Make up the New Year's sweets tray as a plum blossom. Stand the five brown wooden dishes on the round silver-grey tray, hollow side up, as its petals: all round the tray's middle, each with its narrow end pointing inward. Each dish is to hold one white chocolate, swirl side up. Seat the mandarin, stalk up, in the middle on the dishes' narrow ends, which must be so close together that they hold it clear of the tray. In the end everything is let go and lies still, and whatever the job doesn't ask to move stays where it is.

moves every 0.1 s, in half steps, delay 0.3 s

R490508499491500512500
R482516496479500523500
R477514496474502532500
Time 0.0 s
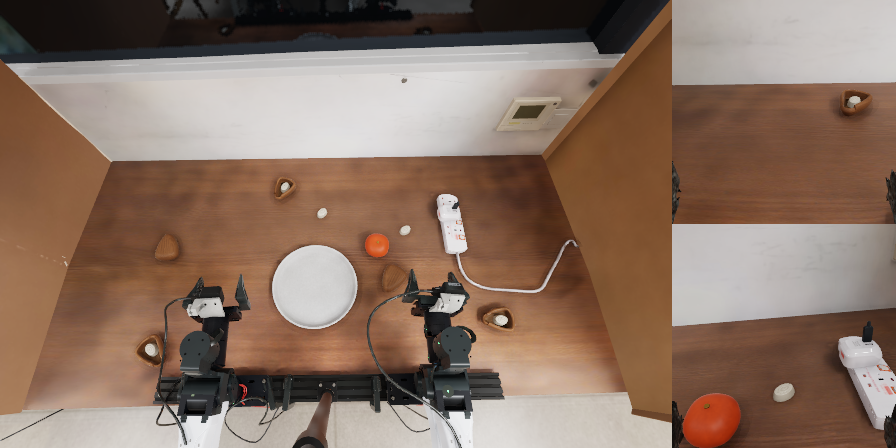C563 R562682306504511599600508495091 L435686306493508599600505507091

R480498497477508538500
R480498497476512540495
R482502496475516541495
R480502497476520540500
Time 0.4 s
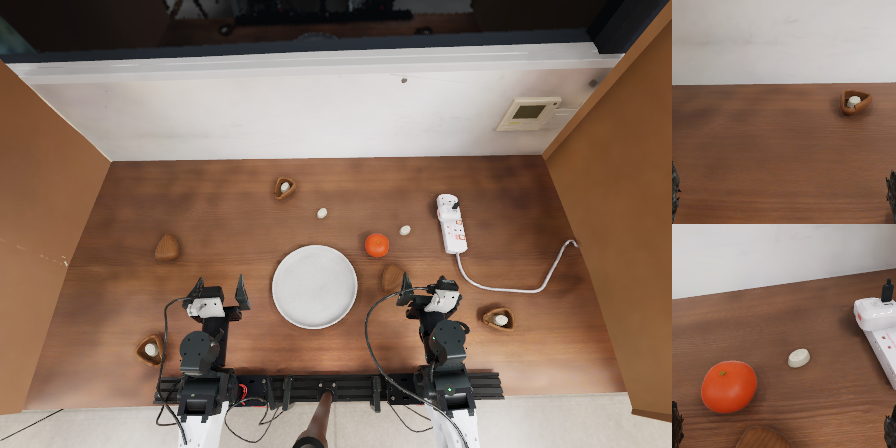C563 R557688306499528596598518496091 L435686306493508599600505507091

R480502497476524539500
R478506498475528537500
R477506499474532535500
R473510501474536532500
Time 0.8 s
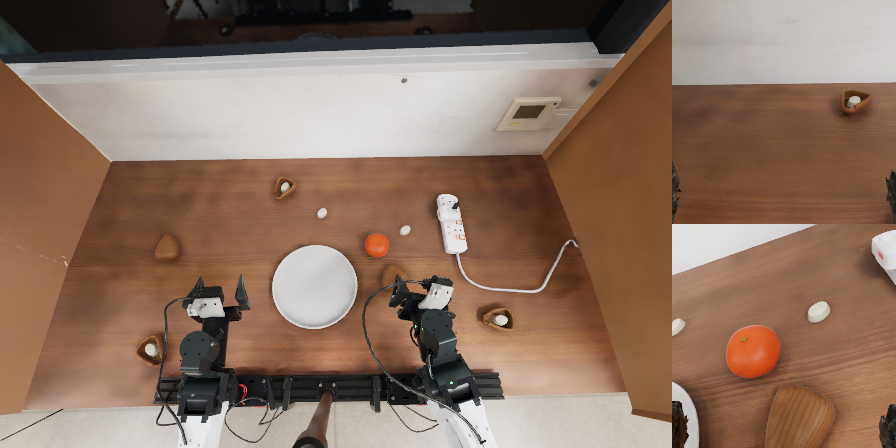C563 R552692304496544590595531489086 L435686306493508599600505507091

R471512502476540531500
R467516502478544526500
R462518502479548520500
R476504506491540516500
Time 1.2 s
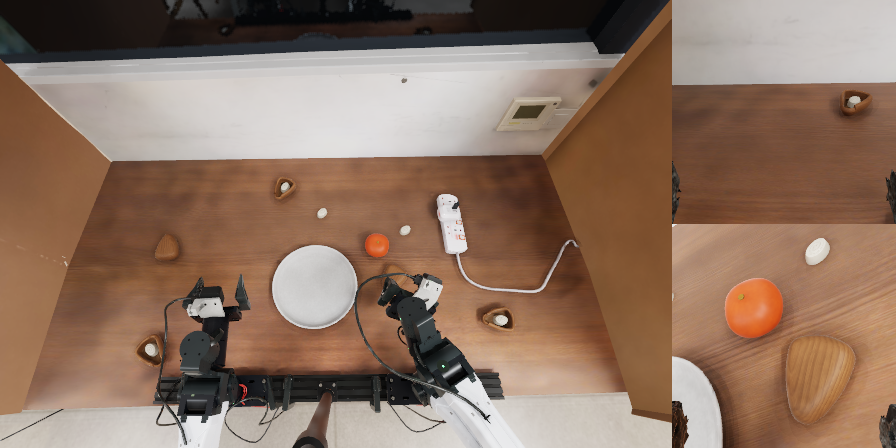C563 R545699302497564577587539470086 L435686306493508599600505507091

R481502511500538509500
R481502511501534502500
R477504513501530497500
R482504512503528496500
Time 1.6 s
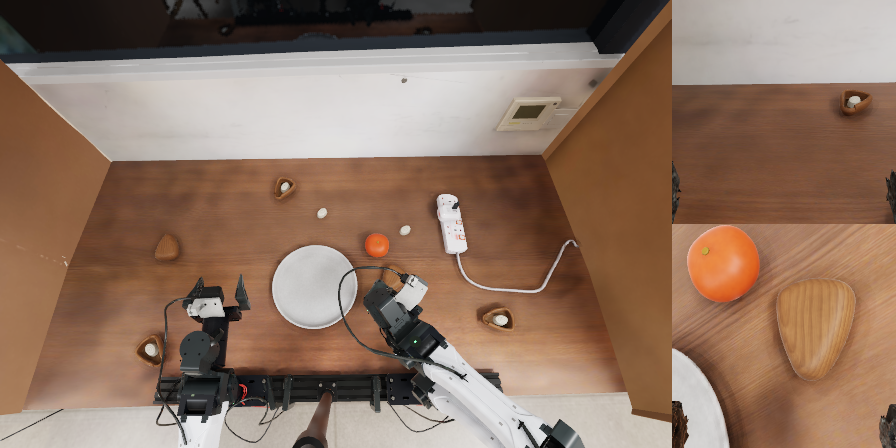C563 R539705301506575566579537451086 L435686306493508599600505507091

R491498516504522495500
R494496519505518493500
R499496519504512491500
R498496517504510491500
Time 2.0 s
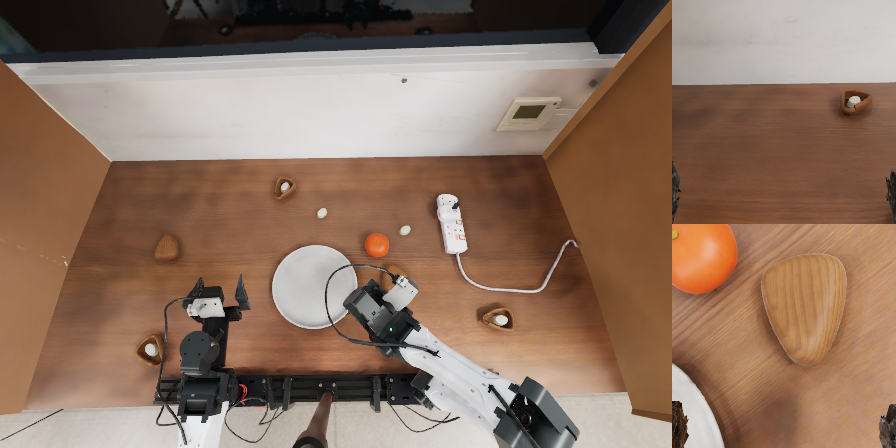C563 R536710301517579559575528441086 L435686306493508599600505507091

R498496517503508489500
R498498517502506487500
R498494517504504491500
R499490514506504494500
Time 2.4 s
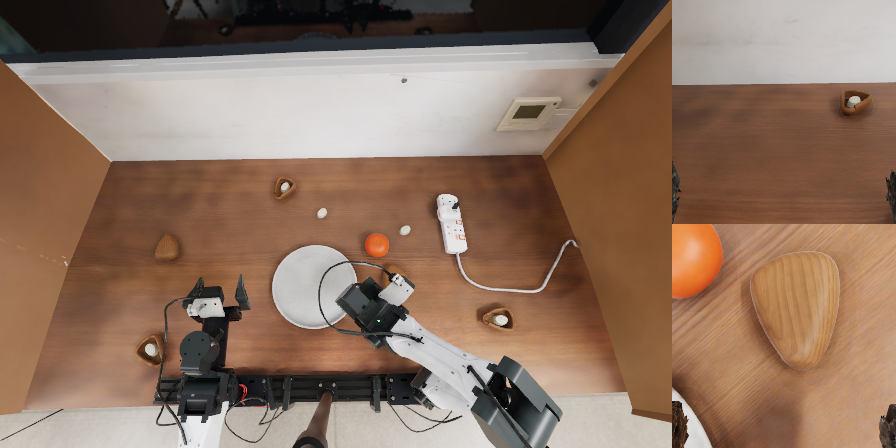C563 R536712302523580556574523437086 L435686306493508599600505507091

R498484513508504498500
R498484513508504498500
R498484513508502498500
R498484513508502498500
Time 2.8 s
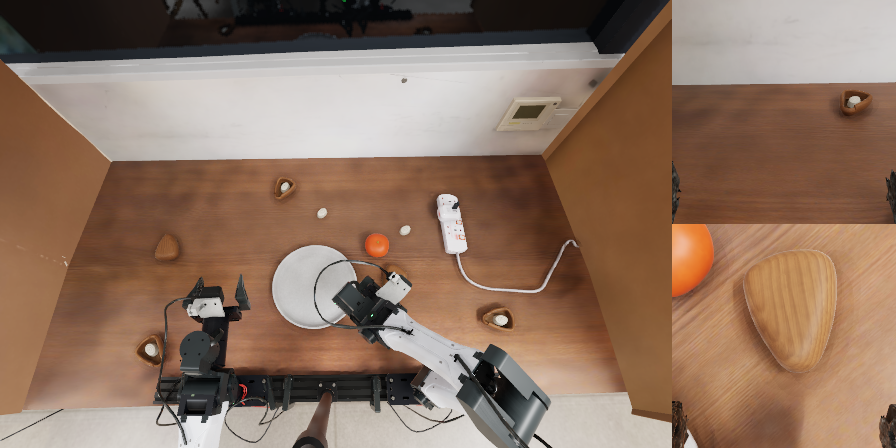C563 R536714302526580554574519436086 L435686306493508599600505507091

R500488509507502496500
R498492505
hold
hold
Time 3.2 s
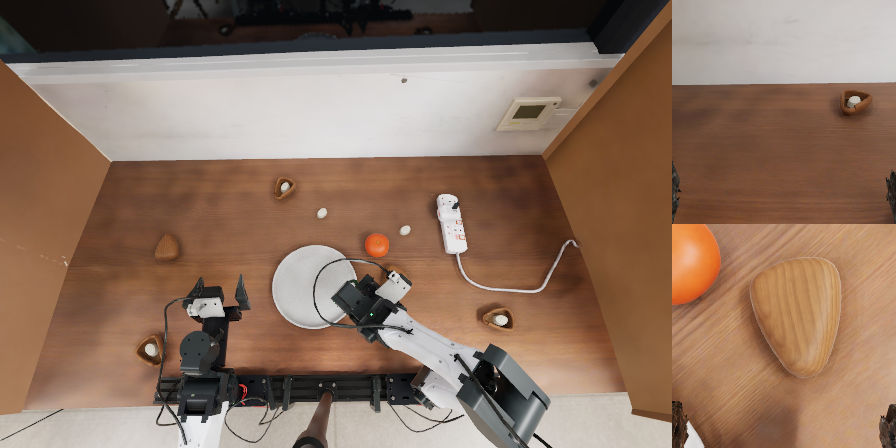C563 R536712304527579556574521435086 L435686306493508599600505507091

hold
hold
hold
R518524508502490499500 L500492500
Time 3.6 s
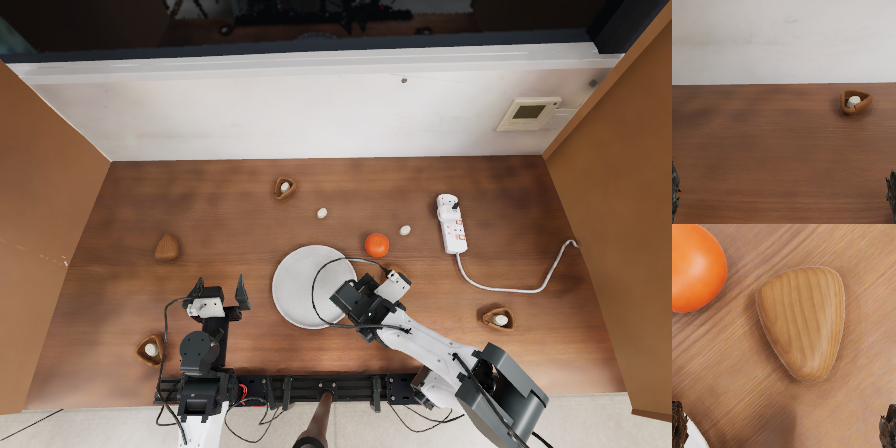C563 R536712304528577557573521435086 L435686306493508599600505507091

R537546514504480495500 L500484500503500501500
R558560507500472488500 L499478498
R554564511483474473500 L499478498
R535560526468476467500 L502478499
R522560527465482469500 L500476500
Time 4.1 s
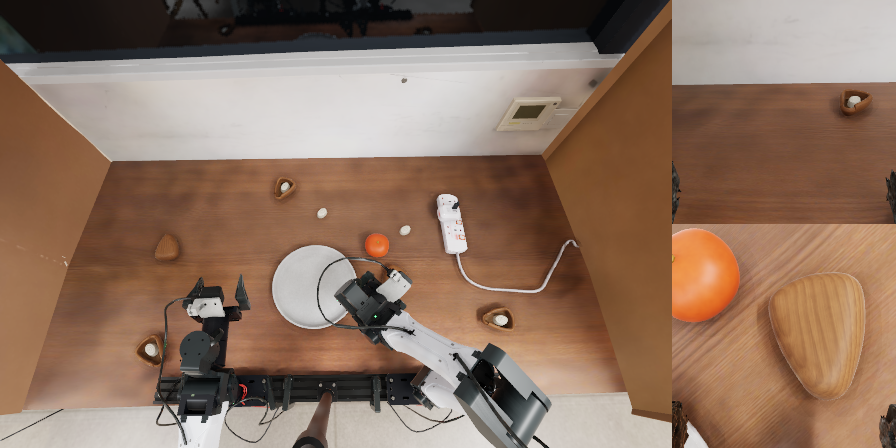C563 R539716308524573564575528440086 L435686306493508599600505507091

R511546528470484478500 L499476498
R503526521481488490500 L499474498
R501518513486492496500 L499472498506500499500
R500510504493494499500 L499474498506500499500
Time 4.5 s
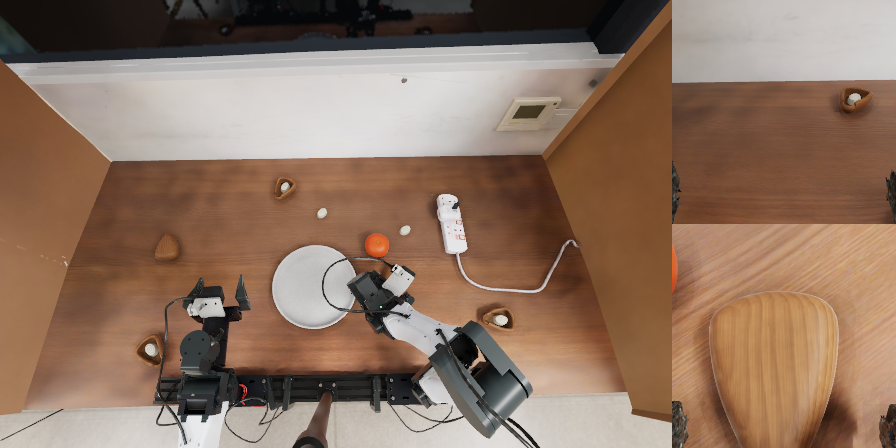C563 R544724311532577555581507442086 L435687306493509599600505507091

R501508497493496499500 L500482500
R500508496496496500495 L500490500
R501506497496496500495 L500494500
R501506497496496500494 L500494500
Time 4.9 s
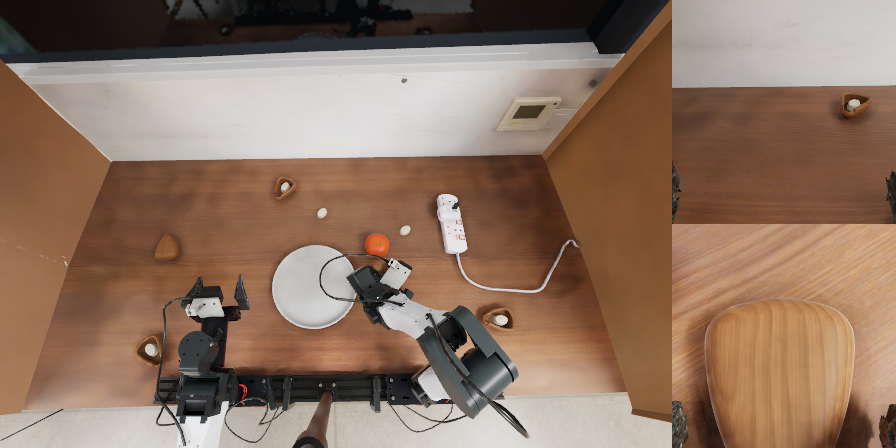C563 R545726313535579551583500444086 L435684306493507599600504507091

R501506497496498500494
R501506497496498500494
R501506497496498502494
R501504497496498502494
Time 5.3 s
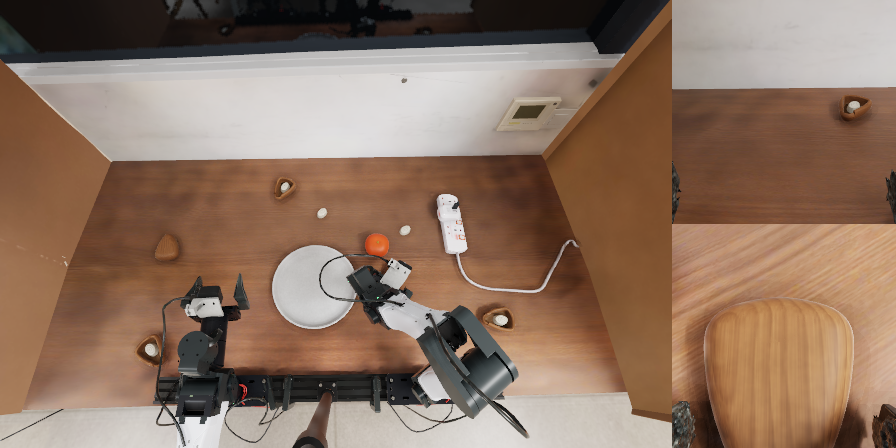C563 R545726313535579551583500444079 L435684306493507599600504507091

R501504497496498502494
R501502497498500501494
R501502497500500500494
R502500499500500500494
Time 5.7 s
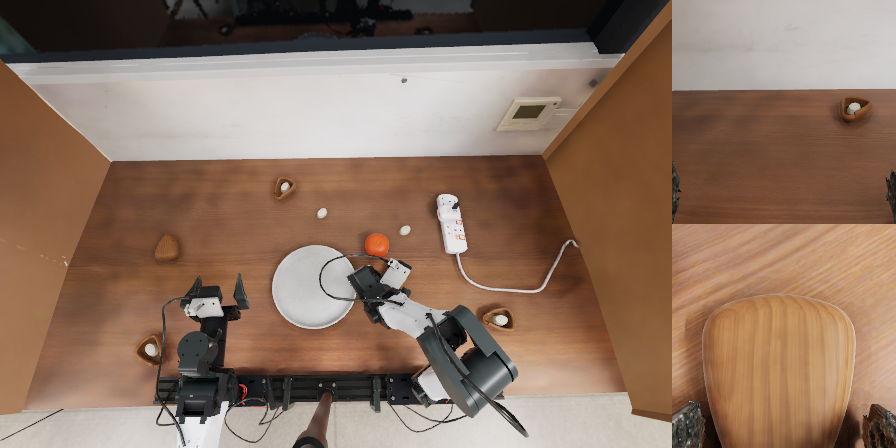C563 R545727313534580550584499445068 L435683306492507599600504507091

R502500499500500500494
R502500499500500500494
R502500499500500500494
R502500499500500500494
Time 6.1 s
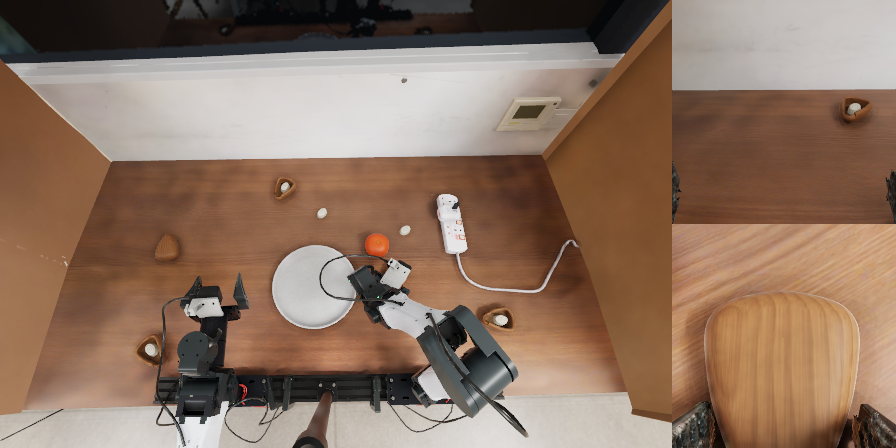C563 R545727313534580550584499446059 L435683306492506599600504508091

R502500499500500500495
R502500499500500500507
R498470501512500509500 L513512499494510506500
R496440502525500516500 L527524499490518510500
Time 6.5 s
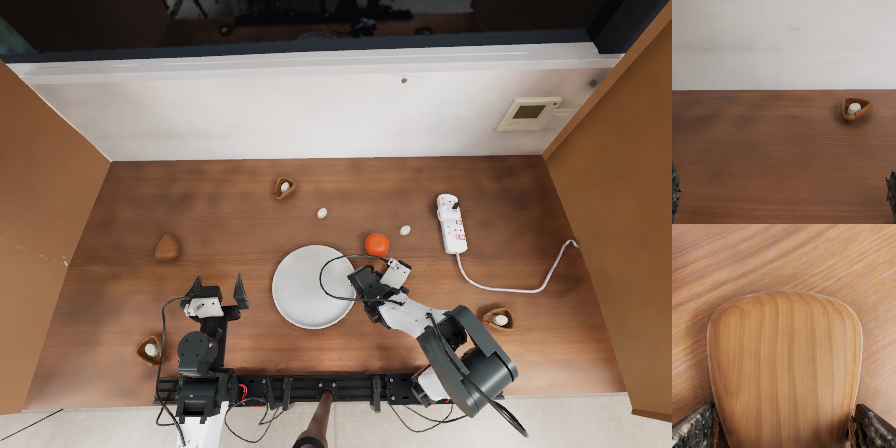C563 R545727313534580550584499446058 L435683306492507599600504508091

R496442505525500516500 L524524498490518510500
R490440503518500520500 L532512496492522514500
R485444494508498523500 L541500496495528516500
R471436489495494532500 L545490494498532517500
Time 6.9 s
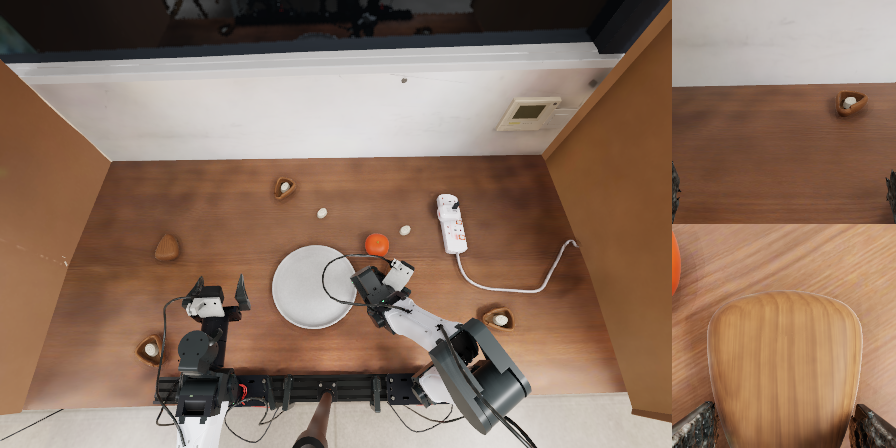C563 R545722313529578555584507446058 L436685306495509599600505504091

R453428494485492540500 L548488492499534519500
R435428502480490547500 L552494490497536520500
R425430505480490552500 L552496490495536521500
R426440497476492552500 L552498490497538520500
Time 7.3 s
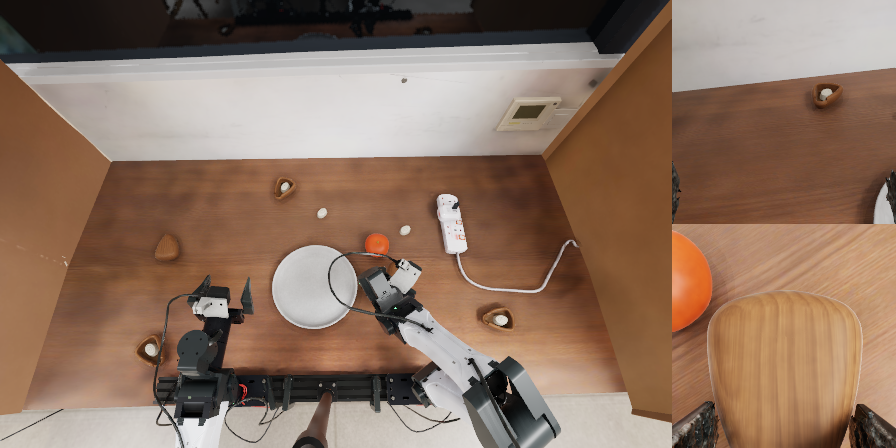C563 R544714310521581555584515447058 L441685305506511599599510492091

R426446495472492552500 L552498487497538520500
R426448495471492550500 L553498485497538520500
R425454493468492550500 L551496486500538521500
R426458490466494551500 L550496484502538520500
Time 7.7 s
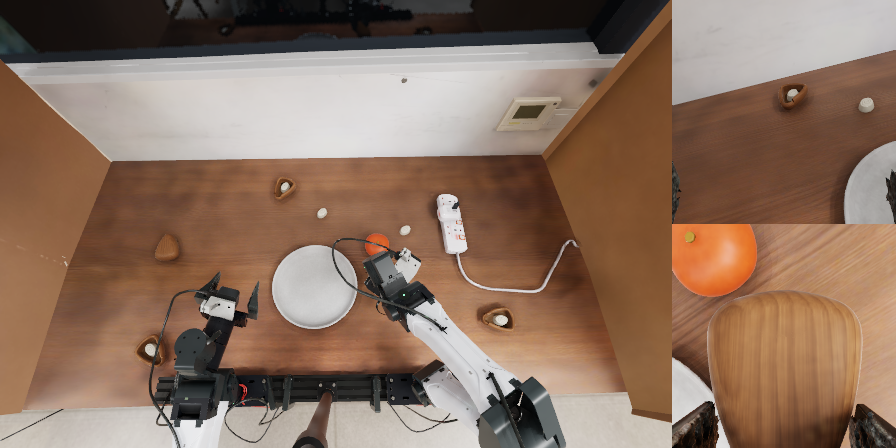C563 R537704309501590543581524447058 L448683303521514597596517476091

R426456490466494551500 L552498483501540518500
R426454490466496551500 L551496481501540518500
R426452490466496551500 L553496480502540517500
R427452488464498551500 L552496478504540516500
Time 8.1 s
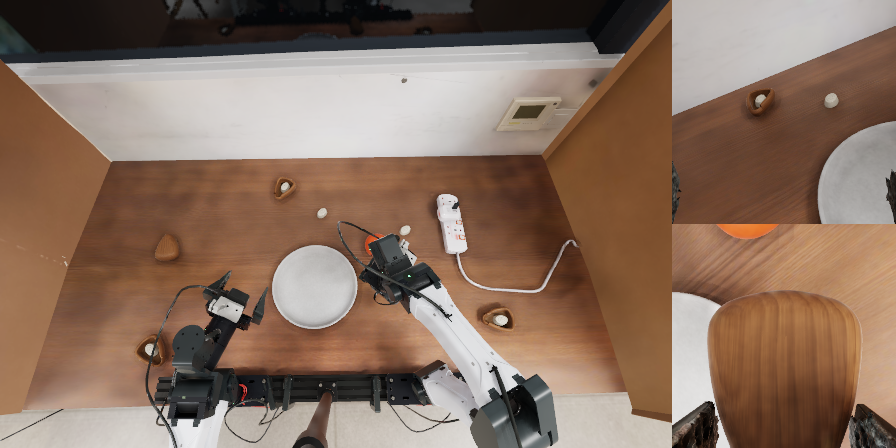C563 R529699307481595526577531444058 L455682301536517592589524461091

R429450487465498553500 L553496476504540516500
R429448487465498553500 L551496477504540516500
R429446487466498555500 L550494475506540515500
R429446487468500554500 L550496475505540513500
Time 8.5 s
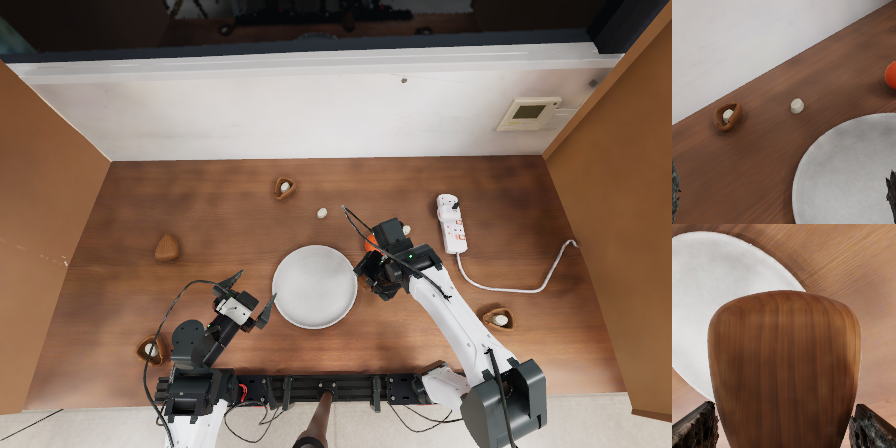C563 R521694305461592508570535438058 L461681298550520584579530447091

R431444486467500557500 L551494472507540512500
R431440486467500557500 L551494472508540511500
R431438486467500557500 L549492473510540510500
R446448489476500543500 L535494481508530507500
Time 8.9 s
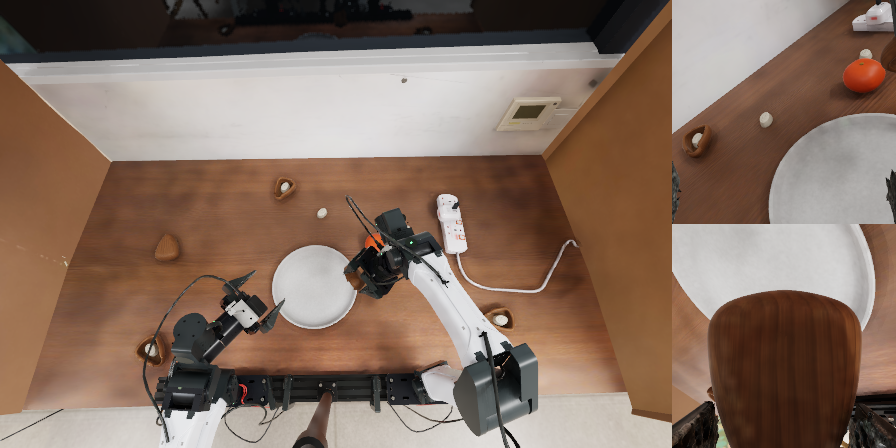C563 R513689303441581494562540432058 L468680295563522575566535434091

R451450490477500542500 L534496483508526507500
R453450494481500540500 L535496485507524505500
R454454495481500540500 L534496488507524505500
R465464494482498530500 L522498490505516504500
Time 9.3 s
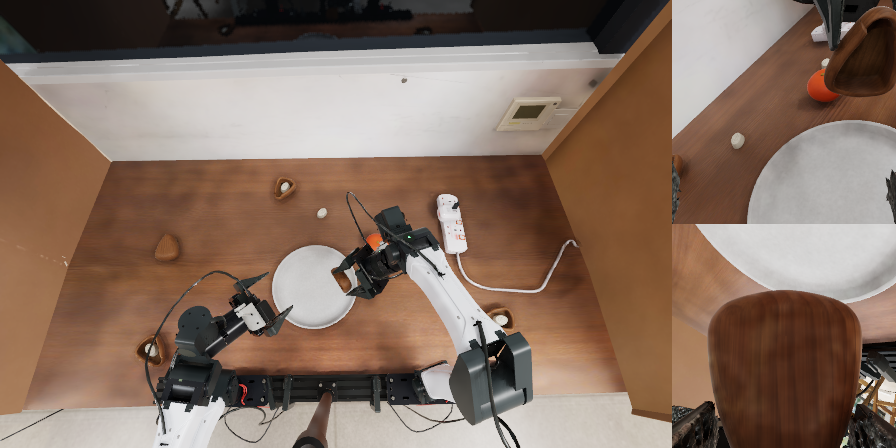C563 R506683301425564483552542426058 L474680292574523564553539425091

R469470490480498527500 L520498491505514504500
R472474490482498526500 L520496491506514503500
R472474490484498525500 L519498494506514503500
R473476488481498524500 L518500495505512502500
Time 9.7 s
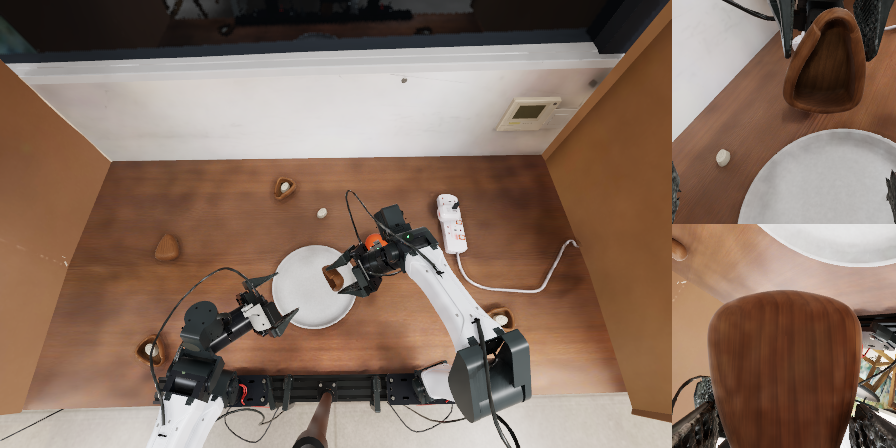C563 R502680301417553481546545424058 L477679291578524558546540421091

R473480485480498522500 L519500494504512503500
R473480485479498523500 L521500493504512503500
R478484485481496520500 L515500494504510503500
R481486483484496516500 L507498496505506502500
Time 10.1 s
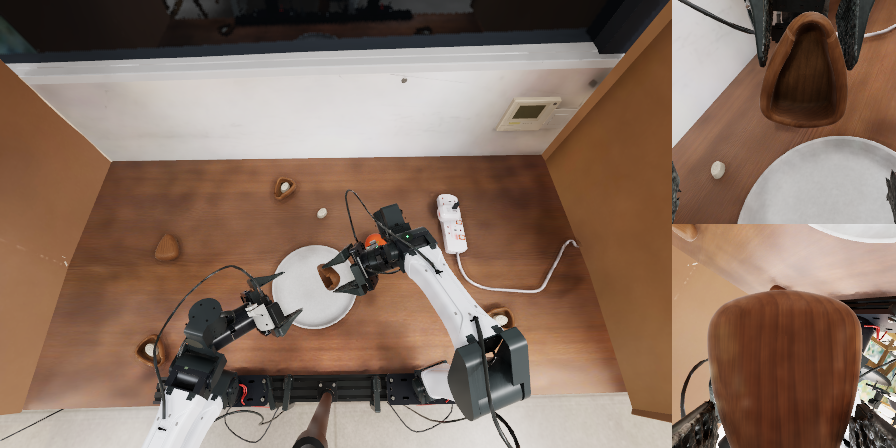C563 R499677301412544480541547422058 L480679291581523554542542419091

R485490485488496511500 L503498496505504502500
R486492487489496508500 L502498495
R486492487490494508500 L502500495
R486492487491494509500 L502500495
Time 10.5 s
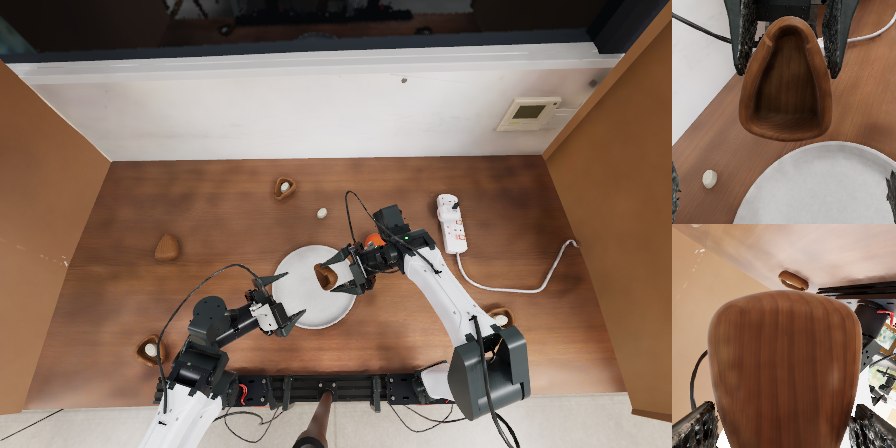C563 R498676301410539480538546420058 L482679291582523552539542418091

R490494490492496507500 L502500495
R494494494496498505500 L502500495
R498498496 L500500496
hold
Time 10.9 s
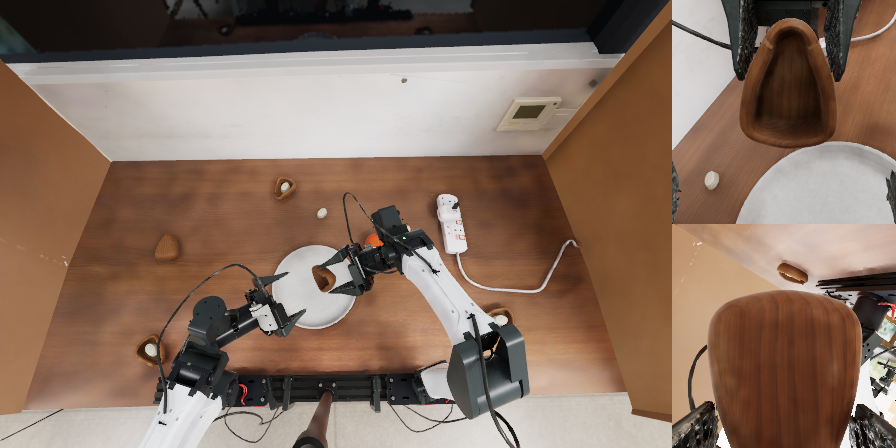C563 R497675300410537477539545419058 L482679291582523552539543419091

hold
hold
hold
hold
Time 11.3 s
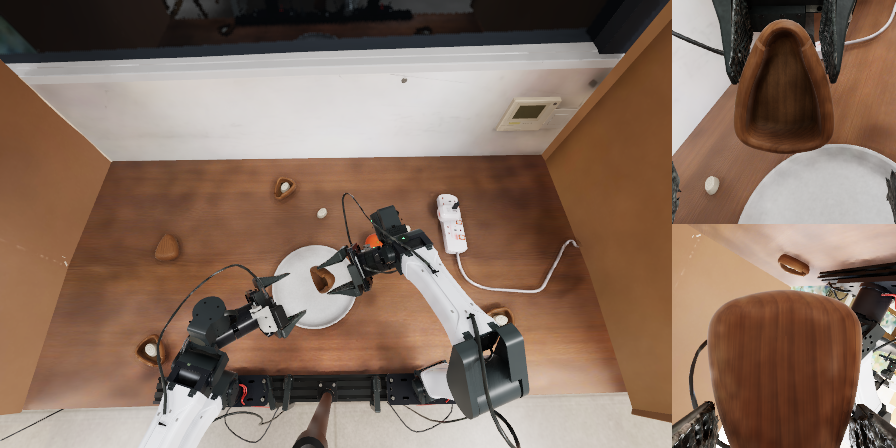C563 R496674299409535476538544419058 L482679290583523551537545419091

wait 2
L518524515494498501500
L535542526492498502500
L537558530486496503500
L529556532484490504500
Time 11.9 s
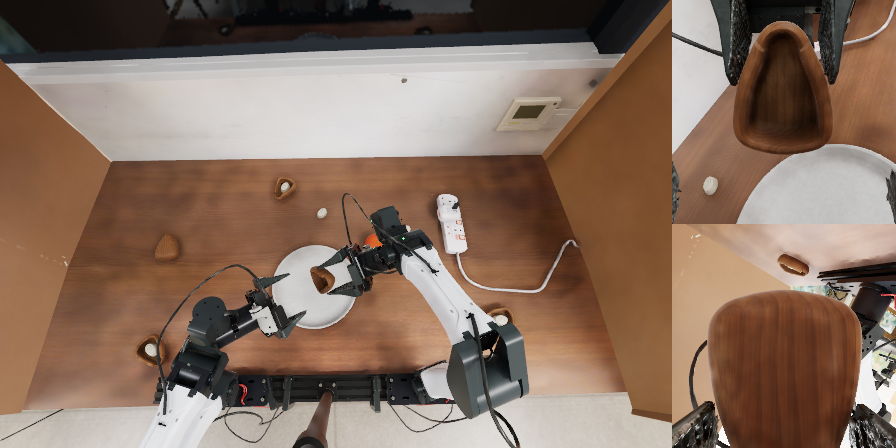C563 R496675299409535476538544419058 L483678290583522550537545419091

L526534531488490502500
L524520530494490501500
L519510526496490500500
L517502523497492499500
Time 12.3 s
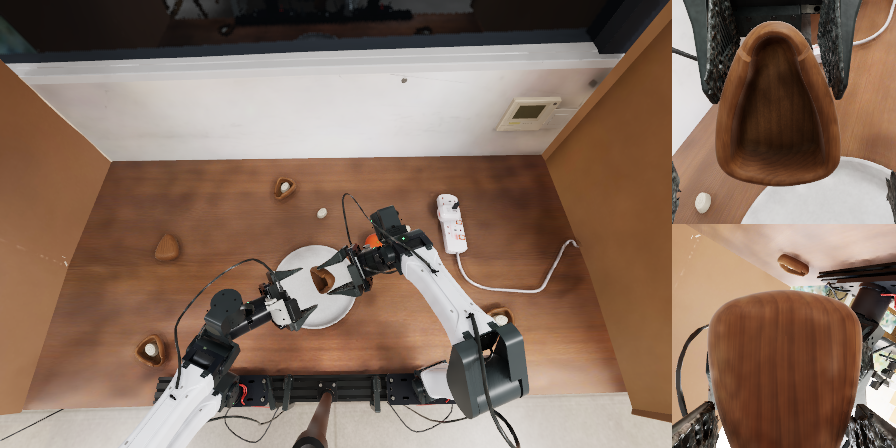C563 R496675299409535476538544419058 L490682295584523548535545418091

L514498522497492499500
L514494522500494496500
L515492519500494496500
L514496517498494496500
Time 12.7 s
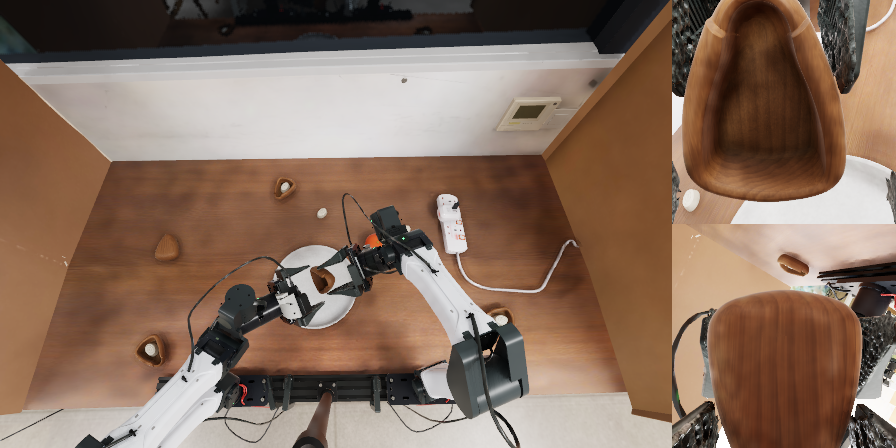C563 R496675299409535476538544419058 L493686297583526549535543417091

L516496516
L511492517
L508494514
L506492511
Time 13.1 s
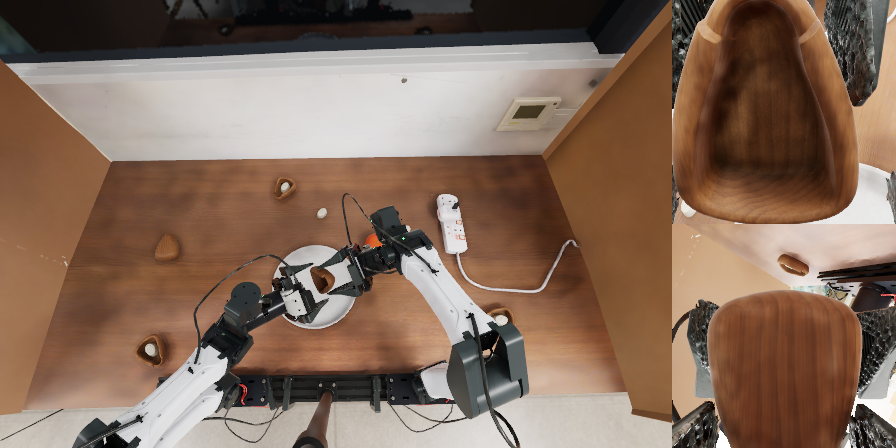C563 R496675299409535476538544419058 L496686299583526549536543417091

L505490509502496499500
L505490509502498499495
L503490510502498499495
L504494507500498500494
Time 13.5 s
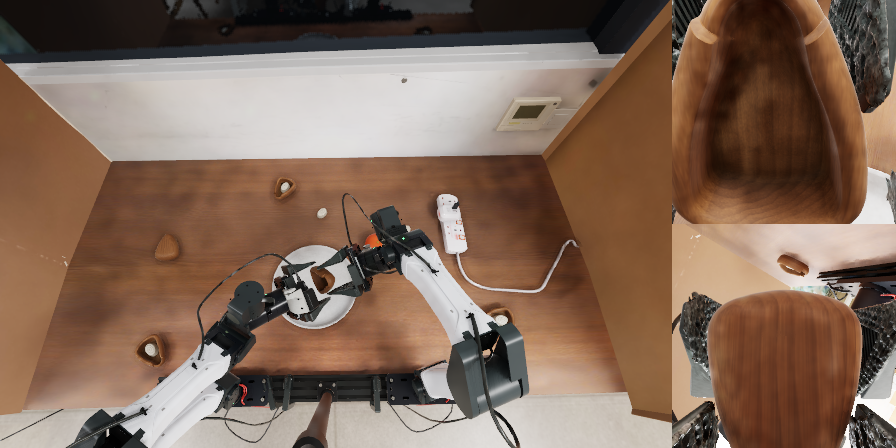C563 R496675299409535476538544419058 L496687300583526550536543417091

L502496504500498500494
L501498502499498498494
L498500501499498498494
L500500500500500500494
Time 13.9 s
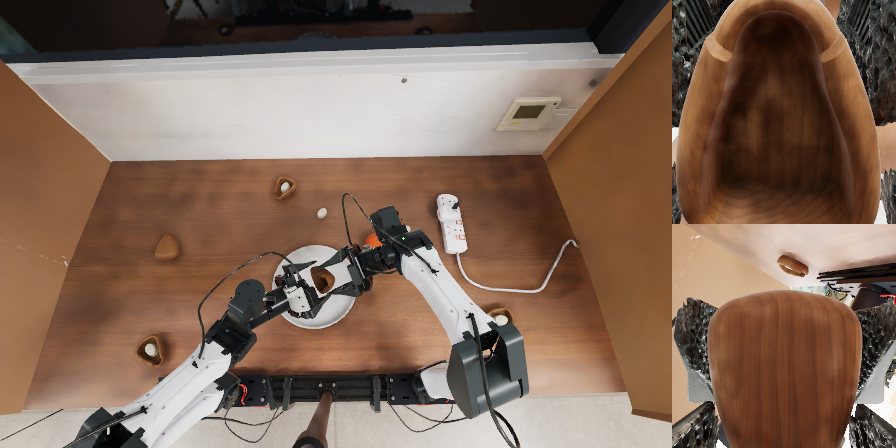C563 R496675299409535476538544419058 L497686301582526551537544418084

L499504498498500501494
L499502498500500500494
L499502498500500500494
L500502500500500500494
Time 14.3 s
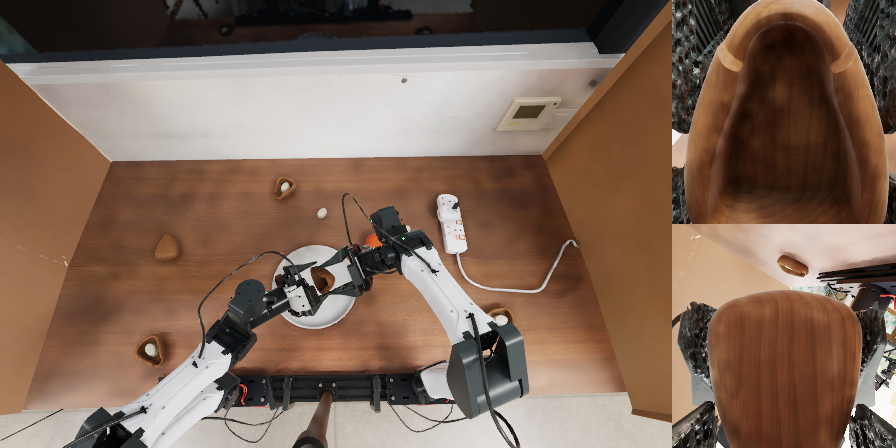C563 R496675299409535476538544419058 L497685301582525551538544418075

L498502501500500500494
L498502501500500500495
L500502500500500500495
L500502500500500500507
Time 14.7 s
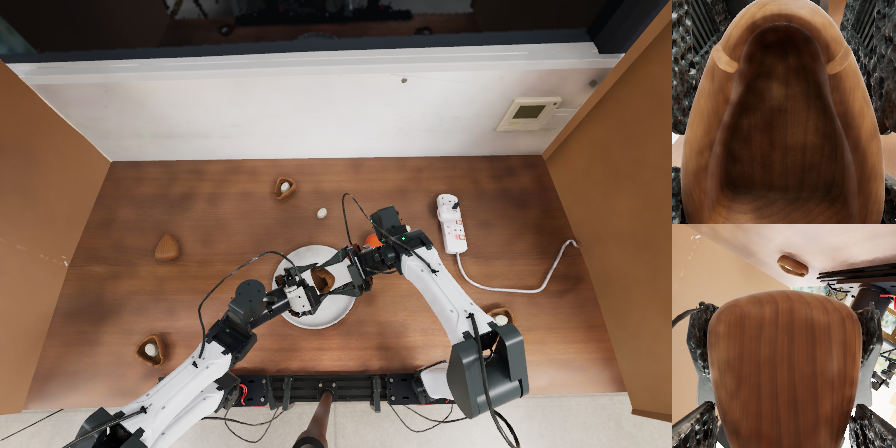C563 R496675299409535476538544419058 L497685301582525551537544418071

hold
hold
hold
R500500500500500500526
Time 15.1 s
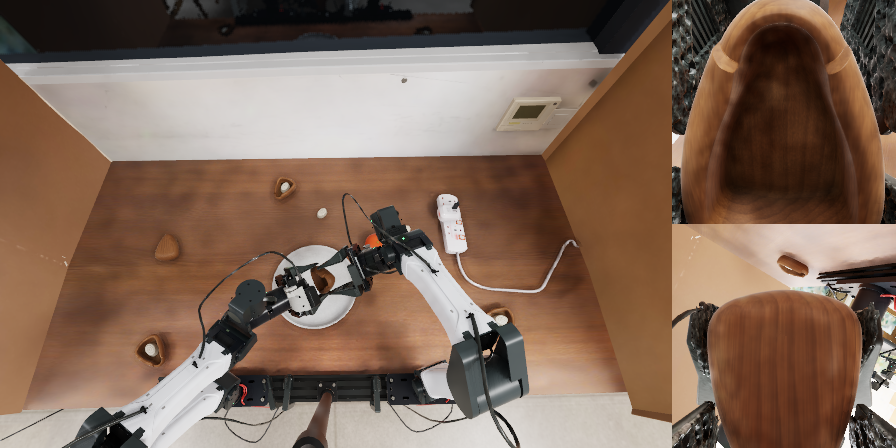C563 R496675299409535476538544419058 L497685301582525551537544418071

R500500500500500500526
R500500500500500500513
hold
hold
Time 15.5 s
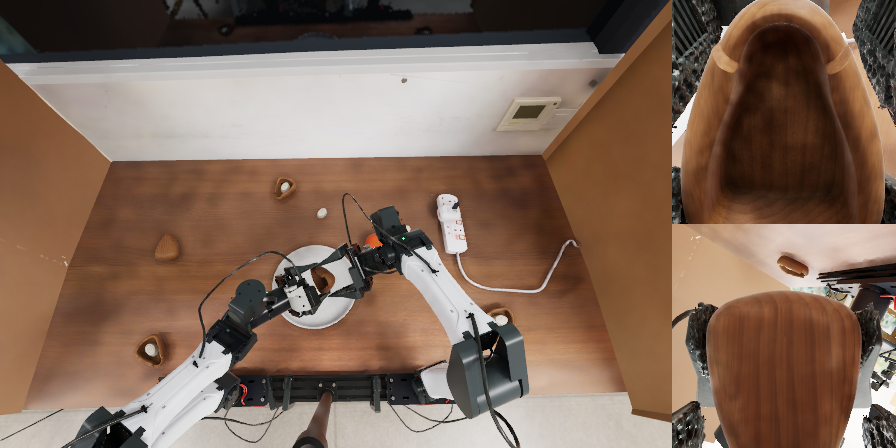C563 R496675299409535476538544419083 L497685301582525551538544418071

hold
R524486510502502499500 L477510487494498501500
R548472521504506500500 L456516474489496504500
R553464535513506502500 L451514470489496504500
R561474528527508499507 L471498477488498502500
R568496508530510493507 L489492483485500501500
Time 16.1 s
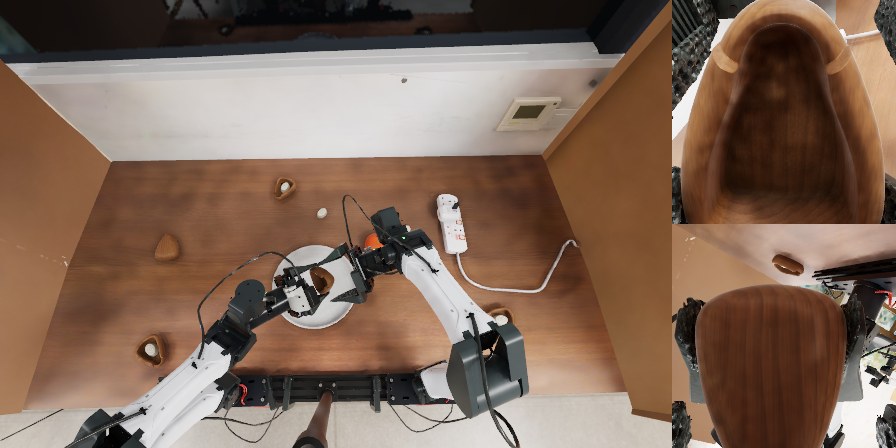C563 R498675298410536475539539417083 L495686301581527552538542418071

R573508496530512488500 L498482492482498501500
R582512487529514482500 L498464501486496499500
R586514490529518477500 L496462502484492500500
R580516492528518476500 L494472501485490501500
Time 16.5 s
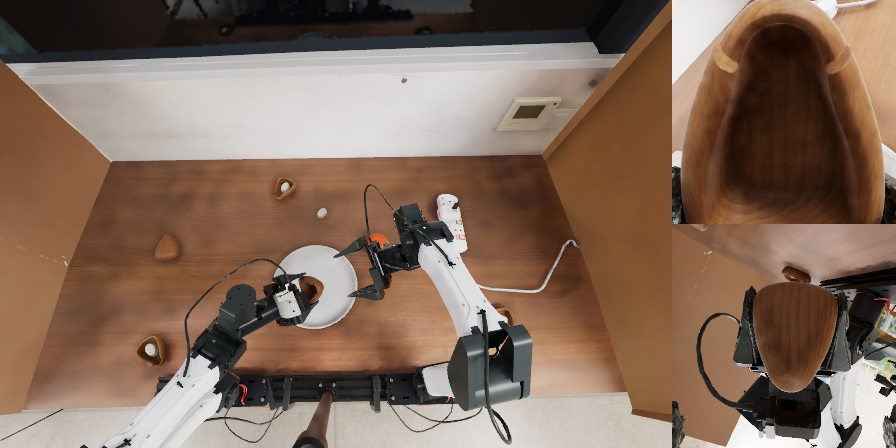C563 R510673301409539484533544417090 L489691296578539550539533414071

R581518490526518472500 L493478504483488502500
R586522487522518470500 L492478507481486503500
R583522489520518471500 L497478506483488502500
R583524489519516469500 L497482506484488504500
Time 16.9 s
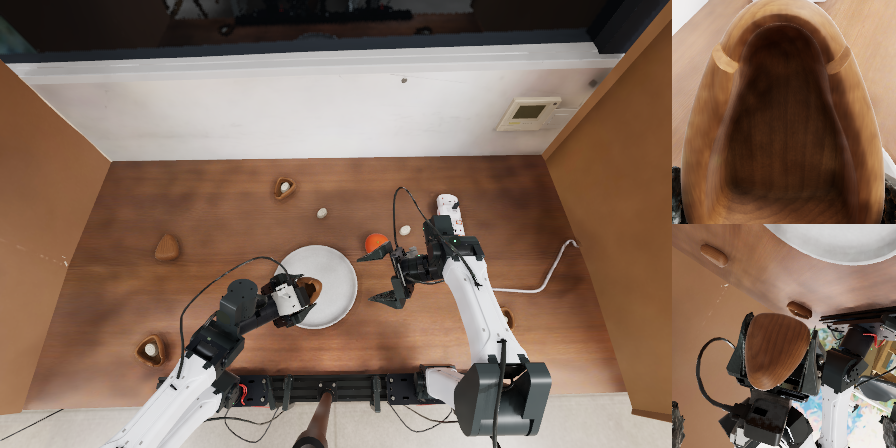C563 R523675300413549499529551419090 L488690295574548548542523412071

R586524487516518466500 L497486504481488506500
R582524487514516467500 L497486504481488506500
R584524486513516465500 L499484507482488505500
R587524484512516464500 L498486508483486507500
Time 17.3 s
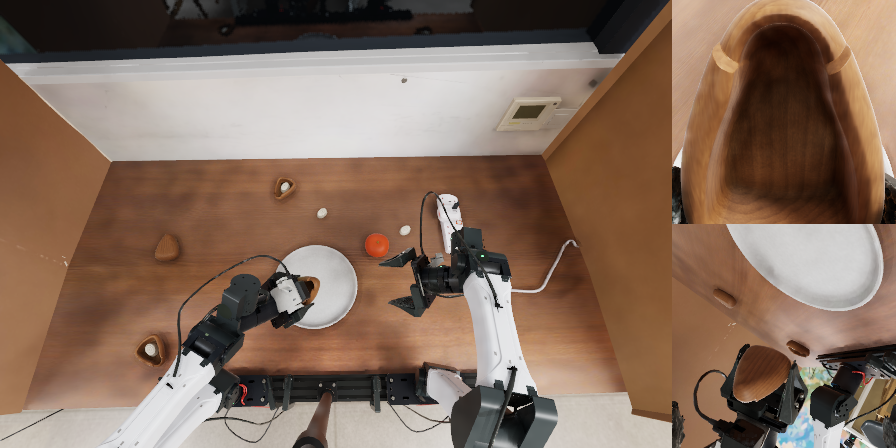C563 R535678298419558512526553419090 L486690295569556546547514413071

R586524482510516465500 L498488505483486507500
R588524481508514464500 L498488505483486507500
R590526480505514463500 L497488506482486510500
R587526480503514464500 L497488506482486510500
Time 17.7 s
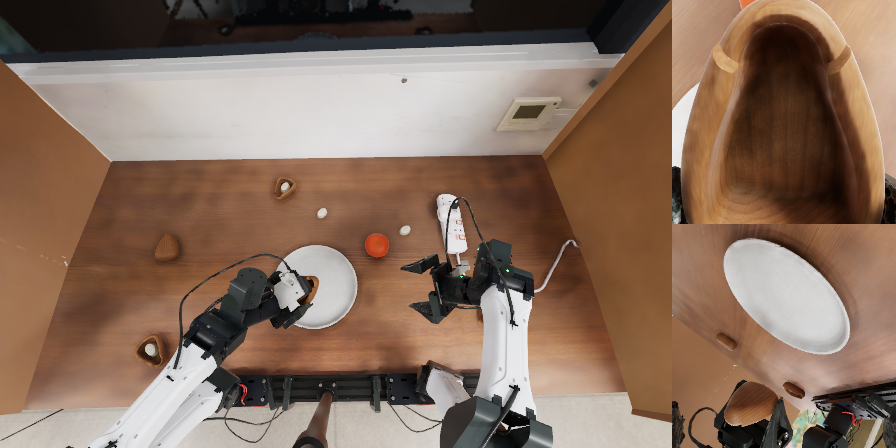C563 R548681297431568525525554420090 L485692294562566542552506415071

R589526479500514463500 L498488508484486509500
R590524478498516462500 L499490507484486509500
R593524479497516461500 L498490505485486510500
R596524479497516461500 L498492505483484511500
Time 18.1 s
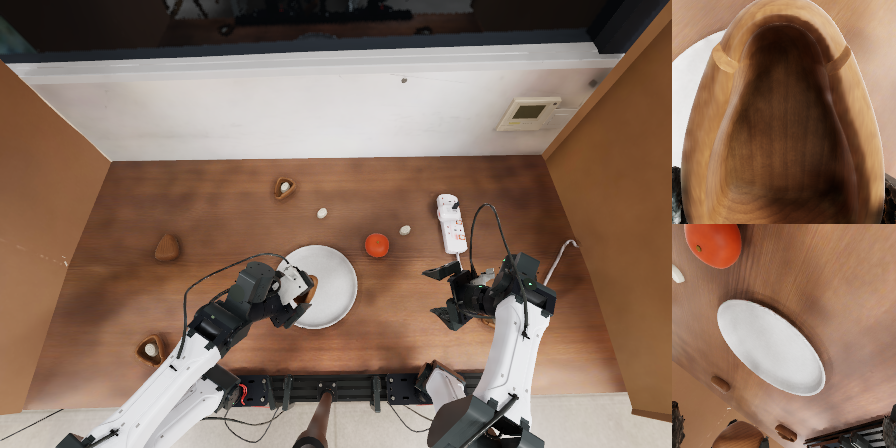C563 R561685295444577533524552418090 L484693294554575537558499418071

R595526478494516460500 L498492508484484513500
R593524479492514461500 L498492508486484512500
R594524476489516463500 L498494508486484512500
R596524475487518464500 L497494506485484515500
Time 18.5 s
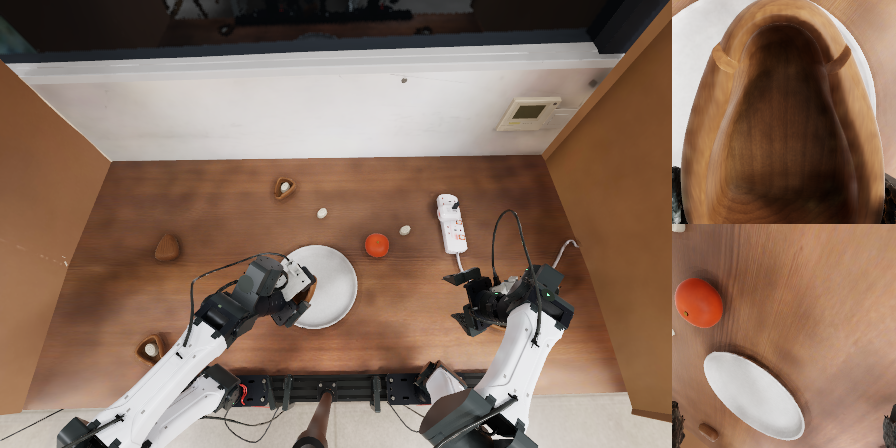C563 R575688293461584537525548416090 L483694293545584531564494423071

R593526474485518465500 L497496506485484515500
R592526472483518466500 L497496506487484514500
R594526471482518467500 L497498506488484516500
R594526471481520469500 L497500506488484516500
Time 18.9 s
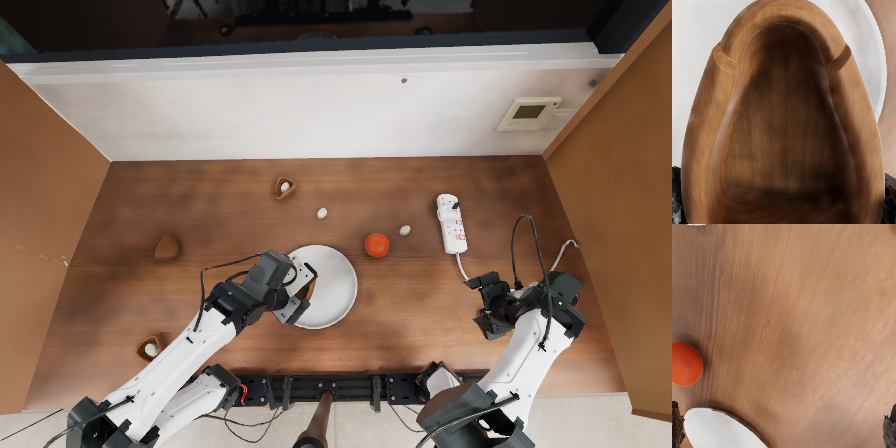C563 R589691291480590538526542413090 L482696293535590524570492429071

R593526470477520471500 L498502508488484516500
R592526468476522472500 L495506507489486517500
R588524470475520475500 L497506506490488515500
R574516473480518479500 L497502506495490512500
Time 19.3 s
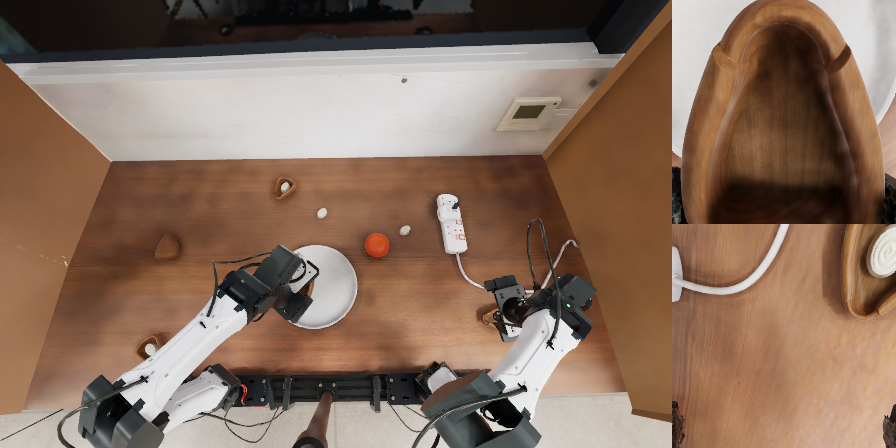C563 R603695290497594534524533409090 L481698293524595517576492435071

R562514475482516485500 L499506507498492508500
R556510481483514486500 L501508506499494507500
R551508486485514490500 L502512504498496505500
R549504489487512489500 L502512504498496505500
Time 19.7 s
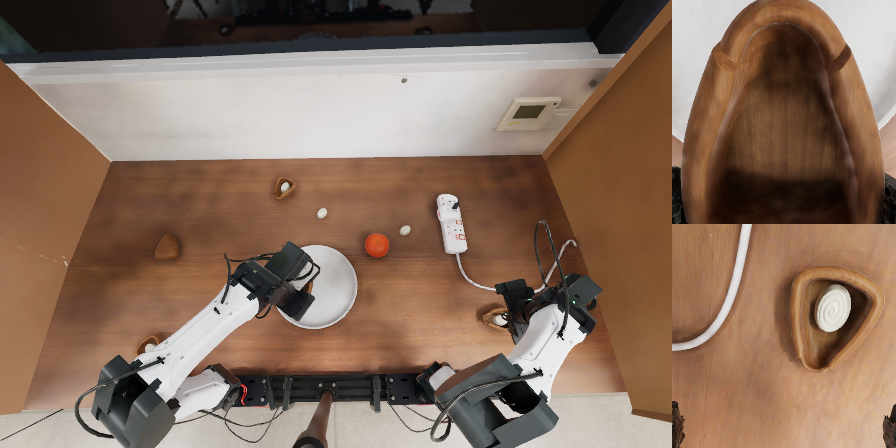C563 R613701287507597524520522405090 L480701293516598512580494440071

R548496492491512487500 L502512504
R546492493493512488500 L500512500
R545492494494512489500 L497512499498498505500
R545492494496512489500 L495516496497498506500
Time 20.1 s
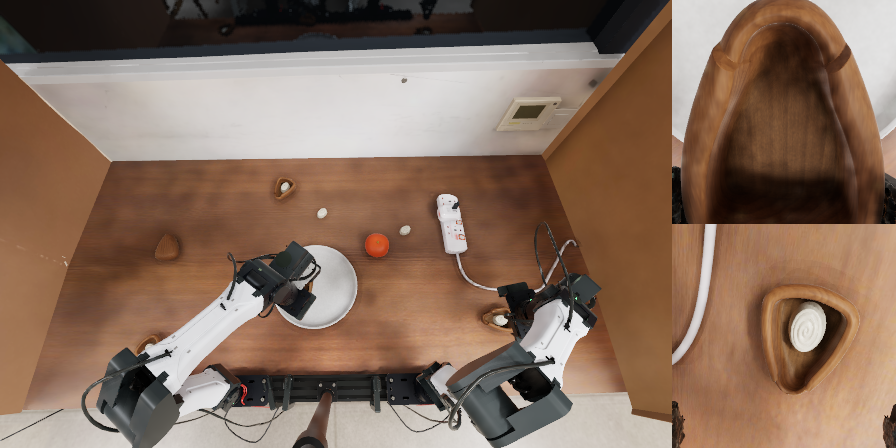C563 R616706285507599516518514403090 L480703293514598511582495443071

R543492495494512489500 L495520496497498506500
R538488495496510489500 L497516495497500506500
R534486495498510488500 L495514491497500506500
R532482496498510488500 L493510492
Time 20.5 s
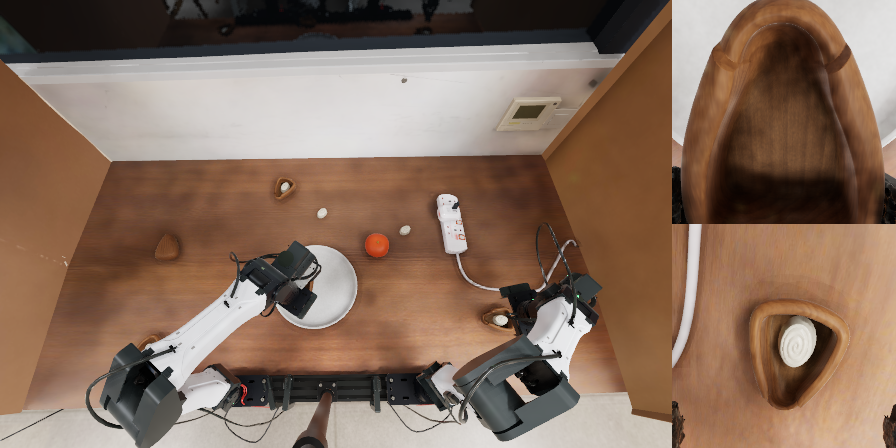C563 R619708285507599512517511402090 L480705294513599511583496444071

R529482495499510489500 L493508492
R528482496499510489500 L493508492
R528482496500510491500 L493508492
R523486496500508491500 L493508492
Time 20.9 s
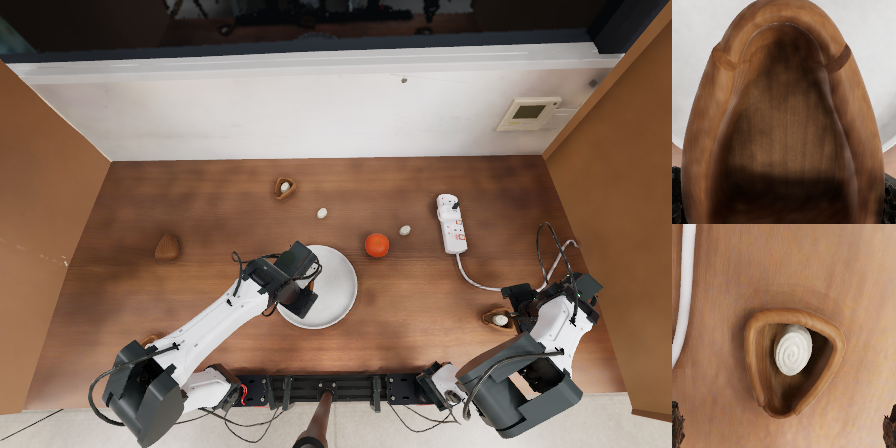C563 R620708285508599511517510402090 L480705294512599511583496444071

R515492499499506494500 L496508493
R506496499 L497504495
R504496500 L498502496
hold
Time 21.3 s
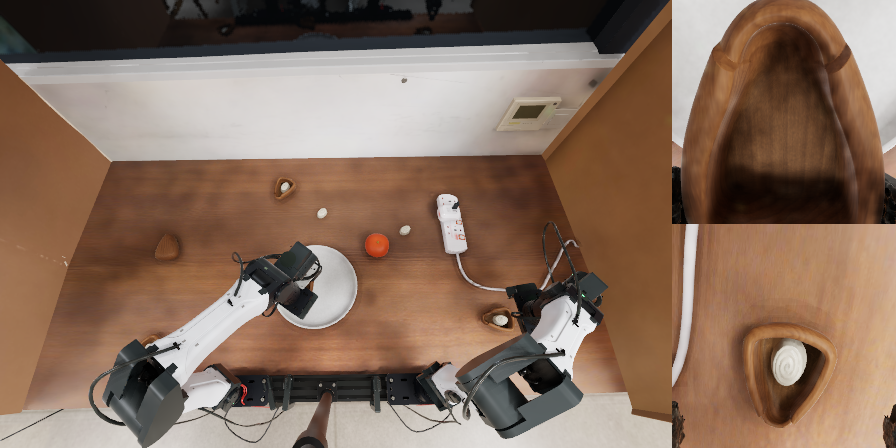C563 R623706284512599510513509401090 L480706294510599511583497444071

hold
hold
hold
L493520504
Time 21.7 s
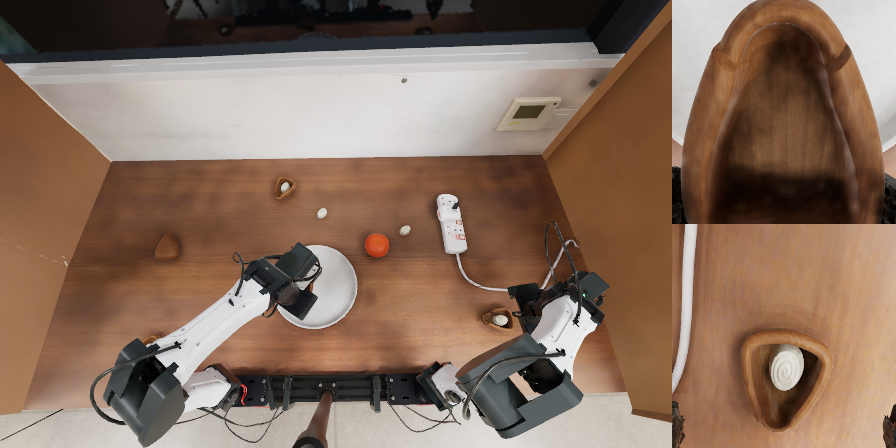C563 R623706284513599510512508401090 L480706294510599510583497444071

L487540509500498500500
R488524502501506506500 L489546508
R478546505500512512500 L490540508
R465566503498520517500 L497532506
R449582498496522523500 L498530508
R462580505493518524500 L492542502496502502500
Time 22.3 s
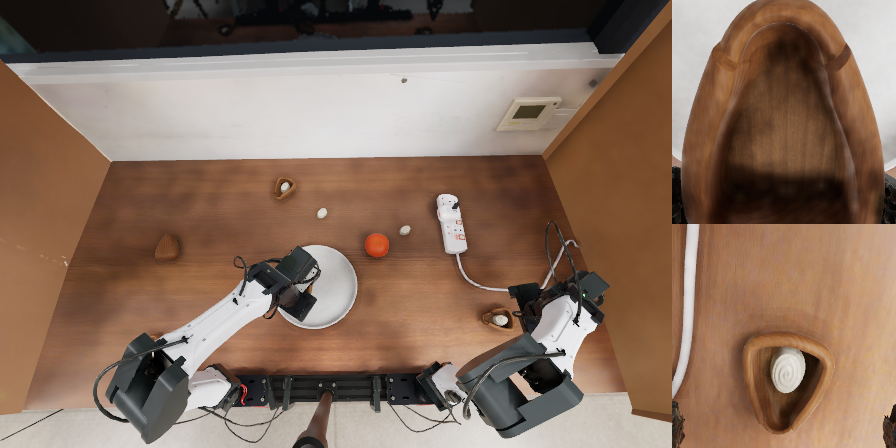C563 R625707285514598511510510401090 L479713293509599509583497445071

R480574509489514526500 L489552497489502506500
R486566508490508524500 L485554490484502509500
R491550512492504518500 L485548490483502511500
R493532513497500511500 L490532494488502507500
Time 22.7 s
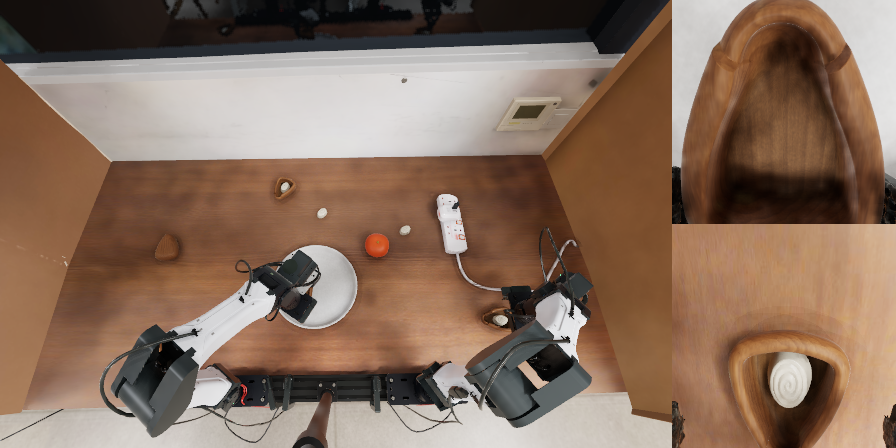C563 R621719285504600505499505400090 L478720293507599507584497445071

R492524511499500510500 L493520499493502504500
R491516509499498507500 L496510502
R491512509501498506500 L497506504
R495508503500500504500 L502504504
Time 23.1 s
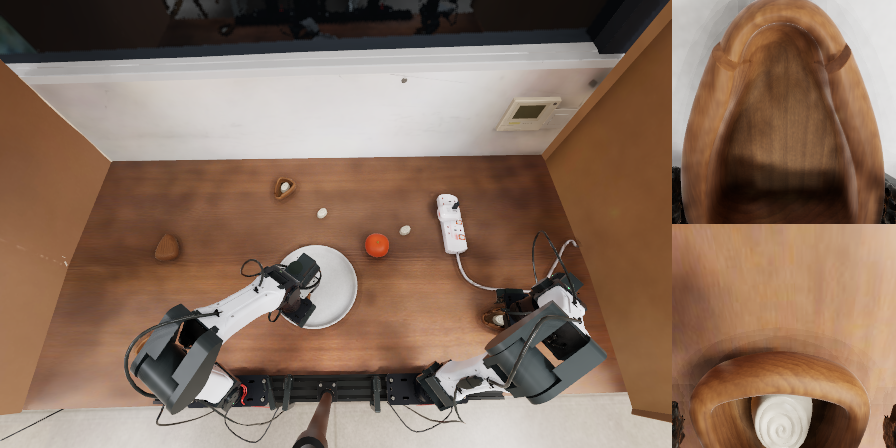C563 R621726285497600500497500400090 L476726290501600498584498446071

R498506496500502504500 L506504503500504500500
R497504499502502504495 L506504503500504500519
R496504500502500504495 L505504504500504500519
R494504501502500504494 L506502506501504497511
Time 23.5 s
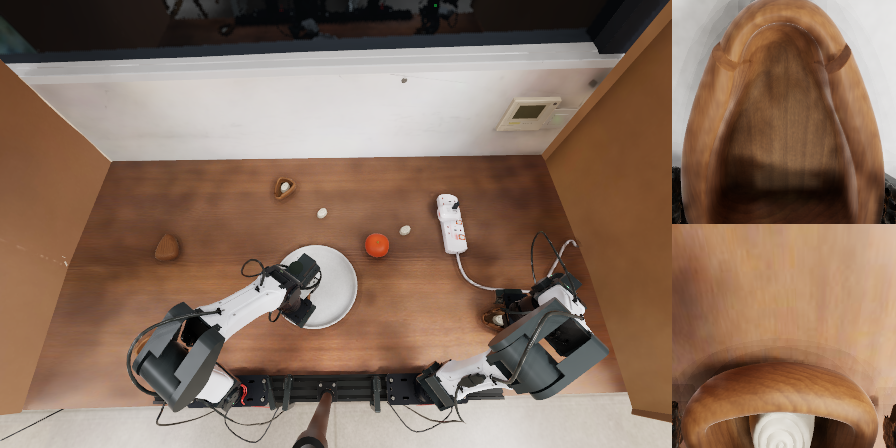C563 R621727285495600499497499400090 L476727290501600498584498446071

R494504501502500504494 L506500506
R494504501502500504494 L506500506
R494504501502500504494 L504500507
R494504501501500502494 L503500505
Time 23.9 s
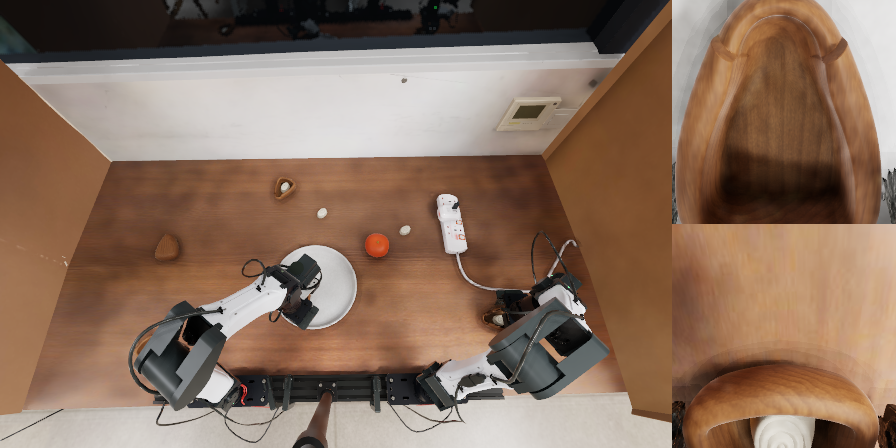C563 R621727285496600499496499400082 L476727290501600497584498445089

R495504498501500502494 L503500505
R495504498499500503494
R495504498499500503494
R495504498499500503494
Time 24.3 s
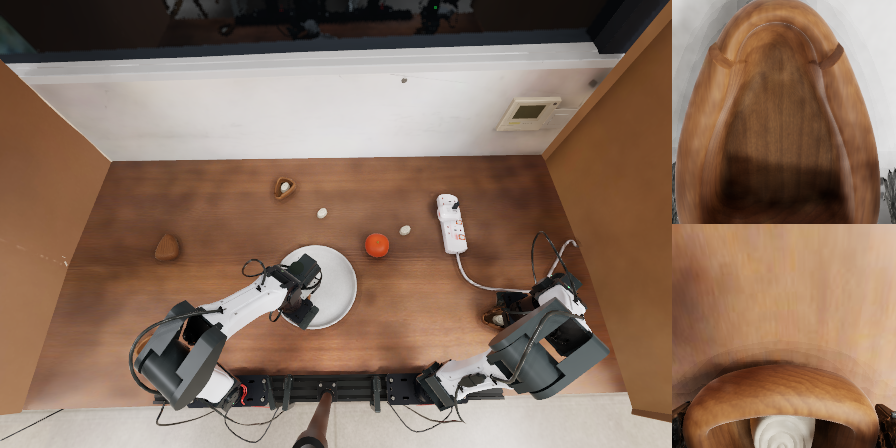C563 R621727285496600499496499400072 L476727290501600498583498444089

R495504498499500503495
R495504498499500503495
R499496498502502499507 L505492504504500498500
R504488498503502496500 L508484507507500496500
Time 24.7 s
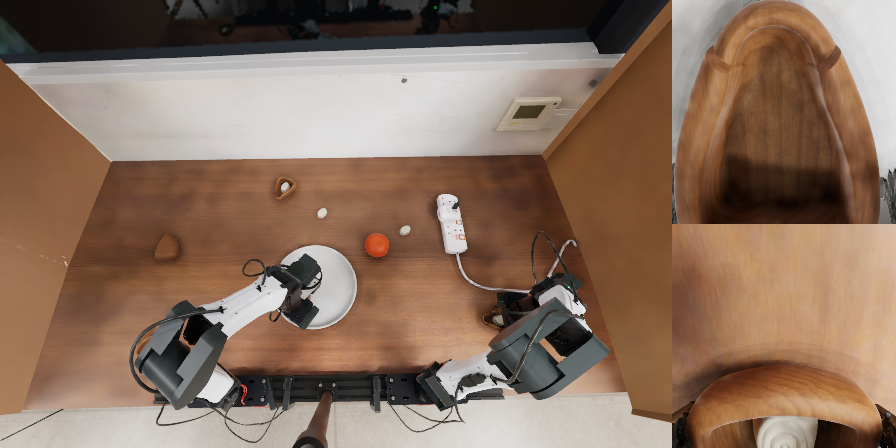C563 R621727285495600500496499400070 L476728290501600498582498443089

R502462499508502489500 L507460505517500489500
R501436497514502481500 L506434506524498482500
R474414507516498480500 L503420501530498476500
R450404516517496481500 L498426496530498479500
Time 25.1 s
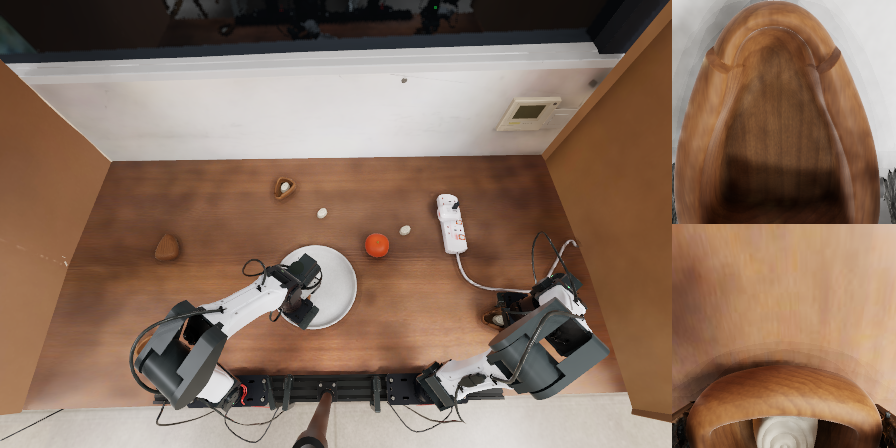C563 R621727285495600500496500400070 L476727291502600499582498443089

R427428522511494492500 L492448493517498489500
R416450526506494499500 L490464494508498493500
R418466525504494503500 L487474493
R418474525502496504500 L465472508502492499496
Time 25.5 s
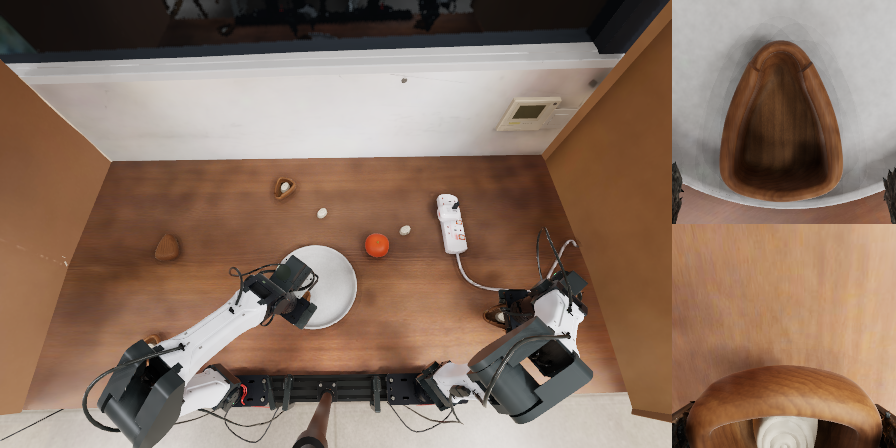C563 R615714287504600508499508400070 L478714292515597517582497443089

R415476524503496505500 L445466524502488499500
R414478522501498506500 L434462534504486500500
R416480521501498506500 L433462539506488499500
R418482522500498504500 L432466542504490498500
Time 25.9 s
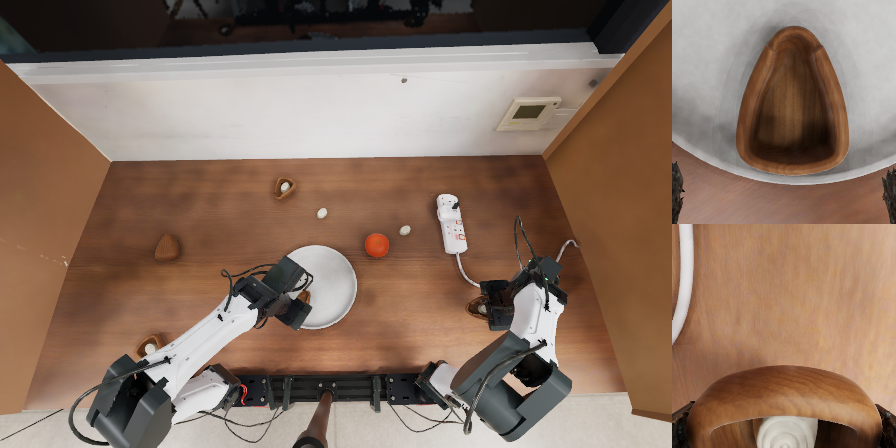C563 R603711291501600508504508400070 L473712291512598515584498445087

R419484519500500504500 L429470541502490499500
R439486513 L451474531
R441484514501502502500 L452482529499496498500
R434484513500500500500 L443486529496494497500
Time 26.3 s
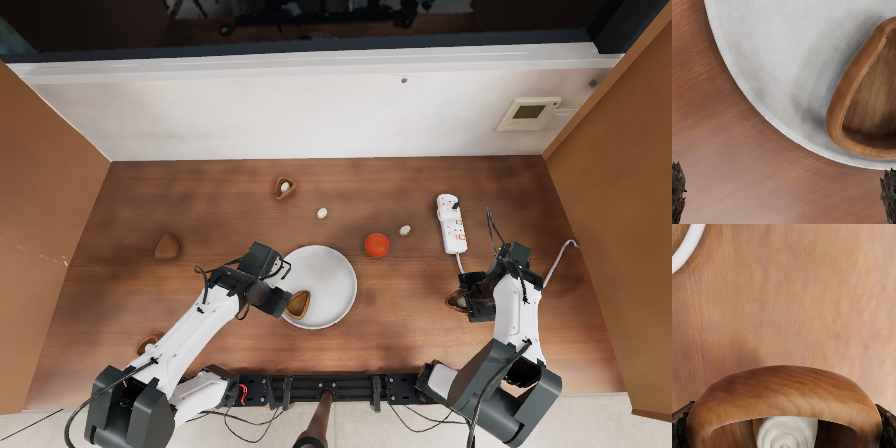C563 R588709296495600505509506401070 L459709298509598516590499456086

R424482519502498499500 L429484537496488497500
R445482516 L448484531498494496500
R446480518506502499500 L450484530500494496500
R440478519506500499500 L444486531500494496500
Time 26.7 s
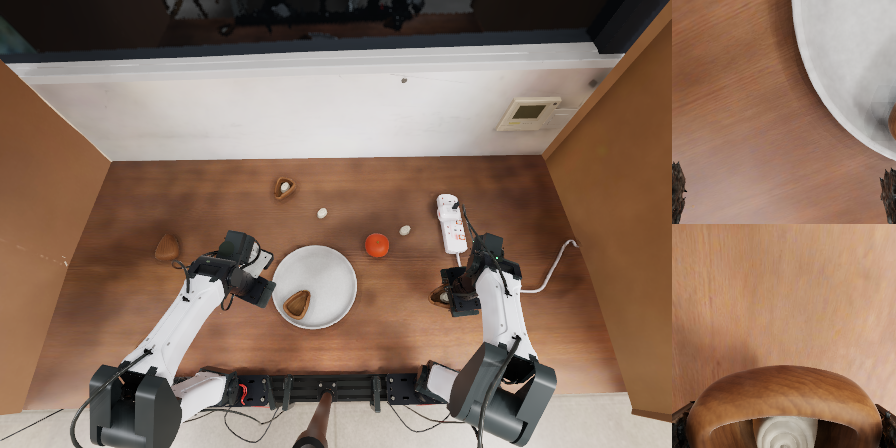C563 R578709298493600503512504401070 L450708302507599514592499462086

R428476526508498498500 L429486537500490496500
R445474524508500498500 L447486529500494496500
R446474527509502500500 L448486531504494495500
R440476528509500500500 L443484533506492494500
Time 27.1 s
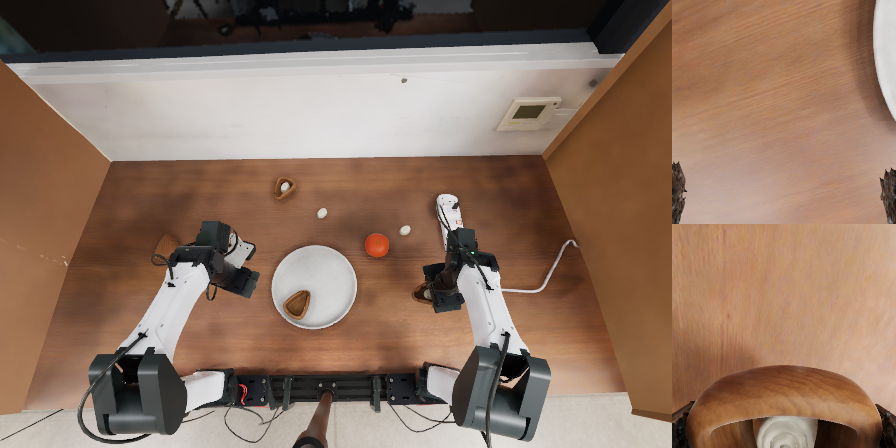C563 R568709300492600502515503401070 L439707307507599512595497469086

R428478530509498500500 L428484539509488495500
R443480525506500499500 L447486532509492495500
R444480526506502499500 L446486534510492497500
R438478529509500500500 L440484540512490498500
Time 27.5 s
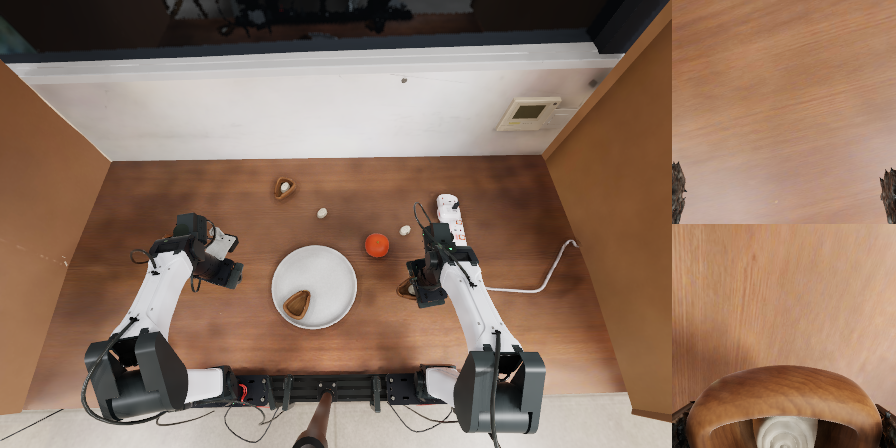C563 R555707304491600503519505402070 L426706313507599513597496477086

R426478531509498500500 L425484546515486499500
R445480528509500500500 L444486535512490498500
R444480531509500500500 L444486535511490499500
R438478532509500500500 L439484538513490499500
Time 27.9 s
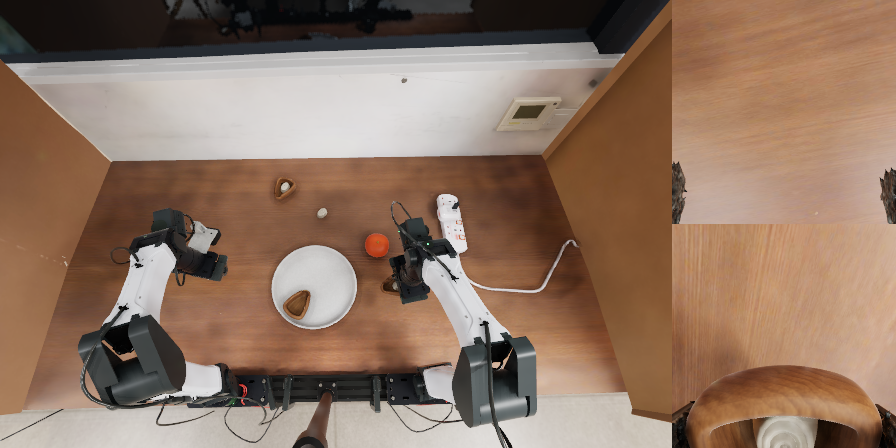C563 R545706306490599503522505403070 L416706318506598518599497484086

R424478537511496499500 L424484544516486500500
R444480531511498499500 L441484534512490500500
R444480531511500499500 L443486533512490500500
R439480534511498499500 L437484539513490502500
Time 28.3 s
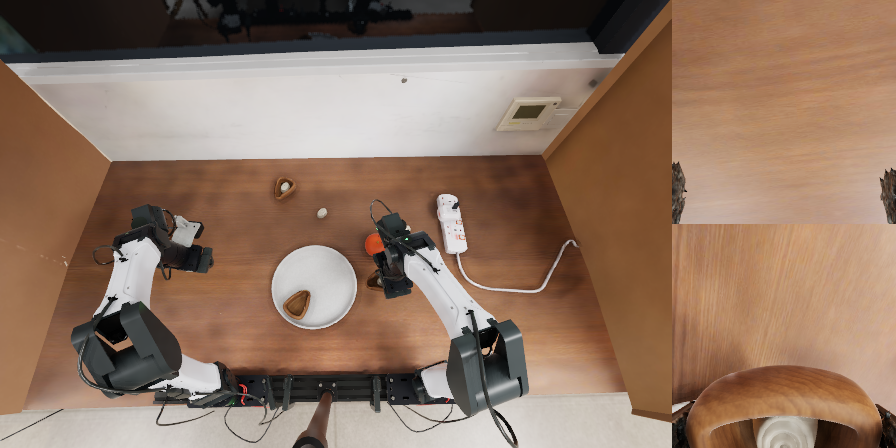C563 R536706309490599503524505403070 L407706322504597522599498490086

R424478537512496500500 L421484543515486503500
R443480529511498499500 L439486534513488502500
R446484530511498499500 L440488533513488502500
R442486532512498498500 L436488537511488503500
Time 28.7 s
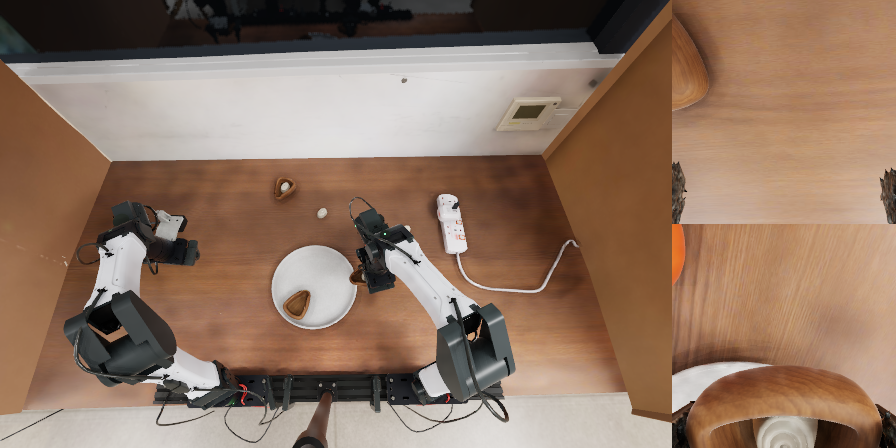C563 R524705313489599503528506404070 L394705329500596528600501498086

R438488532512496498500 L431488540511486503500
R445488528511498499500 L438490532511486503500
R460496527511500499500 L449496528508488502500
R471502523511500499500 L459500525504490500500
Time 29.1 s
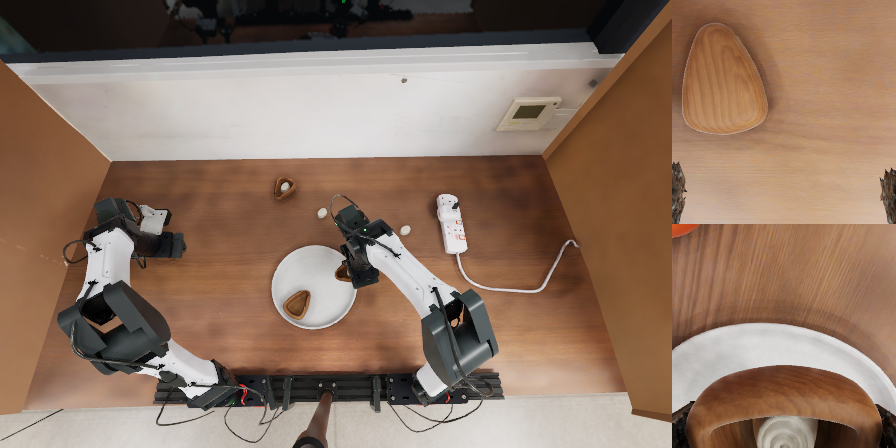C563 R514706316488599504530507405070 L384705334496595532600503504086

R478504519511500499500 L467504523504490498500
R482502517511500499500 L471504518504490498500
R485500515510498497500 L475502513504490498500
R488500511509498495500 L476498515504490500500
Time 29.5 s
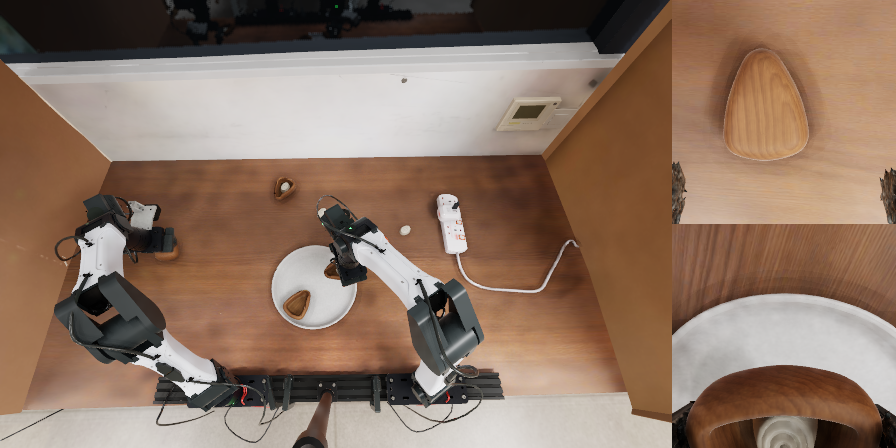C563 R509708318487599505531509405070 L377707338494594533600504507086

R488502511509498495500 L476498515504492500500
R486500512510500497500 L476498515504492500500
R489500513508500498500 L475498513503492501500
R492496511508500498500 L481496511503492501500
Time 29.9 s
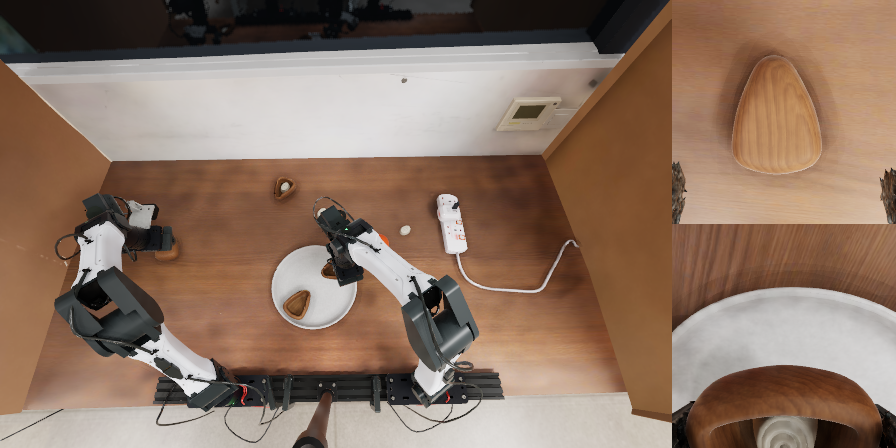C563 R507710319487599505531509405070 L375709339494594533600504509086

R496494509508498498500 L486492508503492501500
R495490507508498498500 L487490505504492500500
R497490506507498496500 L487490505504492500500
R497490506507498496500 L489490504504494500500
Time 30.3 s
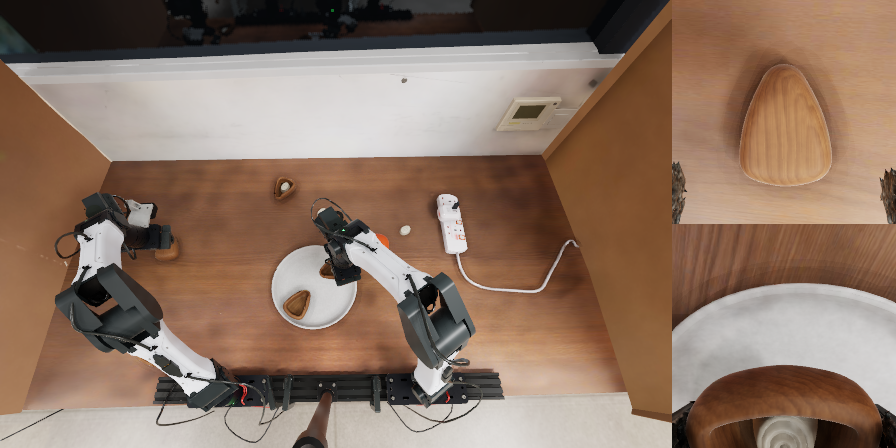C563 R506712320487599506531510406070 L373710340493594533599504510086

R497490506507498496500 L489490506503494501500
R497490506508500498500 L491492505
R499490507 L495496503
R499490507
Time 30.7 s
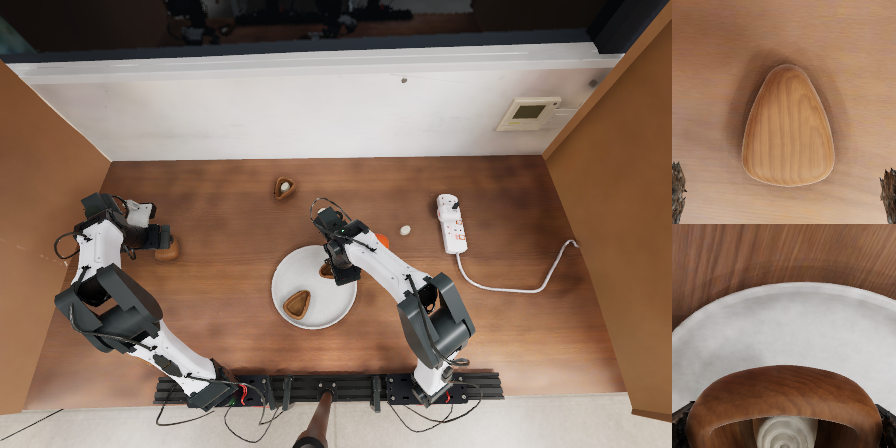C563 R505712319487599506532510406070 L373709340493594533599504511086

R500492504
R499492503
R498492501
R498492501
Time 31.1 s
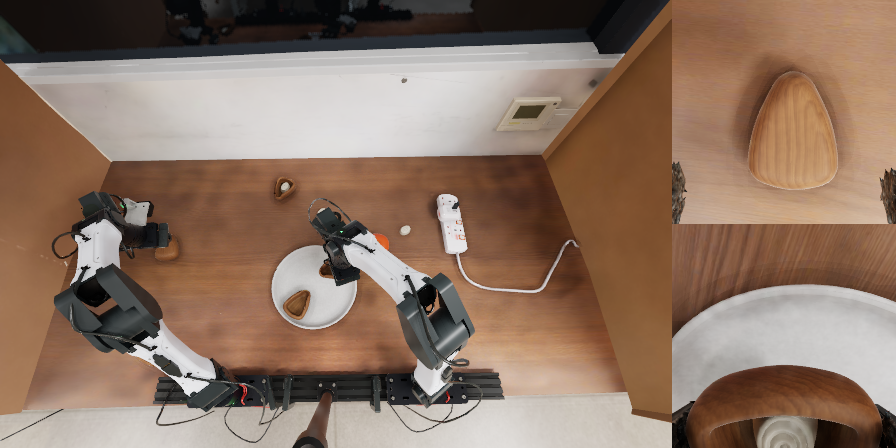C563 R506712320489599508532511406070 L372709341492594534599504513086

R498492501
R498492501
R498492501
R498494501
hold
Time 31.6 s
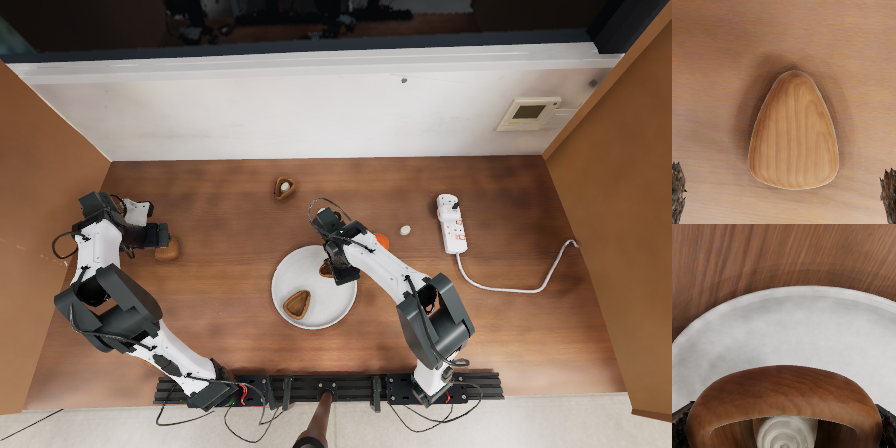C563 R506711320489599509532512406070 L372709341492594534599504513086

hold
hold
R496528497494500497500
R495554496490500494500
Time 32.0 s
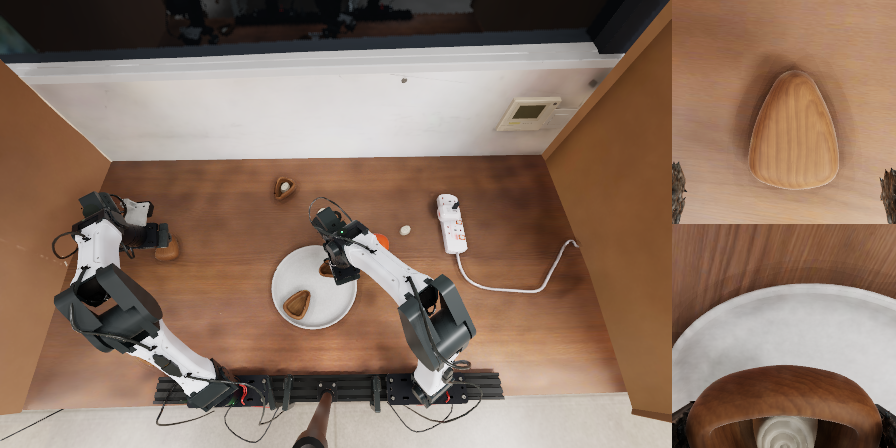C563 R505711320488599510532513406070 L372709341492594534599504513086

R497566495486500492500 L508526511495502496500
R503574489483500489500 L519552522491504491500
R505564488483500489500 L525566525487504489500
R505556488484500491500 L524574523487504489500
R507554487484500491500 L521570525488502491500
R507548487486500492500 L514560522491500491500
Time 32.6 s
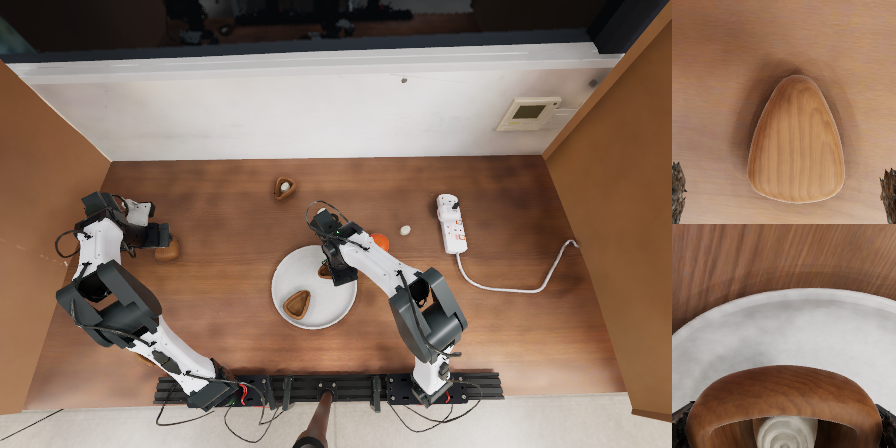C563 R505717320491599506532508406070 L372715343495595530599501513086

R507544487486500492500 L511552517492500493500
R506536490487500493500 L511532512495500496500
R506534490488500495500 L512516509
R508534486490500494500 L503502505
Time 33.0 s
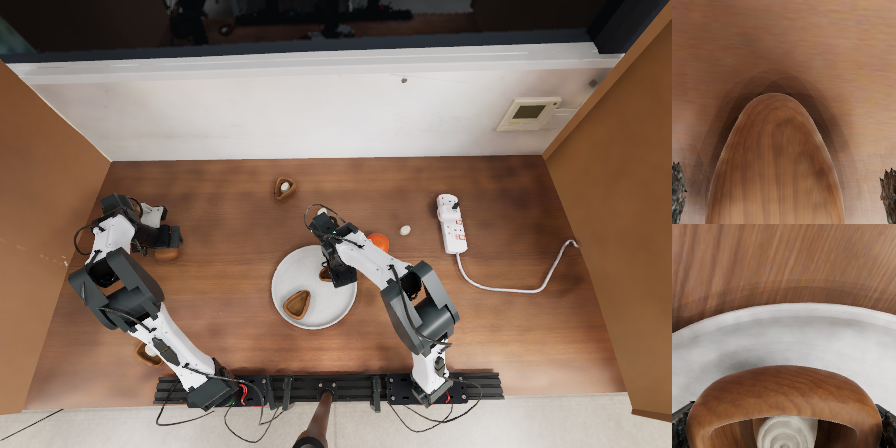C563 R505721320493600503532505405070 L373726345499597525599498512086

R513536482489500492500 L495498503503498501500
R513536482489500492519 L496500502500498500495
R513536482489500492519 L503502501500500500495
R513536482489500492510 L503502501500500500494
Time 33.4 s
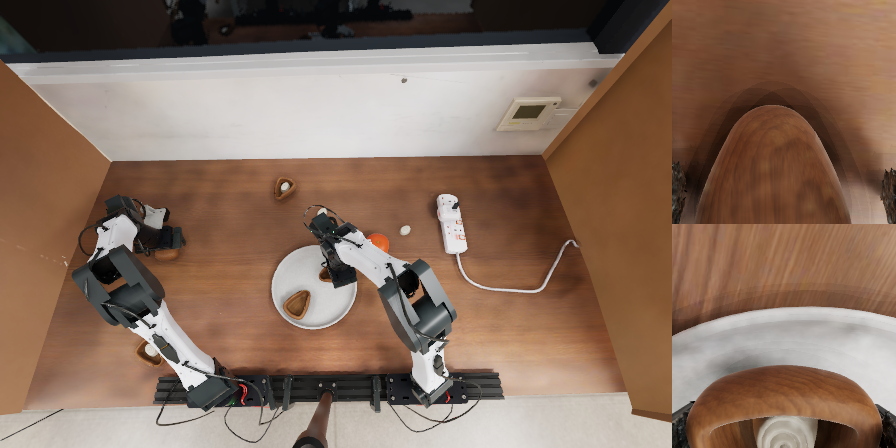C563 R505722320494600502532504405070 L372729346500597523599497513086

R513536482489500492500 L504502500499500498494
R513536482489500492500 L504502500499500498494
R511532483490500494500 L504502500499500498494
R510522485493500495500 L503502501499500498494
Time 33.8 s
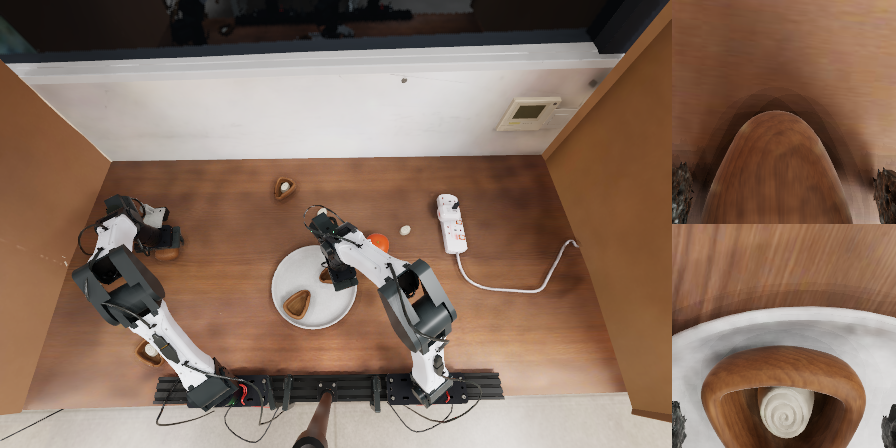C563 R505722320494600502532503405088 L372728346500597524599497513079

R506512490 L503502501499500498494
R503504496 L504500500500500500494
R501502497 L504500498500500500494
L504500498500500500494
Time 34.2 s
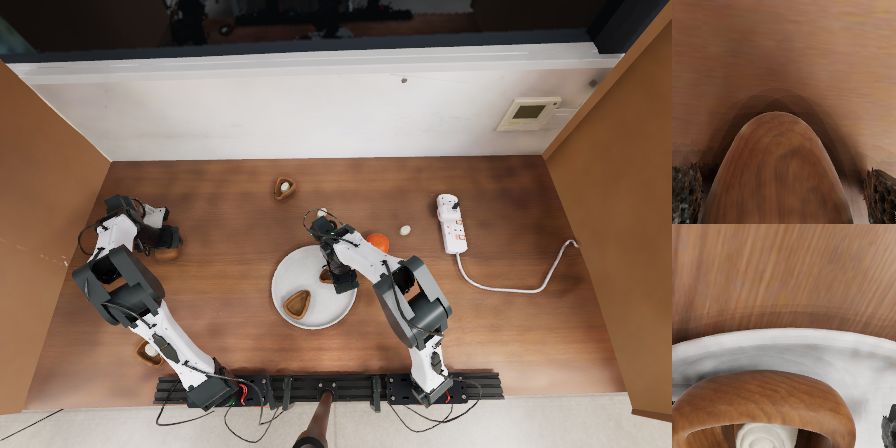C563 R506726318497600498532499405088 L372729346500597524599497513070

L504500498500500500494
L504500498500500500494
L502500499500500500495
L501500497500500500495
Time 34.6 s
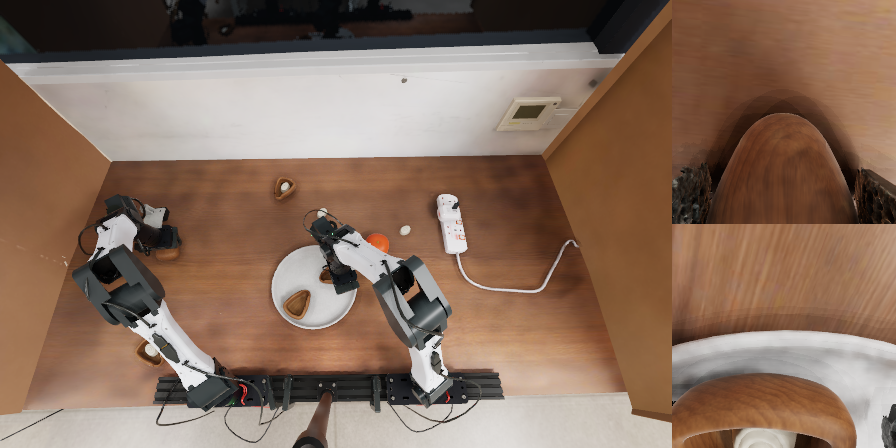C563 R506726318497600497532498405088 L372729346500597524599497513063

R498492501502500504500 L497488499503498501507
R496482505505500504500 L493476499504498503500
R497456504509500509500 L496454500507498505500
R496430505517500514500 L496430500511500508500
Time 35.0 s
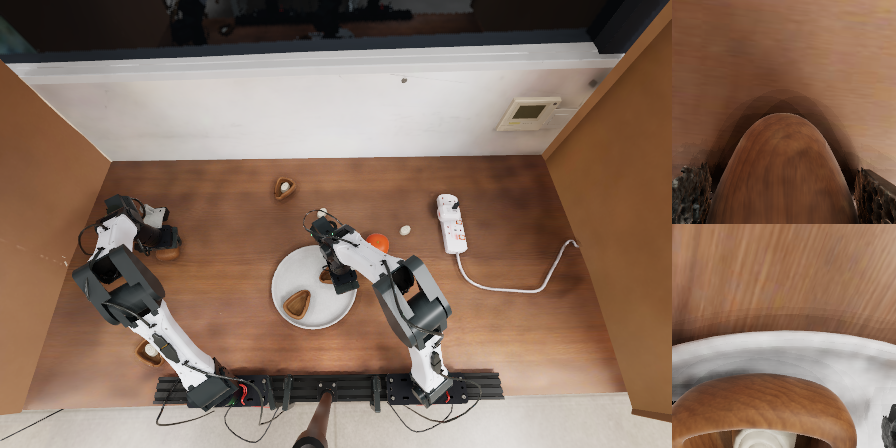C563 R506726318497600497532498405088 L372729346500597524599497513062

R495396507525500521500 L515404499522494506500
R492374511532500526500 L530384502529488502500
R491400512528500526500 L552388503534484495500
R492438511519500522500 L566404507536482487500
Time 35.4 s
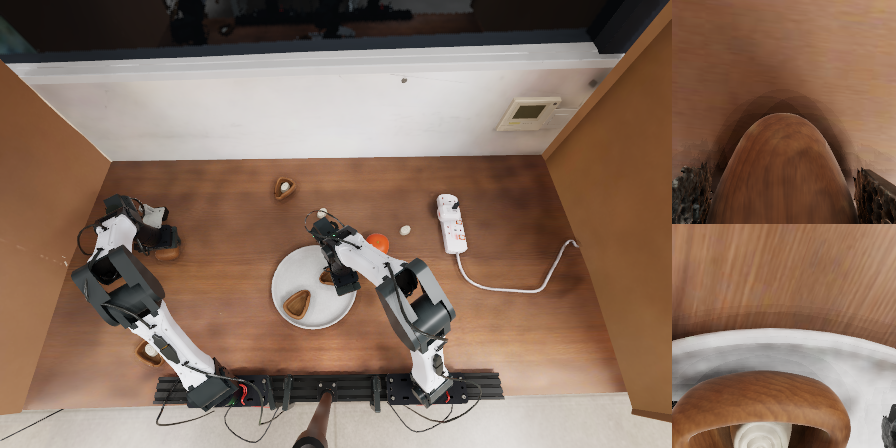C563 R507721317495600501532503405088 L373725346498597526599498514062

R497472506509500516500 L567432506529486482500
R496472505508498518500 L577444508528486476500
R494458510513498523500 L582444508530484472500
R495450512513498523500 L570448507526486477500
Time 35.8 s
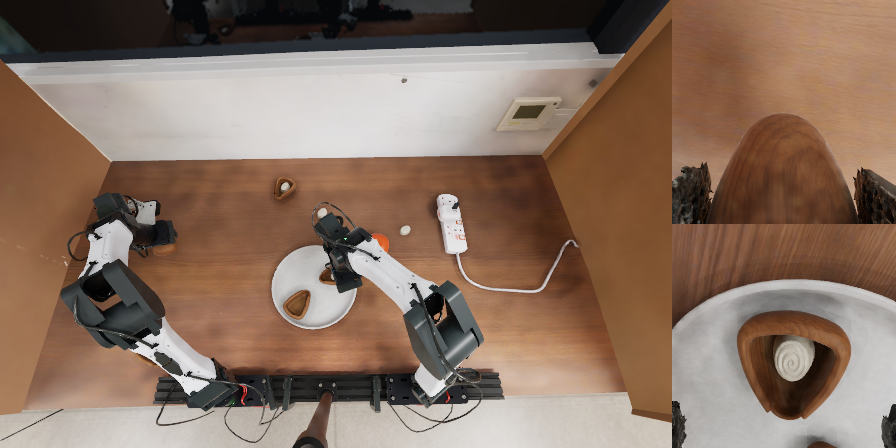C563 R506712318486598511532515406088 L379711346497591541597493522063

R491438516516494530500 L576442509529488473500
R488432520519492540500 L580444509529486470500
R490438515517492534500 L571454504523490471500
R489436513516488537500 L576450506524492469500
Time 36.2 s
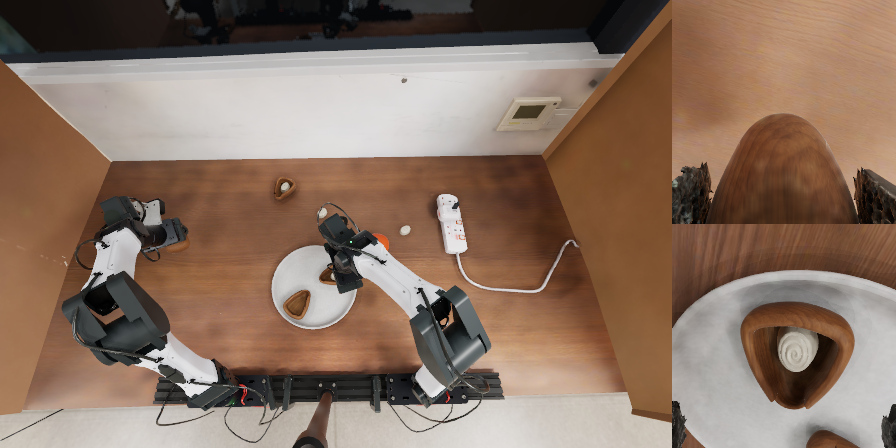C563 R505710318479597515530521407088 L388706347502586550594482528063

R484436513519486542500 L581448506526490465500
R488444511517486536500 L572454502519494469500
R487438509519484535500 L579450502520496466500
R483434511522482540500 L582448503523496462500
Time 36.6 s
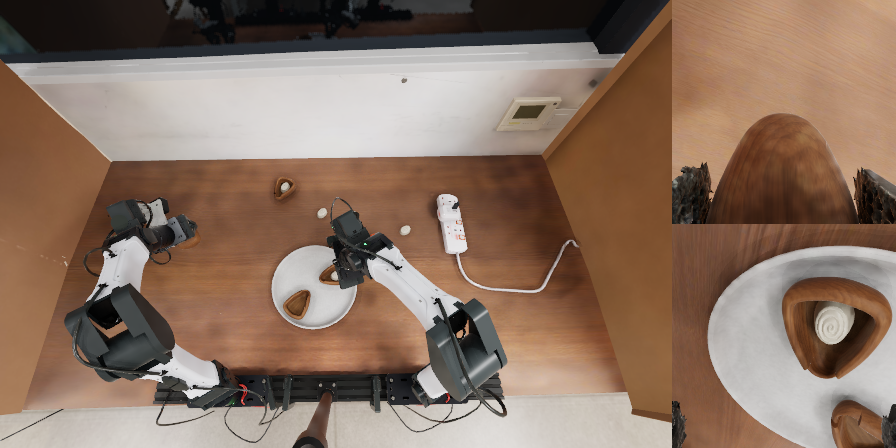C563 R504704321463590522526533409088 L398701348509579561589466531063

R489440508519484535500 L573458501518498467500
R489436506521480534500 L578452501519498464500
R484432509526478538500 L584450499520500462500
R488438507523480533500 L573458496516500466500
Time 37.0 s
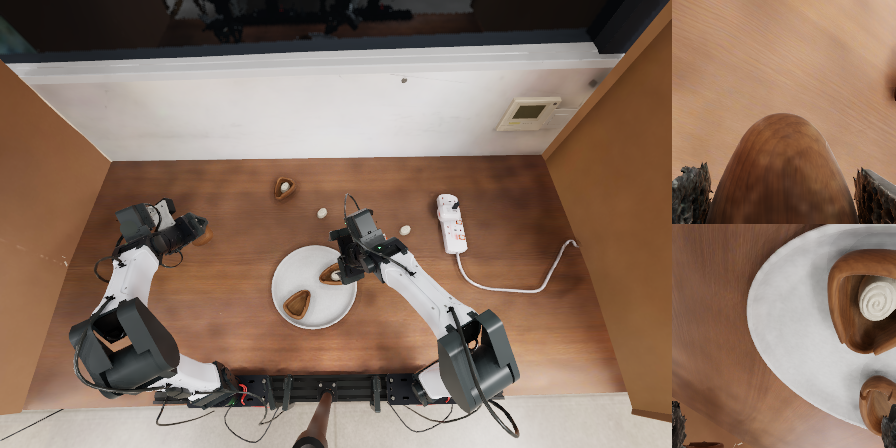C563 R503699324447580527523544413088 L408696348517571569581450531063

R488436502523478533500 L578454496516504462500
R485432506526476536500 L583452498516504459500
R489438504525480529500 L572458495512506464500
R489436501528478530500 L579456493510508460500
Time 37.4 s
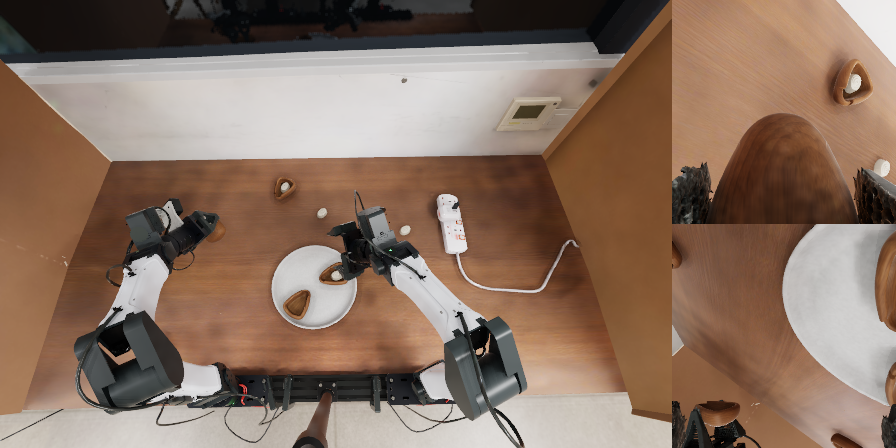C563 R501693327432567530520556419088 L419690349527559576570434527063

R489430501532476533500 L581452494514510458500
R494436501527478529500 L573460492510510465500
R492436498529476528500 L578458489507512462500
R491434500534474529500 L584454491506514458500
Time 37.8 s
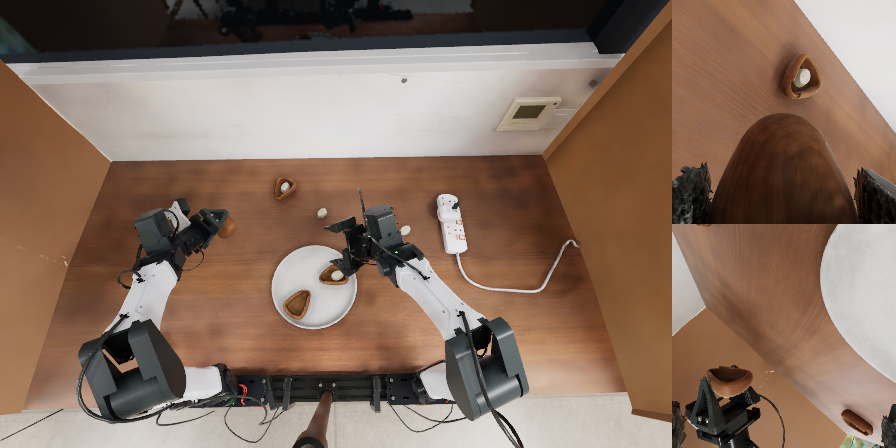C563 R499689329422555531517566427088 L427685350536550579559422521063

R495444498529478523500 L574460489506514465500
R495452496528476521500 L576460485502516462500
R493454499532476521500 L582458487501518461500
R496464500526478518500 L570460487500518466500
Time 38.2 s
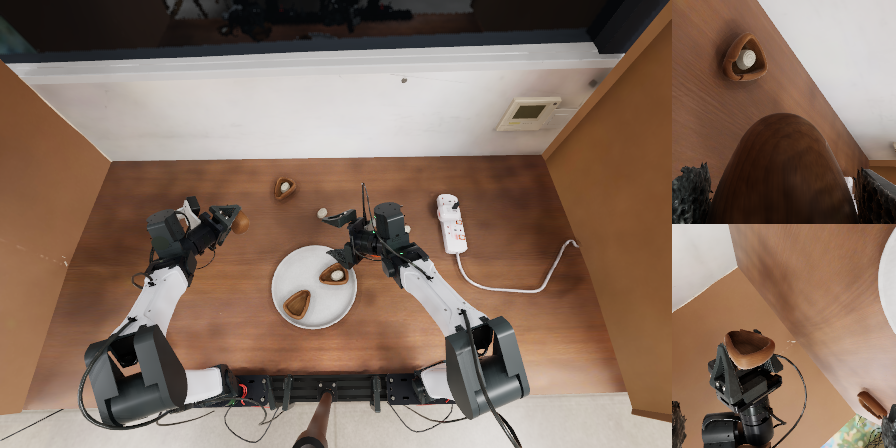C563 R497680332412537531512579440088 L439679350549536579543411514063

R496468497527478517500 L574462485497520465500
R496462500533476518500 L579460486498522462500
R496466497528480514500 L570468487496520468500
R496470497527480512500 L569478485489524467500
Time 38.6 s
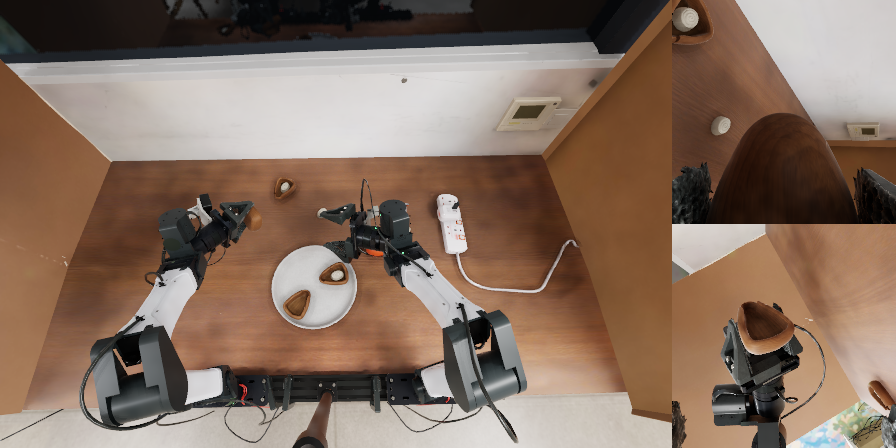C563 R496675333407523528508588453088 L449674350559526576529405510063

R495466498529480511500 L564484488488524470500
R497468499529480511500 L567484489489524472500
R500472500523484508500 L547490490489518481500
R496470502519488506500 L538490490490516482500
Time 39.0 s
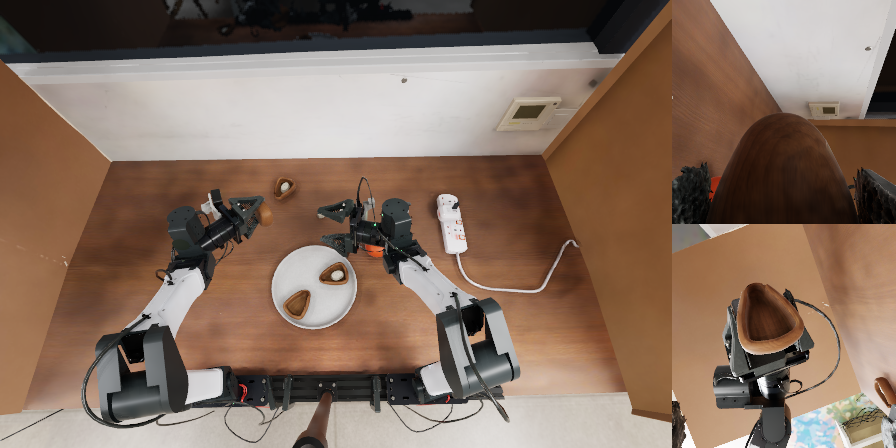C563 R494671335403512522504594467088 L459668349570515570514401506063

R493466504521490505500 L536486494494514485500
R490460508523490505500 L537484496495514487500
R489458508523492505500 L534486495494514489500
R490460508523492505500 L529484498498512492500
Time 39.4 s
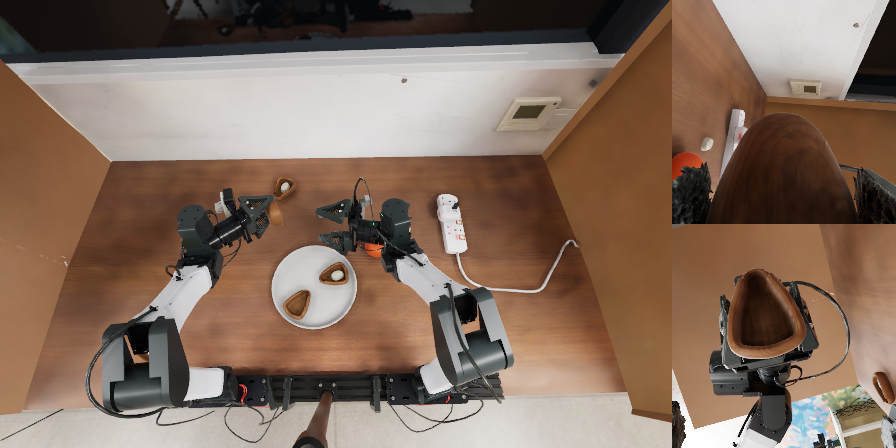C563 R493671335402508518503596472088 L465666349576510564505401510063

R489462504521492505500 L525478500501512493500
R488462502521490505500 L525476500502512492500
R488462502521490505500 L524472503503512494500
R488462502521492505500 L523472504503510494500
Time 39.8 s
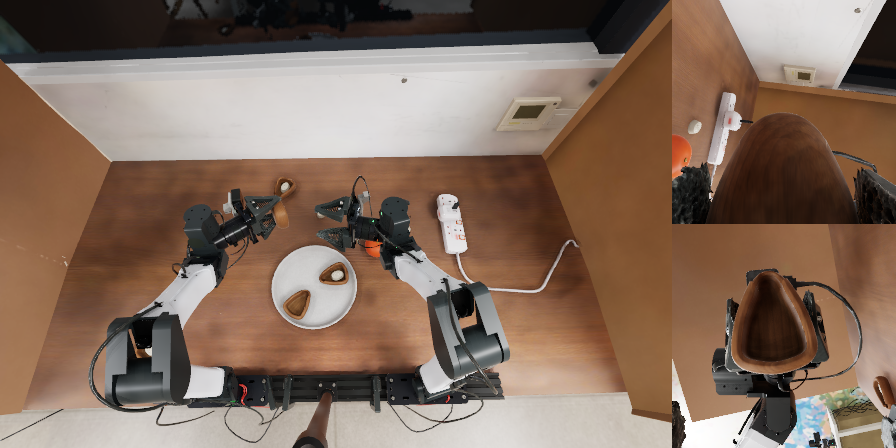C563 R492670336402506517502597477088 L469666348579509560501401514063

R491466500518492504500 L518474504504508495500
R494468501515494503500 L511478503505506497500
R496468500515494503500 L509478504506506499500
R497466499515494503500 L509478504507504501500
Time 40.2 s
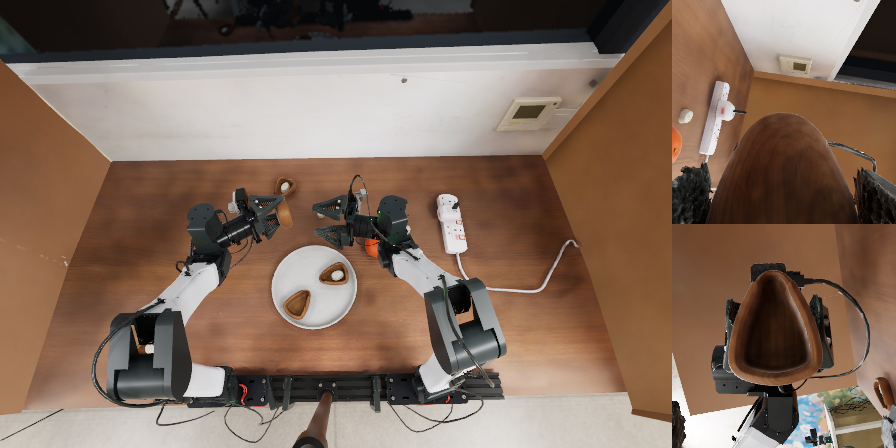C563 R490669337401504516501598480088 L471666348581507558498401516063

R497466499515494503500 L507478505507504501500
R497468499515494503500 L506482503507504501500
R497474499513496502500 L503490501
R499484498507498501500
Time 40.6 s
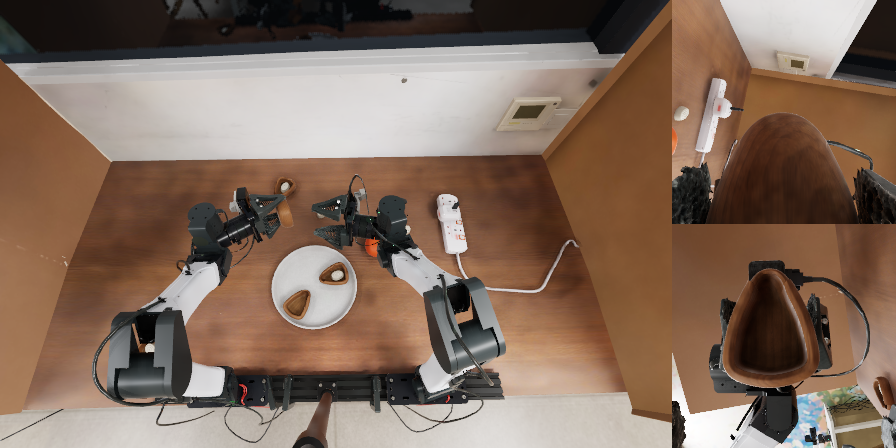C563 R490669337401504515501598480088 L471665348582506557497401515063

R500490500
R500492500
R502494499
R502496499
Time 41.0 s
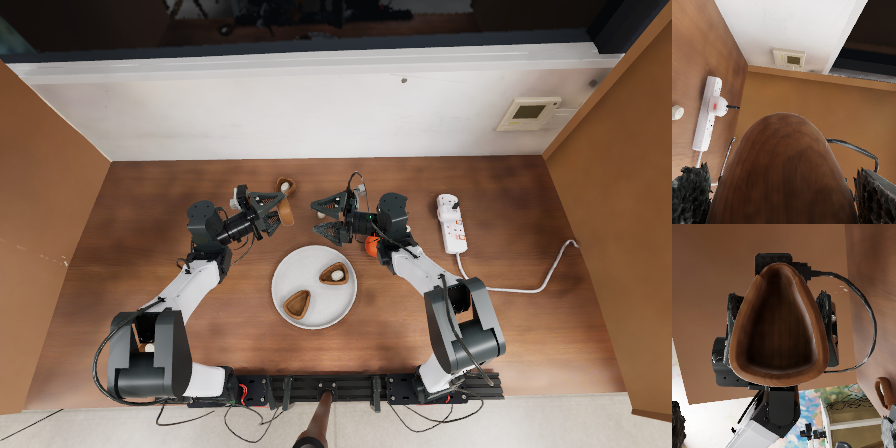C563 R490666337401502513500599485088 L472663348583505556497401514063

hold
hold
hold
hold
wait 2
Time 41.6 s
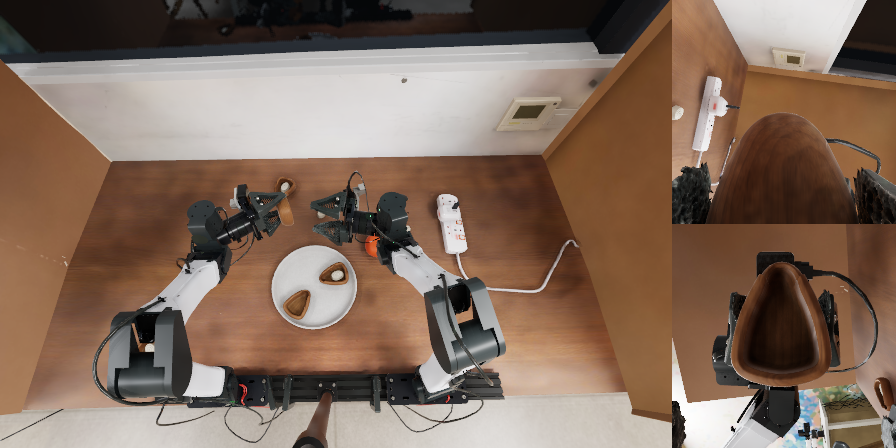C563 R490666337401502513500599486088 L472663348583505556497401513063

R502496499
R502496499
hold
hold
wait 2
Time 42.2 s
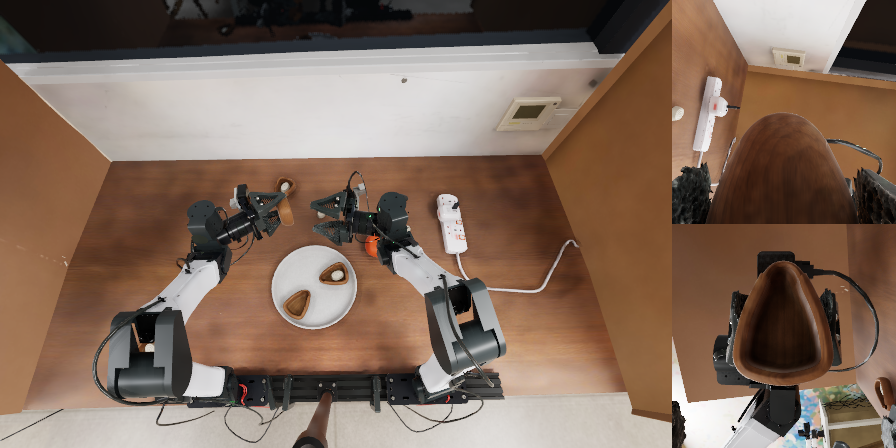C563 R490665337401502513500599486088 L472663348583505556498401513063

R470504503497502499500
R446506505495504498500
R444504506495504498500
R450510516495506498500
R456518524495508498500
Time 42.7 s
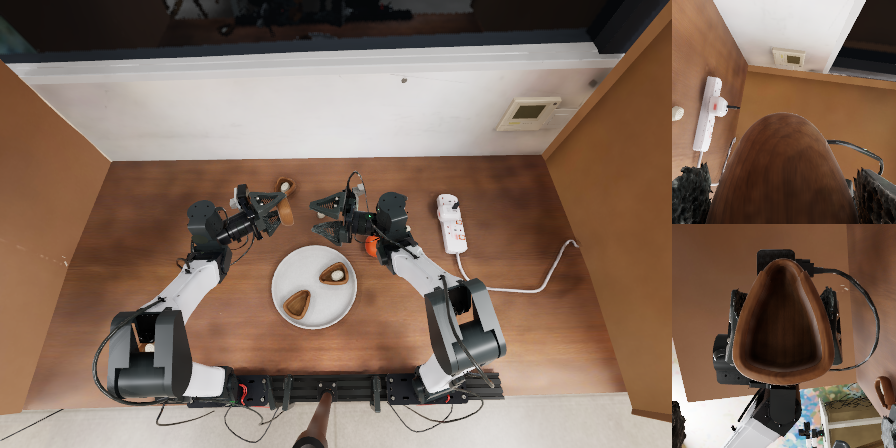C563 R488665336401502512501599486088 L472663348583505556498401513063

R455524527494506497500
R464528522492506498500
R470528521492506498500
R472526520492506498500
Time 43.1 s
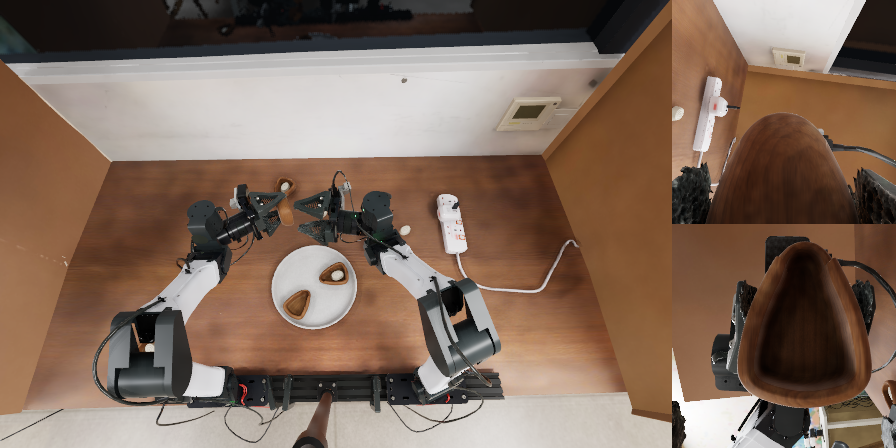C563 R480662335401502512501599487088 L472663348583505556498401513063

R472524520495504498500
R474526519492504498500
R480528518492504498500
R484526516492504498500
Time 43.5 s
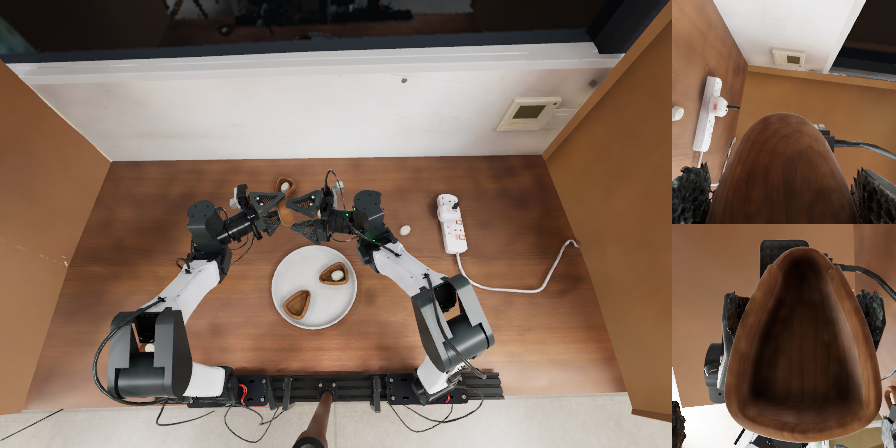C563 R476663336401503512501599487088 L472663348583505556498401513063

R484526516492504498500
R484524513495502498500
R487520509496500500500
R489520508496500500495
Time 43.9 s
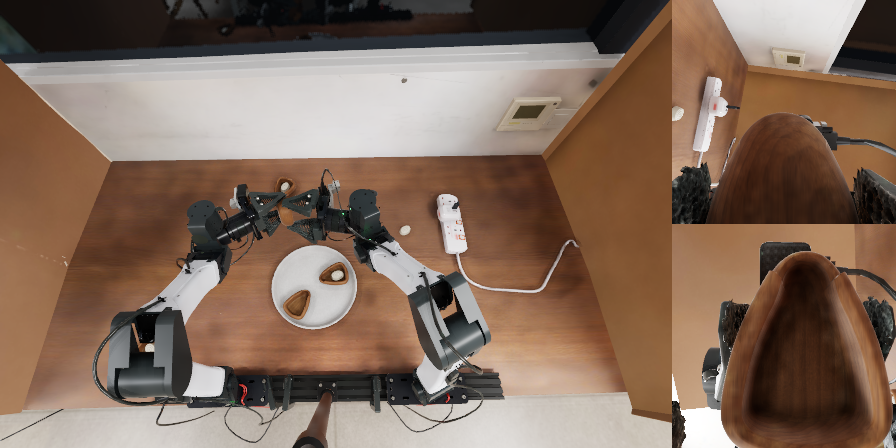C563 R474663337401503513501599487088 L472663348583505556498401513063

R490522510496500500495
R489520508496500500494
R490520508496500500494
R490518508496502500494
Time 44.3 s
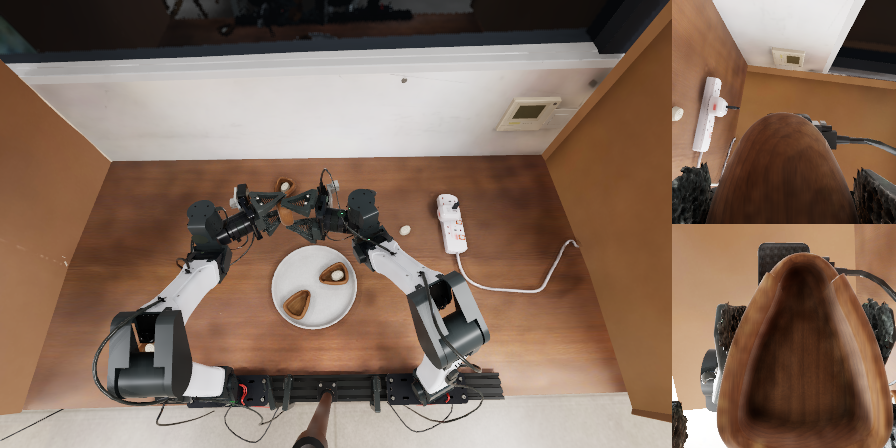C563 R473663337401503513501599487085 L472663348583505556498401512063

R492514507496502500494
R494510506497502499494
R498506505497502499494
R500504504499502498494
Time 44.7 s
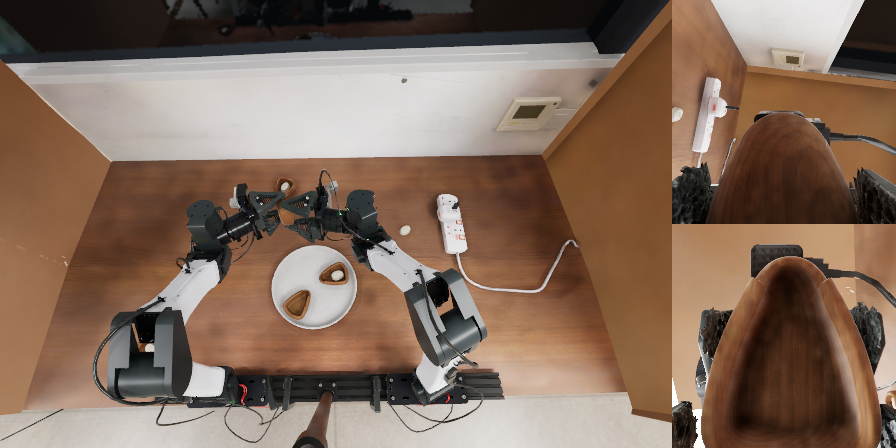C563 R472664338401503512501599487077 L472662348583505556498401512063

R501504502499500498494
R501504502499500498494
R501504502500500500495
R501504502500500500507
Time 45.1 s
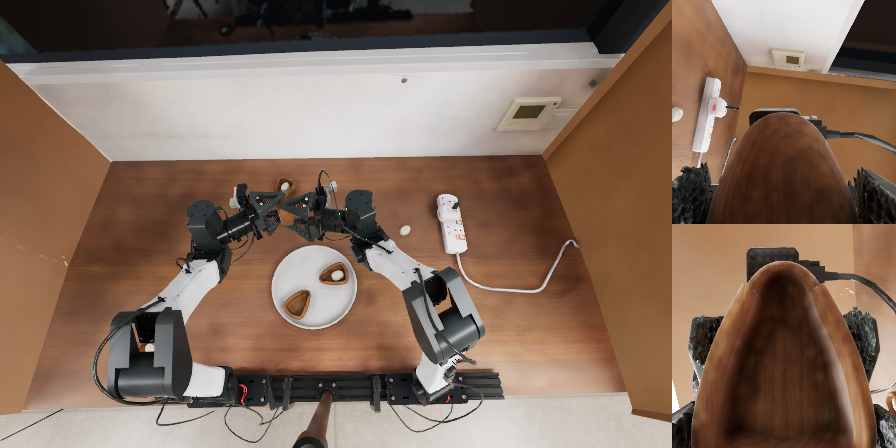C563 R472665338401503513501599486070 L472662348583505556498401512063

R501504502
hold
hold
hold
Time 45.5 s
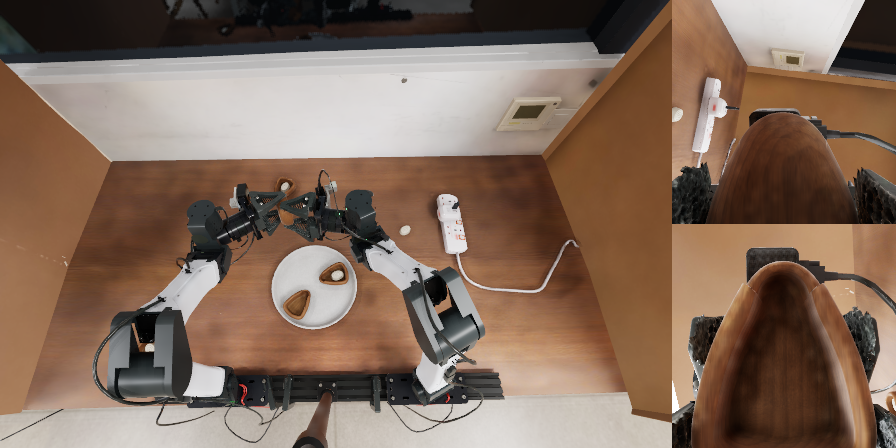C563 R472665338401503513501599486070 L472662348583505556498401512063

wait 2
L501502497500500500526
L501502497500500500526
L501502497499500498514
R501490497
R501490497
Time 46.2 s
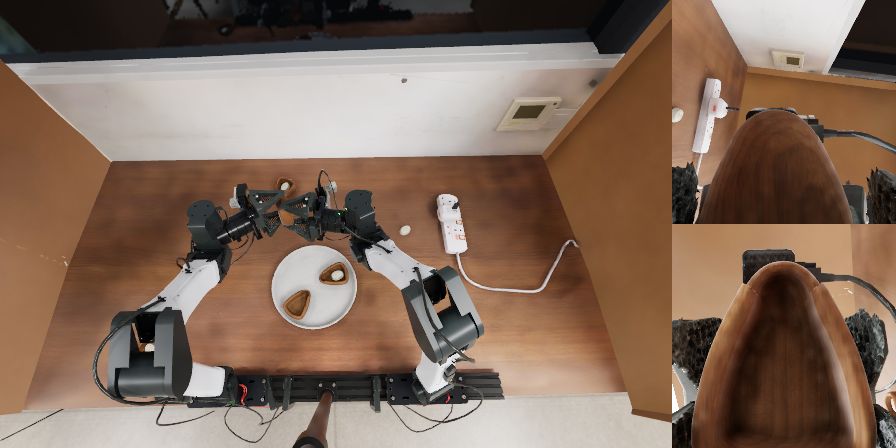C563 R471667339401503513501599484070 L472663348582505556498401512087

R501490497 L501504497
R520492491504502498500 L475508484496496500500
R540494485505504497500 L450512468494494501500
R547496477505502497500 L440506462496492502500
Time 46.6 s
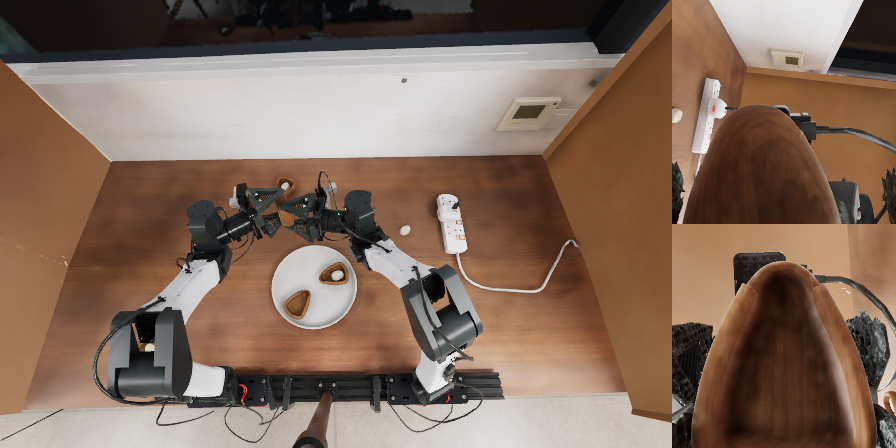C563 R471667339401504513501599484070 L472662348583505556498401512088

R552510462515508485500 L450486471508492507500
R550528445522512474500 L469478476513492511500
R535520451525508479500 L482482485512494509500
R528518460532510476500 L473488483511488512500
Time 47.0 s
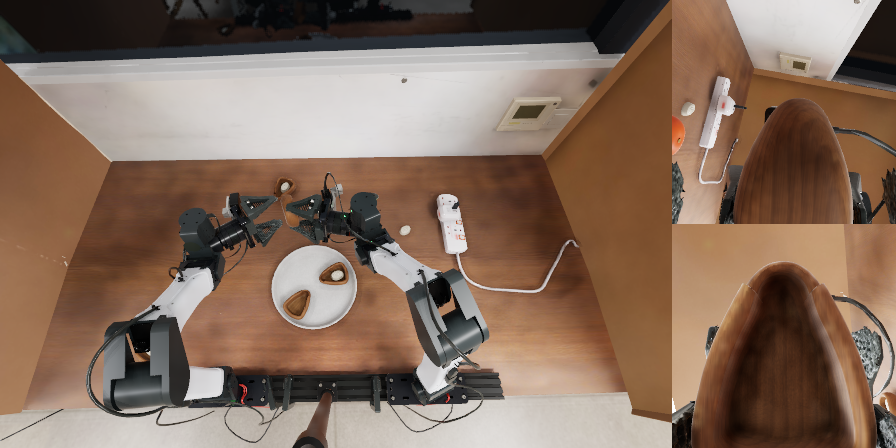C563 R476668338401505515503599484070 L466666344581508559496402518088

R527532458533512468500 L460498481508482514500
R529542452535510460500 L450500480509478516500
R523538451540506457500 L449496482510476518500
R521534454542504456500 L449500482508476518500
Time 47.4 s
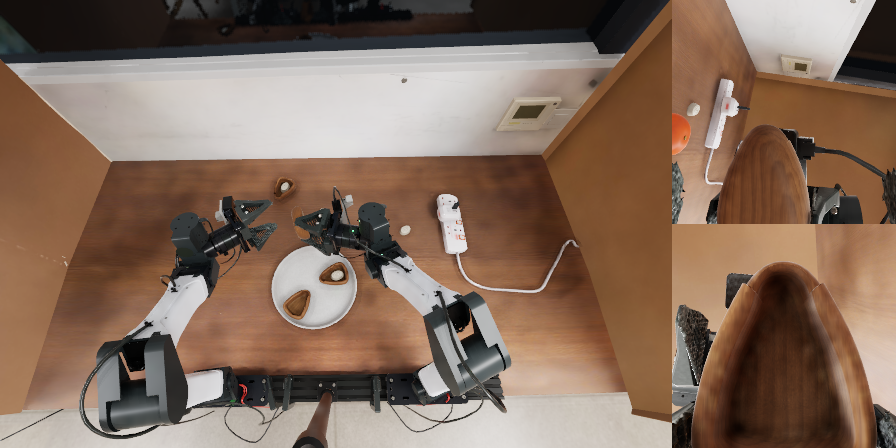C563 R483673329404519522518598491070 L463665340578510561500401517088

R522538456541502455500 L452502483507476521500
R521540459539500451500 L450502484508476523500
R522542461538498452500 L451502486508476523500
R521540463538494452500 L451504486508476523500
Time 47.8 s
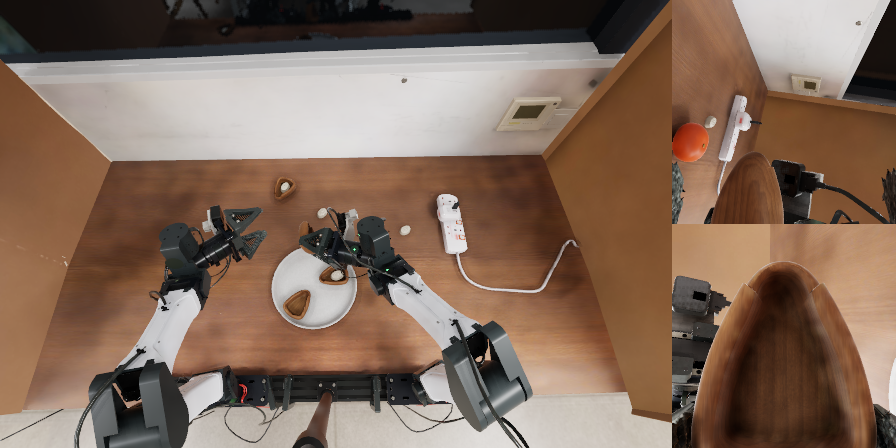C563 R486678322410534527536593503070 L458665336572514567504402517088

R523542462535492451500 L453506485505476522500
R523540462534490449500 L452506483504476523500
R524540464532488450500 L450506484504476523500
R523538467532488450500 L450506484505478525500
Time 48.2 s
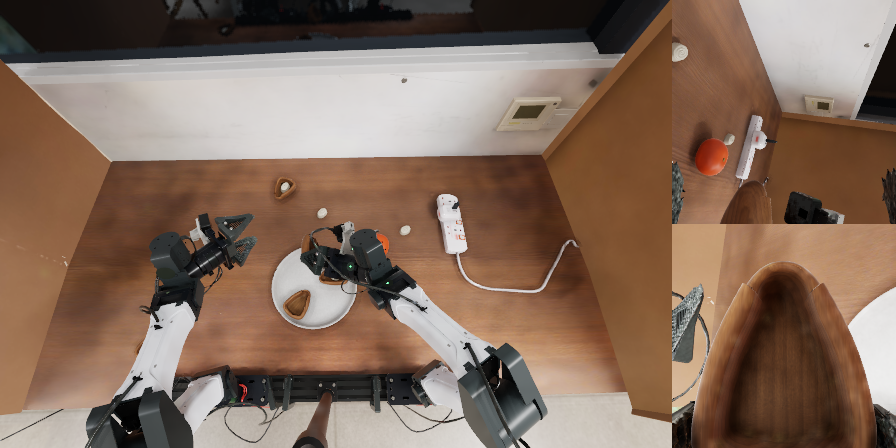C563 R488685315421553532560578519070 L452667332563521575511402518088

R526540468530486451500 L452508483502478524500
R525540466530484451500 L452508483500480525500
R526540468529484452500 L452508483501480527500
R526542468528482451500 L461502492503484521500
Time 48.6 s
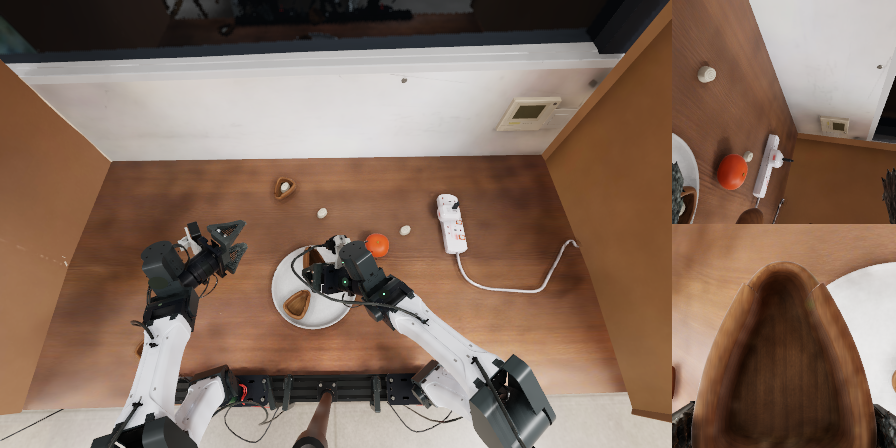C563 R490690309432565534573561532070 L447668329555526579517404520088

R528544468525482450500 L474498498504490516500
R529548470525482450500 L480498502504492511500
R529548470524482453500 L483498502502494508500
R528540480518486463500 L485498501502494508500
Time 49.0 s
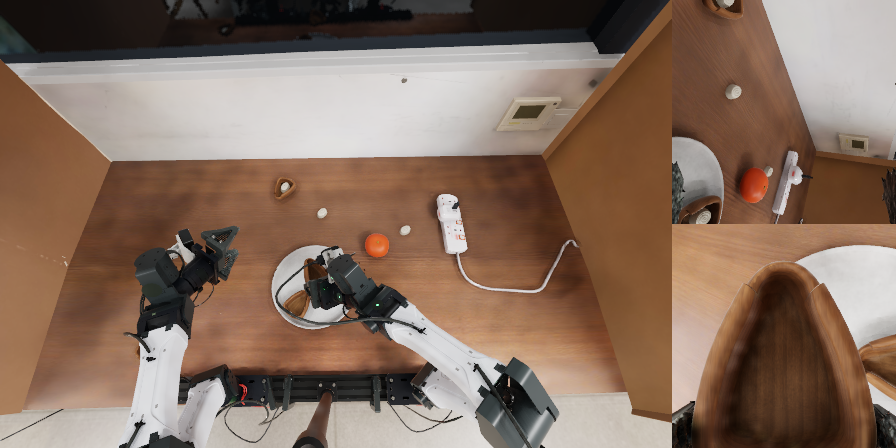C563 R492696303446576536581534547070 L443669326546532583524406523088

R525540487512492473500 L485498501503494505500
R520542491507494480500 L488496500503496505500
R518546488505496484500 L493496499
R515544490503496485500
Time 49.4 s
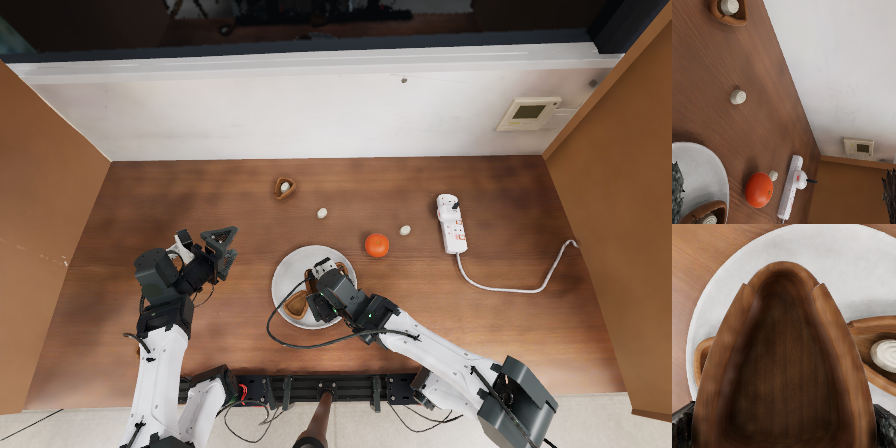C563 R493699299456580540581516556070 L442670326545533583526406523088

R512540489501496486500
R512538489500496488500
R512536489500496488500
R511538487500496488500
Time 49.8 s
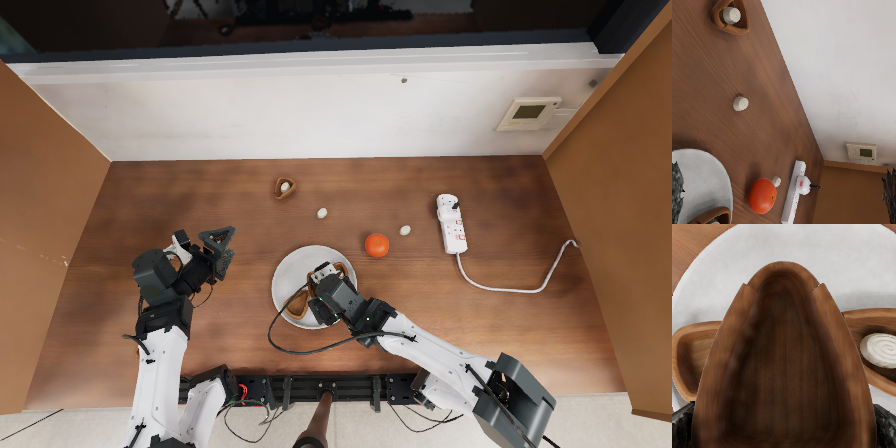C563 R495704299460582542581509558070 L441670326543533584527407523088

R510532490500496491500
R512528489500498491500
R510522490499498494500
R510520492499500494500
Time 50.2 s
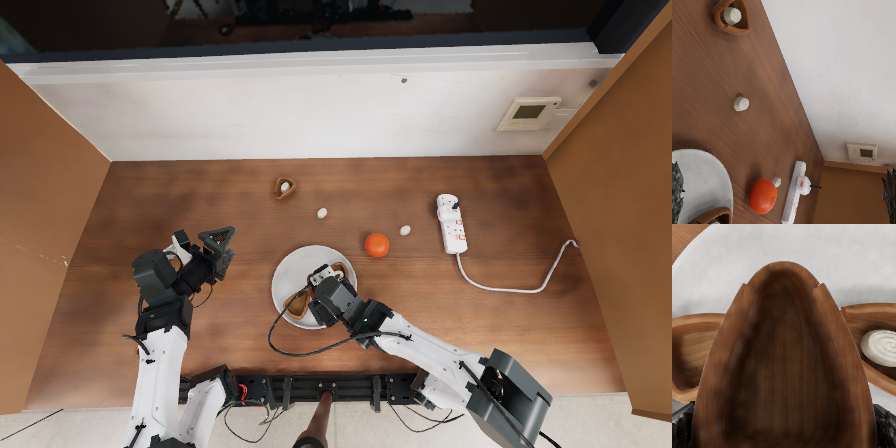C563 R495707299462582542580507560070 L440670326543533584527407523088

R509520491499500494500
R510520490499500494500
R508516493
R505508497
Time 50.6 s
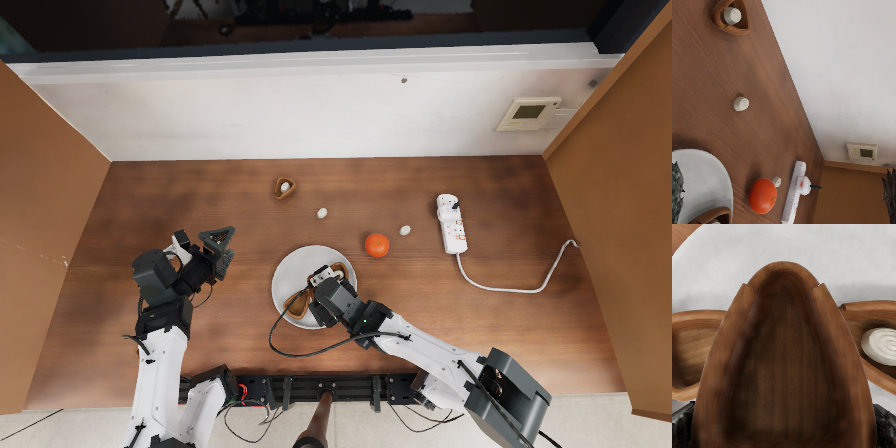C563 R495707298462582542580506560070 L440670326543533584527407523088

hold
hold
hold
hold
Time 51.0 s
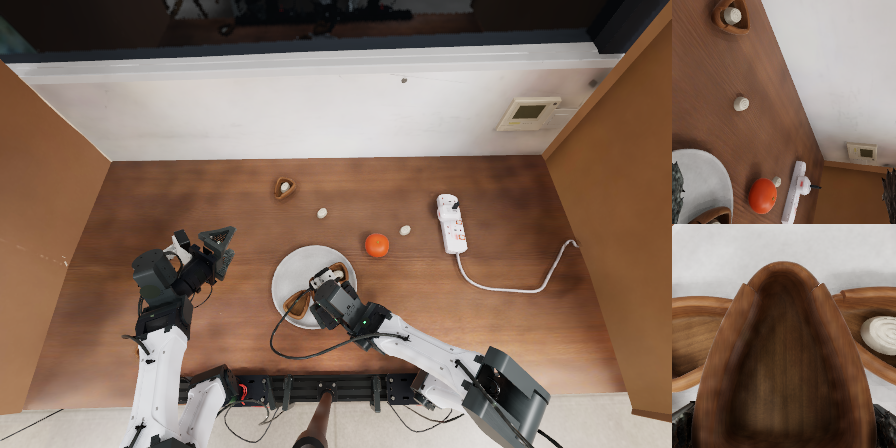C563 R496709298464583542580505560070 L440670326543533584527407523088

hold
R504528495497500499500
R507554492496502497500
R518574483488502486500
R525574479484502479500
R520554487486502483500
R517542489488502486500
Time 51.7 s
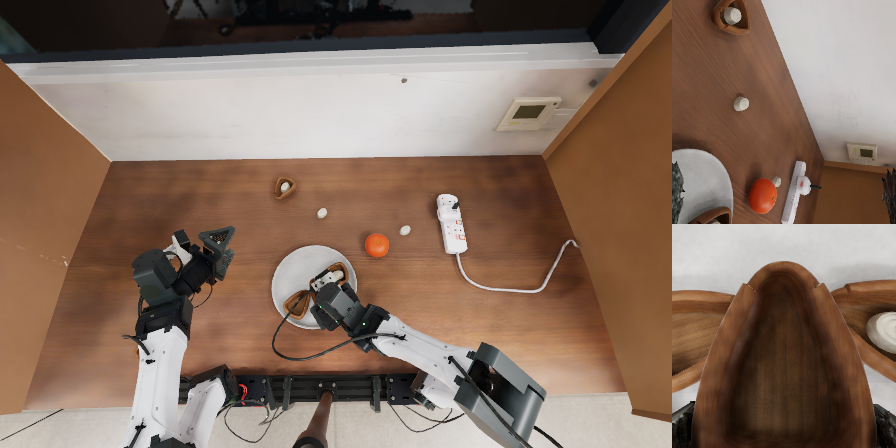C563 R497716296466585540580504560070 L440670326543533584527407523088

R513530491492504490500
R511522492493504492500
R509516495494504494500
R507512496495504496500
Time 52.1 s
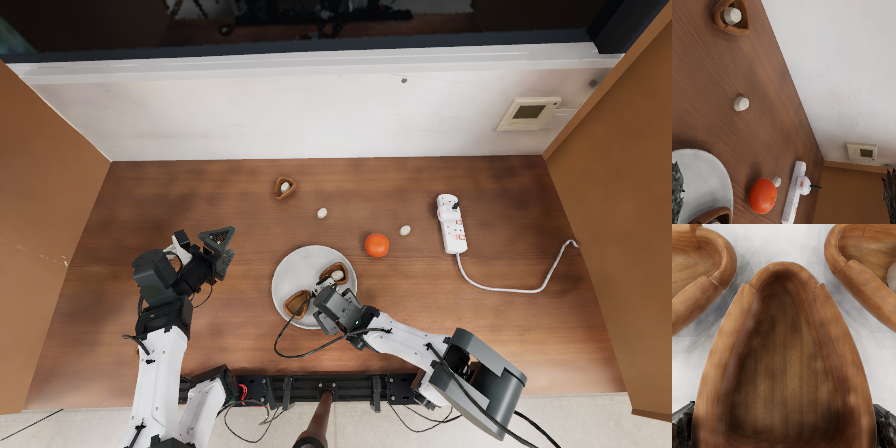C563 R499723295472589536580501560070 L440670326543533584527407523088

R505506497496504497519
R505506497496504497519
R505504497496504497510
R505504497
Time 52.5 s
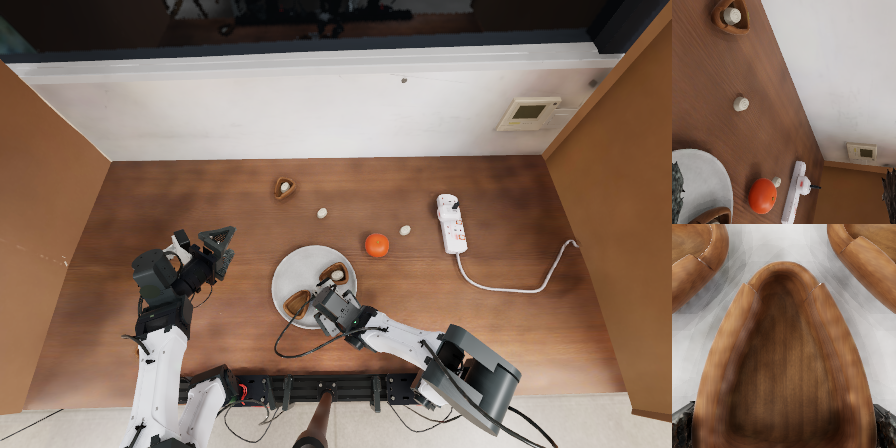C563 R500725294475590535580500560079 L440669326543533584527407523088

hold
hold
R492488507503500505500
R487478509505498509500
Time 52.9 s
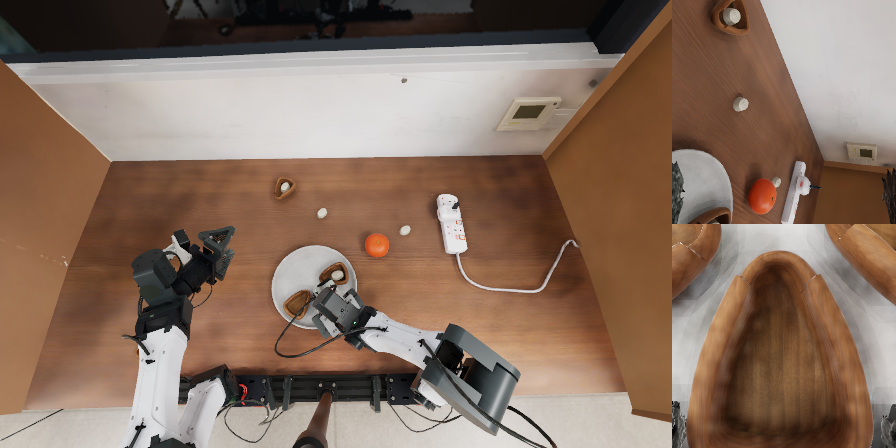C563 R501726294476591534581499559088 L440669326543533584527407523088

R489456508511498517500 L507514526501504515500
R489432508517498523500 L515526553502508529500
R492438507514498522500 L511528549502506529500
R496440502514498522500 L509538554502506538500
R502442499514498522500 L510538563504508545500
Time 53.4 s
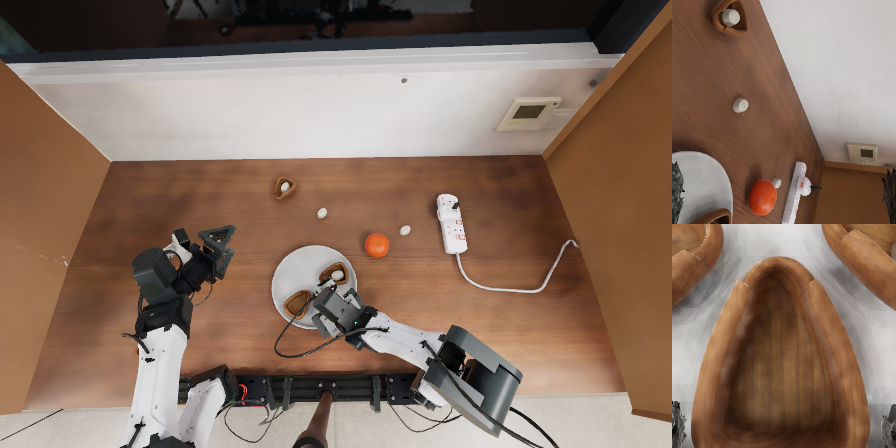C563 R500724294474590536581500559088 L441670328543534584529407522088

R504440503515498519500 L515544576504512553500
R504444507513498516500 L513548577504512557500
R527464524506500499495 L509544570505512554500
R548474542501500486495 L508540564506512552500
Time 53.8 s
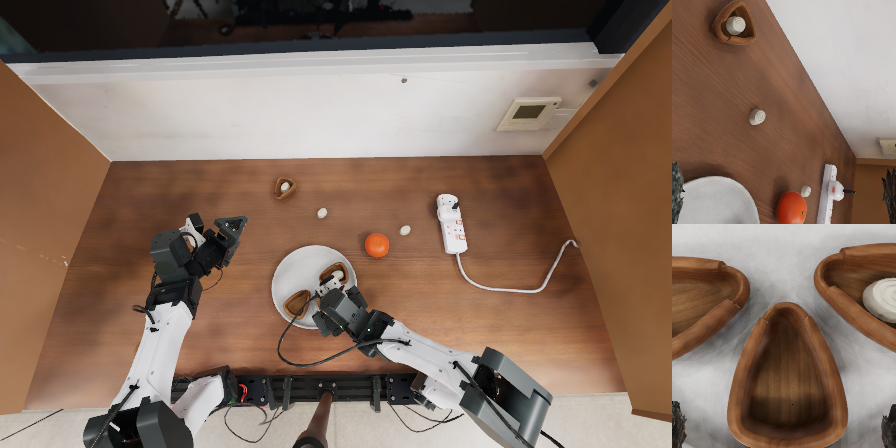C563 R499713295464583543581505559088 L445675337543541581545413520088

R546468555502498483494 L505536554504512545500
R536458565503494485494 L506534549502512542500
R537466564499492482494 L507536546502512540500
R545474566496492480494 L511538544501514538500
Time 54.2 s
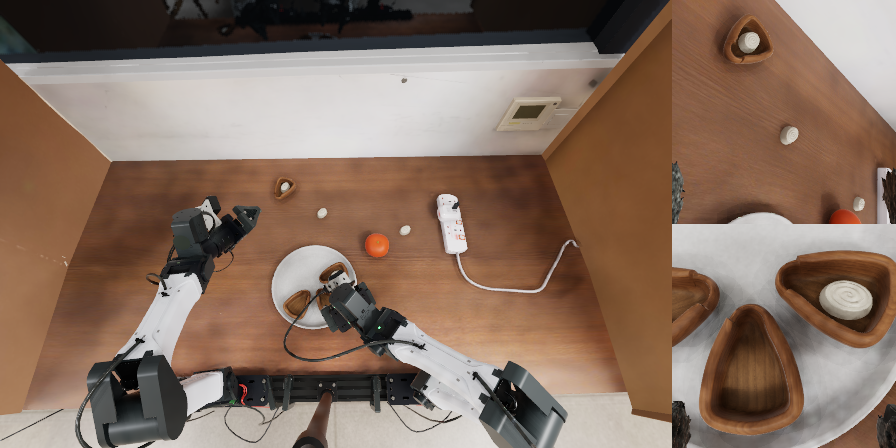C563 R506710298469584545583501555083 L448681348538549578565426515088

R527478549498488488494 L507534530500510530500
R525478550496488489494 L507536530498510530500
R533480552490488485494 L509536534499512532500
R544480567489490483494 L512538543500514537500
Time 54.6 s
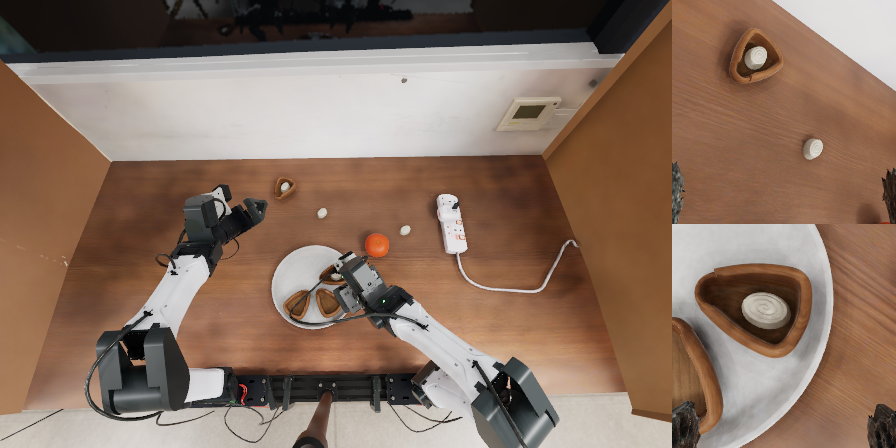C563 R515707308481588543585493553074 L450684355535554576577437509088

R527480554495490491494 L509536529498512530500
R529482553494488494500 L509536529498512530500
R537484555489488492500 L509536534498514530500
R546482568488490491500 L513540541499516535500
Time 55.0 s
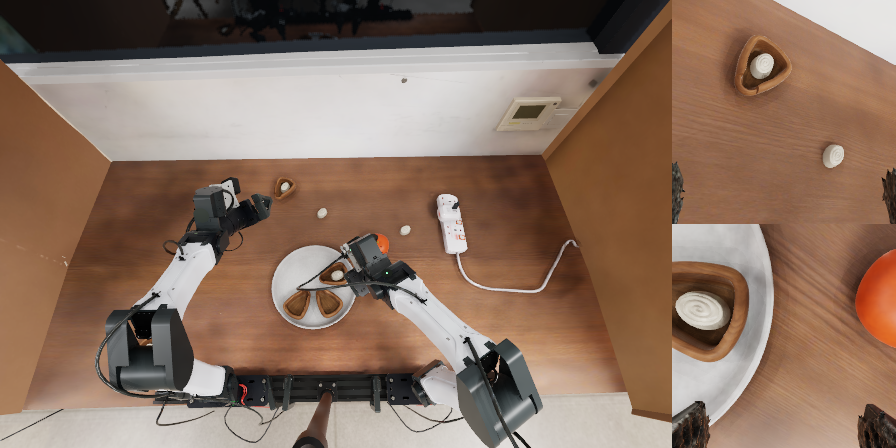C563 R523706316491593536584488553065 L451688361532558575585448504088

R529484553493490495500 L511538528498512529500
R529484553496488497500 L510538526498514529500
R538484557497490499500 L510538531497514531500
R551484568496492497500 L512540539499516535500
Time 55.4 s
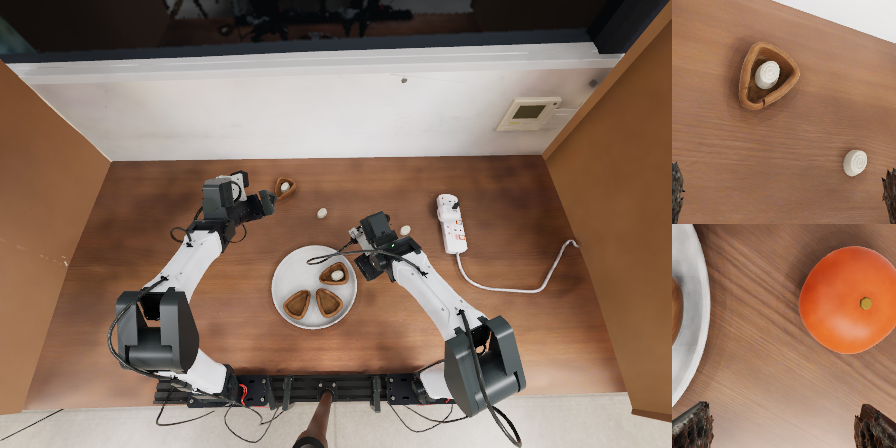C563 R531705324498596528583486554063 L453691366530562573591459498088

R534486550497490499500 L511538528498514529500
R532488551498490501500 L510540526498514529500
R538486557498490501500 L510540531497516531500
R552486570498492501500 L514544538496518534500
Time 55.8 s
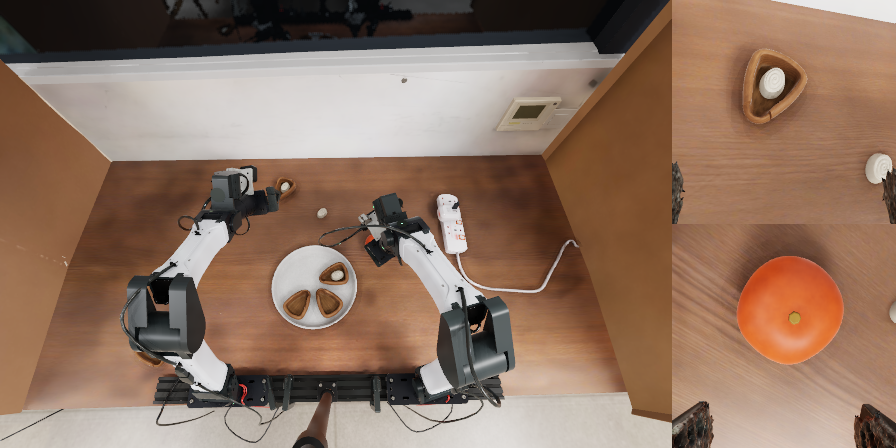C563 R539704333502597524582485555063 L454694371527566571595470492088

R537488551499492503500 L513542527497514527500
R535490551497490504500 L511542528498514529500
R536492553496490502500 L512542530496516530500
R543492561497492504500 L514544533496516530500
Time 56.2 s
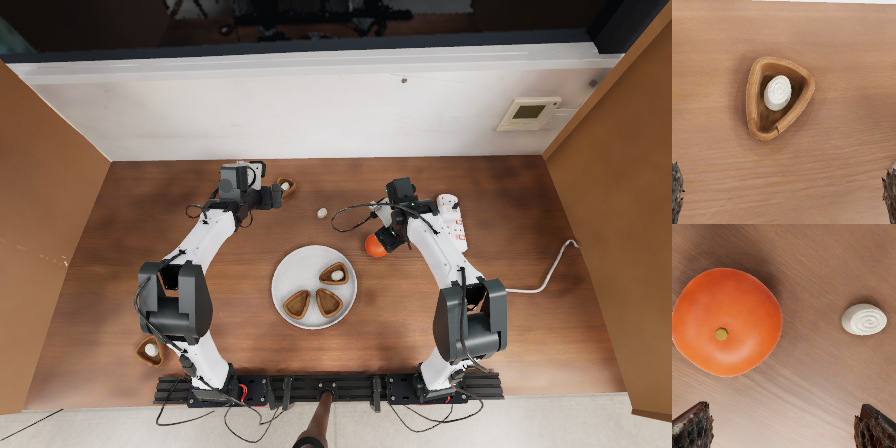C563 R546703341504598521582485555063 L456697376524569568597481485088

R540494551497492504500 L513544527495516528500
R529500541497492504500 L511548524496514525500
R519506535496492505500 L511546524496512523500
R514510526494492506500 L510546522494510519500
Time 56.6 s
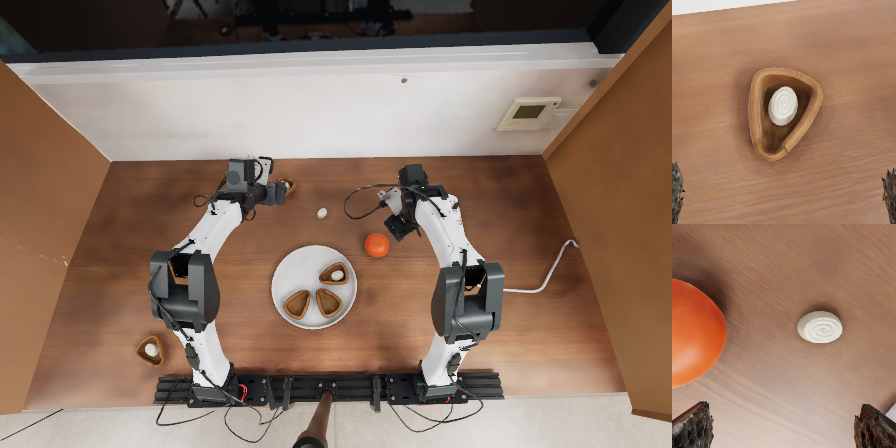C563 R553703349505598518581485556063 L457700381521572566597492478088

R513510523497494506500 L511546517493508517500
R512506521499494507500 L509542513494506515500
R509502520499494507500 L510540510496506514500
R508502518498494505500 L510540510495506512500
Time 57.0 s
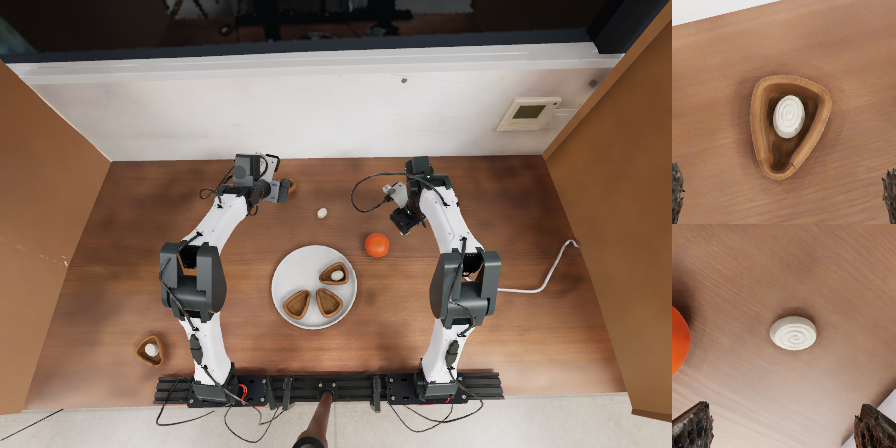C563 R558706354506599513581487558063 L458704386518574565596500473088

R508504518498496505500 L510542510495506512500
R509504516498496505500 L511542508495506512500
R507502512499496507500 L510538501494504510500
R504498511501496506500 L508534498493504508500
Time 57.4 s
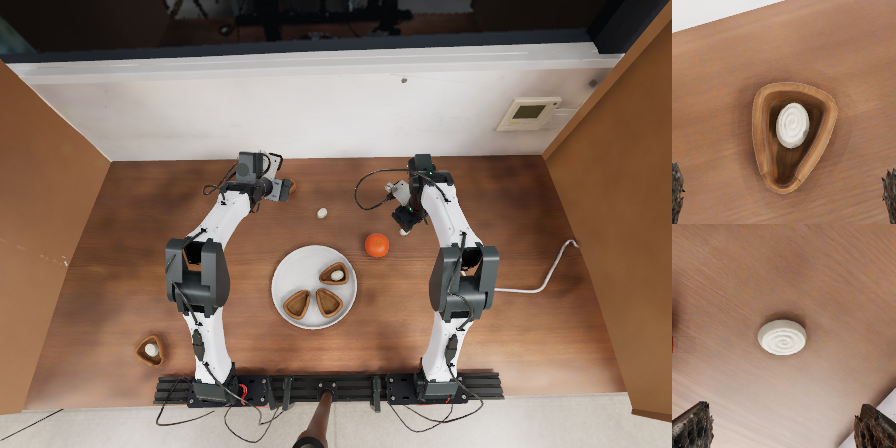C563 R559707355506599512581488558063 L458705388517574564596503471088

R500496509501496506500 L508530498495502507500
R499496507501496506500 L508530498495502507500
R499498507501496506500 L507532496495502507500
R499498507501496506500 L507528496496502505500
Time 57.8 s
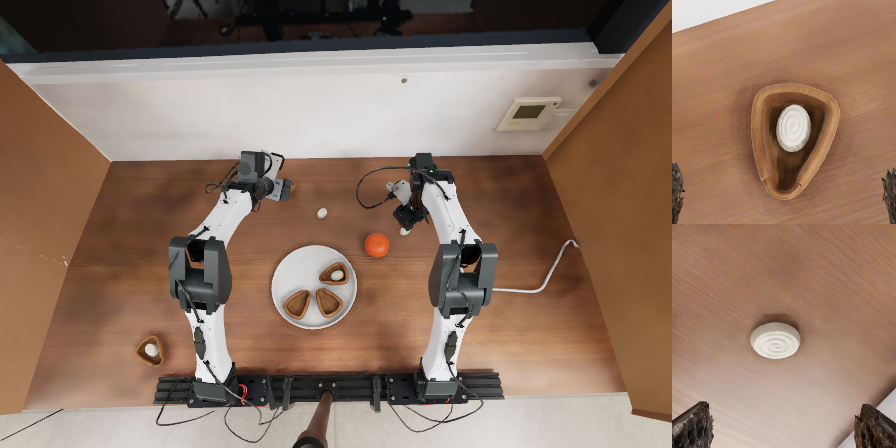C563 R560707357506599511581489558063 L458707389517575564595504470088

R501498506501496506500 L504516498
L499508498
L499504498
hold
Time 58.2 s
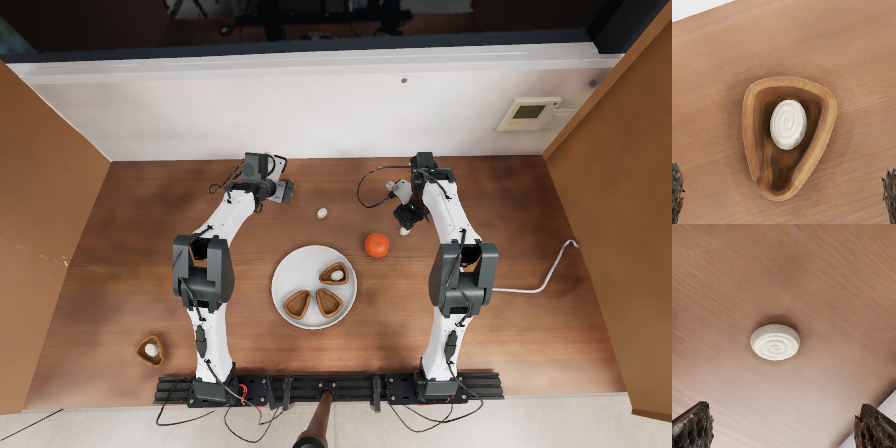C563 R560707357505599511580490559063 L459710389516577562595506468088

L499504498
L499504498
L502504499
L499504498
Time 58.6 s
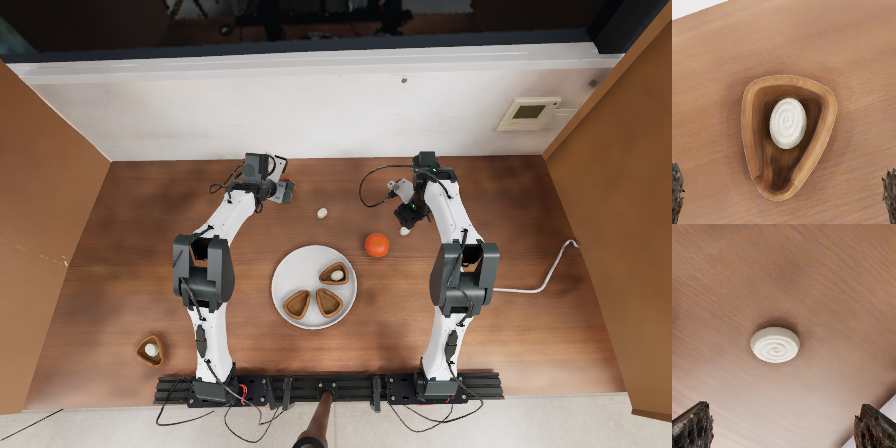C563 R560707357503599512580491560063 L459710389516577562595506468088

L499504498
L499504498
L499504498
L499504498
L499504498
L499504498
L499504498
L499504498
L499504498
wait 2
L493526517498504501500
L485546535497510499500
L486546542499512498500
R502530499493506499500 L504526545504512498500
R502560499487510501500 L527504549510512497500
R503568496482512501500 L536490544511512496500
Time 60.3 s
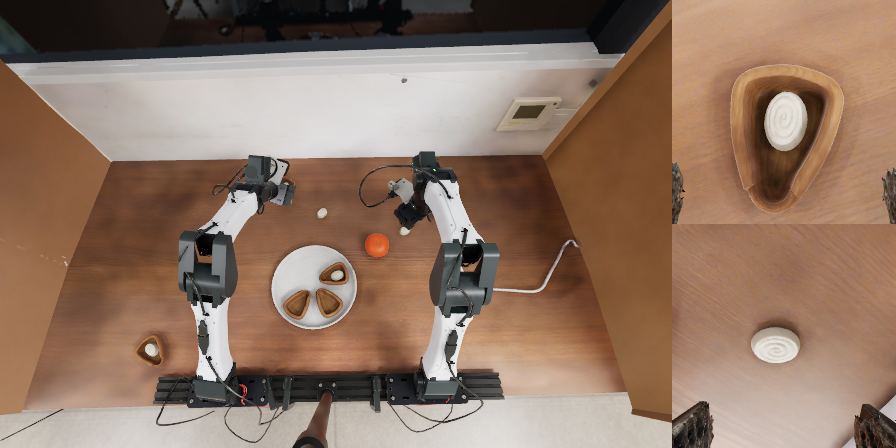C563 R560707357502599512580491560063 L459718390516579559594506466088

R502576495482512501500 L530496538510508497500
R502570499486508499500 L526498538508506498500
R503562501488506500500 L518492538508504498500
R503554501488504500500 L515488531508502498500
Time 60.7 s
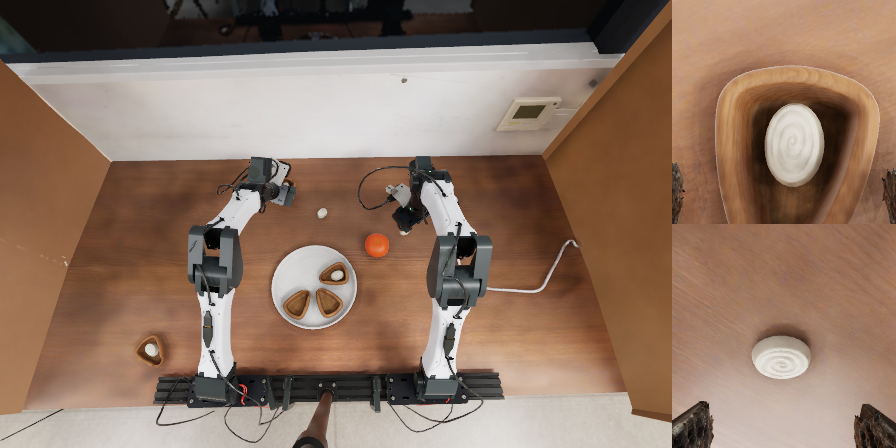C563 R560718357502600503582496558063 L460726395518580558593506463088

R501534502493504499500 L512488521505502497500
R502518504 L511490517
R502506504 L510490515
L508490511
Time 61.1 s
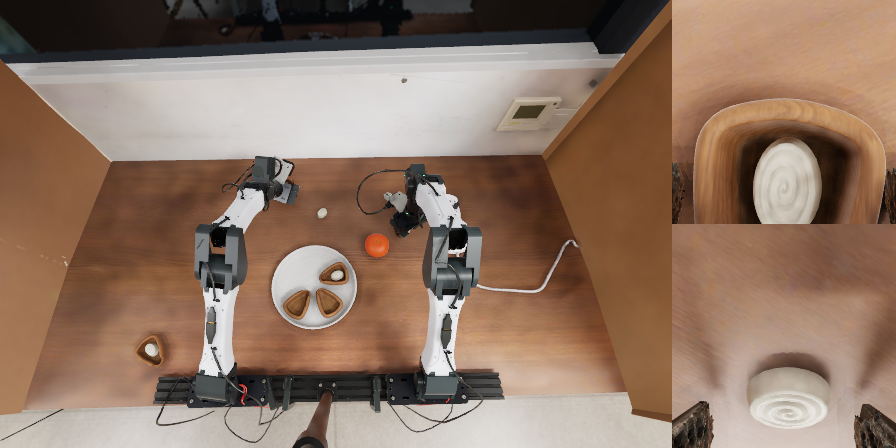C563 R560728357502600495582501557063 L461728399519578559592506462088

R501502502500502500495 L509488509504502498495
R502502499500502500495 L509490509502502499495
R503502501500502500494 L509490509502502499494
R502502499500500500494 L507488508502502499494
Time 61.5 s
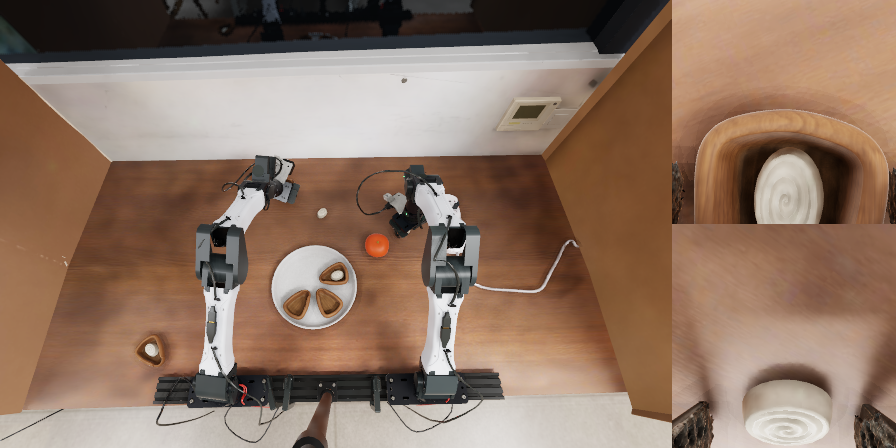C563 R560728357502600495582501557062 L461728400519578560592506462087

R501502497500500500494 L505490504502502499494
R499502498500500500494 L503490505502502499494
R499502498500500500494 L502490504502502499494
R499502498500500500494 L504492503502502499494
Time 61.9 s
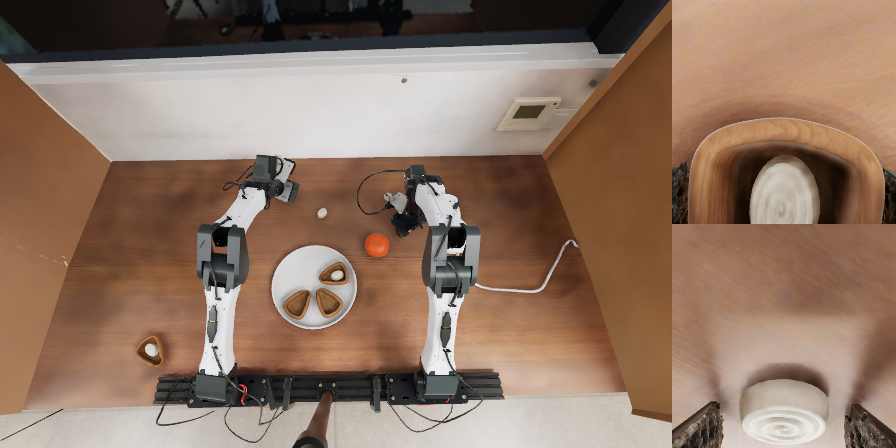C563 R560728357502600495583501556053 L462728400519578560592506462079

R499502498500500500494 L503496501502502499494
R499502498500500500494 L500496500502502499494
R499502498499500498494 L500496500502500499494
R501502497499500498494 L500496500500500500495
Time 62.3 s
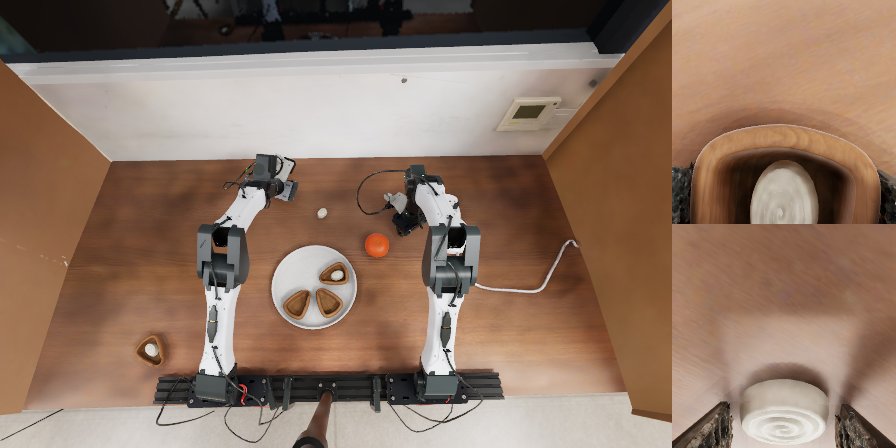C563 R560728357502600495583501556043 L462727401520578560592506462071

R501502497499500498494 L500498500500500500495
R501502497499500498495 L498496501503500501507
R499502498500500500495
R500466500506500499507 L498458501506500499500
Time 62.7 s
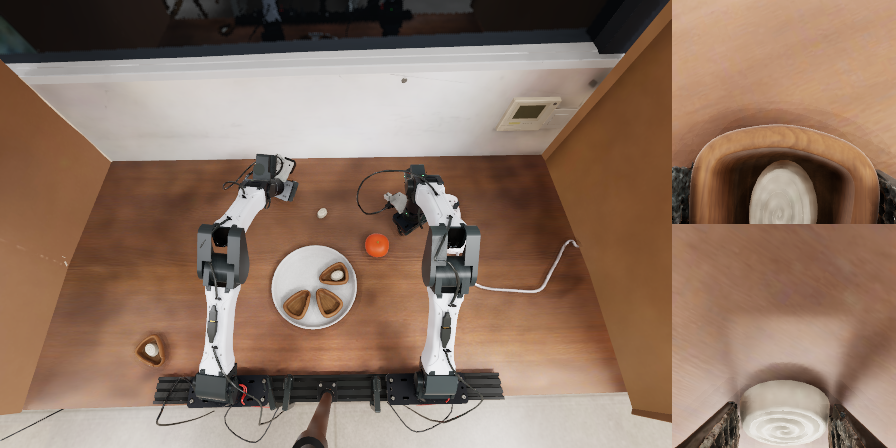C563 R560728357502600495583501556039 L462727401520577560592506461070

R498430501513500499500 L499420498511500499500
R493424495515494499500 L508404477512494498500
R485422494515490499500 L517390456511490496500
R484432495513488499500 L522392456513488495500
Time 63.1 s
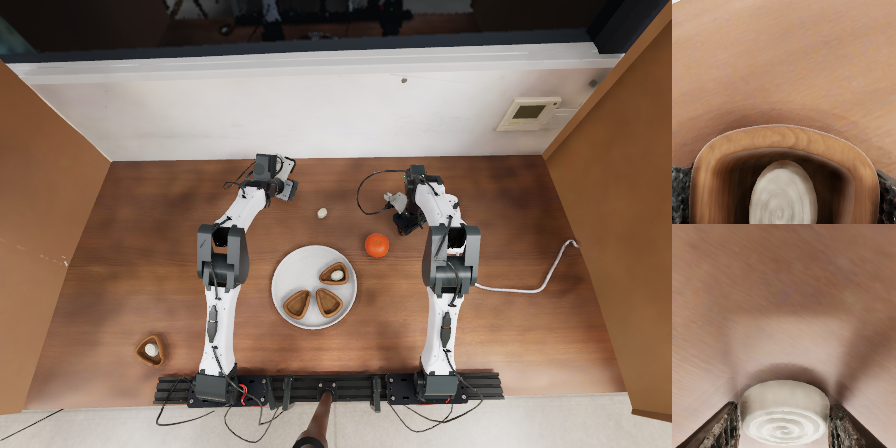C563 R560728356502600495583501556039 L463726401520577561592506461070

R481442494511484499500 L527410449511484494500
R477444492511482499500 L524434436505478493500
R477436492512480498500 L523450426501474493500
R480438497513484499500 L516456446503476494500
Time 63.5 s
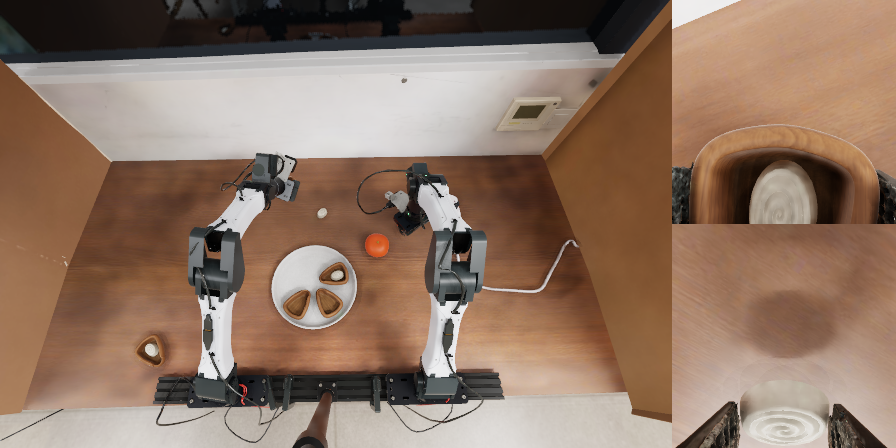C563 R560722354502600498582499557039 L466716395521574564592507462070

R480444497512482498500 L514454447506476494500
R479452491510480497500 L514456438506474494500
R474456487508478498500 L518458424503472494500
R477456492508480498500 L515456444506474494500
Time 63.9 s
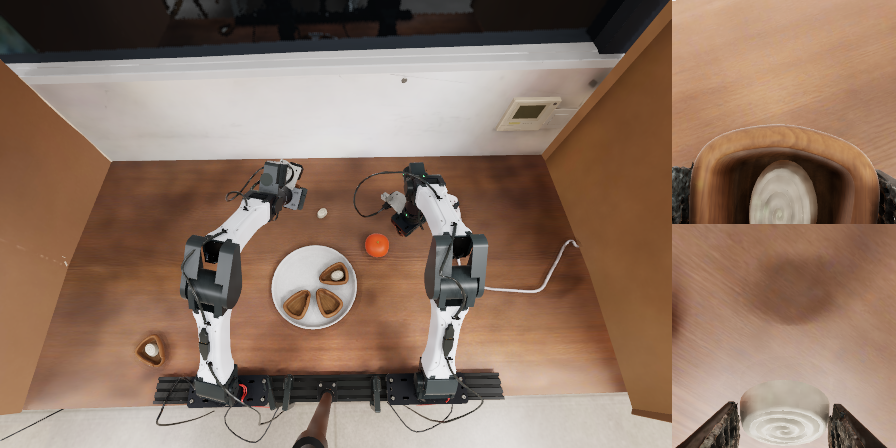C563 R557717352503600500579498562039 L473712383518574564595504468070

R478454494511480499500 L513456445506474494500
R476454490509480500500 L510462440506472494500
R474454487508478498500 L514466426506470494500
R477456492511482499500 L510466444506474494500
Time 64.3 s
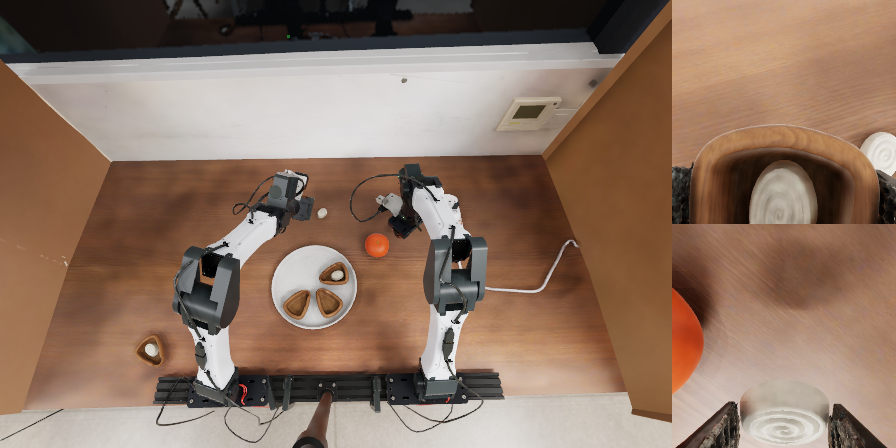C563 R554716350503600500574498567039 L478709372514575565597502476070

R478458489508480498500 L510464444509472495500
R477460487508480498500 L508466439509470495500
R474460487508478498500 L511468425509468495500
R478460489509480500500 L508468443509472495500
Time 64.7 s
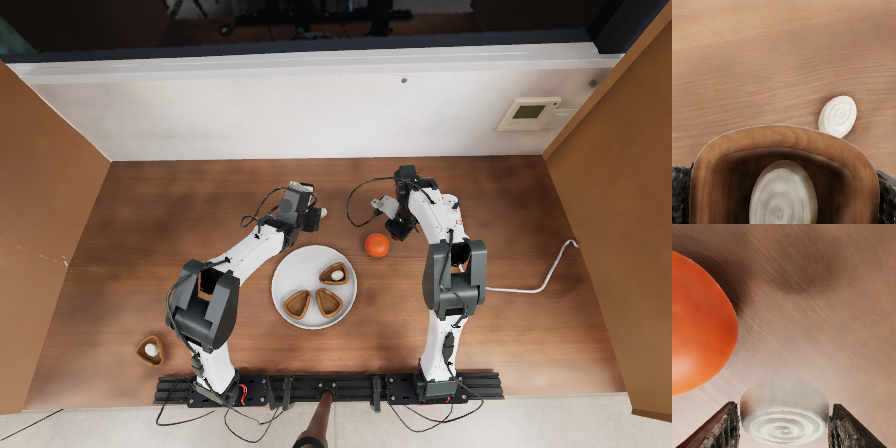C563 R551714347503600500569497572039 L483707362510575566599501483070

R479460491509480500500 L504472441509470495500
R478460489509480500500 L502480437509470495500
R475462488509480500500 L504482432507470496500
R476462490509480500500 L502480442509472495500
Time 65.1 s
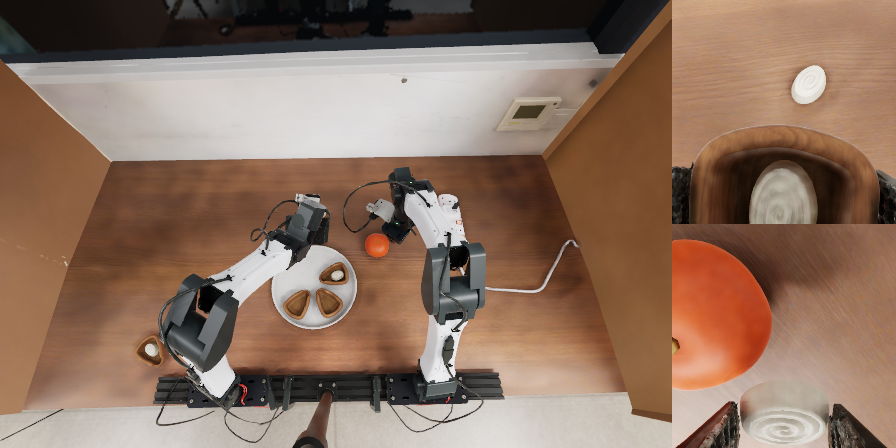C563 R548713345504600501563497577039 L488705352506573568600500492070

R485464497509486500500 L491478466510474497500
R489466501509490500500 L483490477510478497500
R495468503509492500500 L481502483508480498500
R495468503509492500500 L485508481508484498500
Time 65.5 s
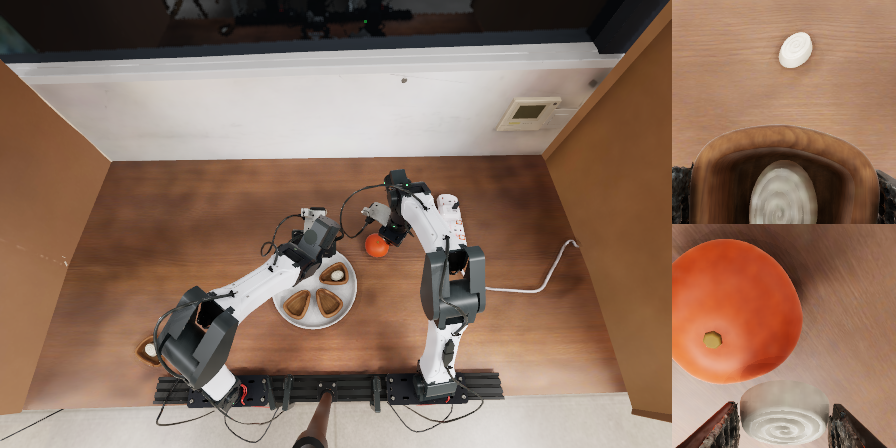C563 R545712343504600501558497581039 L493705342502573568600499499070

R495468503509492500500 L489504483508486498500
R493468504509492500500 L488504486507486501500
R495472503507494501500 L489502488507486501500
R496484502 L488502491507488501500
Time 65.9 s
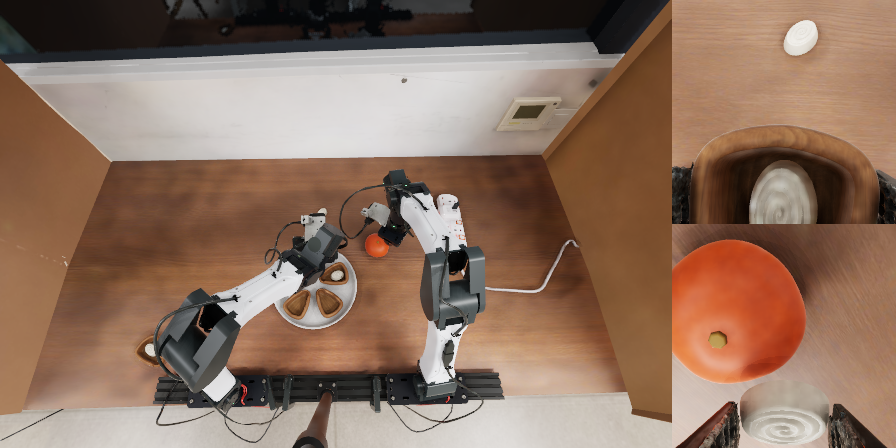C563 R545712343504600501557497582039 L493708340500572569600498503070

R498494501 L486508487505488502500
L484510488505488502500
L486506492505490502500
L484504495504490503500
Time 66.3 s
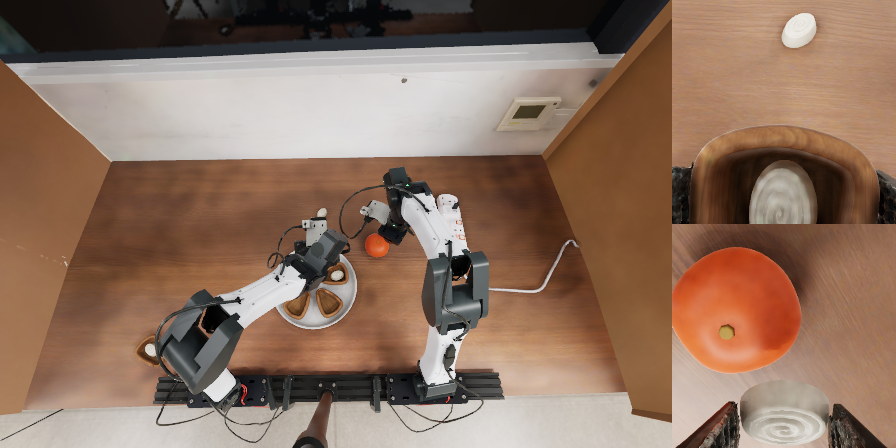C563 R545708343504600505555494583039 L493708338499571570600497505070

L482502496504490503500
L483502498504490503500
L483502498504492503500
L485502497504492503500
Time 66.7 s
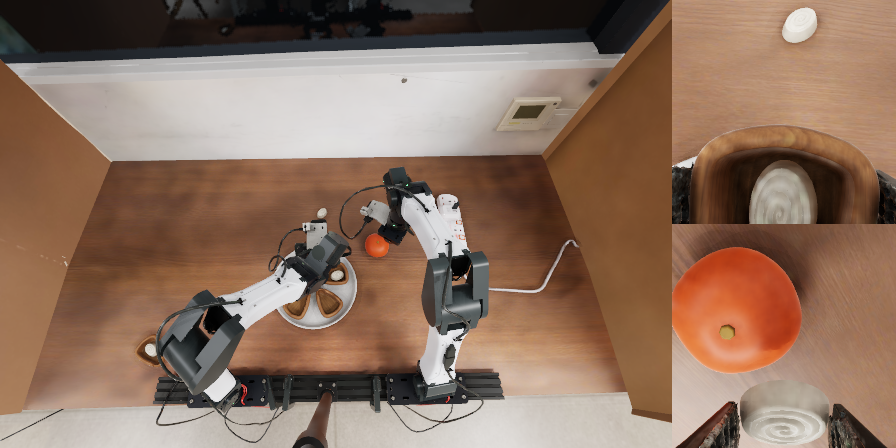C563 R545708343504600505555494583039 L494709338498571571600496506070

L486500496502494504500
L492498498
L496496500
L497498499
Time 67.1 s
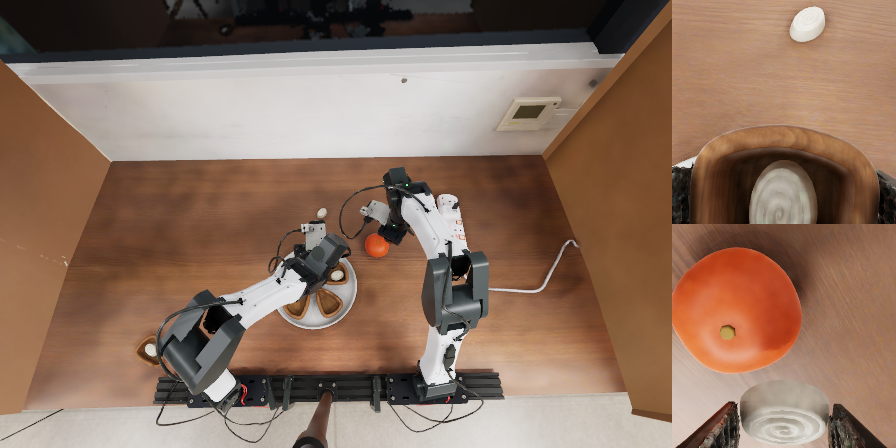C563 R545708343504600505555494583039 L492710337496570571600497508070

hold
hold
hold
hold
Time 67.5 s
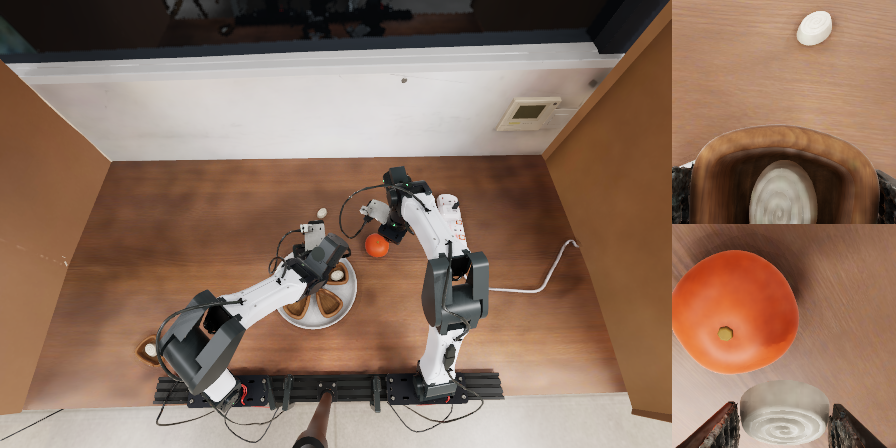C563 R545708343504600505555493583039 L492709338495570571600498510070

hold
L498526492496500502500
L495554487492500507500
L492570486487500509500
L493580488484500513500
L492570490486500512500
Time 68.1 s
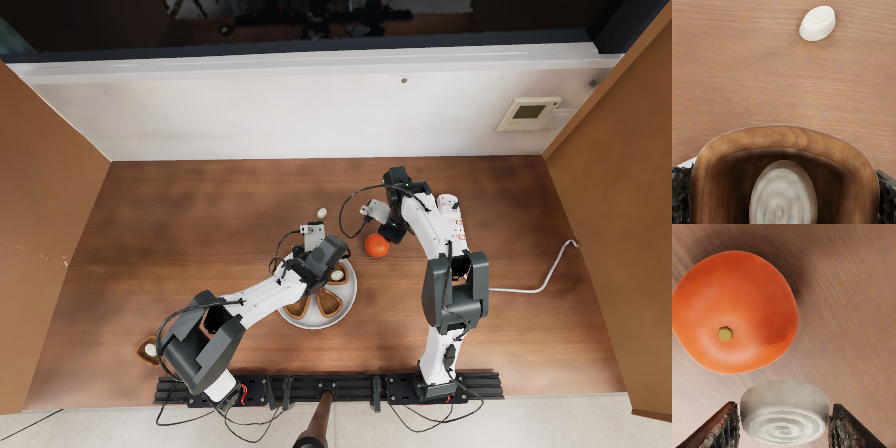C563 R545708344504600506555493583039 L491711337494570571600499510070

L492558490489500508500
L494544494492500507500
L497536495494500506500
L498530496496500505500
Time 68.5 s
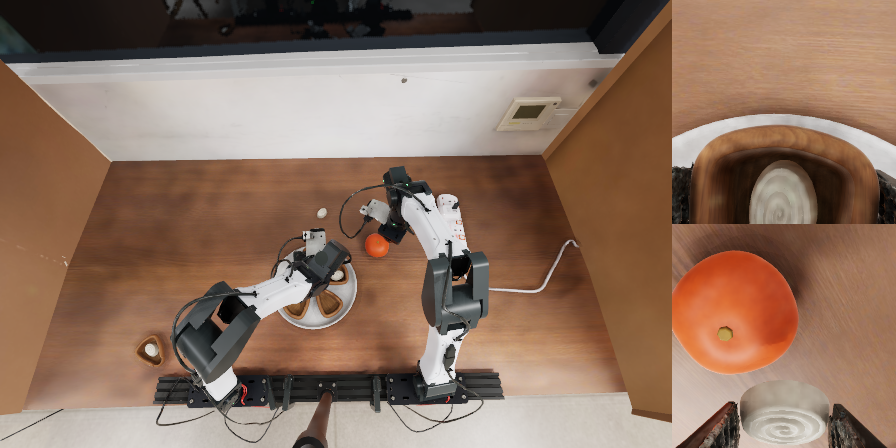C563 R545708344504600506555493583039 L490720334490575566599505509070

L499526498
L499522498496500502519
L499520498496500502519
L499520498496500502510
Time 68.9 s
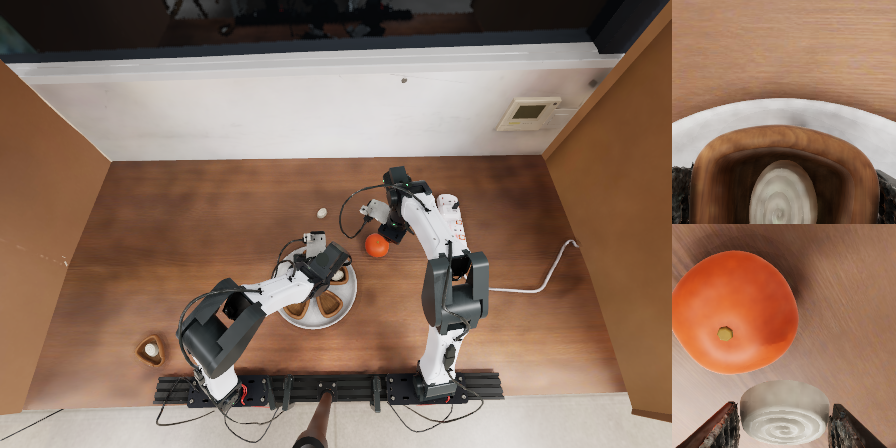C563 R545708344504600506555493583039 L489724334489576564599507509070

L499520498
L499520498
L499518498
L500506500498500501500
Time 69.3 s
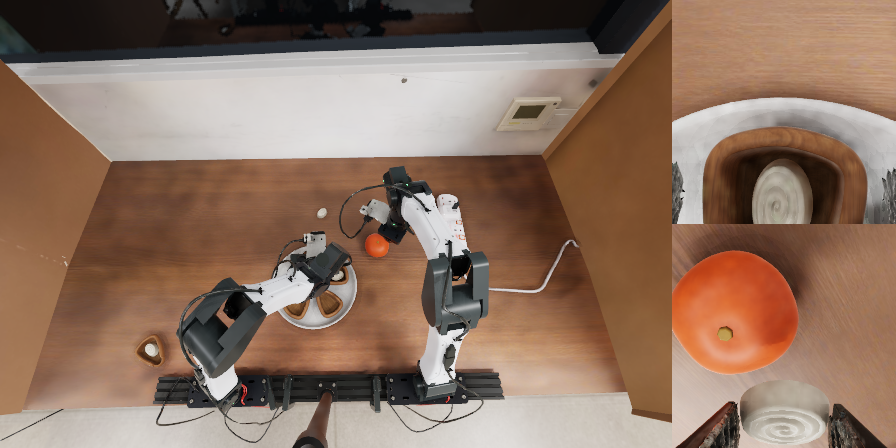C563 R545708344504600506555493583039 L489724334488576564599507509088

L504494500501502497500
L504466500505502493500
L502442499509502488500
L502418499516502484500
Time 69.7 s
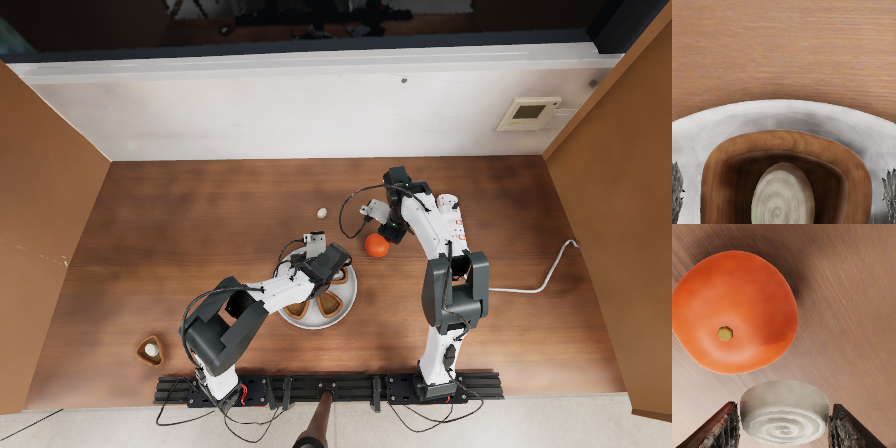C563 R545708344504600506555493583039 L489725334488575565599507510088

L506398503519502480500
R478498480502484499500 L497414499516500484500
R456494461502468499500 L487436493510498490500
R460494456499470498500 L484462491504498495500
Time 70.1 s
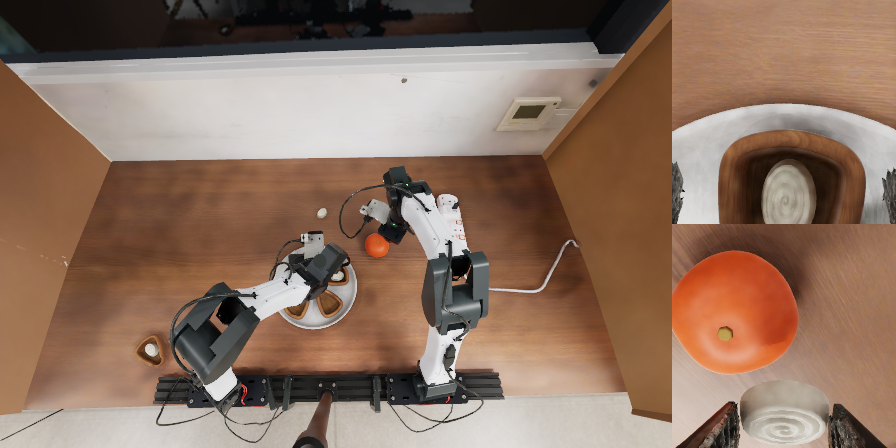C563 R545708344504600506555493583039 L489719334491573567599503510088

R464484463504470500500 L464466481497494499500
R469480464507472501500 L442462470492488502500
R465482457504468500500 L429454466491484500500
R472484465504474500500 L446454481498486496500
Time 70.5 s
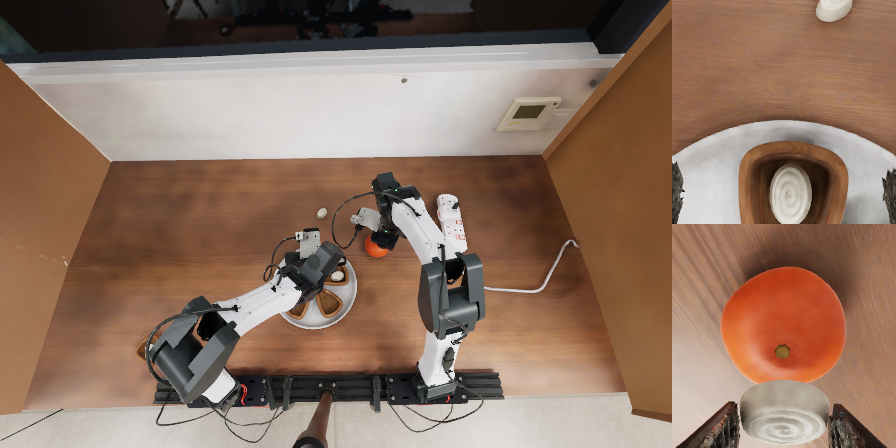C563 R538709339505600504544495589039 L488712332493571570599500510088

R473486467504474500500 L446464480495486496500
R473488463504472500500 L435474469489484501500
R464486458504468500500 L423476463486482503500
R473486467504472500500 L445476475492486498500
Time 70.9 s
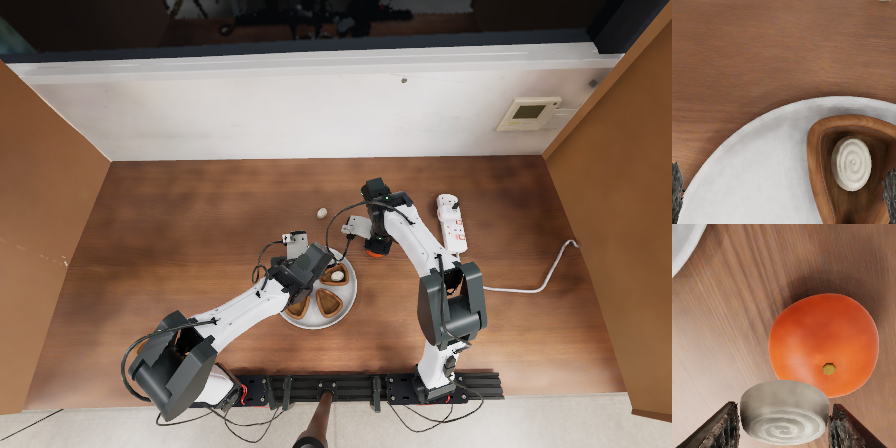C563 R532707333504600506530493595039 L477708326484576563598507516088

R473488467505472502500 L445478475492486498500
R473490463503472501500 L436482467486486499500
R464488456503468501500 L426482461484484500500
R472488465503474501500 L446480473490488499500
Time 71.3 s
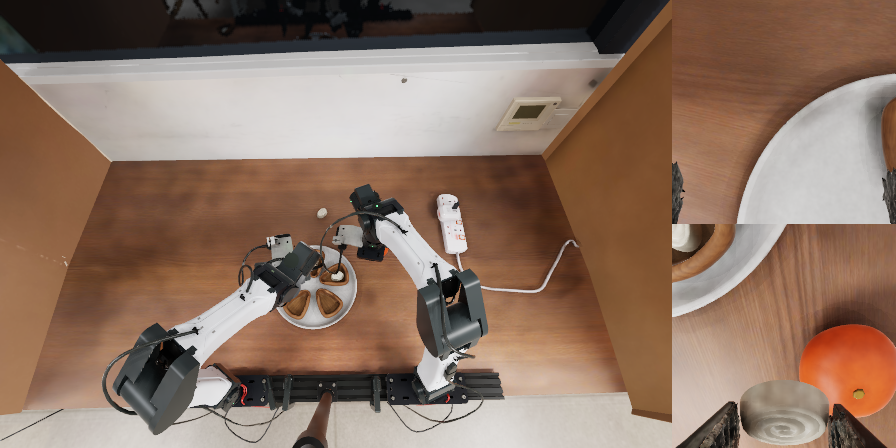C563 R527706329503600507517492598039 L467707321476581554597513522088

R475488463503474501500 L448482472491488496500
R473490460503472501500 L438486466489488497500
R467488452503468501500 L427484458486486496500
R474490462503474501500 L446486468491492496500
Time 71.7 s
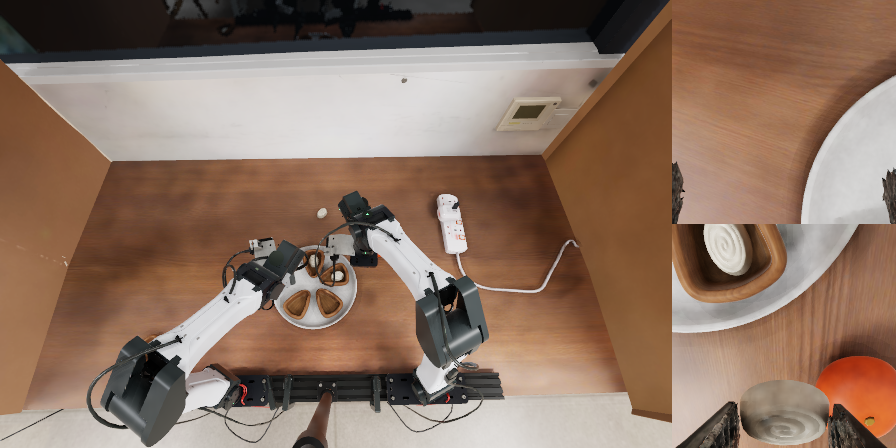C563 R520704324502600509502491600039 L455707314469585542594519529088

R475490463503474501500 L447488470493492495500
R473492460503472501500 L439488463492492493500
R468490454503468501500 L428488455490490494500
R477490462501474502500 L450488468494496494500
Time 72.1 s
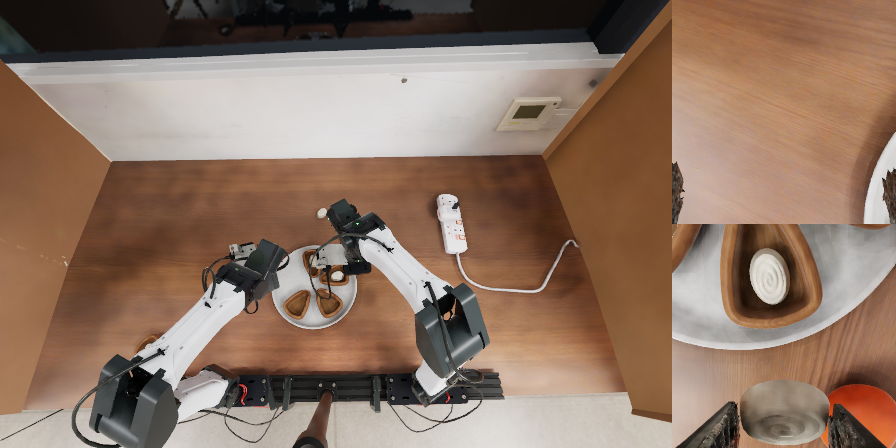C563 R514703319501600510488490599039 L444706309467588533591521536088

R478492464501474502500 L450490468494496494500
R475494459501472502500 L442492461493496492500
R467492452501468502500 L429490454491492491500
R475492459501474502500 L451490465493498492500
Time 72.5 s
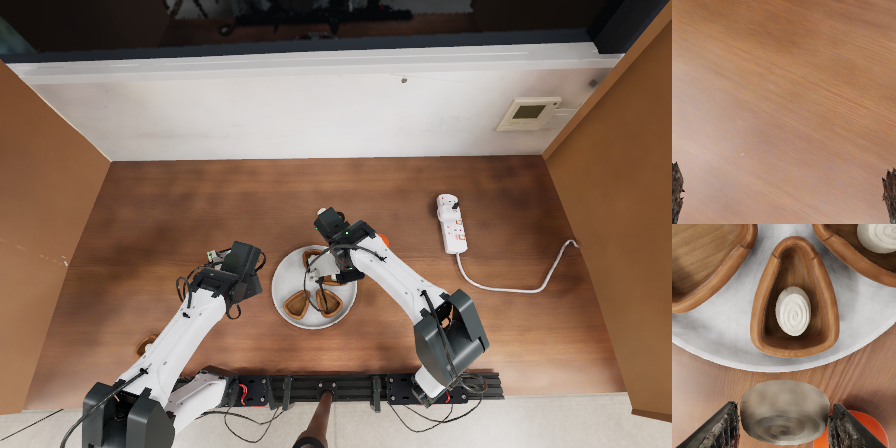C563 R509702315499599511475489596039 L434705303466590527588521542088

R476494461501474502500 L452492467496500493500
R475498459501472502500 L445494462497498490500
R468498454501468502500 L434492454497496490500
R477498462499474503500 L454492466496502493500
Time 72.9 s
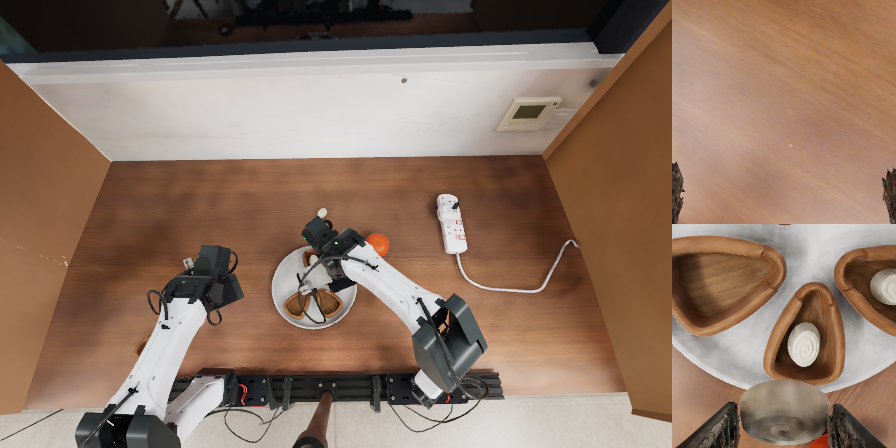C563 R503701309498599511461489591039 L423705298467592520585520548088

R484514470500480504500 L457494467498504492500
R487530473500482504500 L449494464501502493500
R487542468499482503500 L436492458502498492500
R491532471498484501500 L455492472503504494500
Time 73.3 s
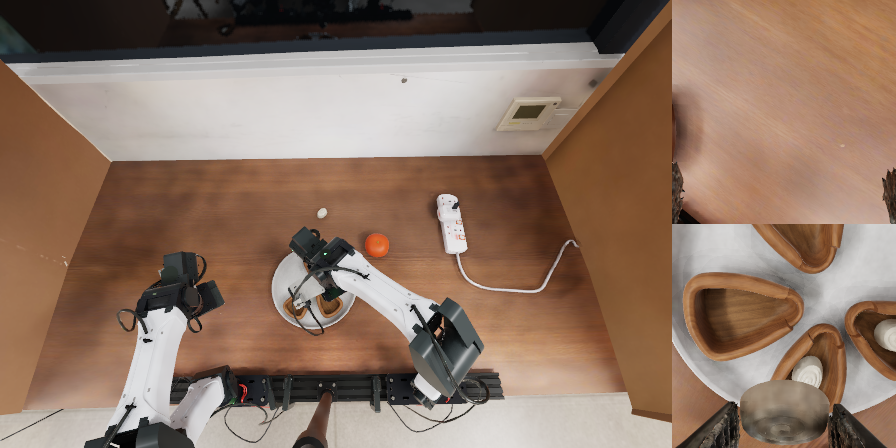C563 R497702304496599512449488585039 L413704291469594515582518554088

R497520479496490502500 L454490475504504495500
R504512486496494502500 L445488475507502496500
R505510488 L433486469508498498500
R505510488 L449486482508504498500
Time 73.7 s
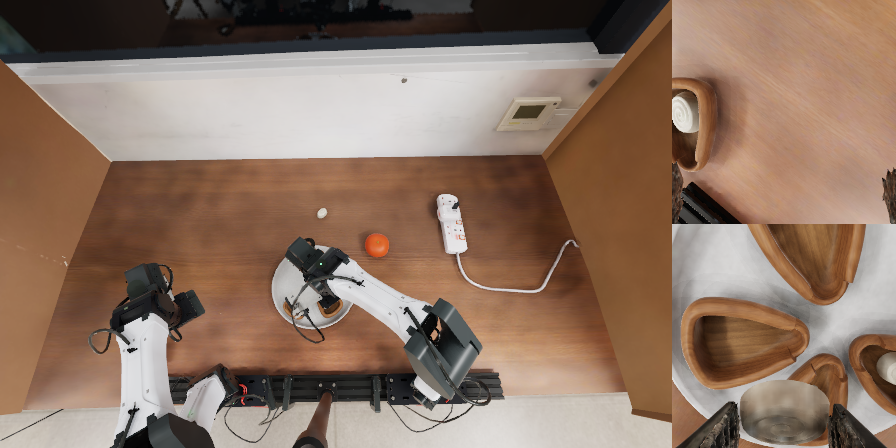C563 R494706302494599513443486581039 L403704284472595511578516560088

R505508488 L447484486508504498500
R505510488 L437480484509502500500
R504504491 L427476483510500501500
R500498496 L434474488511502503500
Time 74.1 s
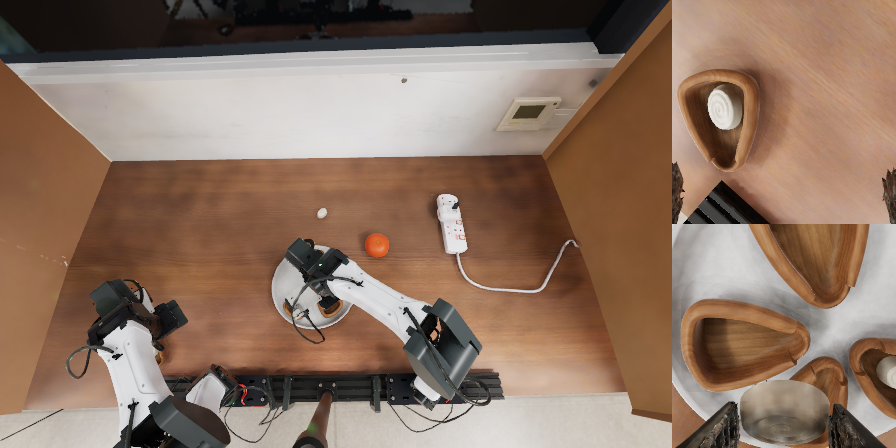C563 R494707301494599513442487580039 L394706277474596509575514565088

R499496498 L445480496510504501500
R500494500 L454486500507504501500
R501496502 L461488503506504499500
L465486503507504501500
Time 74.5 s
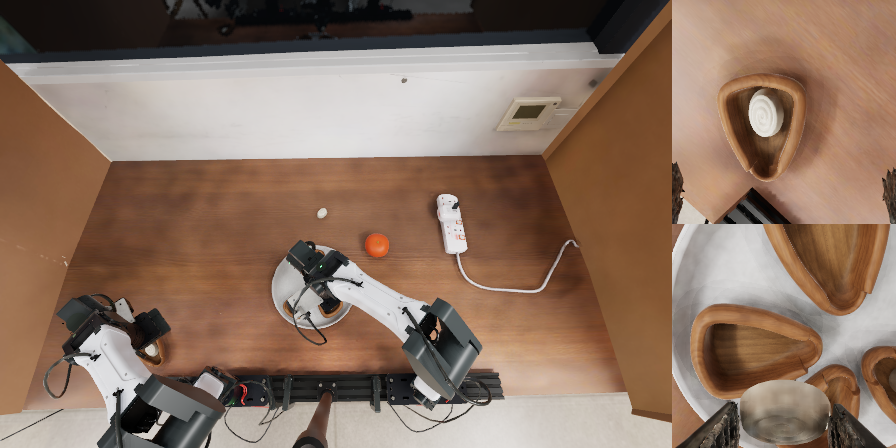C563 R495708300494599511441488580039 L385706272477597508572511569088

L466482505508502502500
L467482507509502504500
L467482507509502504500
L467482507508502502500
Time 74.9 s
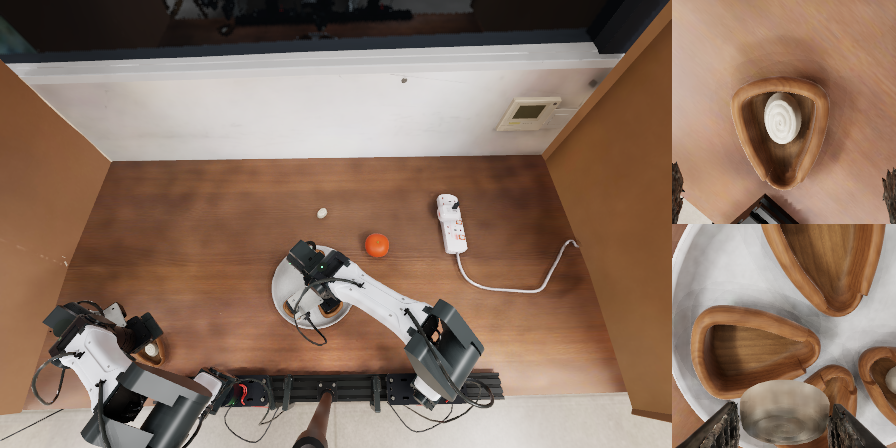C563 R494708300493599511441487579039 L381709270482598506572508569088

L467482507506502503500
L473480508507502505500
L478476510508502507500
L479474512509502509500
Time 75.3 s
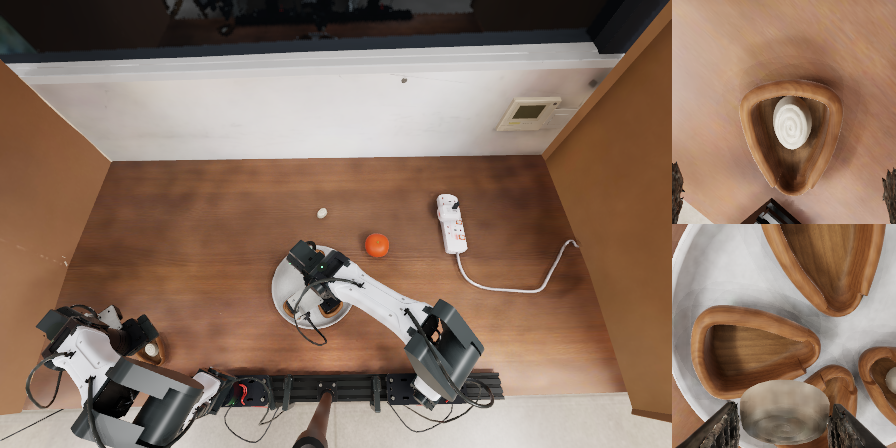C563 R494708300493599511441487579039 L379710269485599506571506570088

L479474512509502509500
L479474512509502509500
L479474512509502509500
L482478510507502508500
L490484508505502504500
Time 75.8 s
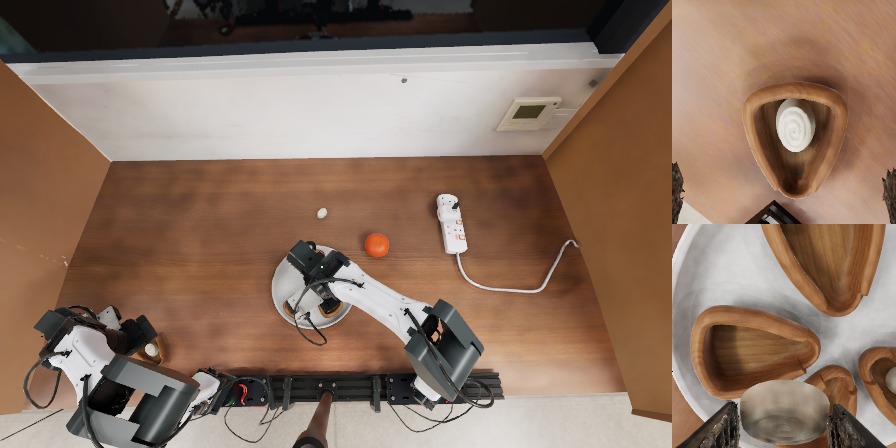C563 R494708300493599511441487579039 L378710269486599506571506570088

L495490503
L498492501
L500496500
hold
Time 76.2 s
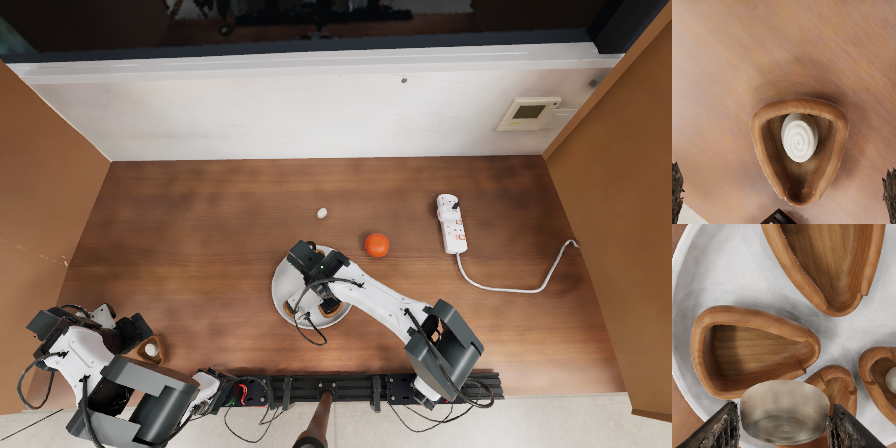C563 R494708300493599511441487579039 L376708270483598509572506569088

hold
hold
R508516502499502498500 L513528499498496496500
R515534506498504496500 L524554498499494494500
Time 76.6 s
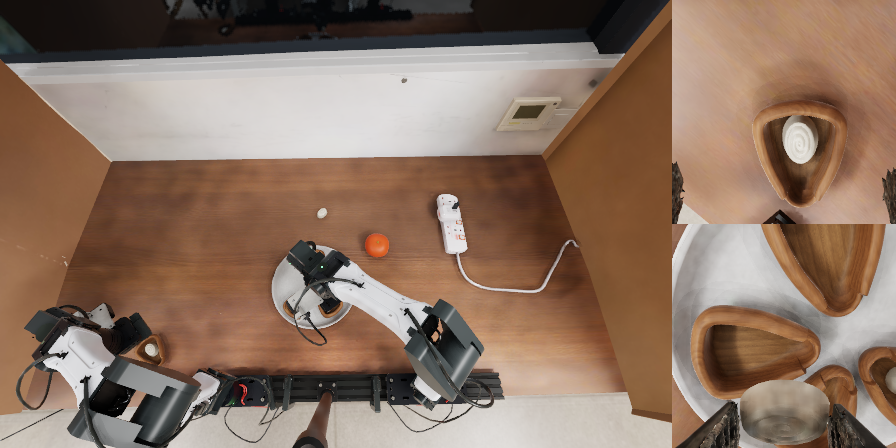C563 R494708300493599511441487579039 L376707270483598510572506569088

R522546506496506493500 L541584496498490488500
R520540507496506493500 L550580491495490482500
R520550498491504487500 L533574498491492475500
R520562491485502481500 L513574502488494470500
R522566490484502479500 L510574501485496469500
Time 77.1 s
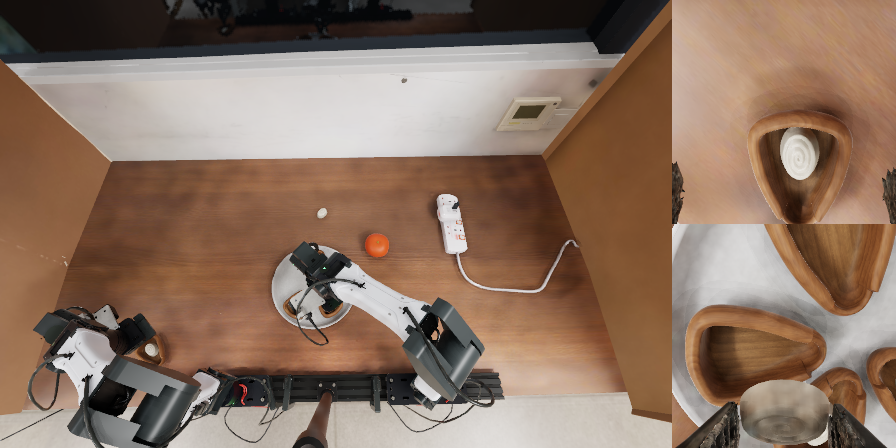C563 R496711300493599511442487580039 L376713271481598511570506571088

R522558490485502481500 L505558504489496476500
R518542492490502485500 L505540504491496484500
R517536493492502489500 L506534503493496488500
R516528496494502489500 L505526502495498491500
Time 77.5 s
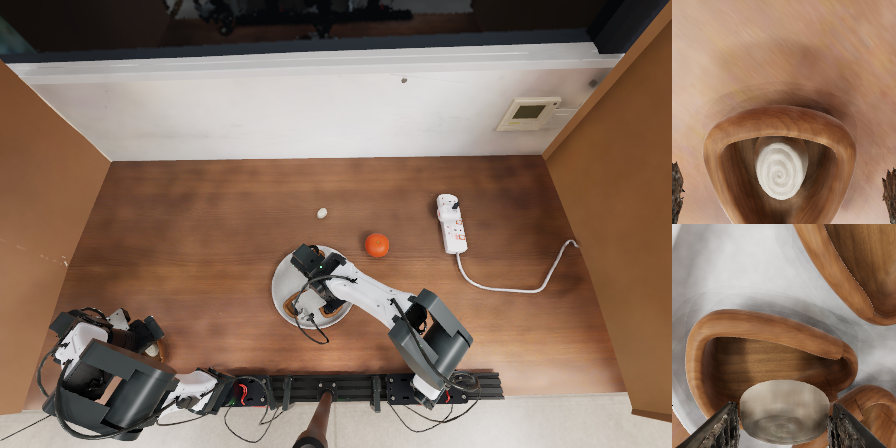C563 R497718300499600506442495581039 L378723270495600505569500572088

R514526497494502489500 L505522502496498493500
R506522494495500491500 L504518498497498495500
R500520491496498493500 L502516492497496495500
R499518494497498495514 L503514494497496495495
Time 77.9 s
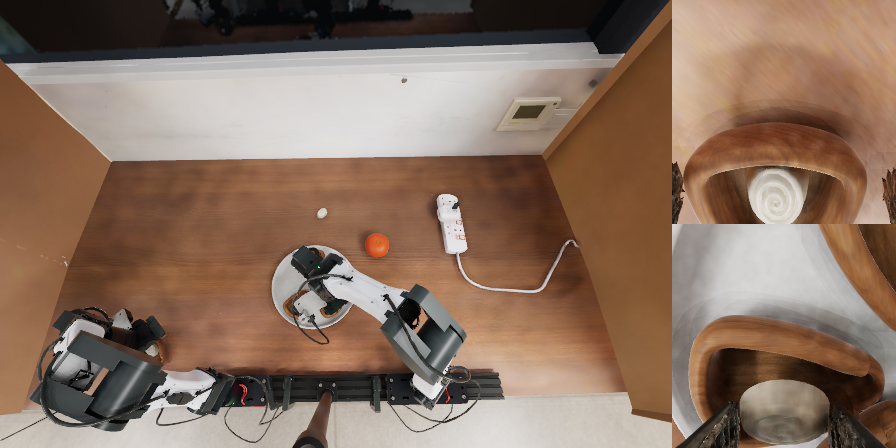C563 R498721299502600503442498581039 L378726271500600503569498572088

R503516496497500495506 L504514495497496495495
R503516496497500495500 L504514495497498495494
R503516496497500495500 L504514495497498495494
R503516496497500495500 L506514494497498495494
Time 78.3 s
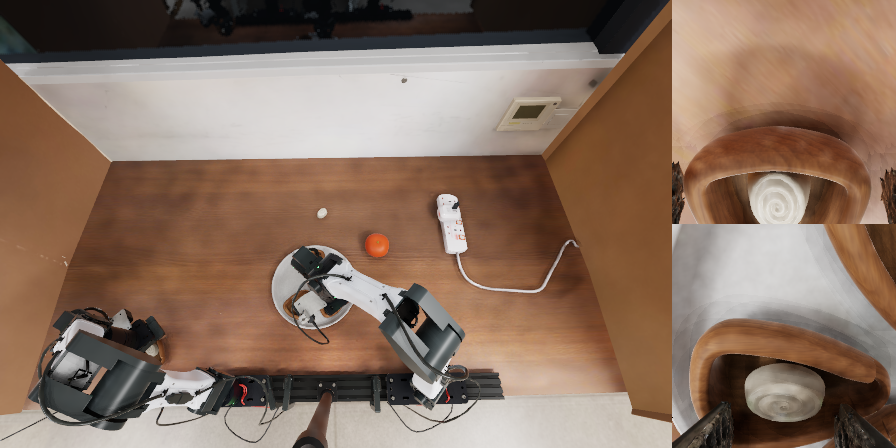C563 R498721299502600503442499581046 L378727271500600503569498573085

R503516496497500495500 L507514496497498495494
R503514496497500495500 L505510497498498496494
R501510497 L504506498497498499494
L504504498497498499494
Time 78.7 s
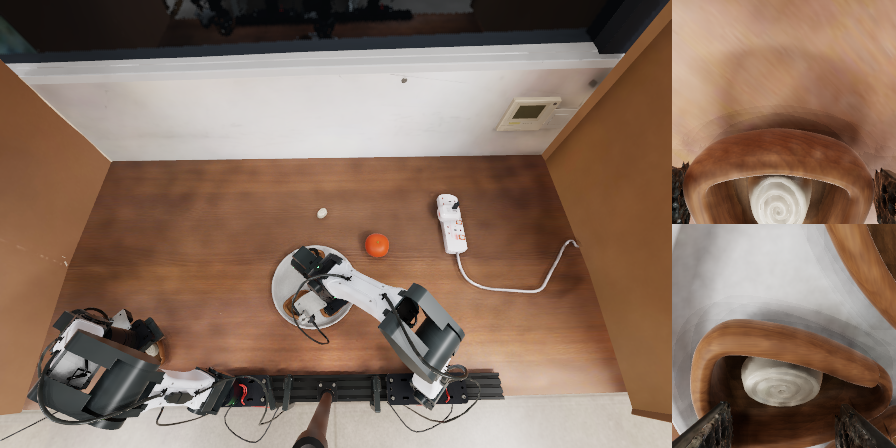C563 R499722298503600502442500581045 L378727270501600502569498573077

L504504498497498499494
L504504498499498498495
L504504498499500498495
R496490502504500503500 L501496497499498503507
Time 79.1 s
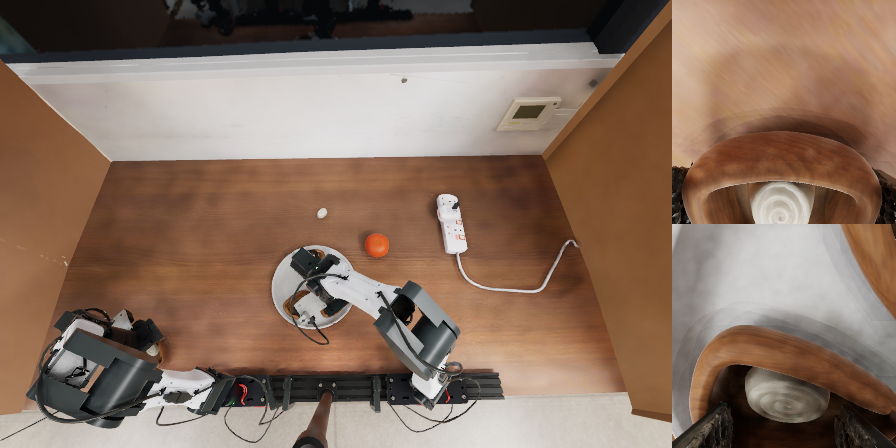C563 R499724298504600501441502581045 L378728270502600502568498573071

R492482502505498504500 L496488497500498504500
R492458502510498510500 L496464497506498515500
R495434503514500517500 L496440497510500526500
R496412505520502523500 L521420509514496526500
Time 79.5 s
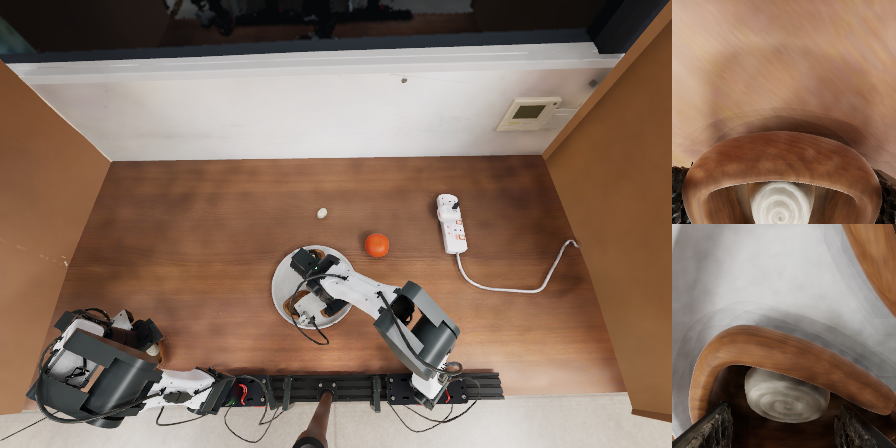C563 R499724298505600501441502581045 L378728270502600502568498573071

R497408506521502525500 L545418519513494520500
R501432515516510521500 L570440528509492504500
R505456527509518516500 L581460535507490496500
R508472535503522514500 L577474537507488492500
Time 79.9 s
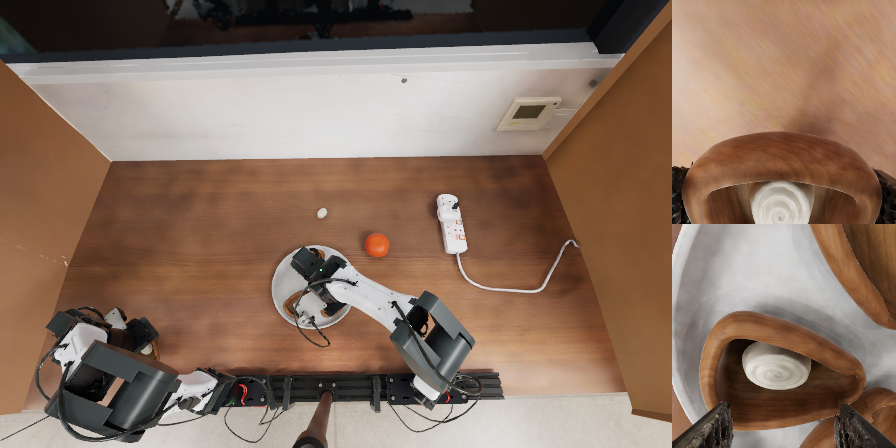C563 R497714299496599510441489580045 L379717272488599508567502574071

R508472548501528515517 L580480538505484488500
R500468559501532518517 L583484539504482486500
R492464564502534520508 L581484540506482485500
R490472565498534517500 L580484543504480486500
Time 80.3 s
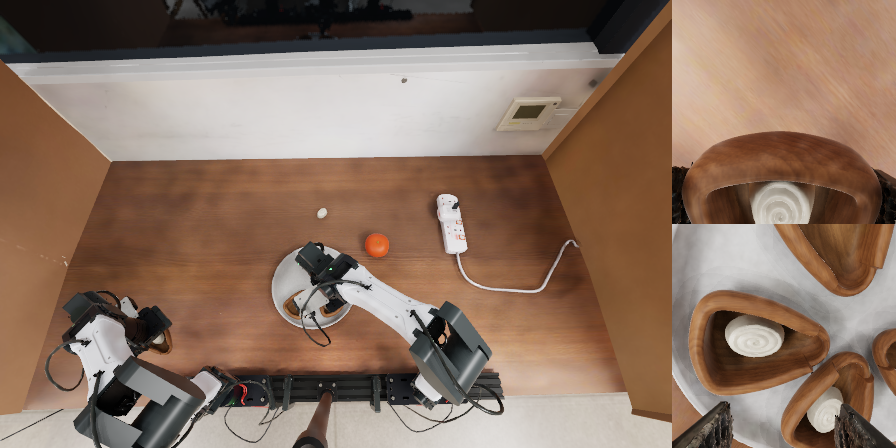C563 R499710302493599513449485584053 L391711278492599508565499576071

R492480561493534517500 L579482544502480487500
R495482562493536517500 L578482546503480489500
R496482559491536516500 L574478548504478491500
R496482559491536516500 L574478551505478493500
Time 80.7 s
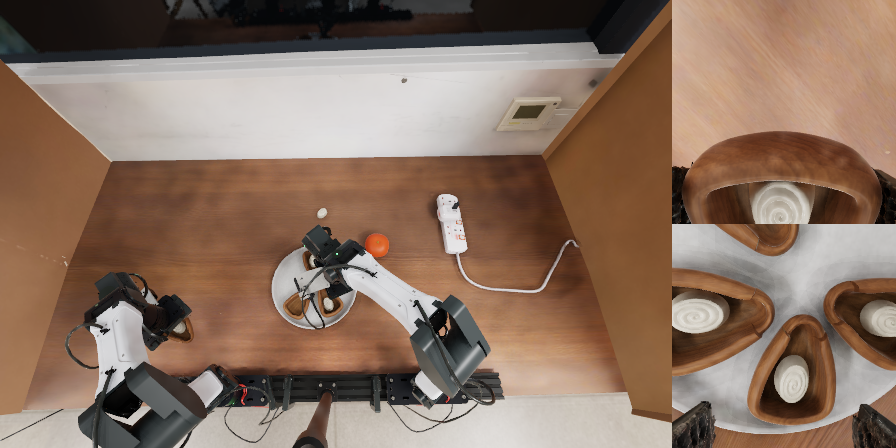C563 R499707311489598516462481591061 L402710284498600507562496579071

R496484559491536516500 L574478551503478494500
R498484558491536516500 L574480548503476494500
R496484559492536518500 L576482547503476494500
R496484559492536518500 L575482545503476494500
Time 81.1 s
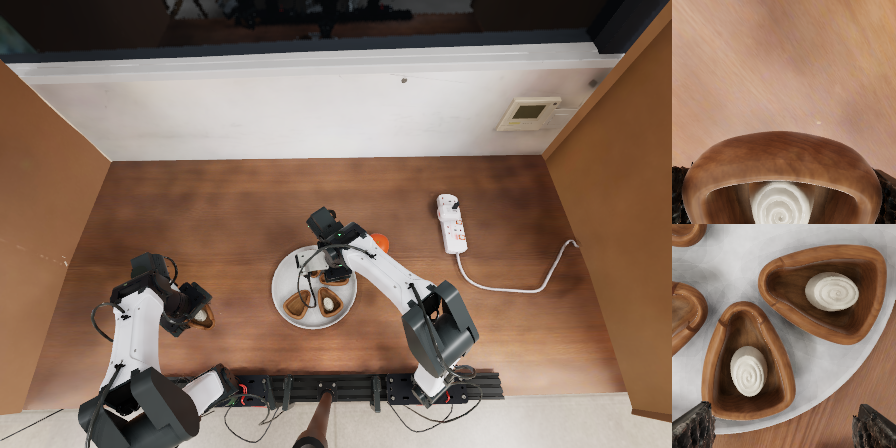C563 R499706322487598516480482596061 L415709291502600506557494582071

R498486558492536518500 L576480547504478495500
R499486560492536518500 L576480547506478494500
R500484559492536518500 L575480545507478496500
R499484560494536519500 L575482545507478496500
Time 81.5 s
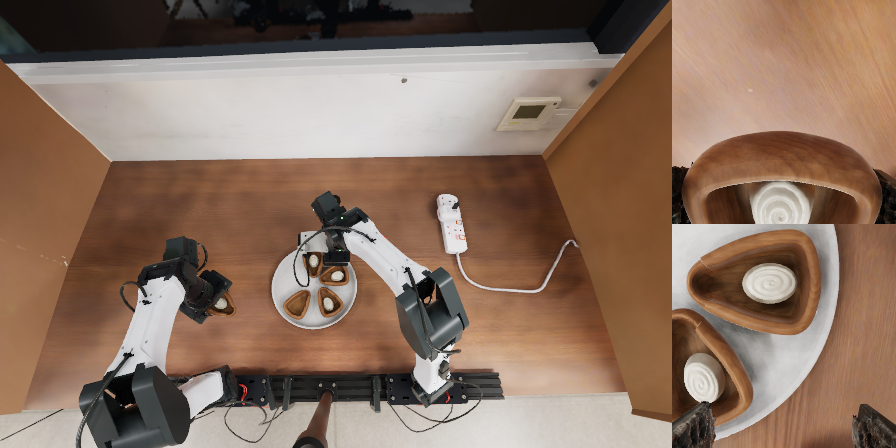C563 R499706331485598516498484599061 L427708299504600506551493585071

R499484560495534521500 L577482549507478496500
R499484560495534521500 L575482550507478496500
R498484563496534523500 L575482550507478496500
R499484564498536522500 L575482550507480496500
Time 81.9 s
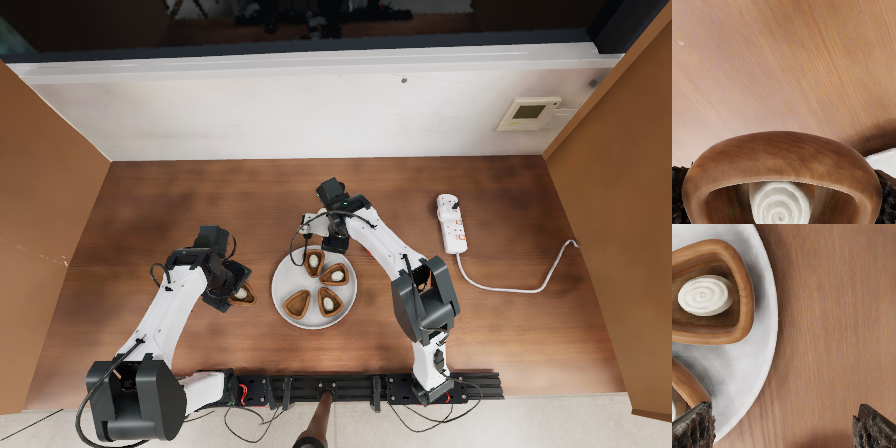C563 R500706341482597517517486598061 L440707305504600507546492589071

R498486563499536523500 L575482550507480496500
R496486568502536524500 L574486548508480498500
R497486565499534523500 L568490545508482498500
R498486558498530522500 L558492539507484501500
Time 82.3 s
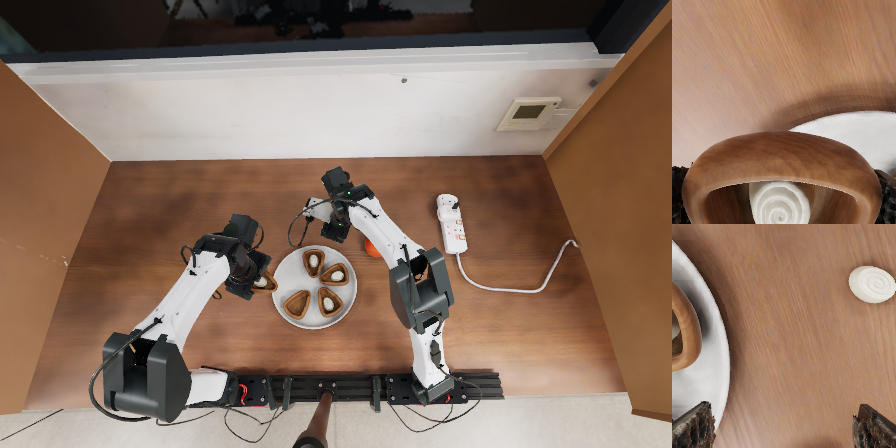C563 R500705351478595520536489593061 L454706314505599509538490592071

R499486548499524519500 L543490533507486501500
R496492543500520516500 L532498526507490501500
R493496541500516516500 L523506521507492501500
R492500536501514513500 L518510515504494500500
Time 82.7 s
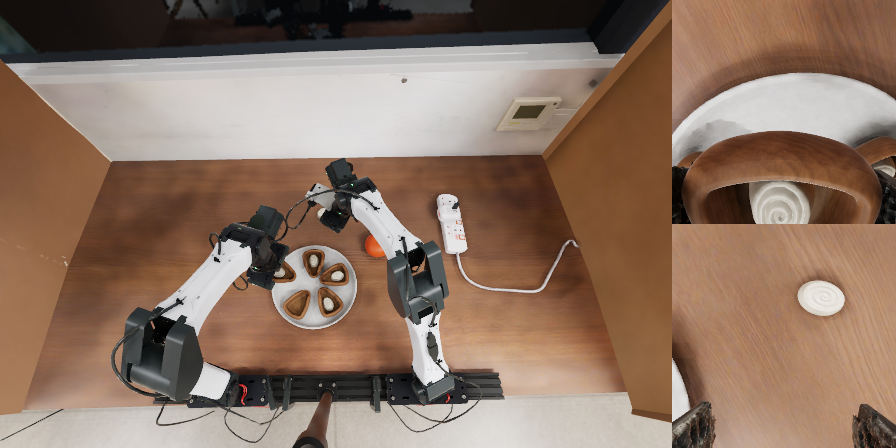C563 R500706359475594523549492587061 L463706320505599510533488594071

R497498531500512512500 L514508513
R498494529500512512500 L512506509
R498492529501510511500 L514506508
R498492529501510511500 L514506508
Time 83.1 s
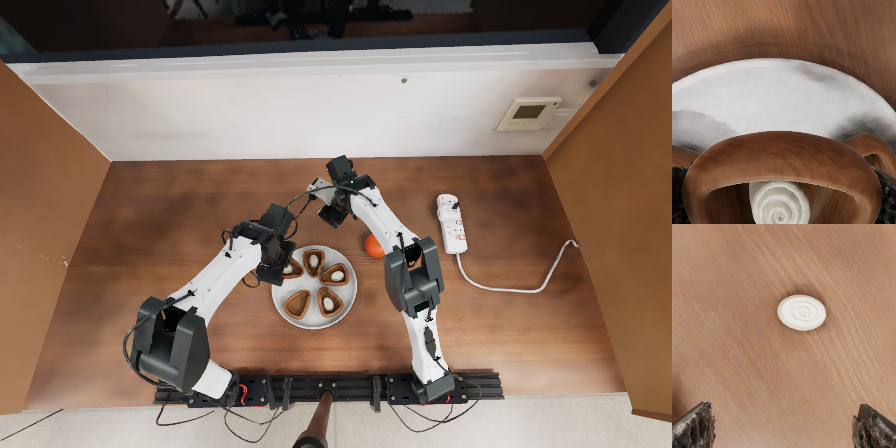C563 R499708363473593524556494583061 L467708323505599512528487595071

R498494529501508511500 L511506508504500503500
R498494526501508511500 L508504507
R500490521501506511500 L506498503
R500486516500504509500 L504496503
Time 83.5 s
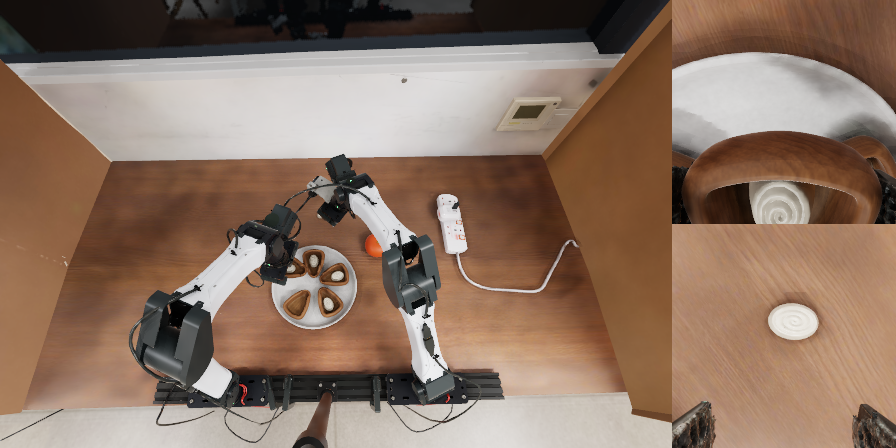C563 R499709366473593525559495581061 L469711324505599512527487595071

R500484516502502508500 L502494504
R501484513502502508500 L502494504
R501488511501502506500 L501494502
R503490510501502506500 L501494502
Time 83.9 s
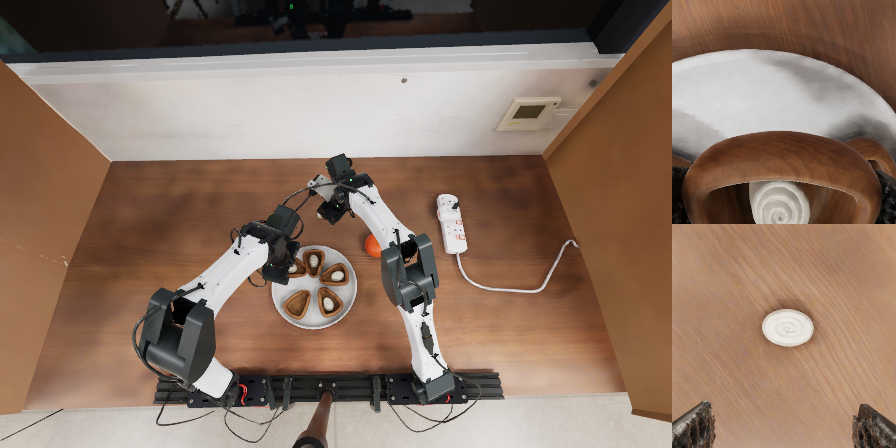C563 R498710367472593526561496579061 L469712324505599513527487595071

R499492507 L502494504
L503494501
L501494502
L501494502
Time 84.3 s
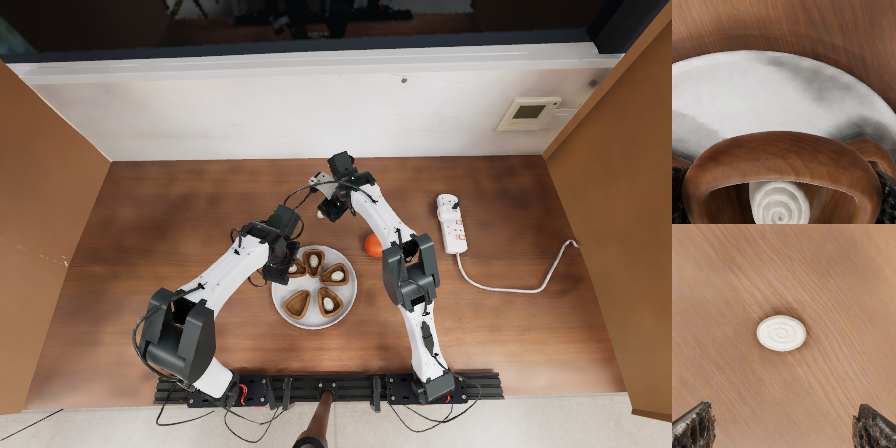C563 R499709368471592526562497579061 L469712324504599513527486595071

L501494502
L501494502
L501494502
L501494502
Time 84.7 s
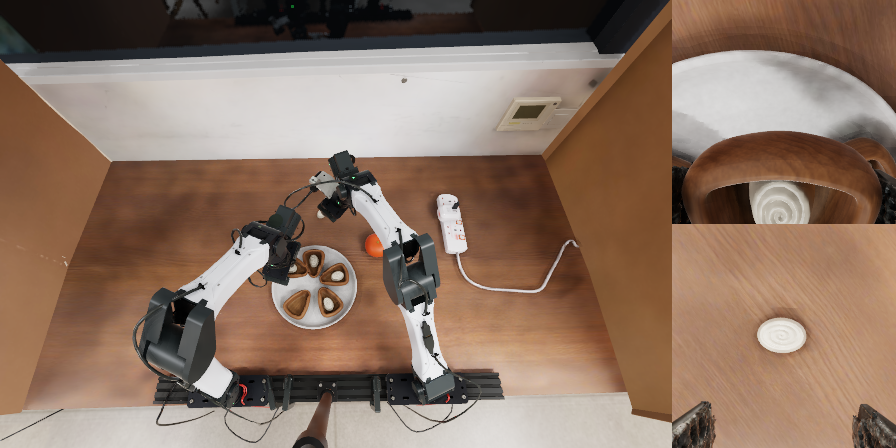C563 R498708369469592526562498579061 L470711324504599513527486595071

L501494502
L501494502
L501496502
L501496502
L501496502
L501496502
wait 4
L497526499497498499500
L492554498494498501500
R485526501496502497500 L488568486485498506500
R467550502495504496500 L481582465474498510500
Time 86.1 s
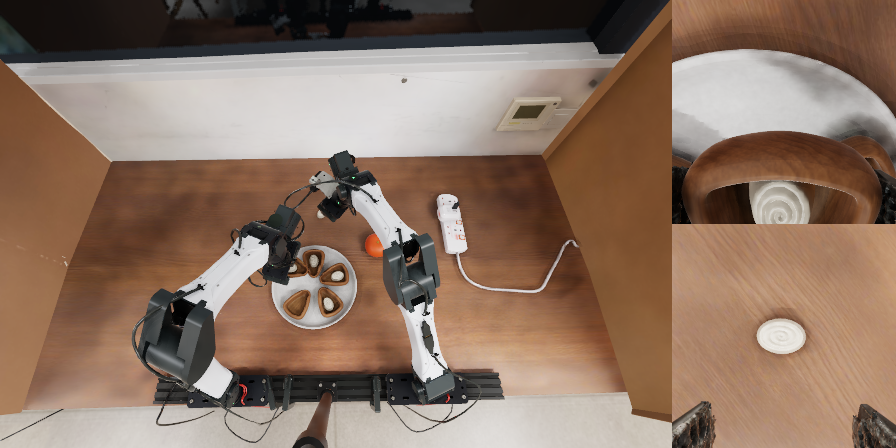C563 R498708369469592526562498579061 L470711325504599515527485595071

R462566502493508495500 L479582461470498512500
R461574503492506493500 L479574461474498510500
R466570512494504494500 L480570463474498510500
R477558517497504495500 L480564463475498509500
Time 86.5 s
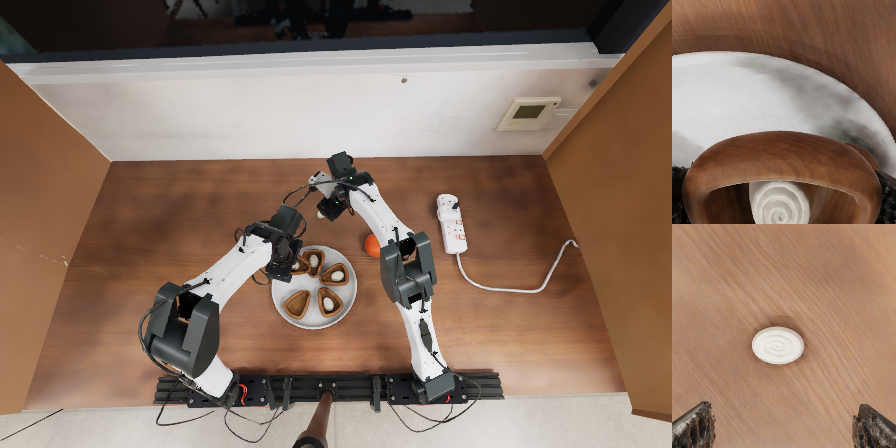C563 R497713370470592526563499578061 L471715327505599515527485595071

R485550515498504496500 L481558465477498508500
R489528508 L482548467482498508500
R489512506 L483542468483498507500
R498500505 L483544466483500507500
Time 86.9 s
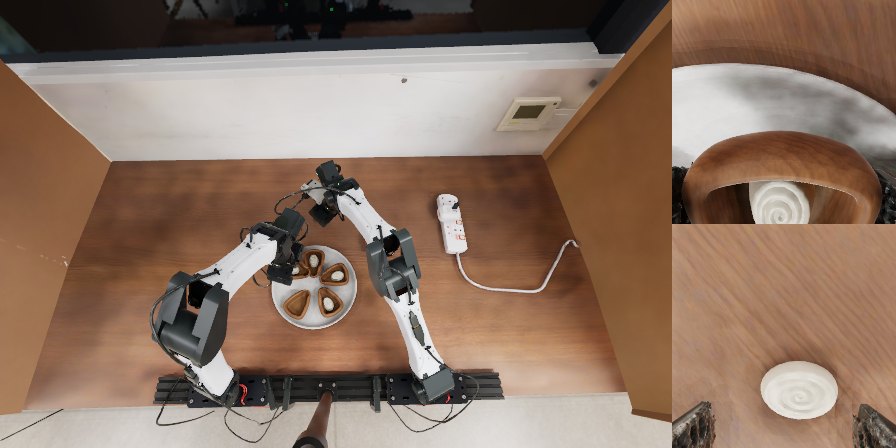C563 R491725372472594522564501577061 L470721325502600509527491596071

R508502507499504498500 L485546465483500507500
R509502504499504498495 L485546465483500507519
R508502502499502498495 L483546466483500507519
R505504497499502498494 L483544466483498507510
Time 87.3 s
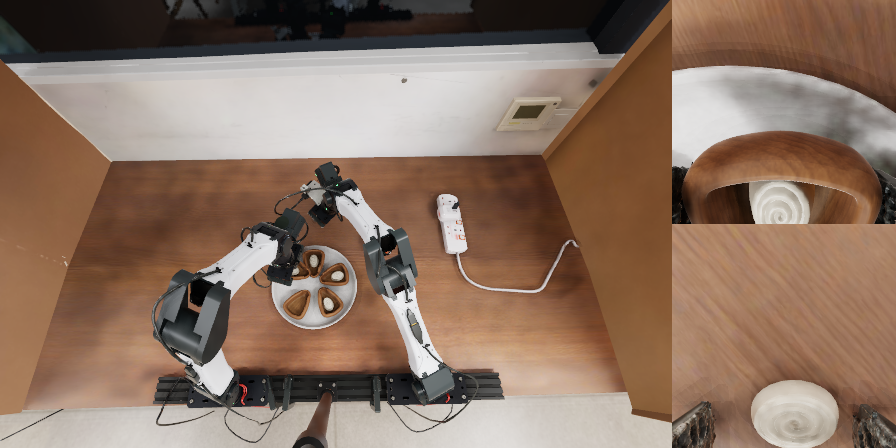C563 R490727373472593522565501576061 L470721325502600508527492596071

R505504497499500498494 L483542466483498507500
R505504497499500498494 L483542466483498507500
R507504496498502496494 L483544466483500507500
R505504497498500496494 L487534473487500505500
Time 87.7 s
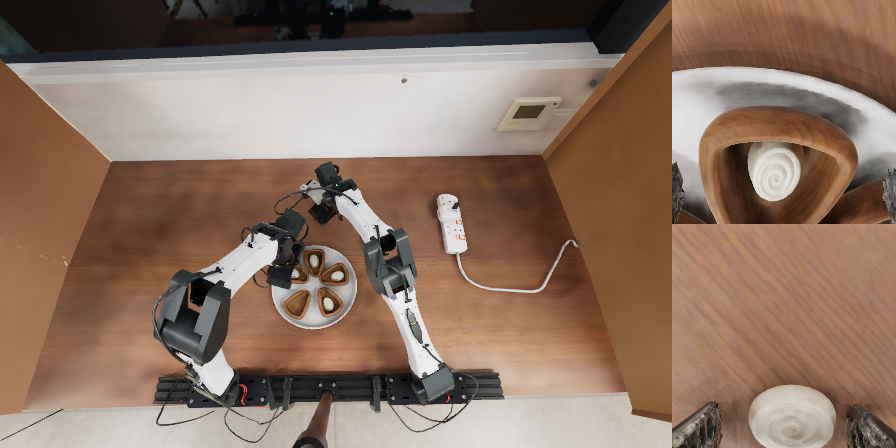C563 R490727374472593523565501576054 L470722325502600508527492596088

R505504497499500498494 L491518484492500502500
R505504497499500498494 L496506493
R505504497499500498494 L498502496
R505502497499500498494 L498502496
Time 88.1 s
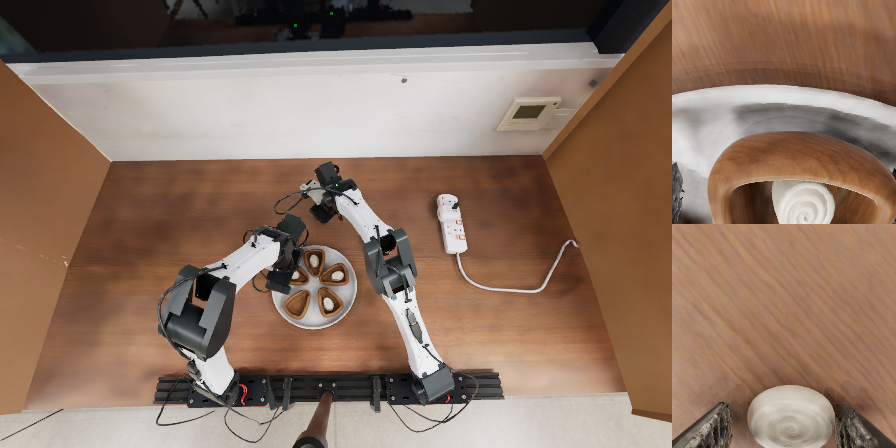C563 R490727374472593523565501576044 L468727321499600501528499596088

R504502498499500498494
R504502498499500498495
R503502496499500498495
R505490502502502499507 L504492503502500499500
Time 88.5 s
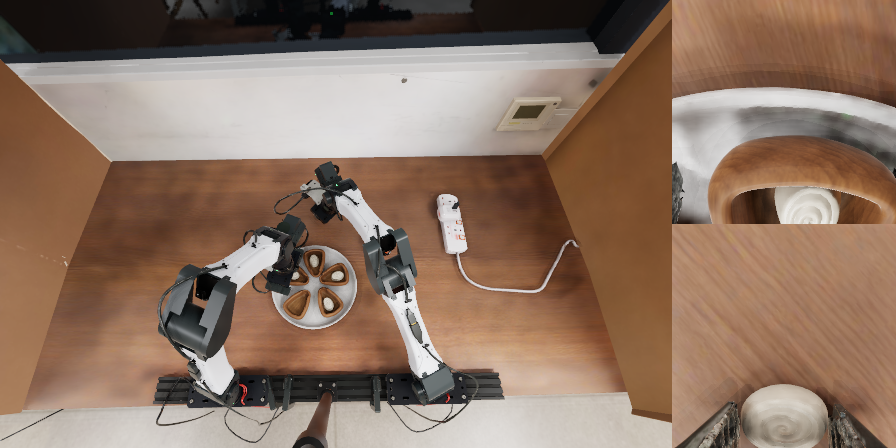C563 R490727374472593523565501576039 L468727321499600501528499596088

R507476505503502501500 L506484506505500497500
R506452503506502503500 L506460506513500495500
R506430503510502506500 L505438504520500491500
R500406479510500506500 L504402507532500487500
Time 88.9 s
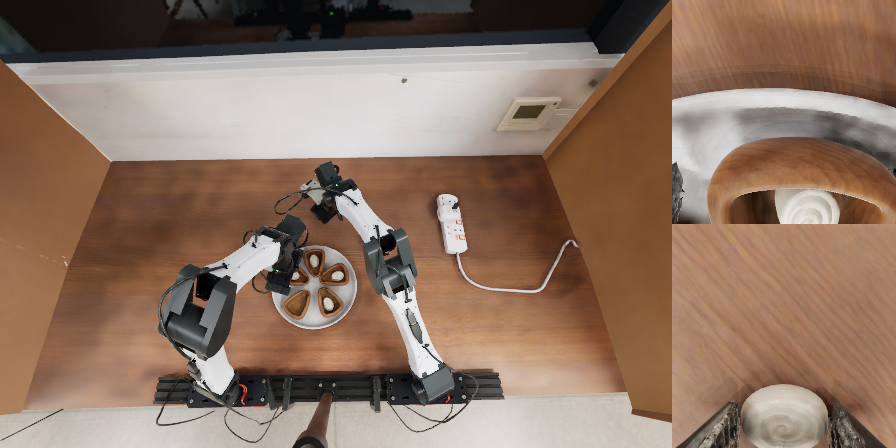C563 R491727374472593523565501576038 L468727321499600501528499596088

R488384461512498505500 L506380511539500483500
R481390474515498507500 L505404509532500487500
R480410493515500507500 L502440504518500492500
R481442499510500506500 L488462495510502497500
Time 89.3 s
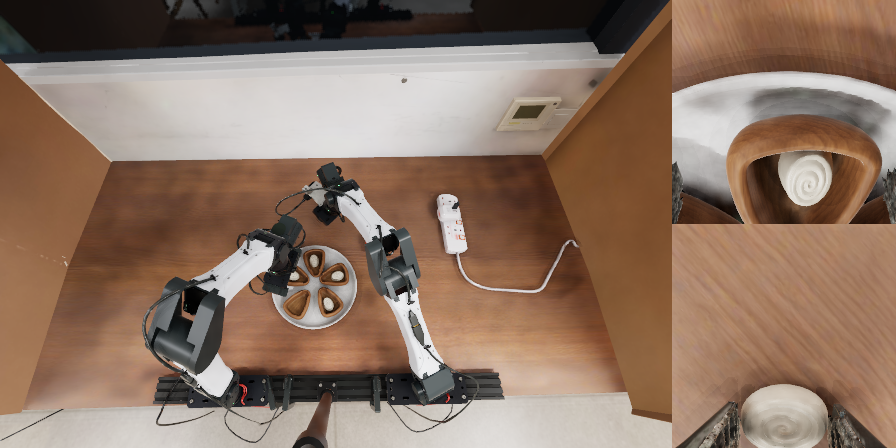C563 R493725370474594521566501575038 L468719320502600509528491596088

R484462500507500505500 L478460489506502499500
R477454471505498504500 L464450488509504500500
R472444445 L455448488512506500500
R463432429505496504500 L450454484510510501500
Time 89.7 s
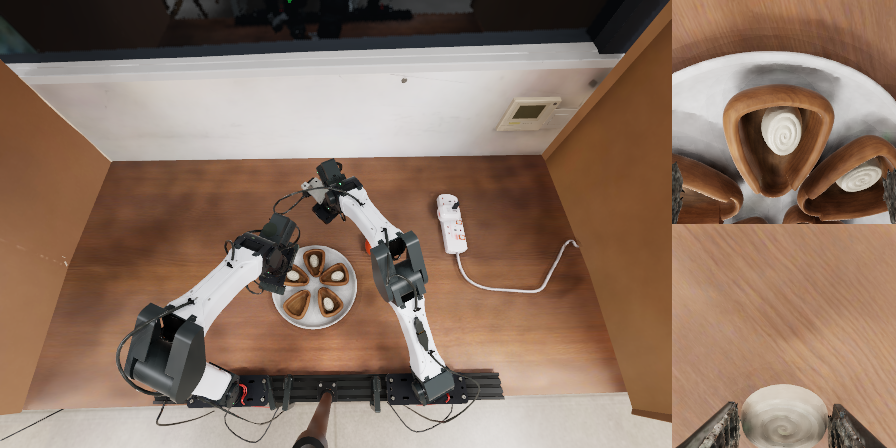C563 R493717369473593525566499576038 L468710321506598518527481594088

R468430454507498505500 L466466489508510502500
R471438455507498505500 L461470487506510503500
R477454442504500503500 L451470481505510504500
R472460424501498502500 L436466476506510506500
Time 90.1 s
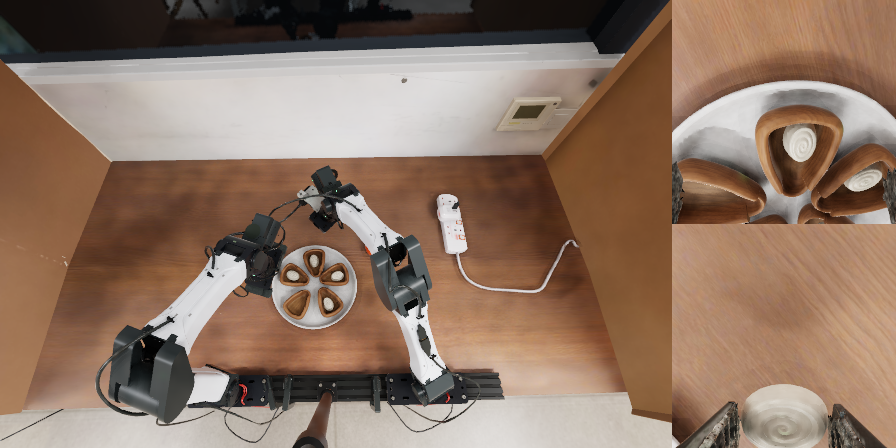C563 R489713358473594522564500577038 L460704317505598520529480594088

R471458447 L458468486506510503500
R472452449505500504500 L457472485505512504500
R475456443505500504500 L448476480501514506500
R474456428504500503500 L435472477502514508500
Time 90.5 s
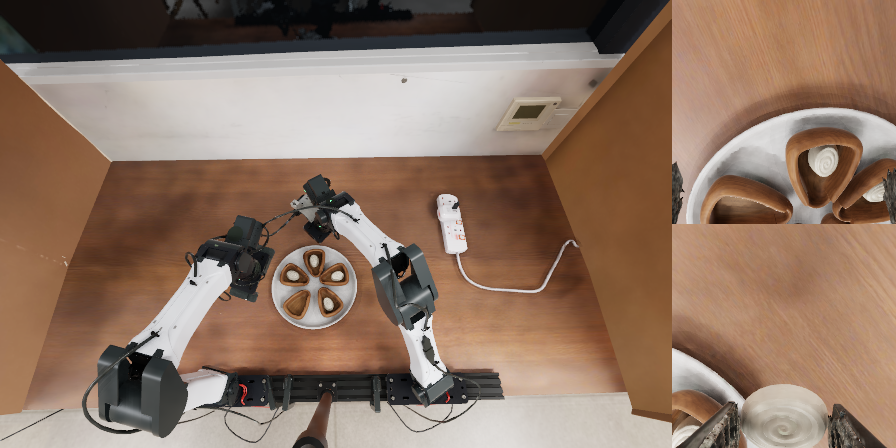C563 R487711348474595519563501578038 L452702314503598519531481593088

R474458448 L456474486506512506500
R474458448505500504500 L455476484506514506500
R477464442504500503500 L446478477502514508500
R475464425 L434474475502514508500
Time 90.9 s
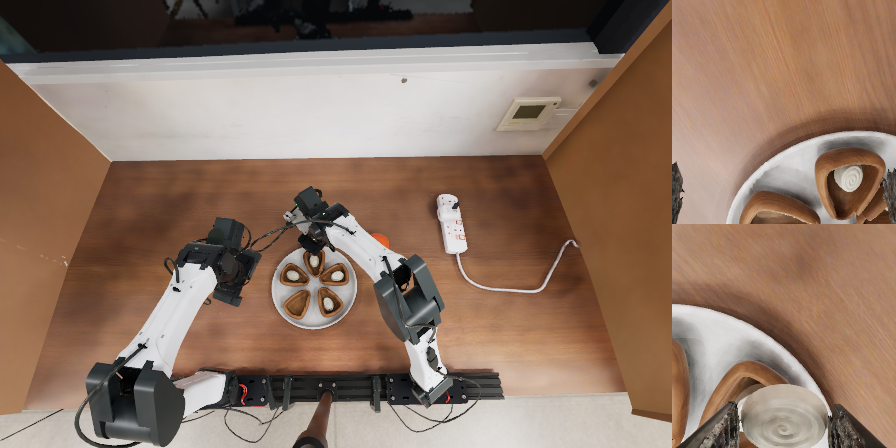C563 R483708336475595518561501579038 L443700310501599516535485592088

R476464445502500504500 L455478484504514507500
R477462446 L455478484505514509500
R481466440504502503500 L446478477505514509500
R479468420504500503500 L433474473505514509500
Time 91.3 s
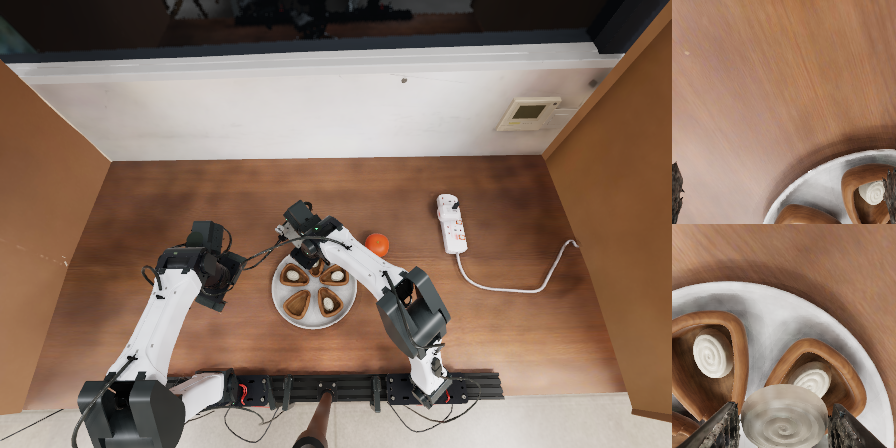C563 R480706327476596516559501580038 L435699307499599514538487591088

R481468440 L451478481505514509500
R483470443502500504500 L476482493506514506500
R483476443 L492486498506510506500
R481478435 L493486499505506504500
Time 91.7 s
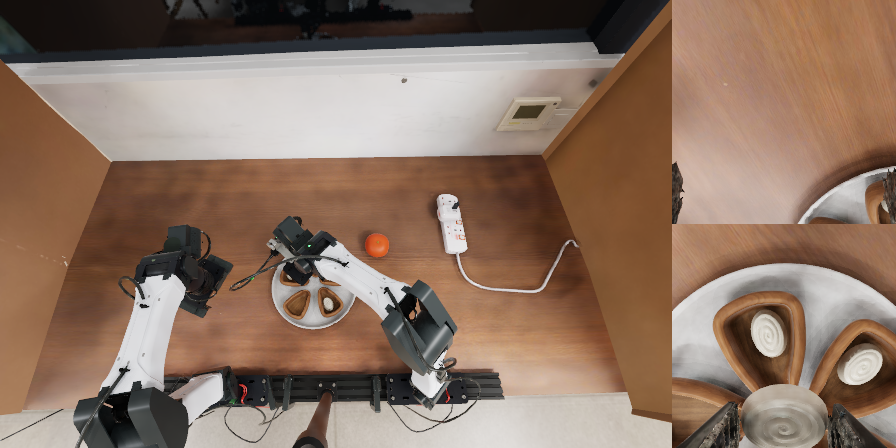C563 R476704314475596516558501582038 L426697303498599514542489590088

R482478439 L495486498505502504500
R491478466 L495486498505502504500
R496490480504504503500 L496486500506500503500
R496500484 L496490500
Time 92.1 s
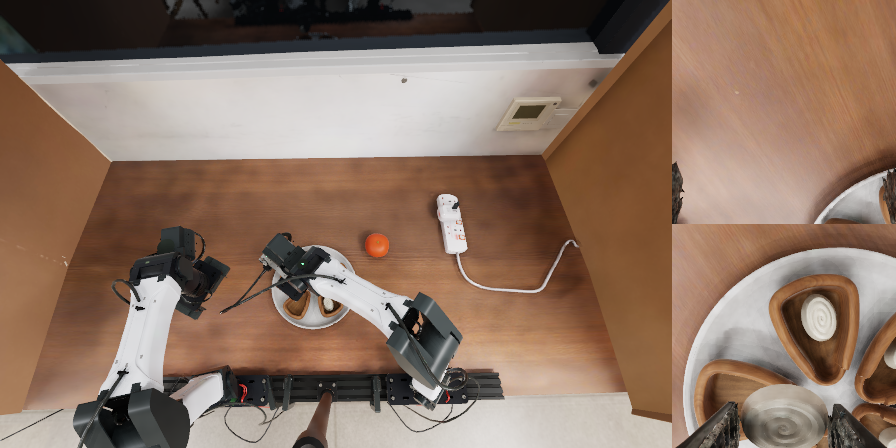C563 R474703305476596515557501582038 L425697302498599514546489588088

R492504482 L496496502
R490500485503500505500
R490496490504500507500
R491496491504500507500
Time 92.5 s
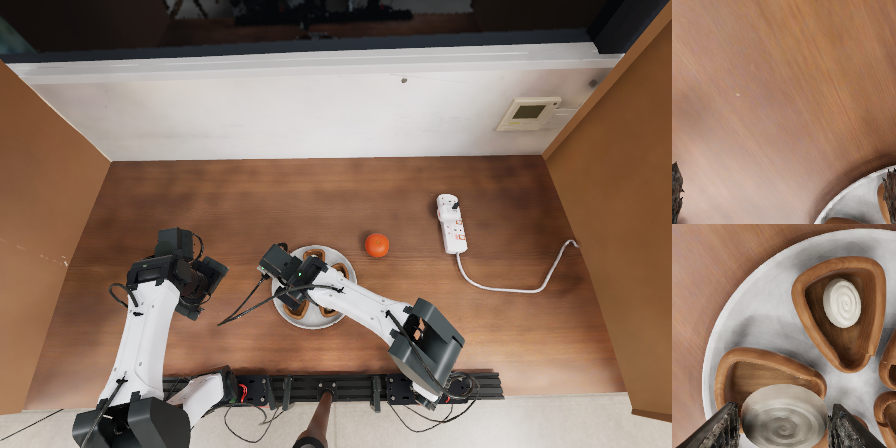C563 R474705302477596515558501582038 L425695302496599516547487588088

R491494487503500505500
R489494488505500504500
R488490491506500506500
R491488496506500506500
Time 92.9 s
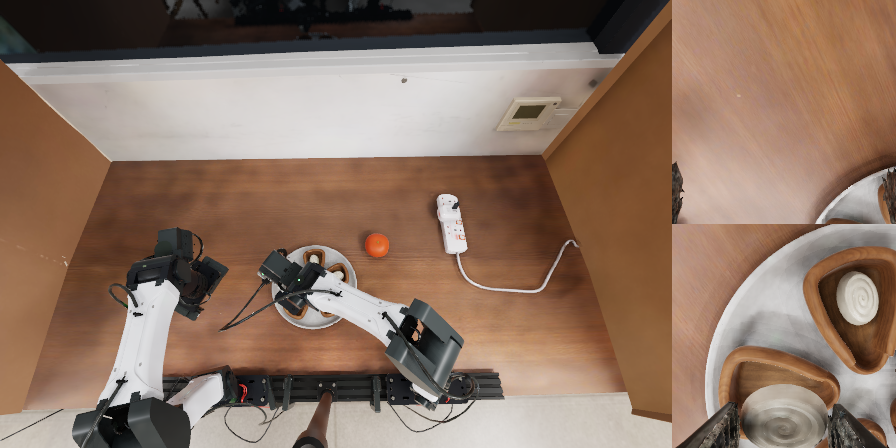C563 R474708300477596515558501582038 L425695302496599516547488588088

R493484499503500505500
R491480500504500507500
R491480500504500507500
R491480500504500507500
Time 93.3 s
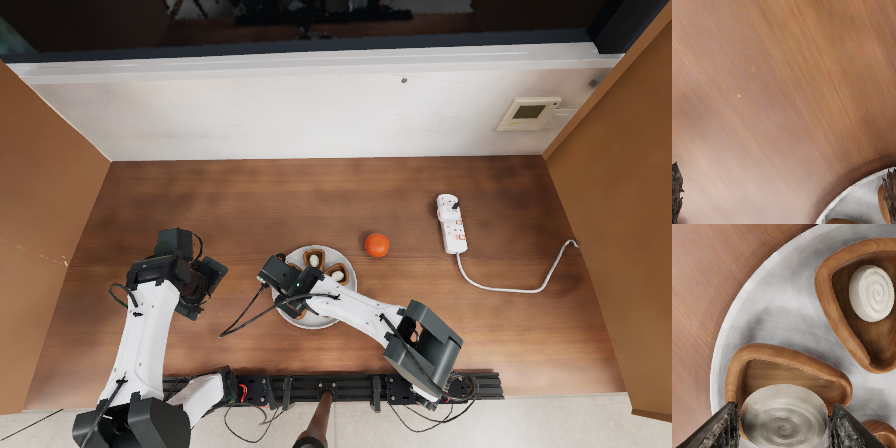C563 R473709298477596515557501582038 L425695302496599516547488588088

R493482499503500505500
R495488498
R497496499
hold
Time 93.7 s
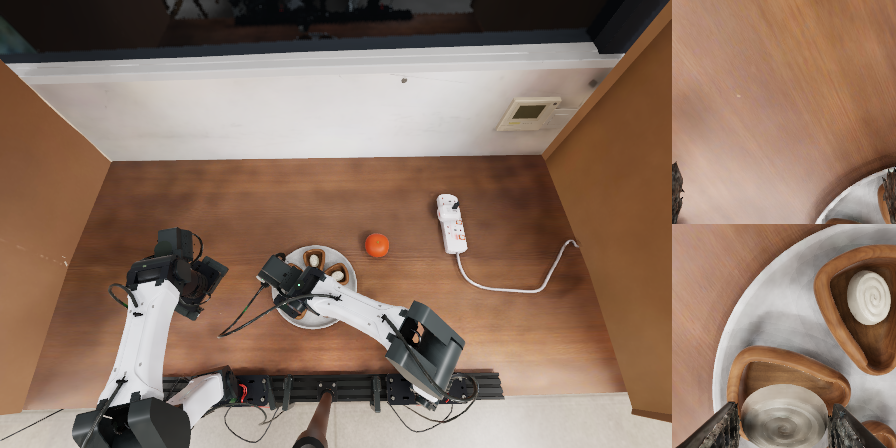C563 R473708299476596516557501582038 L425695302496599516547488588088

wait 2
R505528497497500495500
R511556494494502489500
R515566490492502486500
R518580488489502481500
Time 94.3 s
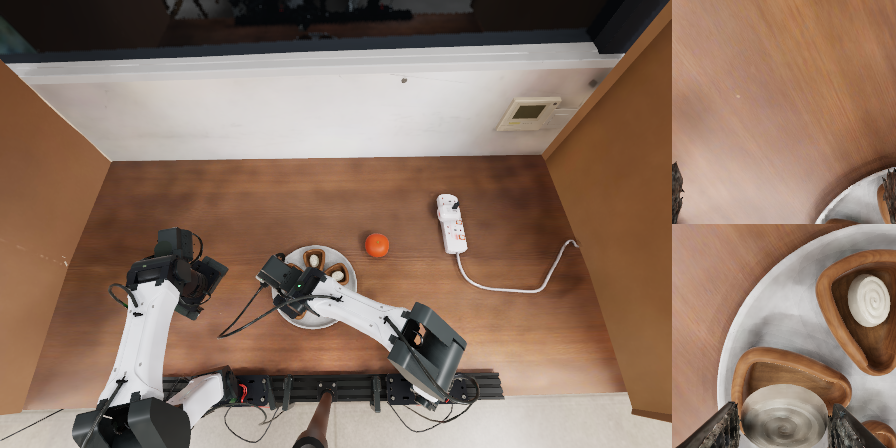C563 R472707298475595516557501582038 L425695302496599516547487588088

R521586488487500477500
R519582489488500479500
R519572489489500481500
R518558492491500484500
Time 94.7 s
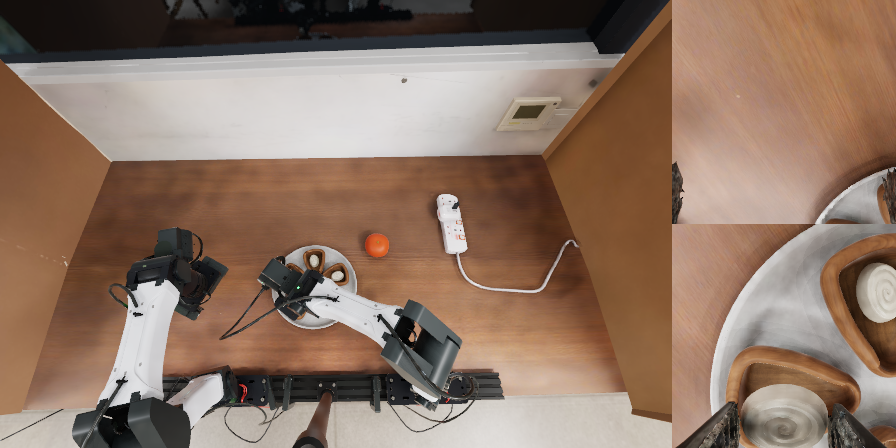C563 R473712298478596515558501582038 L425695302496599516547487588088

R515550494492500486500
R514544492493500488500
R512540493494500489500
R513536495494500489514
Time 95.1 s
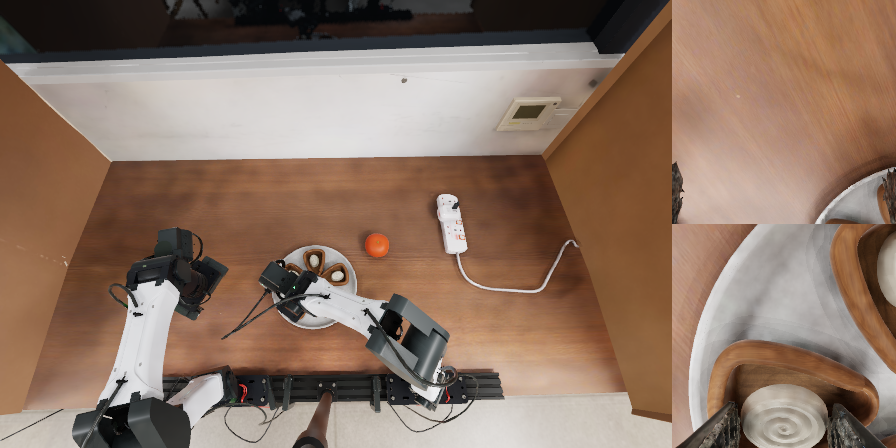C563 R474719297483598511558501581038 L425695302496599516547487588088

R513534495494500489506
R511534496494500489500
R511534496495500491500
R511532496495500491500
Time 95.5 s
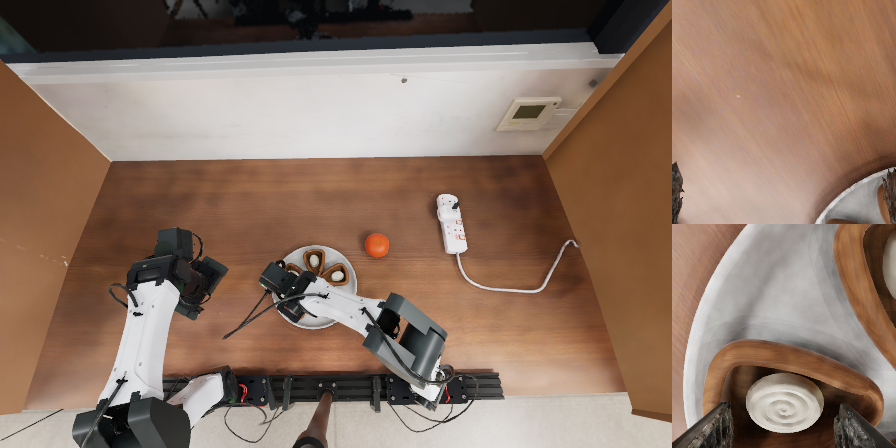C563 R475720297484598511558500581046 L425695302496599516547488588088

R510526497496500493500
R508514498
R502498499500500500500
R498486501502500504500
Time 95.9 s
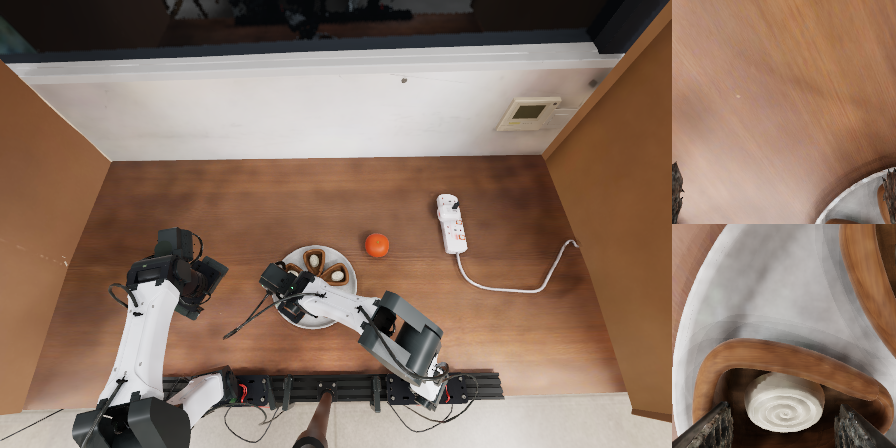C563 R475723296487599509558500581045 L425695302496599516547488588088

R498462501505500509500
R500436500509500516500
R499414503512500521500
R495396507516500525500
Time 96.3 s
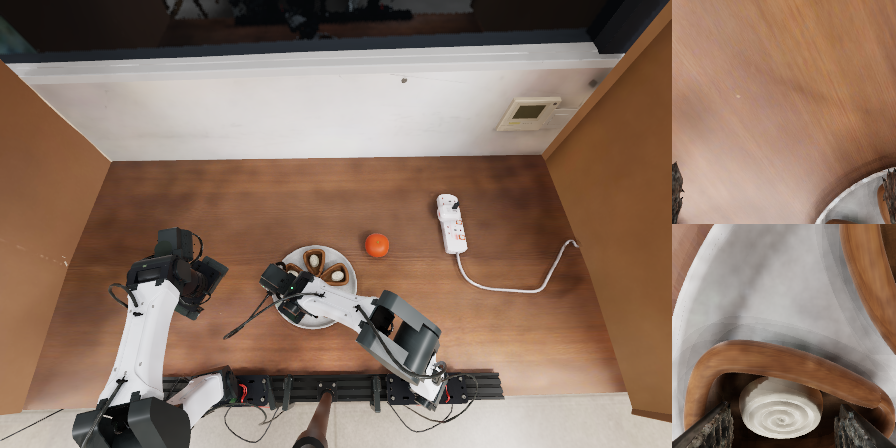C563 R476724296488599509558500581045 L425695302496599516547488588088

R515406524513504520540
R541424537509510513540
R554440544506510506524
R563452548504510500507
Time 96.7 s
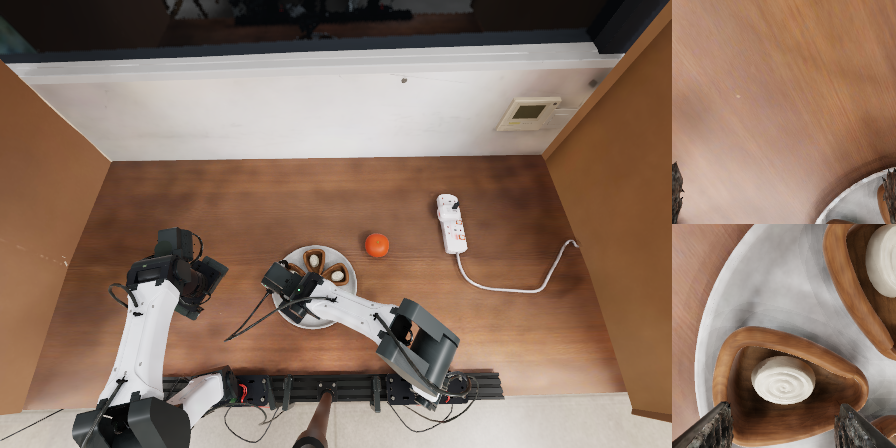C563 R476714296480597514558500581056 L425695302496599516547488588088

R564458549504510498500
R564458554504510498500
R543458545505506502500
R540454549505504502500
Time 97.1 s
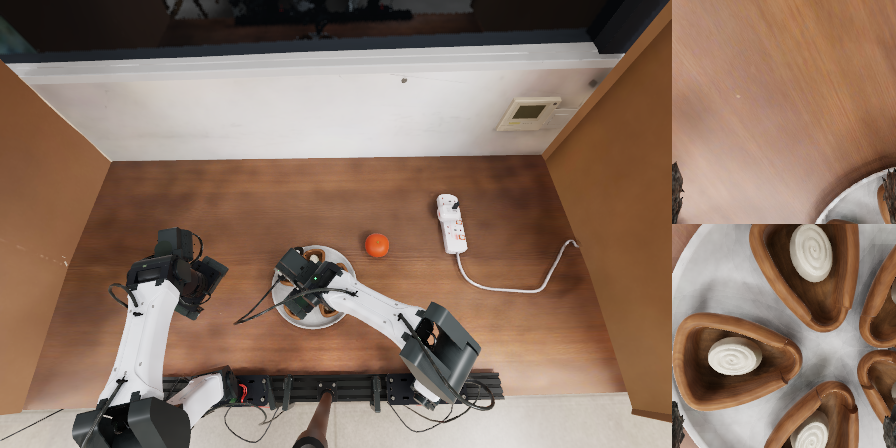C563 R485708303481597516565499576090 L425695302496599516547488588088

R544450556505506502500
R554448566505508502500
R537456551505504502500
R536460549505504502500
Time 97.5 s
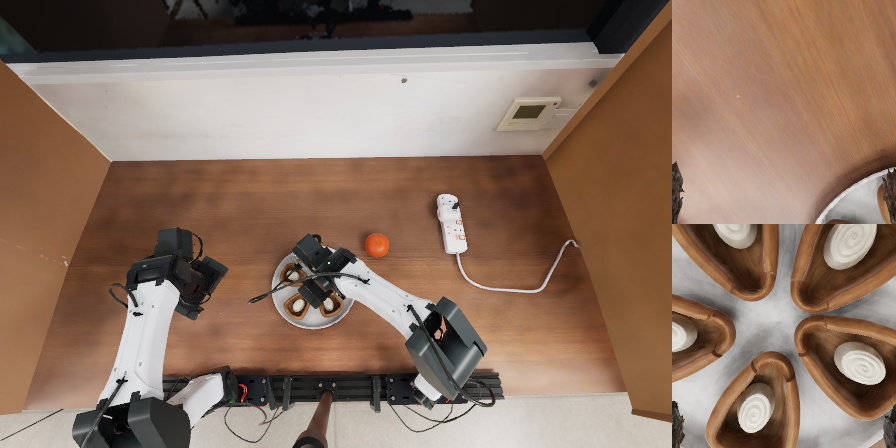C563 R497707310489598514570498571090 L425695302496599516547488588088

R545464553504506503500
R557468562503508501500
R541474550
R540478549503504501500
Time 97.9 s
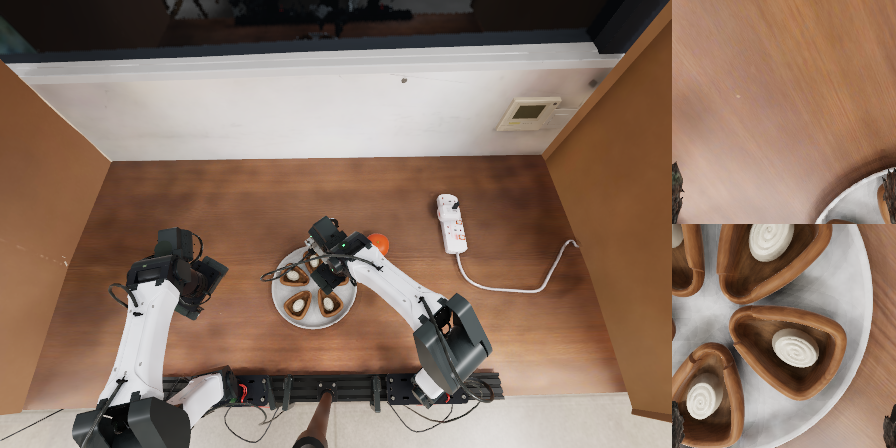C563 R504704316491598515574497567090 L425695302496599516547488588088

R547478552505504502500
R559474561505508502500
R545476548505504502500
R542478548505504502500
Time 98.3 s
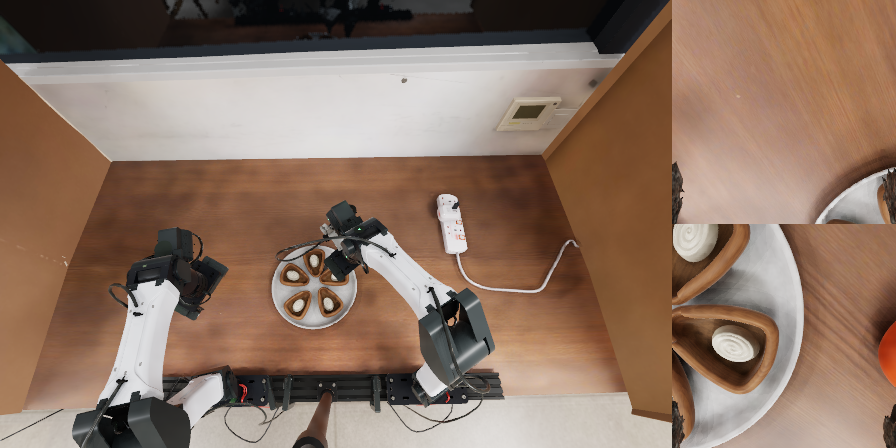C563 R513703324494599515578495562090 L425695302496599516547488588088

R546480550505504502500
R552478554505506502500
R547478547505506502500
R535486538503502501500
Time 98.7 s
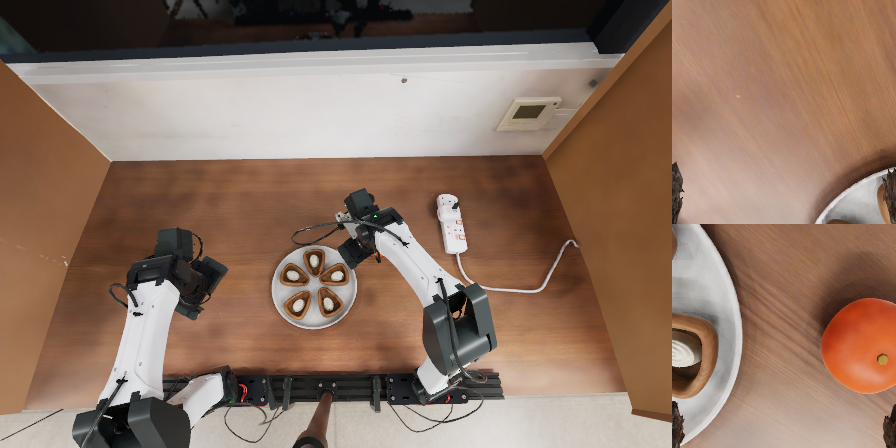C563 R522702331496599517582494557090 L425695302496599516547488588088

R524494532501500502500
R520498528498500501500
R515496524
R513492523501500502500
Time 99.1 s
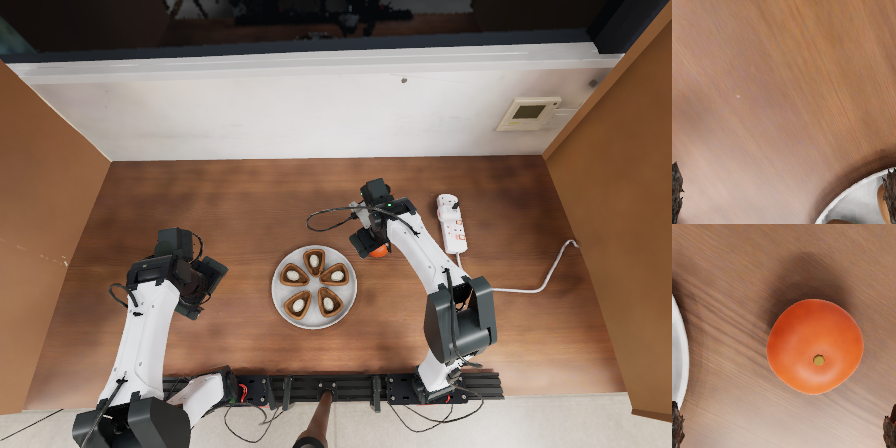C563 R531702338498599517585493552090 L425695302496599516547488588088

R510490522
R510490522502500504500
R512492521501500502500
R511490519
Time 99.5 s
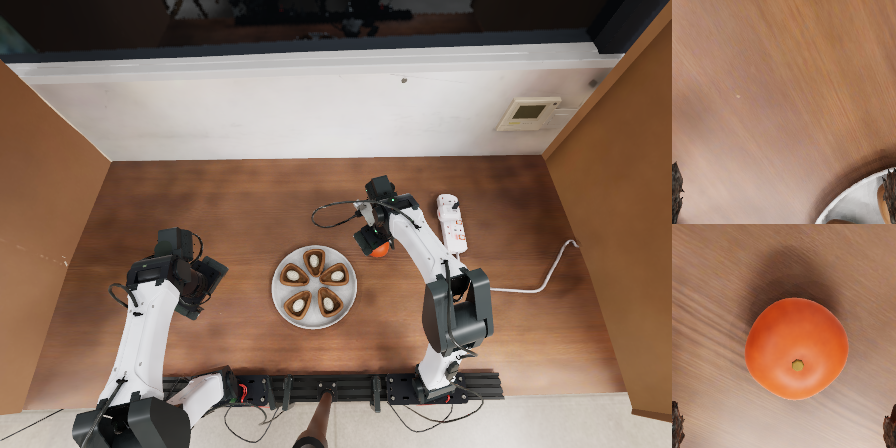C563 R533704339499599515586493551090 L425695302496599516547488588088

R507488517
R503484514
R501482513
R501482513
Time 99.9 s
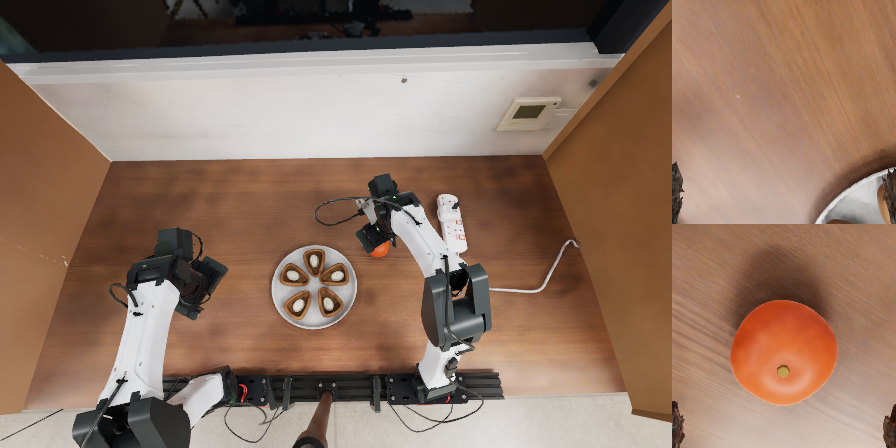C563 R535706341500599513586494550090 L425695302496599516547488588088

R500484512
R500484512
R500486509
R498492505
R496496502
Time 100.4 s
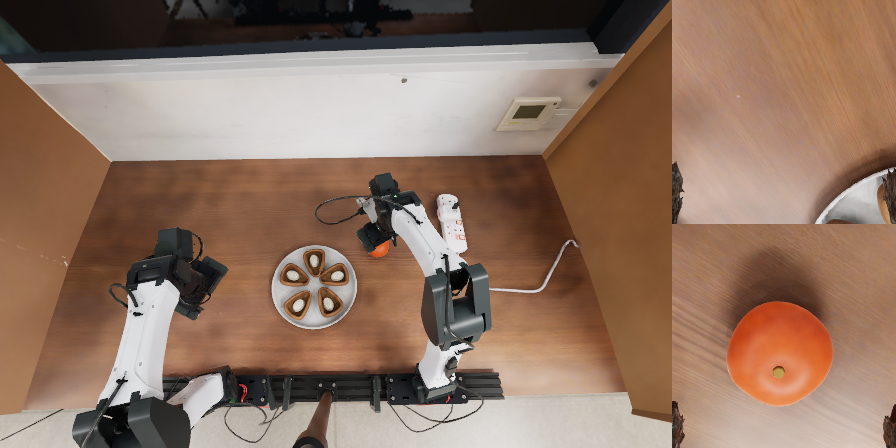C563 R535705341500599514586493550090 L425695302496599516547487588088

R496498500
hold
hold
hold
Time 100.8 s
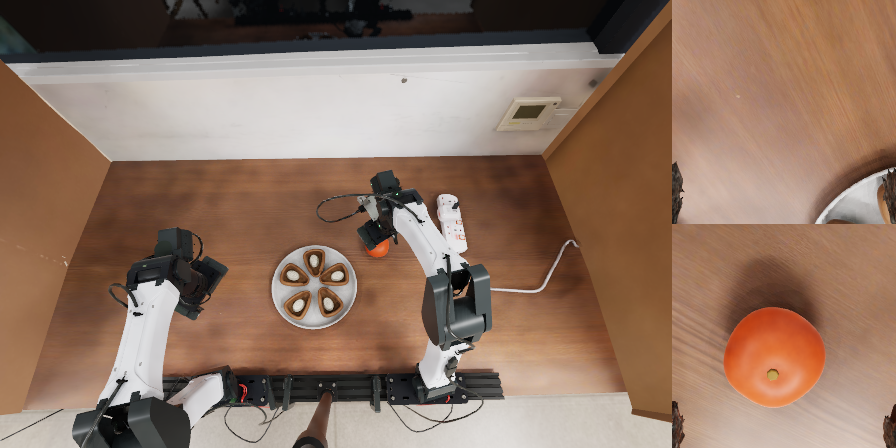C563 R536704342499599515586493551090 L425695302496599516547487588088

hold
R500530500493500499500
R500560500485500497500
R499566498483500498500
R501570497482500496500
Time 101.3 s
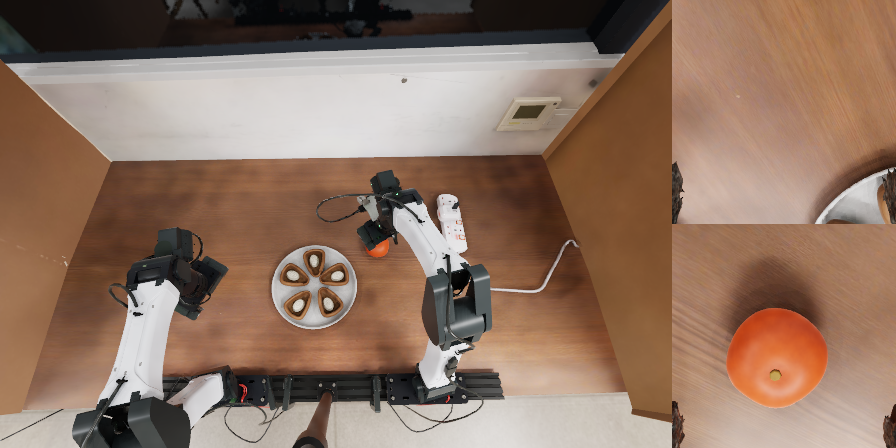C563 R535704342498599515586494551090 L425695302496599516547487588088

R501566502485500497500
R500560504487500498500
R501554502489500497500
R500536504495500498500
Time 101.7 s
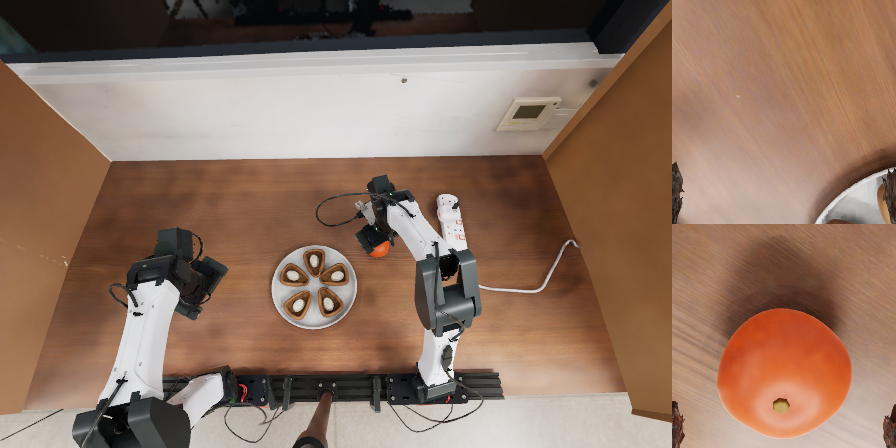C563 R535716342500600503586498552090 L425695302496599516547487588088

R499524507497500499500
R499514507
R499512507
R501508502499500498500
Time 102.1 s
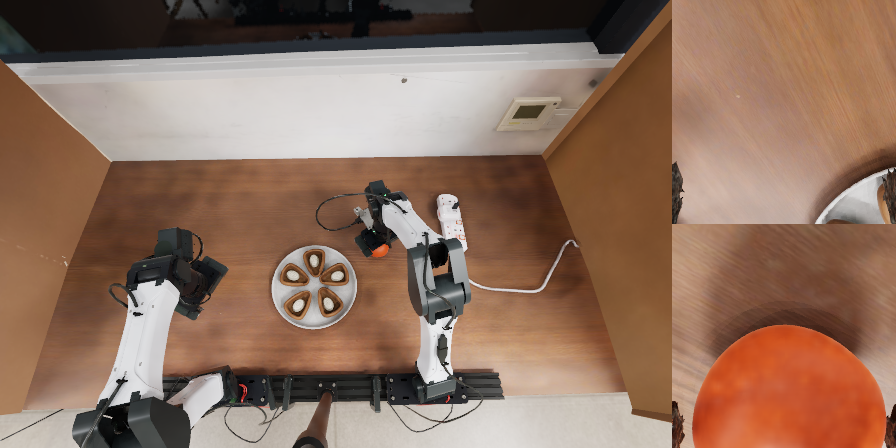C563 R535723341502600496586500552090 L425695302496599516547487588088

R501506497
R501506497497500499495
R503504496497500499495
R502504499499500498494
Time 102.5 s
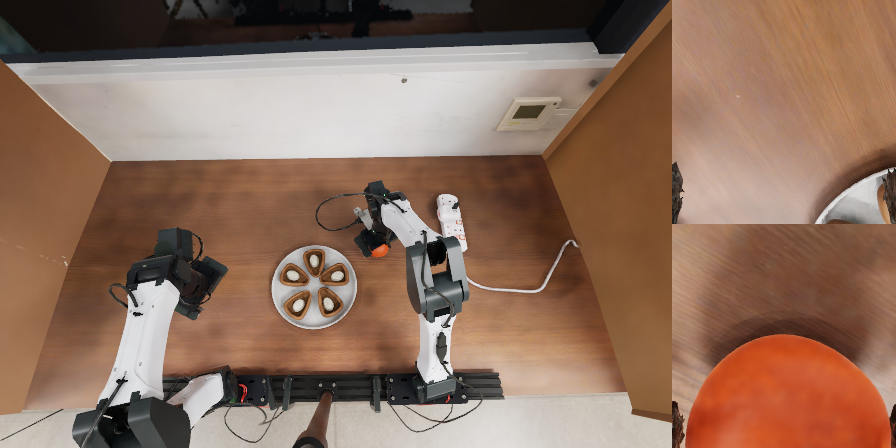C563 R535724341502600496586501552090 L425695302496599516547487588088

R502504499499500498494
R502504499499500498494
R502504499499500498494
R502504499499500498494
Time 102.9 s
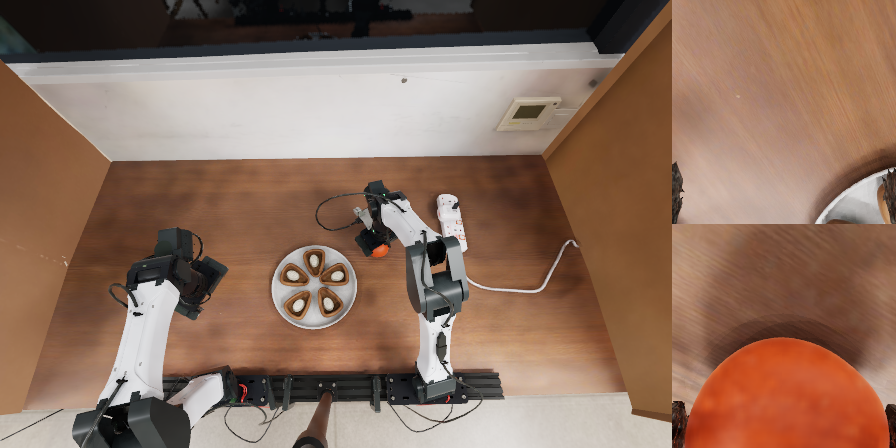C563 R535724342502600496586501552083 L425695302496599516547487588088

R502504499500500500494
R502504499500500500495
R501504497499500498495
R502468499507500501507
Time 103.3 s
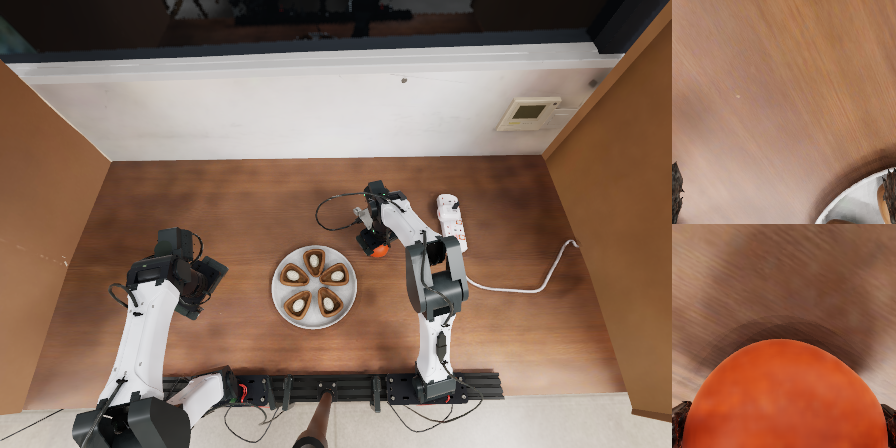C563 R535725342502600496586501552077 L425695302496599516547487588088

R501432502518500504500
R478404489522498506500
R457382476523494508500
R438396466517492507500
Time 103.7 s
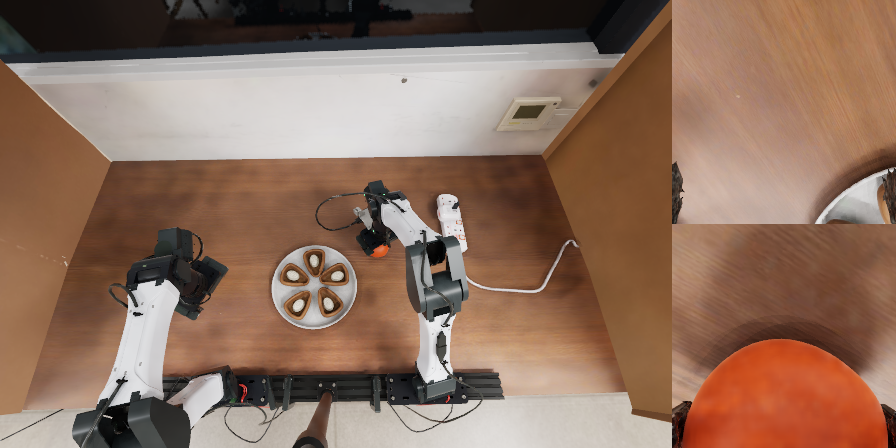C563 R535724342502600496586501552076 L425695302496599516547487588088

R423426455510490506500
R422446454506492506500
R445456466505498504500
R443452467506498506500
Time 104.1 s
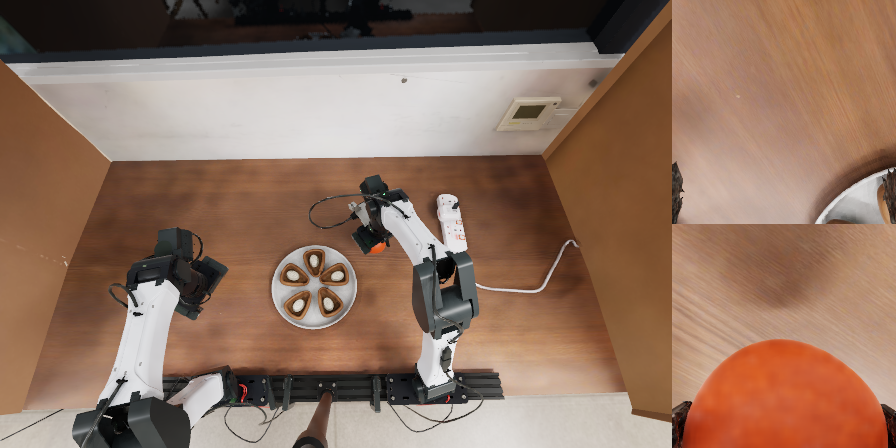C563 R529710339499600504583498556076 L425695302496599516547487588088

R436448467507496508500
R421442464509494509500
R432442476510496510500
R431442474510498510500
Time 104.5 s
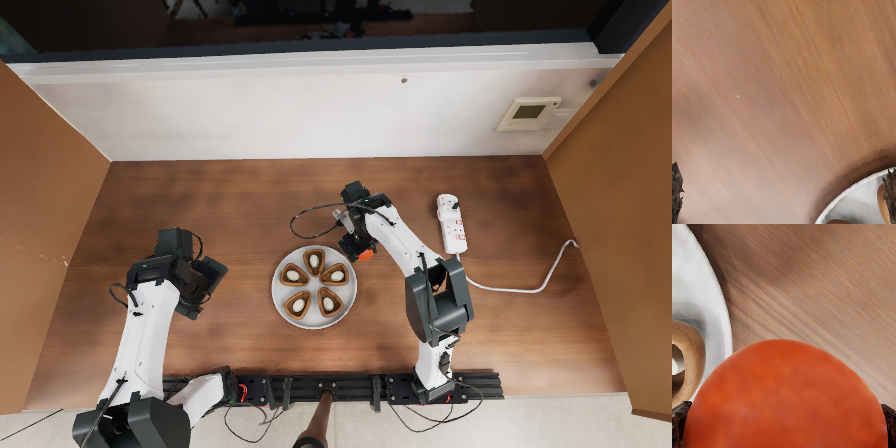C563 R520708332500600501580499560076 L425695302496599516547487588088

R429444470509498509500
R418444463509494509500
R434448470509496509500
R436454471509498509500
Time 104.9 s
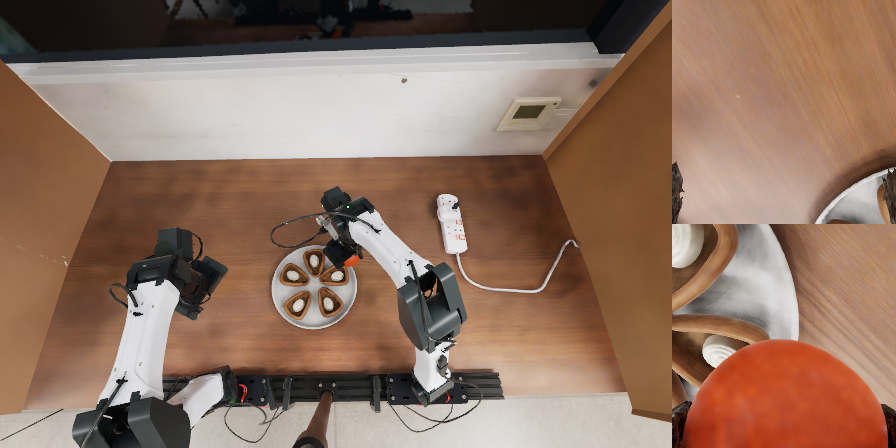C563 R510705327499600501577500564076 L425695302496599516547487588088

R436458471509498509500
R432460467509496509500
R438464470507496508500
R462472480506500506500
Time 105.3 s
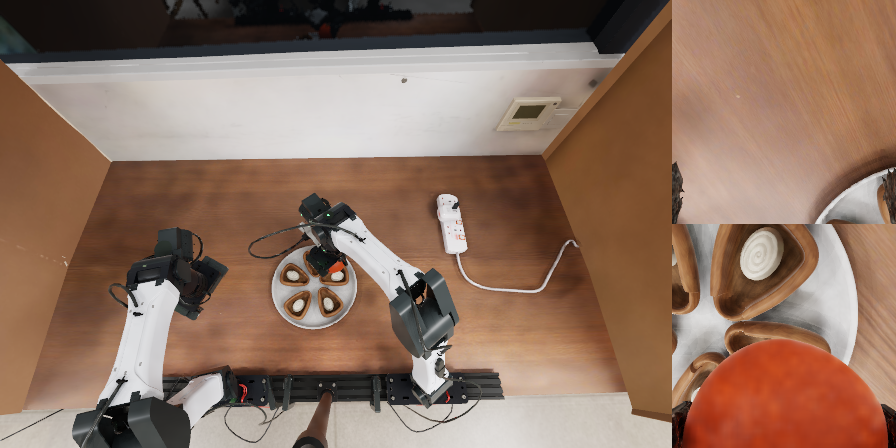C563 R499701321498600502573500568076 L425695302496599516547487588088

R471488489506502506500
R478502489505502504500
R477510487505502504500
R481514486
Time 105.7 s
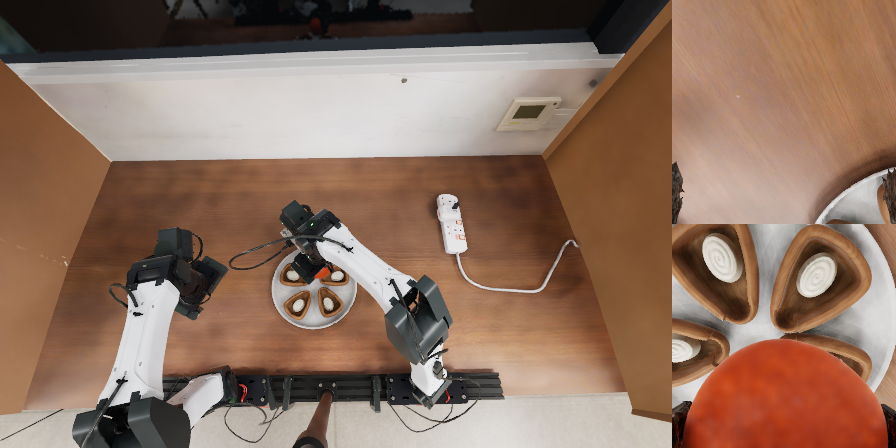C563 R490698317496600504570500571076 L425695302496599516547487588088

R486516483
R488516486
R488518486500500500500
R490520485
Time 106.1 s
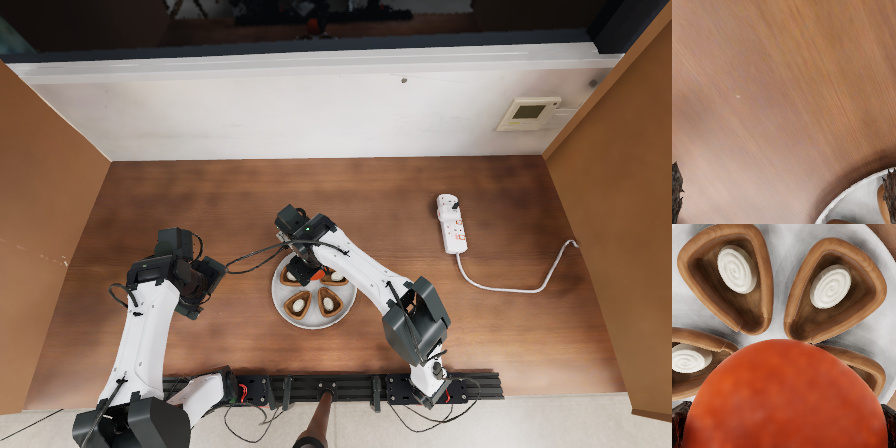C563 R487699316494600505570501572076 L425695302496599516547487588088

R491520487
R493516488
R497512490
R498508492
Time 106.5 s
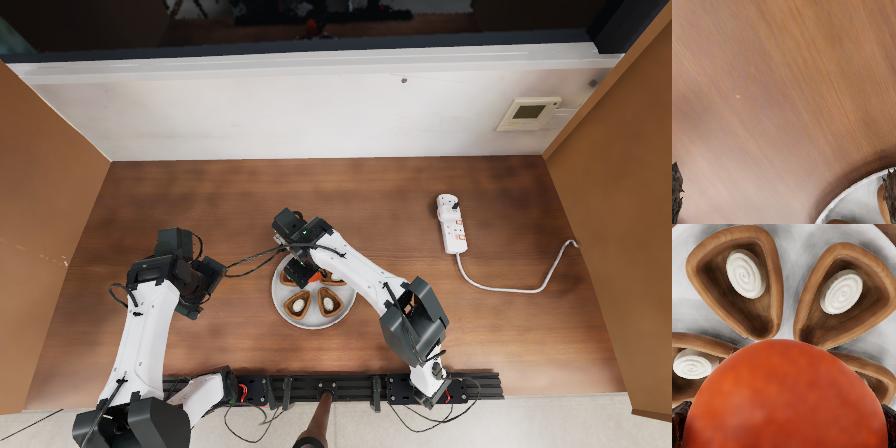C563 R485701315493600506569501572076 L425695302496599516547487588088

R498508492
R498508492
R498508492
R498504492
R500500496
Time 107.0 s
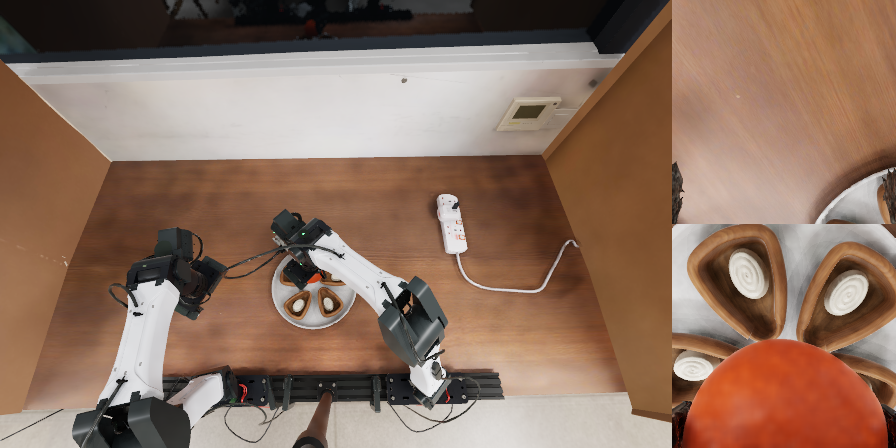C563 R485702314493600505569501572076 L425695302496599516547487588088

hold
hold
R500496500
R501496502
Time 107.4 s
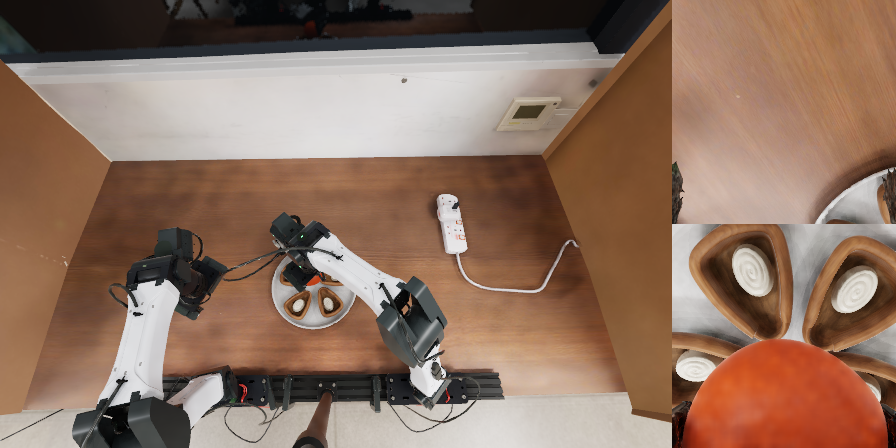C563 R485703313494600505570501572076 L425695302496599516547487588088

R500494500
R501494502
R501494502
R500494500
R500494500
R498494501
R498494501
R500494500
R498496501
R500496500
R500496500
R500496500
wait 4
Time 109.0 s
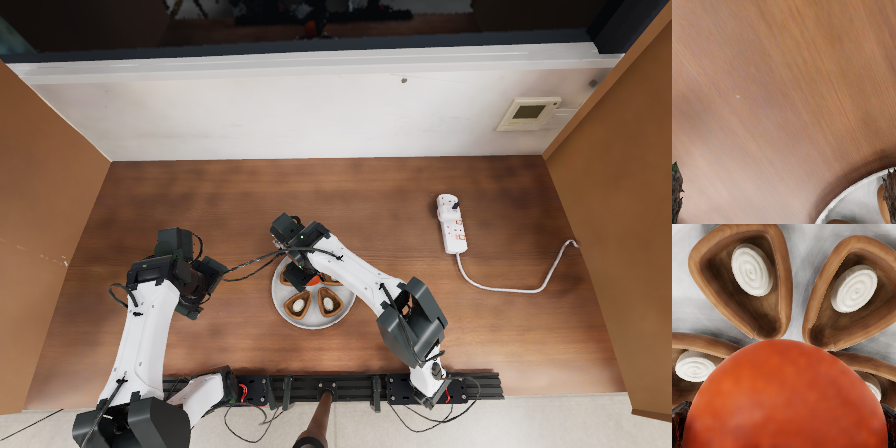C563 R485703313494600505570501572076 L425695302496599516547487588088

hold
R504528495498500496500
R510556490493500492500
R515570485489500488500
R514574488485500485500
R511572492485500485500
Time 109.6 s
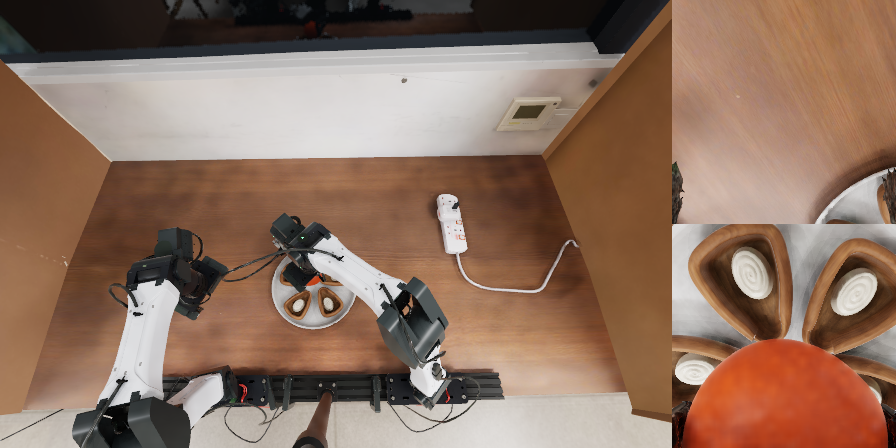C563 R485705313494600505570501572076 L425695302496599516547487588088

R510576490484500484500
R510562492488500486500
R508552493489500488500
R508544493491500491500
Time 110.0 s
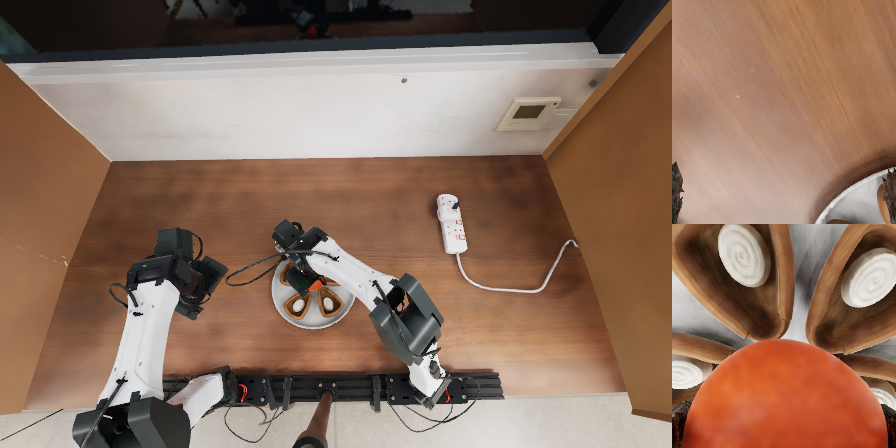C563 R486711312498600502570500572076 L425695302496599516547487588088

R506540494491500491500
R506536494492500493515
R506534494493500492515
R506534494493500492508
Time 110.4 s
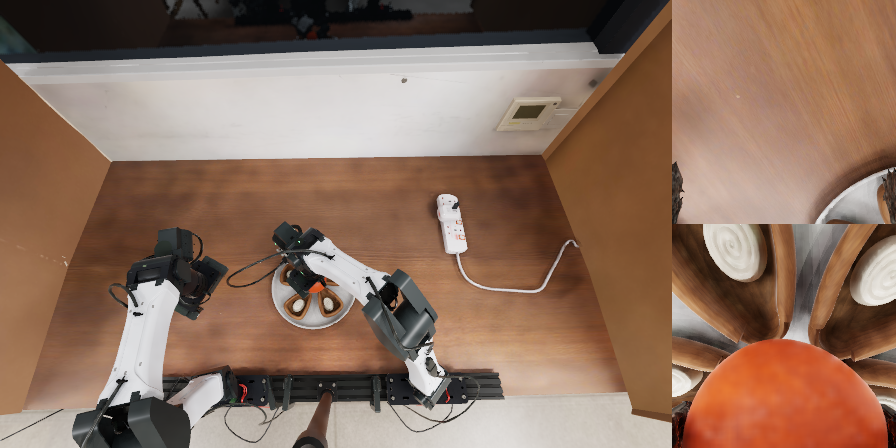C563 R487714311500600499570500572076 L425695302496599516547487588089

R506534494493500492500
R506534494492500493500
R504528495494500494500
R502506499499500498500
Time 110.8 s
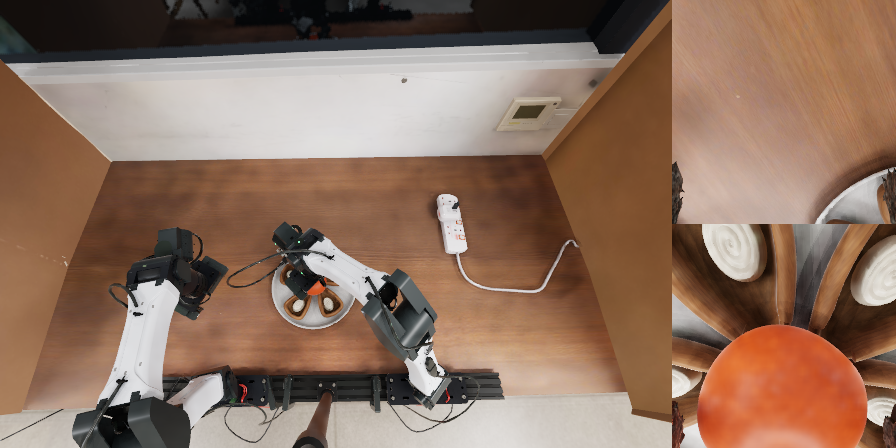C563 R487715311501600499570500572090 L425695302496599516547487588088

R499486503502500504500
R499462503507500508500
R499442503511500512500
R497402504518500520500
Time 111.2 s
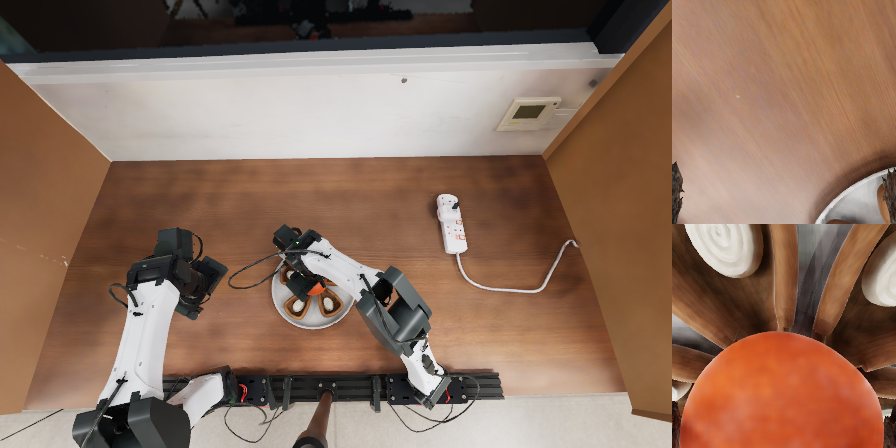C563 R487718311503600496570500572090 L425695302496599516547487588088

R494366506525500529500
R496384505523500526500
R502422499517500518500
R505458497511500512500
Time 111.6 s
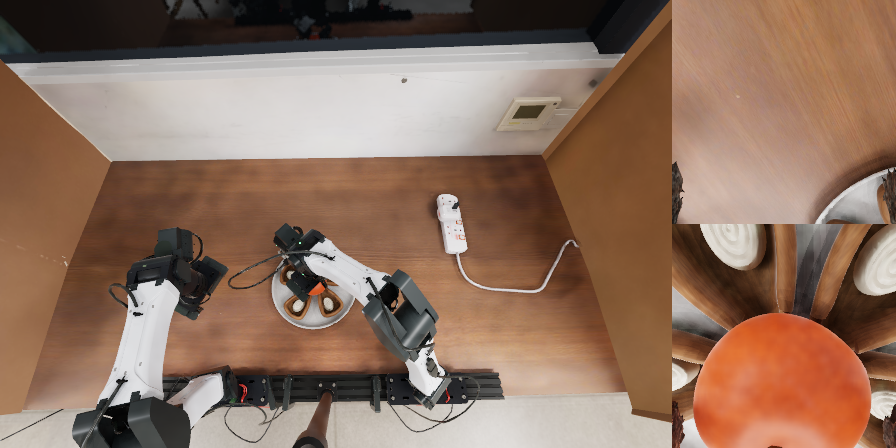C563 R487710311497600502570500572090 L425695302496599516547487588089

R508468493510500510500
R520440482518500520500
R532412471526500527500
R540402464532500533500
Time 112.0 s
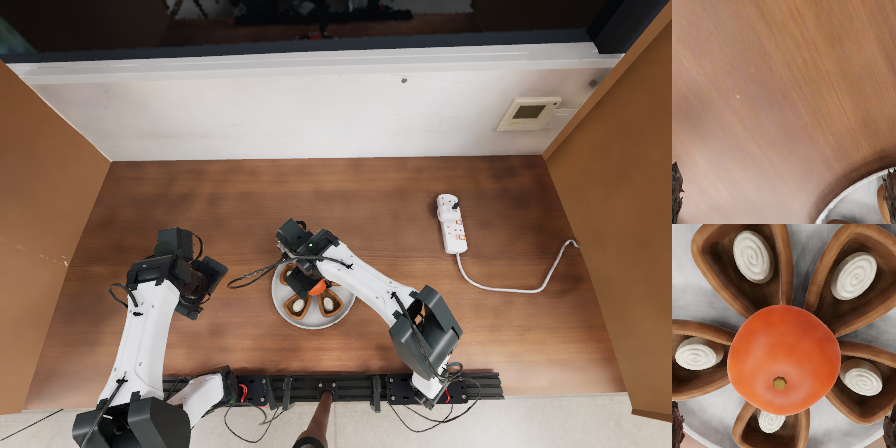C563 R487702311491599508570501572090 L425695302496599516547487588088

R541410466535500535500
R529446475523500521500
R517474486510500510500
R504490498
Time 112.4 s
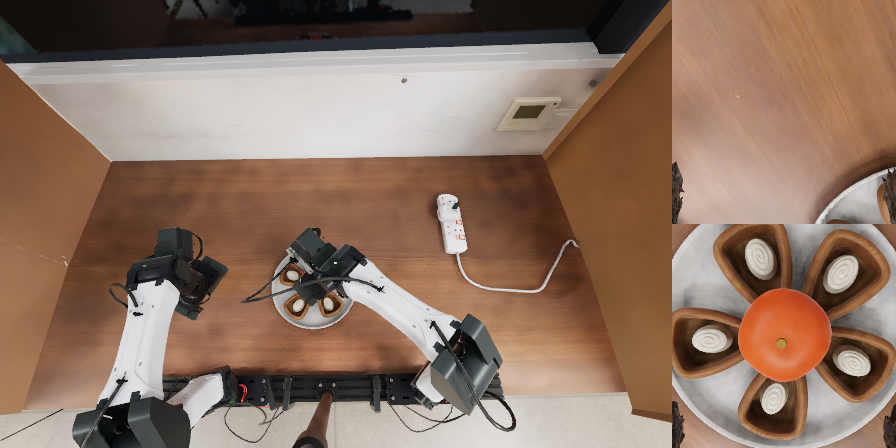C563 R492692306477595522569501572090 L425695302496599516547487588088

R504492498
R502488499
R500488500
R500488500
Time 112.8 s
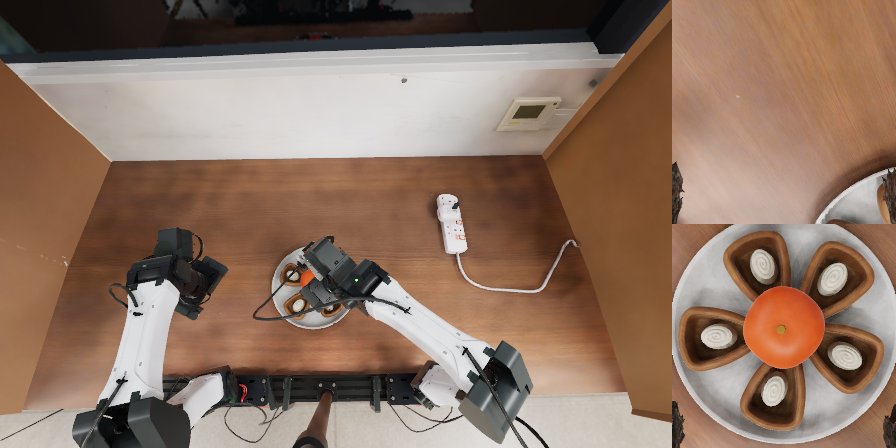C563 R495689304471592527570501572090 L425695302496599516547487588089

R500488500
R500490500
R501496502
hold
hold
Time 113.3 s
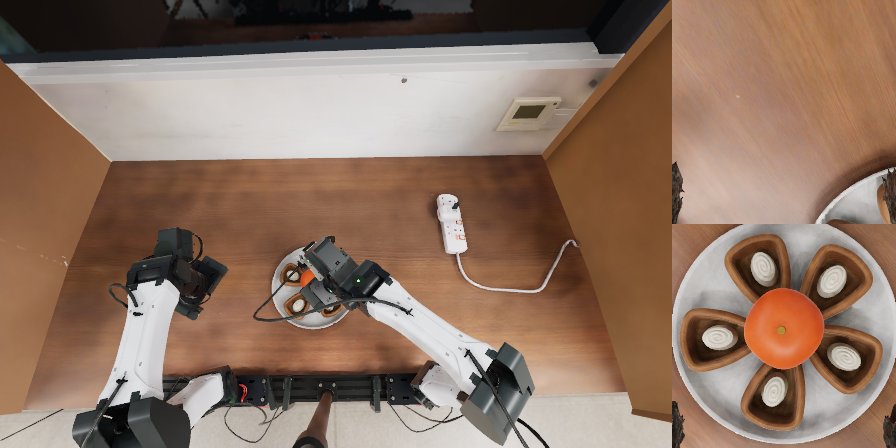C563 R495688304470591528570501572090 L425695302496599516547487588089

hold
hold
hold
hold
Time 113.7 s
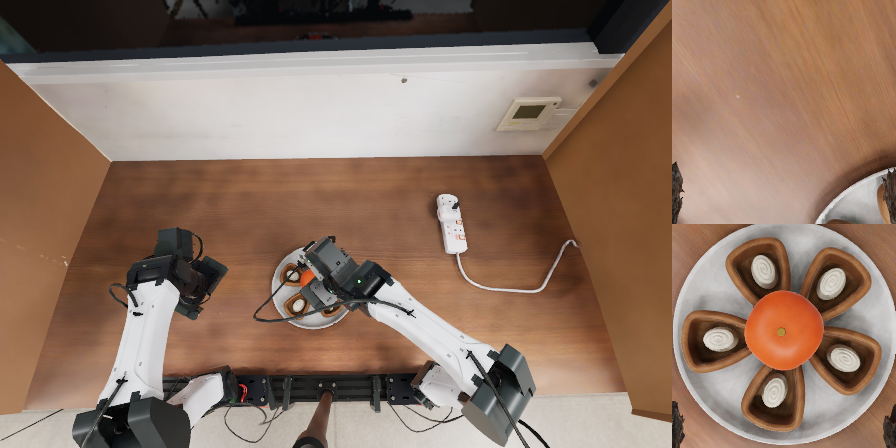C563 R495687304470591529570501572090 L425695302496599516547487588089

hold
hold
hold
hold
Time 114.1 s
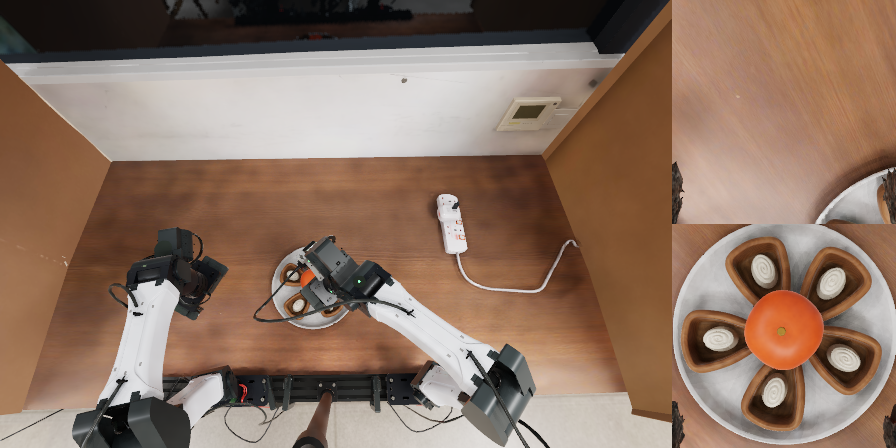C563 R495687304470591528570501572090 L425695302496599516547487588089

hold
hold
hold
hold
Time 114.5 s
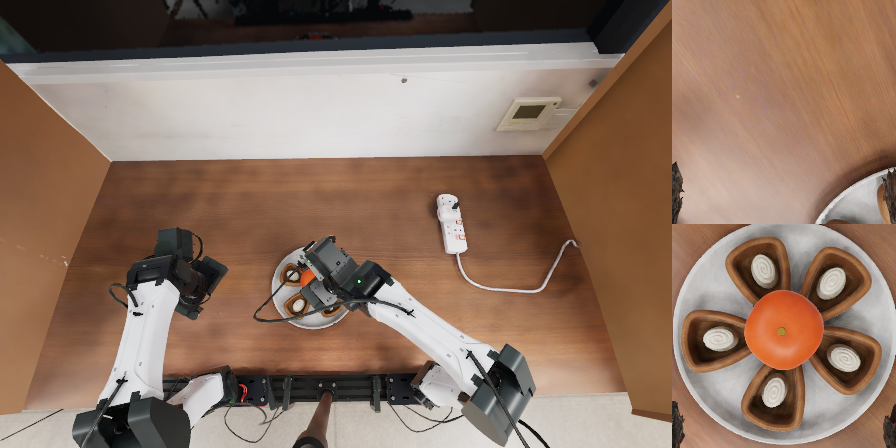C563 R495687304470591528570501572090 L425695302496599516547487588089

done
